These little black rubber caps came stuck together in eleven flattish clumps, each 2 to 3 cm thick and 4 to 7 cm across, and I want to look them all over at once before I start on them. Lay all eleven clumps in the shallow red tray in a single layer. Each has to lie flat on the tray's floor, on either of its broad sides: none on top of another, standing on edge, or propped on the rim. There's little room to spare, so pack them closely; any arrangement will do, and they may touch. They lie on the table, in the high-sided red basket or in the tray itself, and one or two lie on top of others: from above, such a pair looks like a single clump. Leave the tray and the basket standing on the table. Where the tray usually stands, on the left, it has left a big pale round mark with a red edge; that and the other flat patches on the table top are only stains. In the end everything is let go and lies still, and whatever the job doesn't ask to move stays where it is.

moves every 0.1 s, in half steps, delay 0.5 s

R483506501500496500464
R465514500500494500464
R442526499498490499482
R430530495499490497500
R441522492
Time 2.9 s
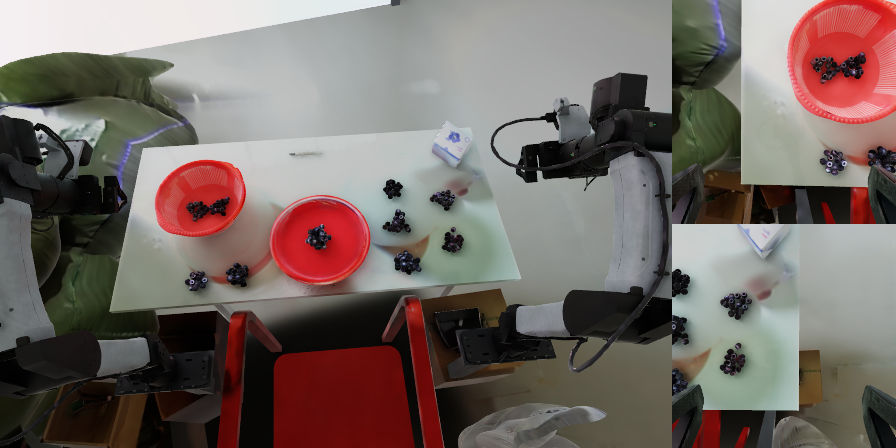C561 R599651366497589546600499509098 L379652349494588547600503507098

R444522491501498498500
R440524494502498497500
R436528493499496497500
R435530495499496497500
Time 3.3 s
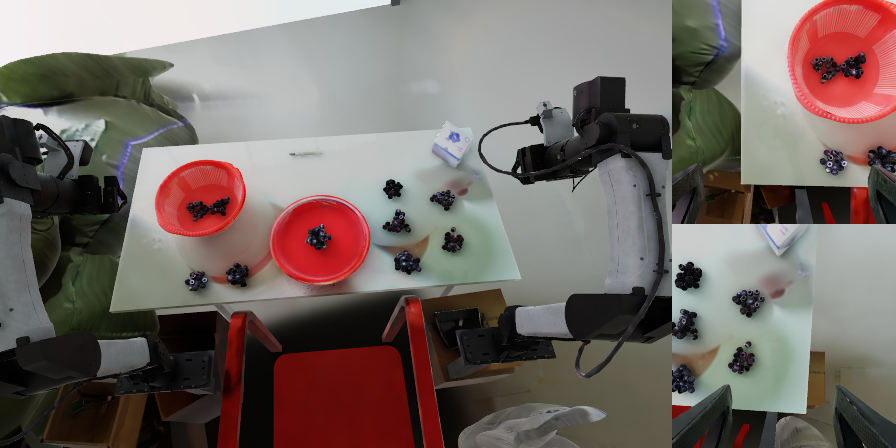C561 R591655366494590544599499516063 L379652349494588547600503507098

R434530497500496496500
R436532498500496496500
R436536498498496496500
R434540500498496496500
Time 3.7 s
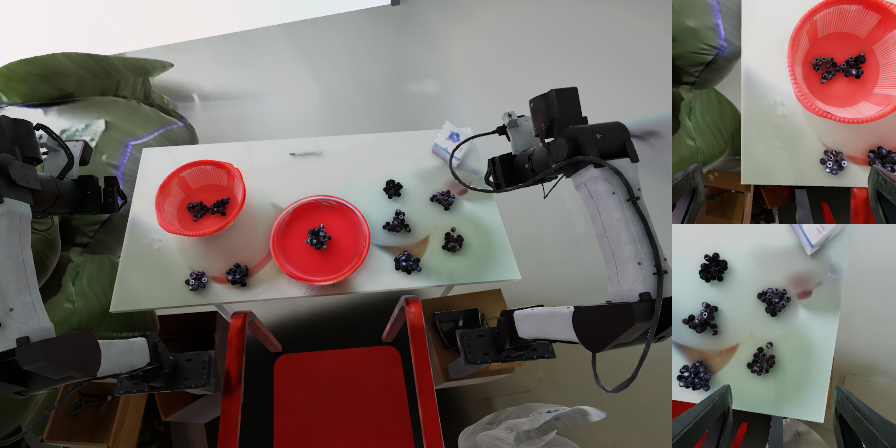C561 R579659365491590543597498524063 L379652349494588547600503507098

R434540500498496496500
R433540499499496494500
R432540500499496494500
R434540500499496494500
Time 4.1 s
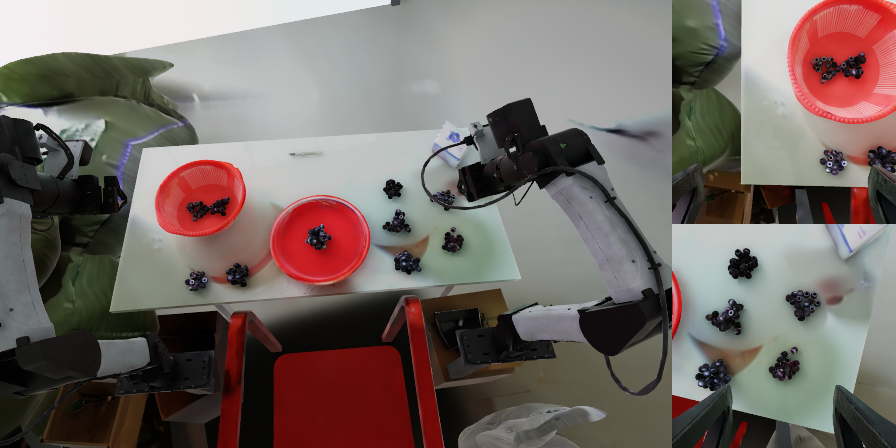C561 R566663364488590542595498532063 L379652349494588547600503507098

R434540500499496494500
R433540499499494494500
R434538500499494494500
R432538500501494494500
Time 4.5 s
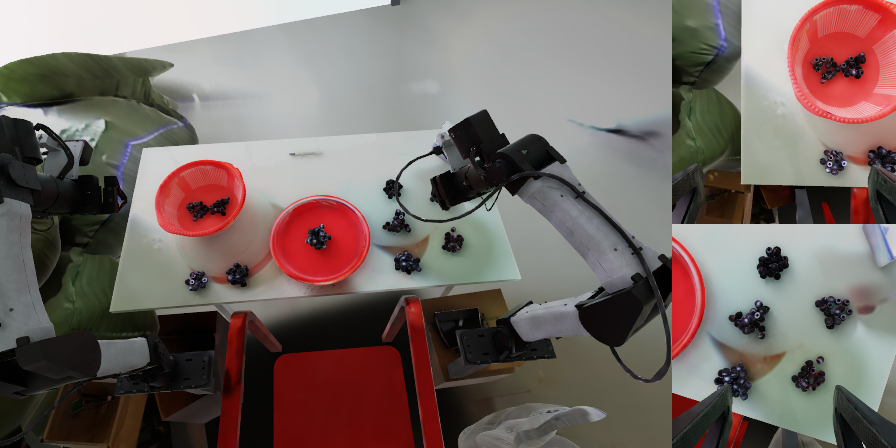C561 R553669364486591540592497540063 L379652349494588547600503507098

R428534503503492495500
R430530504502492497500
R428526507504492498500
R421520510506492499500
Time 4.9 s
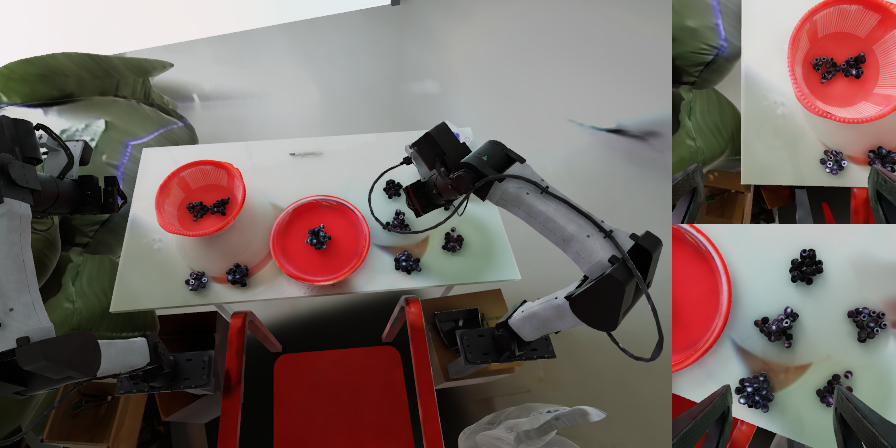C561 R540675363484591537589496546062 L379652349494588547600503507098

R419514509506492501500
R419516509506490501500
R418516508506490501500
R418516508507490500500
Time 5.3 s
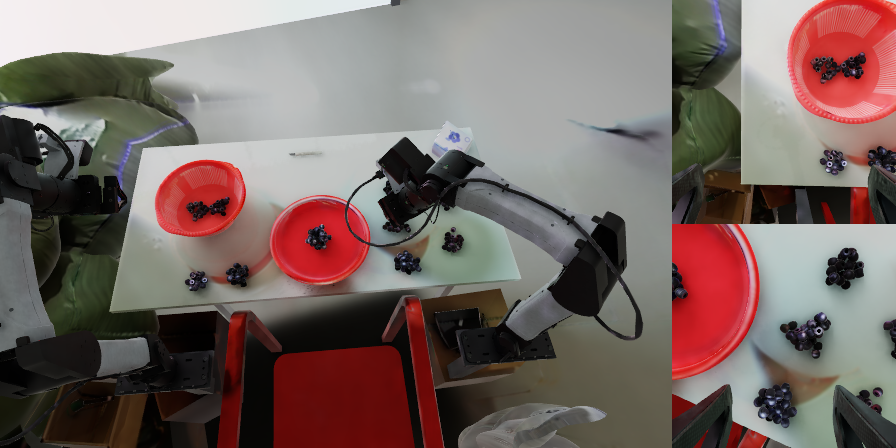C561 R529684362485593534585494553062 L379652349494588547600503507098

R416520507507488500500
R415522509507488500500
R418520508507488500500
R419522506507488500500
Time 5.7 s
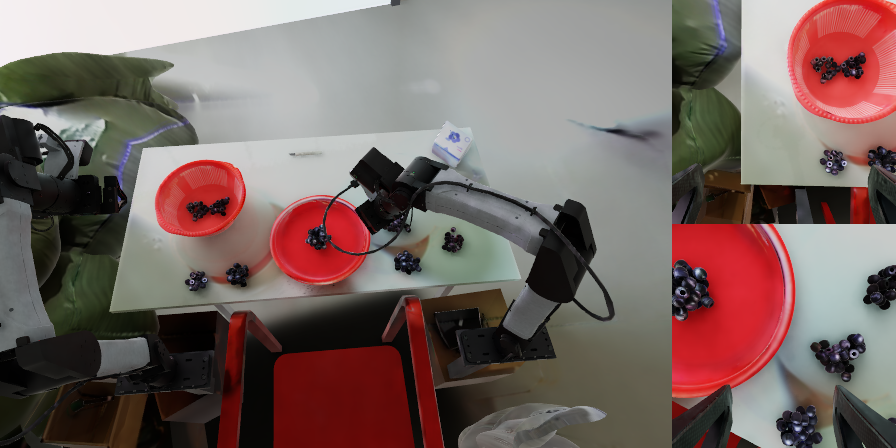C561 R517690362484593532580494559062 L379652349494588547600503507098

R420520507506488501500
R426518506506488501500
R440514505506490501500
R450512505506490501500
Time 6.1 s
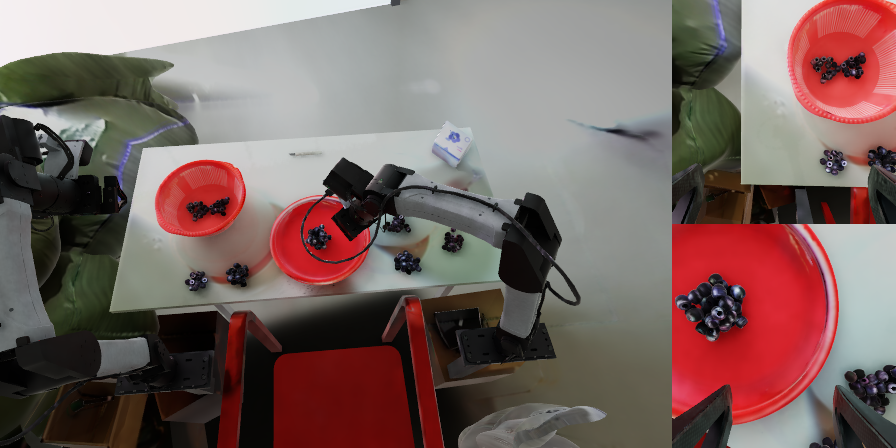C561 R504696361483594531576493565062 L379652349494588547600503507098

R456508506506492501500
R461506506506492501500
R465506507504492500500
R468504506504494500500
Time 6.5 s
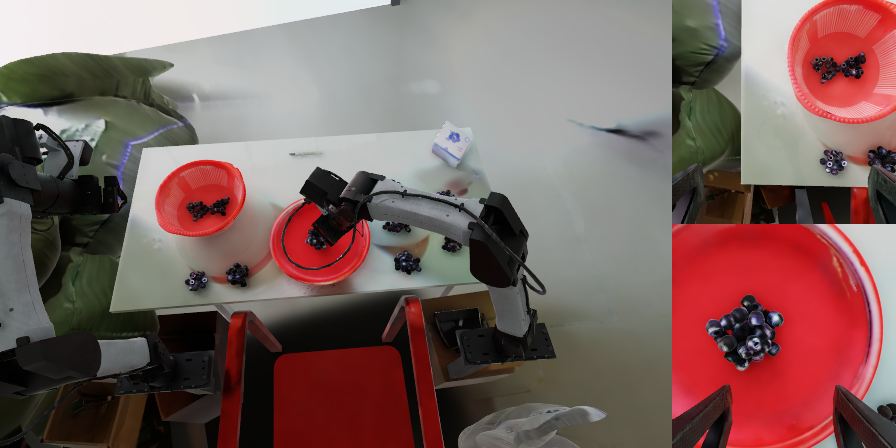C561 R493701361482594529571492569062 L379652349494588547600503507098

R471504505506494501500
R473504502504494500500
R473504502503494502500
R474502505503494502500
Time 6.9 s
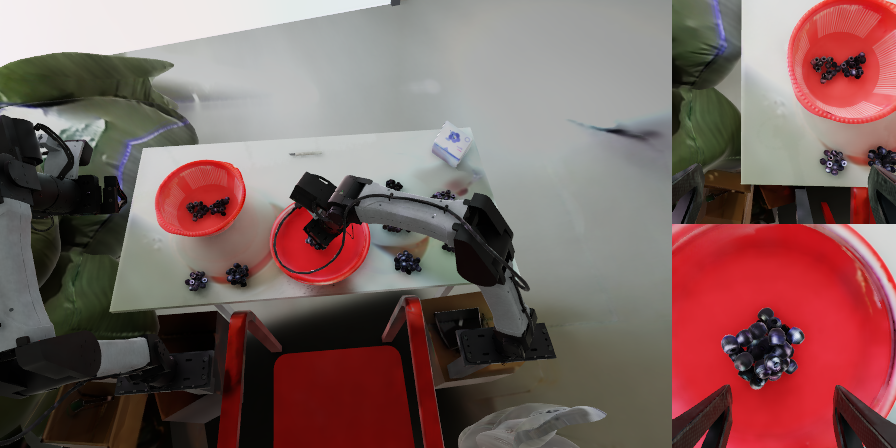C561 R488705361481594529569492572062 L379652349494588547600503507098

R479500504503496502500
R480496502505496503500
R482494503505496503500
R483494501
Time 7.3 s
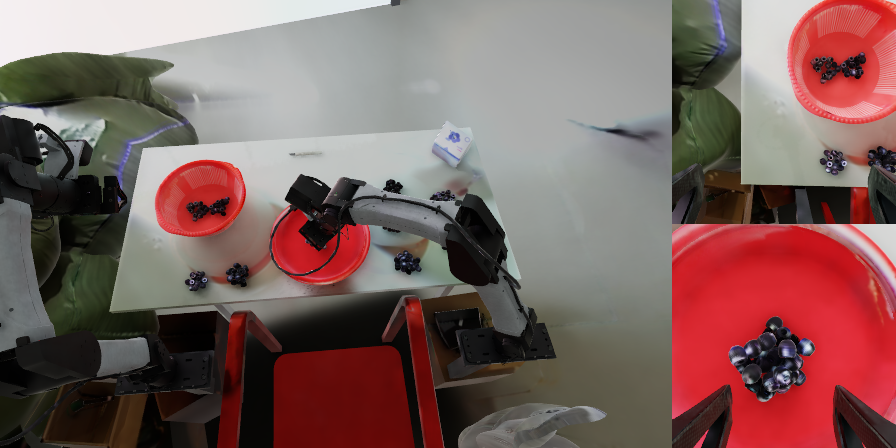C561 R485706361481594529568491573062 L379652349494588547600503507098

R486494503
R486494503
R486494503
R492496502
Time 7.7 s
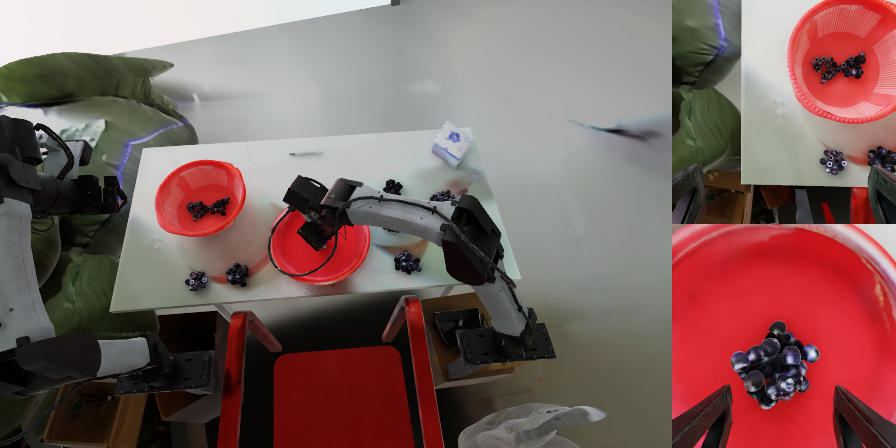C561 R484707361481594529567491574062 L379652349494588547600503507098

R498498503
hold
hold
hold
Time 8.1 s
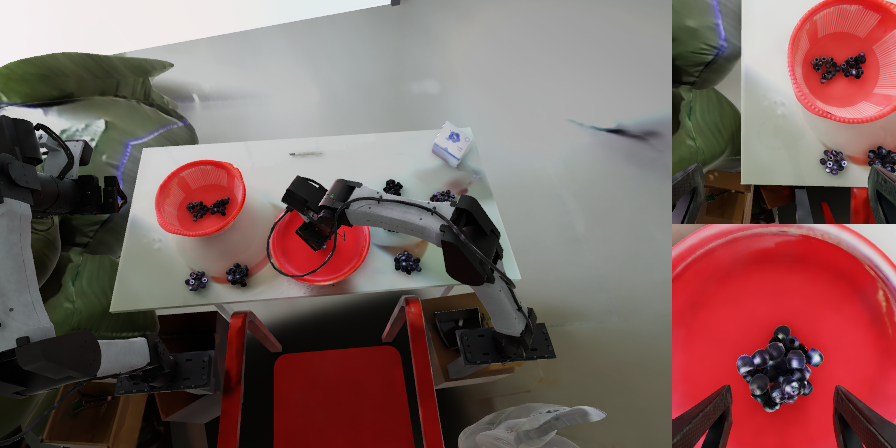C561 R483707361480594529566491575062 L379652349494588547600503507098

hold
R504516500502506492500
R508530498505508489500
R513538494505510484500
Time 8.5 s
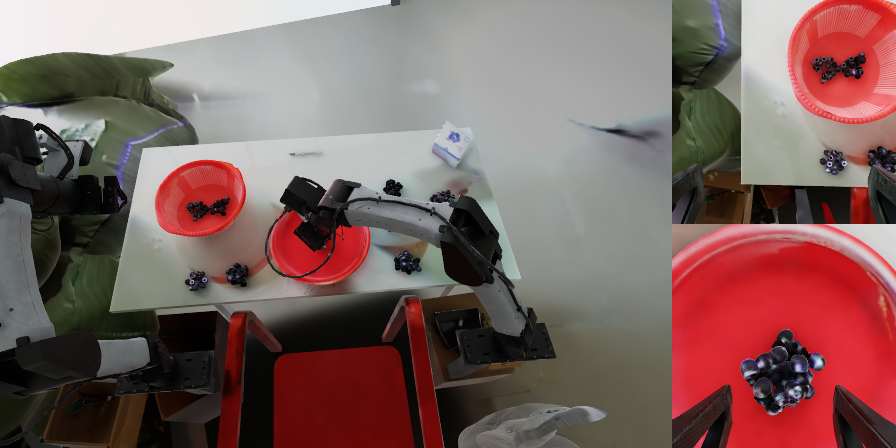C561 R482707361479593530566490575062 L379652349494588547600503507098

R513536494503510488500
R513530498501510491500
R512526500499508494500
R509524501498506496500
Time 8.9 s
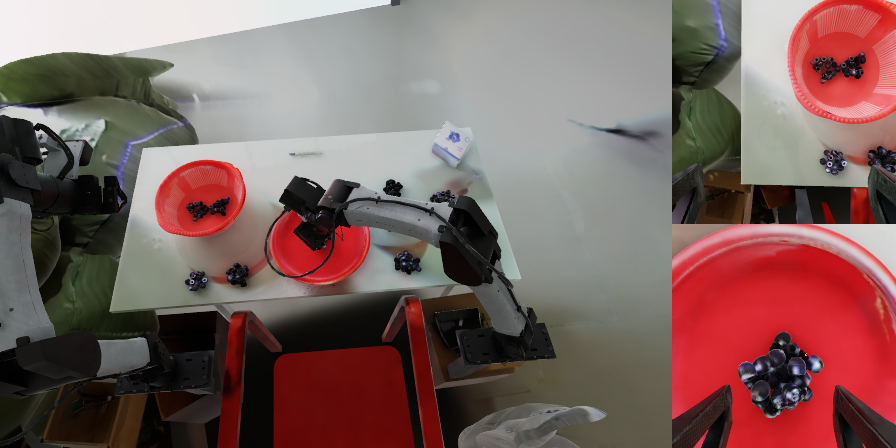C561 R482707362481593531566488574062 L379652349494588547600503507098

R509524501495506497500
R509526501495506497500
R507524500497506498500
R506516499496506500500
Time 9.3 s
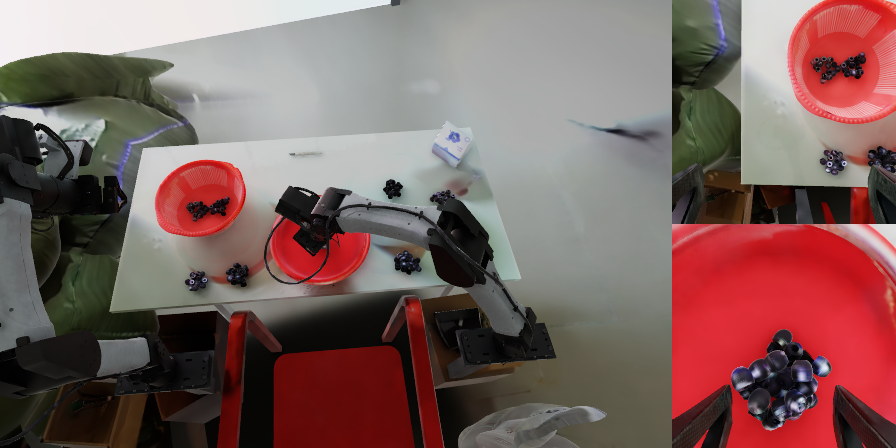C561 R483712361487593534566483573062 L379652349494588547600503507098

R507510500497506501500
R507508500496506500500
R508508498496506500500
R508508498496506500500
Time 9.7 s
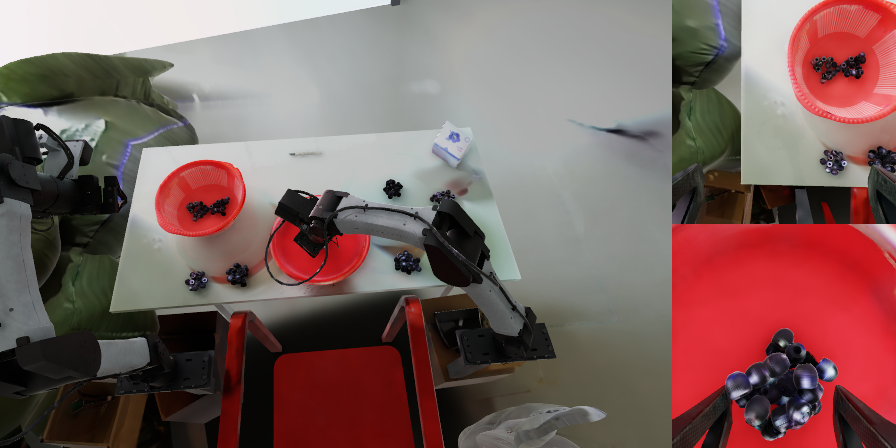C561 R483715361488594533566482573062 L379652349494588547600503507098

R508508498
R507508497
R507508497
R507506497
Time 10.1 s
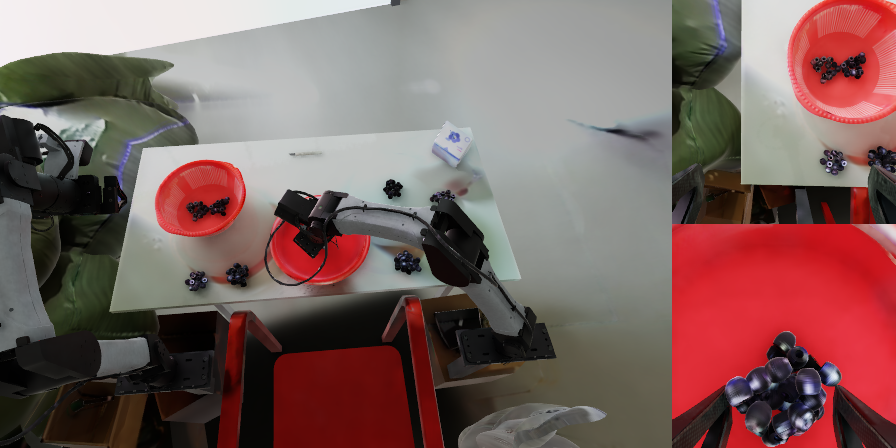C561 R482716361488594533566483573062 L379652349494588547600503507098

R507506497
R507506497
R506506499
R506506499
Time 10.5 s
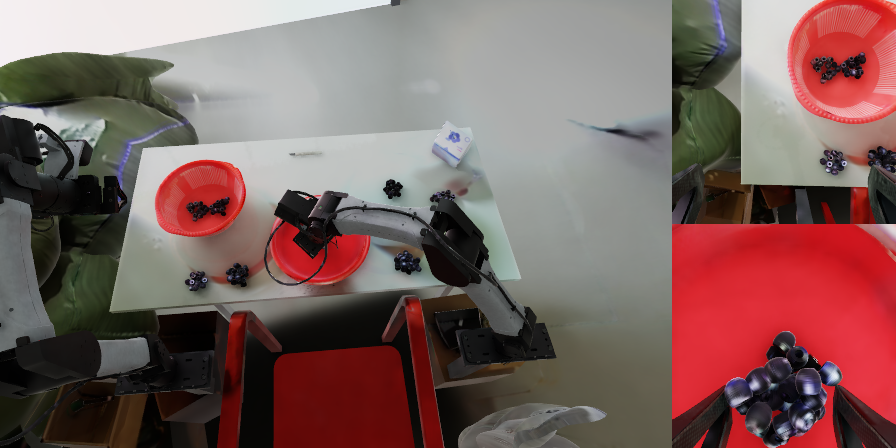C561 R482716361488594533568483572062 L379652349494588547600503507098

R506506499
R506504499
R504502500
hold
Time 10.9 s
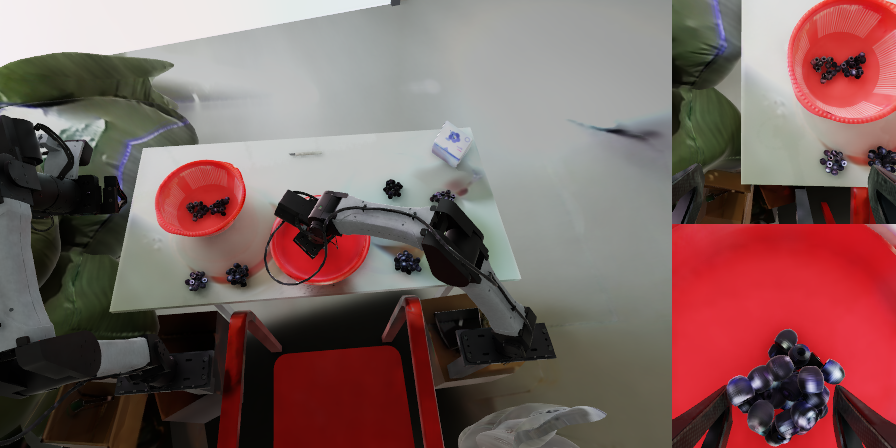C561 R482716361488594532568484571062 L379652349494588547600503507098

hold
hold
hold
R498500499501498498462
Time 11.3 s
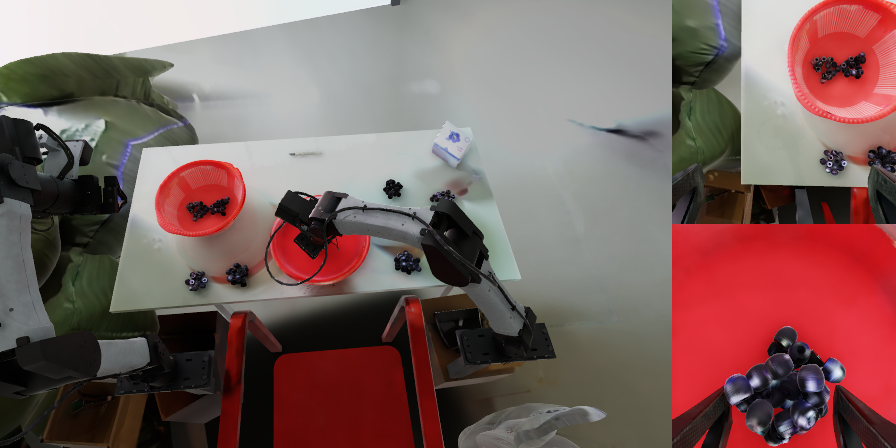C561 R483717361489594532568484571062 L379652349494588547600503507098

R498498499501498498462
R497498501502498501479
R497498501502498501480
R497498501502498501480
hold
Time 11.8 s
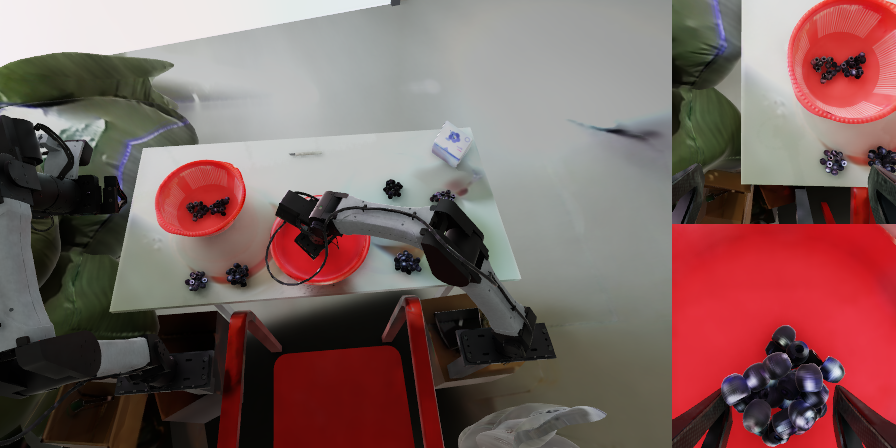C561 R483717361489594532568484571054 L379652349494588547600503507098

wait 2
R499488502
R498478503505500503490
R499458502506498506490
R500436500506494509490
R495430497504480509490
R487424494501466510490
R481432486498456508490
R477442481496452507490
R470448479495450509490
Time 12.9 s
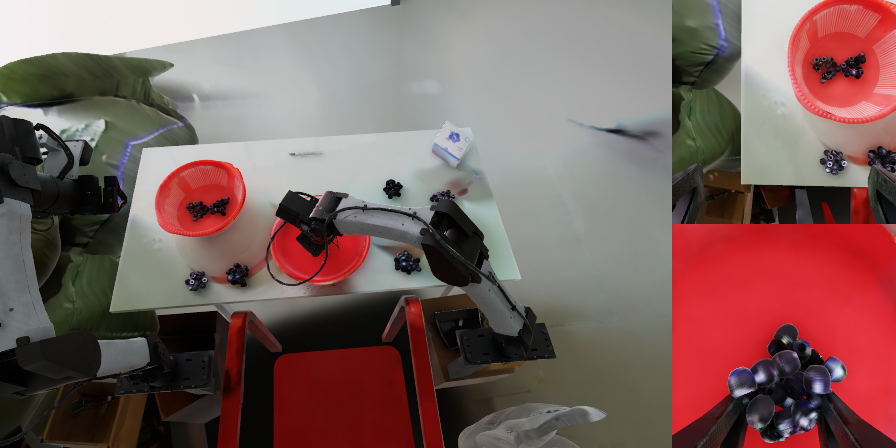C561 R484717361489594532567484572044 L379652349494588547600503507098

R465444481494448510490
R460444480495446511490
R457446483494446513490
R458458481495446511490
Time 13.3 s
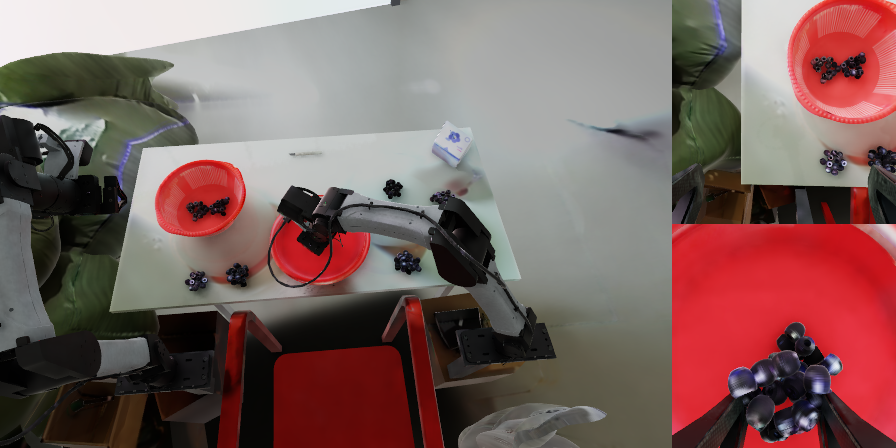C561 R483713359485595529556485581044 L379652349494588547600503507098

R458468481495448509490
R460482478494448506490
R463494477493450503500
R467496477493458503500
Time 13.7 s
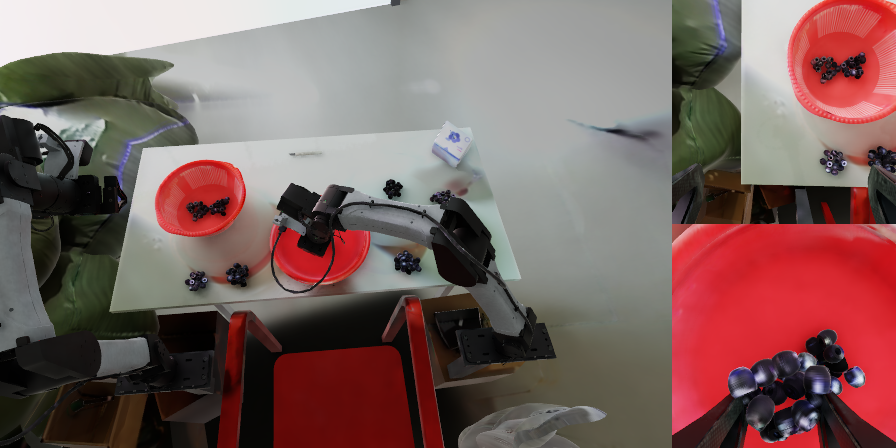C561 R481711356479596520534488593044 L379652349494588547600503507098

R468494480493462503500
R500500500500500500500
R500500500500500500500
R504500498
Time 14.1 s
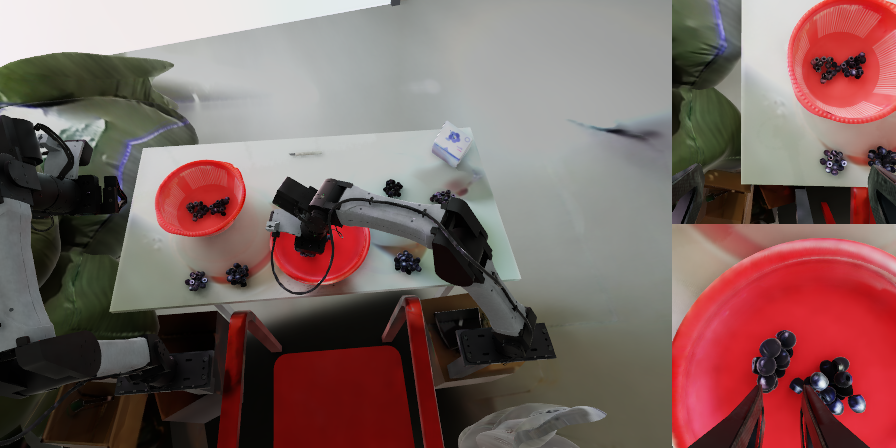C561 R477708353474596512510491599025 L379652349494588547600503507098

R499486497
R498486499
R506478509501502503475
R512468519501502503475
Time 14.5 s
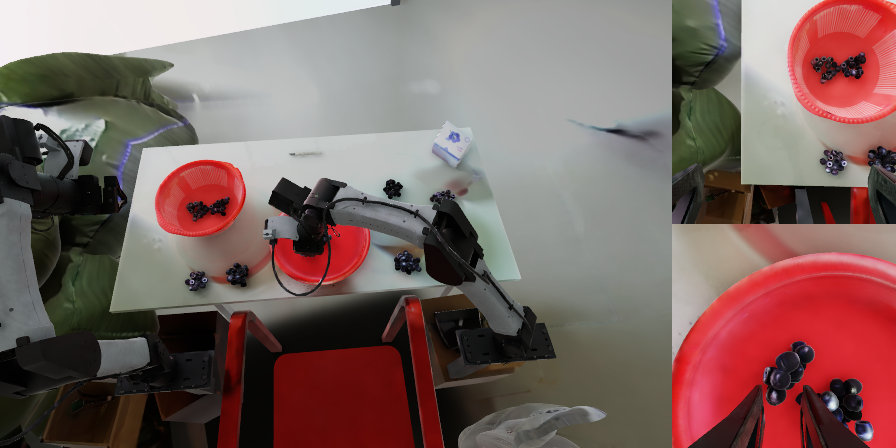C561 R475711352475597506497493600025 L379652349494588547600503507098

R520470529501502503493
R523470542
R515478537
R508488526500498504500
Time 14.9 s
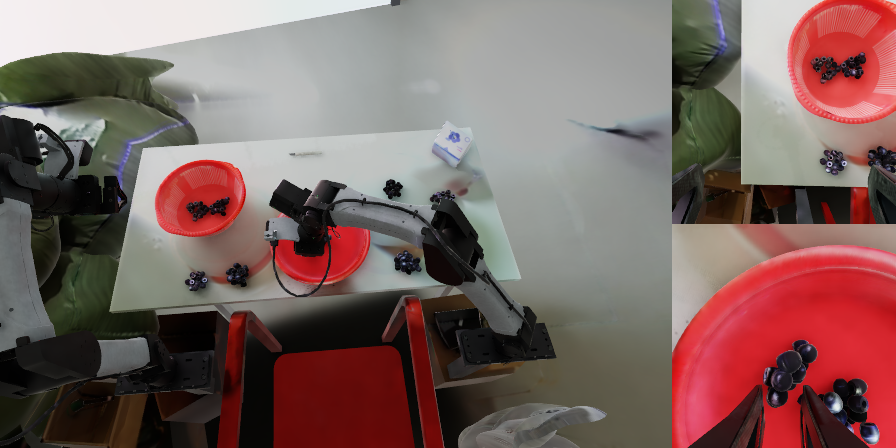C561 R475711351475597506498493600016 L379652349494588547600503507098

R498498508499498502500
R492508498
R486508492
R485510486
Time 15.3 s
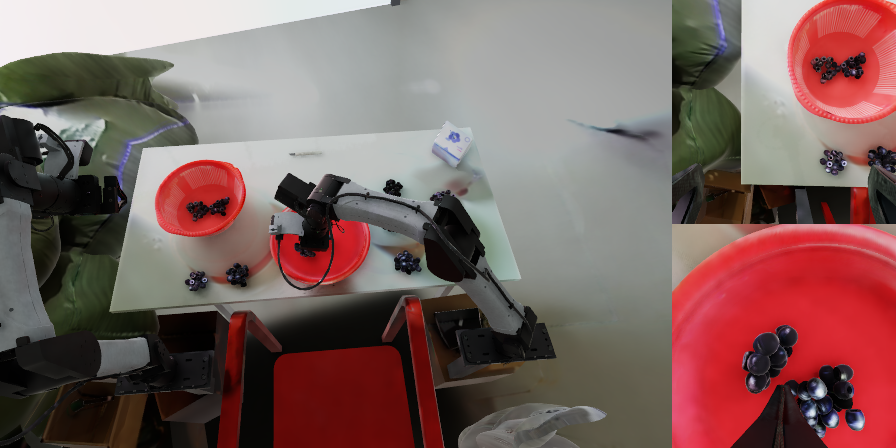C561 R479712356477597506499493600000 L379652349494588547600503507098

R485510482
R481508477
R476506474
R475502475
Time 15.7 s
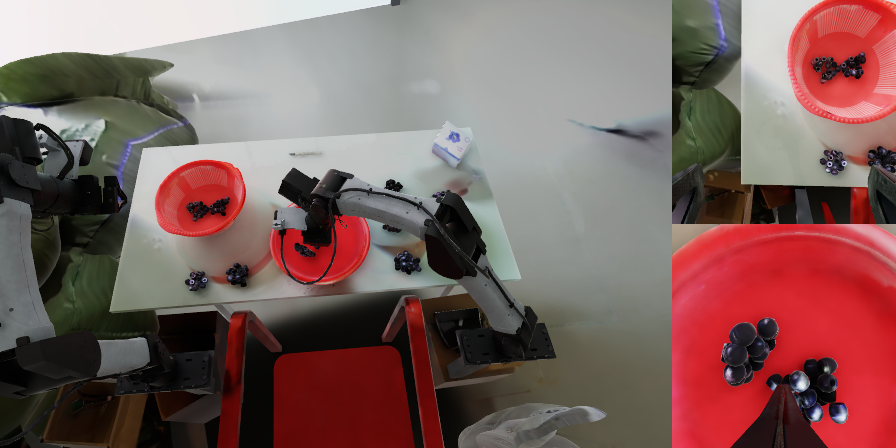C561 R480712358477597507499492600000 L379652349494588547600503507098

R476494478500502504500
R474484482500504507500
R477468484502504508500
R482456487504504509500
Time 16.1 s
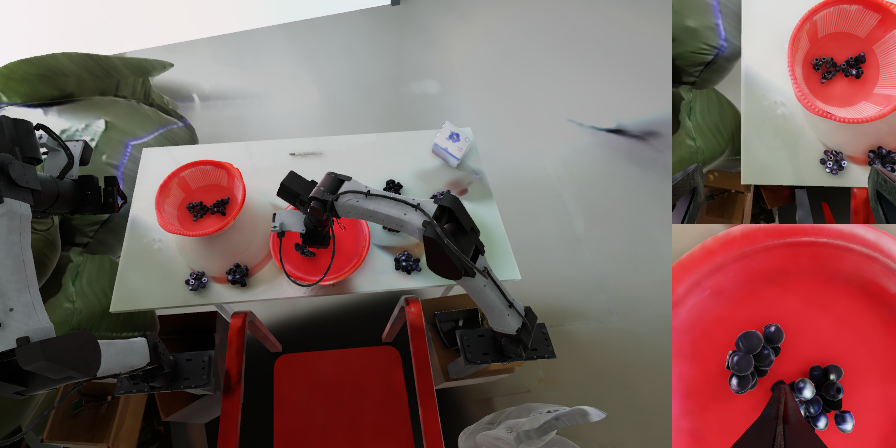C561 R478713357477597507498493600000 L379652349494588547600503507098

R489448498505504510500
R494440506504504512500
R494442506504504512500
R492444505504504512500
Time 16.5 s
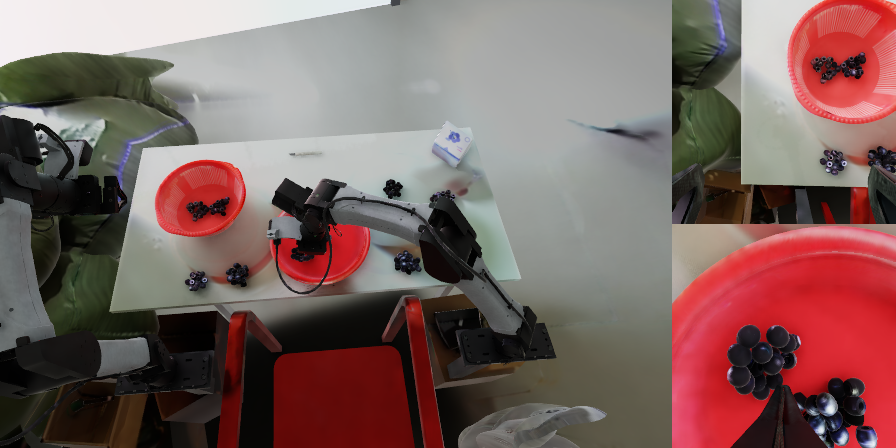C561 R477714353477597506497493600000 L379652349494588547600503507098

R493448503504502509500
R494454501504502509500
R493454500504502509500
R493454500504502509500
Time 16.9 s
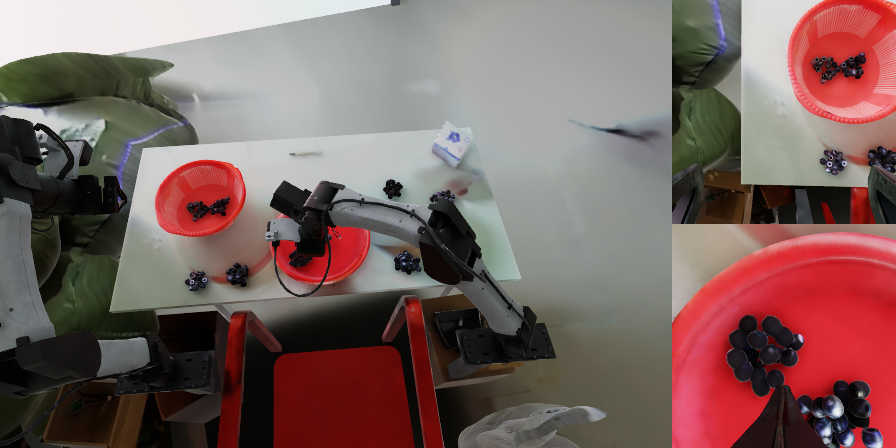C561 R476713352477597506497493600000 L379652349494588547600503507098

R494458501502502508500
R496470502501502506500
R494484501
R494492501
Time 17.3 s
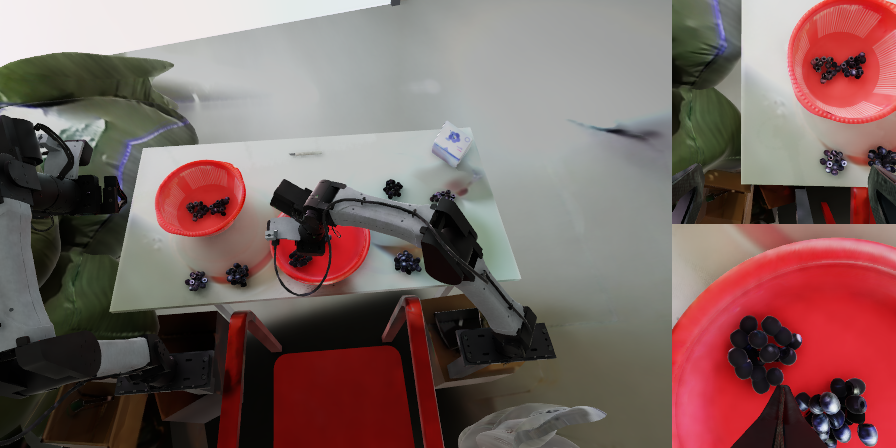C561 R476712353476597507497493600000 L379652349494588547600503507098

R494496501
hold
hold
hold
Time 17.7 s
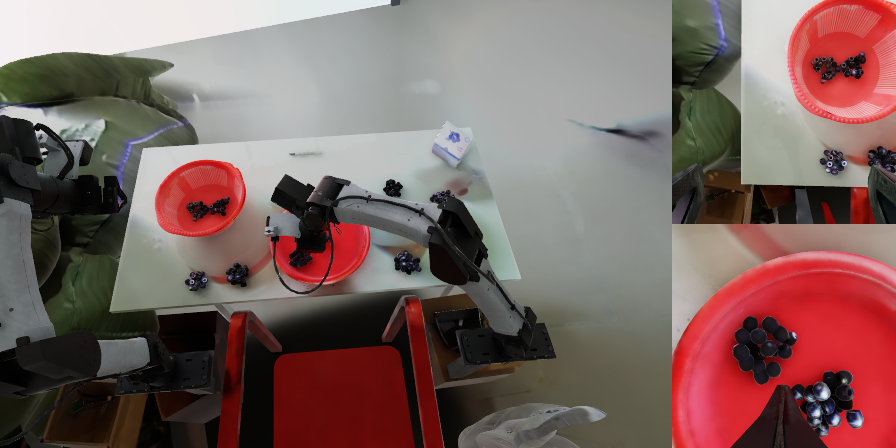C561 R476707353473596508498491600000 L379652349494588547600503507098

hold
hold
hold
R513502513499504502540 L517508503500498500462
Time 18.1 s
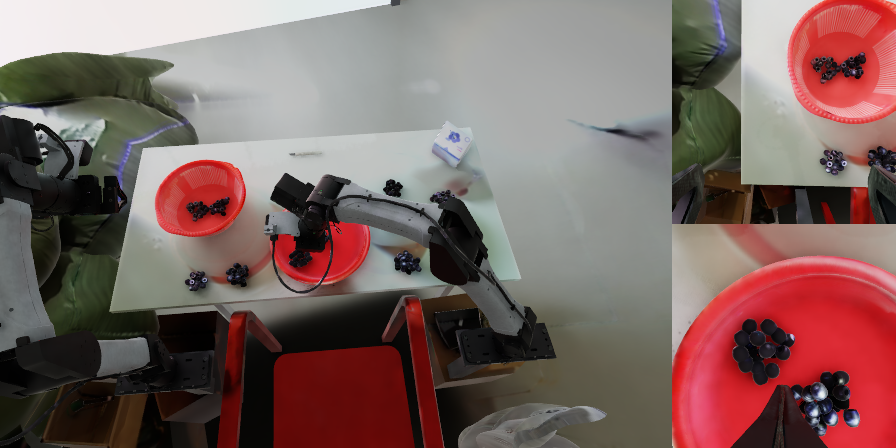C561 R475707353473596508499491600000 L379652349494588547600503507098

R525500525500506504540 L534516507500498500462
R542502535500508504540 L556528509498494499482
R559502538496510502537 L565532509497490498500
R552506530496508502528 L553528505497486498500
R547508522496506502510 L551530505498484499500
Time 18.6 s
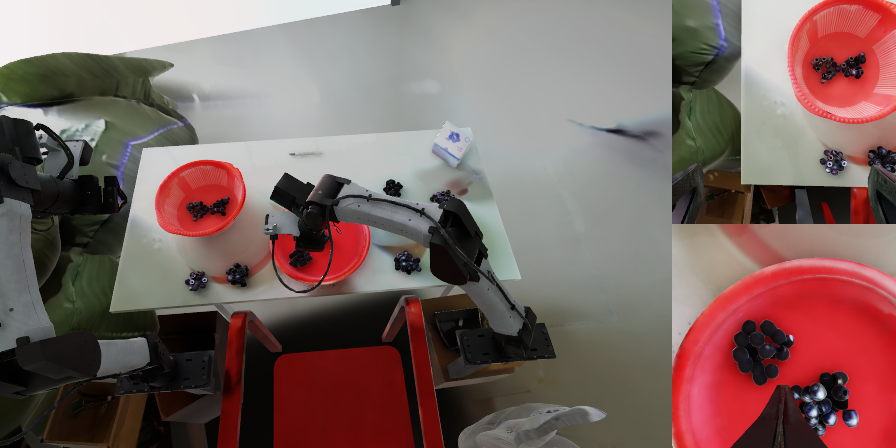C561 R475706353472596508499491600008 L379652350494588547600503507088

R546512517494504501500 L556534509498482499500
R548512518493502503500 L563536508498484499500
R549510523495502504500 L565538509498482499500
R551510524495502504500 L564540511498480499500
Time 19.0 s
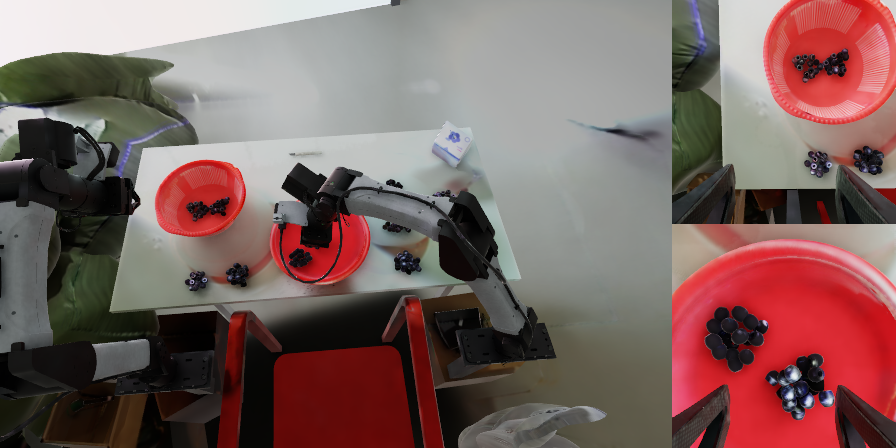C561 R480705359470595512505490599070 L389656352497589545600502505061

R548510520496502502500 L563544513497480498500
R548510520496502502500 L563548513496480500500
R548512520496502502500 L564548514496480500500
R548512520495502504500 L564546514496482500500
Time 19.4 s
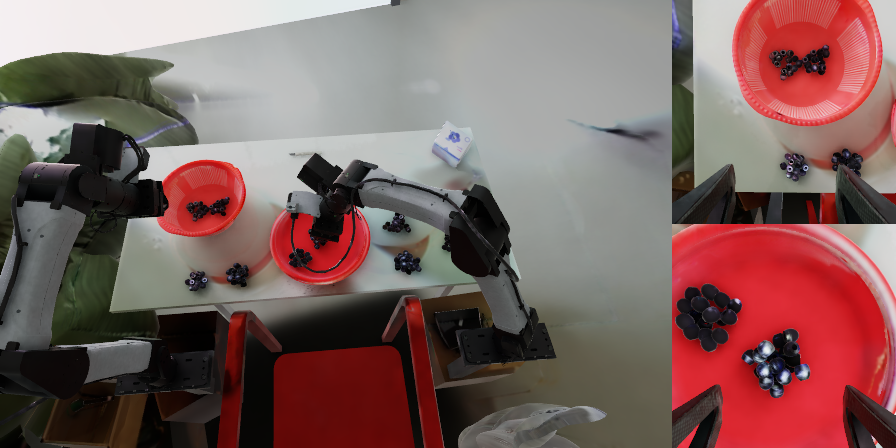C561 R487705365468594513511490599074 L401662353497590544600500507061

R548512520495502504500 L564546514496482500500
R548512520495502504500 L567546513498482499500
R547514519496502502500 L567546513498482499500
R547514519496502502500 L567548513497482501500
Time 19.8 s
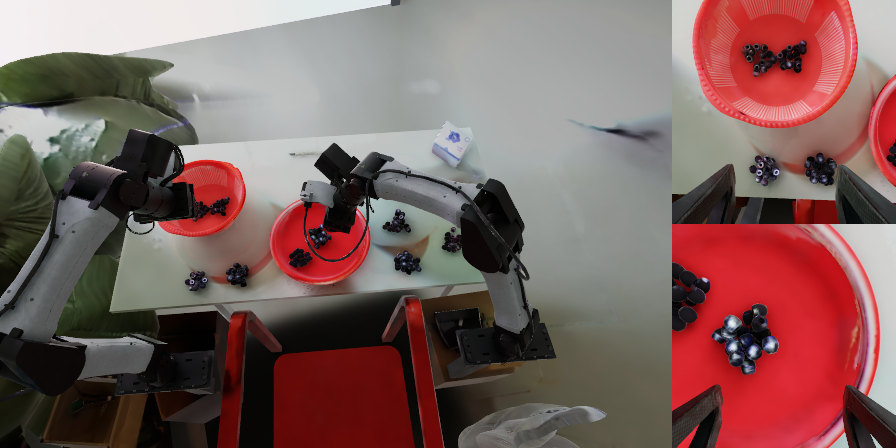C561 R493704370466593514516491598074 L414668355496590543599499511061

R548514518498500503500 L567548513497484501500
R548514518497500505500 L569542517498484499500
R548512518497502505500 L570536520501484498500
R547514519495502504500 L575530523504486498500
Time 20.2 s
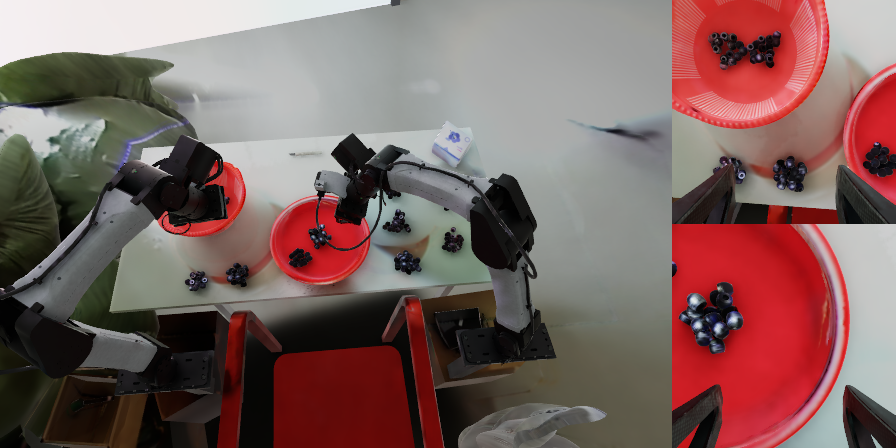C561 R500704376465592516522492597074 L427675357496591541599498515061

R546514517495502504500 L577526524505486496500
R546516517497500505500 L577528524505486496500
R546516517497500505500 L577528524505486496500
R546516517497500505500 L577530524505486496500
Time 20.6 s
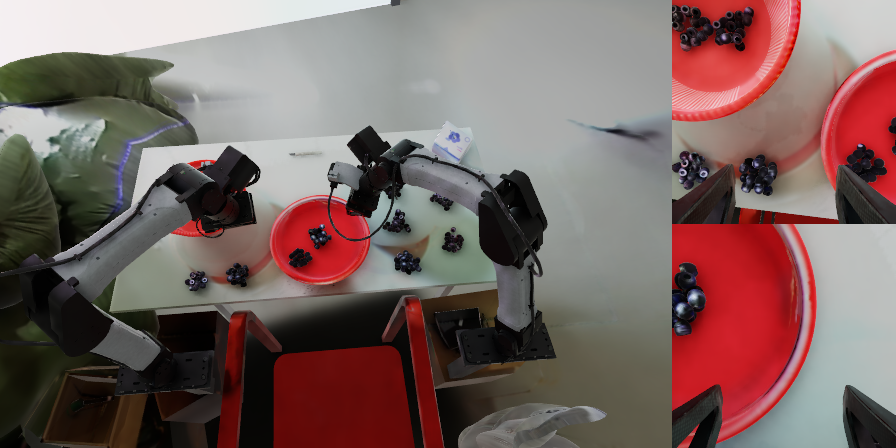C561 R507704382463591518526492596074 L438684358493593536598499520061

R545516518497502505500 L580532523503488495500
R546516517497502505500 L580532523503488495500
R544516516497500505500 L581534522503488495500
R544518516497500505500 L580536519503488495500
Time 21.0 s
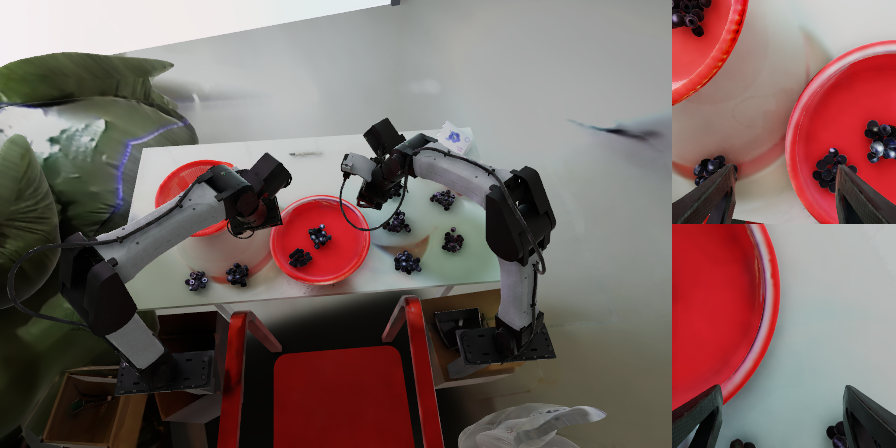C561 R514704388462590520531493595074 L451691359493593535597498524061

R541520514497500505500 L577536517502488497500
R536522510495500504500 L569534517502490497500
R528524503 L555526513502492497500
R525528501496498502500 L540524511501492498500
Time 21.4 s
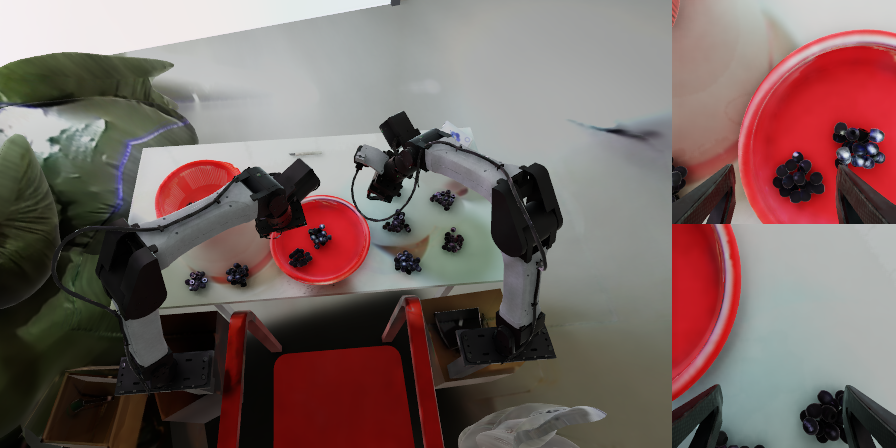C561 R522705394461589522536493593074 L463698362493594533596497528061

R521532501 L534520509501494498500
R520536498494498501500 L532520508
R519538493494498501500 L527518505501496498500
R517542492493498500500 L526516504
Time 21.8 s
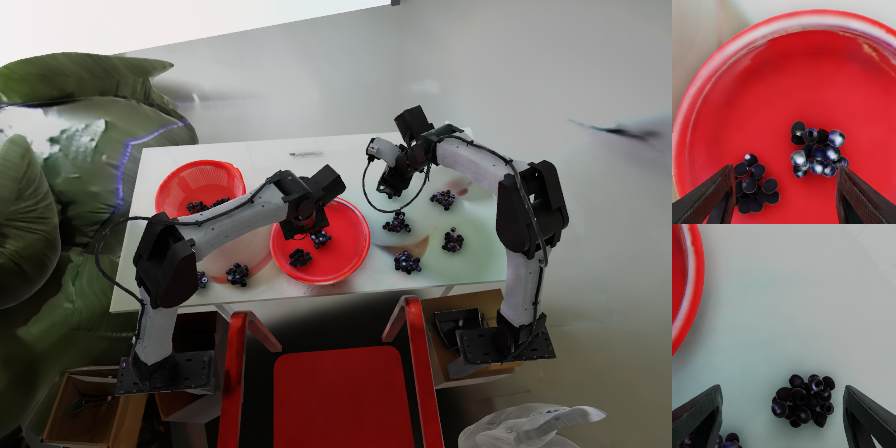C561 R528705399459588524540494591074 L475705364493594533595496532061

R516542489491496499500 L523512505
R515540491493496500500 L525512506
R514542492492496502500 L525514506
R514544490490496501500 L525514506501498498500
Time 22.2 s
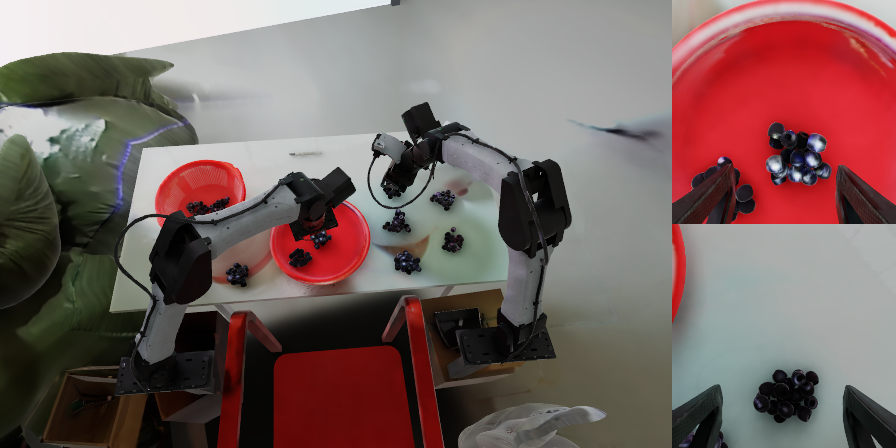C561 R531704402458587527542492590074 L479708365493594532594495534061

R511544486491496499500 L521510504
R506544483491496499500 L517506503
R504544482489496498500 L513502501
R504542482489496498500 L512502503
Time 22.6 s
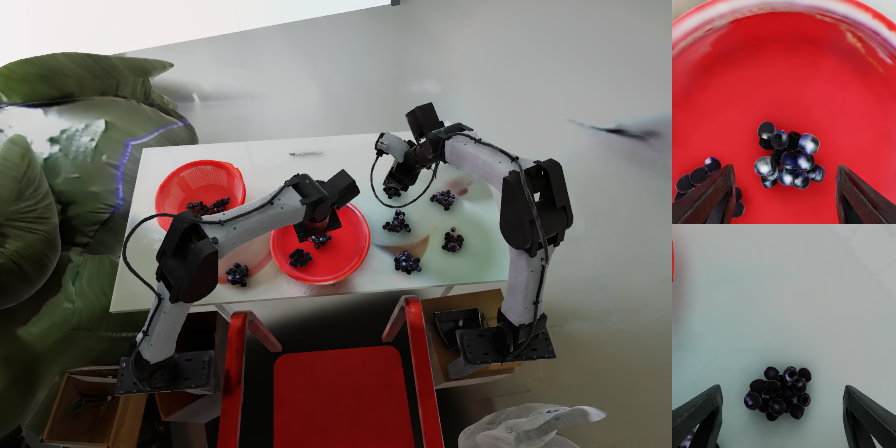C561 R532705403458586528543492590074 L481710365493594532593495535061

R504542482489496498500 L512502503
R505538484491496499500 L512502503
R504530490494496499500 L509502501
R502516497 L504502500
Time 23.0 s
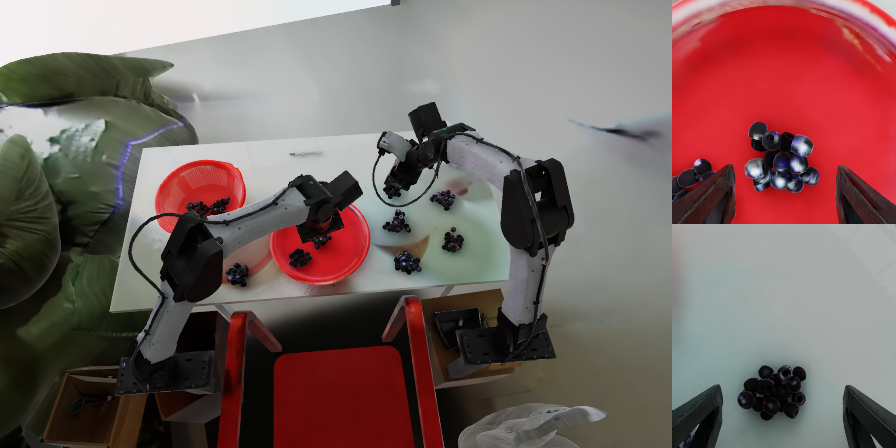C561 R533705404457586528544492590074 L482712365493595532593495536061

R500504500
hold
hold
hold
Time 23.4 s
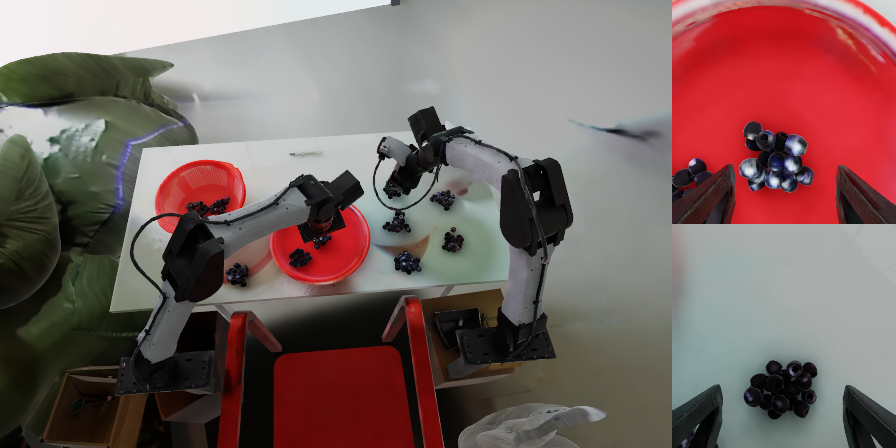C561 R534709401457587525542495590074 L483712366494594532593494536061

L499518494498496503500
L497532489496494507500
L497542486495492509500
L496530491498494508500
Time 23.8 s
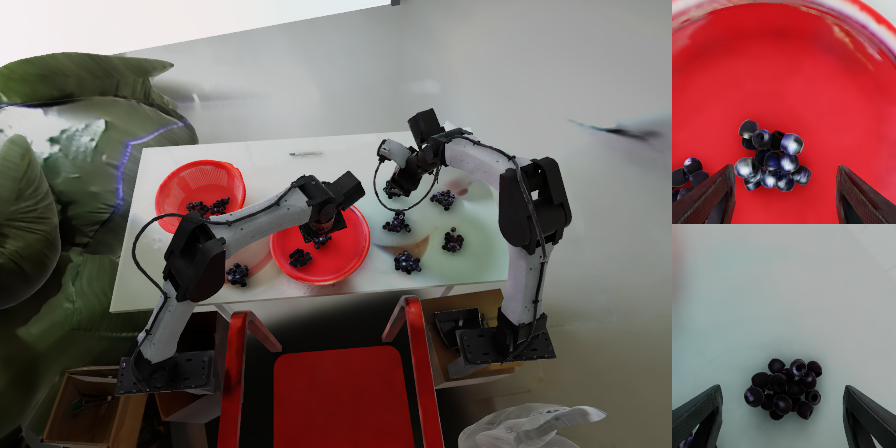C561 R534710401457587523541496591074 L484712366494594532593494536061

L497522498500496504500
L495516504
L494516506501498503500
L492520505
L492524505498498503500
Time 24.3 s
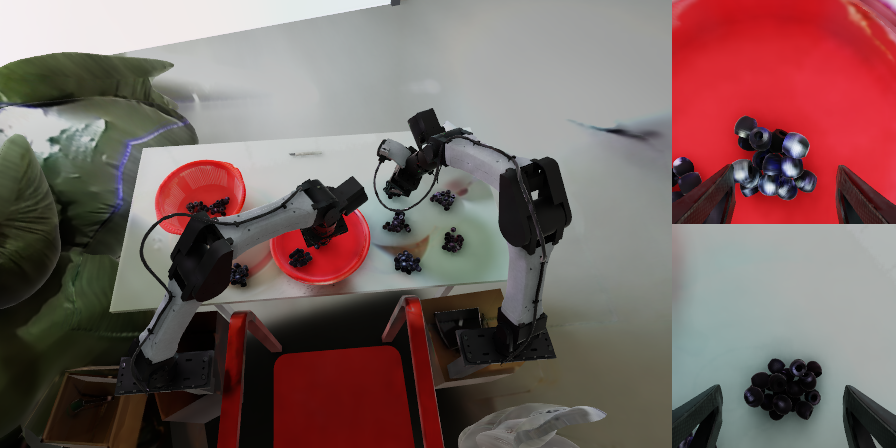C561 R534710401457587523541496591074 L484717364491595530592497538061

L492522505
L492522505498498503500
L492514505
L493508503
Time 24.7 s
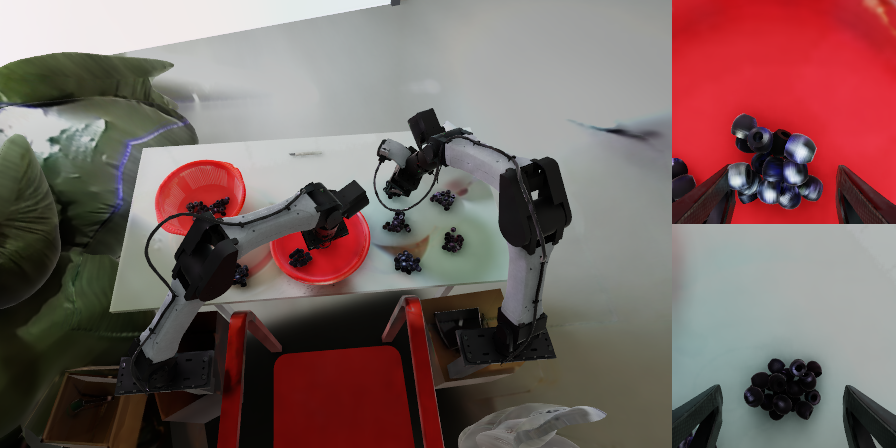C561 R534710401457587523541496591074 L484719364490595529592498539061

L495502504
L495502504
L494502506
L495502504
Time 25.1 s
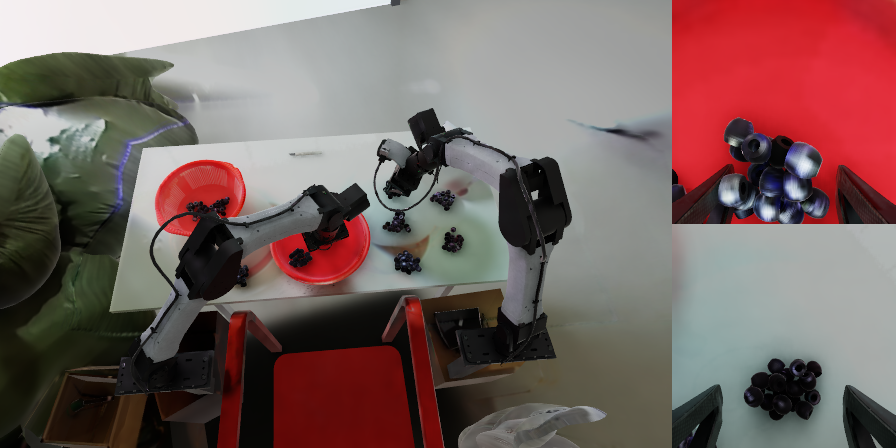C561 R534710401457587523541496591074 L484722364488595528592500539061

L496502502
L496502502
L496502502
L494502501
L494502501
L494502501
L494502501
L494502501
L496502500
L496502500
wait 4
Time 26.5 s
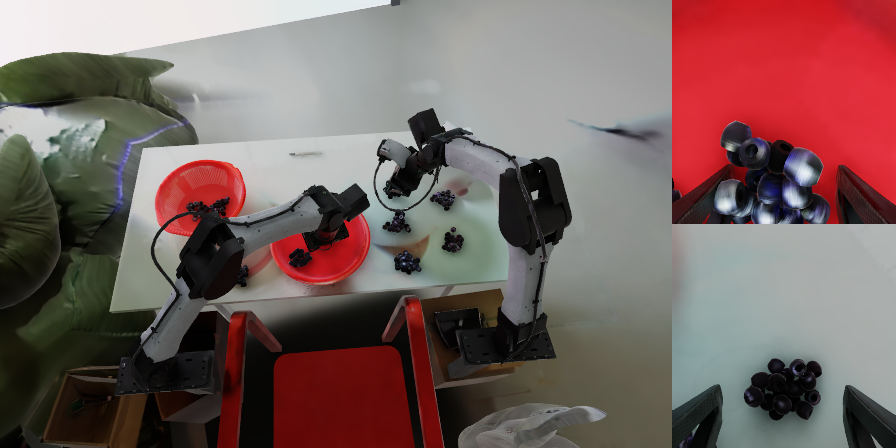C561 R534710401457587523541496591074 L484723364488595528592500539061

hold
L498500499499500502461
L498500499500500500462
L503500499500500500479
L501500498500500500478
L501500498500500500478
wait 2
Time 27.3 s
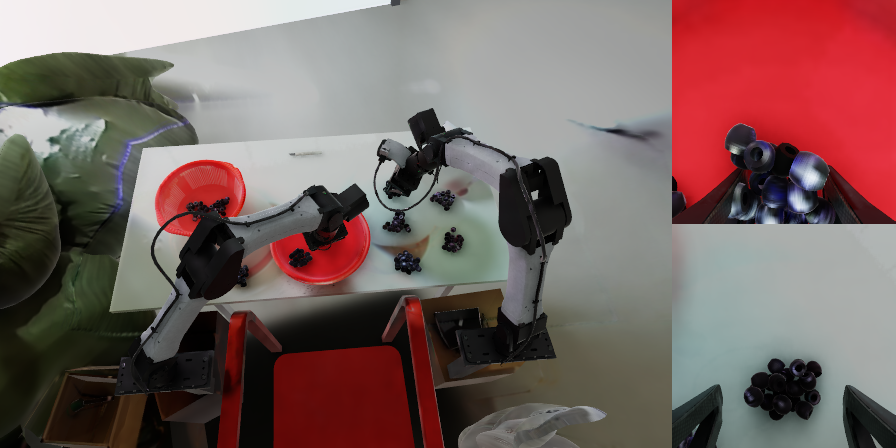C561 R534710401457587523541496591074 L484723364488595528592500540044

L502490501
L501480503503500499490
L502452504508502495490
L501426503510506492490
L484406499512516491490
L467392496514526490490
L452410498514530490490
L447436502512530491490
L447460498509530496490
L468472494506524499490
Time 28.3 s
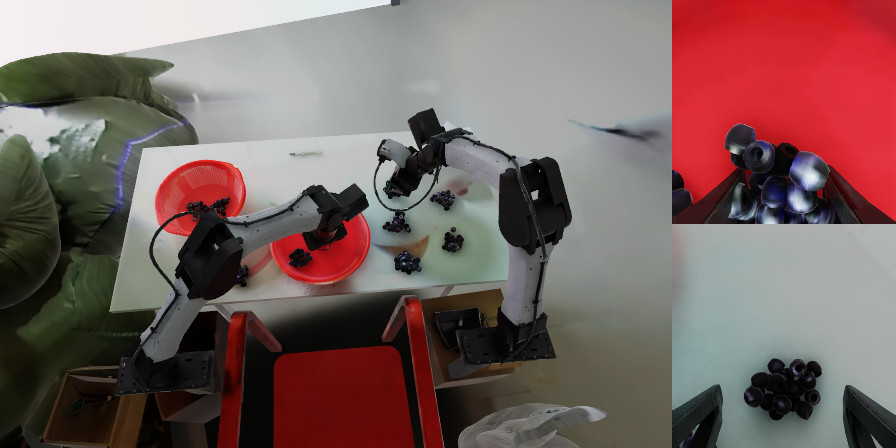C561 R534710401457587523541496591074 L483721363487595528592501539045

L482478496504522498490
L489480498506520494490
L485482498504518493490
L487480499504516493490
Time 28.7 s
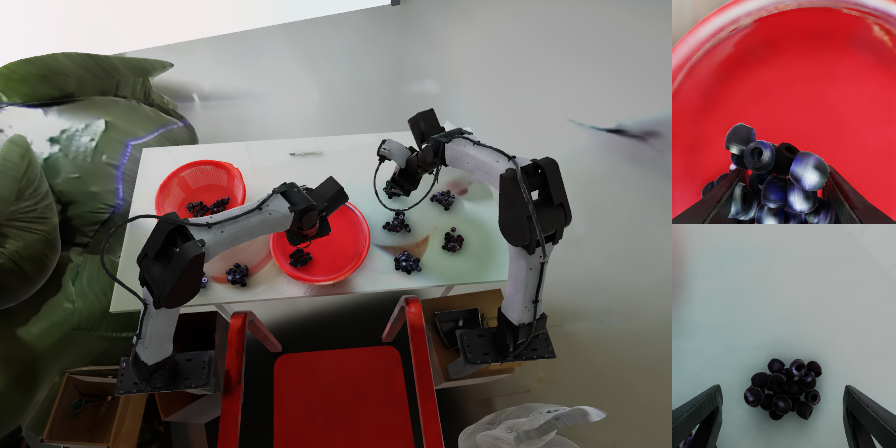C561 R534710401457587523541496591074 L474712363495594535596495529045

L491478499504514493490
L493478500504514493490
L494478501504514493490
L494478501505514491490
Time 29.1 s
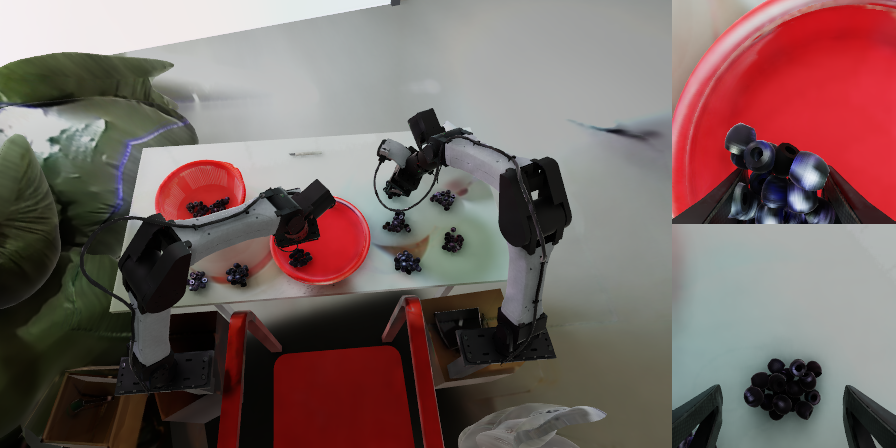C561 R534710401457587523541496591074 L469713362496593536598496521045

L501474503505512491490
L504472500504510493490
L508470502504508493490
L511470502504506493490
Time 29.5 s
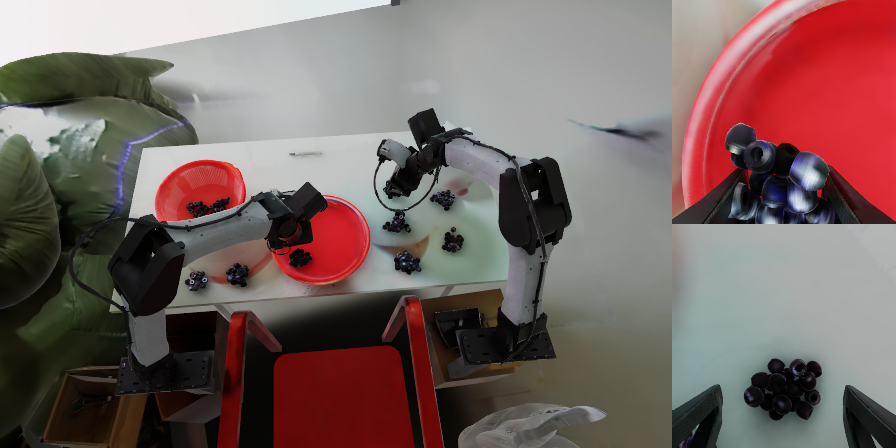C561 R534710401457587523541496591074 L466715362498593536598496517045

L510470504505506491490
L510470504505506491490
L508474502504504493490
L504486500
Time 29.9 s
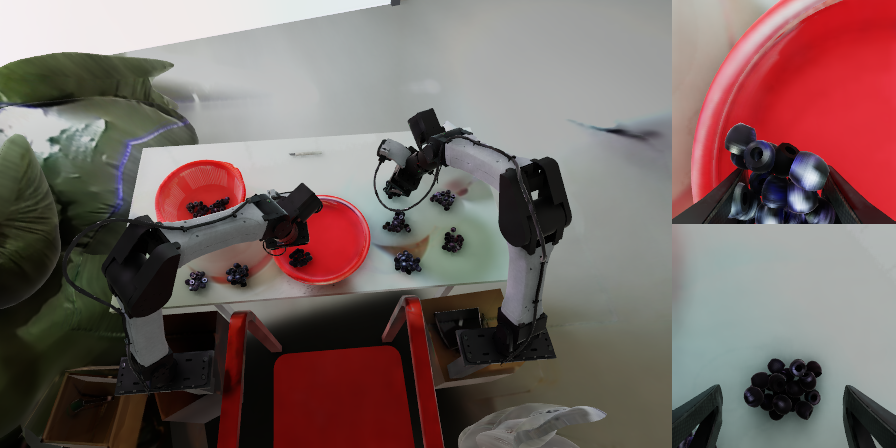C561 R534710401457587523541496591074 L464715362499593536599496514045

hold
hold
hold
hold
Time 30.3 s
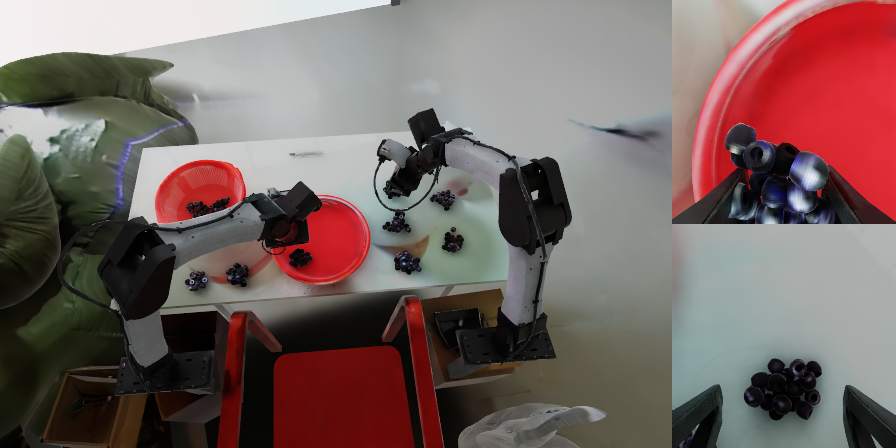C561 R534710401457587523541496591074 L465713362502592538599493512044

R506514499497502498500 L501508506503498502490
R511528497493504496500 L502516513506494506490
R514540497490506494500 L499526509503494507490
R515548495487506494500 L500536504499496509490
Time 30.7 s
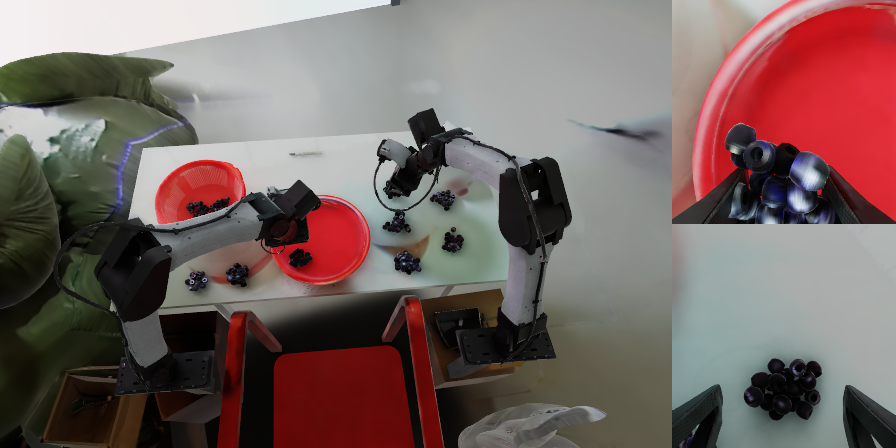C561 R534710401457587523541496591074 L465712362503592538599492511044

R510548495489506495500 L496542502496496510490
R507542497490504496500 L493544503496494510490
R499540497492502498500 L495540504498494508490
R496542495492502498500 L495540504498494508490
R496530495495502497500 L494542501495494509490
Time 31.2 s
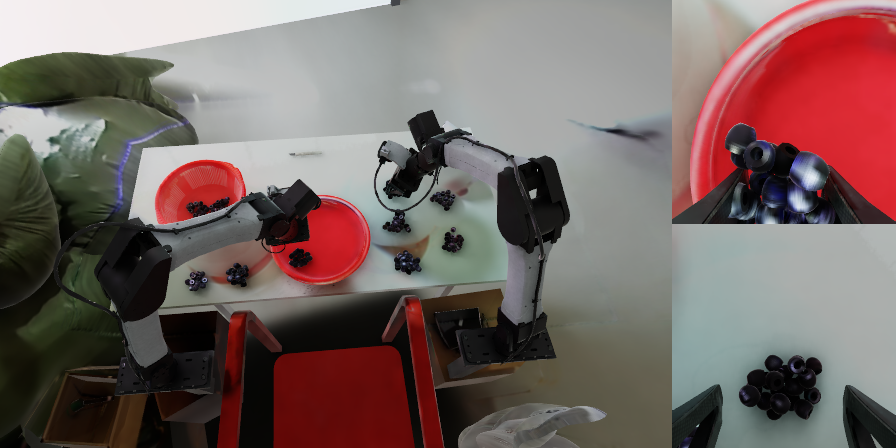C561 R535713401459588522542497591074 L466712363503592540599492511044

R496516495 L494542501495494509490
R498508496 L493540503496496507490
R498508496 L495536504498496508490
R498508496 L496536502498496508490
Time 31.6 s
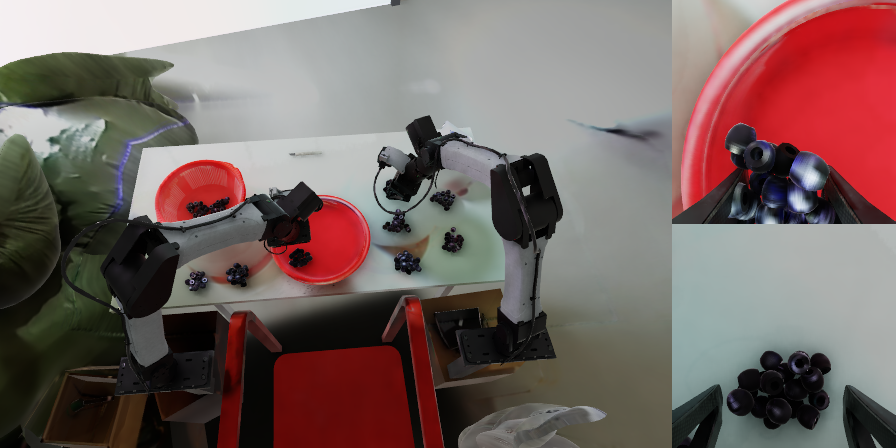C561 R536719401461590519543500590075 L466715363502592539599493511044

R498508496 L494538501496496507490
R498506496 L496532502499496506490
R499504497 L496526502499496506490
R499502497 L493524500499496506490
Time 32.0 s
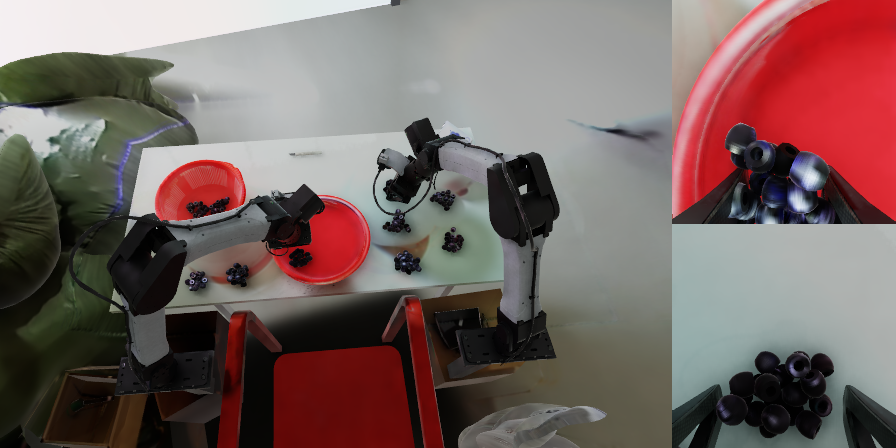C561 R536721401462590518544500590075 L466718363500593538599495512044

L490526496496496507490
L492526490495496509490
L492526486495496509490
L492524486495496509490
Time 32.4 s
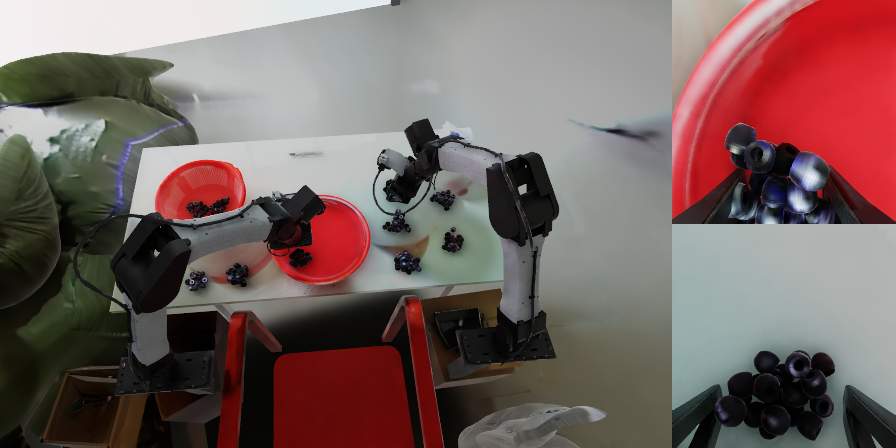C561 R536722401462591518544501590075 L466719363500593537599496512044

L492524483494496510490
L490524482492496509490
L492522486495496509490
L496522491496496507490
L498522492496496507490
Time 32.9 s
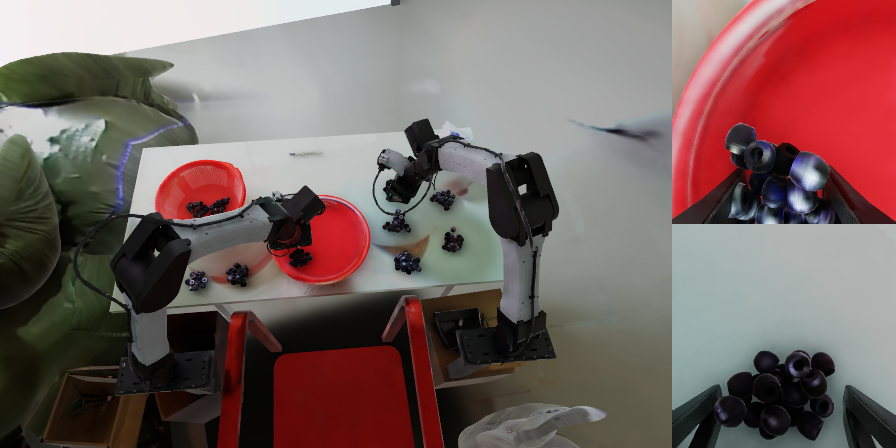C561 R536722401462591518545501589075 L466720363499593537599496512044

L498520492497496505490
L499520494497496505490
L499520494497498505490
L499518494
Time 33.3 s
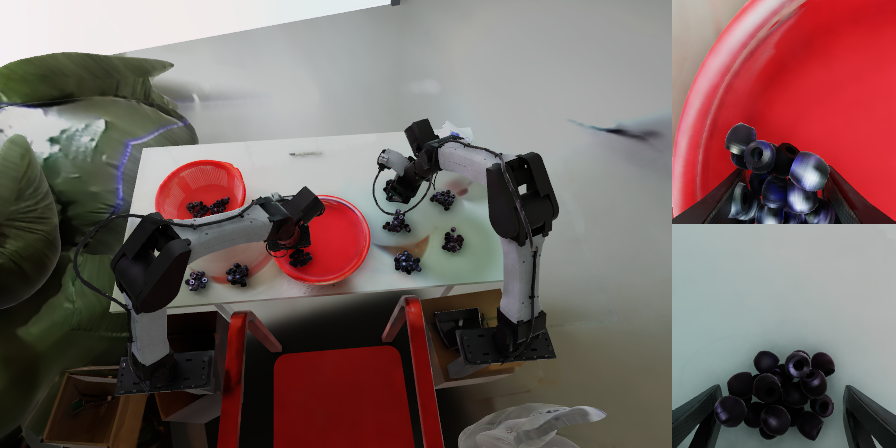C561 R536722401462591518545501589075 L464720362497594535599498512044

L502510497
hold
hold
hold
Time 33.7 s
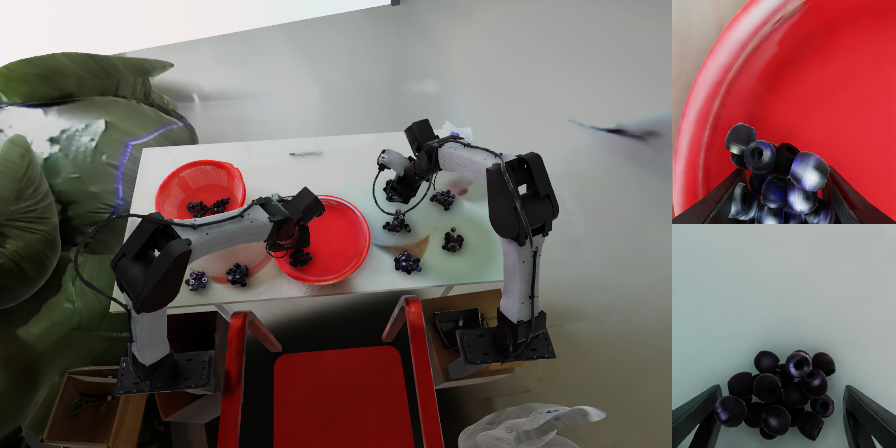C561 R536722401462591518545501589075 L464721362496594534599499513044

L501498503
L503498502
L503498502
hold
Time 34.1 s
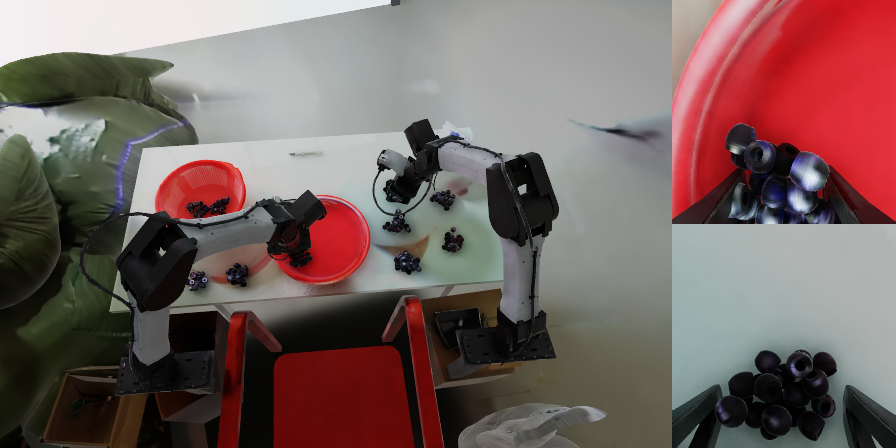C561 R536722401462591518545501589075 L464723361494594533599501513044

L502498501
hold
R498500499500500500462 L502498501500500500514
R498500499500500500462 L502498501501500498507
R498500499500500500479
R500500500500500500479
R499500502499500502479
hold
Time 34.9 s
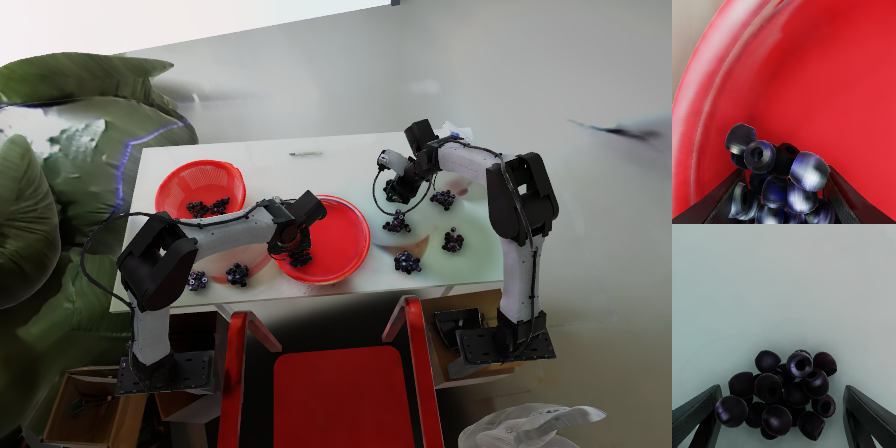C561 R536722401462591518545501589067 L464723361494594533599501513045

hold
L497494501
L497486501503500499500
R499490502501500503490 L497468501507500497500
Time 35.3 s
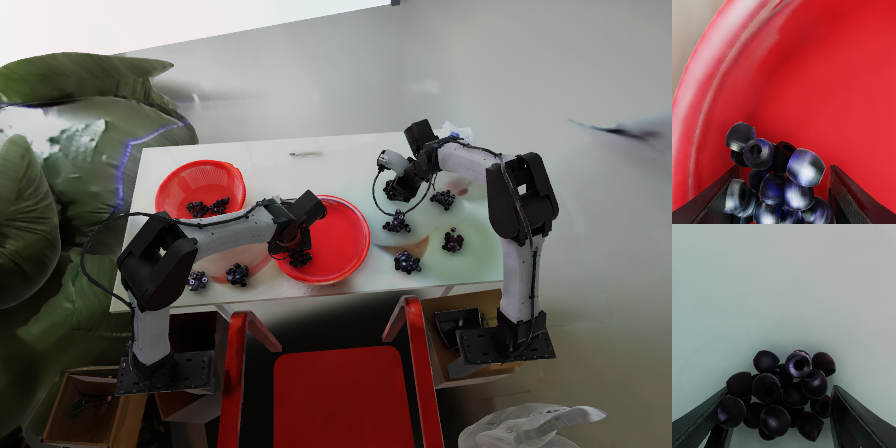C561 R536722401462591518544501590059 L464723361494594533599501513051

R497480501502498504490 L497450501509500494500
R496452500506496506490 L497416501514500490500
R492426498509494505490 L497392498517498487500
R470414484510484506490 L472404488512490488500
R444404480514474508490 L452428480504482490500
R429402482518470509490 L440454475499478494500
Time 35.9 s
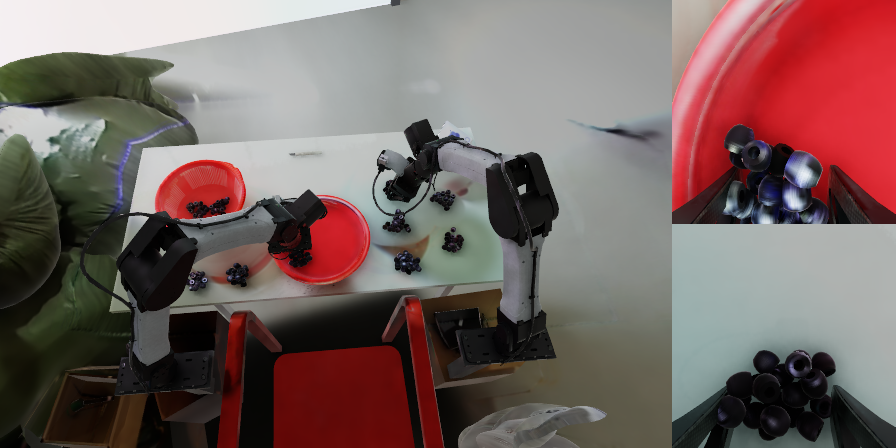C561 R536722401462591518544501590059 L464722361495594534599500513051

R422408478519468512490 L427478469495476497500
R422416473517468510490 L416490469493472496500
R427424474515470509490 L414492468493472496500
R422426473517470510490 L416494465494472494500
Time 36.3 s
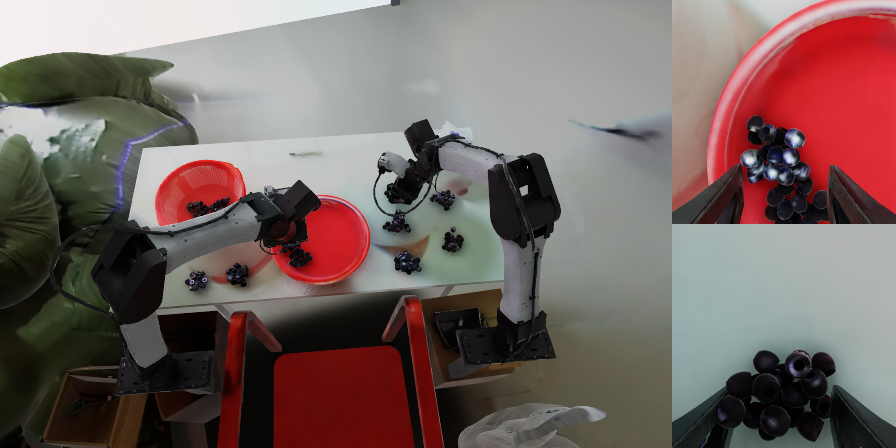C561 R536720397463592512542505591059 L463708361500591541599493515051

R421430472517468510490 L418498461493472493500
R425436470515470509490 L420502462493474493500
R421440468514468511490 L422506463493474493500
R422448466513468510490 L421510461493474493500
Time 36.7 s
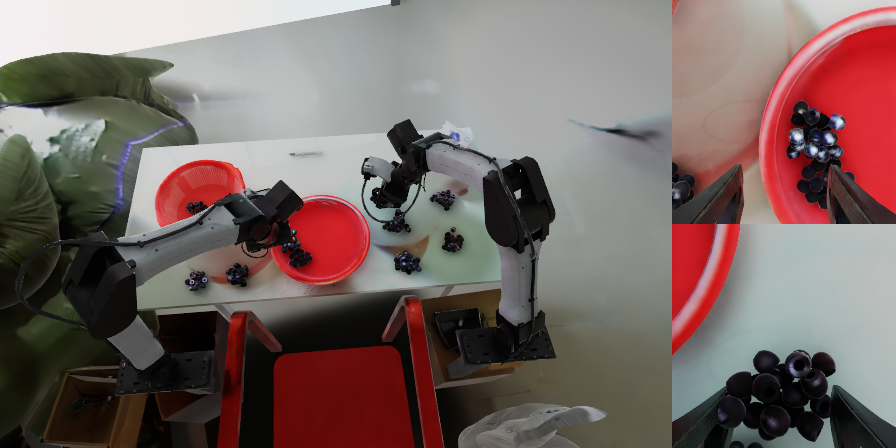C561 R525715390461592507528505596059 L454704356497592539596492525051

R426454468511470509490 L424510460493474493500
R423464464509470508490 L425512458491474492500
R423476462506468506490 L423514457492474490500
R426480464506470506490 L426516459491476492500
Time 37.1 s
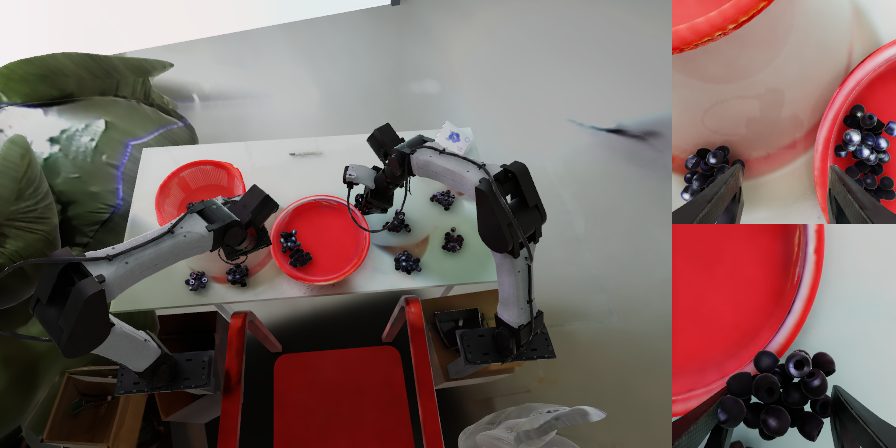C561 R513712383459591503512503599059 L441703351494593537592491538051

R424482463507470507490 L426520459493476493500
R428480465507470507490 L433522461494478491500
R433480468506472506490 L439522462494480491500
R446480476506478506490 L456516473495486492500
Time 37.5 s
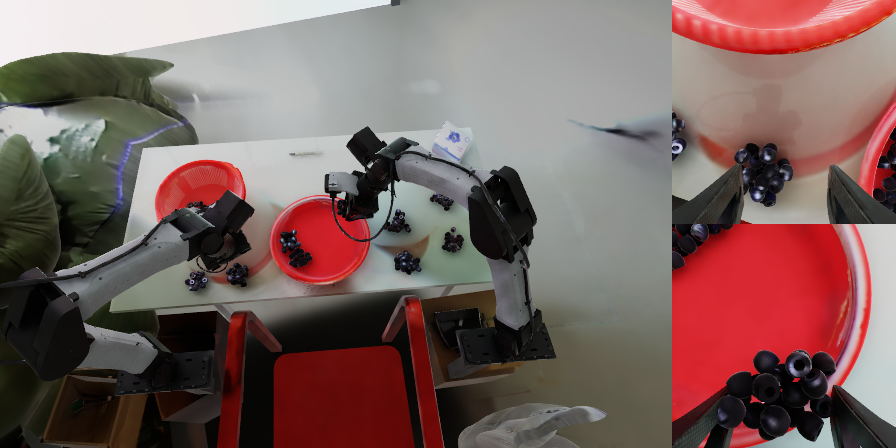C561 R502708376457590498497500600059 L429704346492594534586489550051

R456484484506482509490 L465520476495490492500
R464486490505484508490 L471522478494492494500
R466488491505486508490 L473524479494494494500
R468488492505486508490 L478520482496496495500
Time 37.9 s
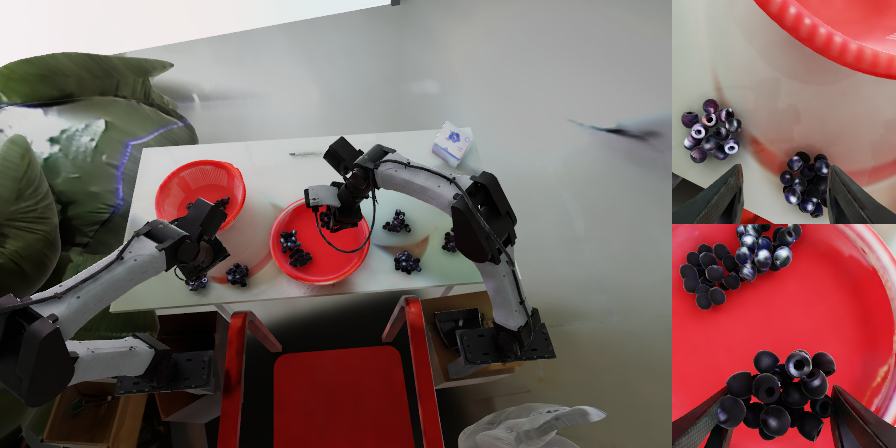C561 R491709368458590492482500598059 L417706340490594531578488561051

R472486492505488508490 L480518483496496495500
R473484495505488508490 L484516483
R474482496505488508490 L484516483498498496500
R474484496505490508490 L484516483498498496500
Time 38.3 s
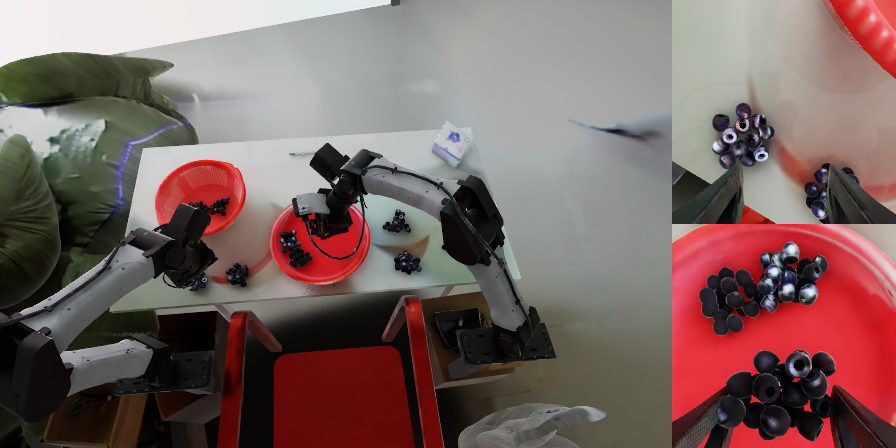C561 R485710365458590489474500597059 L412709338490595529572487568051

R477484495505490508490 L485514486
R480482497503492507490 L491512488
R483478501505494508490 L495510490
R486476503505494508490 L497508489
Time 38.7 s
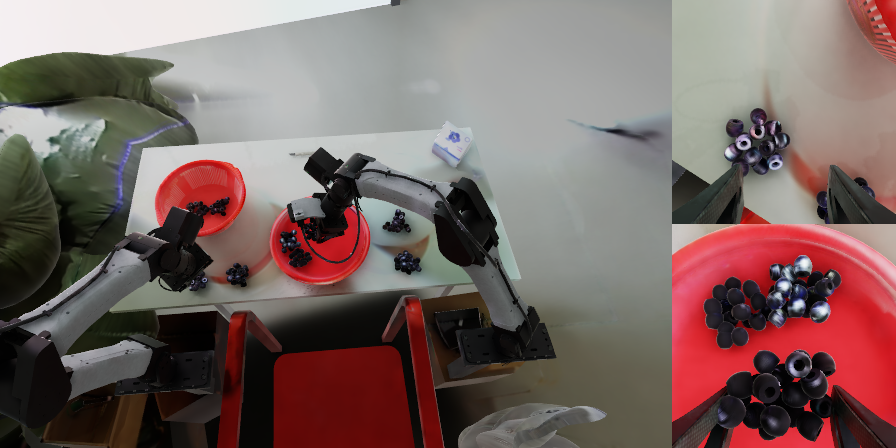C561 R483711363458590487470500595059 L409711336490595529570486570051

R486476503505496508490 L497508489
R486476503505496508490 L497508489
R486478503503496507490 L496508491
R488478504504496505490 L497506493
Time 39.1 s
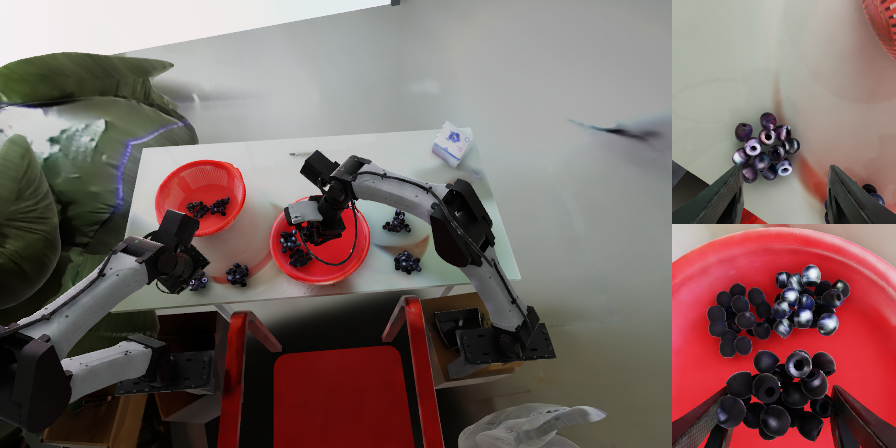C561 R481712362459590486467500595059 L407712336490595529568486572051

R492484502 L500502496
R498496499
hold
hold
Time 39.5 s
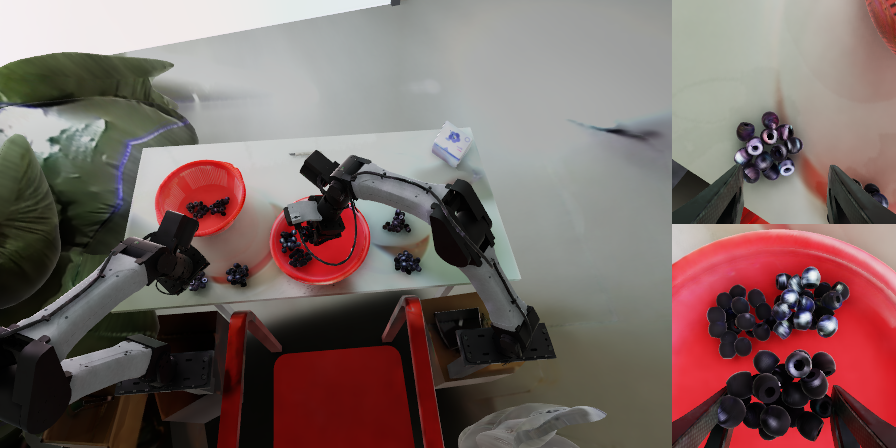C561 R481712362458590486467499594059 L407712335490595528569486571051

hold
hold
hold
R502510497498504496490 L498514496493496500515
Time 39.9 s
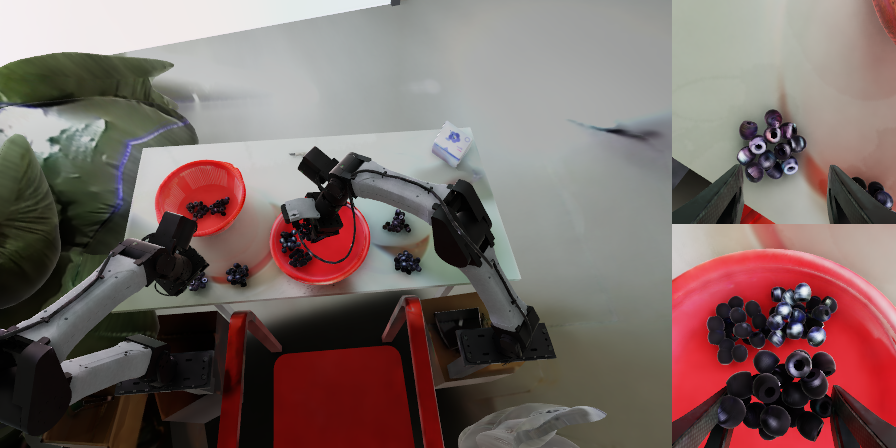C561 R479709362456589487465497594059 L407712335491596528569486571051

R504520493495506492490 L496526495487492502515
R503528495496506491490 L495536492482492503507
R503534499498506492490 L497538493482490503500
R502530504499506494490 L498536496485492502500
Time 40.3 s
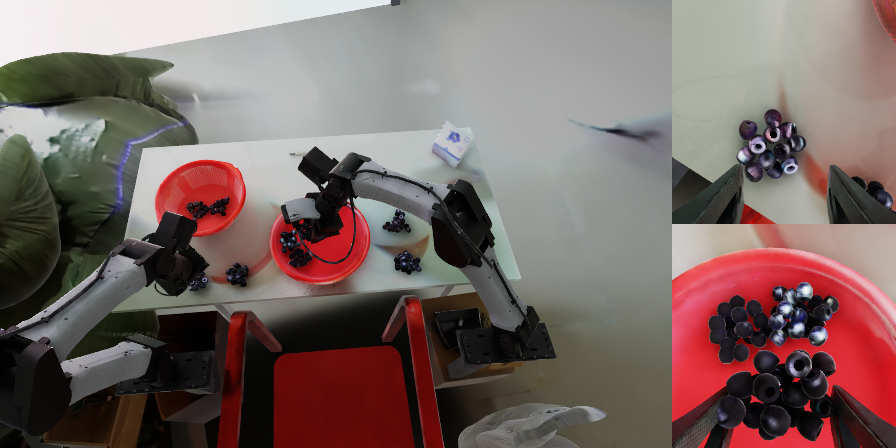C561 R479709362457589487465497594059 L407712335491596528569486571051

R503524507499506494490 L500534500487492502500
R503526507499506494490 L499534502487494502500
R503528507499506494490 L499534502487494502500
R503524507500506496490 L499524502493494500500
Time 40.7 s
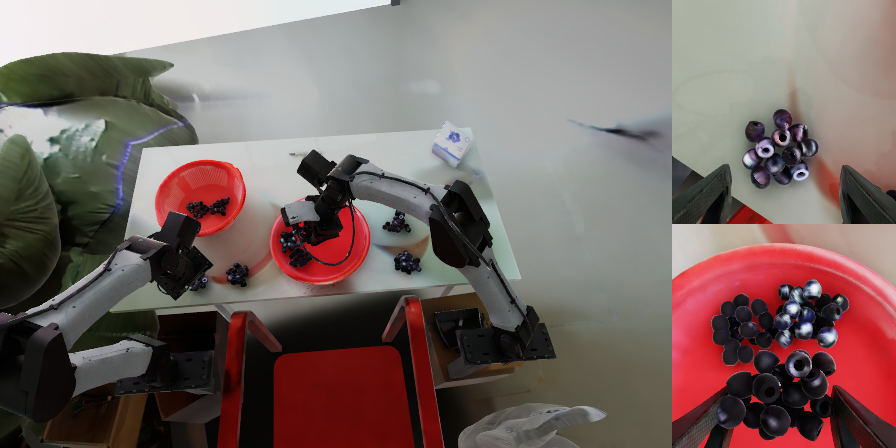C561 R479712361459590485465499594059 L406716333489597521569492572065

R502522508500506496490 L501512503
R502522508500506496490 L501504503
R503526507500506496490 L500504500
R502522508500506496490 L500504500
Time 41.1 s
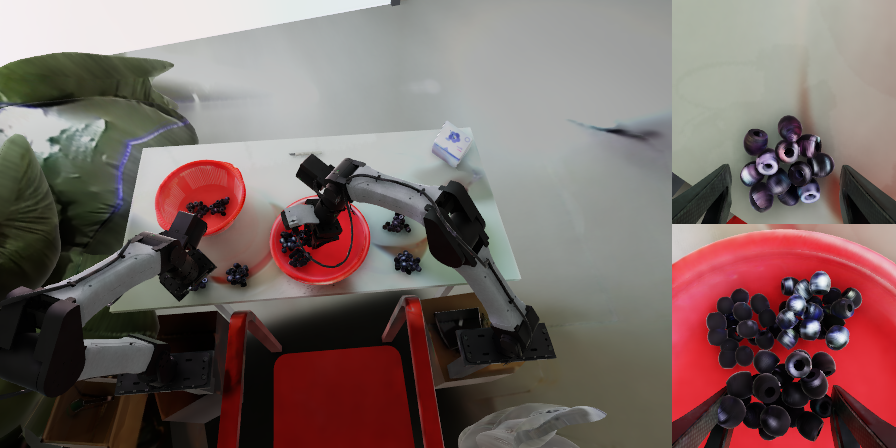C561 R480715360461590484465502594059 L406722333488598513568499573065

R502518508500506496490 L500504500
R503516507500506496490 L498504499
R502510508502506497490
R499504509504506498490
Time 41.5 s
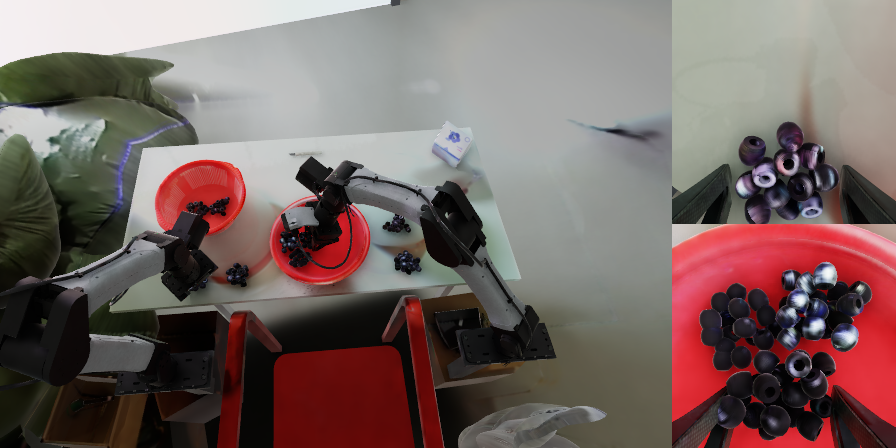C561 R480718360462591483465503594059 L406723333488599512568500574065

R499504509504506498490
R497502505503506499490
R492502502
R492502498
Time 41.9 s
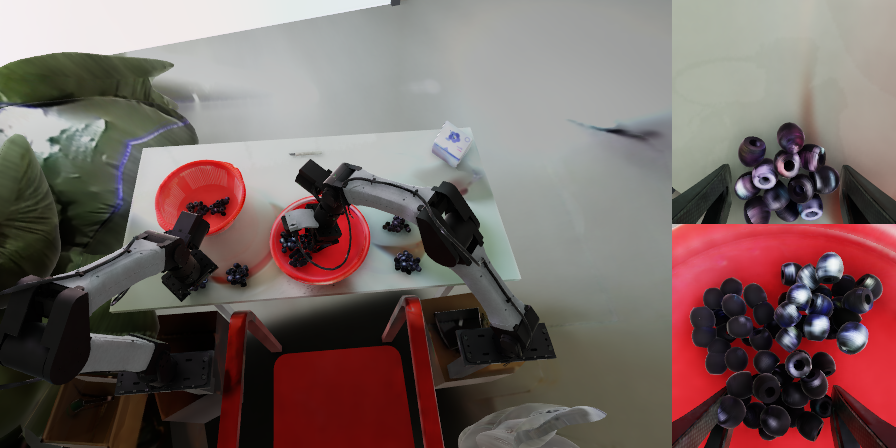C561 R480720360463591482465504594059 L406724333487599511567500574065

R491502495
R494502499
R496502502
R498502503
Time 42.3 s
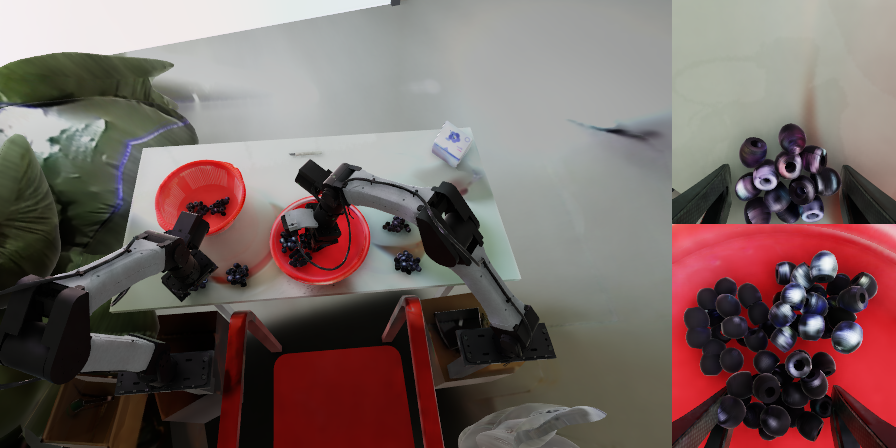C561 R479720361462591484467503594059 L406724333487599511566500575065

R498502503
R498502503
hold
hold
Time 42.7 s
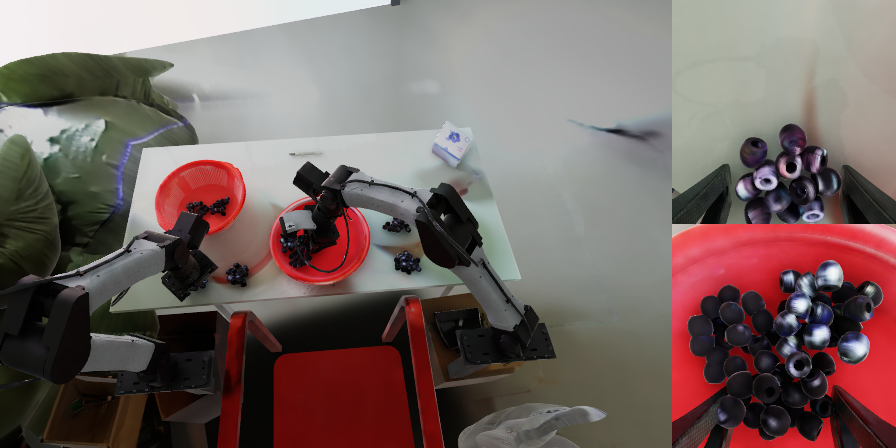C561 R478721360463591484467503594059 L406724333487599511566500575065

hold
hold
hold
R500500500502500501514 L500500500500502500462
R500500500502500501507 L500500500500500500462
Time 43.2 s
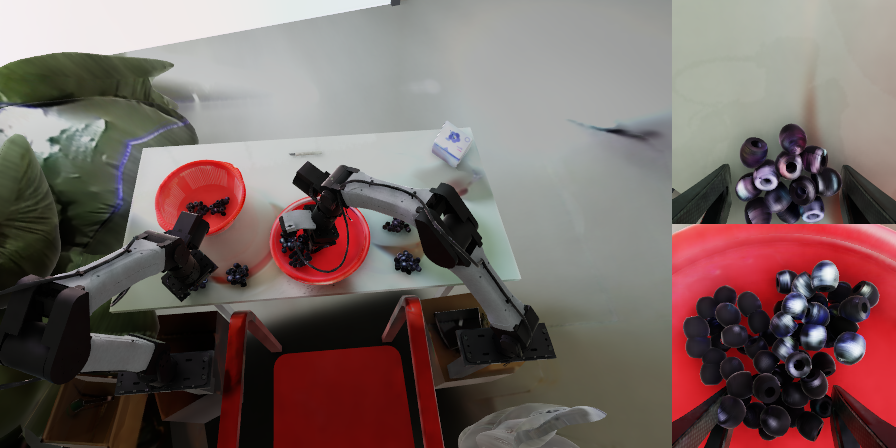C561 R478721360463591484468503595059 L406724333487599511566500575065

L502500501500500500478
R507502497 L500500500500500500478
R505502496 L500500500500500500478
R505502496
R505502496
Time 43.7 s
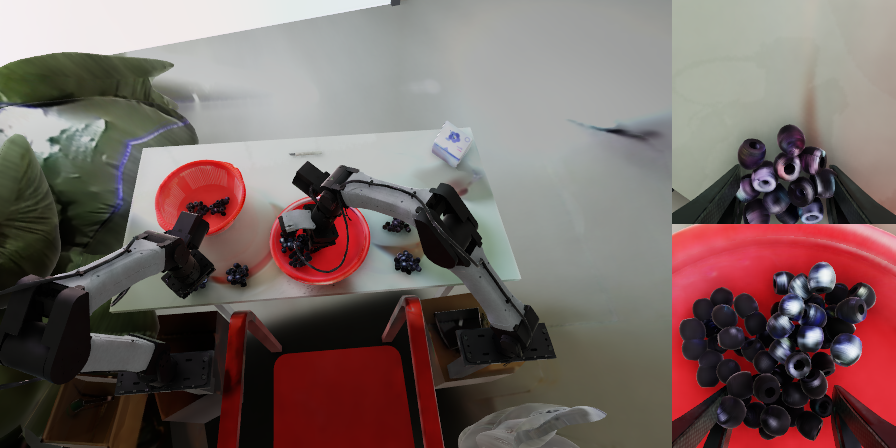C561 R478721361462591485468502595065 L406724333487599511566500575050

R504494498
R500484500501500503500
R502464504504500505500 L502490501503502499490
R503446507505502508500 L502482501506502501490
R506414509506506509500 L501458503514504499490
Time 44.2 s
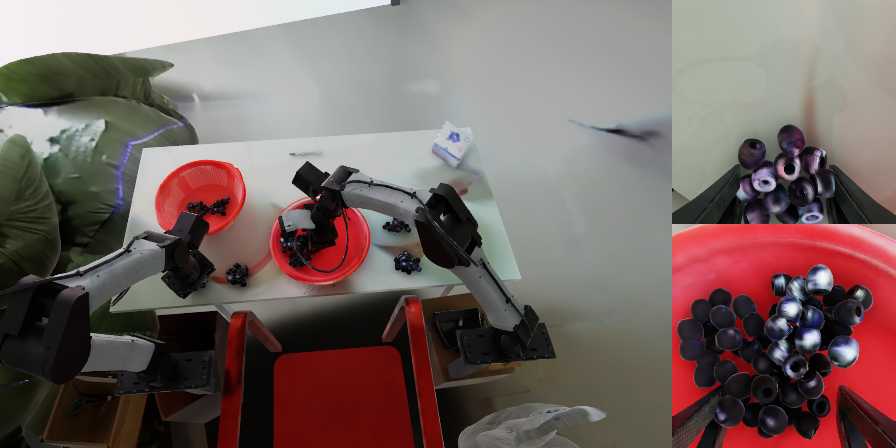C561 R478721361462591485468502595067 L406724333487599511566500575050

R511382509510510511500 L501434506523504498490
R530388516509516508500 L521428520520512498490
R545406523510522504500 L542430535513520501490
R560434521505524496500 L558432550509526501490
R573462526502528492500 L568442561509526501490
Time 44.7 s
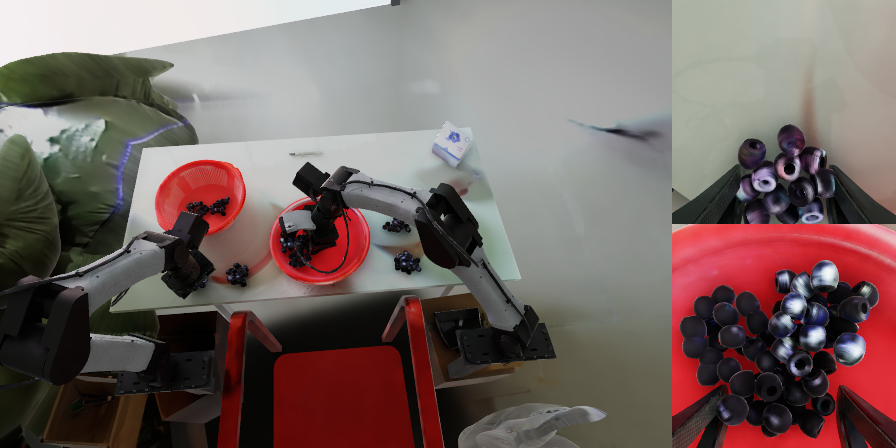C561 R478720360462591485468502595067 L406723333488599512566499575050

R577474531504528493500 L572454558508528502490
R577474531506528494500 L578462557507528504490
R551470527506520499500 L554468542505522503490
R550472526506520499500 L554472545508520502490
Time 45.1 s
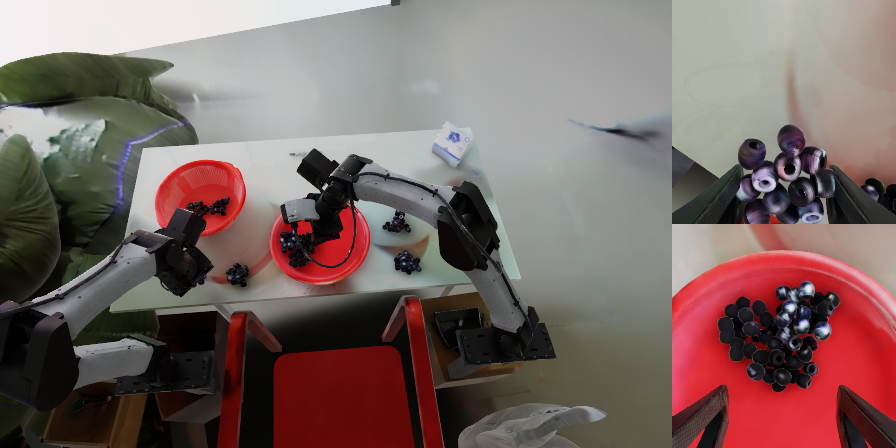C561 R481706360459591491474497596067 L410714334490598518570494571050

R556478523506522499500 L560474547506524501490
R570482527505526496500 L577474554506528501490
R554476526506520499500 L558474543507522500490
R553478525506520499500 L561476542507524500490
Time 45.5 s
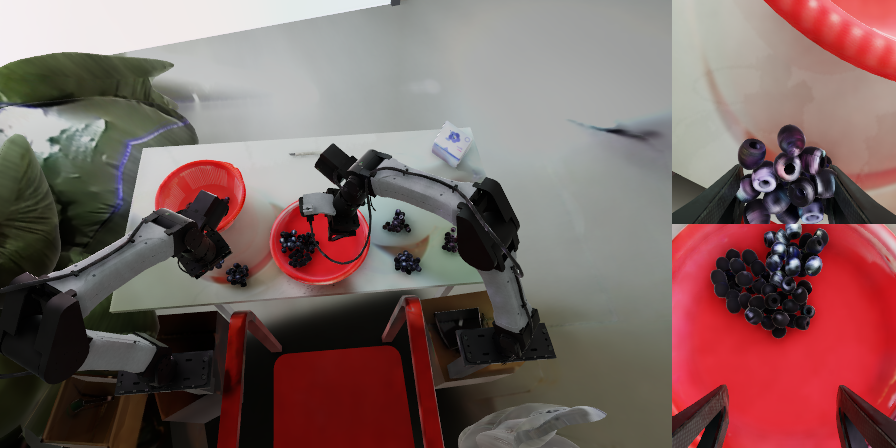C561 R493705363464593496486499599067 L421710342493598520578493562050

R558484524506522499500 L568478546507526500490
R569488526505524496500 L584480554507530500490
R553484525504520498500 L563482539504524500490
R553484525504520498500 L565482540504524500490
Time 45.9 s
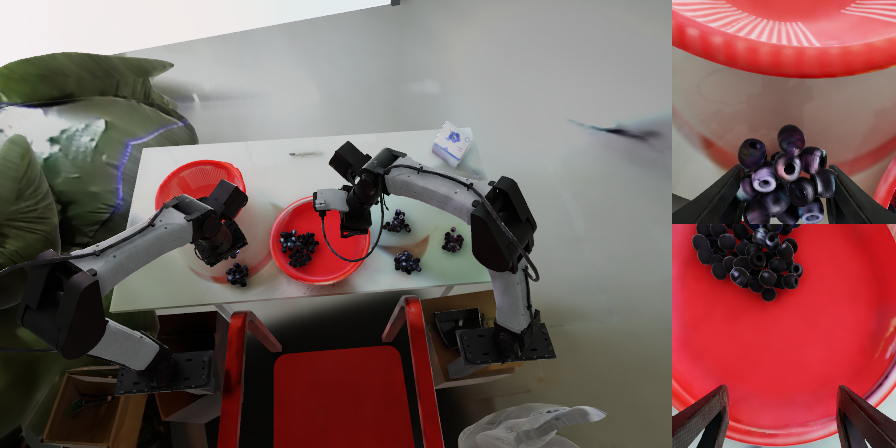C561 R501705365466594500496499600067 L429708349494598521584494554050

R559490522504522498500 L573482545506526499490
R570492524505524496500 L586484551506530499490
R552488523507520497500 L565486535506524499490
R552490523505520496500 L567488536506524499490
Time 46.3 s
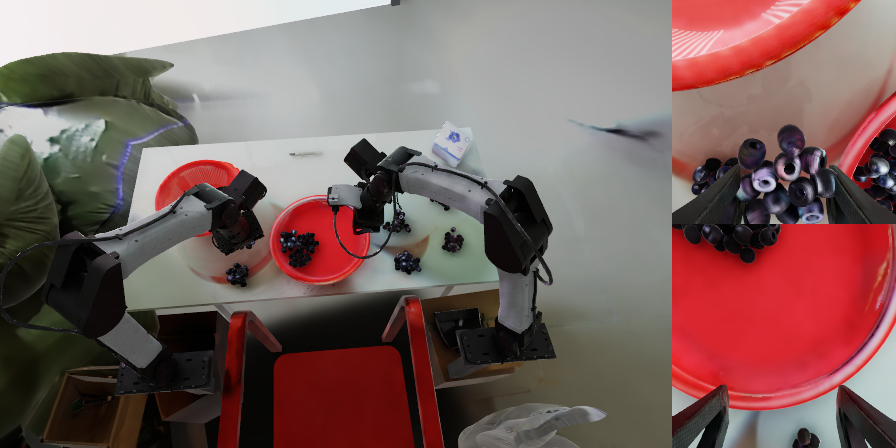C561 R510705367469595503506498600067 L439708355496597522589494545050

R555494522504520498500 L570488539504526498490
R561498523504522498500 L577490543504528498490
R556496523504520498500 L569492533504526498490
R547496519504516498500 L559494527504522498490
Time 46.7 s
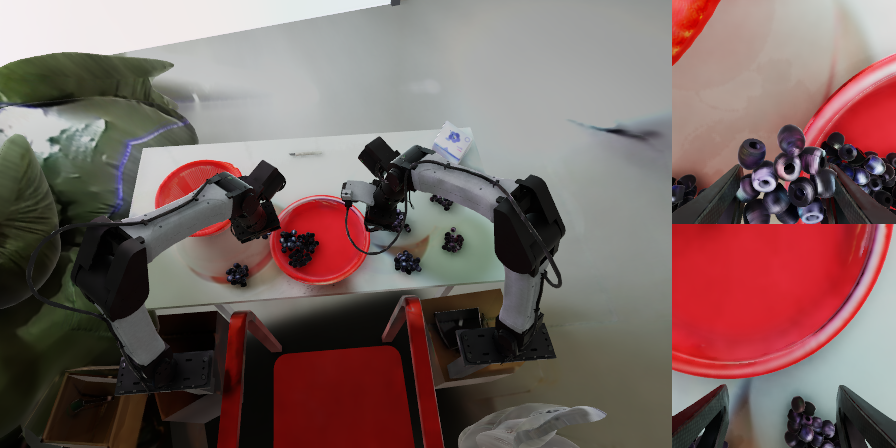C561 R518706369473596506516498599067 L448708362498597523593494535050

R539498517504514498500 L550496522504520498490
R533500515506514499500 L543496517504518498490
R528498515506512499500 L538496514503516499490
R527494514506512499500 L537492513503514499490
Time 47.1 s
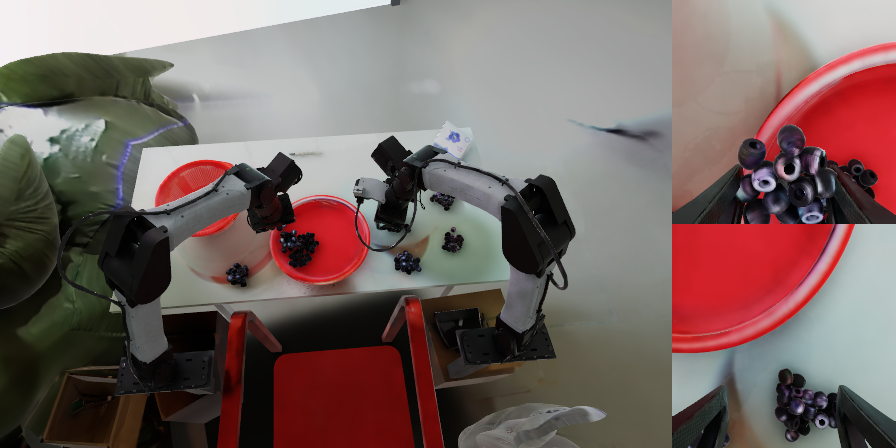C561 R526708371477597508525498597067 L457709369501597524596493526050

R525492513504510500500 L535490512506514499490
R525492513504510500500 L534492509504514498490
R523494512504510500500 L533492511504512498490
R520492513504508500500 L535490512505512496490
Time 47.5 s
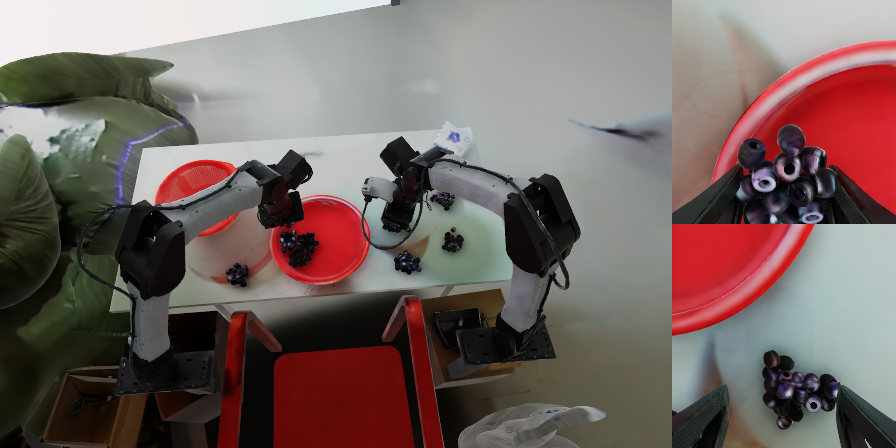C561 R531711373479597509531498595067 L462711372502597523598493520050

R517488510504506500500 L530488509504510498490
R513486510504506500500 L526486507505510496490
R511486509504504500500 L525484506505508496490
R511486509504504500500 L521484504504508498490
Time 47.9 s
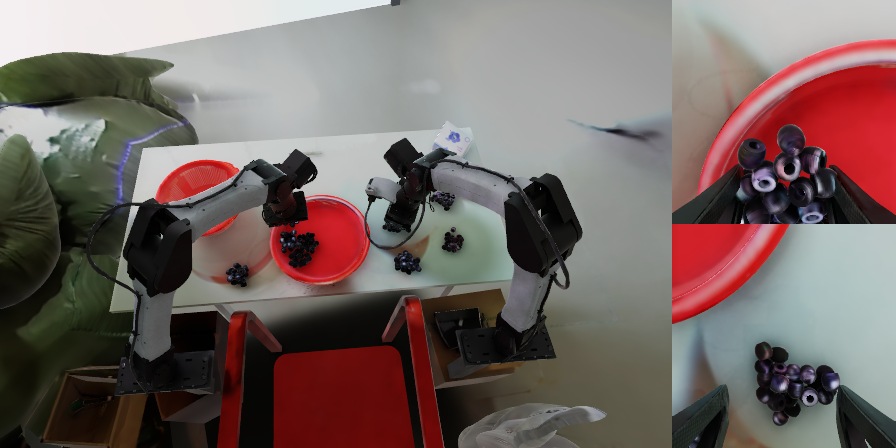C561 R533712373480598509535498594067 L464713373502597523599494516050

R509486508 L521484504504506498490
R509484508 L521484504506506499490
R507486507 L518488502504506498490
R504490505 L509494501
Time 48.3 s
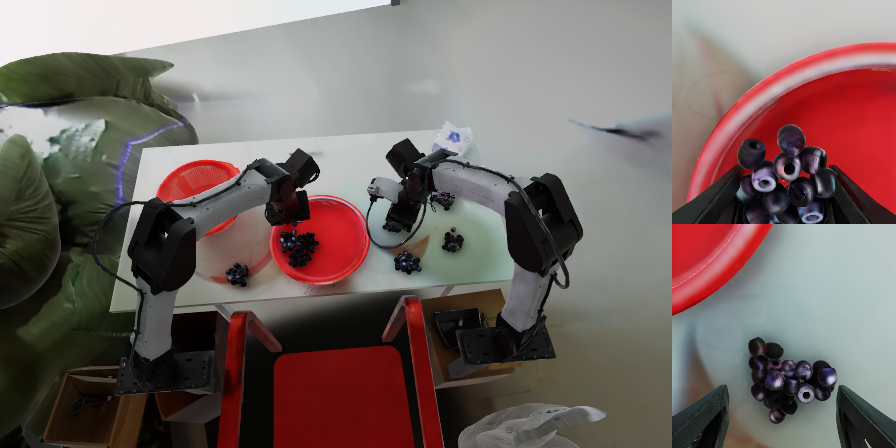C561 R535713374481598510536498593067 L465713374503597523599494514050

R503496502 L503496502
hold
hold
hold
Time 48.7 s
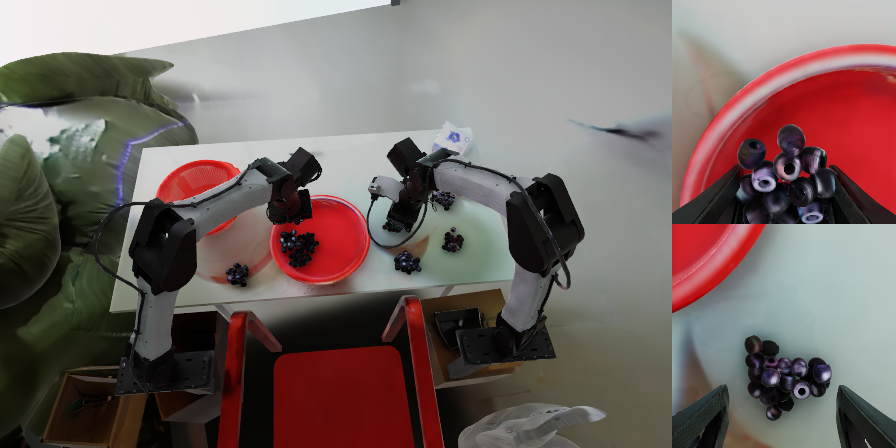C561 R535712374481598511537497593067 L467712375504597524599493512050

hold
R503512499498498499510 L503510499500510504490
R504524500495498497510 L506518499502520508490
R507536500491496495506 L504526498499518509490
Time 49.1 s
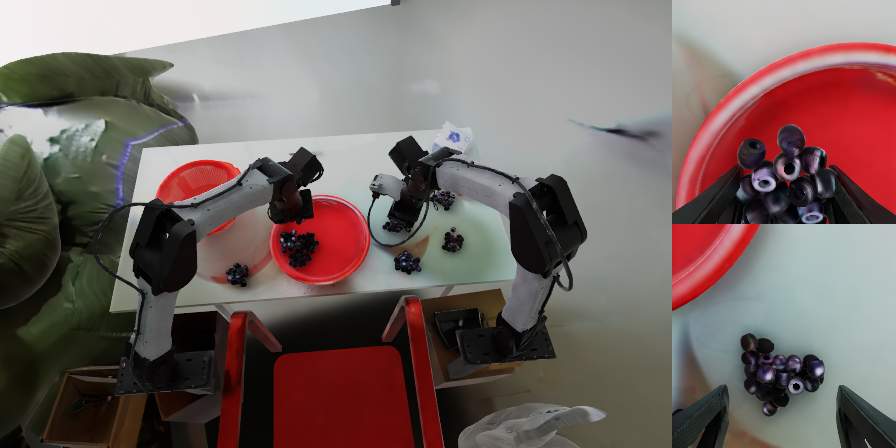C561 R536711375481597512538496592067 L468711375505597525599492511050

R507546497490496494500 L502530497499512509490
R505556496488496493500 L498528499499504506490
R502558497489496491500 L498524499497502505490
R501558498491494492500 L497522501
R500558500493494493500 L497522501
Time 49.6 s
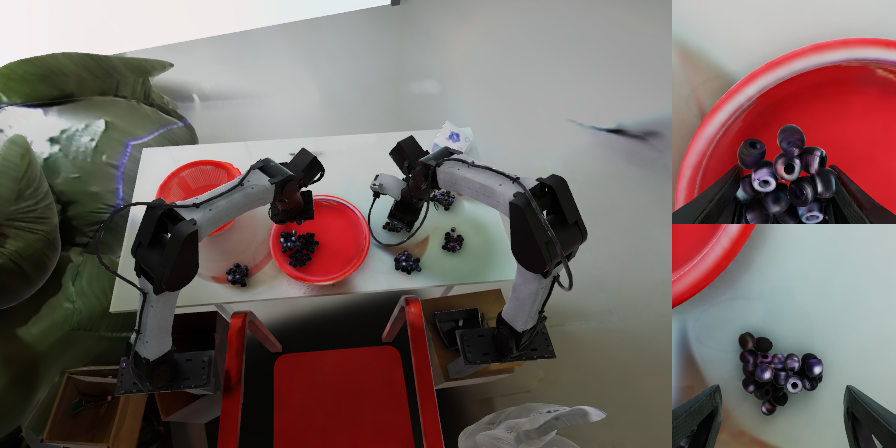C561 R536711375481597512539496592075 L469713375505597524600494506050

R500546500493494496500 L499520502498500503490
R502536497493496496500 L497520501
R503530495493496496500 L494522501
R500528496495496497500 L492520505498498503490
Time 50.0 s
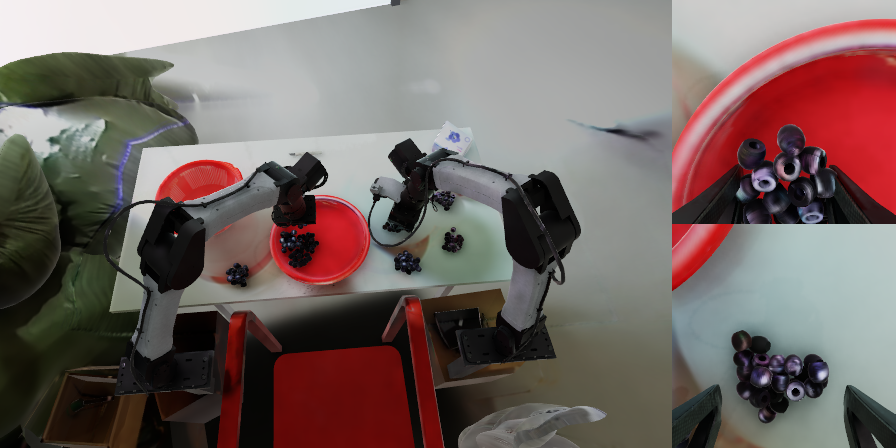C561 R537716375484598508539499592075 L469717374503597522600496503050

R500528496495496497500 L492518502
R500528496495496497500 L492520502
R503522495495496497500 L493512503
R502514497 L493508503
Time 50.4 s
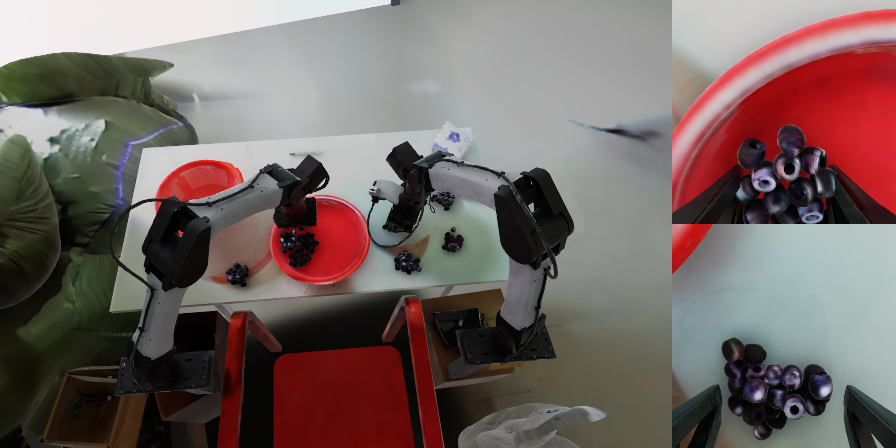C561 R537719376484598507539499592075 L469720374502598521600497502050

R500504500 L492506502
L491506499
L488506497498498503490
L483506494495498504490
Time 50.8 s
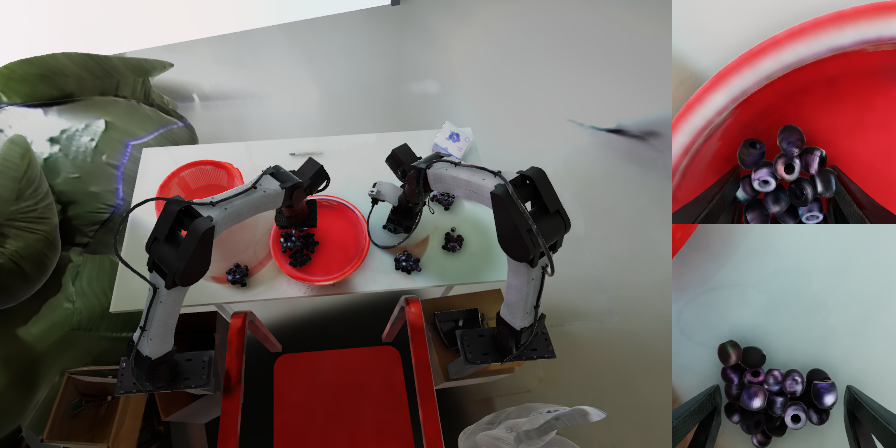C561 R537721375485599506538500592076 L469722374501598520600498502050

L479508492494498506490
L480506490494498506490
L484506492495500504490
L487506494
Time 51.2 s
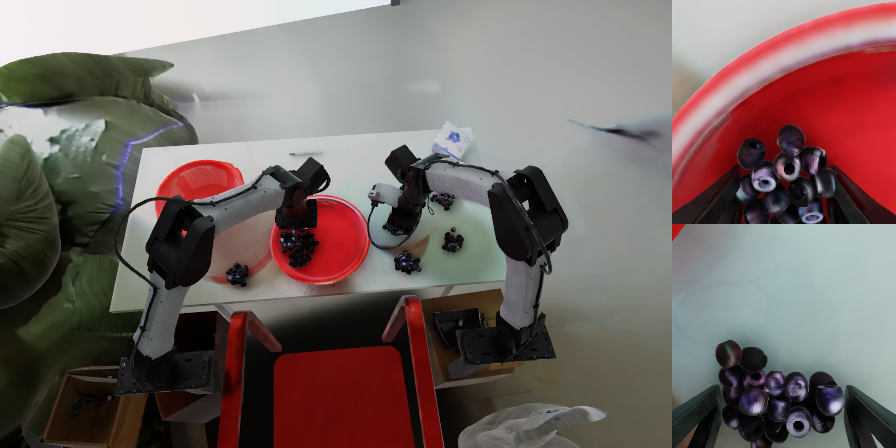C561 R537722375486599505537501593076 L470722375501598521600498502050

L489504495
L489504495
L488506497
L488504497
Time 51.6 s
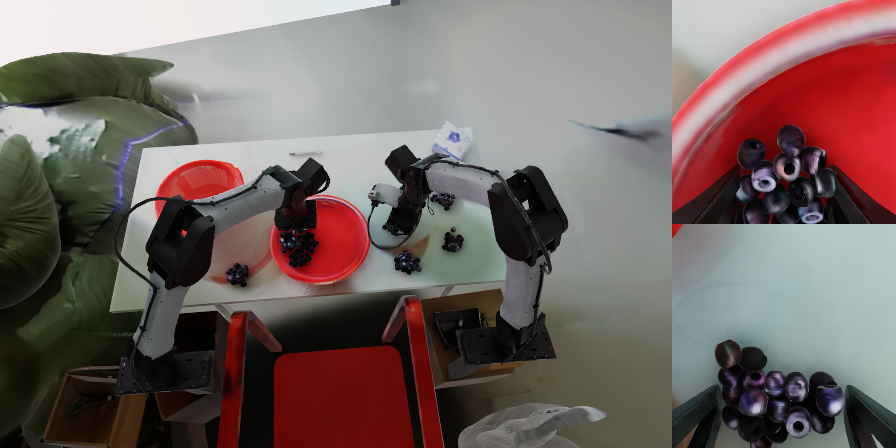C561 R537722375486599505537501593076 L469722374500598519600499502050

L489504495
L488504497
L490504496
L490504496
L495502497
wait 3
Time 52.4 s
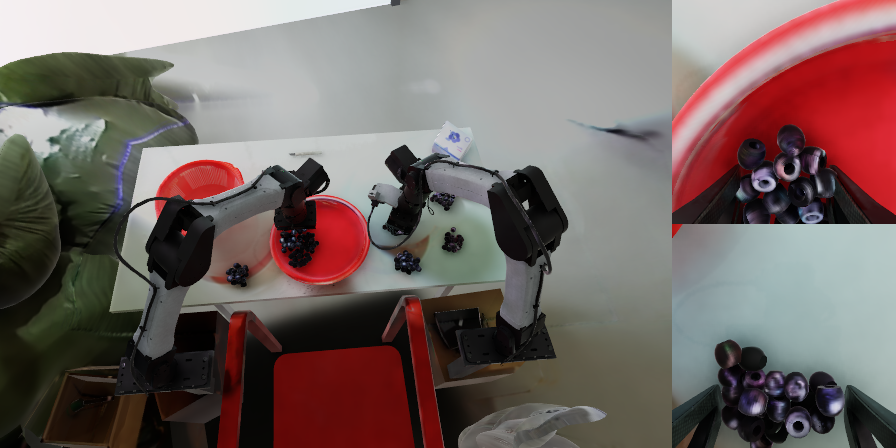C561 R537722375486599505537501593076 L468722373500598519600500502050

R500500500500500500463 L500498500500498500514
R500500500500500500463 L500496500502498501507
R500500500500500500479
R499500502500500500479
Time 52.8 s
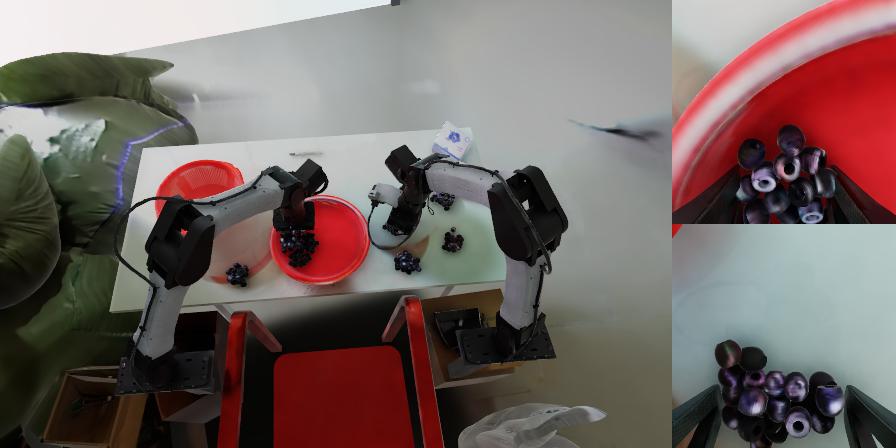C561 R537722375486599505537501593076 L467723373499598518600501502050

R499498502500500500479
hold
hold
L502490504
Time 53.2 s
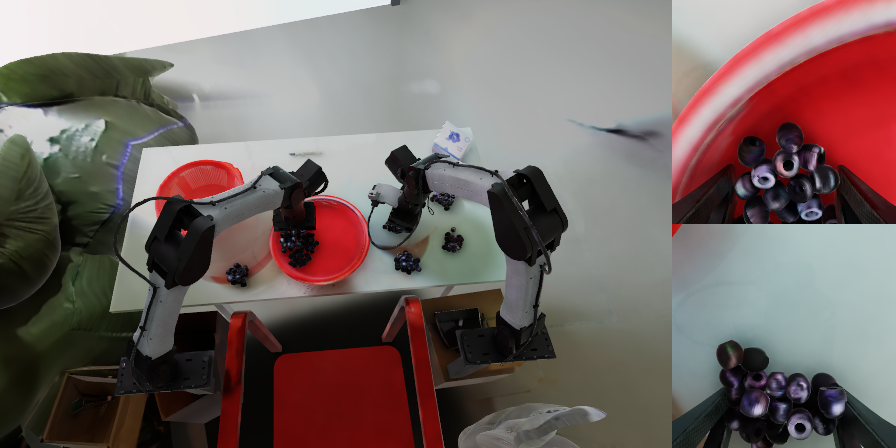C561 R537723375486599505537501593061 L467723373499598517600501502058

L502484504504500498500
R499490502502500501490 L505464508508500495500
R499480502505500503490 L505446508510500495500
R498452503510500506490 L502416508515496491500
R497424501514500508490 L502394508516490489500
R486398496515500509490 L478388512516476489500
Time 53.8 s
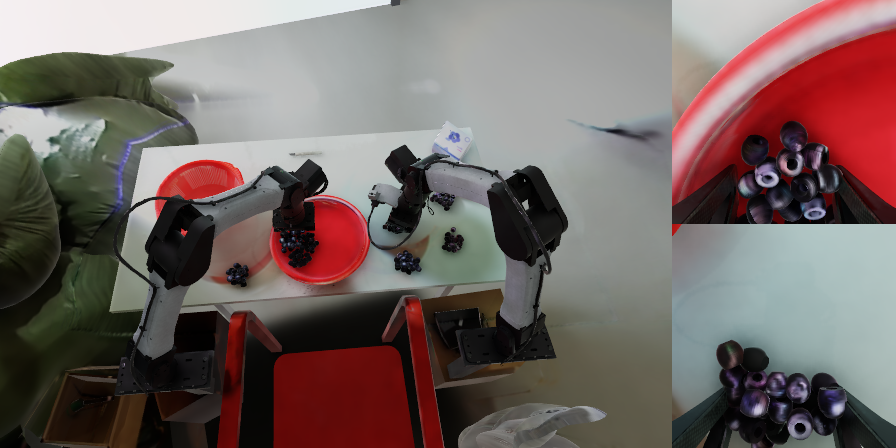C561 R537723375486599505537501593061 L467723372498599517600502503057

R474382493517500510490 L459388521516462489500
R452400489514500508490 L442404530516456489500
R435422479511502509490 L431418535518454490500
R436444475507502507490 L436436531514460492500
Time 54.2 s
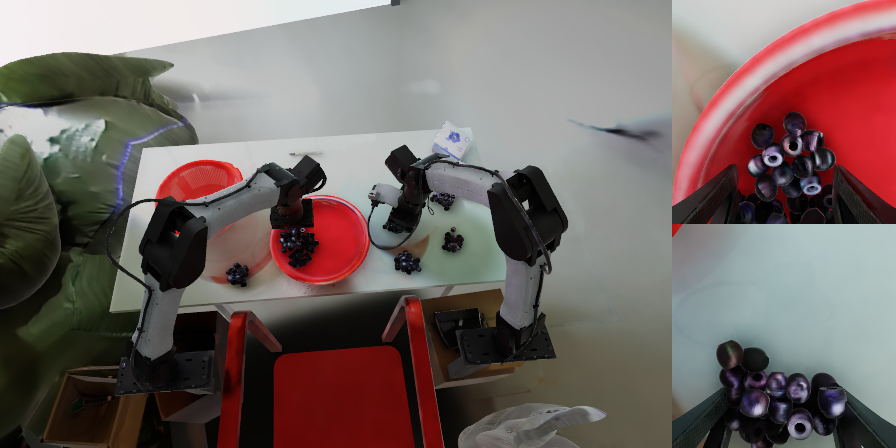C561 R537722375486599505537501593061 L466717372499598520600500503057

R439454469506504506490 L430452522512462496500
R438458471506506506490 L423466518509462496500
R440464472504506505490 L423472514508466498500
R439472469502506504490 L421474517508464498500
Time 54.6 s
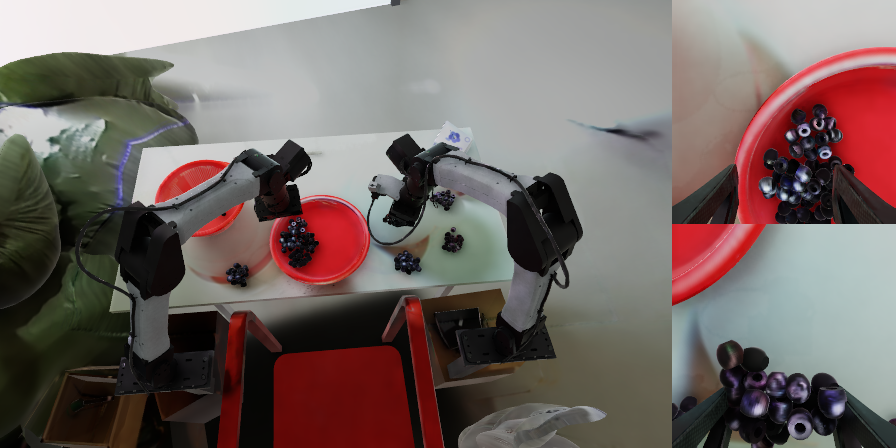C561 R535709373484598508536498593061 L458703373498597524598497520057

R435482469502506504490 L418476518511464497500
R439490469502506501490 L424480517510466499500
R440494468500506500490 L421482517510466499500
R438494467500506500490 L420484519511464497500
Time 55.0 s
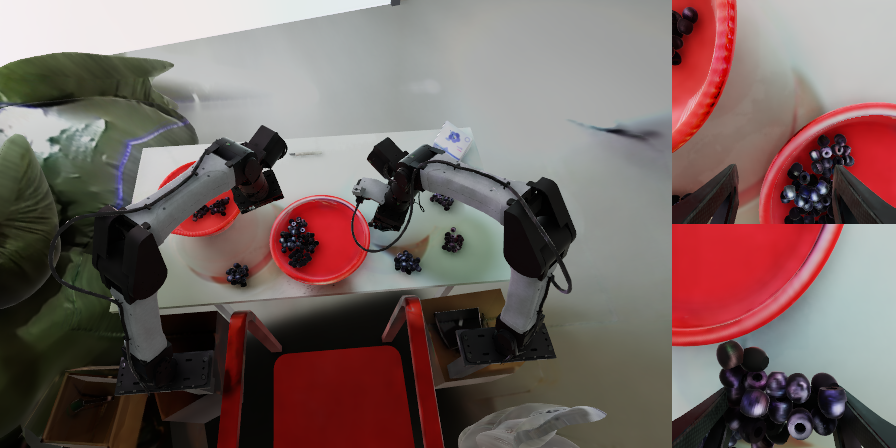C561 R525705367483598508535499594061 L447696376495596528592493539057

R441494470501506503490 L423488518510466499500
R440496468501506503490 L420490519512466500500
R438496467501506503490 L417492520512466500500
R440498468502506501490 L420494516511466502500
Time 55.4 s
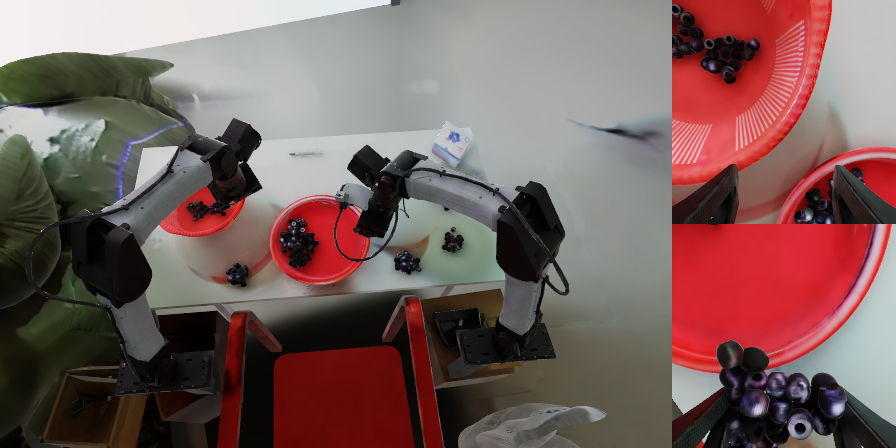C561 R515703362482598508535499594061 L434693378490595530583491555057

R438502467500506500490 L420500516511466502500
R443502470500506500490 L427504516511468502500
R449502473501506503490 L431506514509470501500
R460500478501506503490 L444504510508476502500
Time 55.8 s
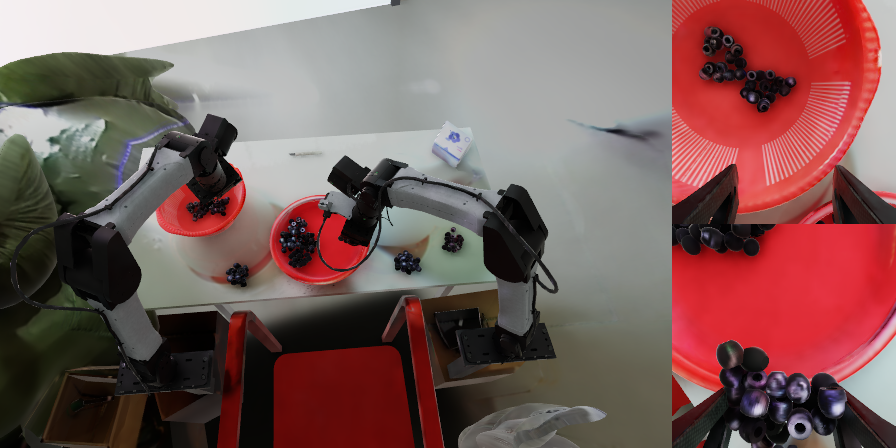C561 R506704357483598507535500594061 L421692381485594531572488569057

R465502481501506503490 L460508508506482501500
R467504485 L471512508506484501500
R469506486 L475512506506486501500
R471504487 L478512505503488502500
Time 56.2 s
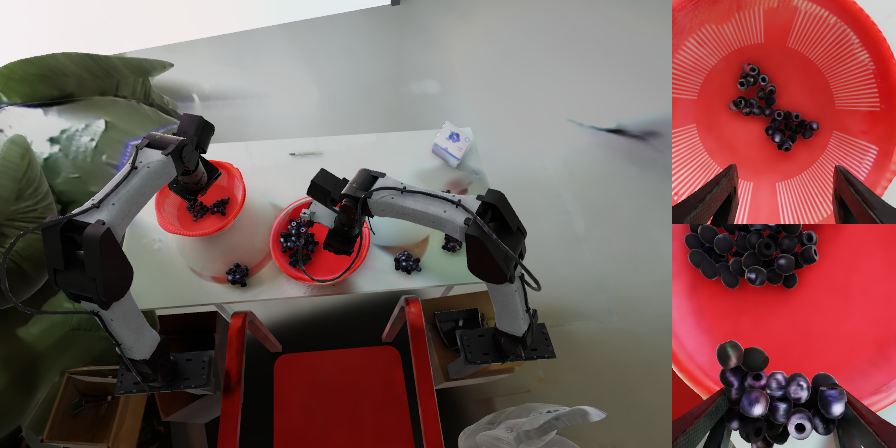C561 R497706352483598506535500594061 L409693383479592532558486580057

R471500489 L481512505503490502500
R472498492504502505490 L481512507503490502500
R472498492504502505490 L482514506502490501500
R472498492504502505490 L481516505502490501500
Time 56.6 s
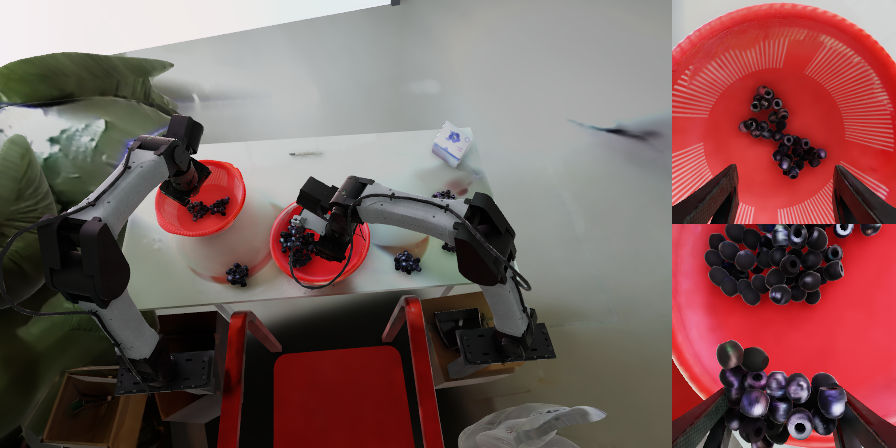C561 R493708349484599505537501593061 L403695384475591532550484585057

R475496491504502505490 L485516505502492501500
R480494495504502505490 L489514503
R483492497504502505490 L491510504
R485490498504500505490 L493510503
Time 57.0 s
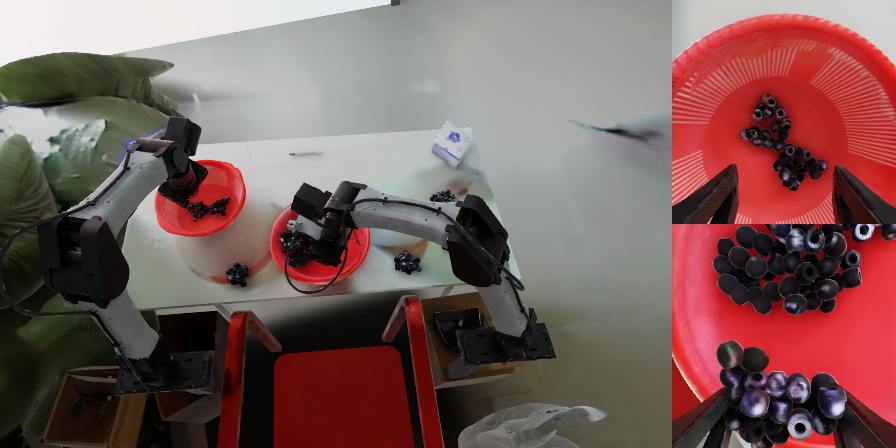C561 R490710347485599505537502593061 L401696384473591532546483587057

R485490498 L493510503
R485490498 L494510501
R485490498 L496508502
R488492497 L497508501
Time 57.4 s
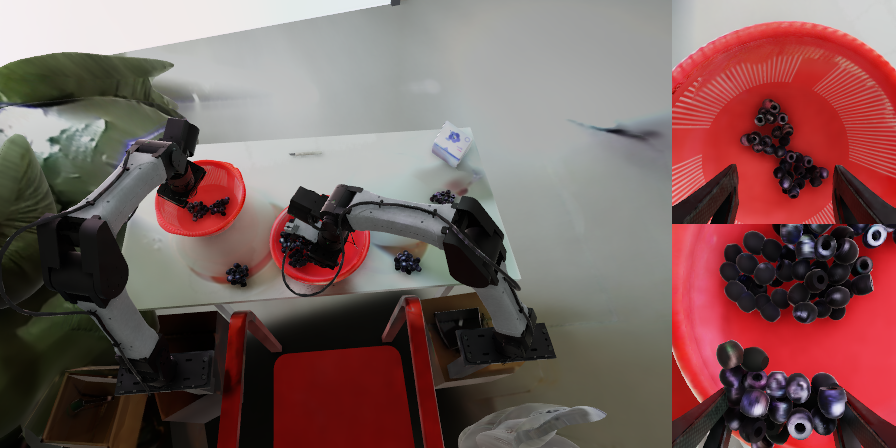C561 R489711346484599505537502593061 L400697384473591532544482588057

R494494499 L499506502
R497496501 L500506500
hold
hold
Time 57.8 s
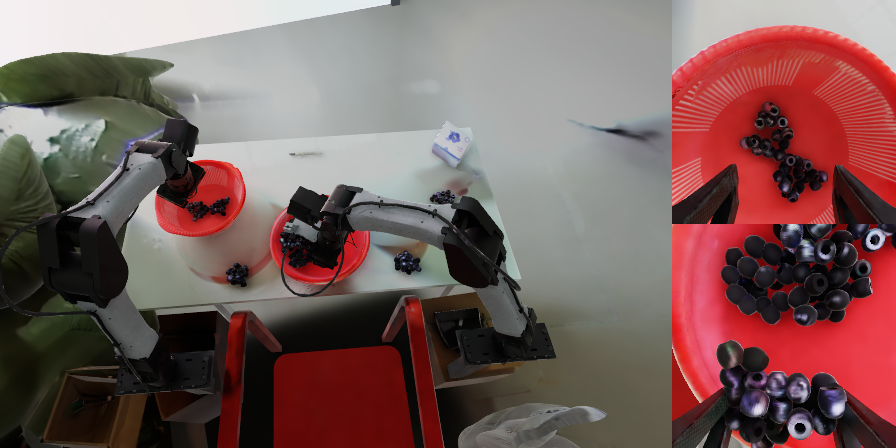C561 R488711346484599505537501593061 L399697385472590532543482588057

hold
hold
R498508496498498499490 L499512497496500500515
R495516492 L496524495490502501515
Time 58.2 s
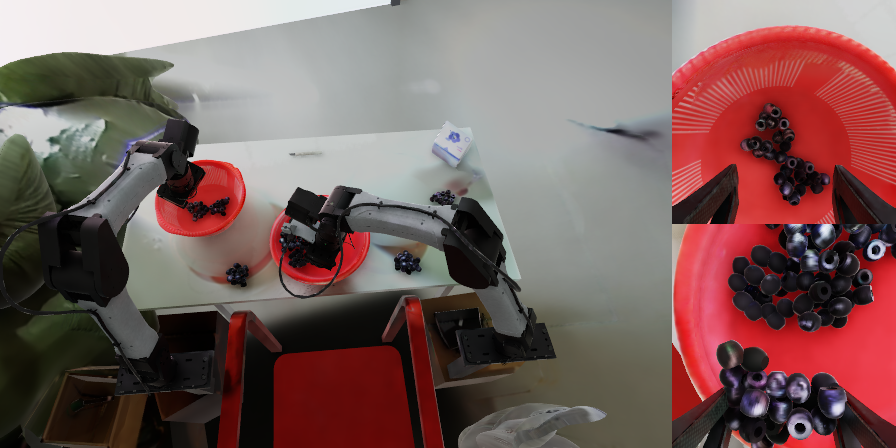C561 R487710346483598506537501593061 L399698385472590532543482589057

R495526492498496496490 L494532494488502500507
R500534493495498492490 L493532493487502499500
R503534495495498492490 L498528496489502498500
R505528496496498495490 L502526497491504499500
R504522498 L507526497491504499500
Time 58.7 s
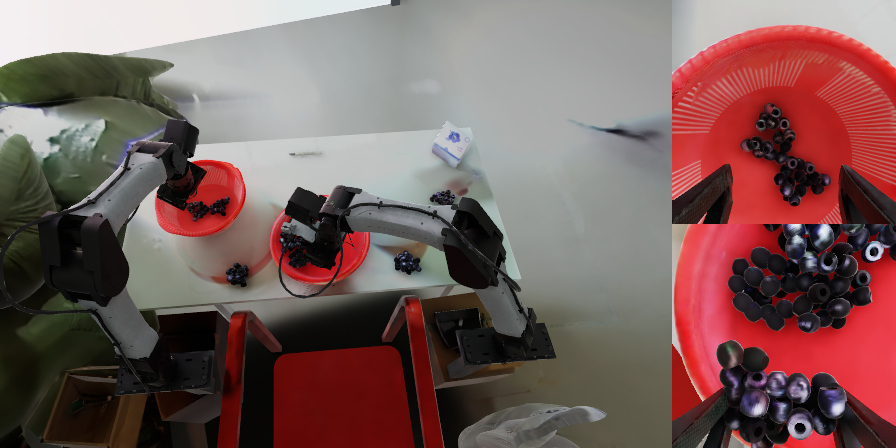C561 R487710346482598506537501593061 L399699385471591531543483589067

R505524496496498495490 L507526497492506498500
R509530494495498492490 L507528500492504498500
R509534494495498492490 L507526500492504498500
R508528495495498492490 L507528500492504498500
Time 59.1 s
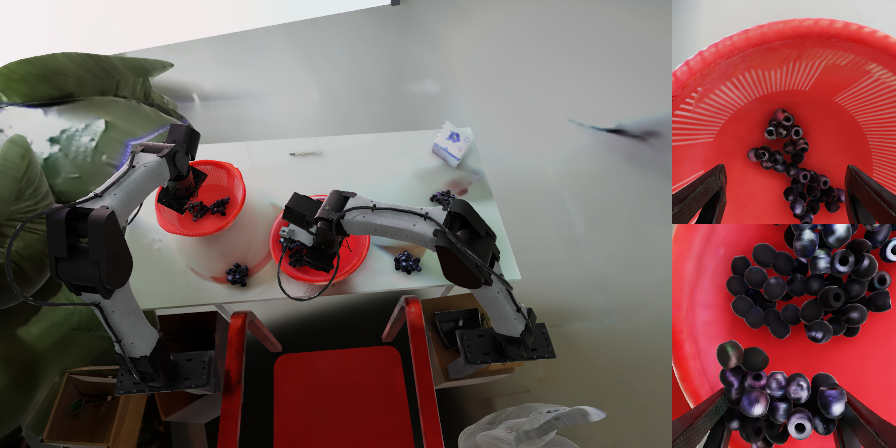C561 R486714346485599505537501593061 L397704384470592525541488590071

R506524494496498495490 L506524501493504496500
R505524496 L508524502493504496500
R505520496 L508524502493504496500
R508518495 L508524502493506496500
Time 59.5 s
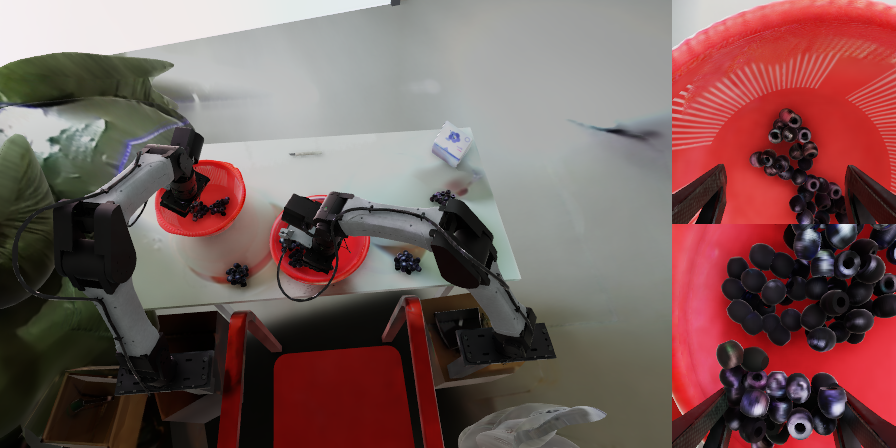C561 R486717346485599505537501593061 L397709384470593522541492591071

R509520494496498495490 L509522505495506497500
R509520494496500495490 L509524505496504495500
R507518493496500495490 L509526505496504495500
R507514493 L508520502496504495500
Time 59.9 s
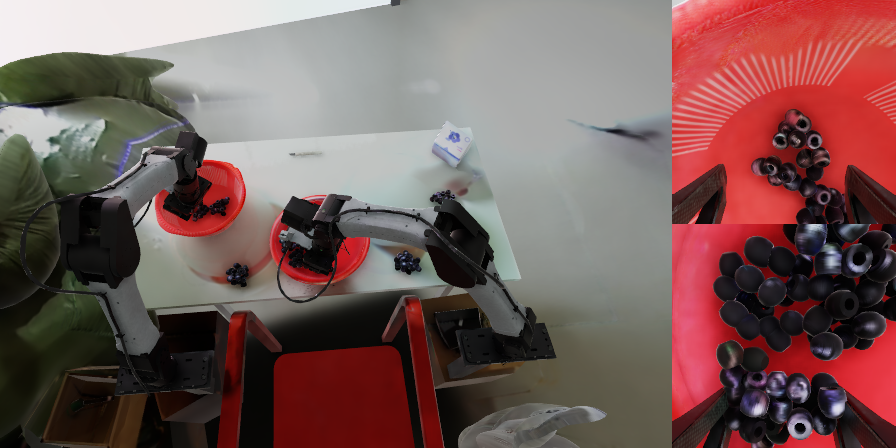C561 R485719346486599505537501593061 L397714383469594517541497591071

R504512493 L506516501495504497500
R501512494498500499490 L506516501495504497500
R499512494 L508516502496504495500
R499510494 L507514504498504496500
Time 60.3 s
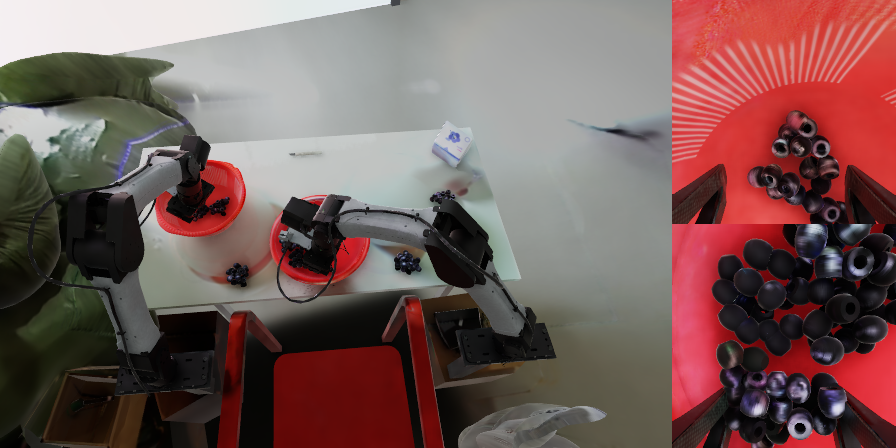C561 R485720346486599504537501593061 L397718384470594515541499591071

R500512493499500497490 L506506506500504496500
R495510492500500500490 L507502504499504497500
R496508495 L506500501498504496500
R500508496 L507500500498504496500
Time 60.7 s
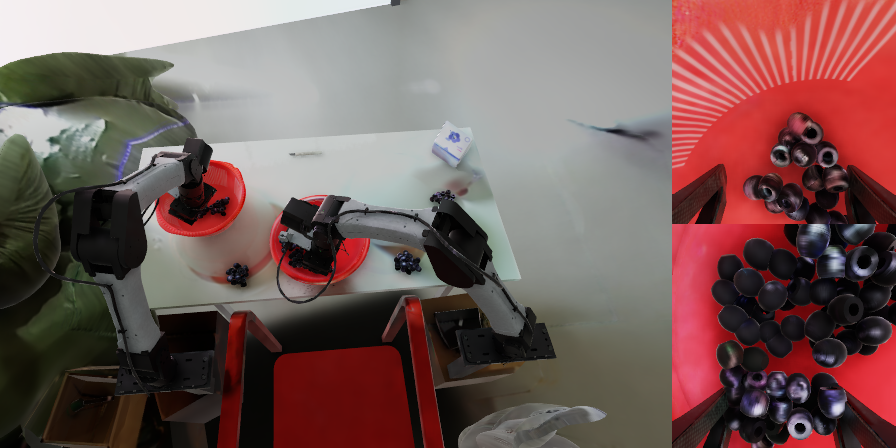C561 R485720346486599505537501593061 L397721383470594512541501591071

R504508498 L507500500498504496500
R504508498 L506498501498504496500
R504508498 L506498501
R504508498 L504498505
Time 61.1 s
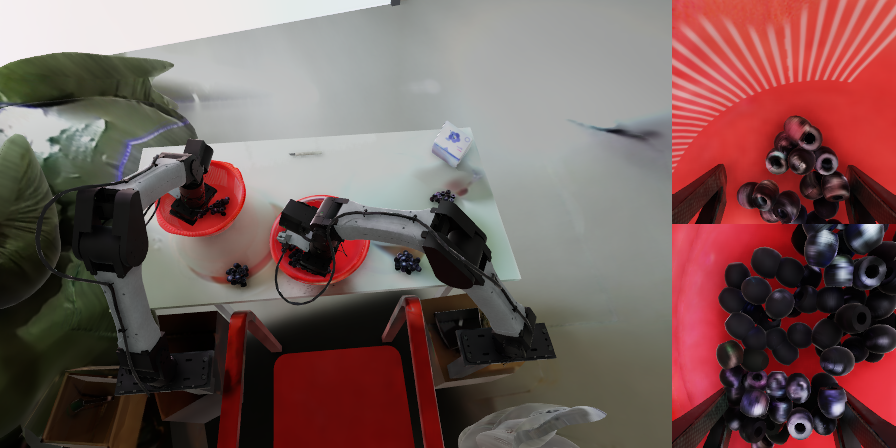C561 R484720345485599505537501593061 L397722384470594513541501591071

R504508498 L504498505
R504508498 L504496505
R504506498 L501496506
R504504498 L501496506
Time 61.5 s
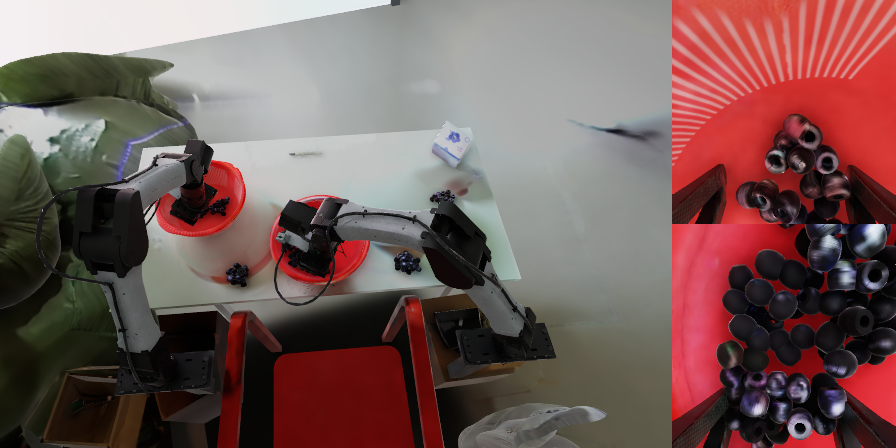C561 R483720345485599505537501593061 L397723384471595512542501591071

R504504498 L500496504
R504504498 L499496502
R504504498
R503504499
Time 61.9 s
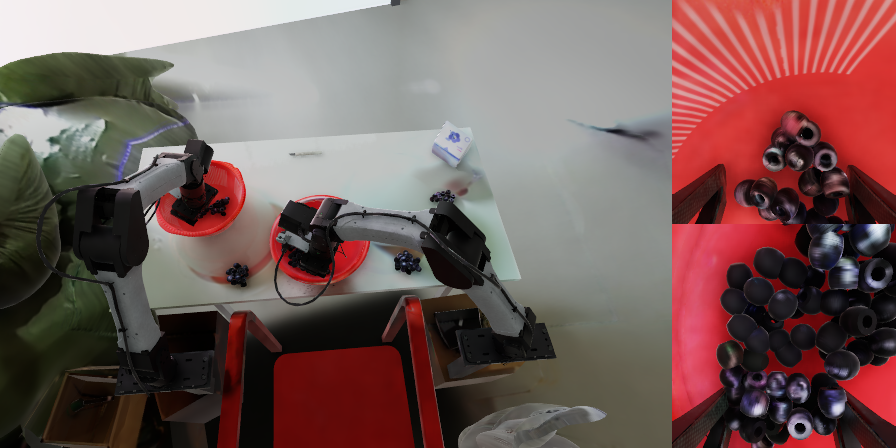C561 R483721345485599505537501593061 L398723384472595512543501590071

R503504499
R504504498
R504504498
R504504498
R503502499
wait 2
R503500499500500500514 L499498502502500501462
R503502499500500500507 L500498500502500501462
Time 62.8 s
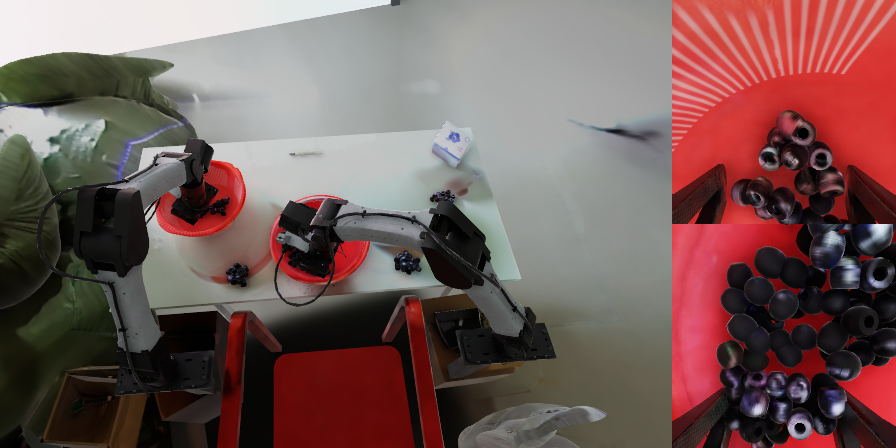C561 R483721345485599505537501593061 L398723384472595512543501590071

L500498500502500501479
L498498499500500500479
R498496499 L499498497500500500479
R498496499
R498496499
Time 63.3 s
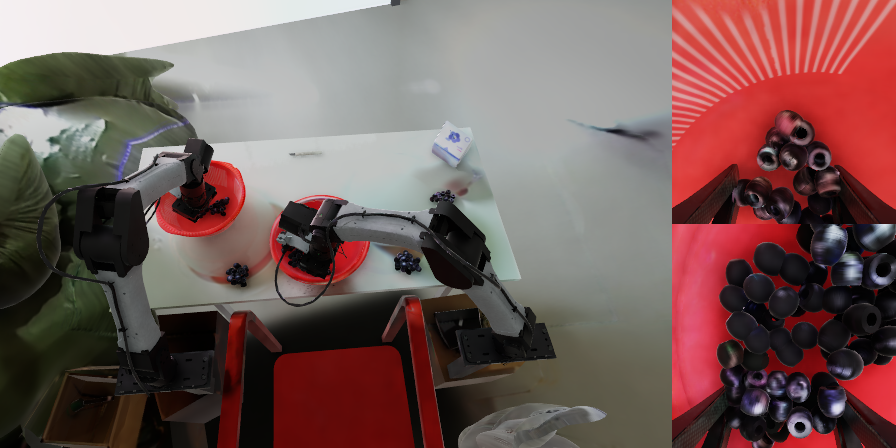C561 R484721345486599505537501593066 L398723384472595513543501590055

R497490501
R494482501501500503500
R497464501503500507500 L497488501503500502490
R497446501504500509500 L496478502
R502414508506502513500 L499452502511500502490
R506386513507504516500 L505426503516502501490
R521390531507506516500 L508406502519508500490
R528406546507508516500 L510404499516514501490
R533430553506508513500 L512422500511518502490
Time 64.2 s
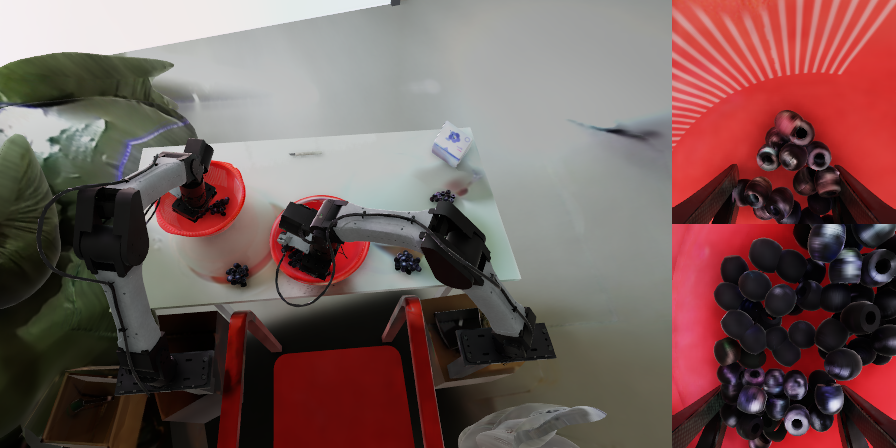C561 R484722345486599505537500593068 L398723384472595513543501590056

R548448555505508508500 L528430501506528501490
R558460555504504505500 L546430505503536502490
R549466542504502505500 L550436510504534500490
R554466545505502508500 L568442511506540499490
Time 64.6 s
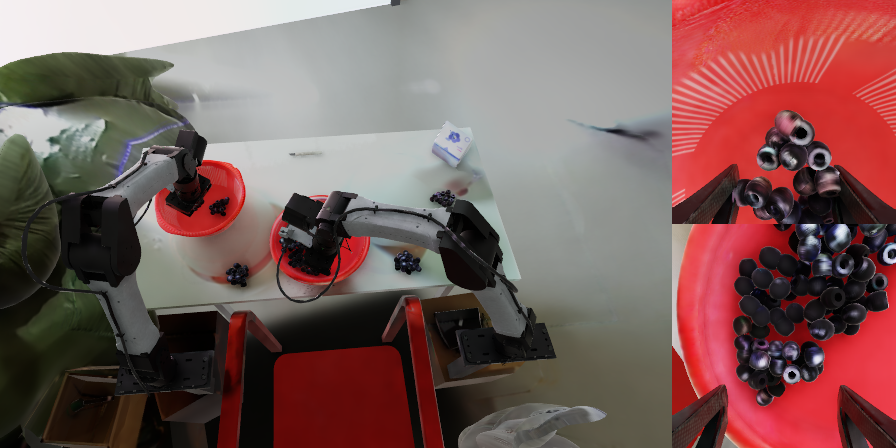C561 R486711346482598507538500592068 L397711385472594520544494590056

R558464547506502509500 L579450509504542498490
R549466542505502508500 L574460506504538498490
R552466546506502509500 L581464505504538498490
R556472546506502509500 L587468504504540498490
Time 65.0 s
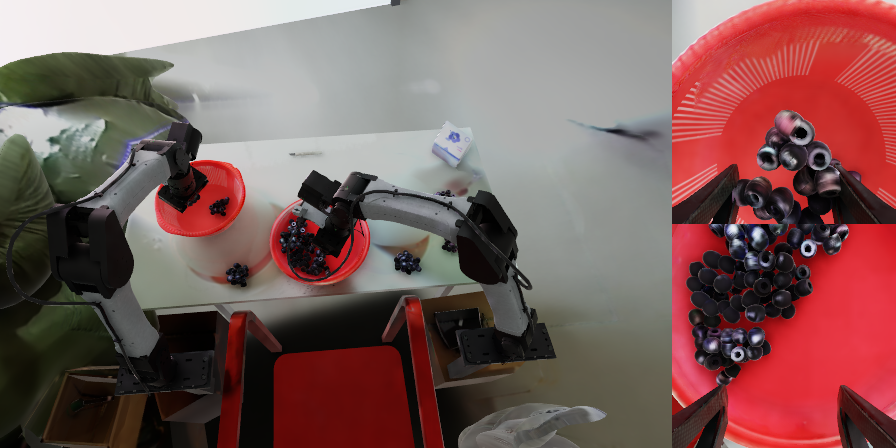C561 R493706355481598510545500589068 L399702383473593523554495584056

R551472536505502508500 L580472504505536496490
R557472540506502506500 L585478503503538495490
R559474541507502507500 L589480503504540498490
R551474536507502507500 L583480506505536496490
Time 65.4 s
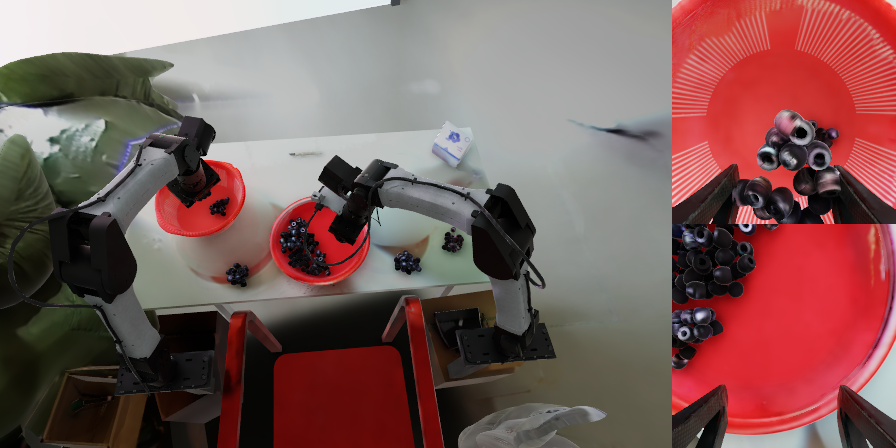C561 R502705362480597512549499587068 L408697383476593527568496573056

R556476539507502507500 L587488504502538497490
R560478539507502507500 L591496505502540497490
R553478533506500506500 L582500504502536497490
R559478534506502506500 L589510503499540497490
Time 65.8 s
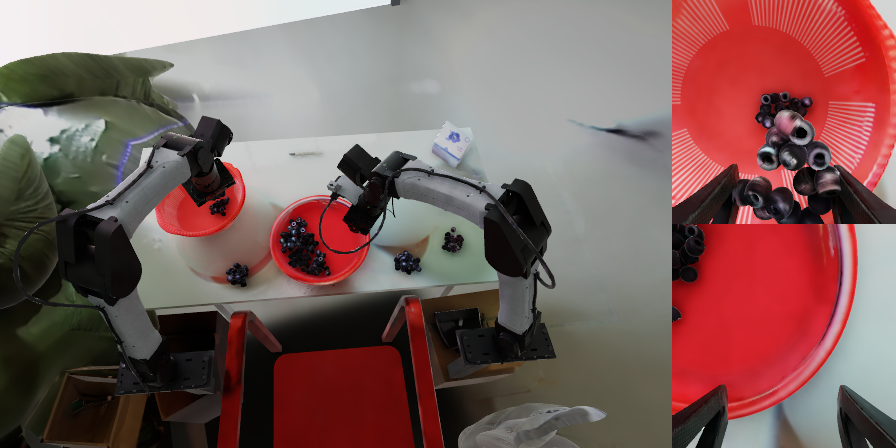C561 R511705368480597513552499585068 L418695382481593531580497560056

R562480536507502507500 L592516503498542499490
R555480529507502507500 L584518505498536499490
R560480532507502507500 L591520502498540499490
R563482532507500507500 L595520502498542499490
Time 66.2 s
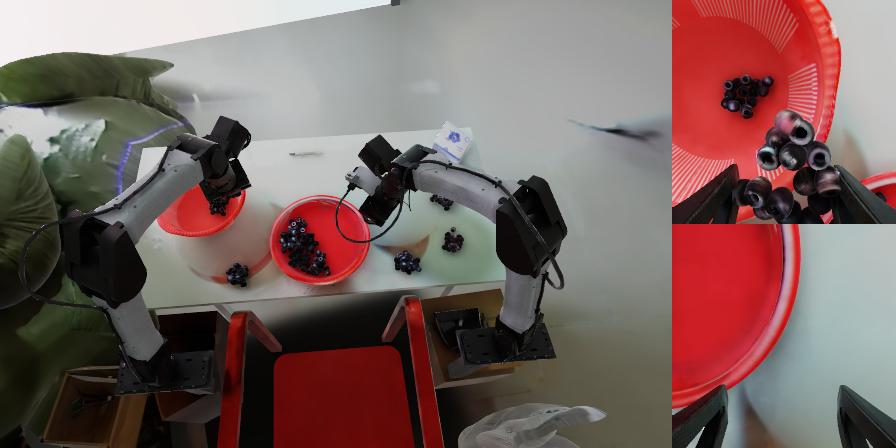C561 R521705374479597516557499582068 L429692382487592536590496544056

R554480526507500507500 L585518503498536499490
R560482528509500505500 L590524499498538499490
R564484530509502505500 L593526501499542497490
R555484525509500505500 L584524500499538497490
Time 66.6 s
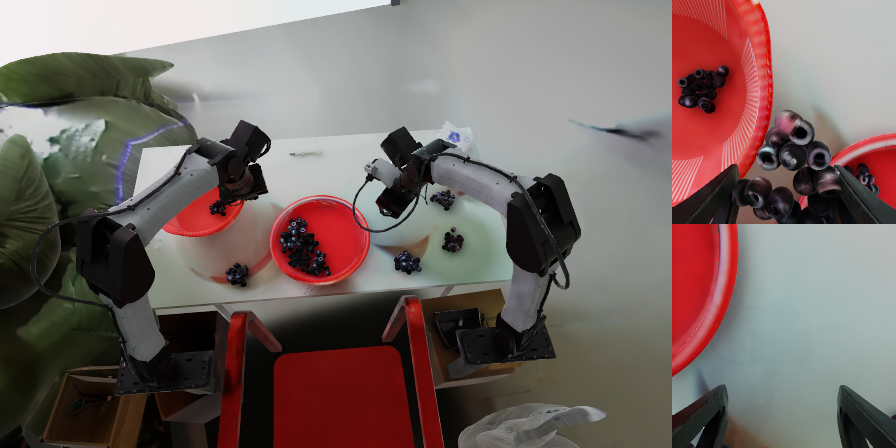C561 R531706380479596518560498580068 L440694382492592538596497527056

R561486526509502505500 L588530495498540499490
R565488524509500505500 L592532496498542499490
R557484521509500505500 L585530496498538499490
R559486522507500504500 L584536493498538499490
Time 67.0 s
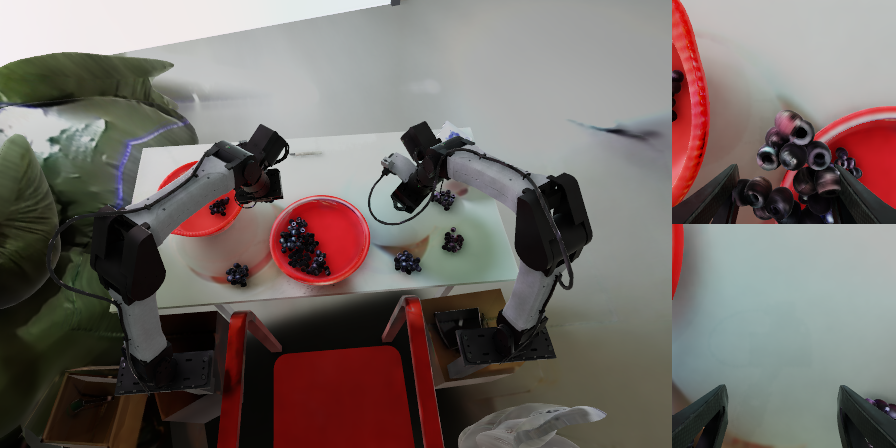C561 R541707384479596520564498577068 L451696382498592539599498510056

R556488520509500505500 L580536495498538499490
R556490520509500505500 L580536495498536499490
R538488511507498504500 L563530494497528498490
R527488510507496504500 L553528495498524496490
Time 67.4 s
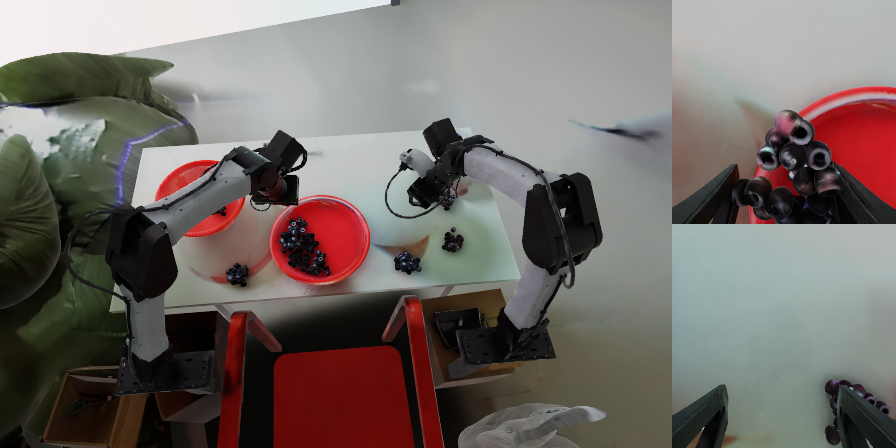C561 R552708388479595522567498574068 L461699382504592539600499492056

R523490509507496504500 L543524498499520494490
R528492508507498504500 L542528497498520496490
R525492509507500504500 L537532493497518498490
R520492505505498503500 L537534490496518500490
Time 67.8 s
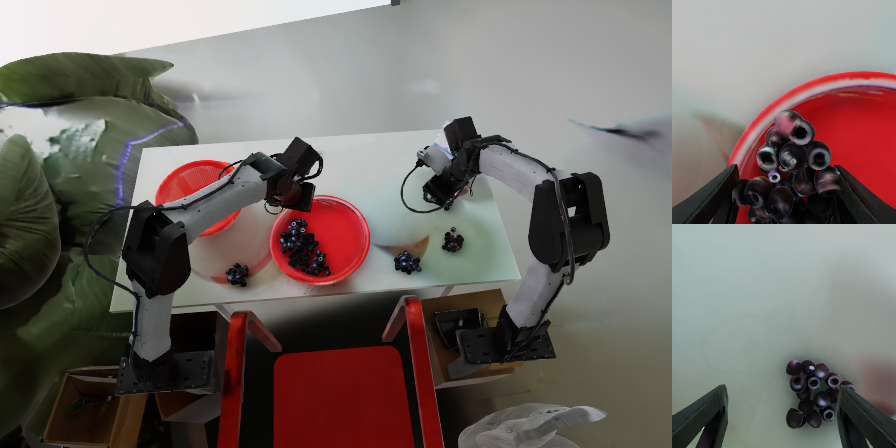C561 R561710391479595524570497571068 L470704382508592538597501477056

R517490506505498503500 L535532489496516500490
R517490506505498503500 L533534488496516500490
R519492507505498503500 L532534489497514498490
R516492505505498503500 L529534487494514499490
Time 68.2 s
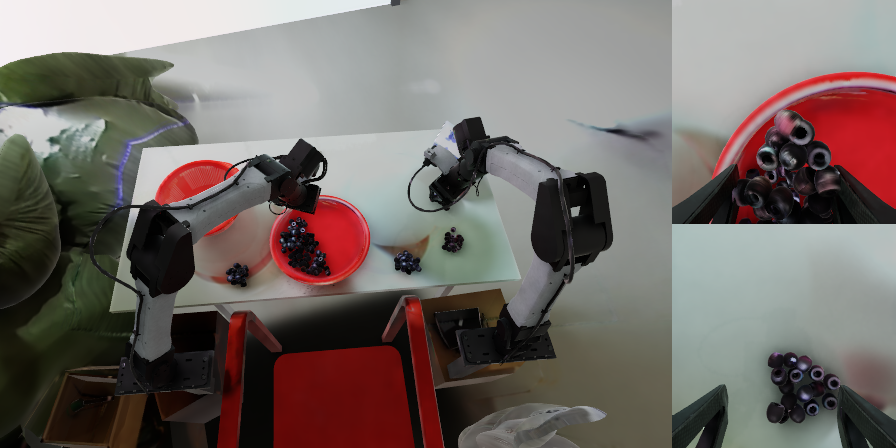C561 R565711393479594525571497571068 L473705383512592538595500470056

R510492504506498501500 L524534484493510500490
R505490503505496503500 L522534483493508500490
R503488502 L521532485493508500490
R502486504 L519530484493508500490
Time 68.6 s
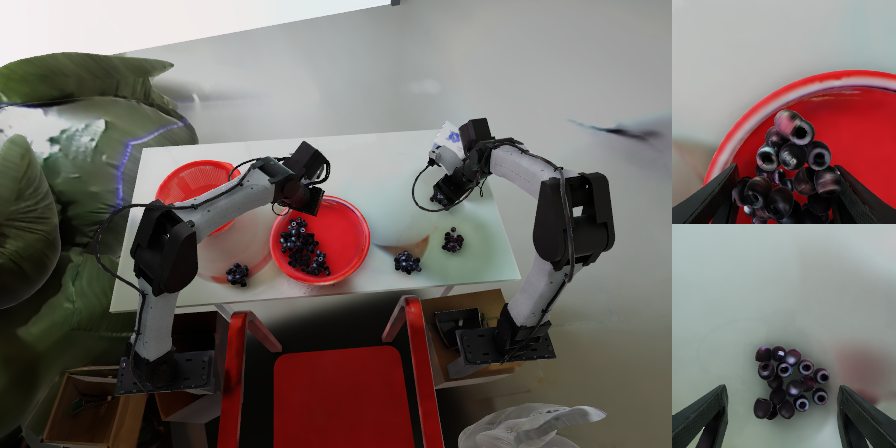C561 R568712393478594526572497570068 L475707383514591539594501465056

R502486504 L518530485493506500490
R502486504 L517524487494506499490
R501486503 L511514493
R501490503 L505506496
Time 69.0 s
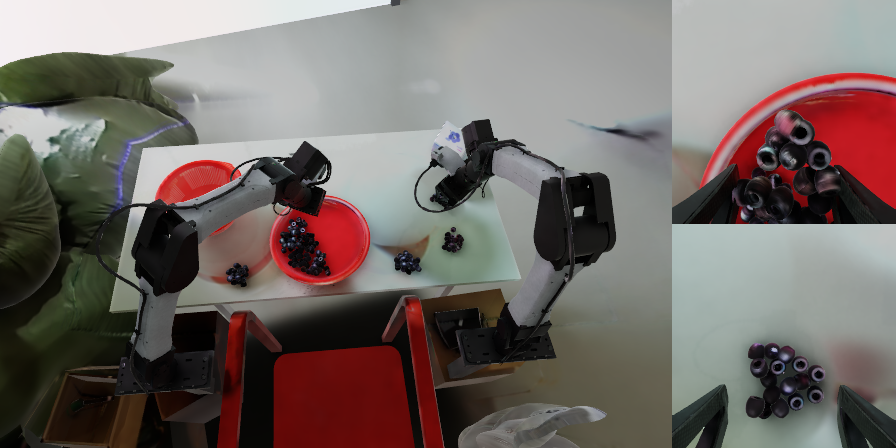C561 R569713393478594527572497569068 L476707383515591539593501463056

R502494501
hold
hold
hold
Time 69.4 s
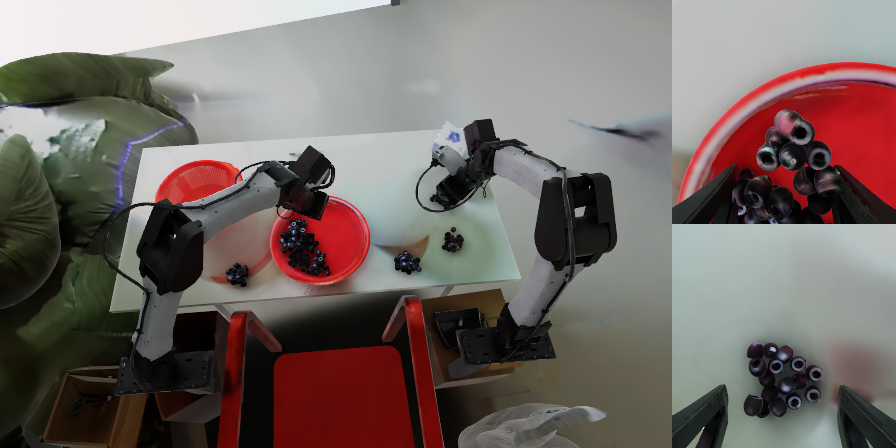C561 R570712394477593527571497570068 L478711382516592536592500460056

hold
hold
hold
hold
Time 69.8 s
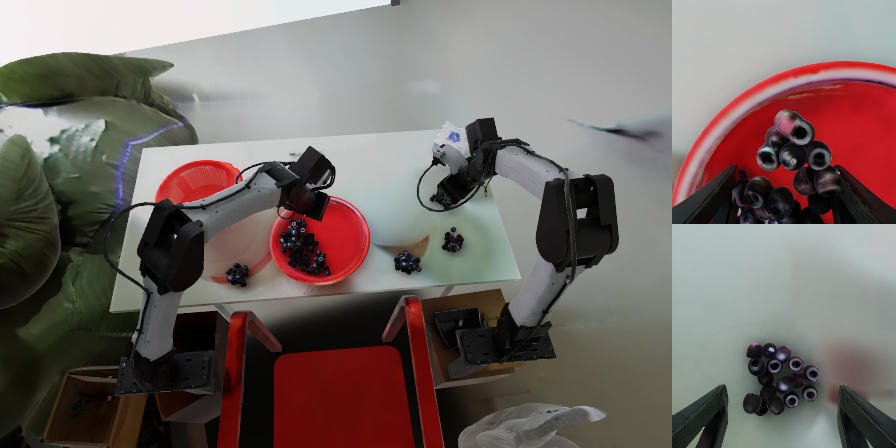C561 R570711394476593528571496571068 L479711381517592535592499460056

R503514499497500498500 L493498503499512502490
R504526498492500498500 L485500505498524503490
R507538497490500496500 L488508504495526504490
R509550496486500496500 L488516504495522504490
R509560496486500496500 L491522504495514504490
R508560498486500496500 L494526501495508504490
R501556498489500495500 L494526501495504504490
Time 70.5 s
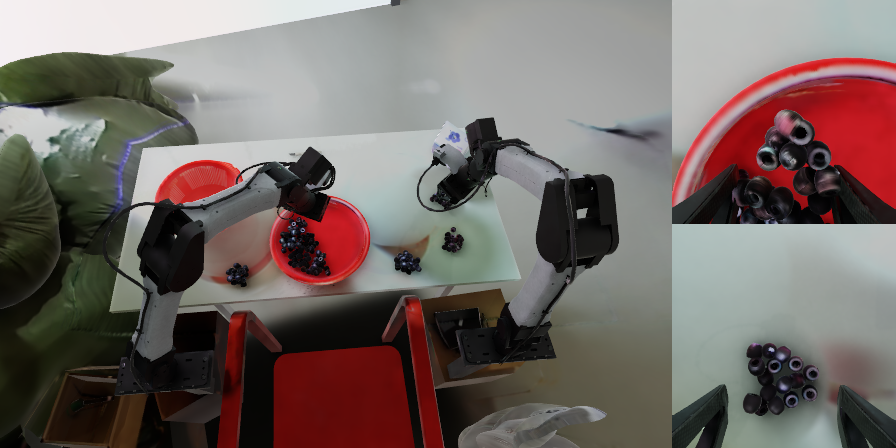C561 R570711394476593528571496571068 L479711381517592535590499457056

R498558496487498494500 L493522503
R499548494489498495500 L495520504496500502490
R499536494490498496500 L495518504
R499526497493500496500 L497520505
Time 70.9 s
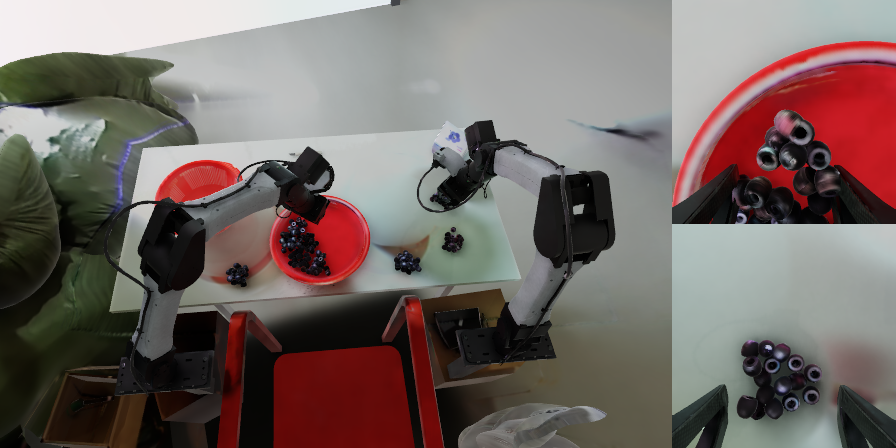C561 R571715394477594525571498571068 L479714381519593531585500447056

R499524497495500497500 L496518507497498501490
R501524498495500497500 L495518504
R501524498495500497500 L493518503
R500522496495500497500 L495516504497498501490
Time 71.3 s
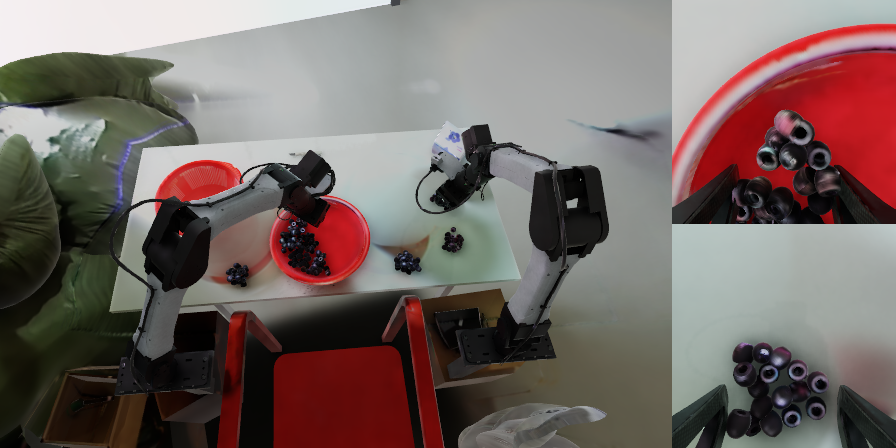C561 R571719394478595522571500571068 L478717380518594529584501446056

R501512498 L495514504
R500504500 L495512504
L496506507
L496502507
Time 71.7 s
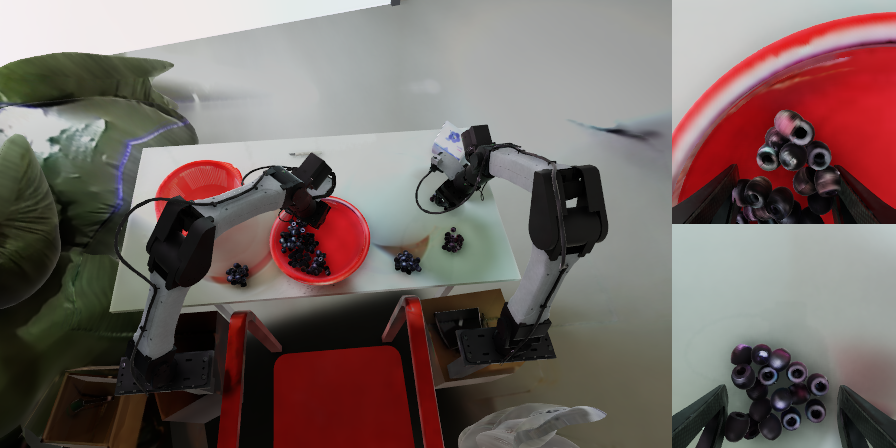C561 R571720394478595522571500571068 L479720381517595528584501446056

L492502505497498501490
L490502505
L485500505
L482500506496498502490
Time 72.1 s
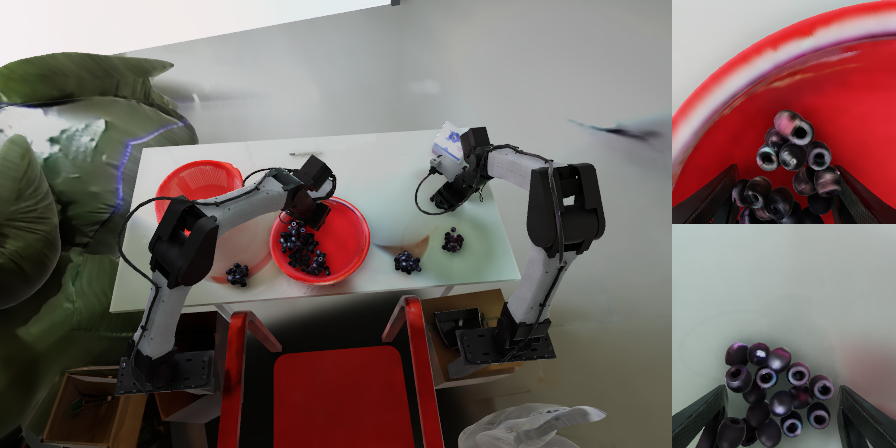C561 R571722393479596520571501571068 L478722380516595527584501446056

L478500505493498503490
L480498506
L486496510
L491494511
L493494512
L493494512
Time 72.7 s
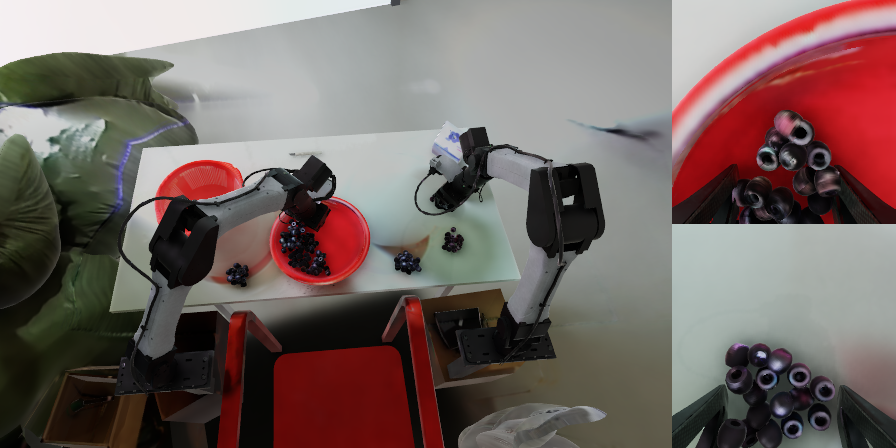C561 R571722393479596520571501571068 L478723380515595526584501445056

L493494512
L494494513
L498494511
L500494507
L502494504
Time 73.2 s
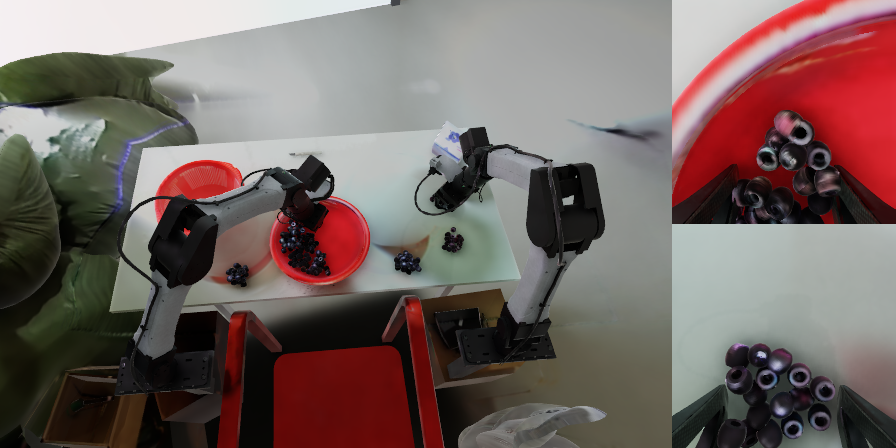C561 R571722393479596520571501571068 L476723380515596524584501445056

L503494502
L503496502
hold
hold
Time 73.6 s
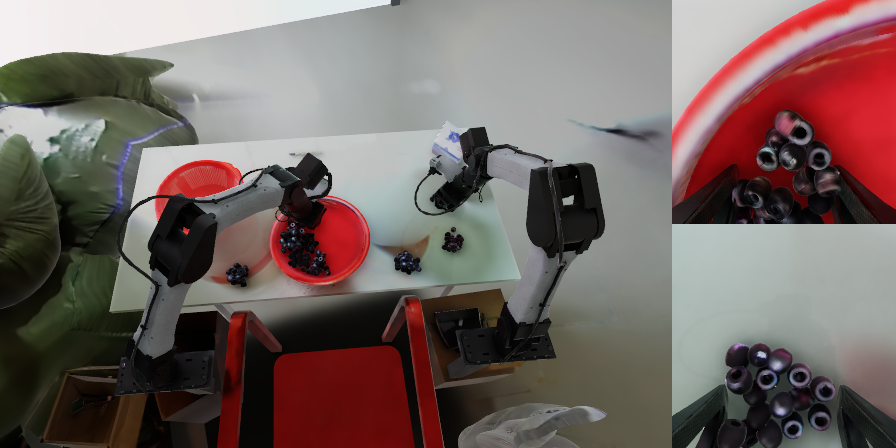C561 R571722393479596520571501571068 L475723381514596523584501446056

hold
hold
R500500500500500500465 L500500500502500501514
R500500500500500500465 L500500500502500501507
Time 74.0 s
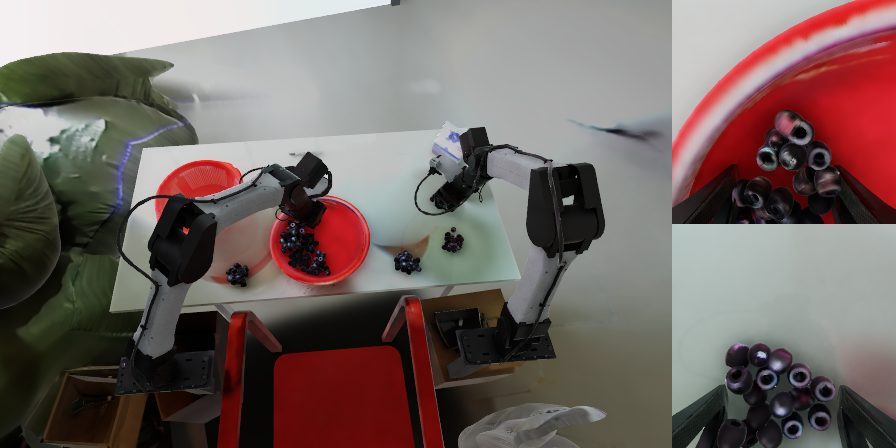C561 R571722393479596520571501571068 L476722381515596524584500446056

R500500500500500500479 L498500499
R500500500500500500479 L498502499
R500500500500500500479
hold
hold
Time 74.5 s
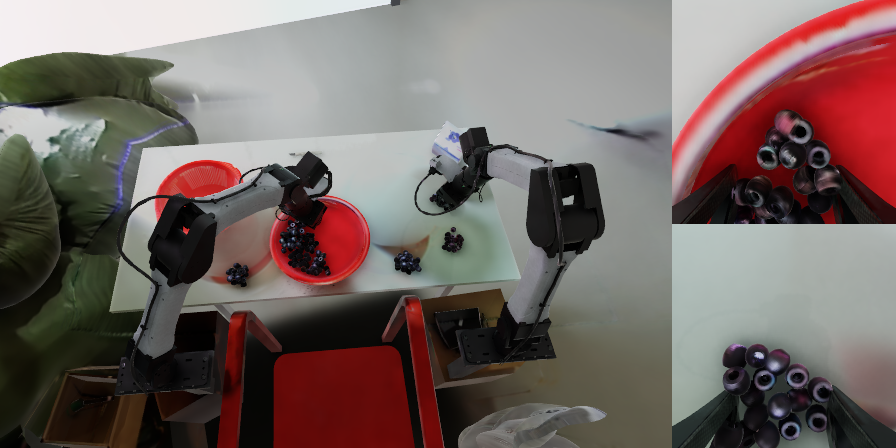C561 R571722394479596520571500571054 L476722381515596524584500446061

L498494499501500498500
L500488500
R500490500 L498470499505500496500
R497480501503500502490 L501450498506500494500
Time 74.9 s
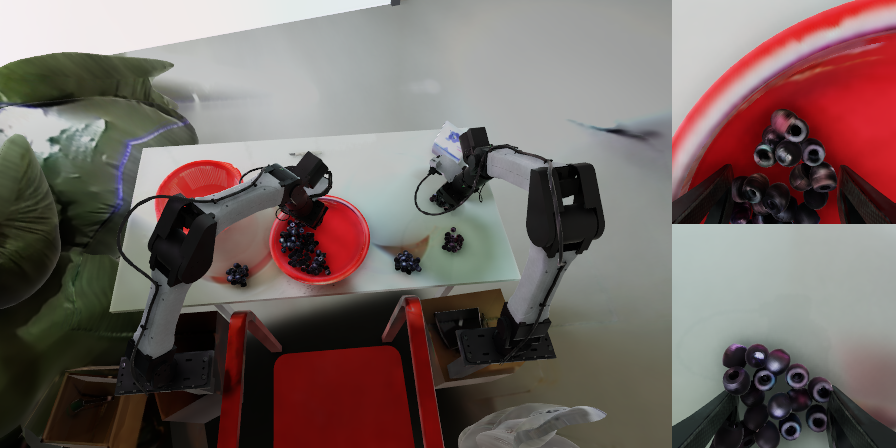C561 R571722393479596520571500571054 L476722381515596524584500446062

R497454501508496502490 L499424497510502492500
R494430499512494503490 L499398497512502491500
R470418488512480503490 L488392500511508493500
R445414483514468504490 L479398504512514496500
R442430483512466503490 L481416507511516497500
R437440484513464506490 L470422514509516496500
R432440484513462506490 L458422514510518495500
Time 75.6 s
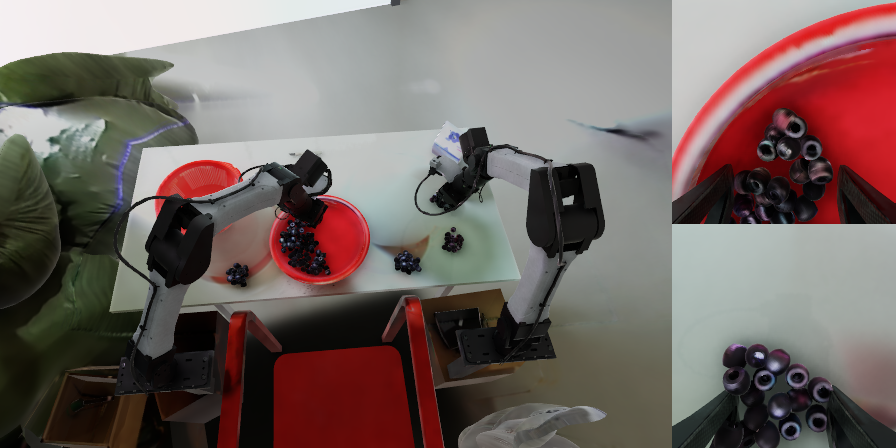C561 R571722393479596519571501571054 L476718381516595526584500446062

R436442486513464506490 L461426514510516495500
R431442483515462507490 L454432509510518495500
R427442481515460507490 L449446499507522497500
R435444483515466507490 L451462496503520499500
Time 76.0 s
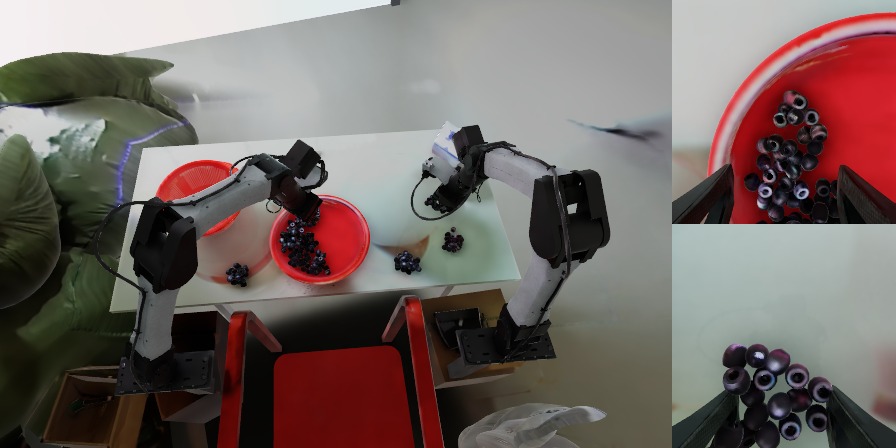C561 R565716387477596516561501579054 L472709380517595527581502442062

R429446482514464508490 L447466498503522499500
R427448478512462507490 L445468497504522498500
R433450482512466507490 L450470493504520498500
R429450482511464509490 L449468495505522496500
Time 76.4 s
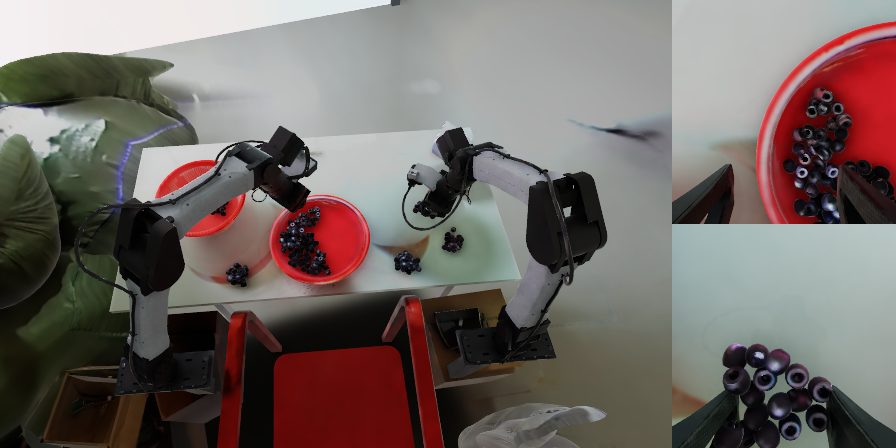C561 R555714382475596512545501589054 L466701384518593531577506437062

R427454478511462509490 L447470495505524496500
R432456481511466509490 L453474497505522496500
R428462476508464510490 L450474497507522497500
R425466473506462509490 L448476496507524497500
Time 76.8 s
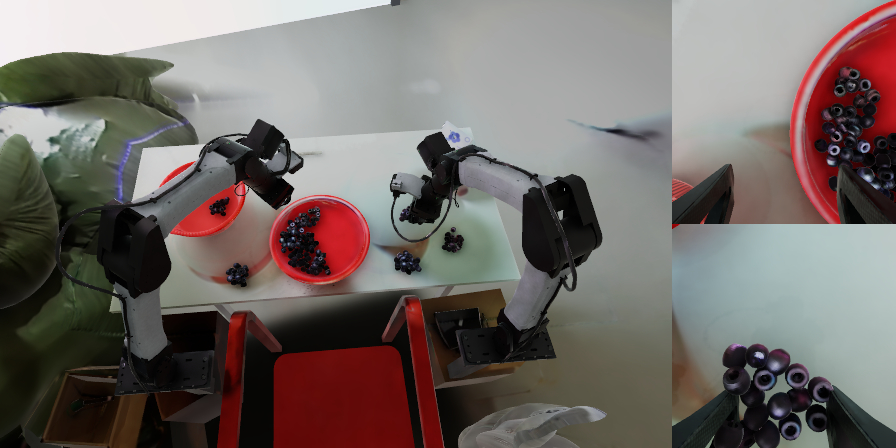C561 R545712376473596508528500596054 L456698385519593531572508431062

R432472477505466508490 L455476496506522494500
R427478474503464507490 L452478498506522494500
R426480471504462505490 L450480497508524495500
R431480474506464506490 L457480497506522494500
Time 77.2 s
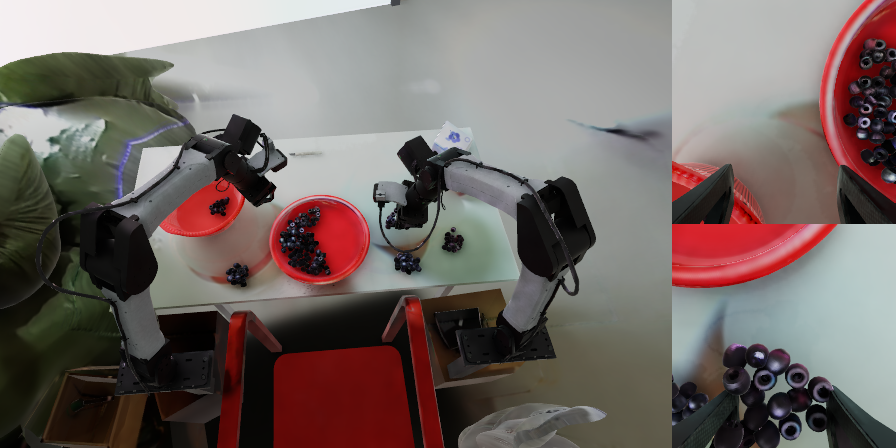C561 R535710371471596505510498599054 L447696386520593530566510426062

R428480472505464508490 L453480497508524495500
R426480471503462507490 L451482496508524495500
R432482472503466507490 L457484494506522494500
R432484472502466508490 L458486495506522494500
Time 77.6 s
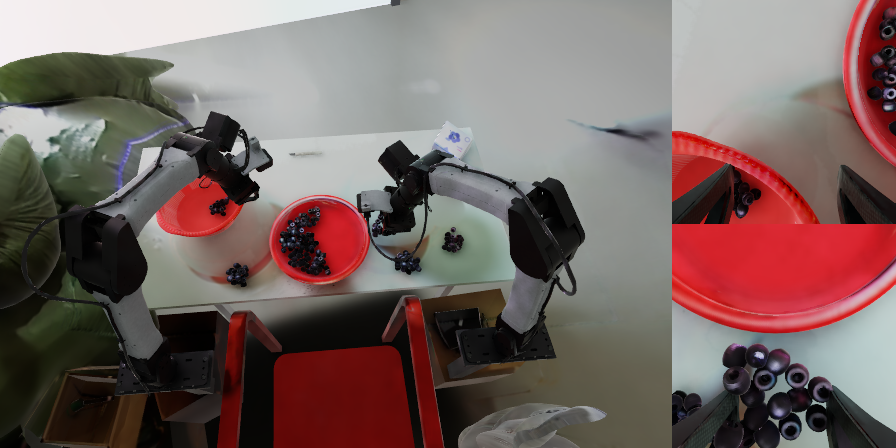C561 R525708365470595500492498600054 L438695388522593530560512421062

R438486476502468508490 L464488494506522494500
R439486477502470508490 L465490492506522494500
R449484480501474506490 L473488490506518494500
R457486485501478506490 L479492492507518493500
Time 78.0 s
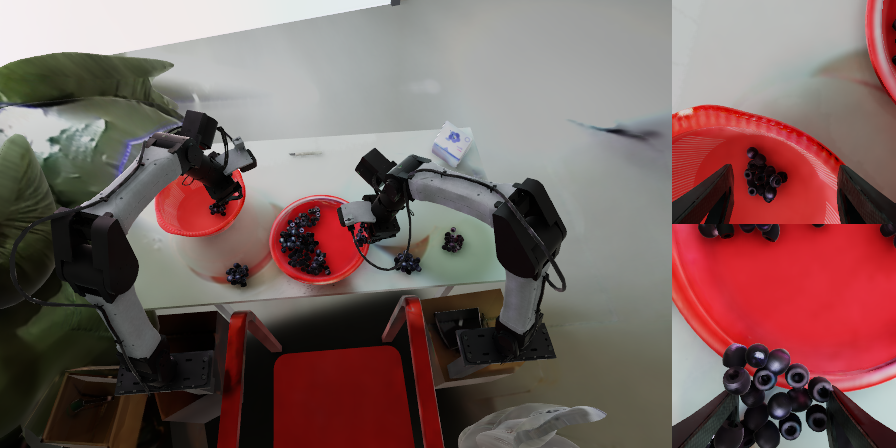C561 R514709359470595495473497596054 L428695389524592530554514417062

R463488491502480508490 L485494493507516493500
R469490493502482508490 L488494493505514491500
R472490492500484507490 L491492492504512493500
R471488494500486507490 L493492493504510493500
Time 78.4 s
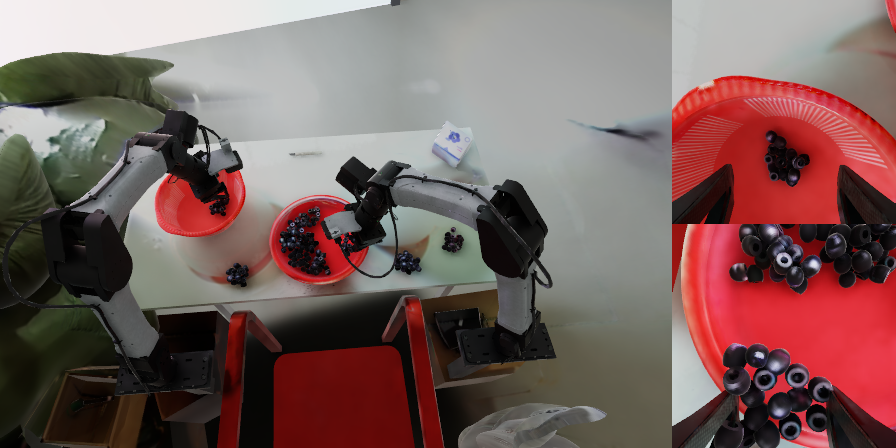C561 R505710355471595491459496591054 L421696390525592530547515413062

R471488494500488507490 L491494495504510493500
R473488495500488507490 L490496494504510493500
R475486494500488507490 L493498493502508492500
R480484497500492507490 L498496492502506492500
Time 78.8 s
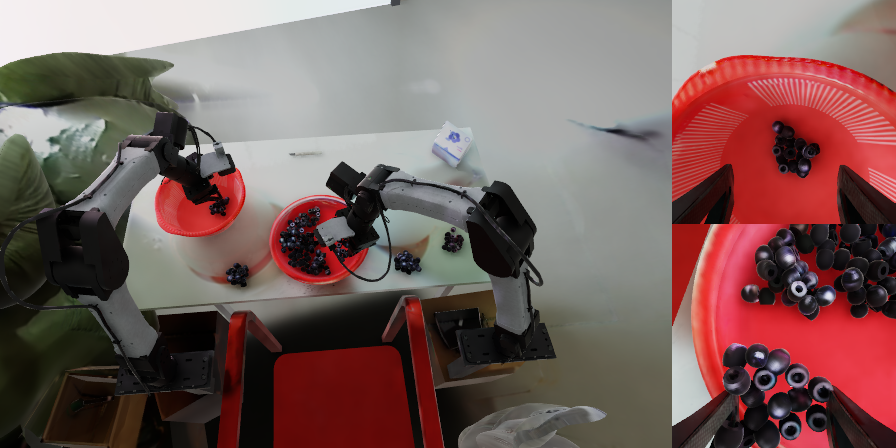C561 R502711352472595488451496587054 L417698390527592530542516411062

R484482499500494507490 L505494491501506491500
R485480502501496506490 L506494490500504493500
R486480503501496506490 L505492491500504493500
R486480503501496506490 L505492491500502493500
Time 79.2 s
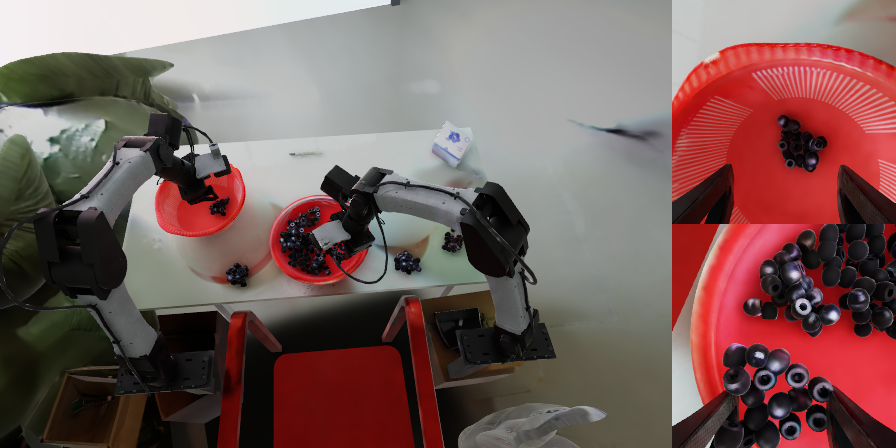C561 R499712351472595487447496585054 L414698391528591530539518410062

R486482503501496506490 L504492493500502493500
R490486501500496504490 L504492493
R494492499 L503492495
R497498498 L502494497
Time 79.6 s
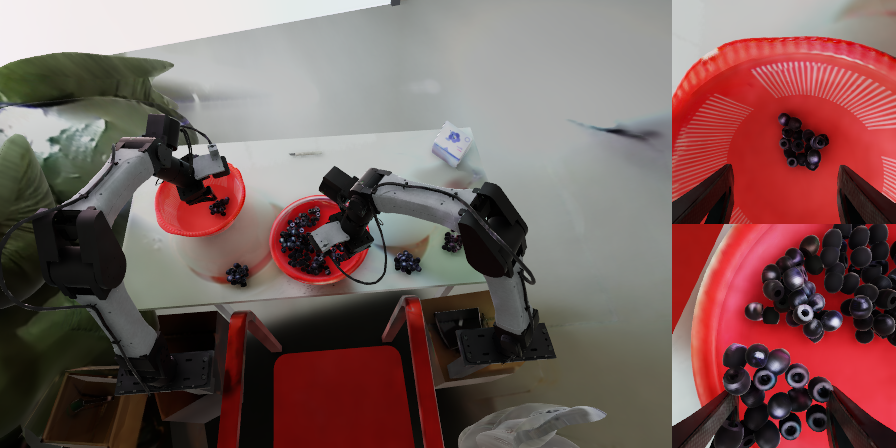C561 R498712351472595487446496584054 L414698391529591530538518409062

L501496498
hold
hold
hold
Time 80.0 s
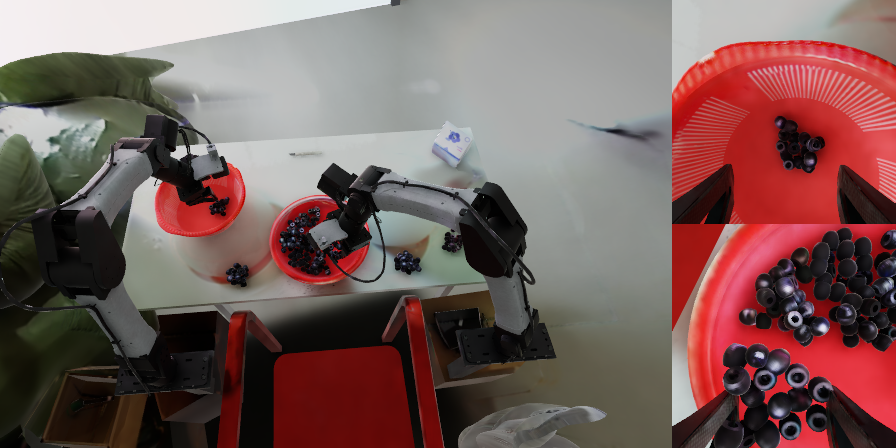C561 R497710351470595487445494583054 L415698390532590529537517409062

hold
R502510497499502497490 L494510501499500502500
R503518495497504493490 L492522502496500502500
R503528495495504492490 L491532504493500503500
R503532499495504492490 L490540505492500502500
R503526502497506493490 L495548504491500504500
R501520503499506494490 L498554503488502504500
R501516503499506497490 L498556503488502504500
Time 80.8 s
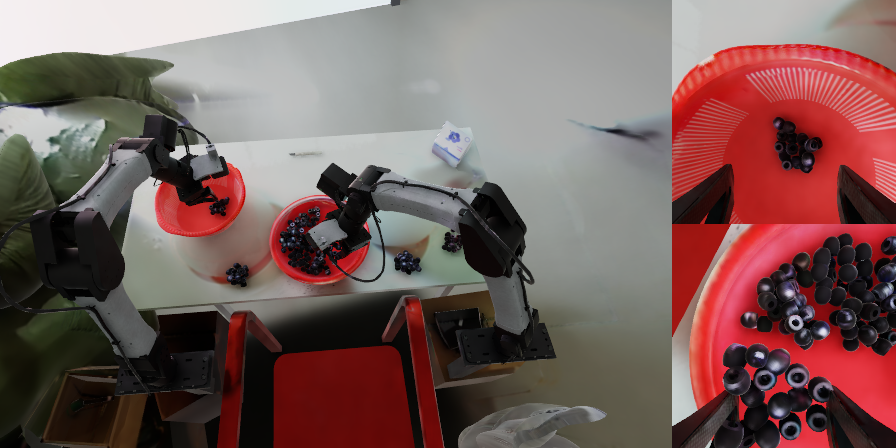C561 R496711351470594486444494582054 L415698390532590529537517409062

R501518503499504497490 L500556504488502504500
R502520504500504496490 L500554504488500504500
R502524504500504496490 L500552504490498505500
R501522506500504496490 L499552506490498505500
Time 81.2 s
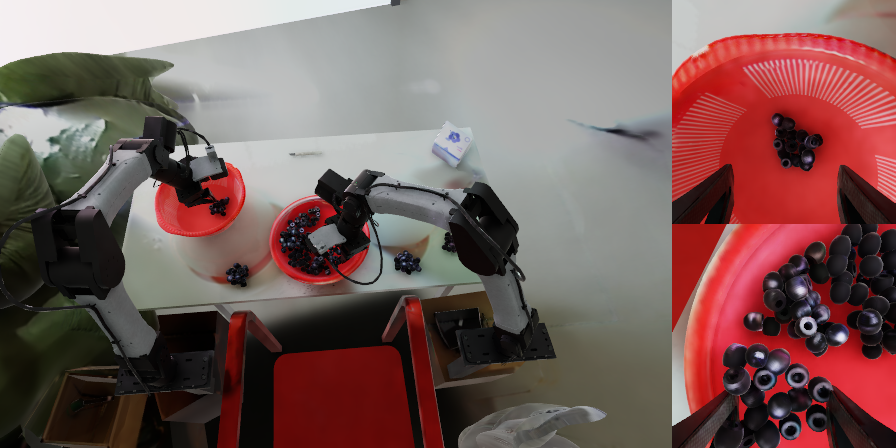C561 R497715350474595483443499582054 L414700390532591528537515408062

R501520506500504496490 L499552506490500505500
R501518506500504496490 L500556504488500504500
R499516506 L500554504491500504500
R498508508 L500550507491500504500
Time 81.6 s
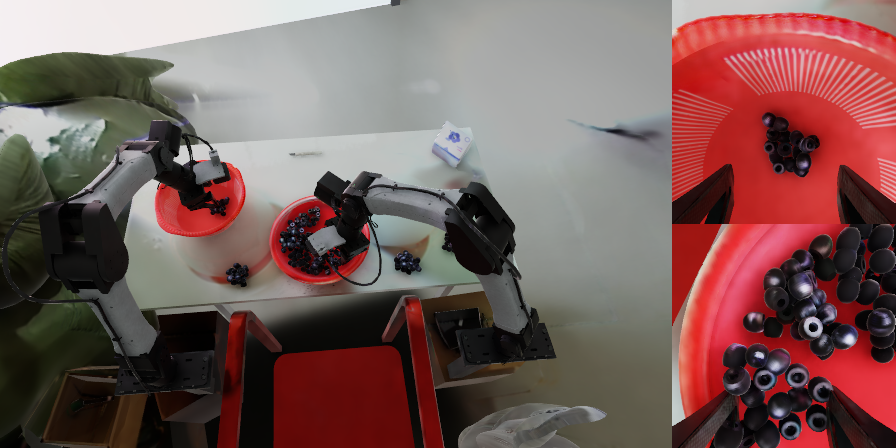C561 R497718349476595482443501582054 L414705389532592524537511408062

R498504508504504500490 L500550504491500504500
R498502508504506500490 L500556504490500505500
R499502506504506500490 L501552506492500505500
R500502504 L501546506492500505500
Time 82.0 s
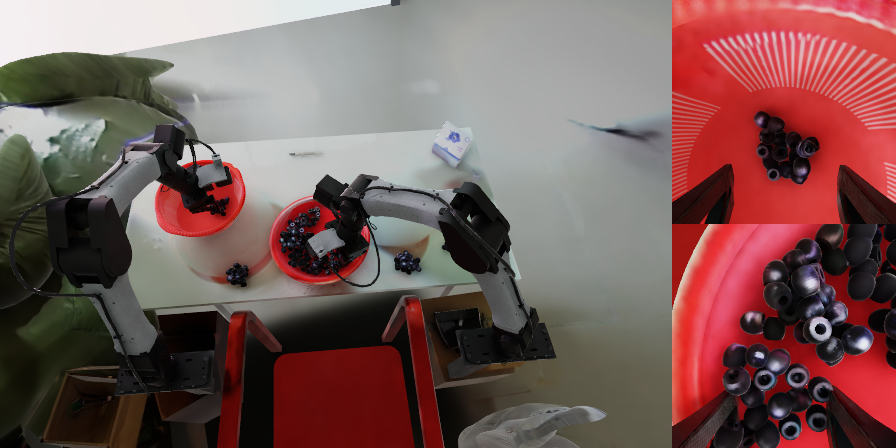C561 R497721349477596481443503582054 L414710389531593520537508407062

L501544503492500505500
R503502499 L501546503492500505500
R501502498 L500546504492500505500
R500502496 L501544503492500505500
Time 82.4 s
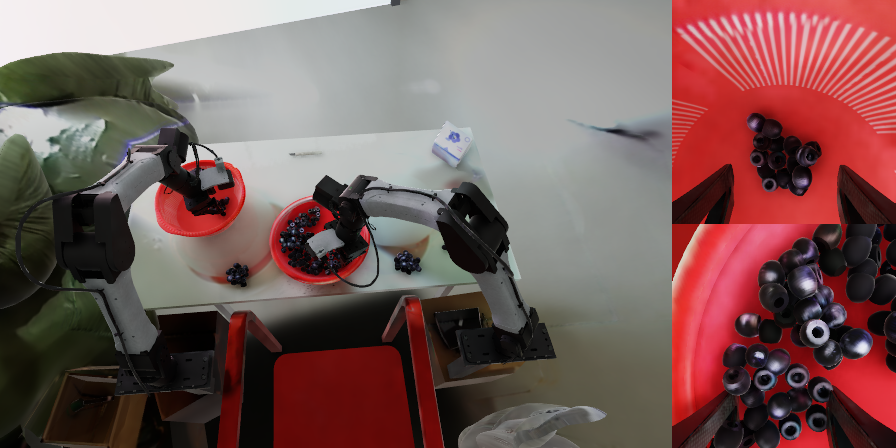C561 R497721349477595481443503582054 L413714389531593517537505407062

R500502493 L501538503493500503500
R498502492 L500530504495500504500
R499502494 L500528504
R502502497 L502528504
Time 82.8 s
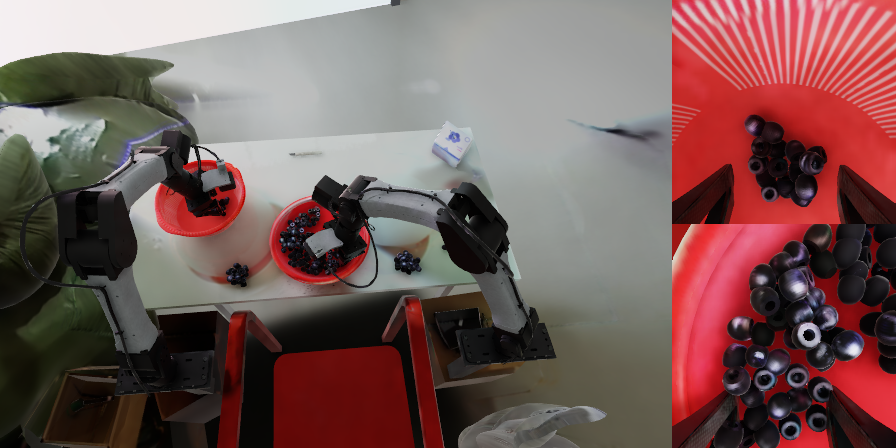C561 R496721350476596483445502583054 L413717390531594516537504407062

L502528504
L500522504
L500510504
L501500506
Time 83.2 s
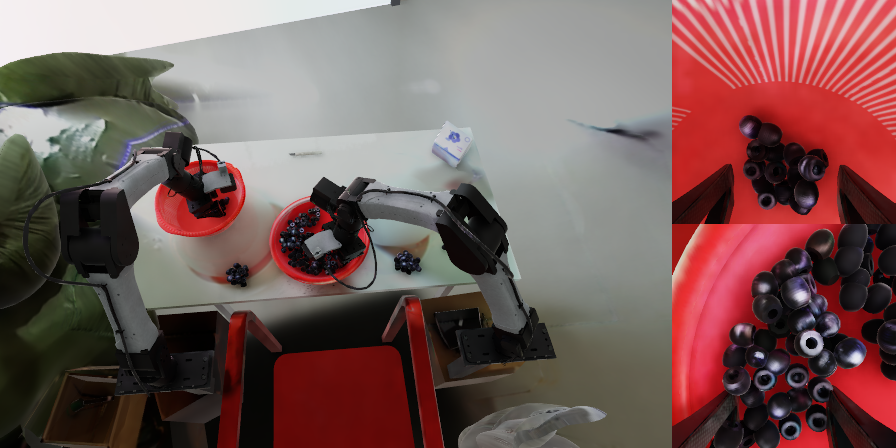C561 R495721349477596483445502584054 L413719390530594515537503407062

L503496507
L504496505
R504502498 L504496505
L504496505
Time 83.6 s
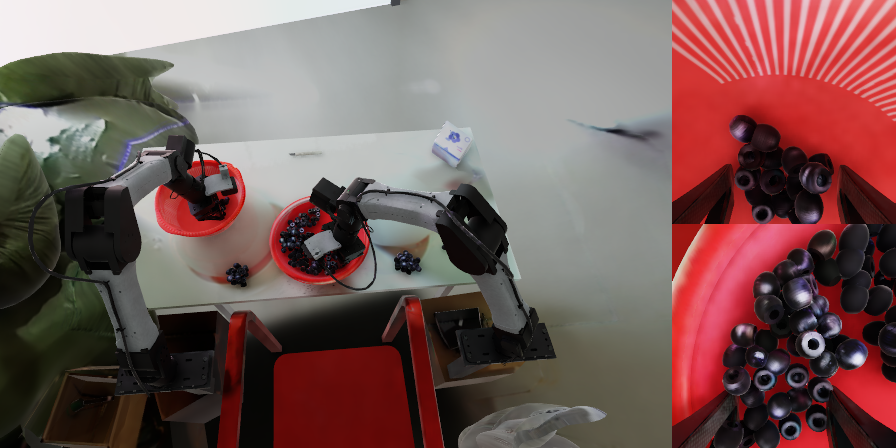C561 R495721349477596483445502584054 L413722389529595512537501407062

L501496506
L501498503
hold
hold
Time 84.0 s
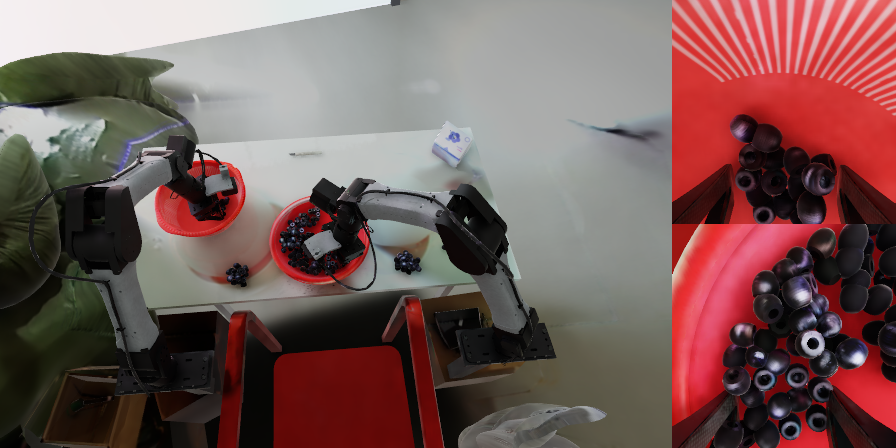C561 R495722349477596483446501584054 L413723389529595513537501407062

hold
R501498498500498500514 L500500500500498500465
R501498498500498500507 L500500500500498500465
L499500497500500500480
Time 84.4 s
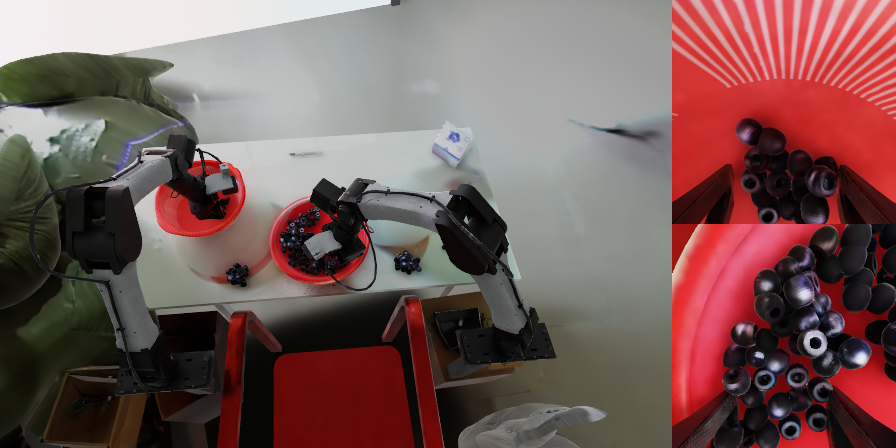C561 R495722349477596483446502584054 L413722390529595513537502407062

L499500497500500500480
R499496502 L499500497500500500480
R499496502
R499496502
R496488502501500503500
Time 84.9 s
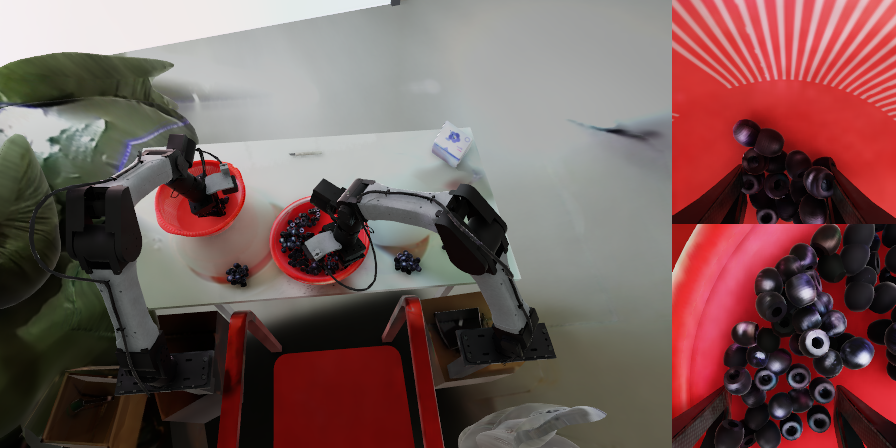C561 R495722349477596483446502584062 L413722390529595514537502407047

R493482503501500506500
R495464504504500509500 L501490498
R499446506505500510500 L502482497504500498490
R501422506506504513500 L500454500509500496490
R503410507505510515500 L497426501514498497490
R517424515503520511500 L497398501521500496490
R529440522500530507500 L497384501525500494490
R542462528496538502500 L498390499525500494490
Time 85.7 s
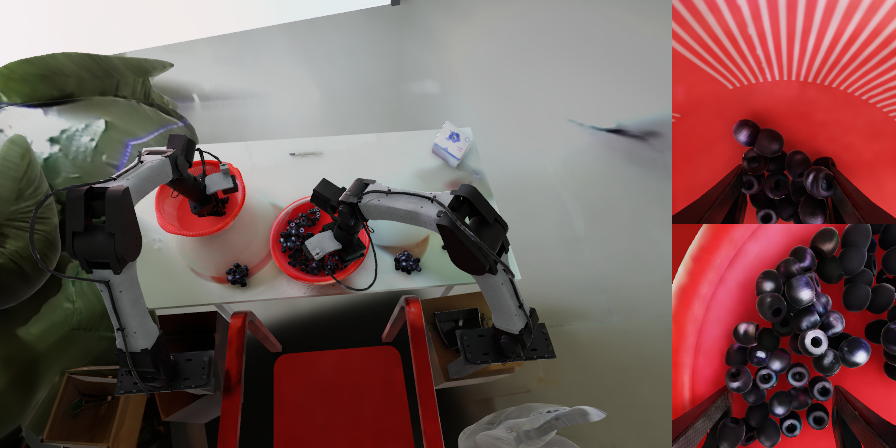C561 R495720349476596484446500584061 L413722391529595514537502407047

R555478529493542500500 L512400491518502494490
R564486530493544500500 L526406485513502494490
R558488528496542500500 L527412491510502495490
R555488529499542502500 L552422492510502495490
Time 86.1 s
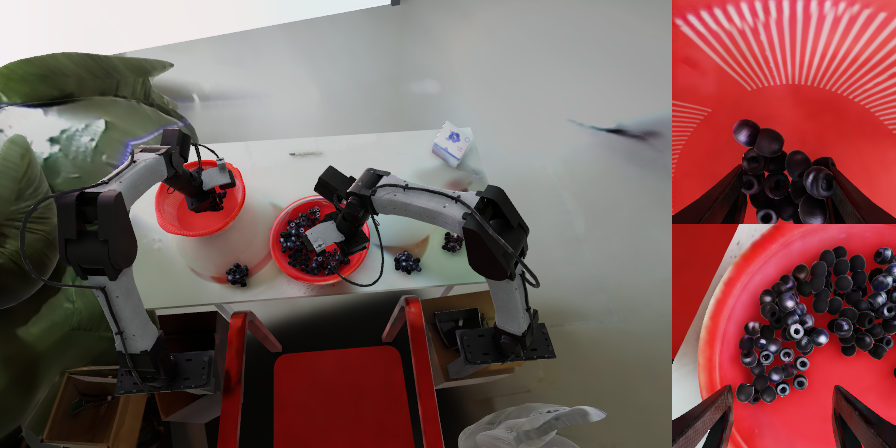C561 R495707349468594489448492585061 L413713391529594520537508408047

R556492527498542503500 L570432489510502495490
R559494527496540502500 L579444483506502494490
R560496528496542502500 L578454480
R560498525499542502500 L575462481504498498490
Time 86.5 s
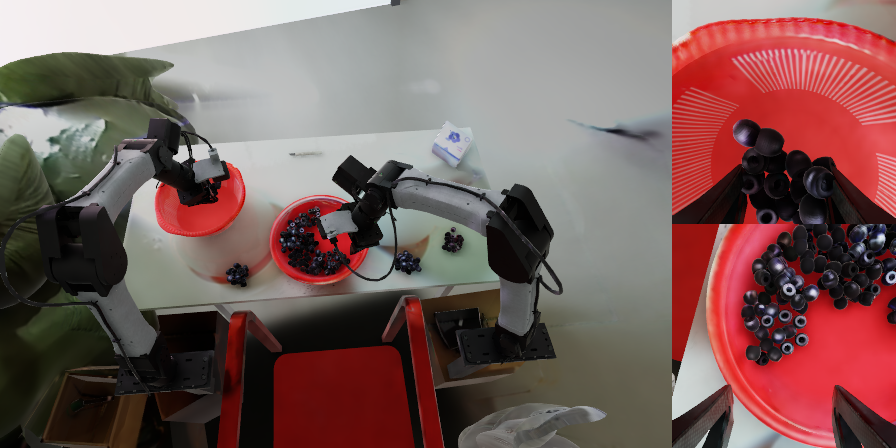C561 R504703352467594493465495593061 L414701389530592526537514408047

R560500521499542502500 L573464484
R562500522499542502500 L574468482504498498490
R564502523498542503500 L573470484
R562504522498542503500 L572470486505498496490
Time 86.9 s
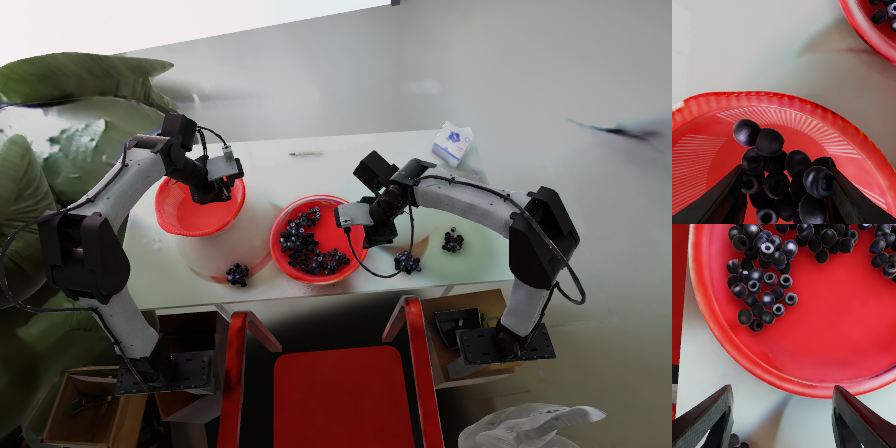C561 R513702355465594498483495598061 L426696386532591525533514407047

R562506517499542502500 L574474487505498496490
R563506516499542502500 L576478488505498496490
R563506516499540502500 L577482489
R564506518499542502500 L577490489501498498490
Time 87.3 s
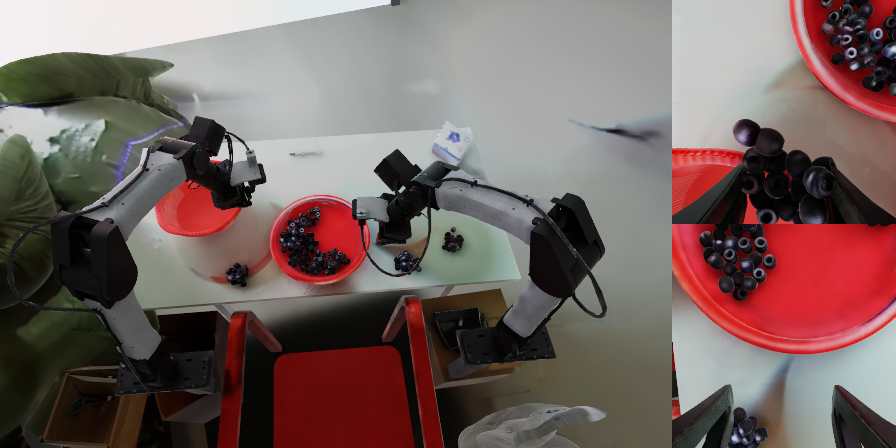C561 R522702357464593505501495600061 L439695381533592522531512406047

R563508516499542502500 L579498490
R563510513499542502500 L575506490498496499490
R565510512499542502500 L576508488498496499490
R566510510500542504500 L577506489499498497490
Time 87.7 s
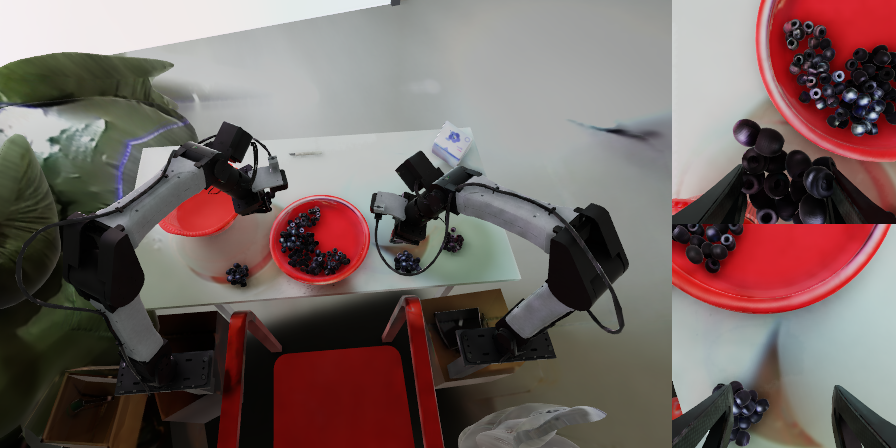C561 R532702359465593512520496598061 L453694377534591521529511405047

R564510511501540503500 L578504492
R565512509499540502500 L579508490499498497490
R566514508499542502500 L579510490
R566516508499542502500 L577512489498498499490
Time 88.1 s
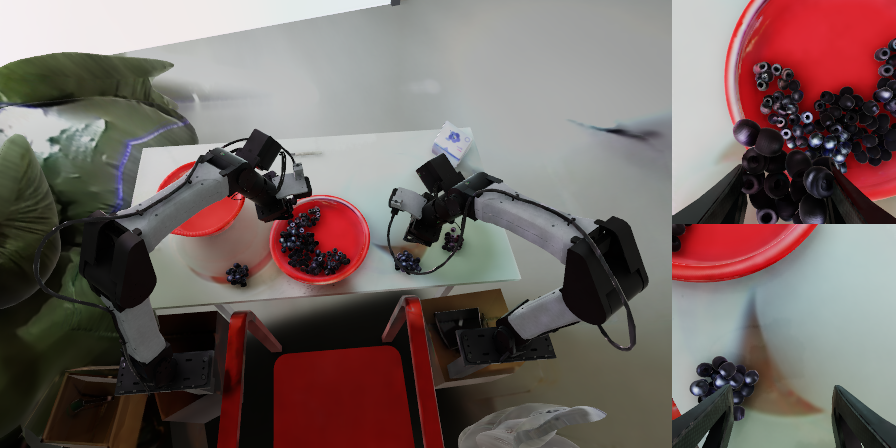C561 R542703360466592518538496592061 L466696372535592519527510404047

R565516505501542503500 L577516489
R562516506501538503500 L572518490500498500490
R556516504499536502500 L562518491500498500490
R545512504499530502500 L550512495
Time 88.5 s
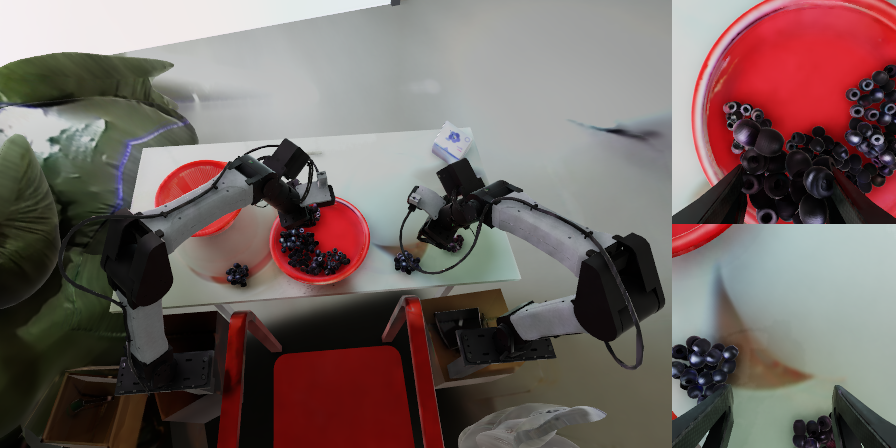C561 R552705360469592524555496584061 L479699368536592517525508404047

R535514505500526500500 L538512503
R530514504502522501500 L532510506502498497490
R527514505500520500500 L526512507
R524512503500518500500 L524512507
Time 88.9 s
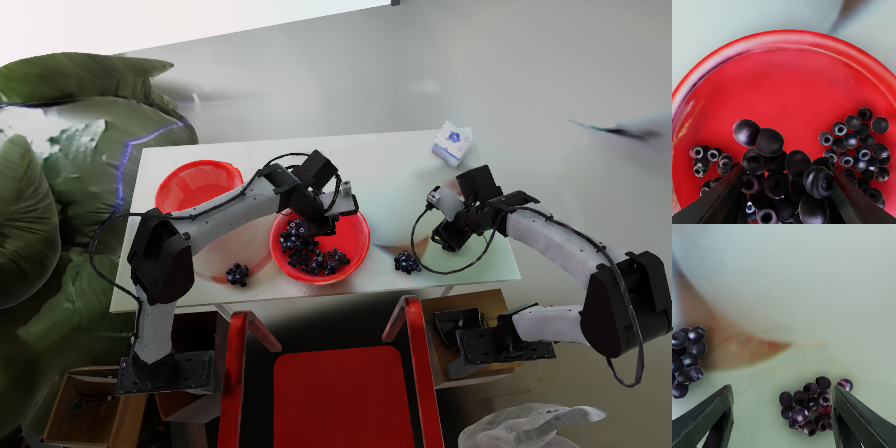C561 R561707360473591530569497572061 L491703364536592515523506403047

R520510505500516500500 L523508505
R521510504500514500500 L523504505
R520510505500514500500 L522504506
R518510504500514500500 L521504508
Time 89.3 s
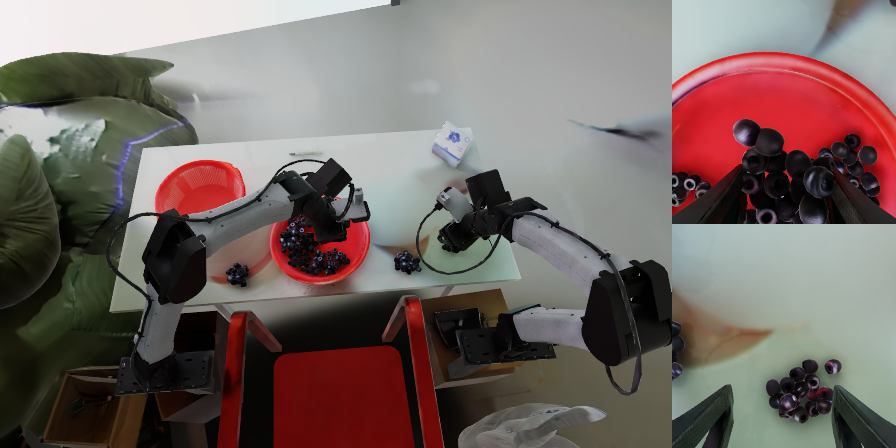C561 R566709360475591533576497564061 L497707363536592514523506403047

R517510503500514500500 L517504506501500498490
R514508504500512500500 L514500508
R513506506500510500500 L511496509
R510504506500508500500 L509492508
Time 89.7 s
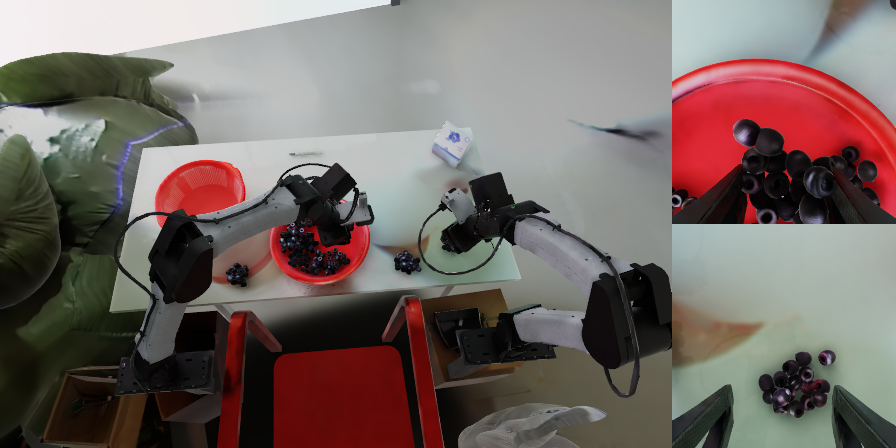C561 R568710359477591534579497561061 L499710362536592513523505403047

R510504506500508500500 L509492508
R509504505500508500500 L509492508
R509504505500508500500 L509494508
R508504502 L505496503
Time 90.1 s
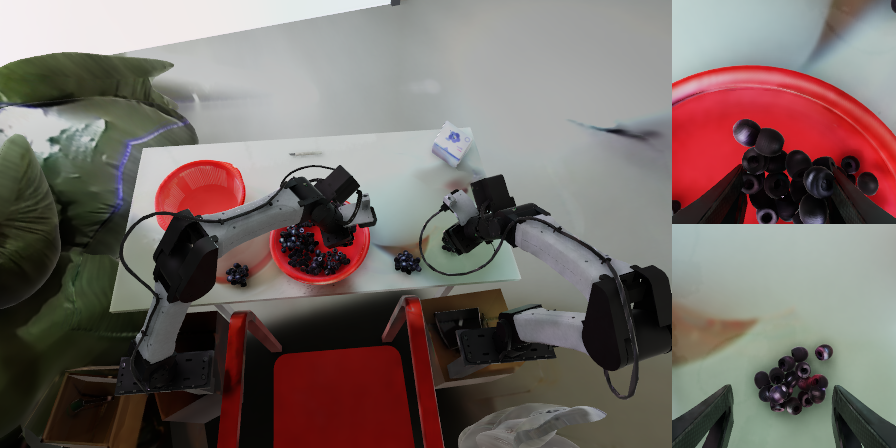C561 R569711359478591535581497558061 L501711362536592513523505403047

R506504501
R504502500
R500502500
hold
hold
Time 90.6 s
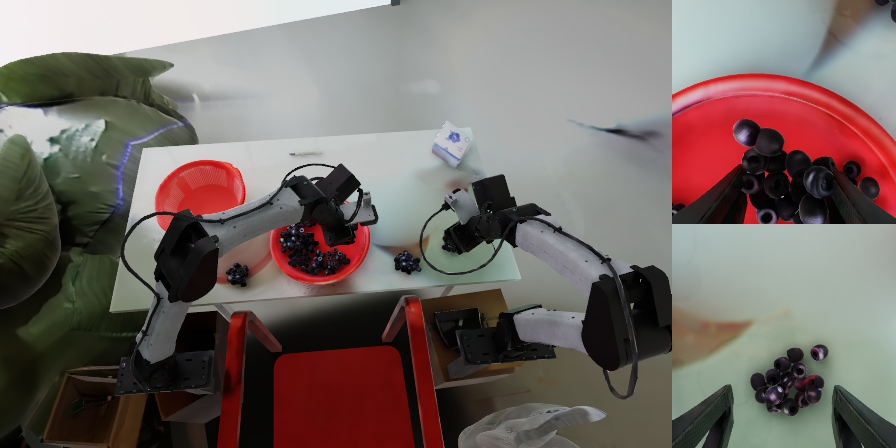C561 R569711360479591536583497556061 L502710363537592514523505403047

hold
R501514498494498499512 L503510499501490503490
R503528499489496498512 L504520498500482507490
R503536499488496497507 L503528499500484507490
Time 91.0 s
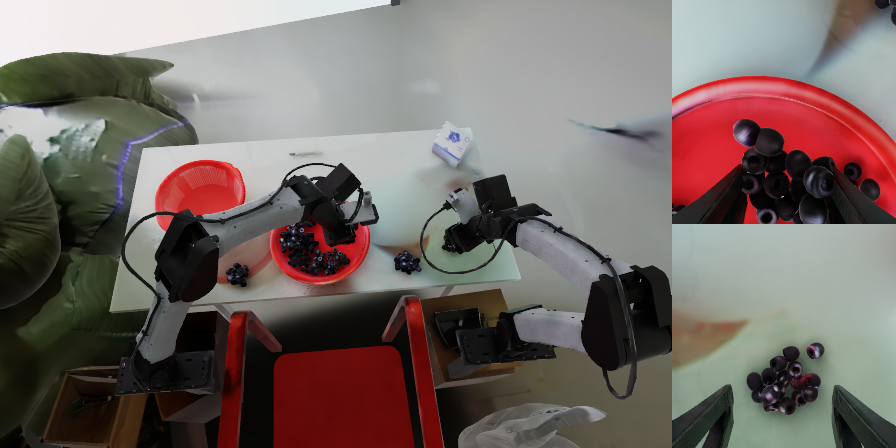C561 R570711360479591536584497555061 L502710363537592514523505403047

R504536500488496497500 L499532502500488507490
R501534498489496495500 L496526507500492504490
R498534499490494496500 L495522509501496503490
R497532501490494496500 L498520508
R497532498490496496500 L496520507501498503490
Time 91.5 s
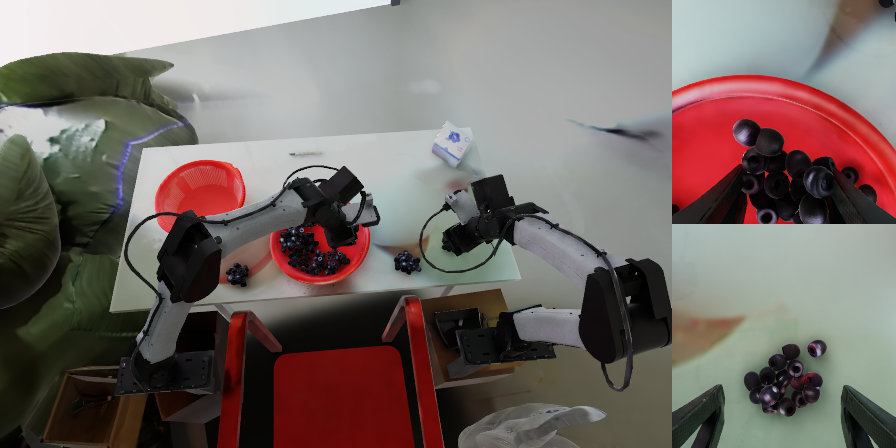C561 R571714360480592533584498554072 L503712362535593515527505404047

R497520498494496499500 L494524506
R497508501 L492526505
L494522506500498504490
L493522503
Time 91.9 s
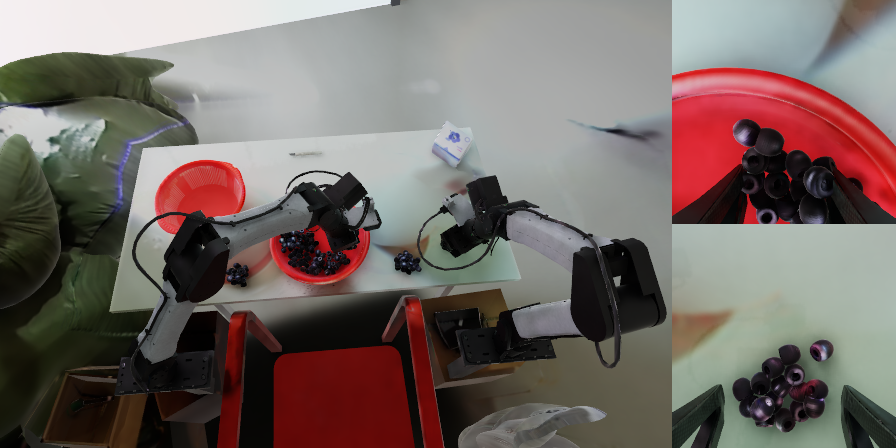C561 R571719360482595527584500554072 L503716362532594515530505405047

R497502498 L492524502
R497502498 L493518503
L495512504
L495510504
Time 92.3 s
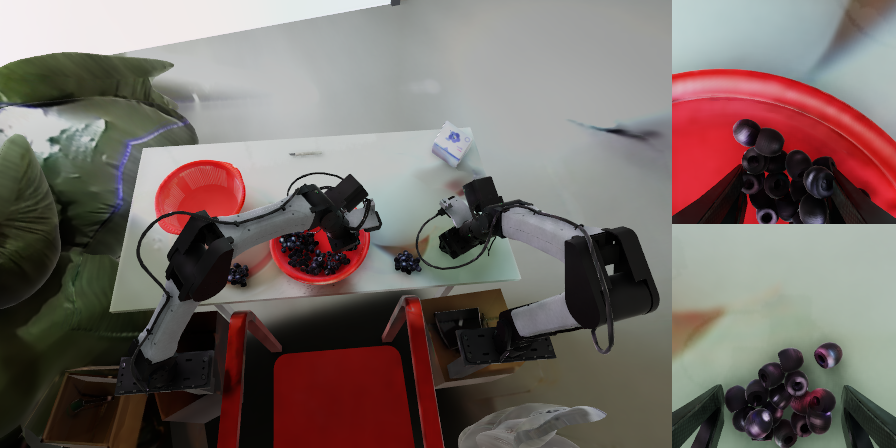C561 R571722360483596524584501554072 L503718362532594515530505405047

L493512500
L493510500500498504490
L493508496
L496508491
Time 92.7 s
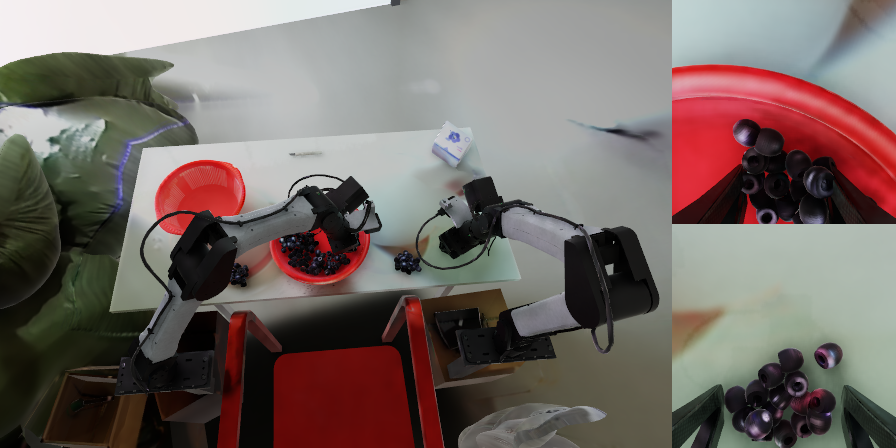C561 R571723360483596524584501554072 L503720362530594514530505405047

L498506487500500504490
L498506485
L496504491
L495504497
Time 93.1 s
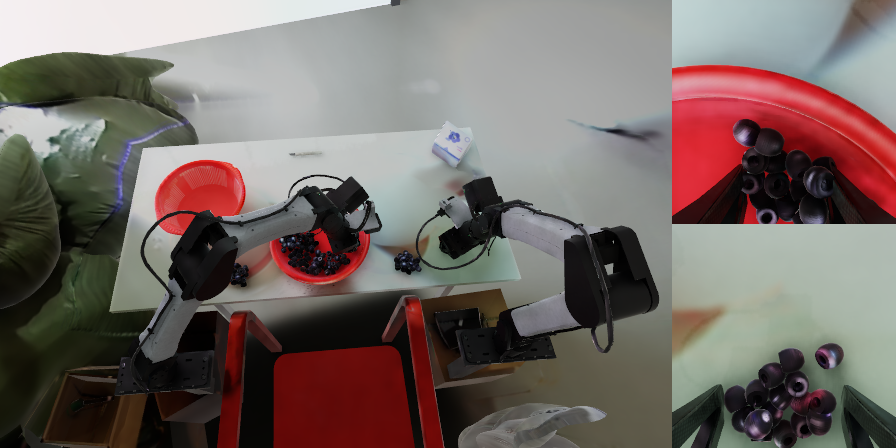C561 R571723360483596524583501555072 L503721362530594514530505405047

L491504499
L492504502
L490504501
L492504502
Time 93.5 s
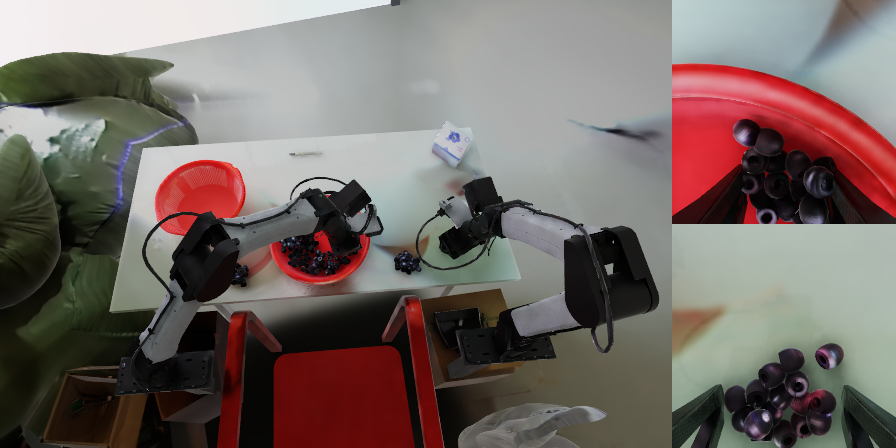C561 R571723360483596524583501555072 L504721360529595513530504405047

L493504500
L493504500
L494504499
L494504499
L494504499
L494504499
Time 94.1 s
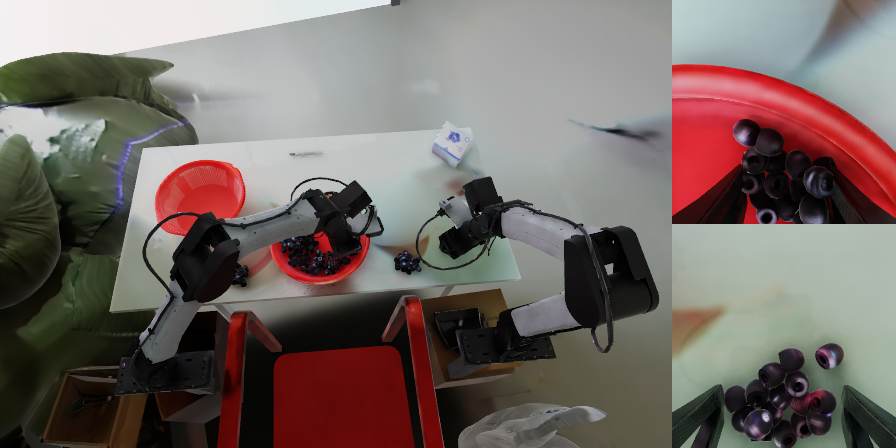C561 R571723360483596524583501555072 L504721360529595514530505405047

hold
hold
hold
R500500500500500500462 L498500499498500499514
R500500500500500500462 L499500497498500499507
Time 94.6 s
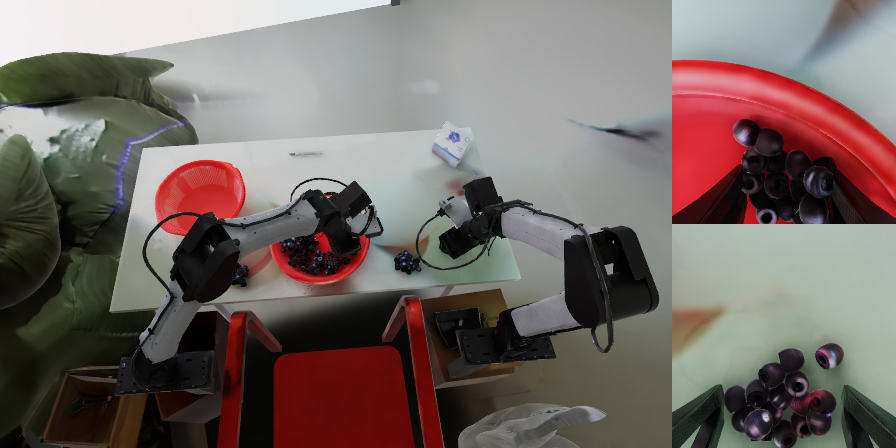C561 R571723360483596524583501555072 L503722360528595514530505405047

R500500500500500500478
R502500501501500498478 L498500496
R502500501501500498478
hold
hold
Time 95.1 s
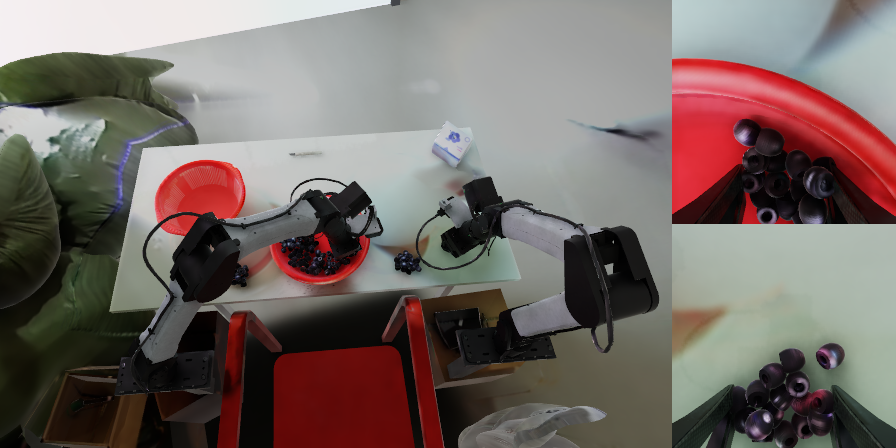C561 R571723360483596524583501555058 L503722360528595514530505405053

L501492498
L503484499501502498500
R502490501502500501490 L506464501503502495500
R501480503505500503490 L507446500505502491500
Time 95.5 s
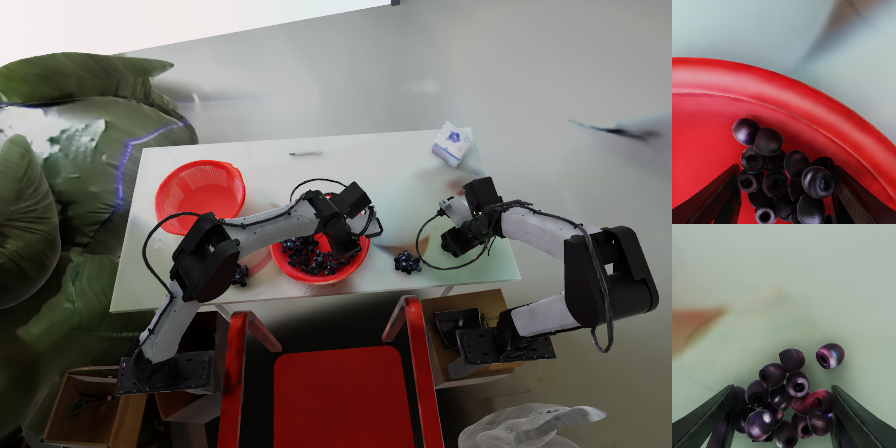C561 R571723360483596524583501555058 L503722360528595514530505405054

R496454502511498505490 L502414504507506488500
R490428501518494504490 L498386508511508486500
R463426507516488505490 L482390503511516486500
R437436515512482503490 L464406501513522487500
R422446520508482502490 L450432497510524492500
R416452521505484503490 L442454495508526495500
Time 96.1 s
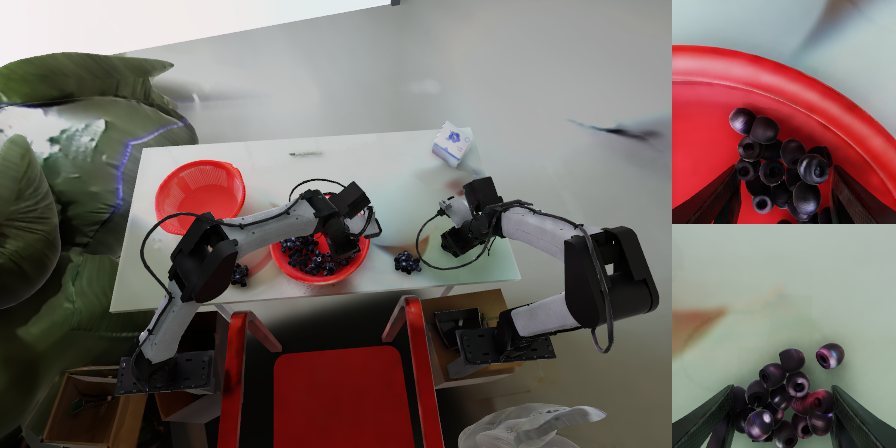C561 R571722360482595524583501555058 L502721359527595512530504405054

R416462519503486502490 L441464492508528495500
R416466519503488502490 L442468490506528494500
R414468517503488502490 L444468491509530494500
R413470519503488502490 L445468494510530492500
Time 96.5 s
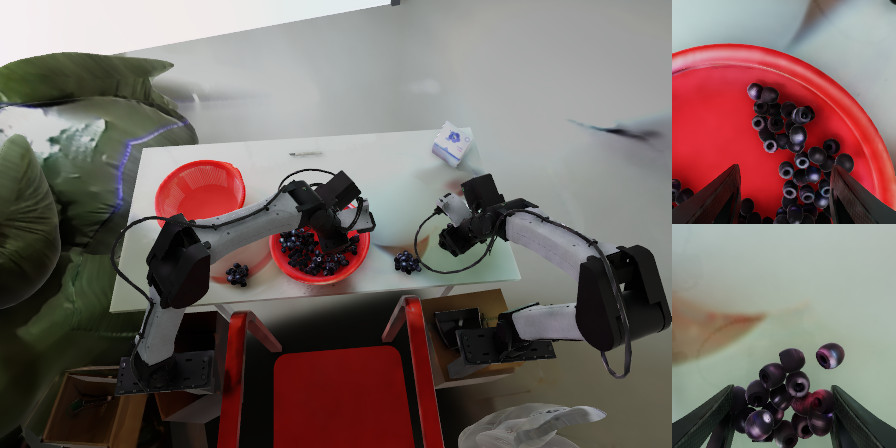C561 R565714359479594527578500562058 L497708357531594513524506403054

R413470519503486502490 L446472492510530492500
R411472518503486502490 L445474494510530492500
R408474516503486502490 L444478491510530492500
R409474514502486504490 L444480491510530492500
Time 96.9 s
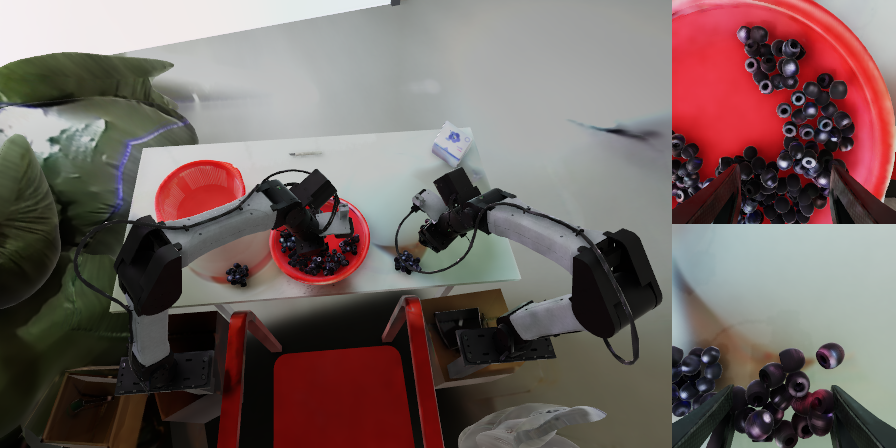C561 R552711360476594525570500571058 L485706353530595509513506401054

R409476514502486504490 L444482491510532492500
R408476516502484504490 L444484491510532492500
R407478513502482504490 L444488491510532492500
R404480511502482504490 L442490490509532494500
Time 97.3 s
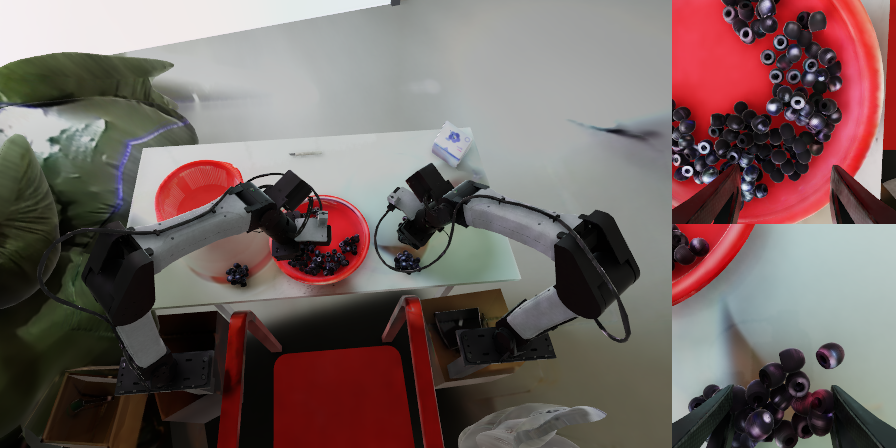C561 R538709361474594522562499578058 L473705350531595506501506400054

R402480510502482504490 L441492489507532493500
R405482509502480504490 L444494489507532493500
R405484509502480504490 L444496489509532494500
R409486507502480504490 L448498489510532492500
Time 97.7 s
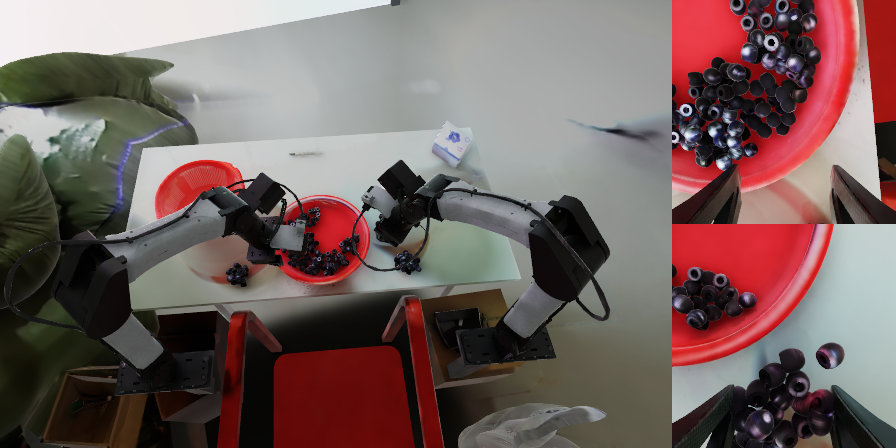C561 R524708362472594519554500584058 L461705347531595504489507401054

R414488506502480504490 L453498492510530492500
R430488504501482506490 L464496497507526493500
R441490504501484506490 L474498500507524493500
R451492500500486504490 L480500502507520493500
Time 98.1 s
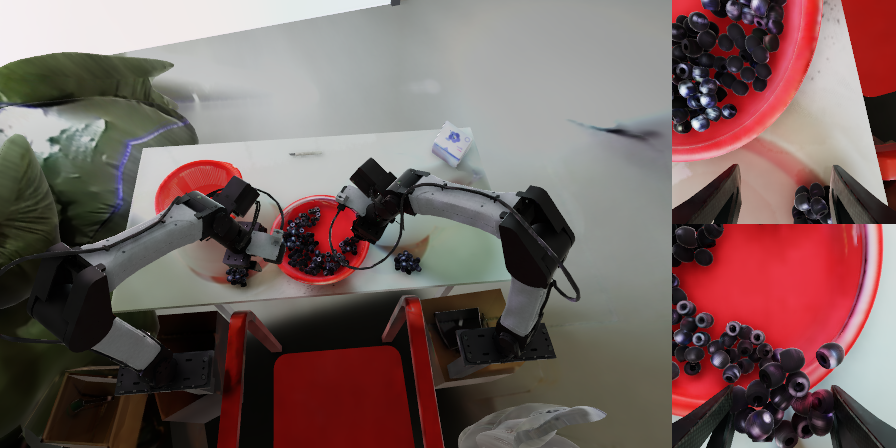C561 R510708363470594516546499589058 L450706344532595501477508403054

R453494499500488504490 L483502501507518493500
R457494497500490504490 L488500504507516493500
R462492497500490504490 L491496506507512493500
R466490498500490504490 L493496507507512493500
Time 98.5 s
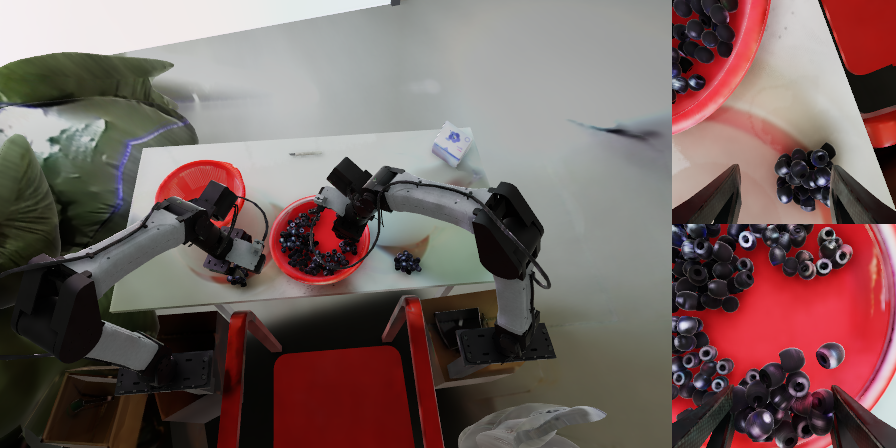C561 R499709365469594514538499592058 L441708341532595498467510406054

R466490498501490506490 L493496507507510493500
R466490498500492504490 L493496507509510494500
R466490498500492504490 L495494511509508494500
R473488498500494504490 L501490514509506494500
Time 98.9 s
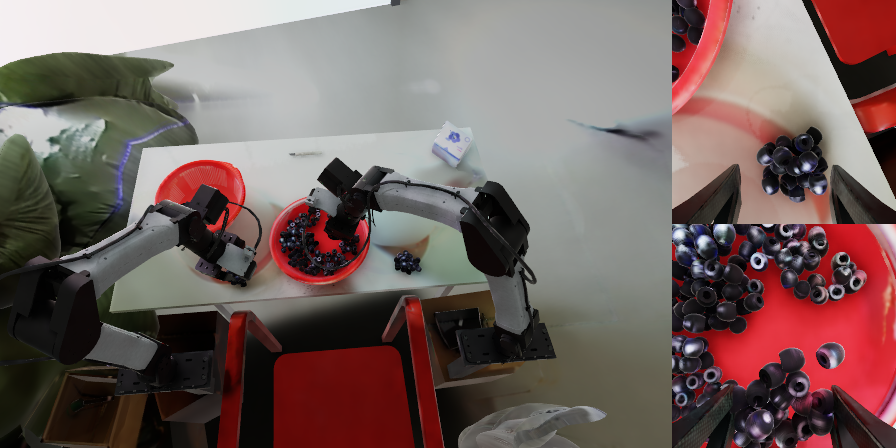C561 R495711365469594513534499594058 L437711339532595496460510409054

R479488496500494504490 L505490515506504494500
R482486496500494504490 L508488514506504494500
R483486497500496504490 L508488514506502494500
R482486498500496504490 L507488516506502494500
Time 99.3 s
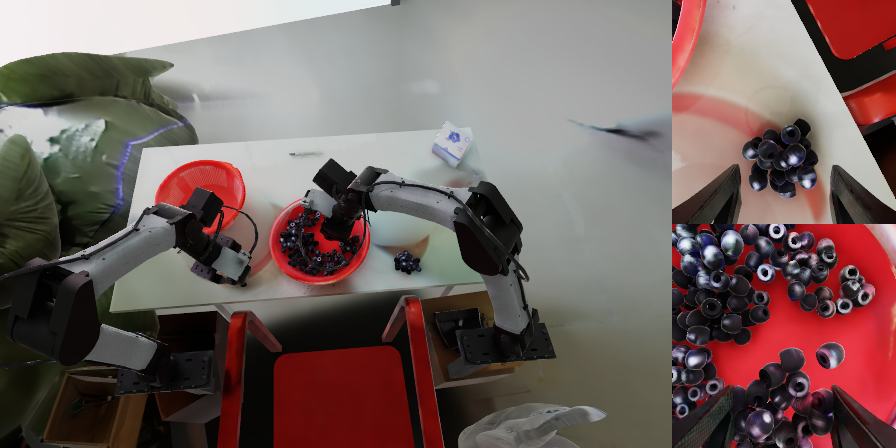C561 R492712365468594512532499595058 L434712338532594495456510410054

R482486498500496504490 L507488516506502494500
R485488498 L507488516506502494500
R490494496 L506490513505500496500
R497498498 L507490511
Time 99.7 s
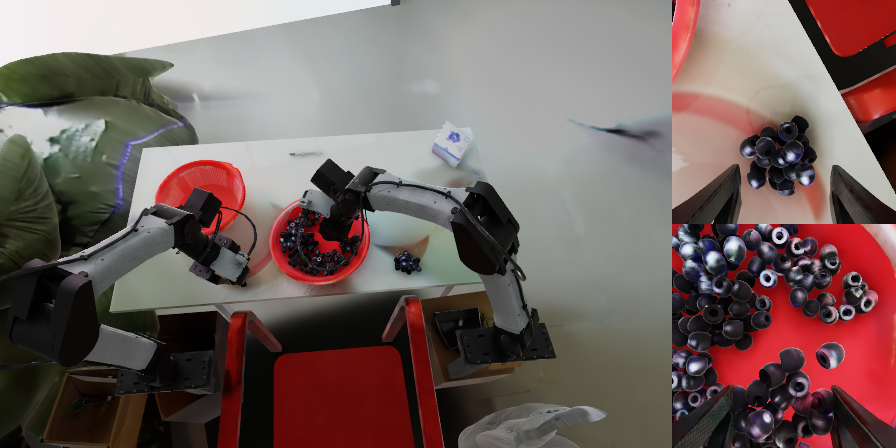C561 R491712365468594512531499595058 L434712338532595495455510411054

L505490510
L504492509
L503494507
L501498503
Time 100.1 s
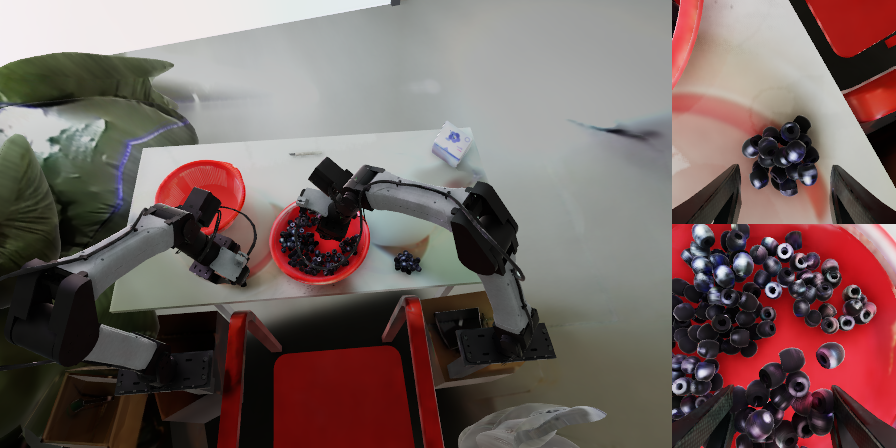C561 R489710365467594511530499595058 L434712338533594495455512412054

hold
hold
hold
R499508497499506497490 L496512502496500502514
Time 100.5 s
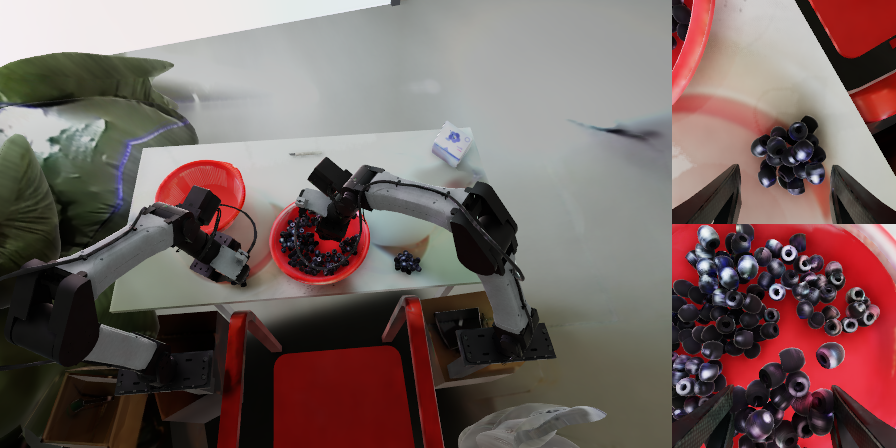C561 R489710365466594511529499596058 L435711339534594496455513412054

R499518494501514494490 L493524503492500505514
R499526494500514493490 L491536504490500505507
R500528500500512493490 L490546501487500506500
R505526508500510496490 L492546498488502509500
R505522510500508496490 L495546492488502509500
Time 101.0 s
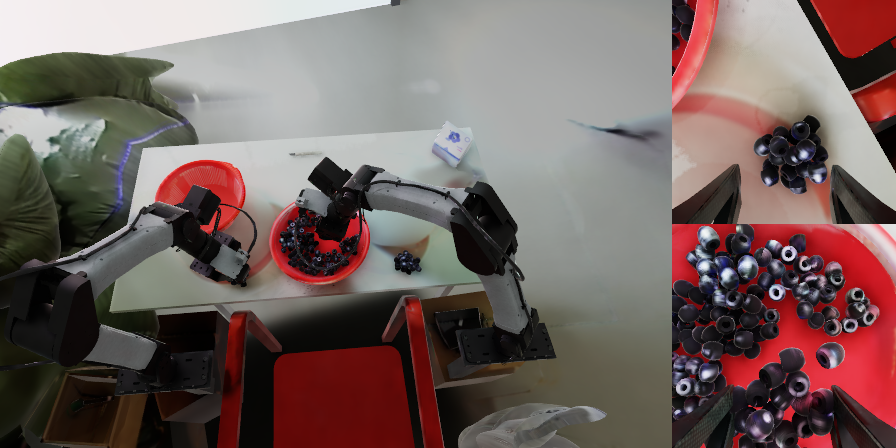C561 R489710365466593511529499596058 L435711340535594497455514412057

R504518509502508497490 L495546492488502509500
R504520509502506497490 L495548492486502510500
R504520509502506497490 L495538490489502510500
R504520509502506497490 L494526491493502507500
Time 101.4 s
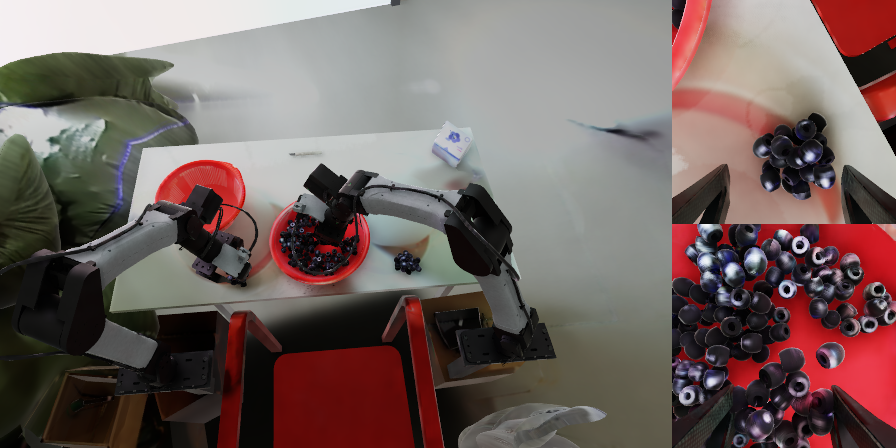C561 R488714363469595510531500595058 L434715341534594494456510411067

R504520509502506497490 L494516494496502507500
R502520508502506497490 L494514491496502507500
R502518508501506498490 L494514491494502506500
R501516510501506498490 L494514491494502506500
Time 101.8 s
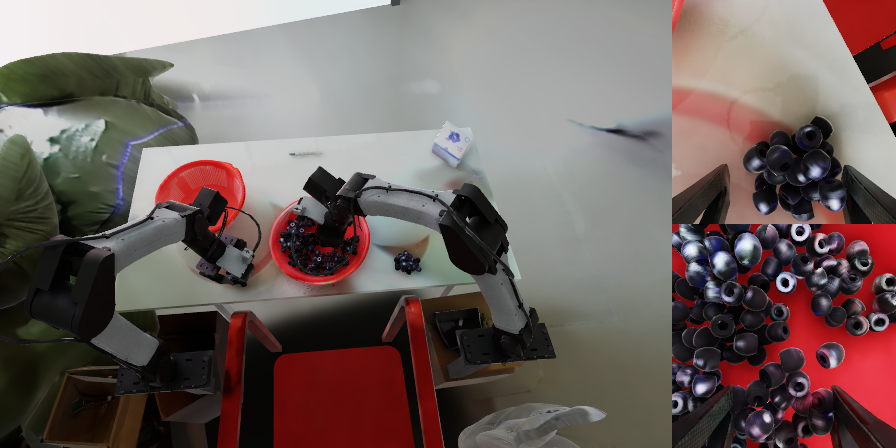C561 R488717363471595509532501595058 L434720341532594490455505411067

R501510510503506499490 L495512492495502504500
R501504510504506500490 L498508496
R499500509504506500490 L499504497
R500500507503506499490 L500504496
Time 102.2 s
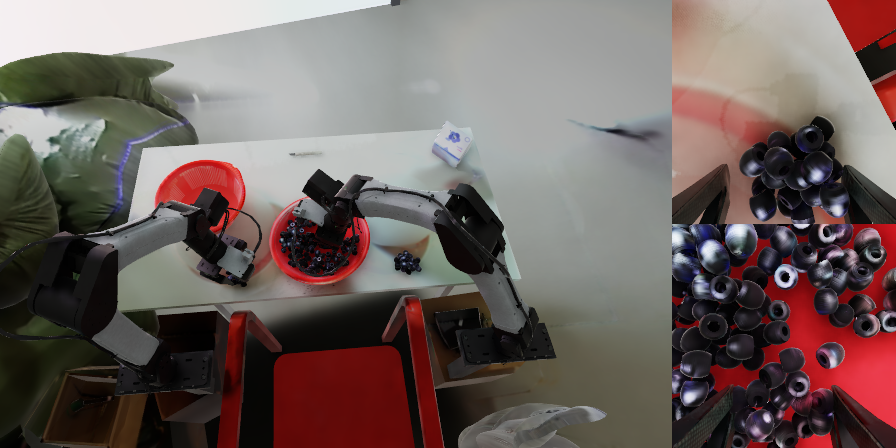C561 R488720363472596508532501595058 L434721342531594489455505411067

R501500503503506499490
R499500497
R498500492
R496502488501504498490
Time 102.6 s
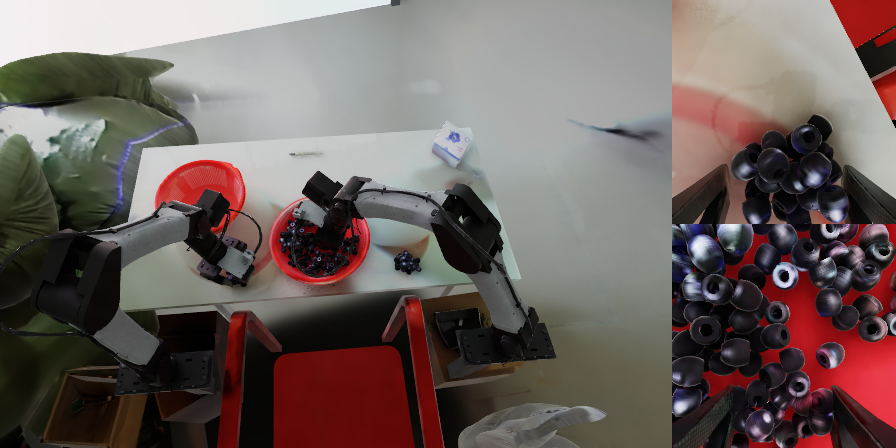C561 R488721363473596508532501595057 L433722341530595488455502411067

R499502490
R502502497
R504502500
R506502501
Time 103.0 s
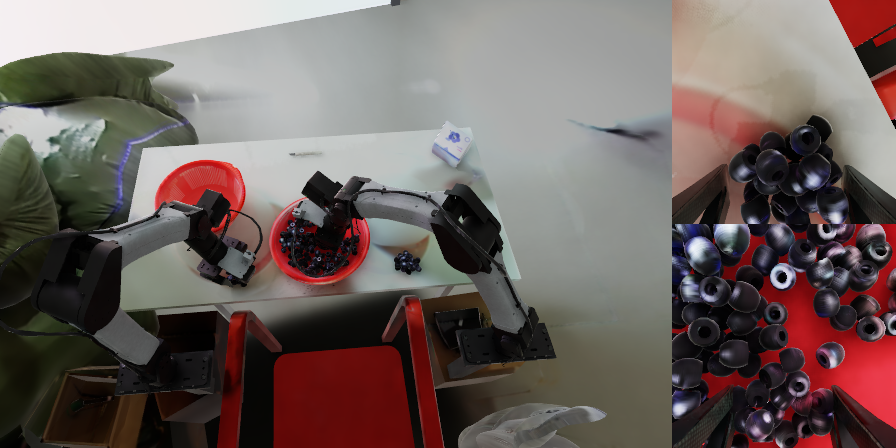C561 R488721363473596509533501594057 L433722341529595488455502411067

R504502500
R504502500
R504502500
R506502499
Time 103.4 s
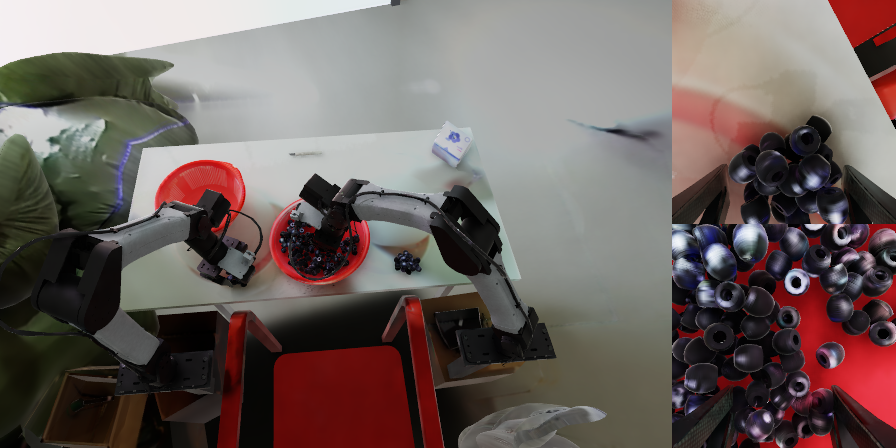C561 R487721362473596509533501594057 L433722341529595488455502411067

R504502498
R504502498
R504502498
R504502498
R504502498
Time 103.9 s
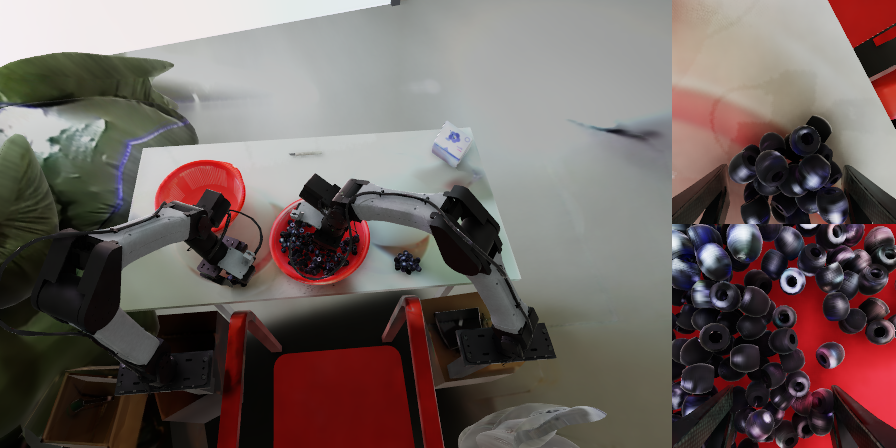C561 R487721362473596510534500594057 L433722341529595488455502411067

hold
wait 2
R500496500
R499496502
R497496501
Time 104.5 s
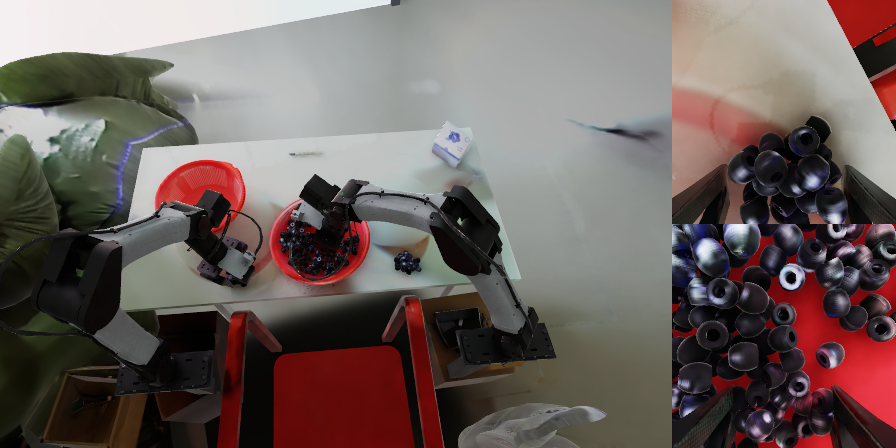C561 R488722362474596510534500594057 L433723341529595487455502411067

R497494501
R497496501
R497496501
R497496501
R499496502
R497496501
R499496502500500500514 L500498500500500500462
R499496502500500500507 L500498500500500500462
R497496501500500500505 L501498503502500501478
R497496501 L501498503502500501478
R497496501 L499498502500500500478
R497496501 L499498502
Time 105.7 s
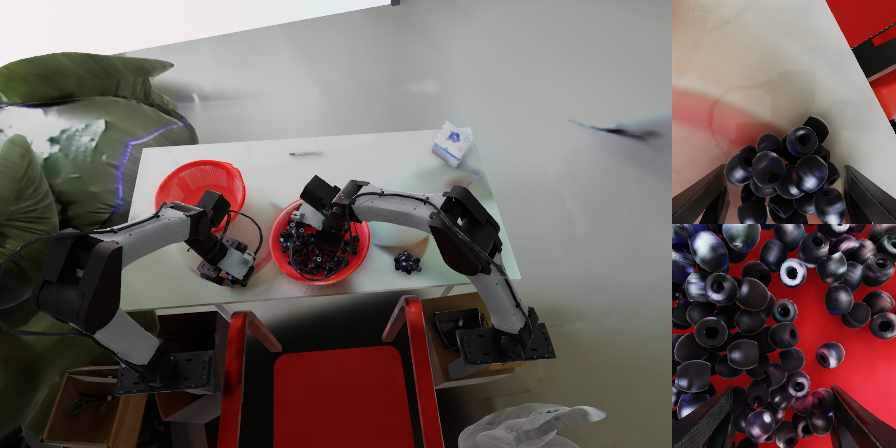C561 R488722361474596509534500594058 L433723341529595487455502411060

R497496501
R496488502501500503500 L500498504
R495482504502500504500
R496466502504500505500 L500490504504498498490
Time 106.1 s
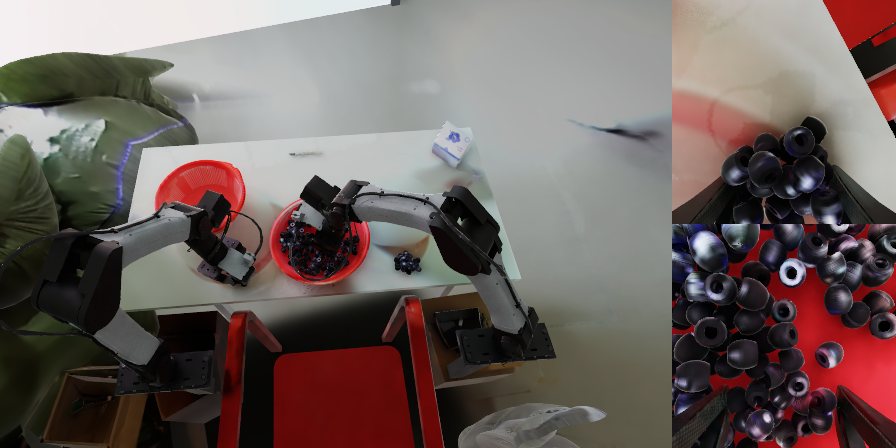C561 R488722362474596510535500594065 L433723340529595487454502411052

R496448502506500509500 L500480507508498495490
R501418503507502511500 L502452508511496493490
R509398505508504514500 L505426508516494489490
R527414498505508510500 L526420523512484491490
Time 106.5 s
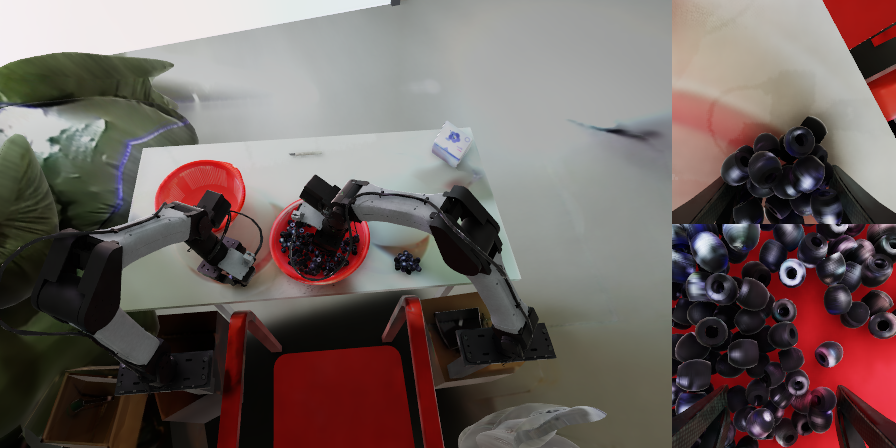C561 R488722362474596509535500594065 L433723340529595487454502411052

R542438493503512507500 L548424541510474492490
R557470484498514499500 L558434550505466496490
R570498478495516492500 L566448550500464496490
R575512481495516492500 L568464554497460498490
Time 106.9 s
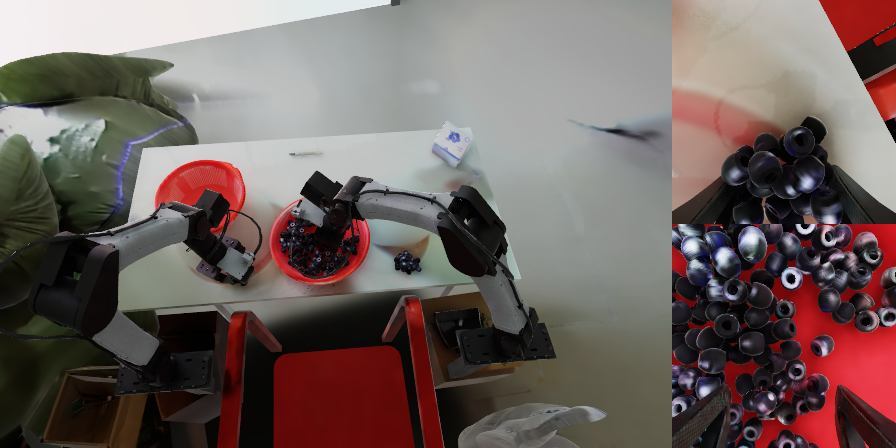C561 R488715361472595511534499594065 L433720340530595489454504411052

R579510483495518492500 L569474556494458499490
R578506487498518496500 L570478557496458500490
R576506488498518496500 L571478560497456498490
R574508487498518496500 L569480559498456499490
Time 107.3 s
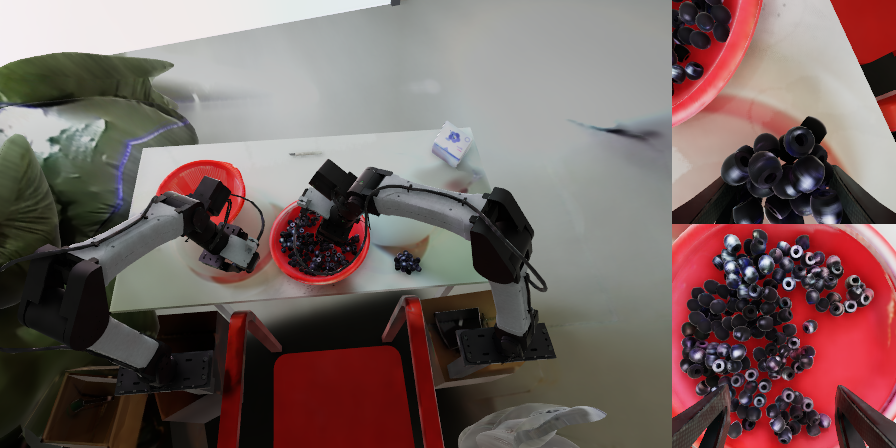C561 R492703359467593515537499593065 L440709345534594497462510408052

R574514487498518496500 L572482563499456497490
R575516485498518496500 L573484564499458497490
R575518485499518494500 L572486563499458497490
R575518485499516494500 L572490563499458497490
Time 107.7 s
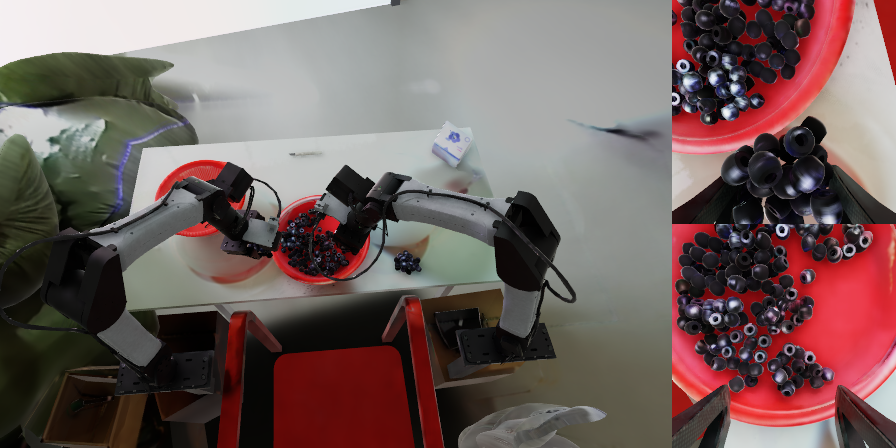C561 R502703355471594514543500590065 L451706353535594499478508403052

R576520483496516495500 L573490564501456498490
R575522485496516495500 L572492563501458498490
R573524484496518495500 L571494560501458498490
R569528484496516495500 L566496557499460497490
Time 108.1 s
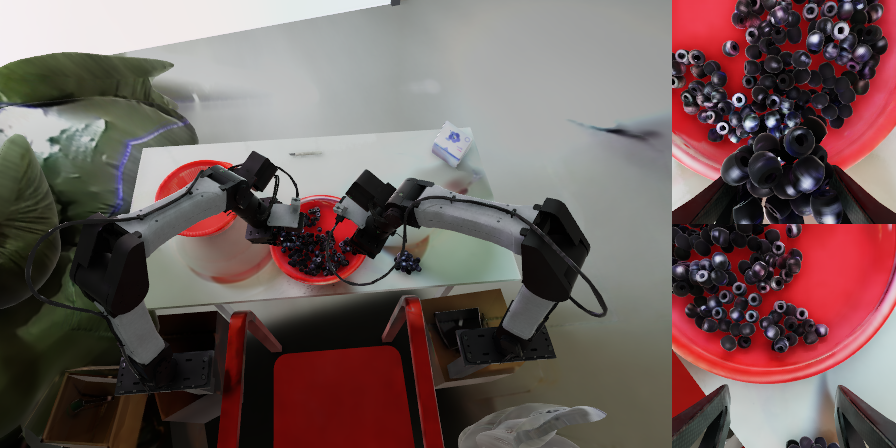C561 R512702351472595515549500587065 L462706361535594504495506400052

R563528485498516496500 L557498552499462497490
R554526489498512496500 L546498543501466498490
R548528490498512496500 L536500536500472500490
R543532491498512496500 L531502531502476501490
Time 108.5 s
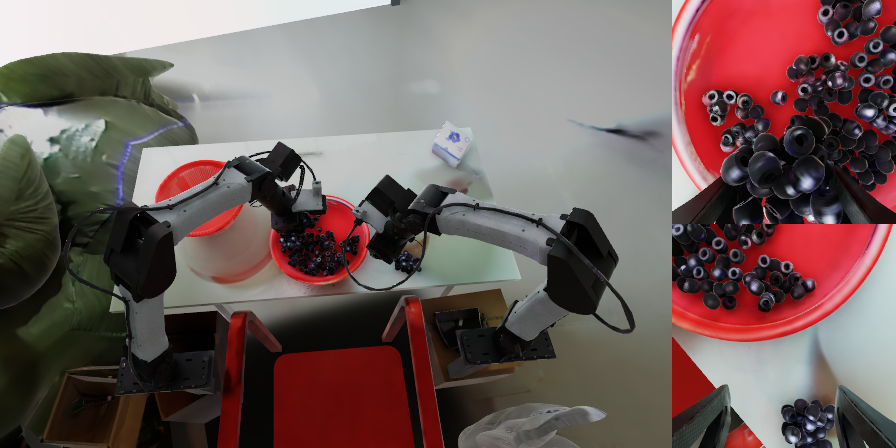C561 R523703348474595516555500584065 L474706370535593509512505401052

R540534492497510493500 L525502527503478499490
R536532494497510493500 L521502523503482499490
R534528495499508494500 L520498522503484499490
R532526494498508496500 L519496523506486499490
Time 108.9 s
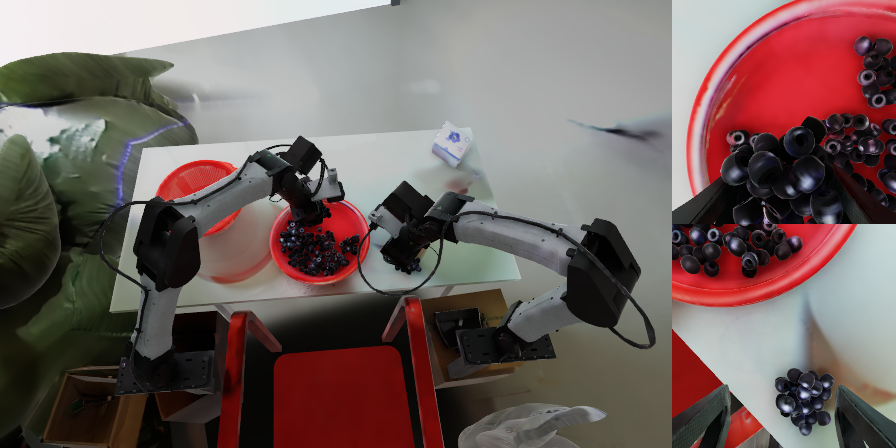C561 R530704346475595517559501581065 L483708377534593513527504404052

R532526494498508496500 L518498520504486500490
R531528496498508496500 L518498520504488500490
R529526495498508496500 L519498519504488500490
R524522496498506496500 L510496514503490499490
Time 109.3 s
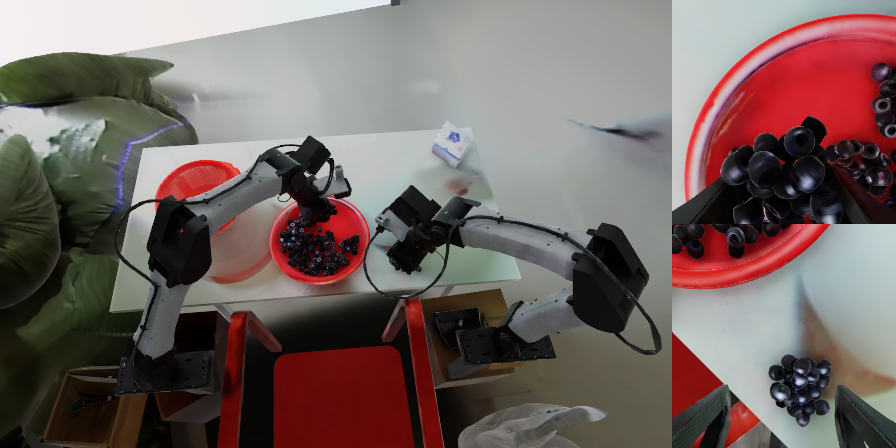C561 R534707345477596517561501579065 L486710379533593515534503406052

R520520498498506496500 L507494511504492500490
R517520499498506496500 L505490510504494500490
R518520497498506496500 L505490510504496500490
R518520497498506496500 L505490510504496500490
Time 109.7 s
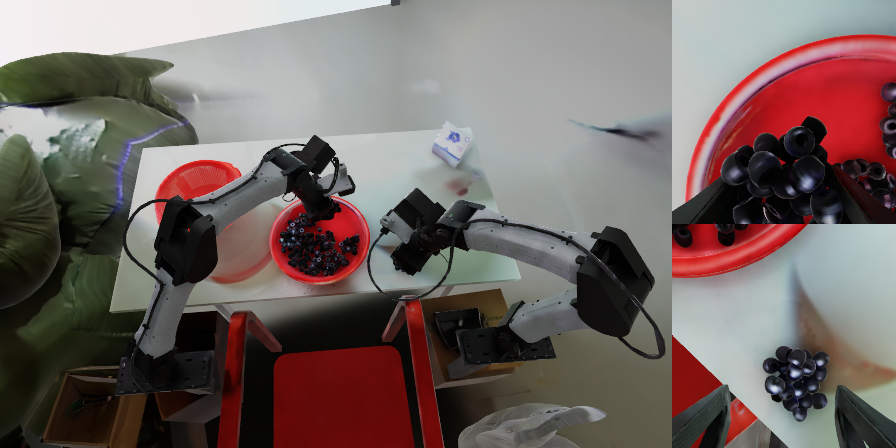C561 R536708344477596517563501578065 L489711381533593516538503408052

R515514498498504496500 L505490510504496500490
R507506500 L505494508
R503504499 L502498504
R503504499
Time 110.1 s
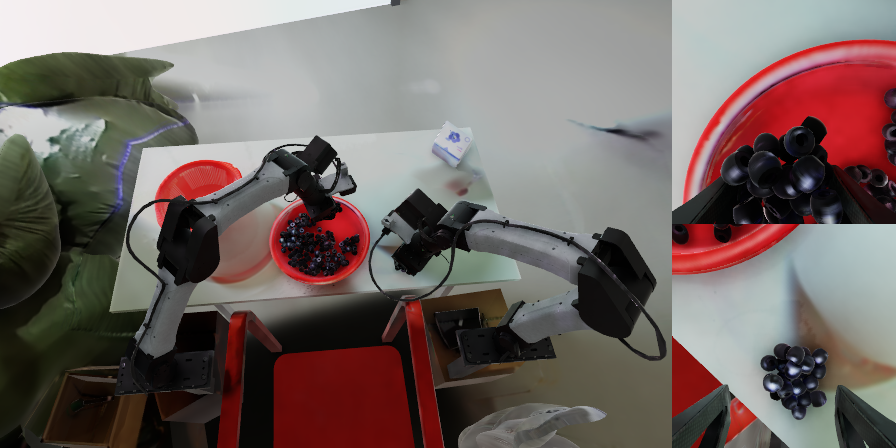C561 R537709344477596518563501577065 L489711381532593517540503408052

hold
hold
hold
hold
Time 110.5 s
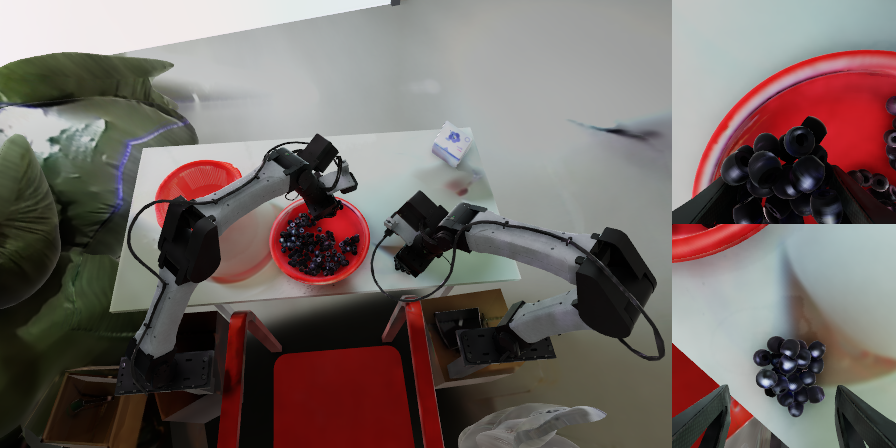C561 R539710344479596517565501576065 L490710382532593519541504409052

R502512501498498496500 L504508493498512499490
R503524502494498494500 L507518488497524501490
R506536501492498490500 L507528488497522501490
R507546500488496488500 L508530491497518501490
R506544499488496488500 L504526493497512501490
R504542498490494489500 L503524495497510501490
R499540497491494492500 L505524496497508501490
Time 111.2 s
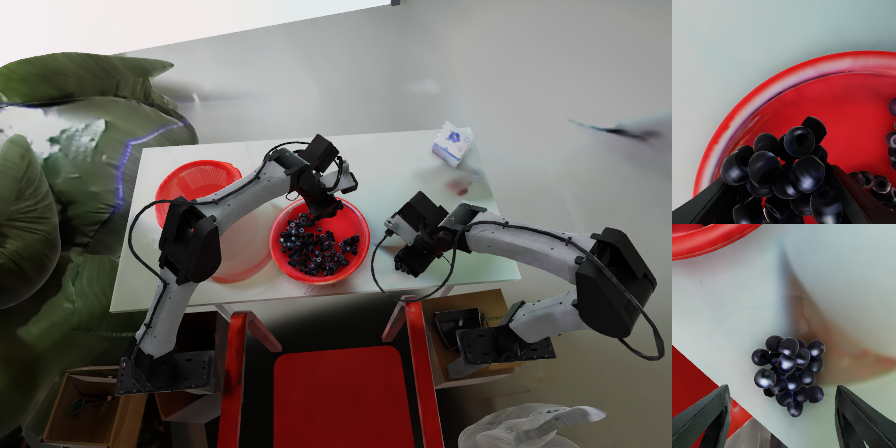C561 R539711344479596517565501576065 L490710383532593519541504409052

R499540497491494492500 L504522498498506499490
R500530496493496493500 L506520499498506499490
R500520496493496496500 L505520496498506499490
R499510497497496498500 L503522495497506501490
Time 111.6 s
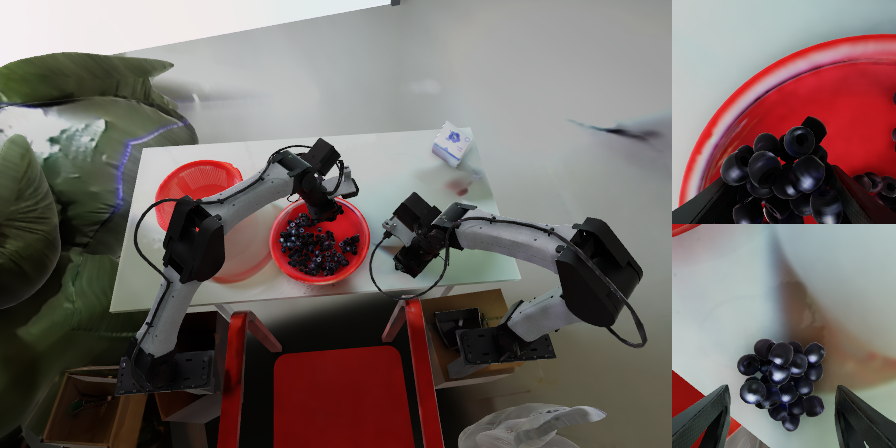C561 R540717345484598513566501575065 L490715382531594515535504407052

R499510497497496498500 L502522497498506499490
R499510497497496498500 L502520497498506499490
R500510496497496498500 L503518495498506499490
R498506496 L500518493497506501490
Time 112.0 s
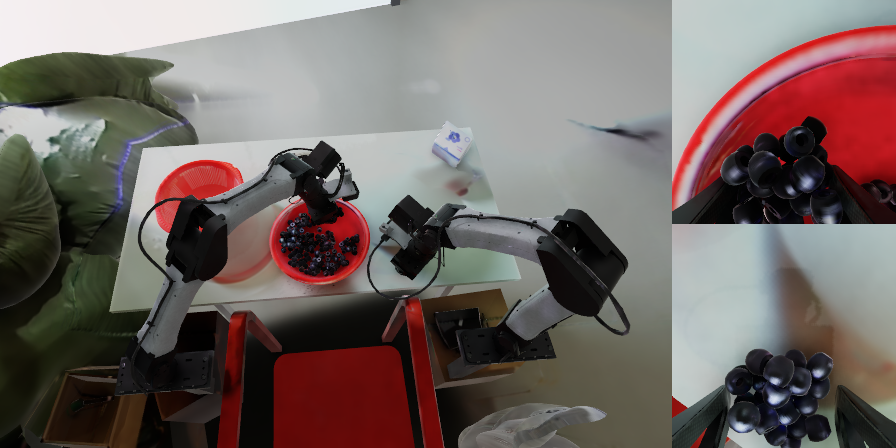C561 R540721345487599510566501575065 L490717382530594515535503406052

R498502496 L501516494497506501490
R498502499 L498512496
L496508500
L493506500
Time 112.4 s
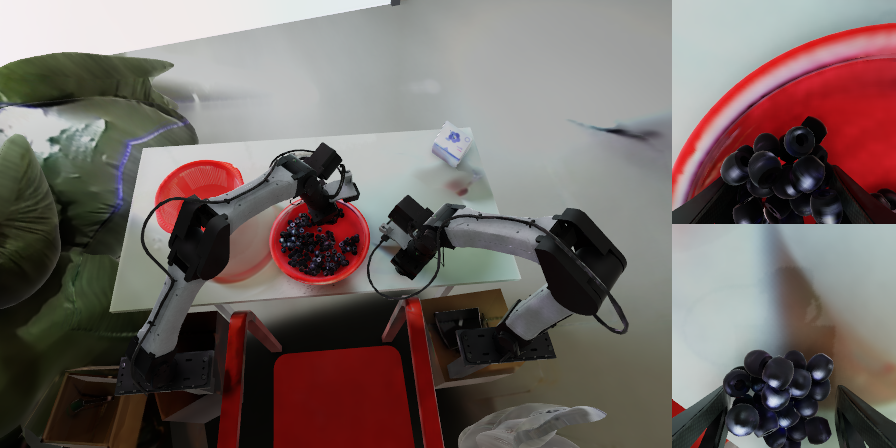C561 R540722345487599509566501575065 L491719382530594515535503406052

L490506501497504498490
L489506503
L486506503497504498490
L486506503
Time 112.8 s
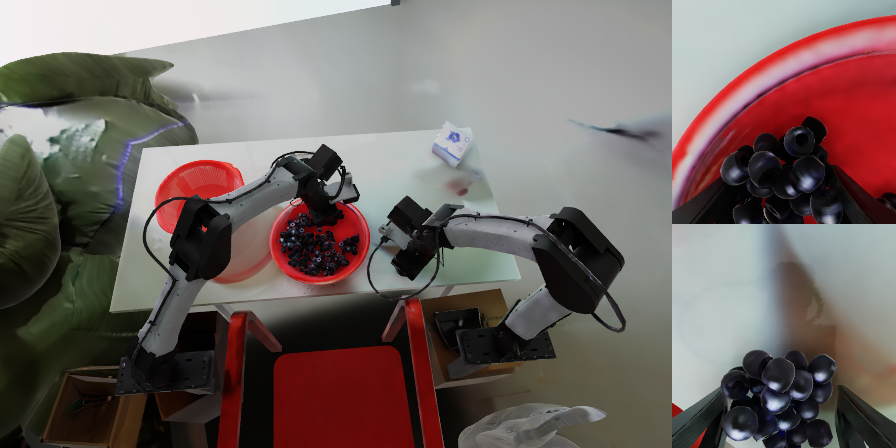C561 R540722344488599509565501576065 L490721382529595514535503406052

L486506503
L489506503
L490506501
L491506499
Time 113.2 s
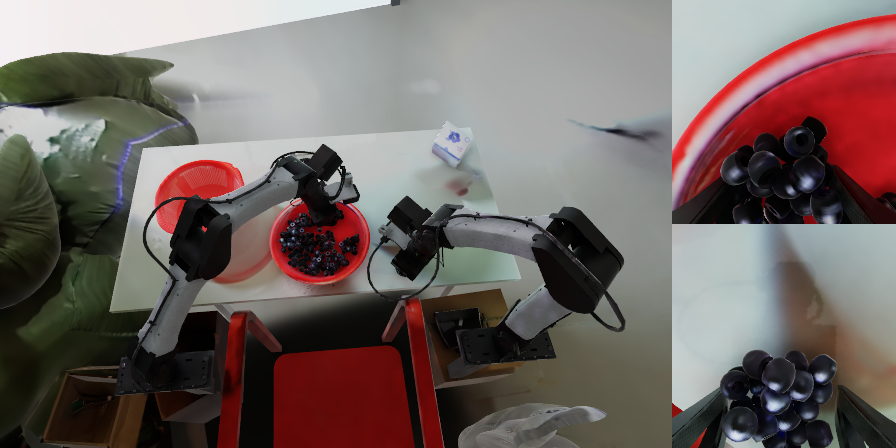C561 R540722344488599509565501576065 L491721382529595514534503406052

L494506499
L496506495
L498506496
L498504496
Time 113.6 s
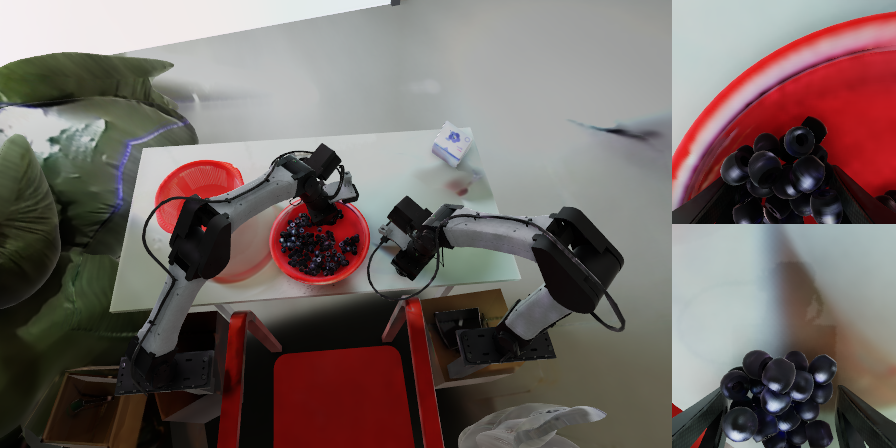C561 R540722344488599509565501576065 L490721383530594513533503406052

hold
hold
hold
hold
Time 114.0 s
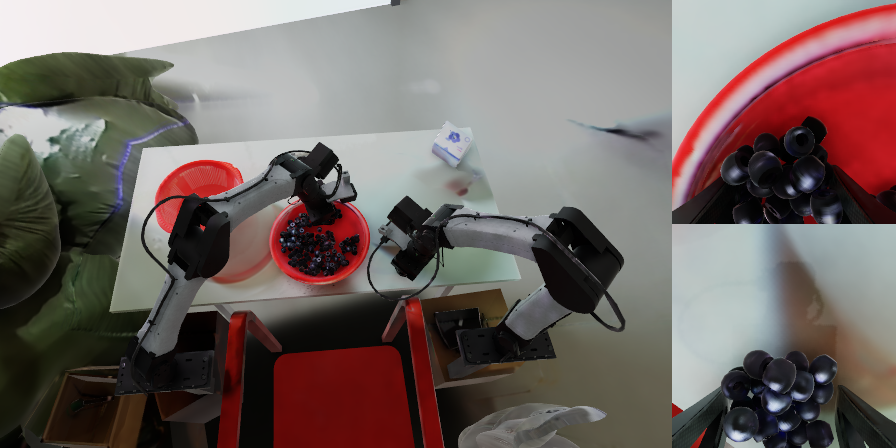C561 R540722344488599509565501576065 L489721383531594512532501405052

R498498499500500500463 L502498501500500500514
R498498499500500500463 L501498503500500500507
R500498500500500500479
R499498502500500500479
R499498502500500500479
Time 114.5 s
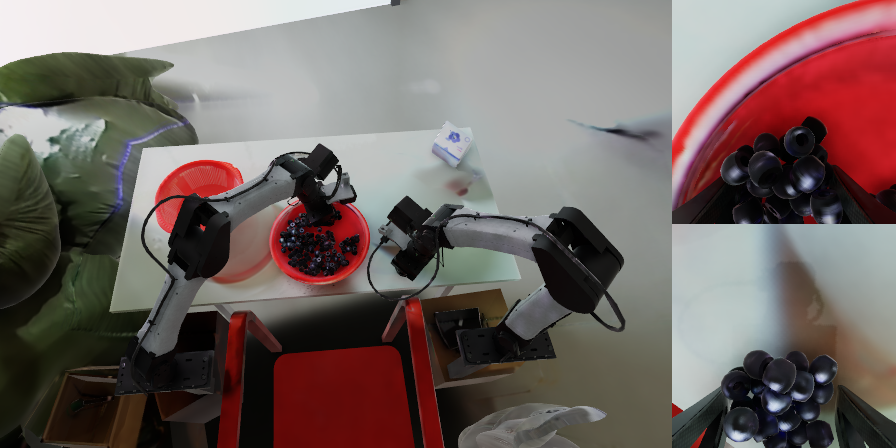C561 R540722344488599509565501576065 L489722382530595511532501405052

hold
hold
L502490504503500499500
L504484505504500498500
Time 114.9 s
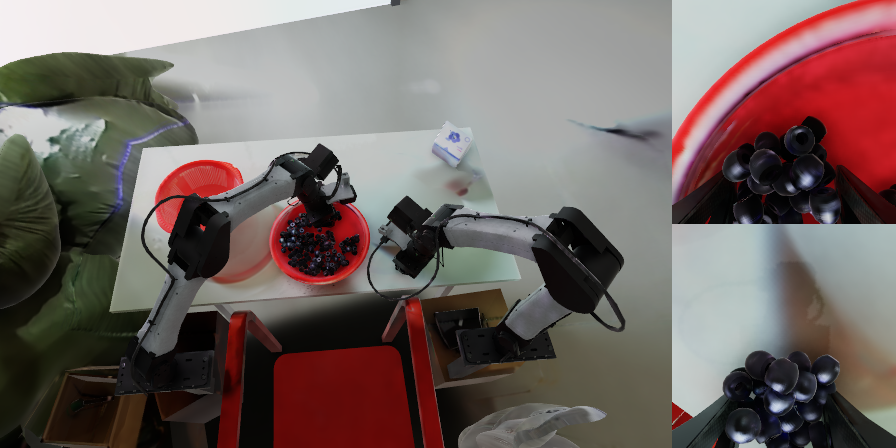C561 R540722344488599508565501576049 L489722382530595511532501405059

R499488502503500502490 L502466504505500496500
R499480502504500505490 L502448504509500494500
R496452502509498508490 L504414505514500490500
R494424506513498513490 L504380505517500484500
R474422519513496513490 L479370496516500486500
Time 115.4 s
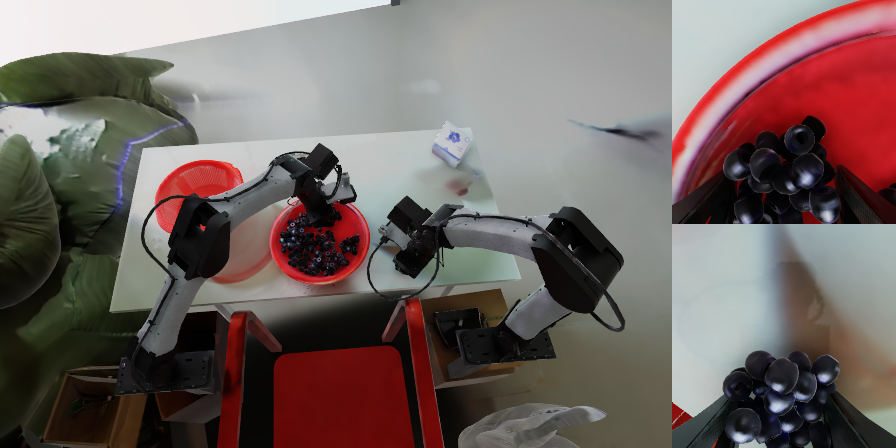C561 R540722344488599508565501576049 L489722382530595511532501405059

R459434529510494511490 L455382489511500490500
R458454526506494506490 L441412482506500494500
R458472523502494501490 L430444476
R455482524500492500490 L423460469
R452484524500492500490 L426462468
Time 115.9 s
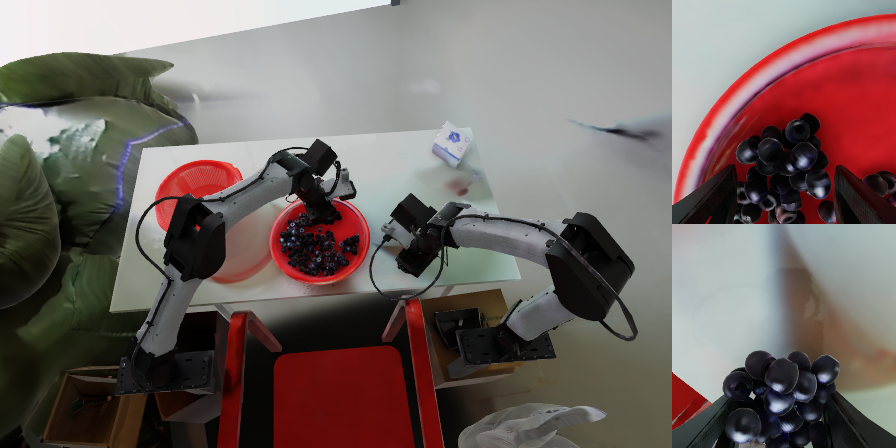C561 R540717344486599510565501576049 L489714383533593514532503405059

R452486524500492500490 L426456471503504495500
R449488525500492500490 L426456471503504495500
R449490525500492500490 L426460471503504495500
R449490525500492500490 L423464469503504495500
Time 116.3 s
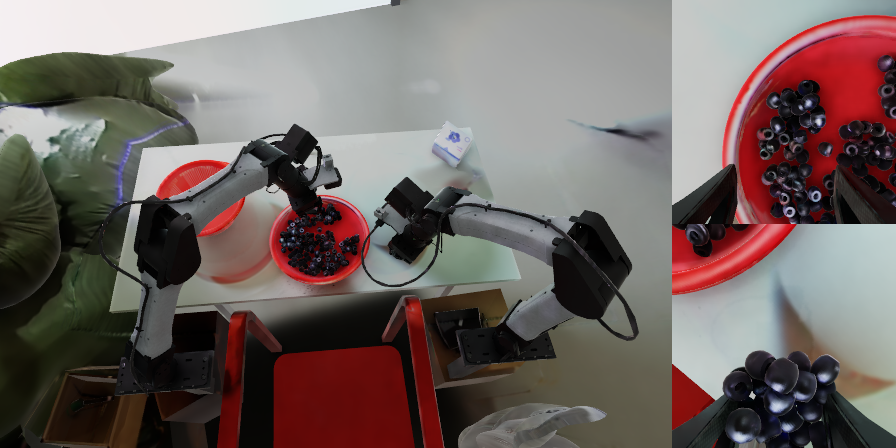C561 R534709350483598513564501577049 L479702381535592517534504406059

R448492527500492500490 L422468463502506497500
R449492525502492501490 L426472464502506497500
R448496524502492501490 L426474464502506497500
R448498524500490500490 L424476463500506496500
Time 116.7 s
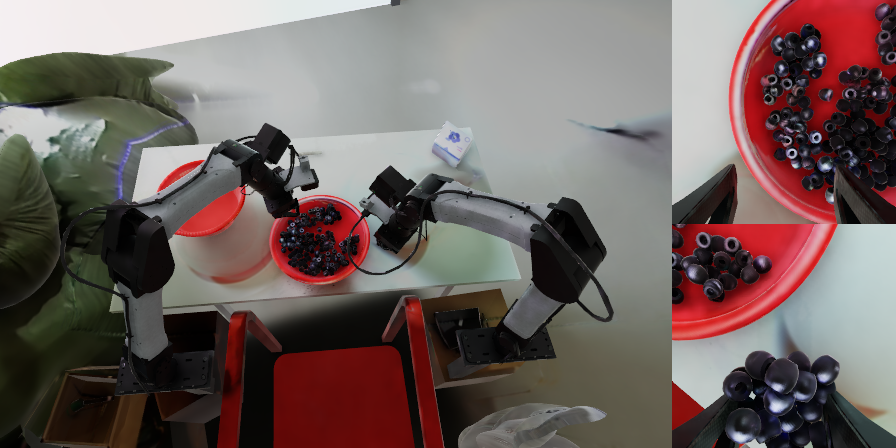C561 R527707355483598513562501578049 L466698378535592516534503406059

R449498525500492500490 L424478463499506497500
R450502523500492500490 L426476464502506497500
R450502521500492500490 L430478464502508497500
R452504517500492500490 L437482466502508497500
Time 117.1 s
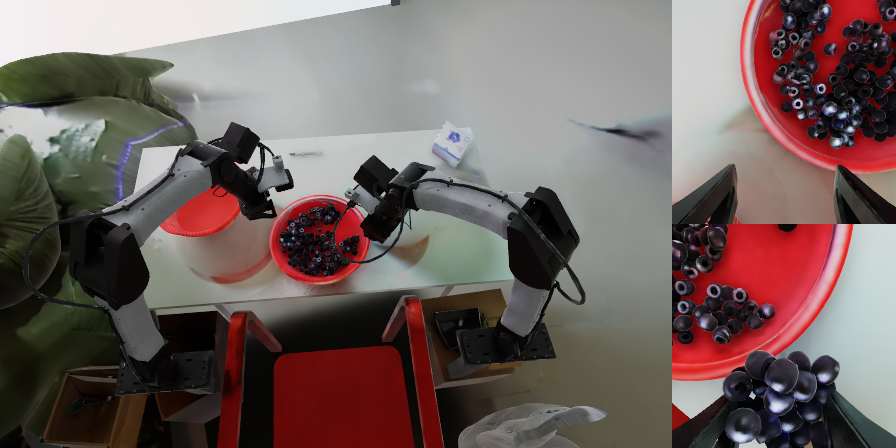C561 R519706361483598512561501580049 L453695374536592516535503406059

R462504512500492500490 L454486472504508498500
R470508507500492500490 L465490474502506497500
R474510505500494500490 L470490472502506497500
R475512503500494500490 L471490475
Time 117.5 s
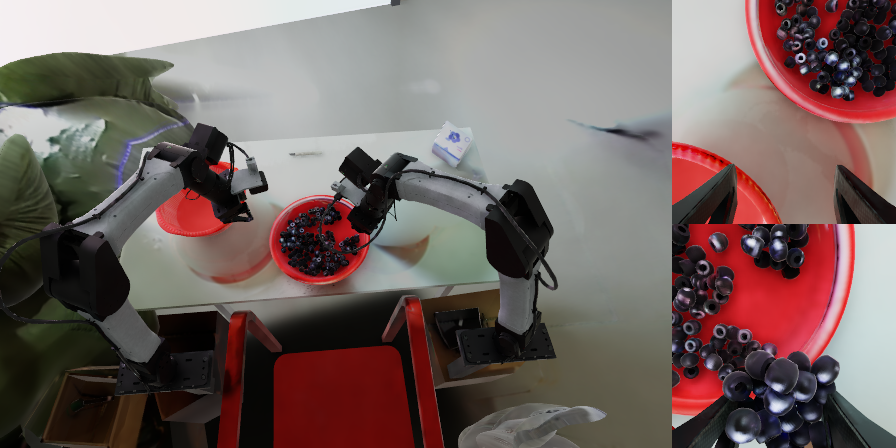C561 R511706366483598512559500581049 L439692370536592514535501406059

R478512501498494499490 L477490476
R481510500498494499490 L483492478
R481508500 L486494477
R481508500 L486494477
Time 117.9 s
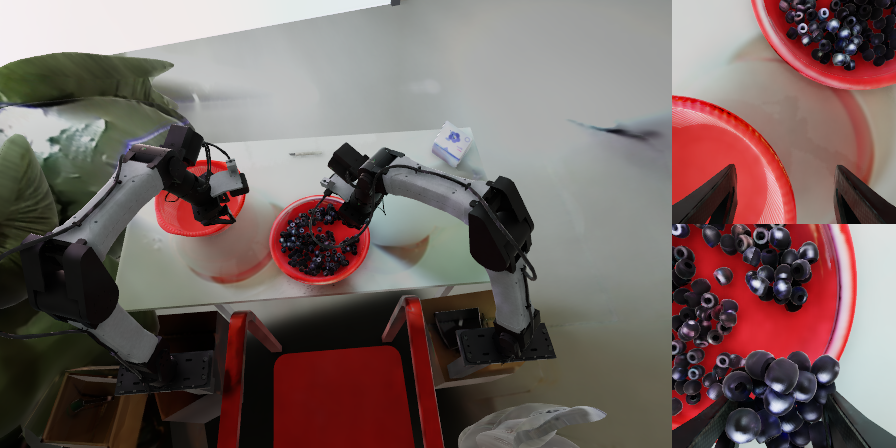C561 R506707370482598512557500582049 L431690368537592514534501406059

R482508498 L485494479
R483510497 L485494479
R487508494 L491494480
R489504491 L497496482
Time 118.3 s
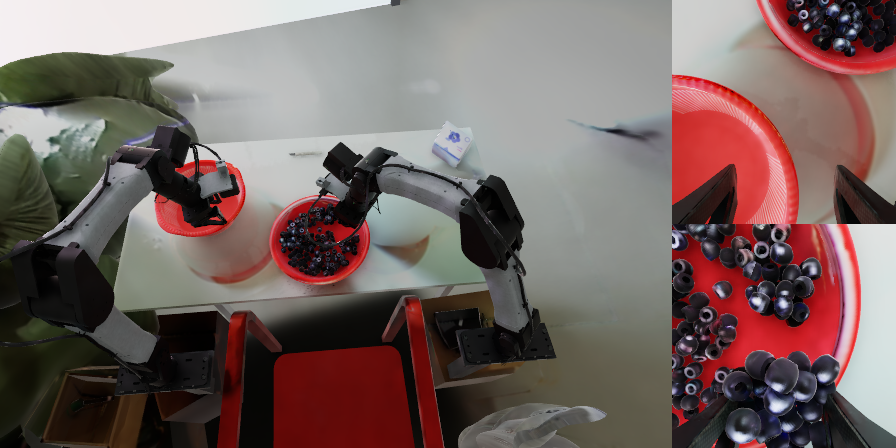C561 R504708371483598512557500582049 L427690367538591515533501406059

R491502492 L502496482
R491500492 L502496482
R491502492 L502496482
R491502492 L502496482
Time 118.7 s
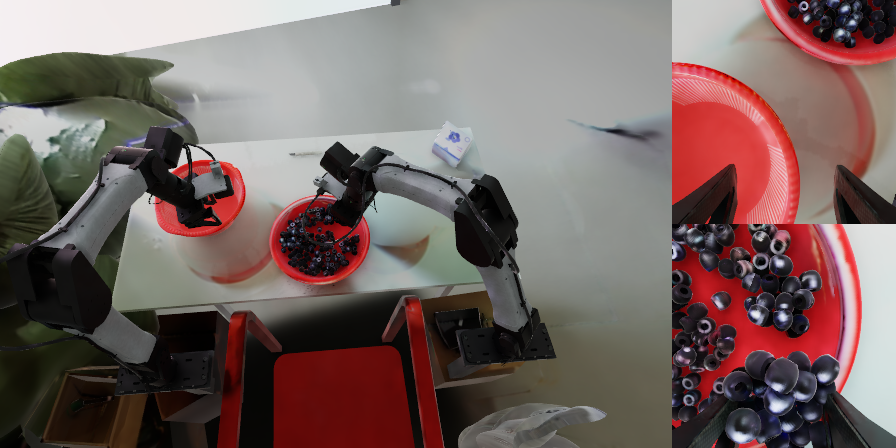C561 R502710373483598512556500583049 L424689366538591515533501406058

R493502493 L501496487
R498502496 L501498494
L500502496
hold
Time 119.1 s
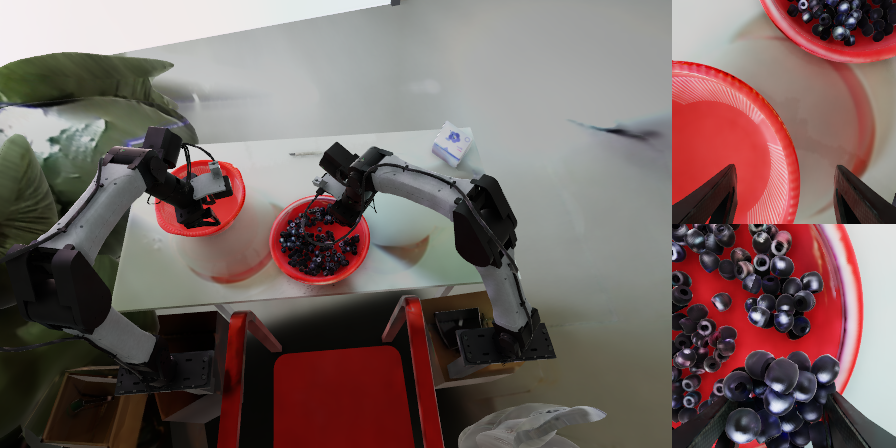C561 R502710372483598512556500583049 L424689366538591514533501406058

hold
hold
hold
R498510496501504498490
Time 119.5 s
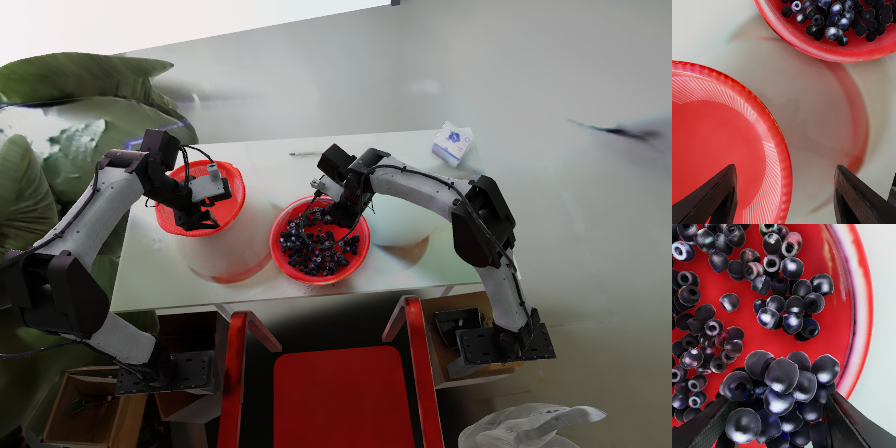C561 R501710372483598511555501584049 L424688364539591515532502405058

R496518491500508496490
R498526492499508494490
R499534497499506494490
R503530502499506494490
R505524503500506496490
R505518503500506496490
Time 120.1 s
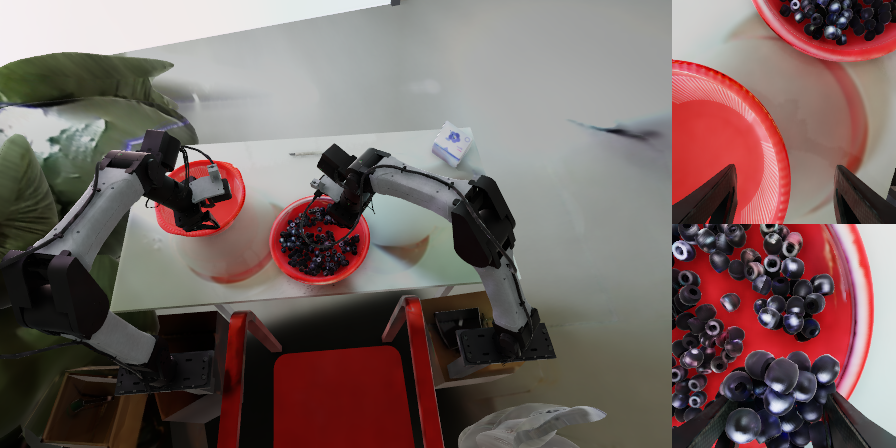C561 R500710371483598511555501584049 L424689364539591514532501405058

R504516505500506496490
R504518505500506496490
R504516505502506497490
R503512507502506497490
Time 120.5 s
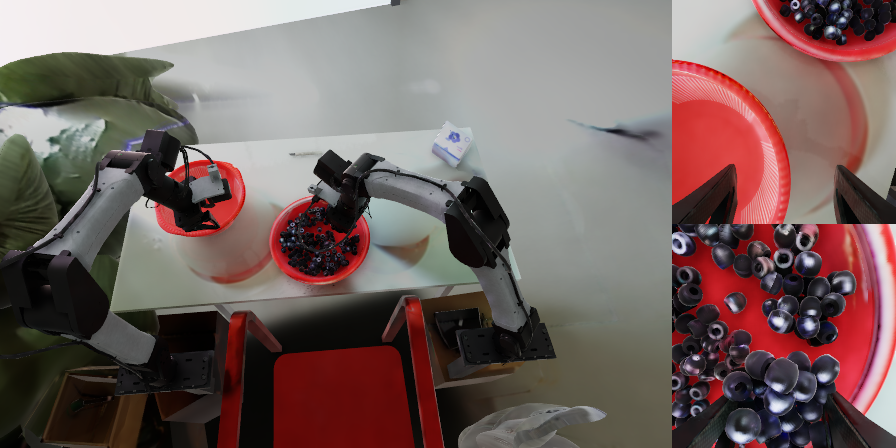C561 R500714370484598509555501584049 L424689364539591514532501405058

R503512507502506497490
R503514507502506497490
R503514507504506498490
R502512508503506499490
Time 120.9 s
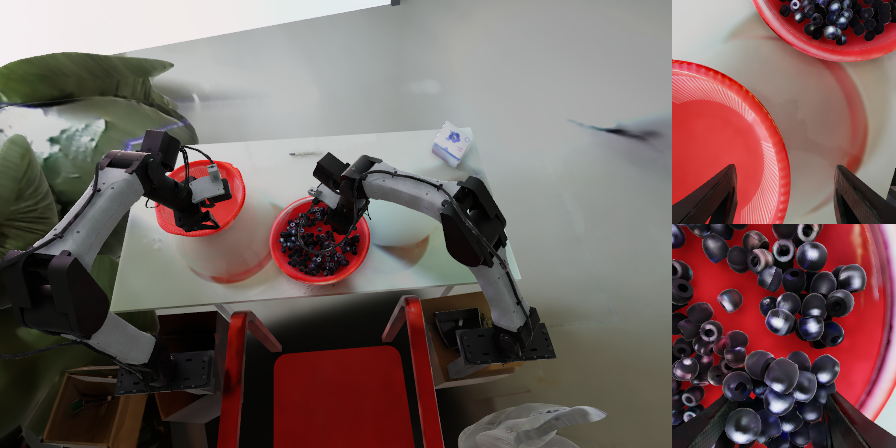C561 R500716370486599508555501584049 L424689364539591514532501405058

R503514507502506497490
R505518503500506496490
R505518503500506496490
R504514505502506497490
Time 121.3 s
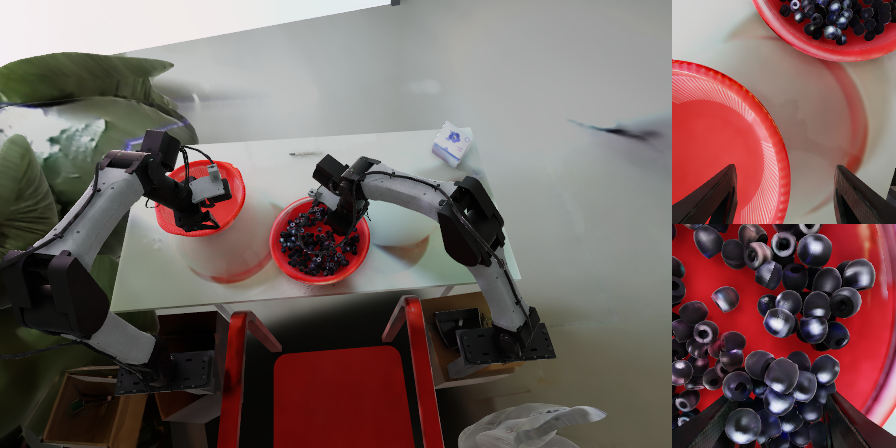C561 R500718369487599507555502584049 L424689364539591514532501405058

R503512507502506497490
R501510506504506498490
R500508507503506499490
R500504507504506500490
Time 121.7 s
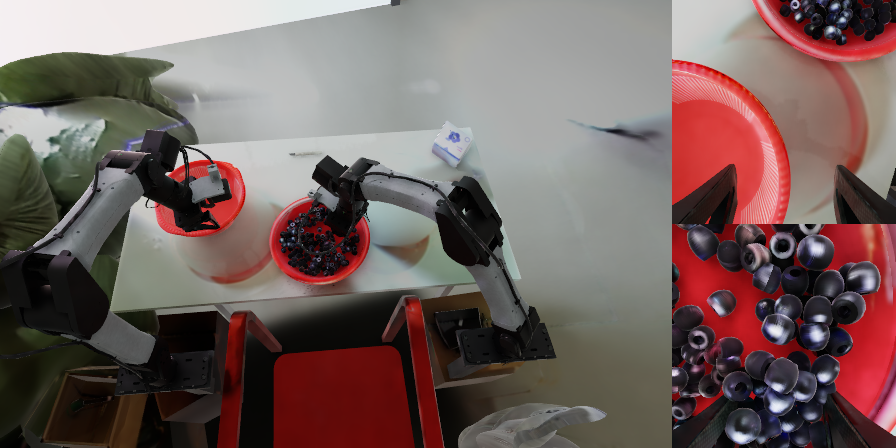C561 R500719370487599506555502584049 L424689364539591514532501405058

R501504506503506499490
R502504504503506499490
R502504504504506498490
R505504503
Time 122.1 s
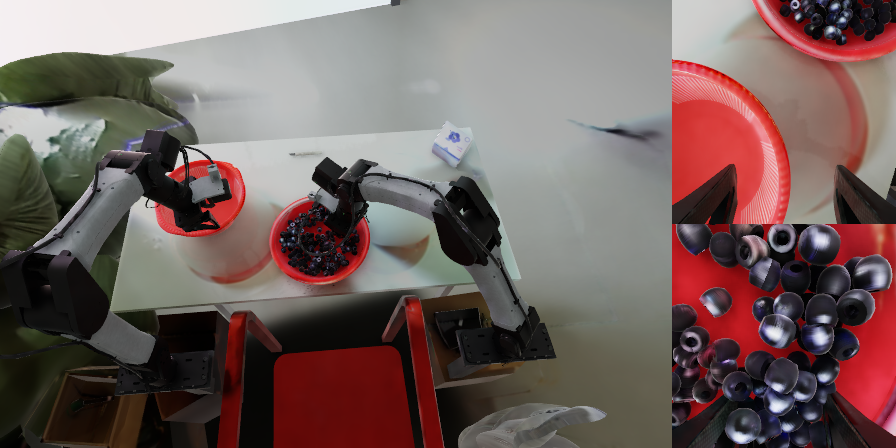C561 R500721370488599506555502583049 L424689364539591514532501405058

R504504500
R506506499
R504504498
R505504496
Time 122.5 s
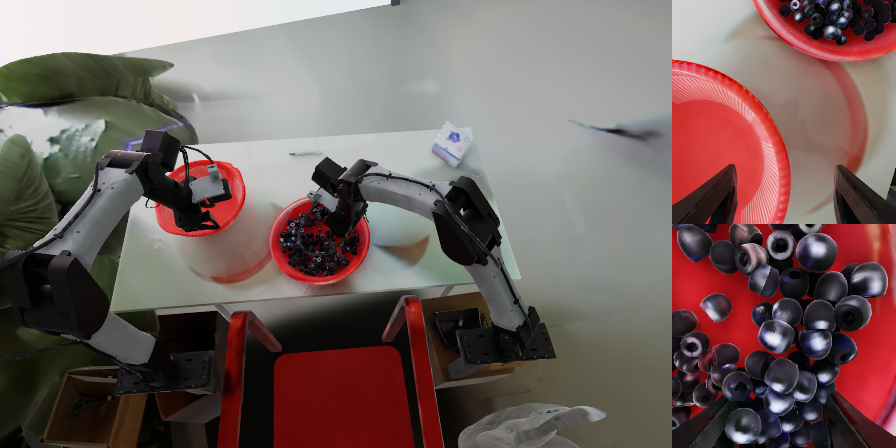C561 R499721370487599507556501583049 L424689364539591514532501405058

R505504496
R505504496
hold
hold
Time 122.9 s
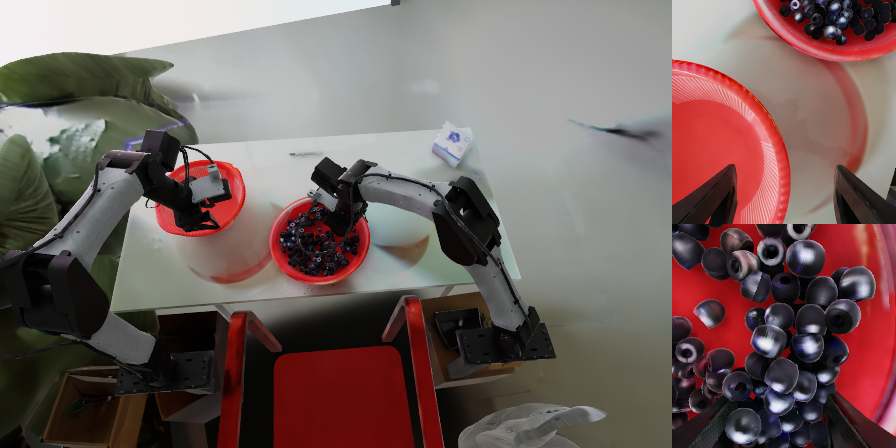C561 R499721371488599509557500582049 L424689364539591514532501405058

R497496501
hold
hold
R497496501
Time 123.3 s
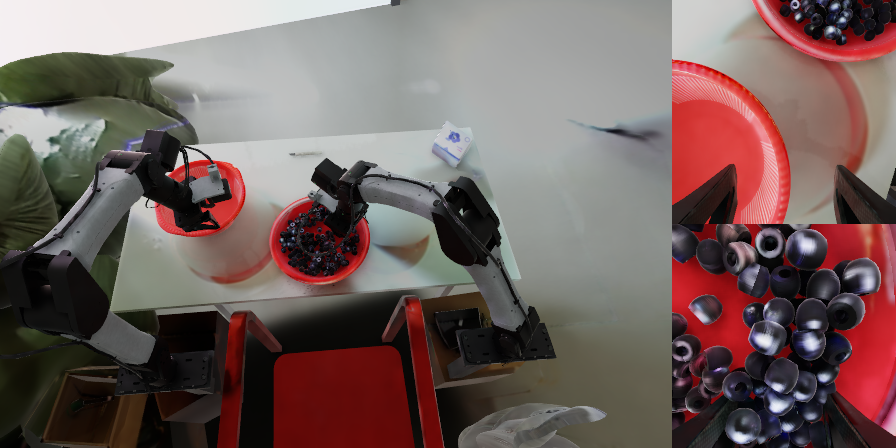C561 R500722370489599508558500582049 L424689364539591514532501405058

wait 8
R499498502499498502514
R499498502499498502507
R499498502499500502505
hold
hold
hold
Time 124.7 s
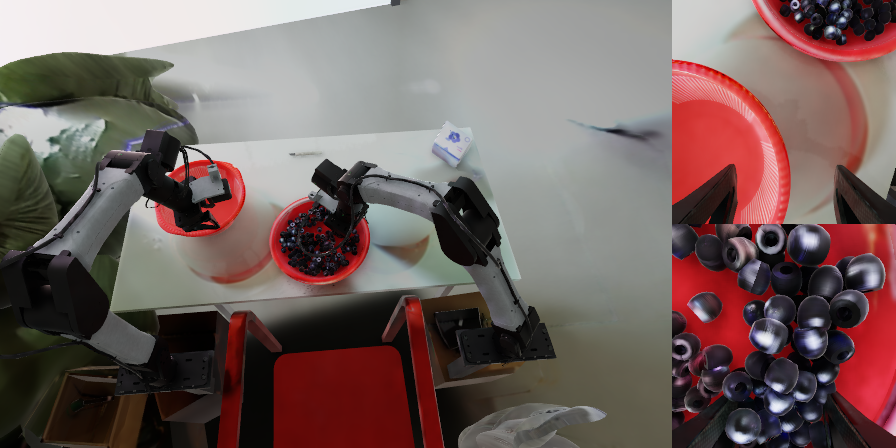C561 R500722370489599508557500582050 L424689364539591514532501405058

hold
R499490502
R499484502501498503500
R497466501504498505500
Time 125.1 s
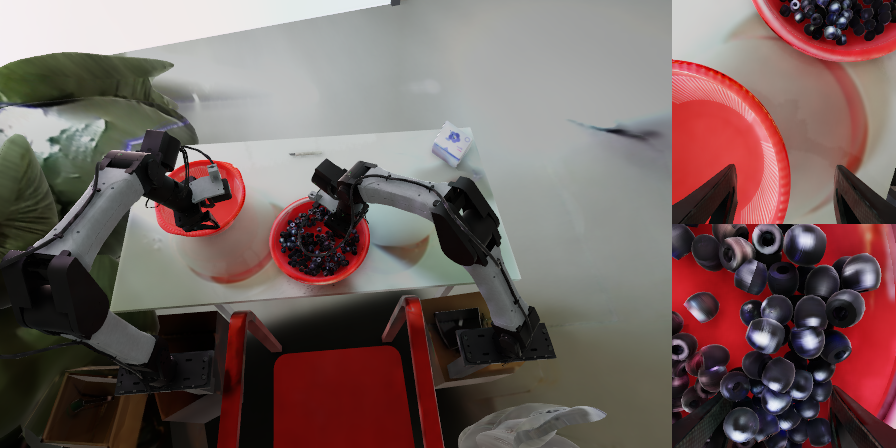C561 R500722370489599508558499582057 L424689364539591514532501405058

R499450502507500507500
R499416502512500512500
R501386503514500516500
R538380503513496517500
R573388503509490515500
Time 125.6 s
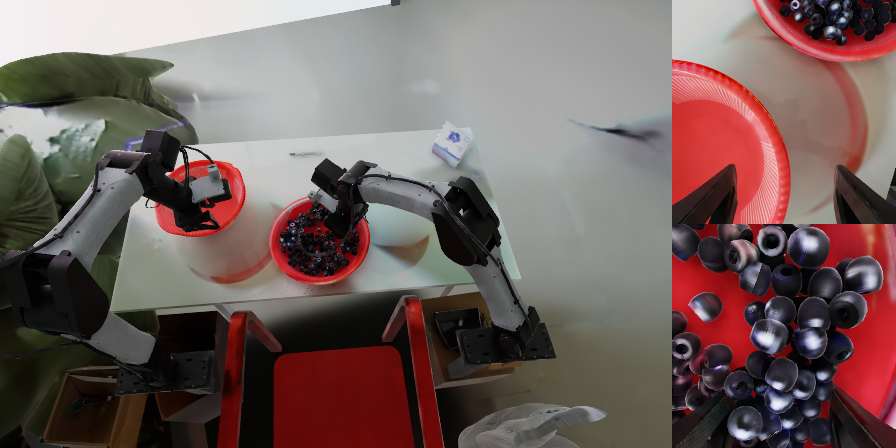C561 R500721370489599508557500582057 L424689364539591514532501405058

R596420496505488510500
R601452496503488507500
R596478489501486503500
R564492488501486503500
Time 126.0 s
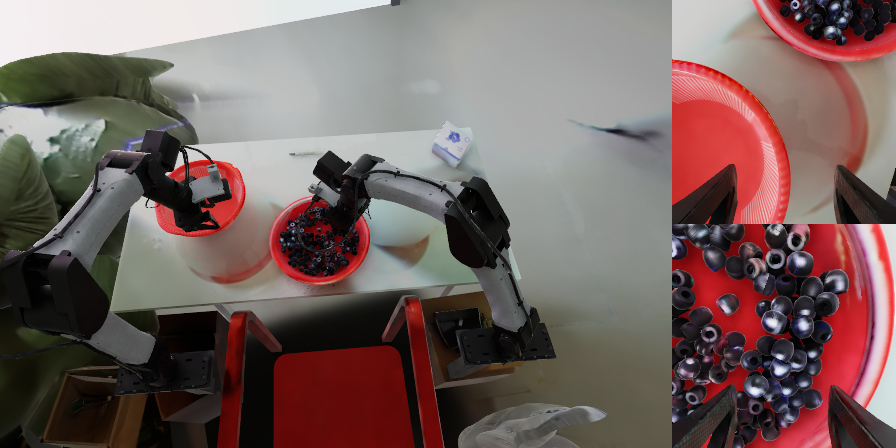C561 R500711370484598512557499582057 L424689364539591514532501405058

R563490489502486504500
R570486489502486504500
R587484488501488506500
R565486490502490504500
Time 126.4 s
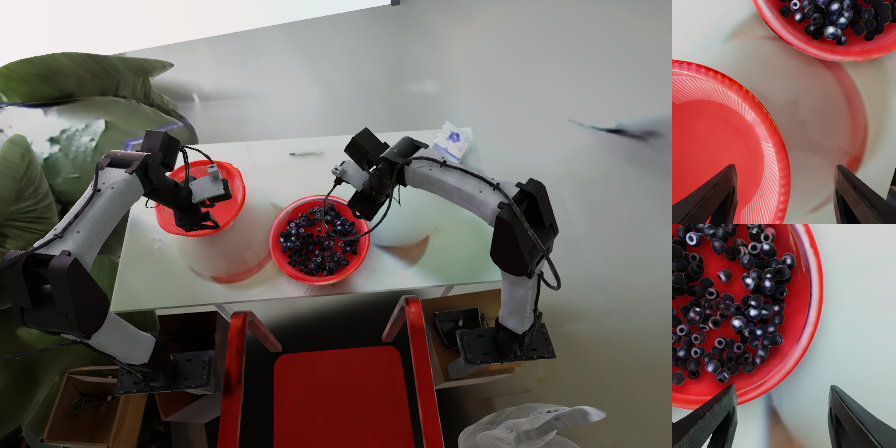C561 R513696371476596516554500584057 L424689364539591514532501405058

R565490486502488504500
R569496484500486504500
R574496482500486504500
R566494484500488504500
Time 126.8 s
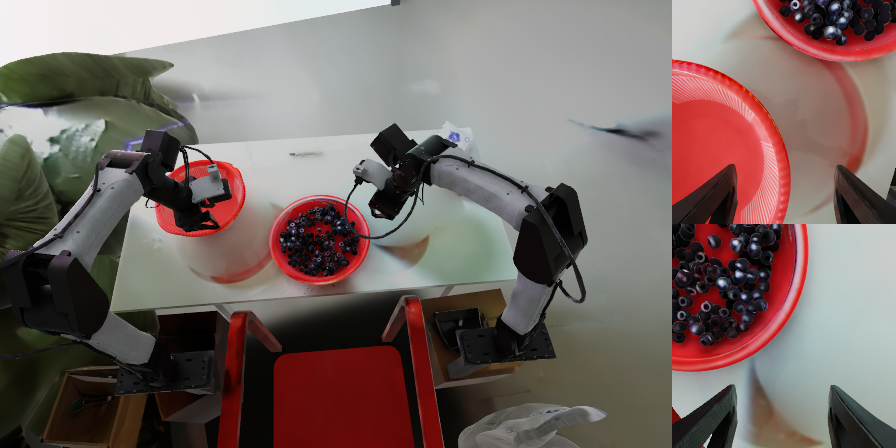C561 R524694371473595515550500587057 L424689364539591514532501405058

R553498479498488503500
R545504481496488502500
R538506481496490502500
R532506482497492501500
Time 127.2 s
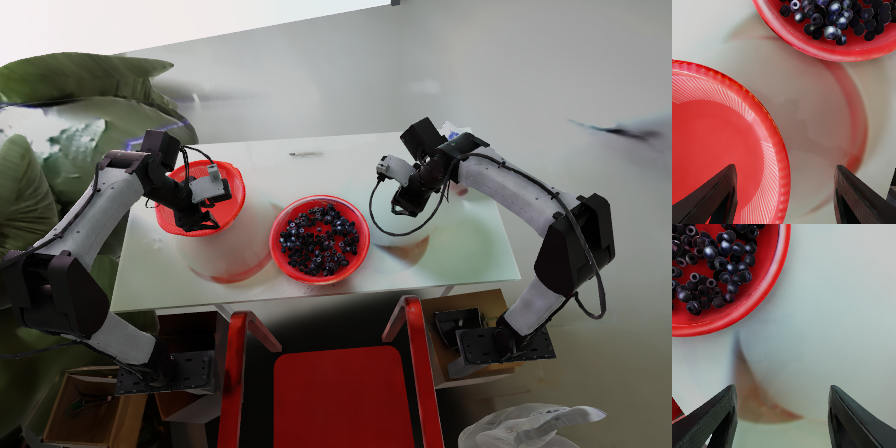C561 R535691371469594517547500588057 L424689364539591514532501405058

R529506480497494501500
R526506481497494501500
R525508482494496501500
R525510482494496501500
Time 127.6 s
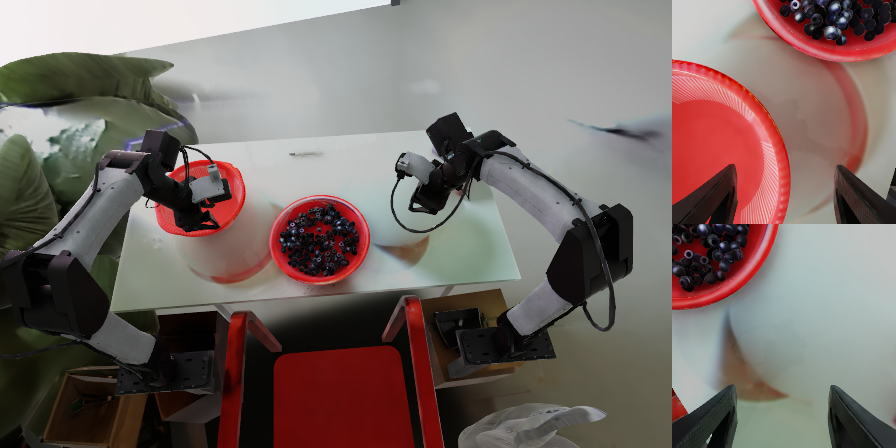C561 R544688371466593517543500590057 L424689364539591514532501405058

R522510483494496501500
R516510482
R512510481
R509510482
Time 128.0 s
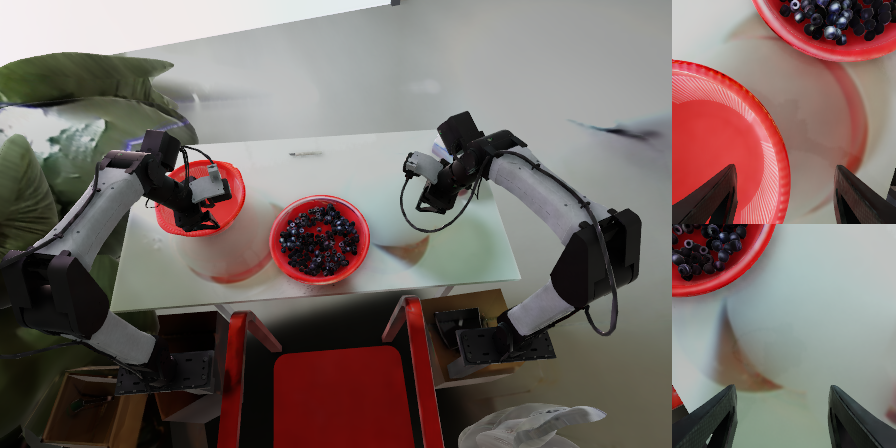C561 R547687371465592517541499591057 L424689364539591514532501405058

R509510482
R509512482
R509510485
R507508488
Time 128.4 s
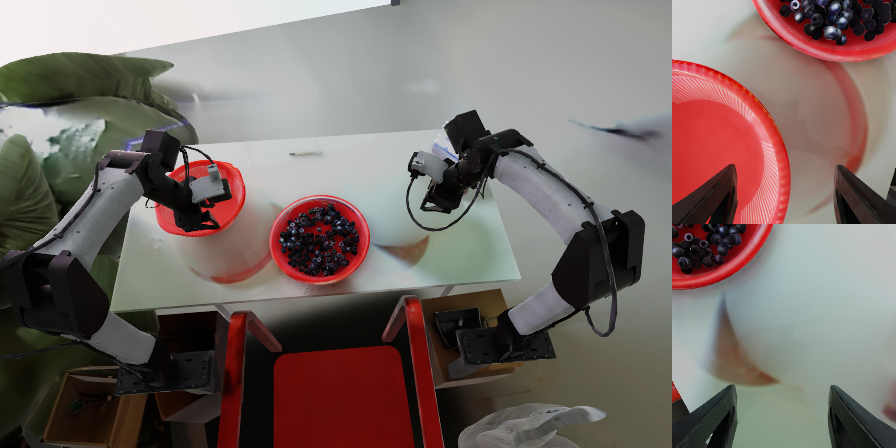C561 R549687371464592516539500592057 L424689364539591514532501405058

R504504493
R500502496
hold
hold
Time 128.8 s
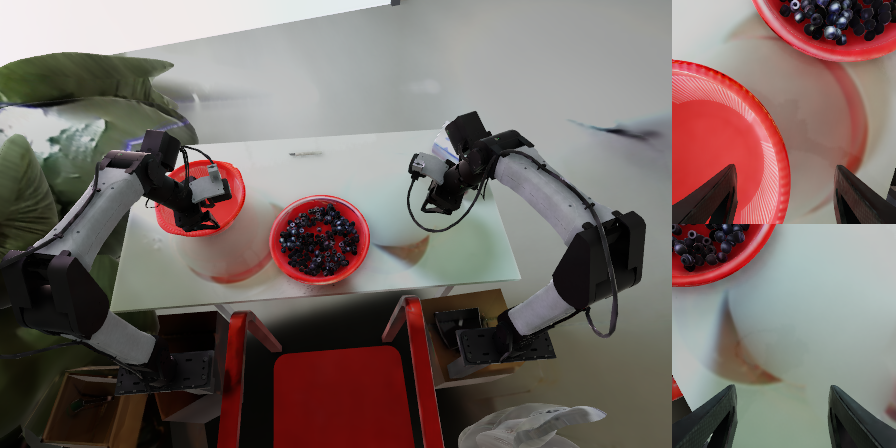C561 R550688370464592515539501592057 L424689364539591514532501405058

hold
hold
hold
hold
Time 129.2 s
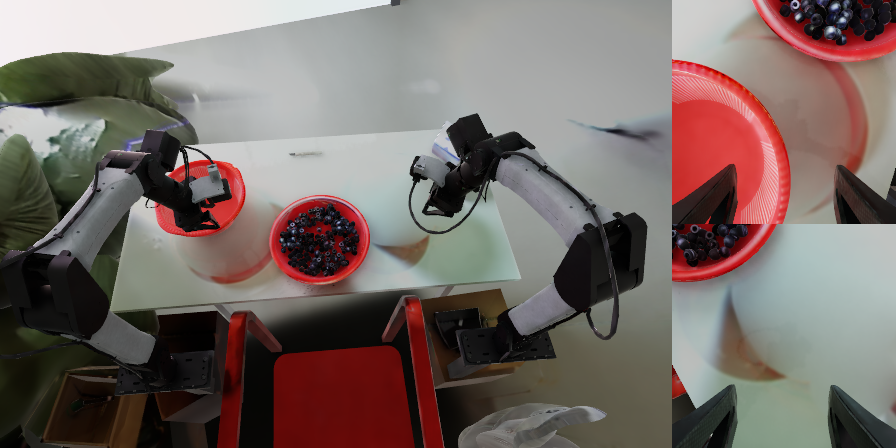C561 R550688369464592514539502592057 L424689364539591514532501405058

hold
hold
hold
hold
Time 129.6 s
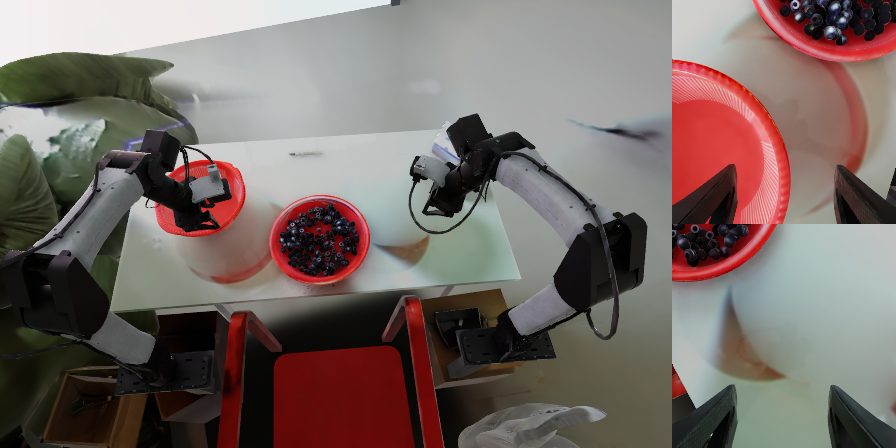C561 R550688369464592514539502592057 L424689364539591514532501405058

hold
hold
hold
hold
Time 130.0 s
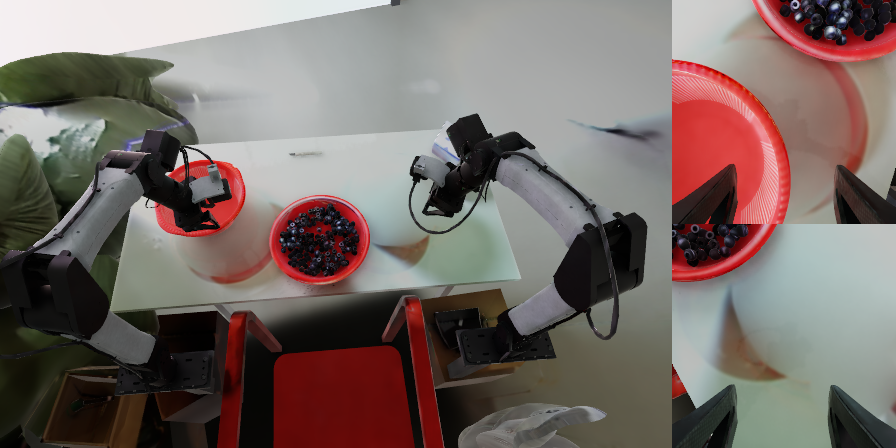C561 R550688369464592514539502592057 L424689364539591514532501405058

done
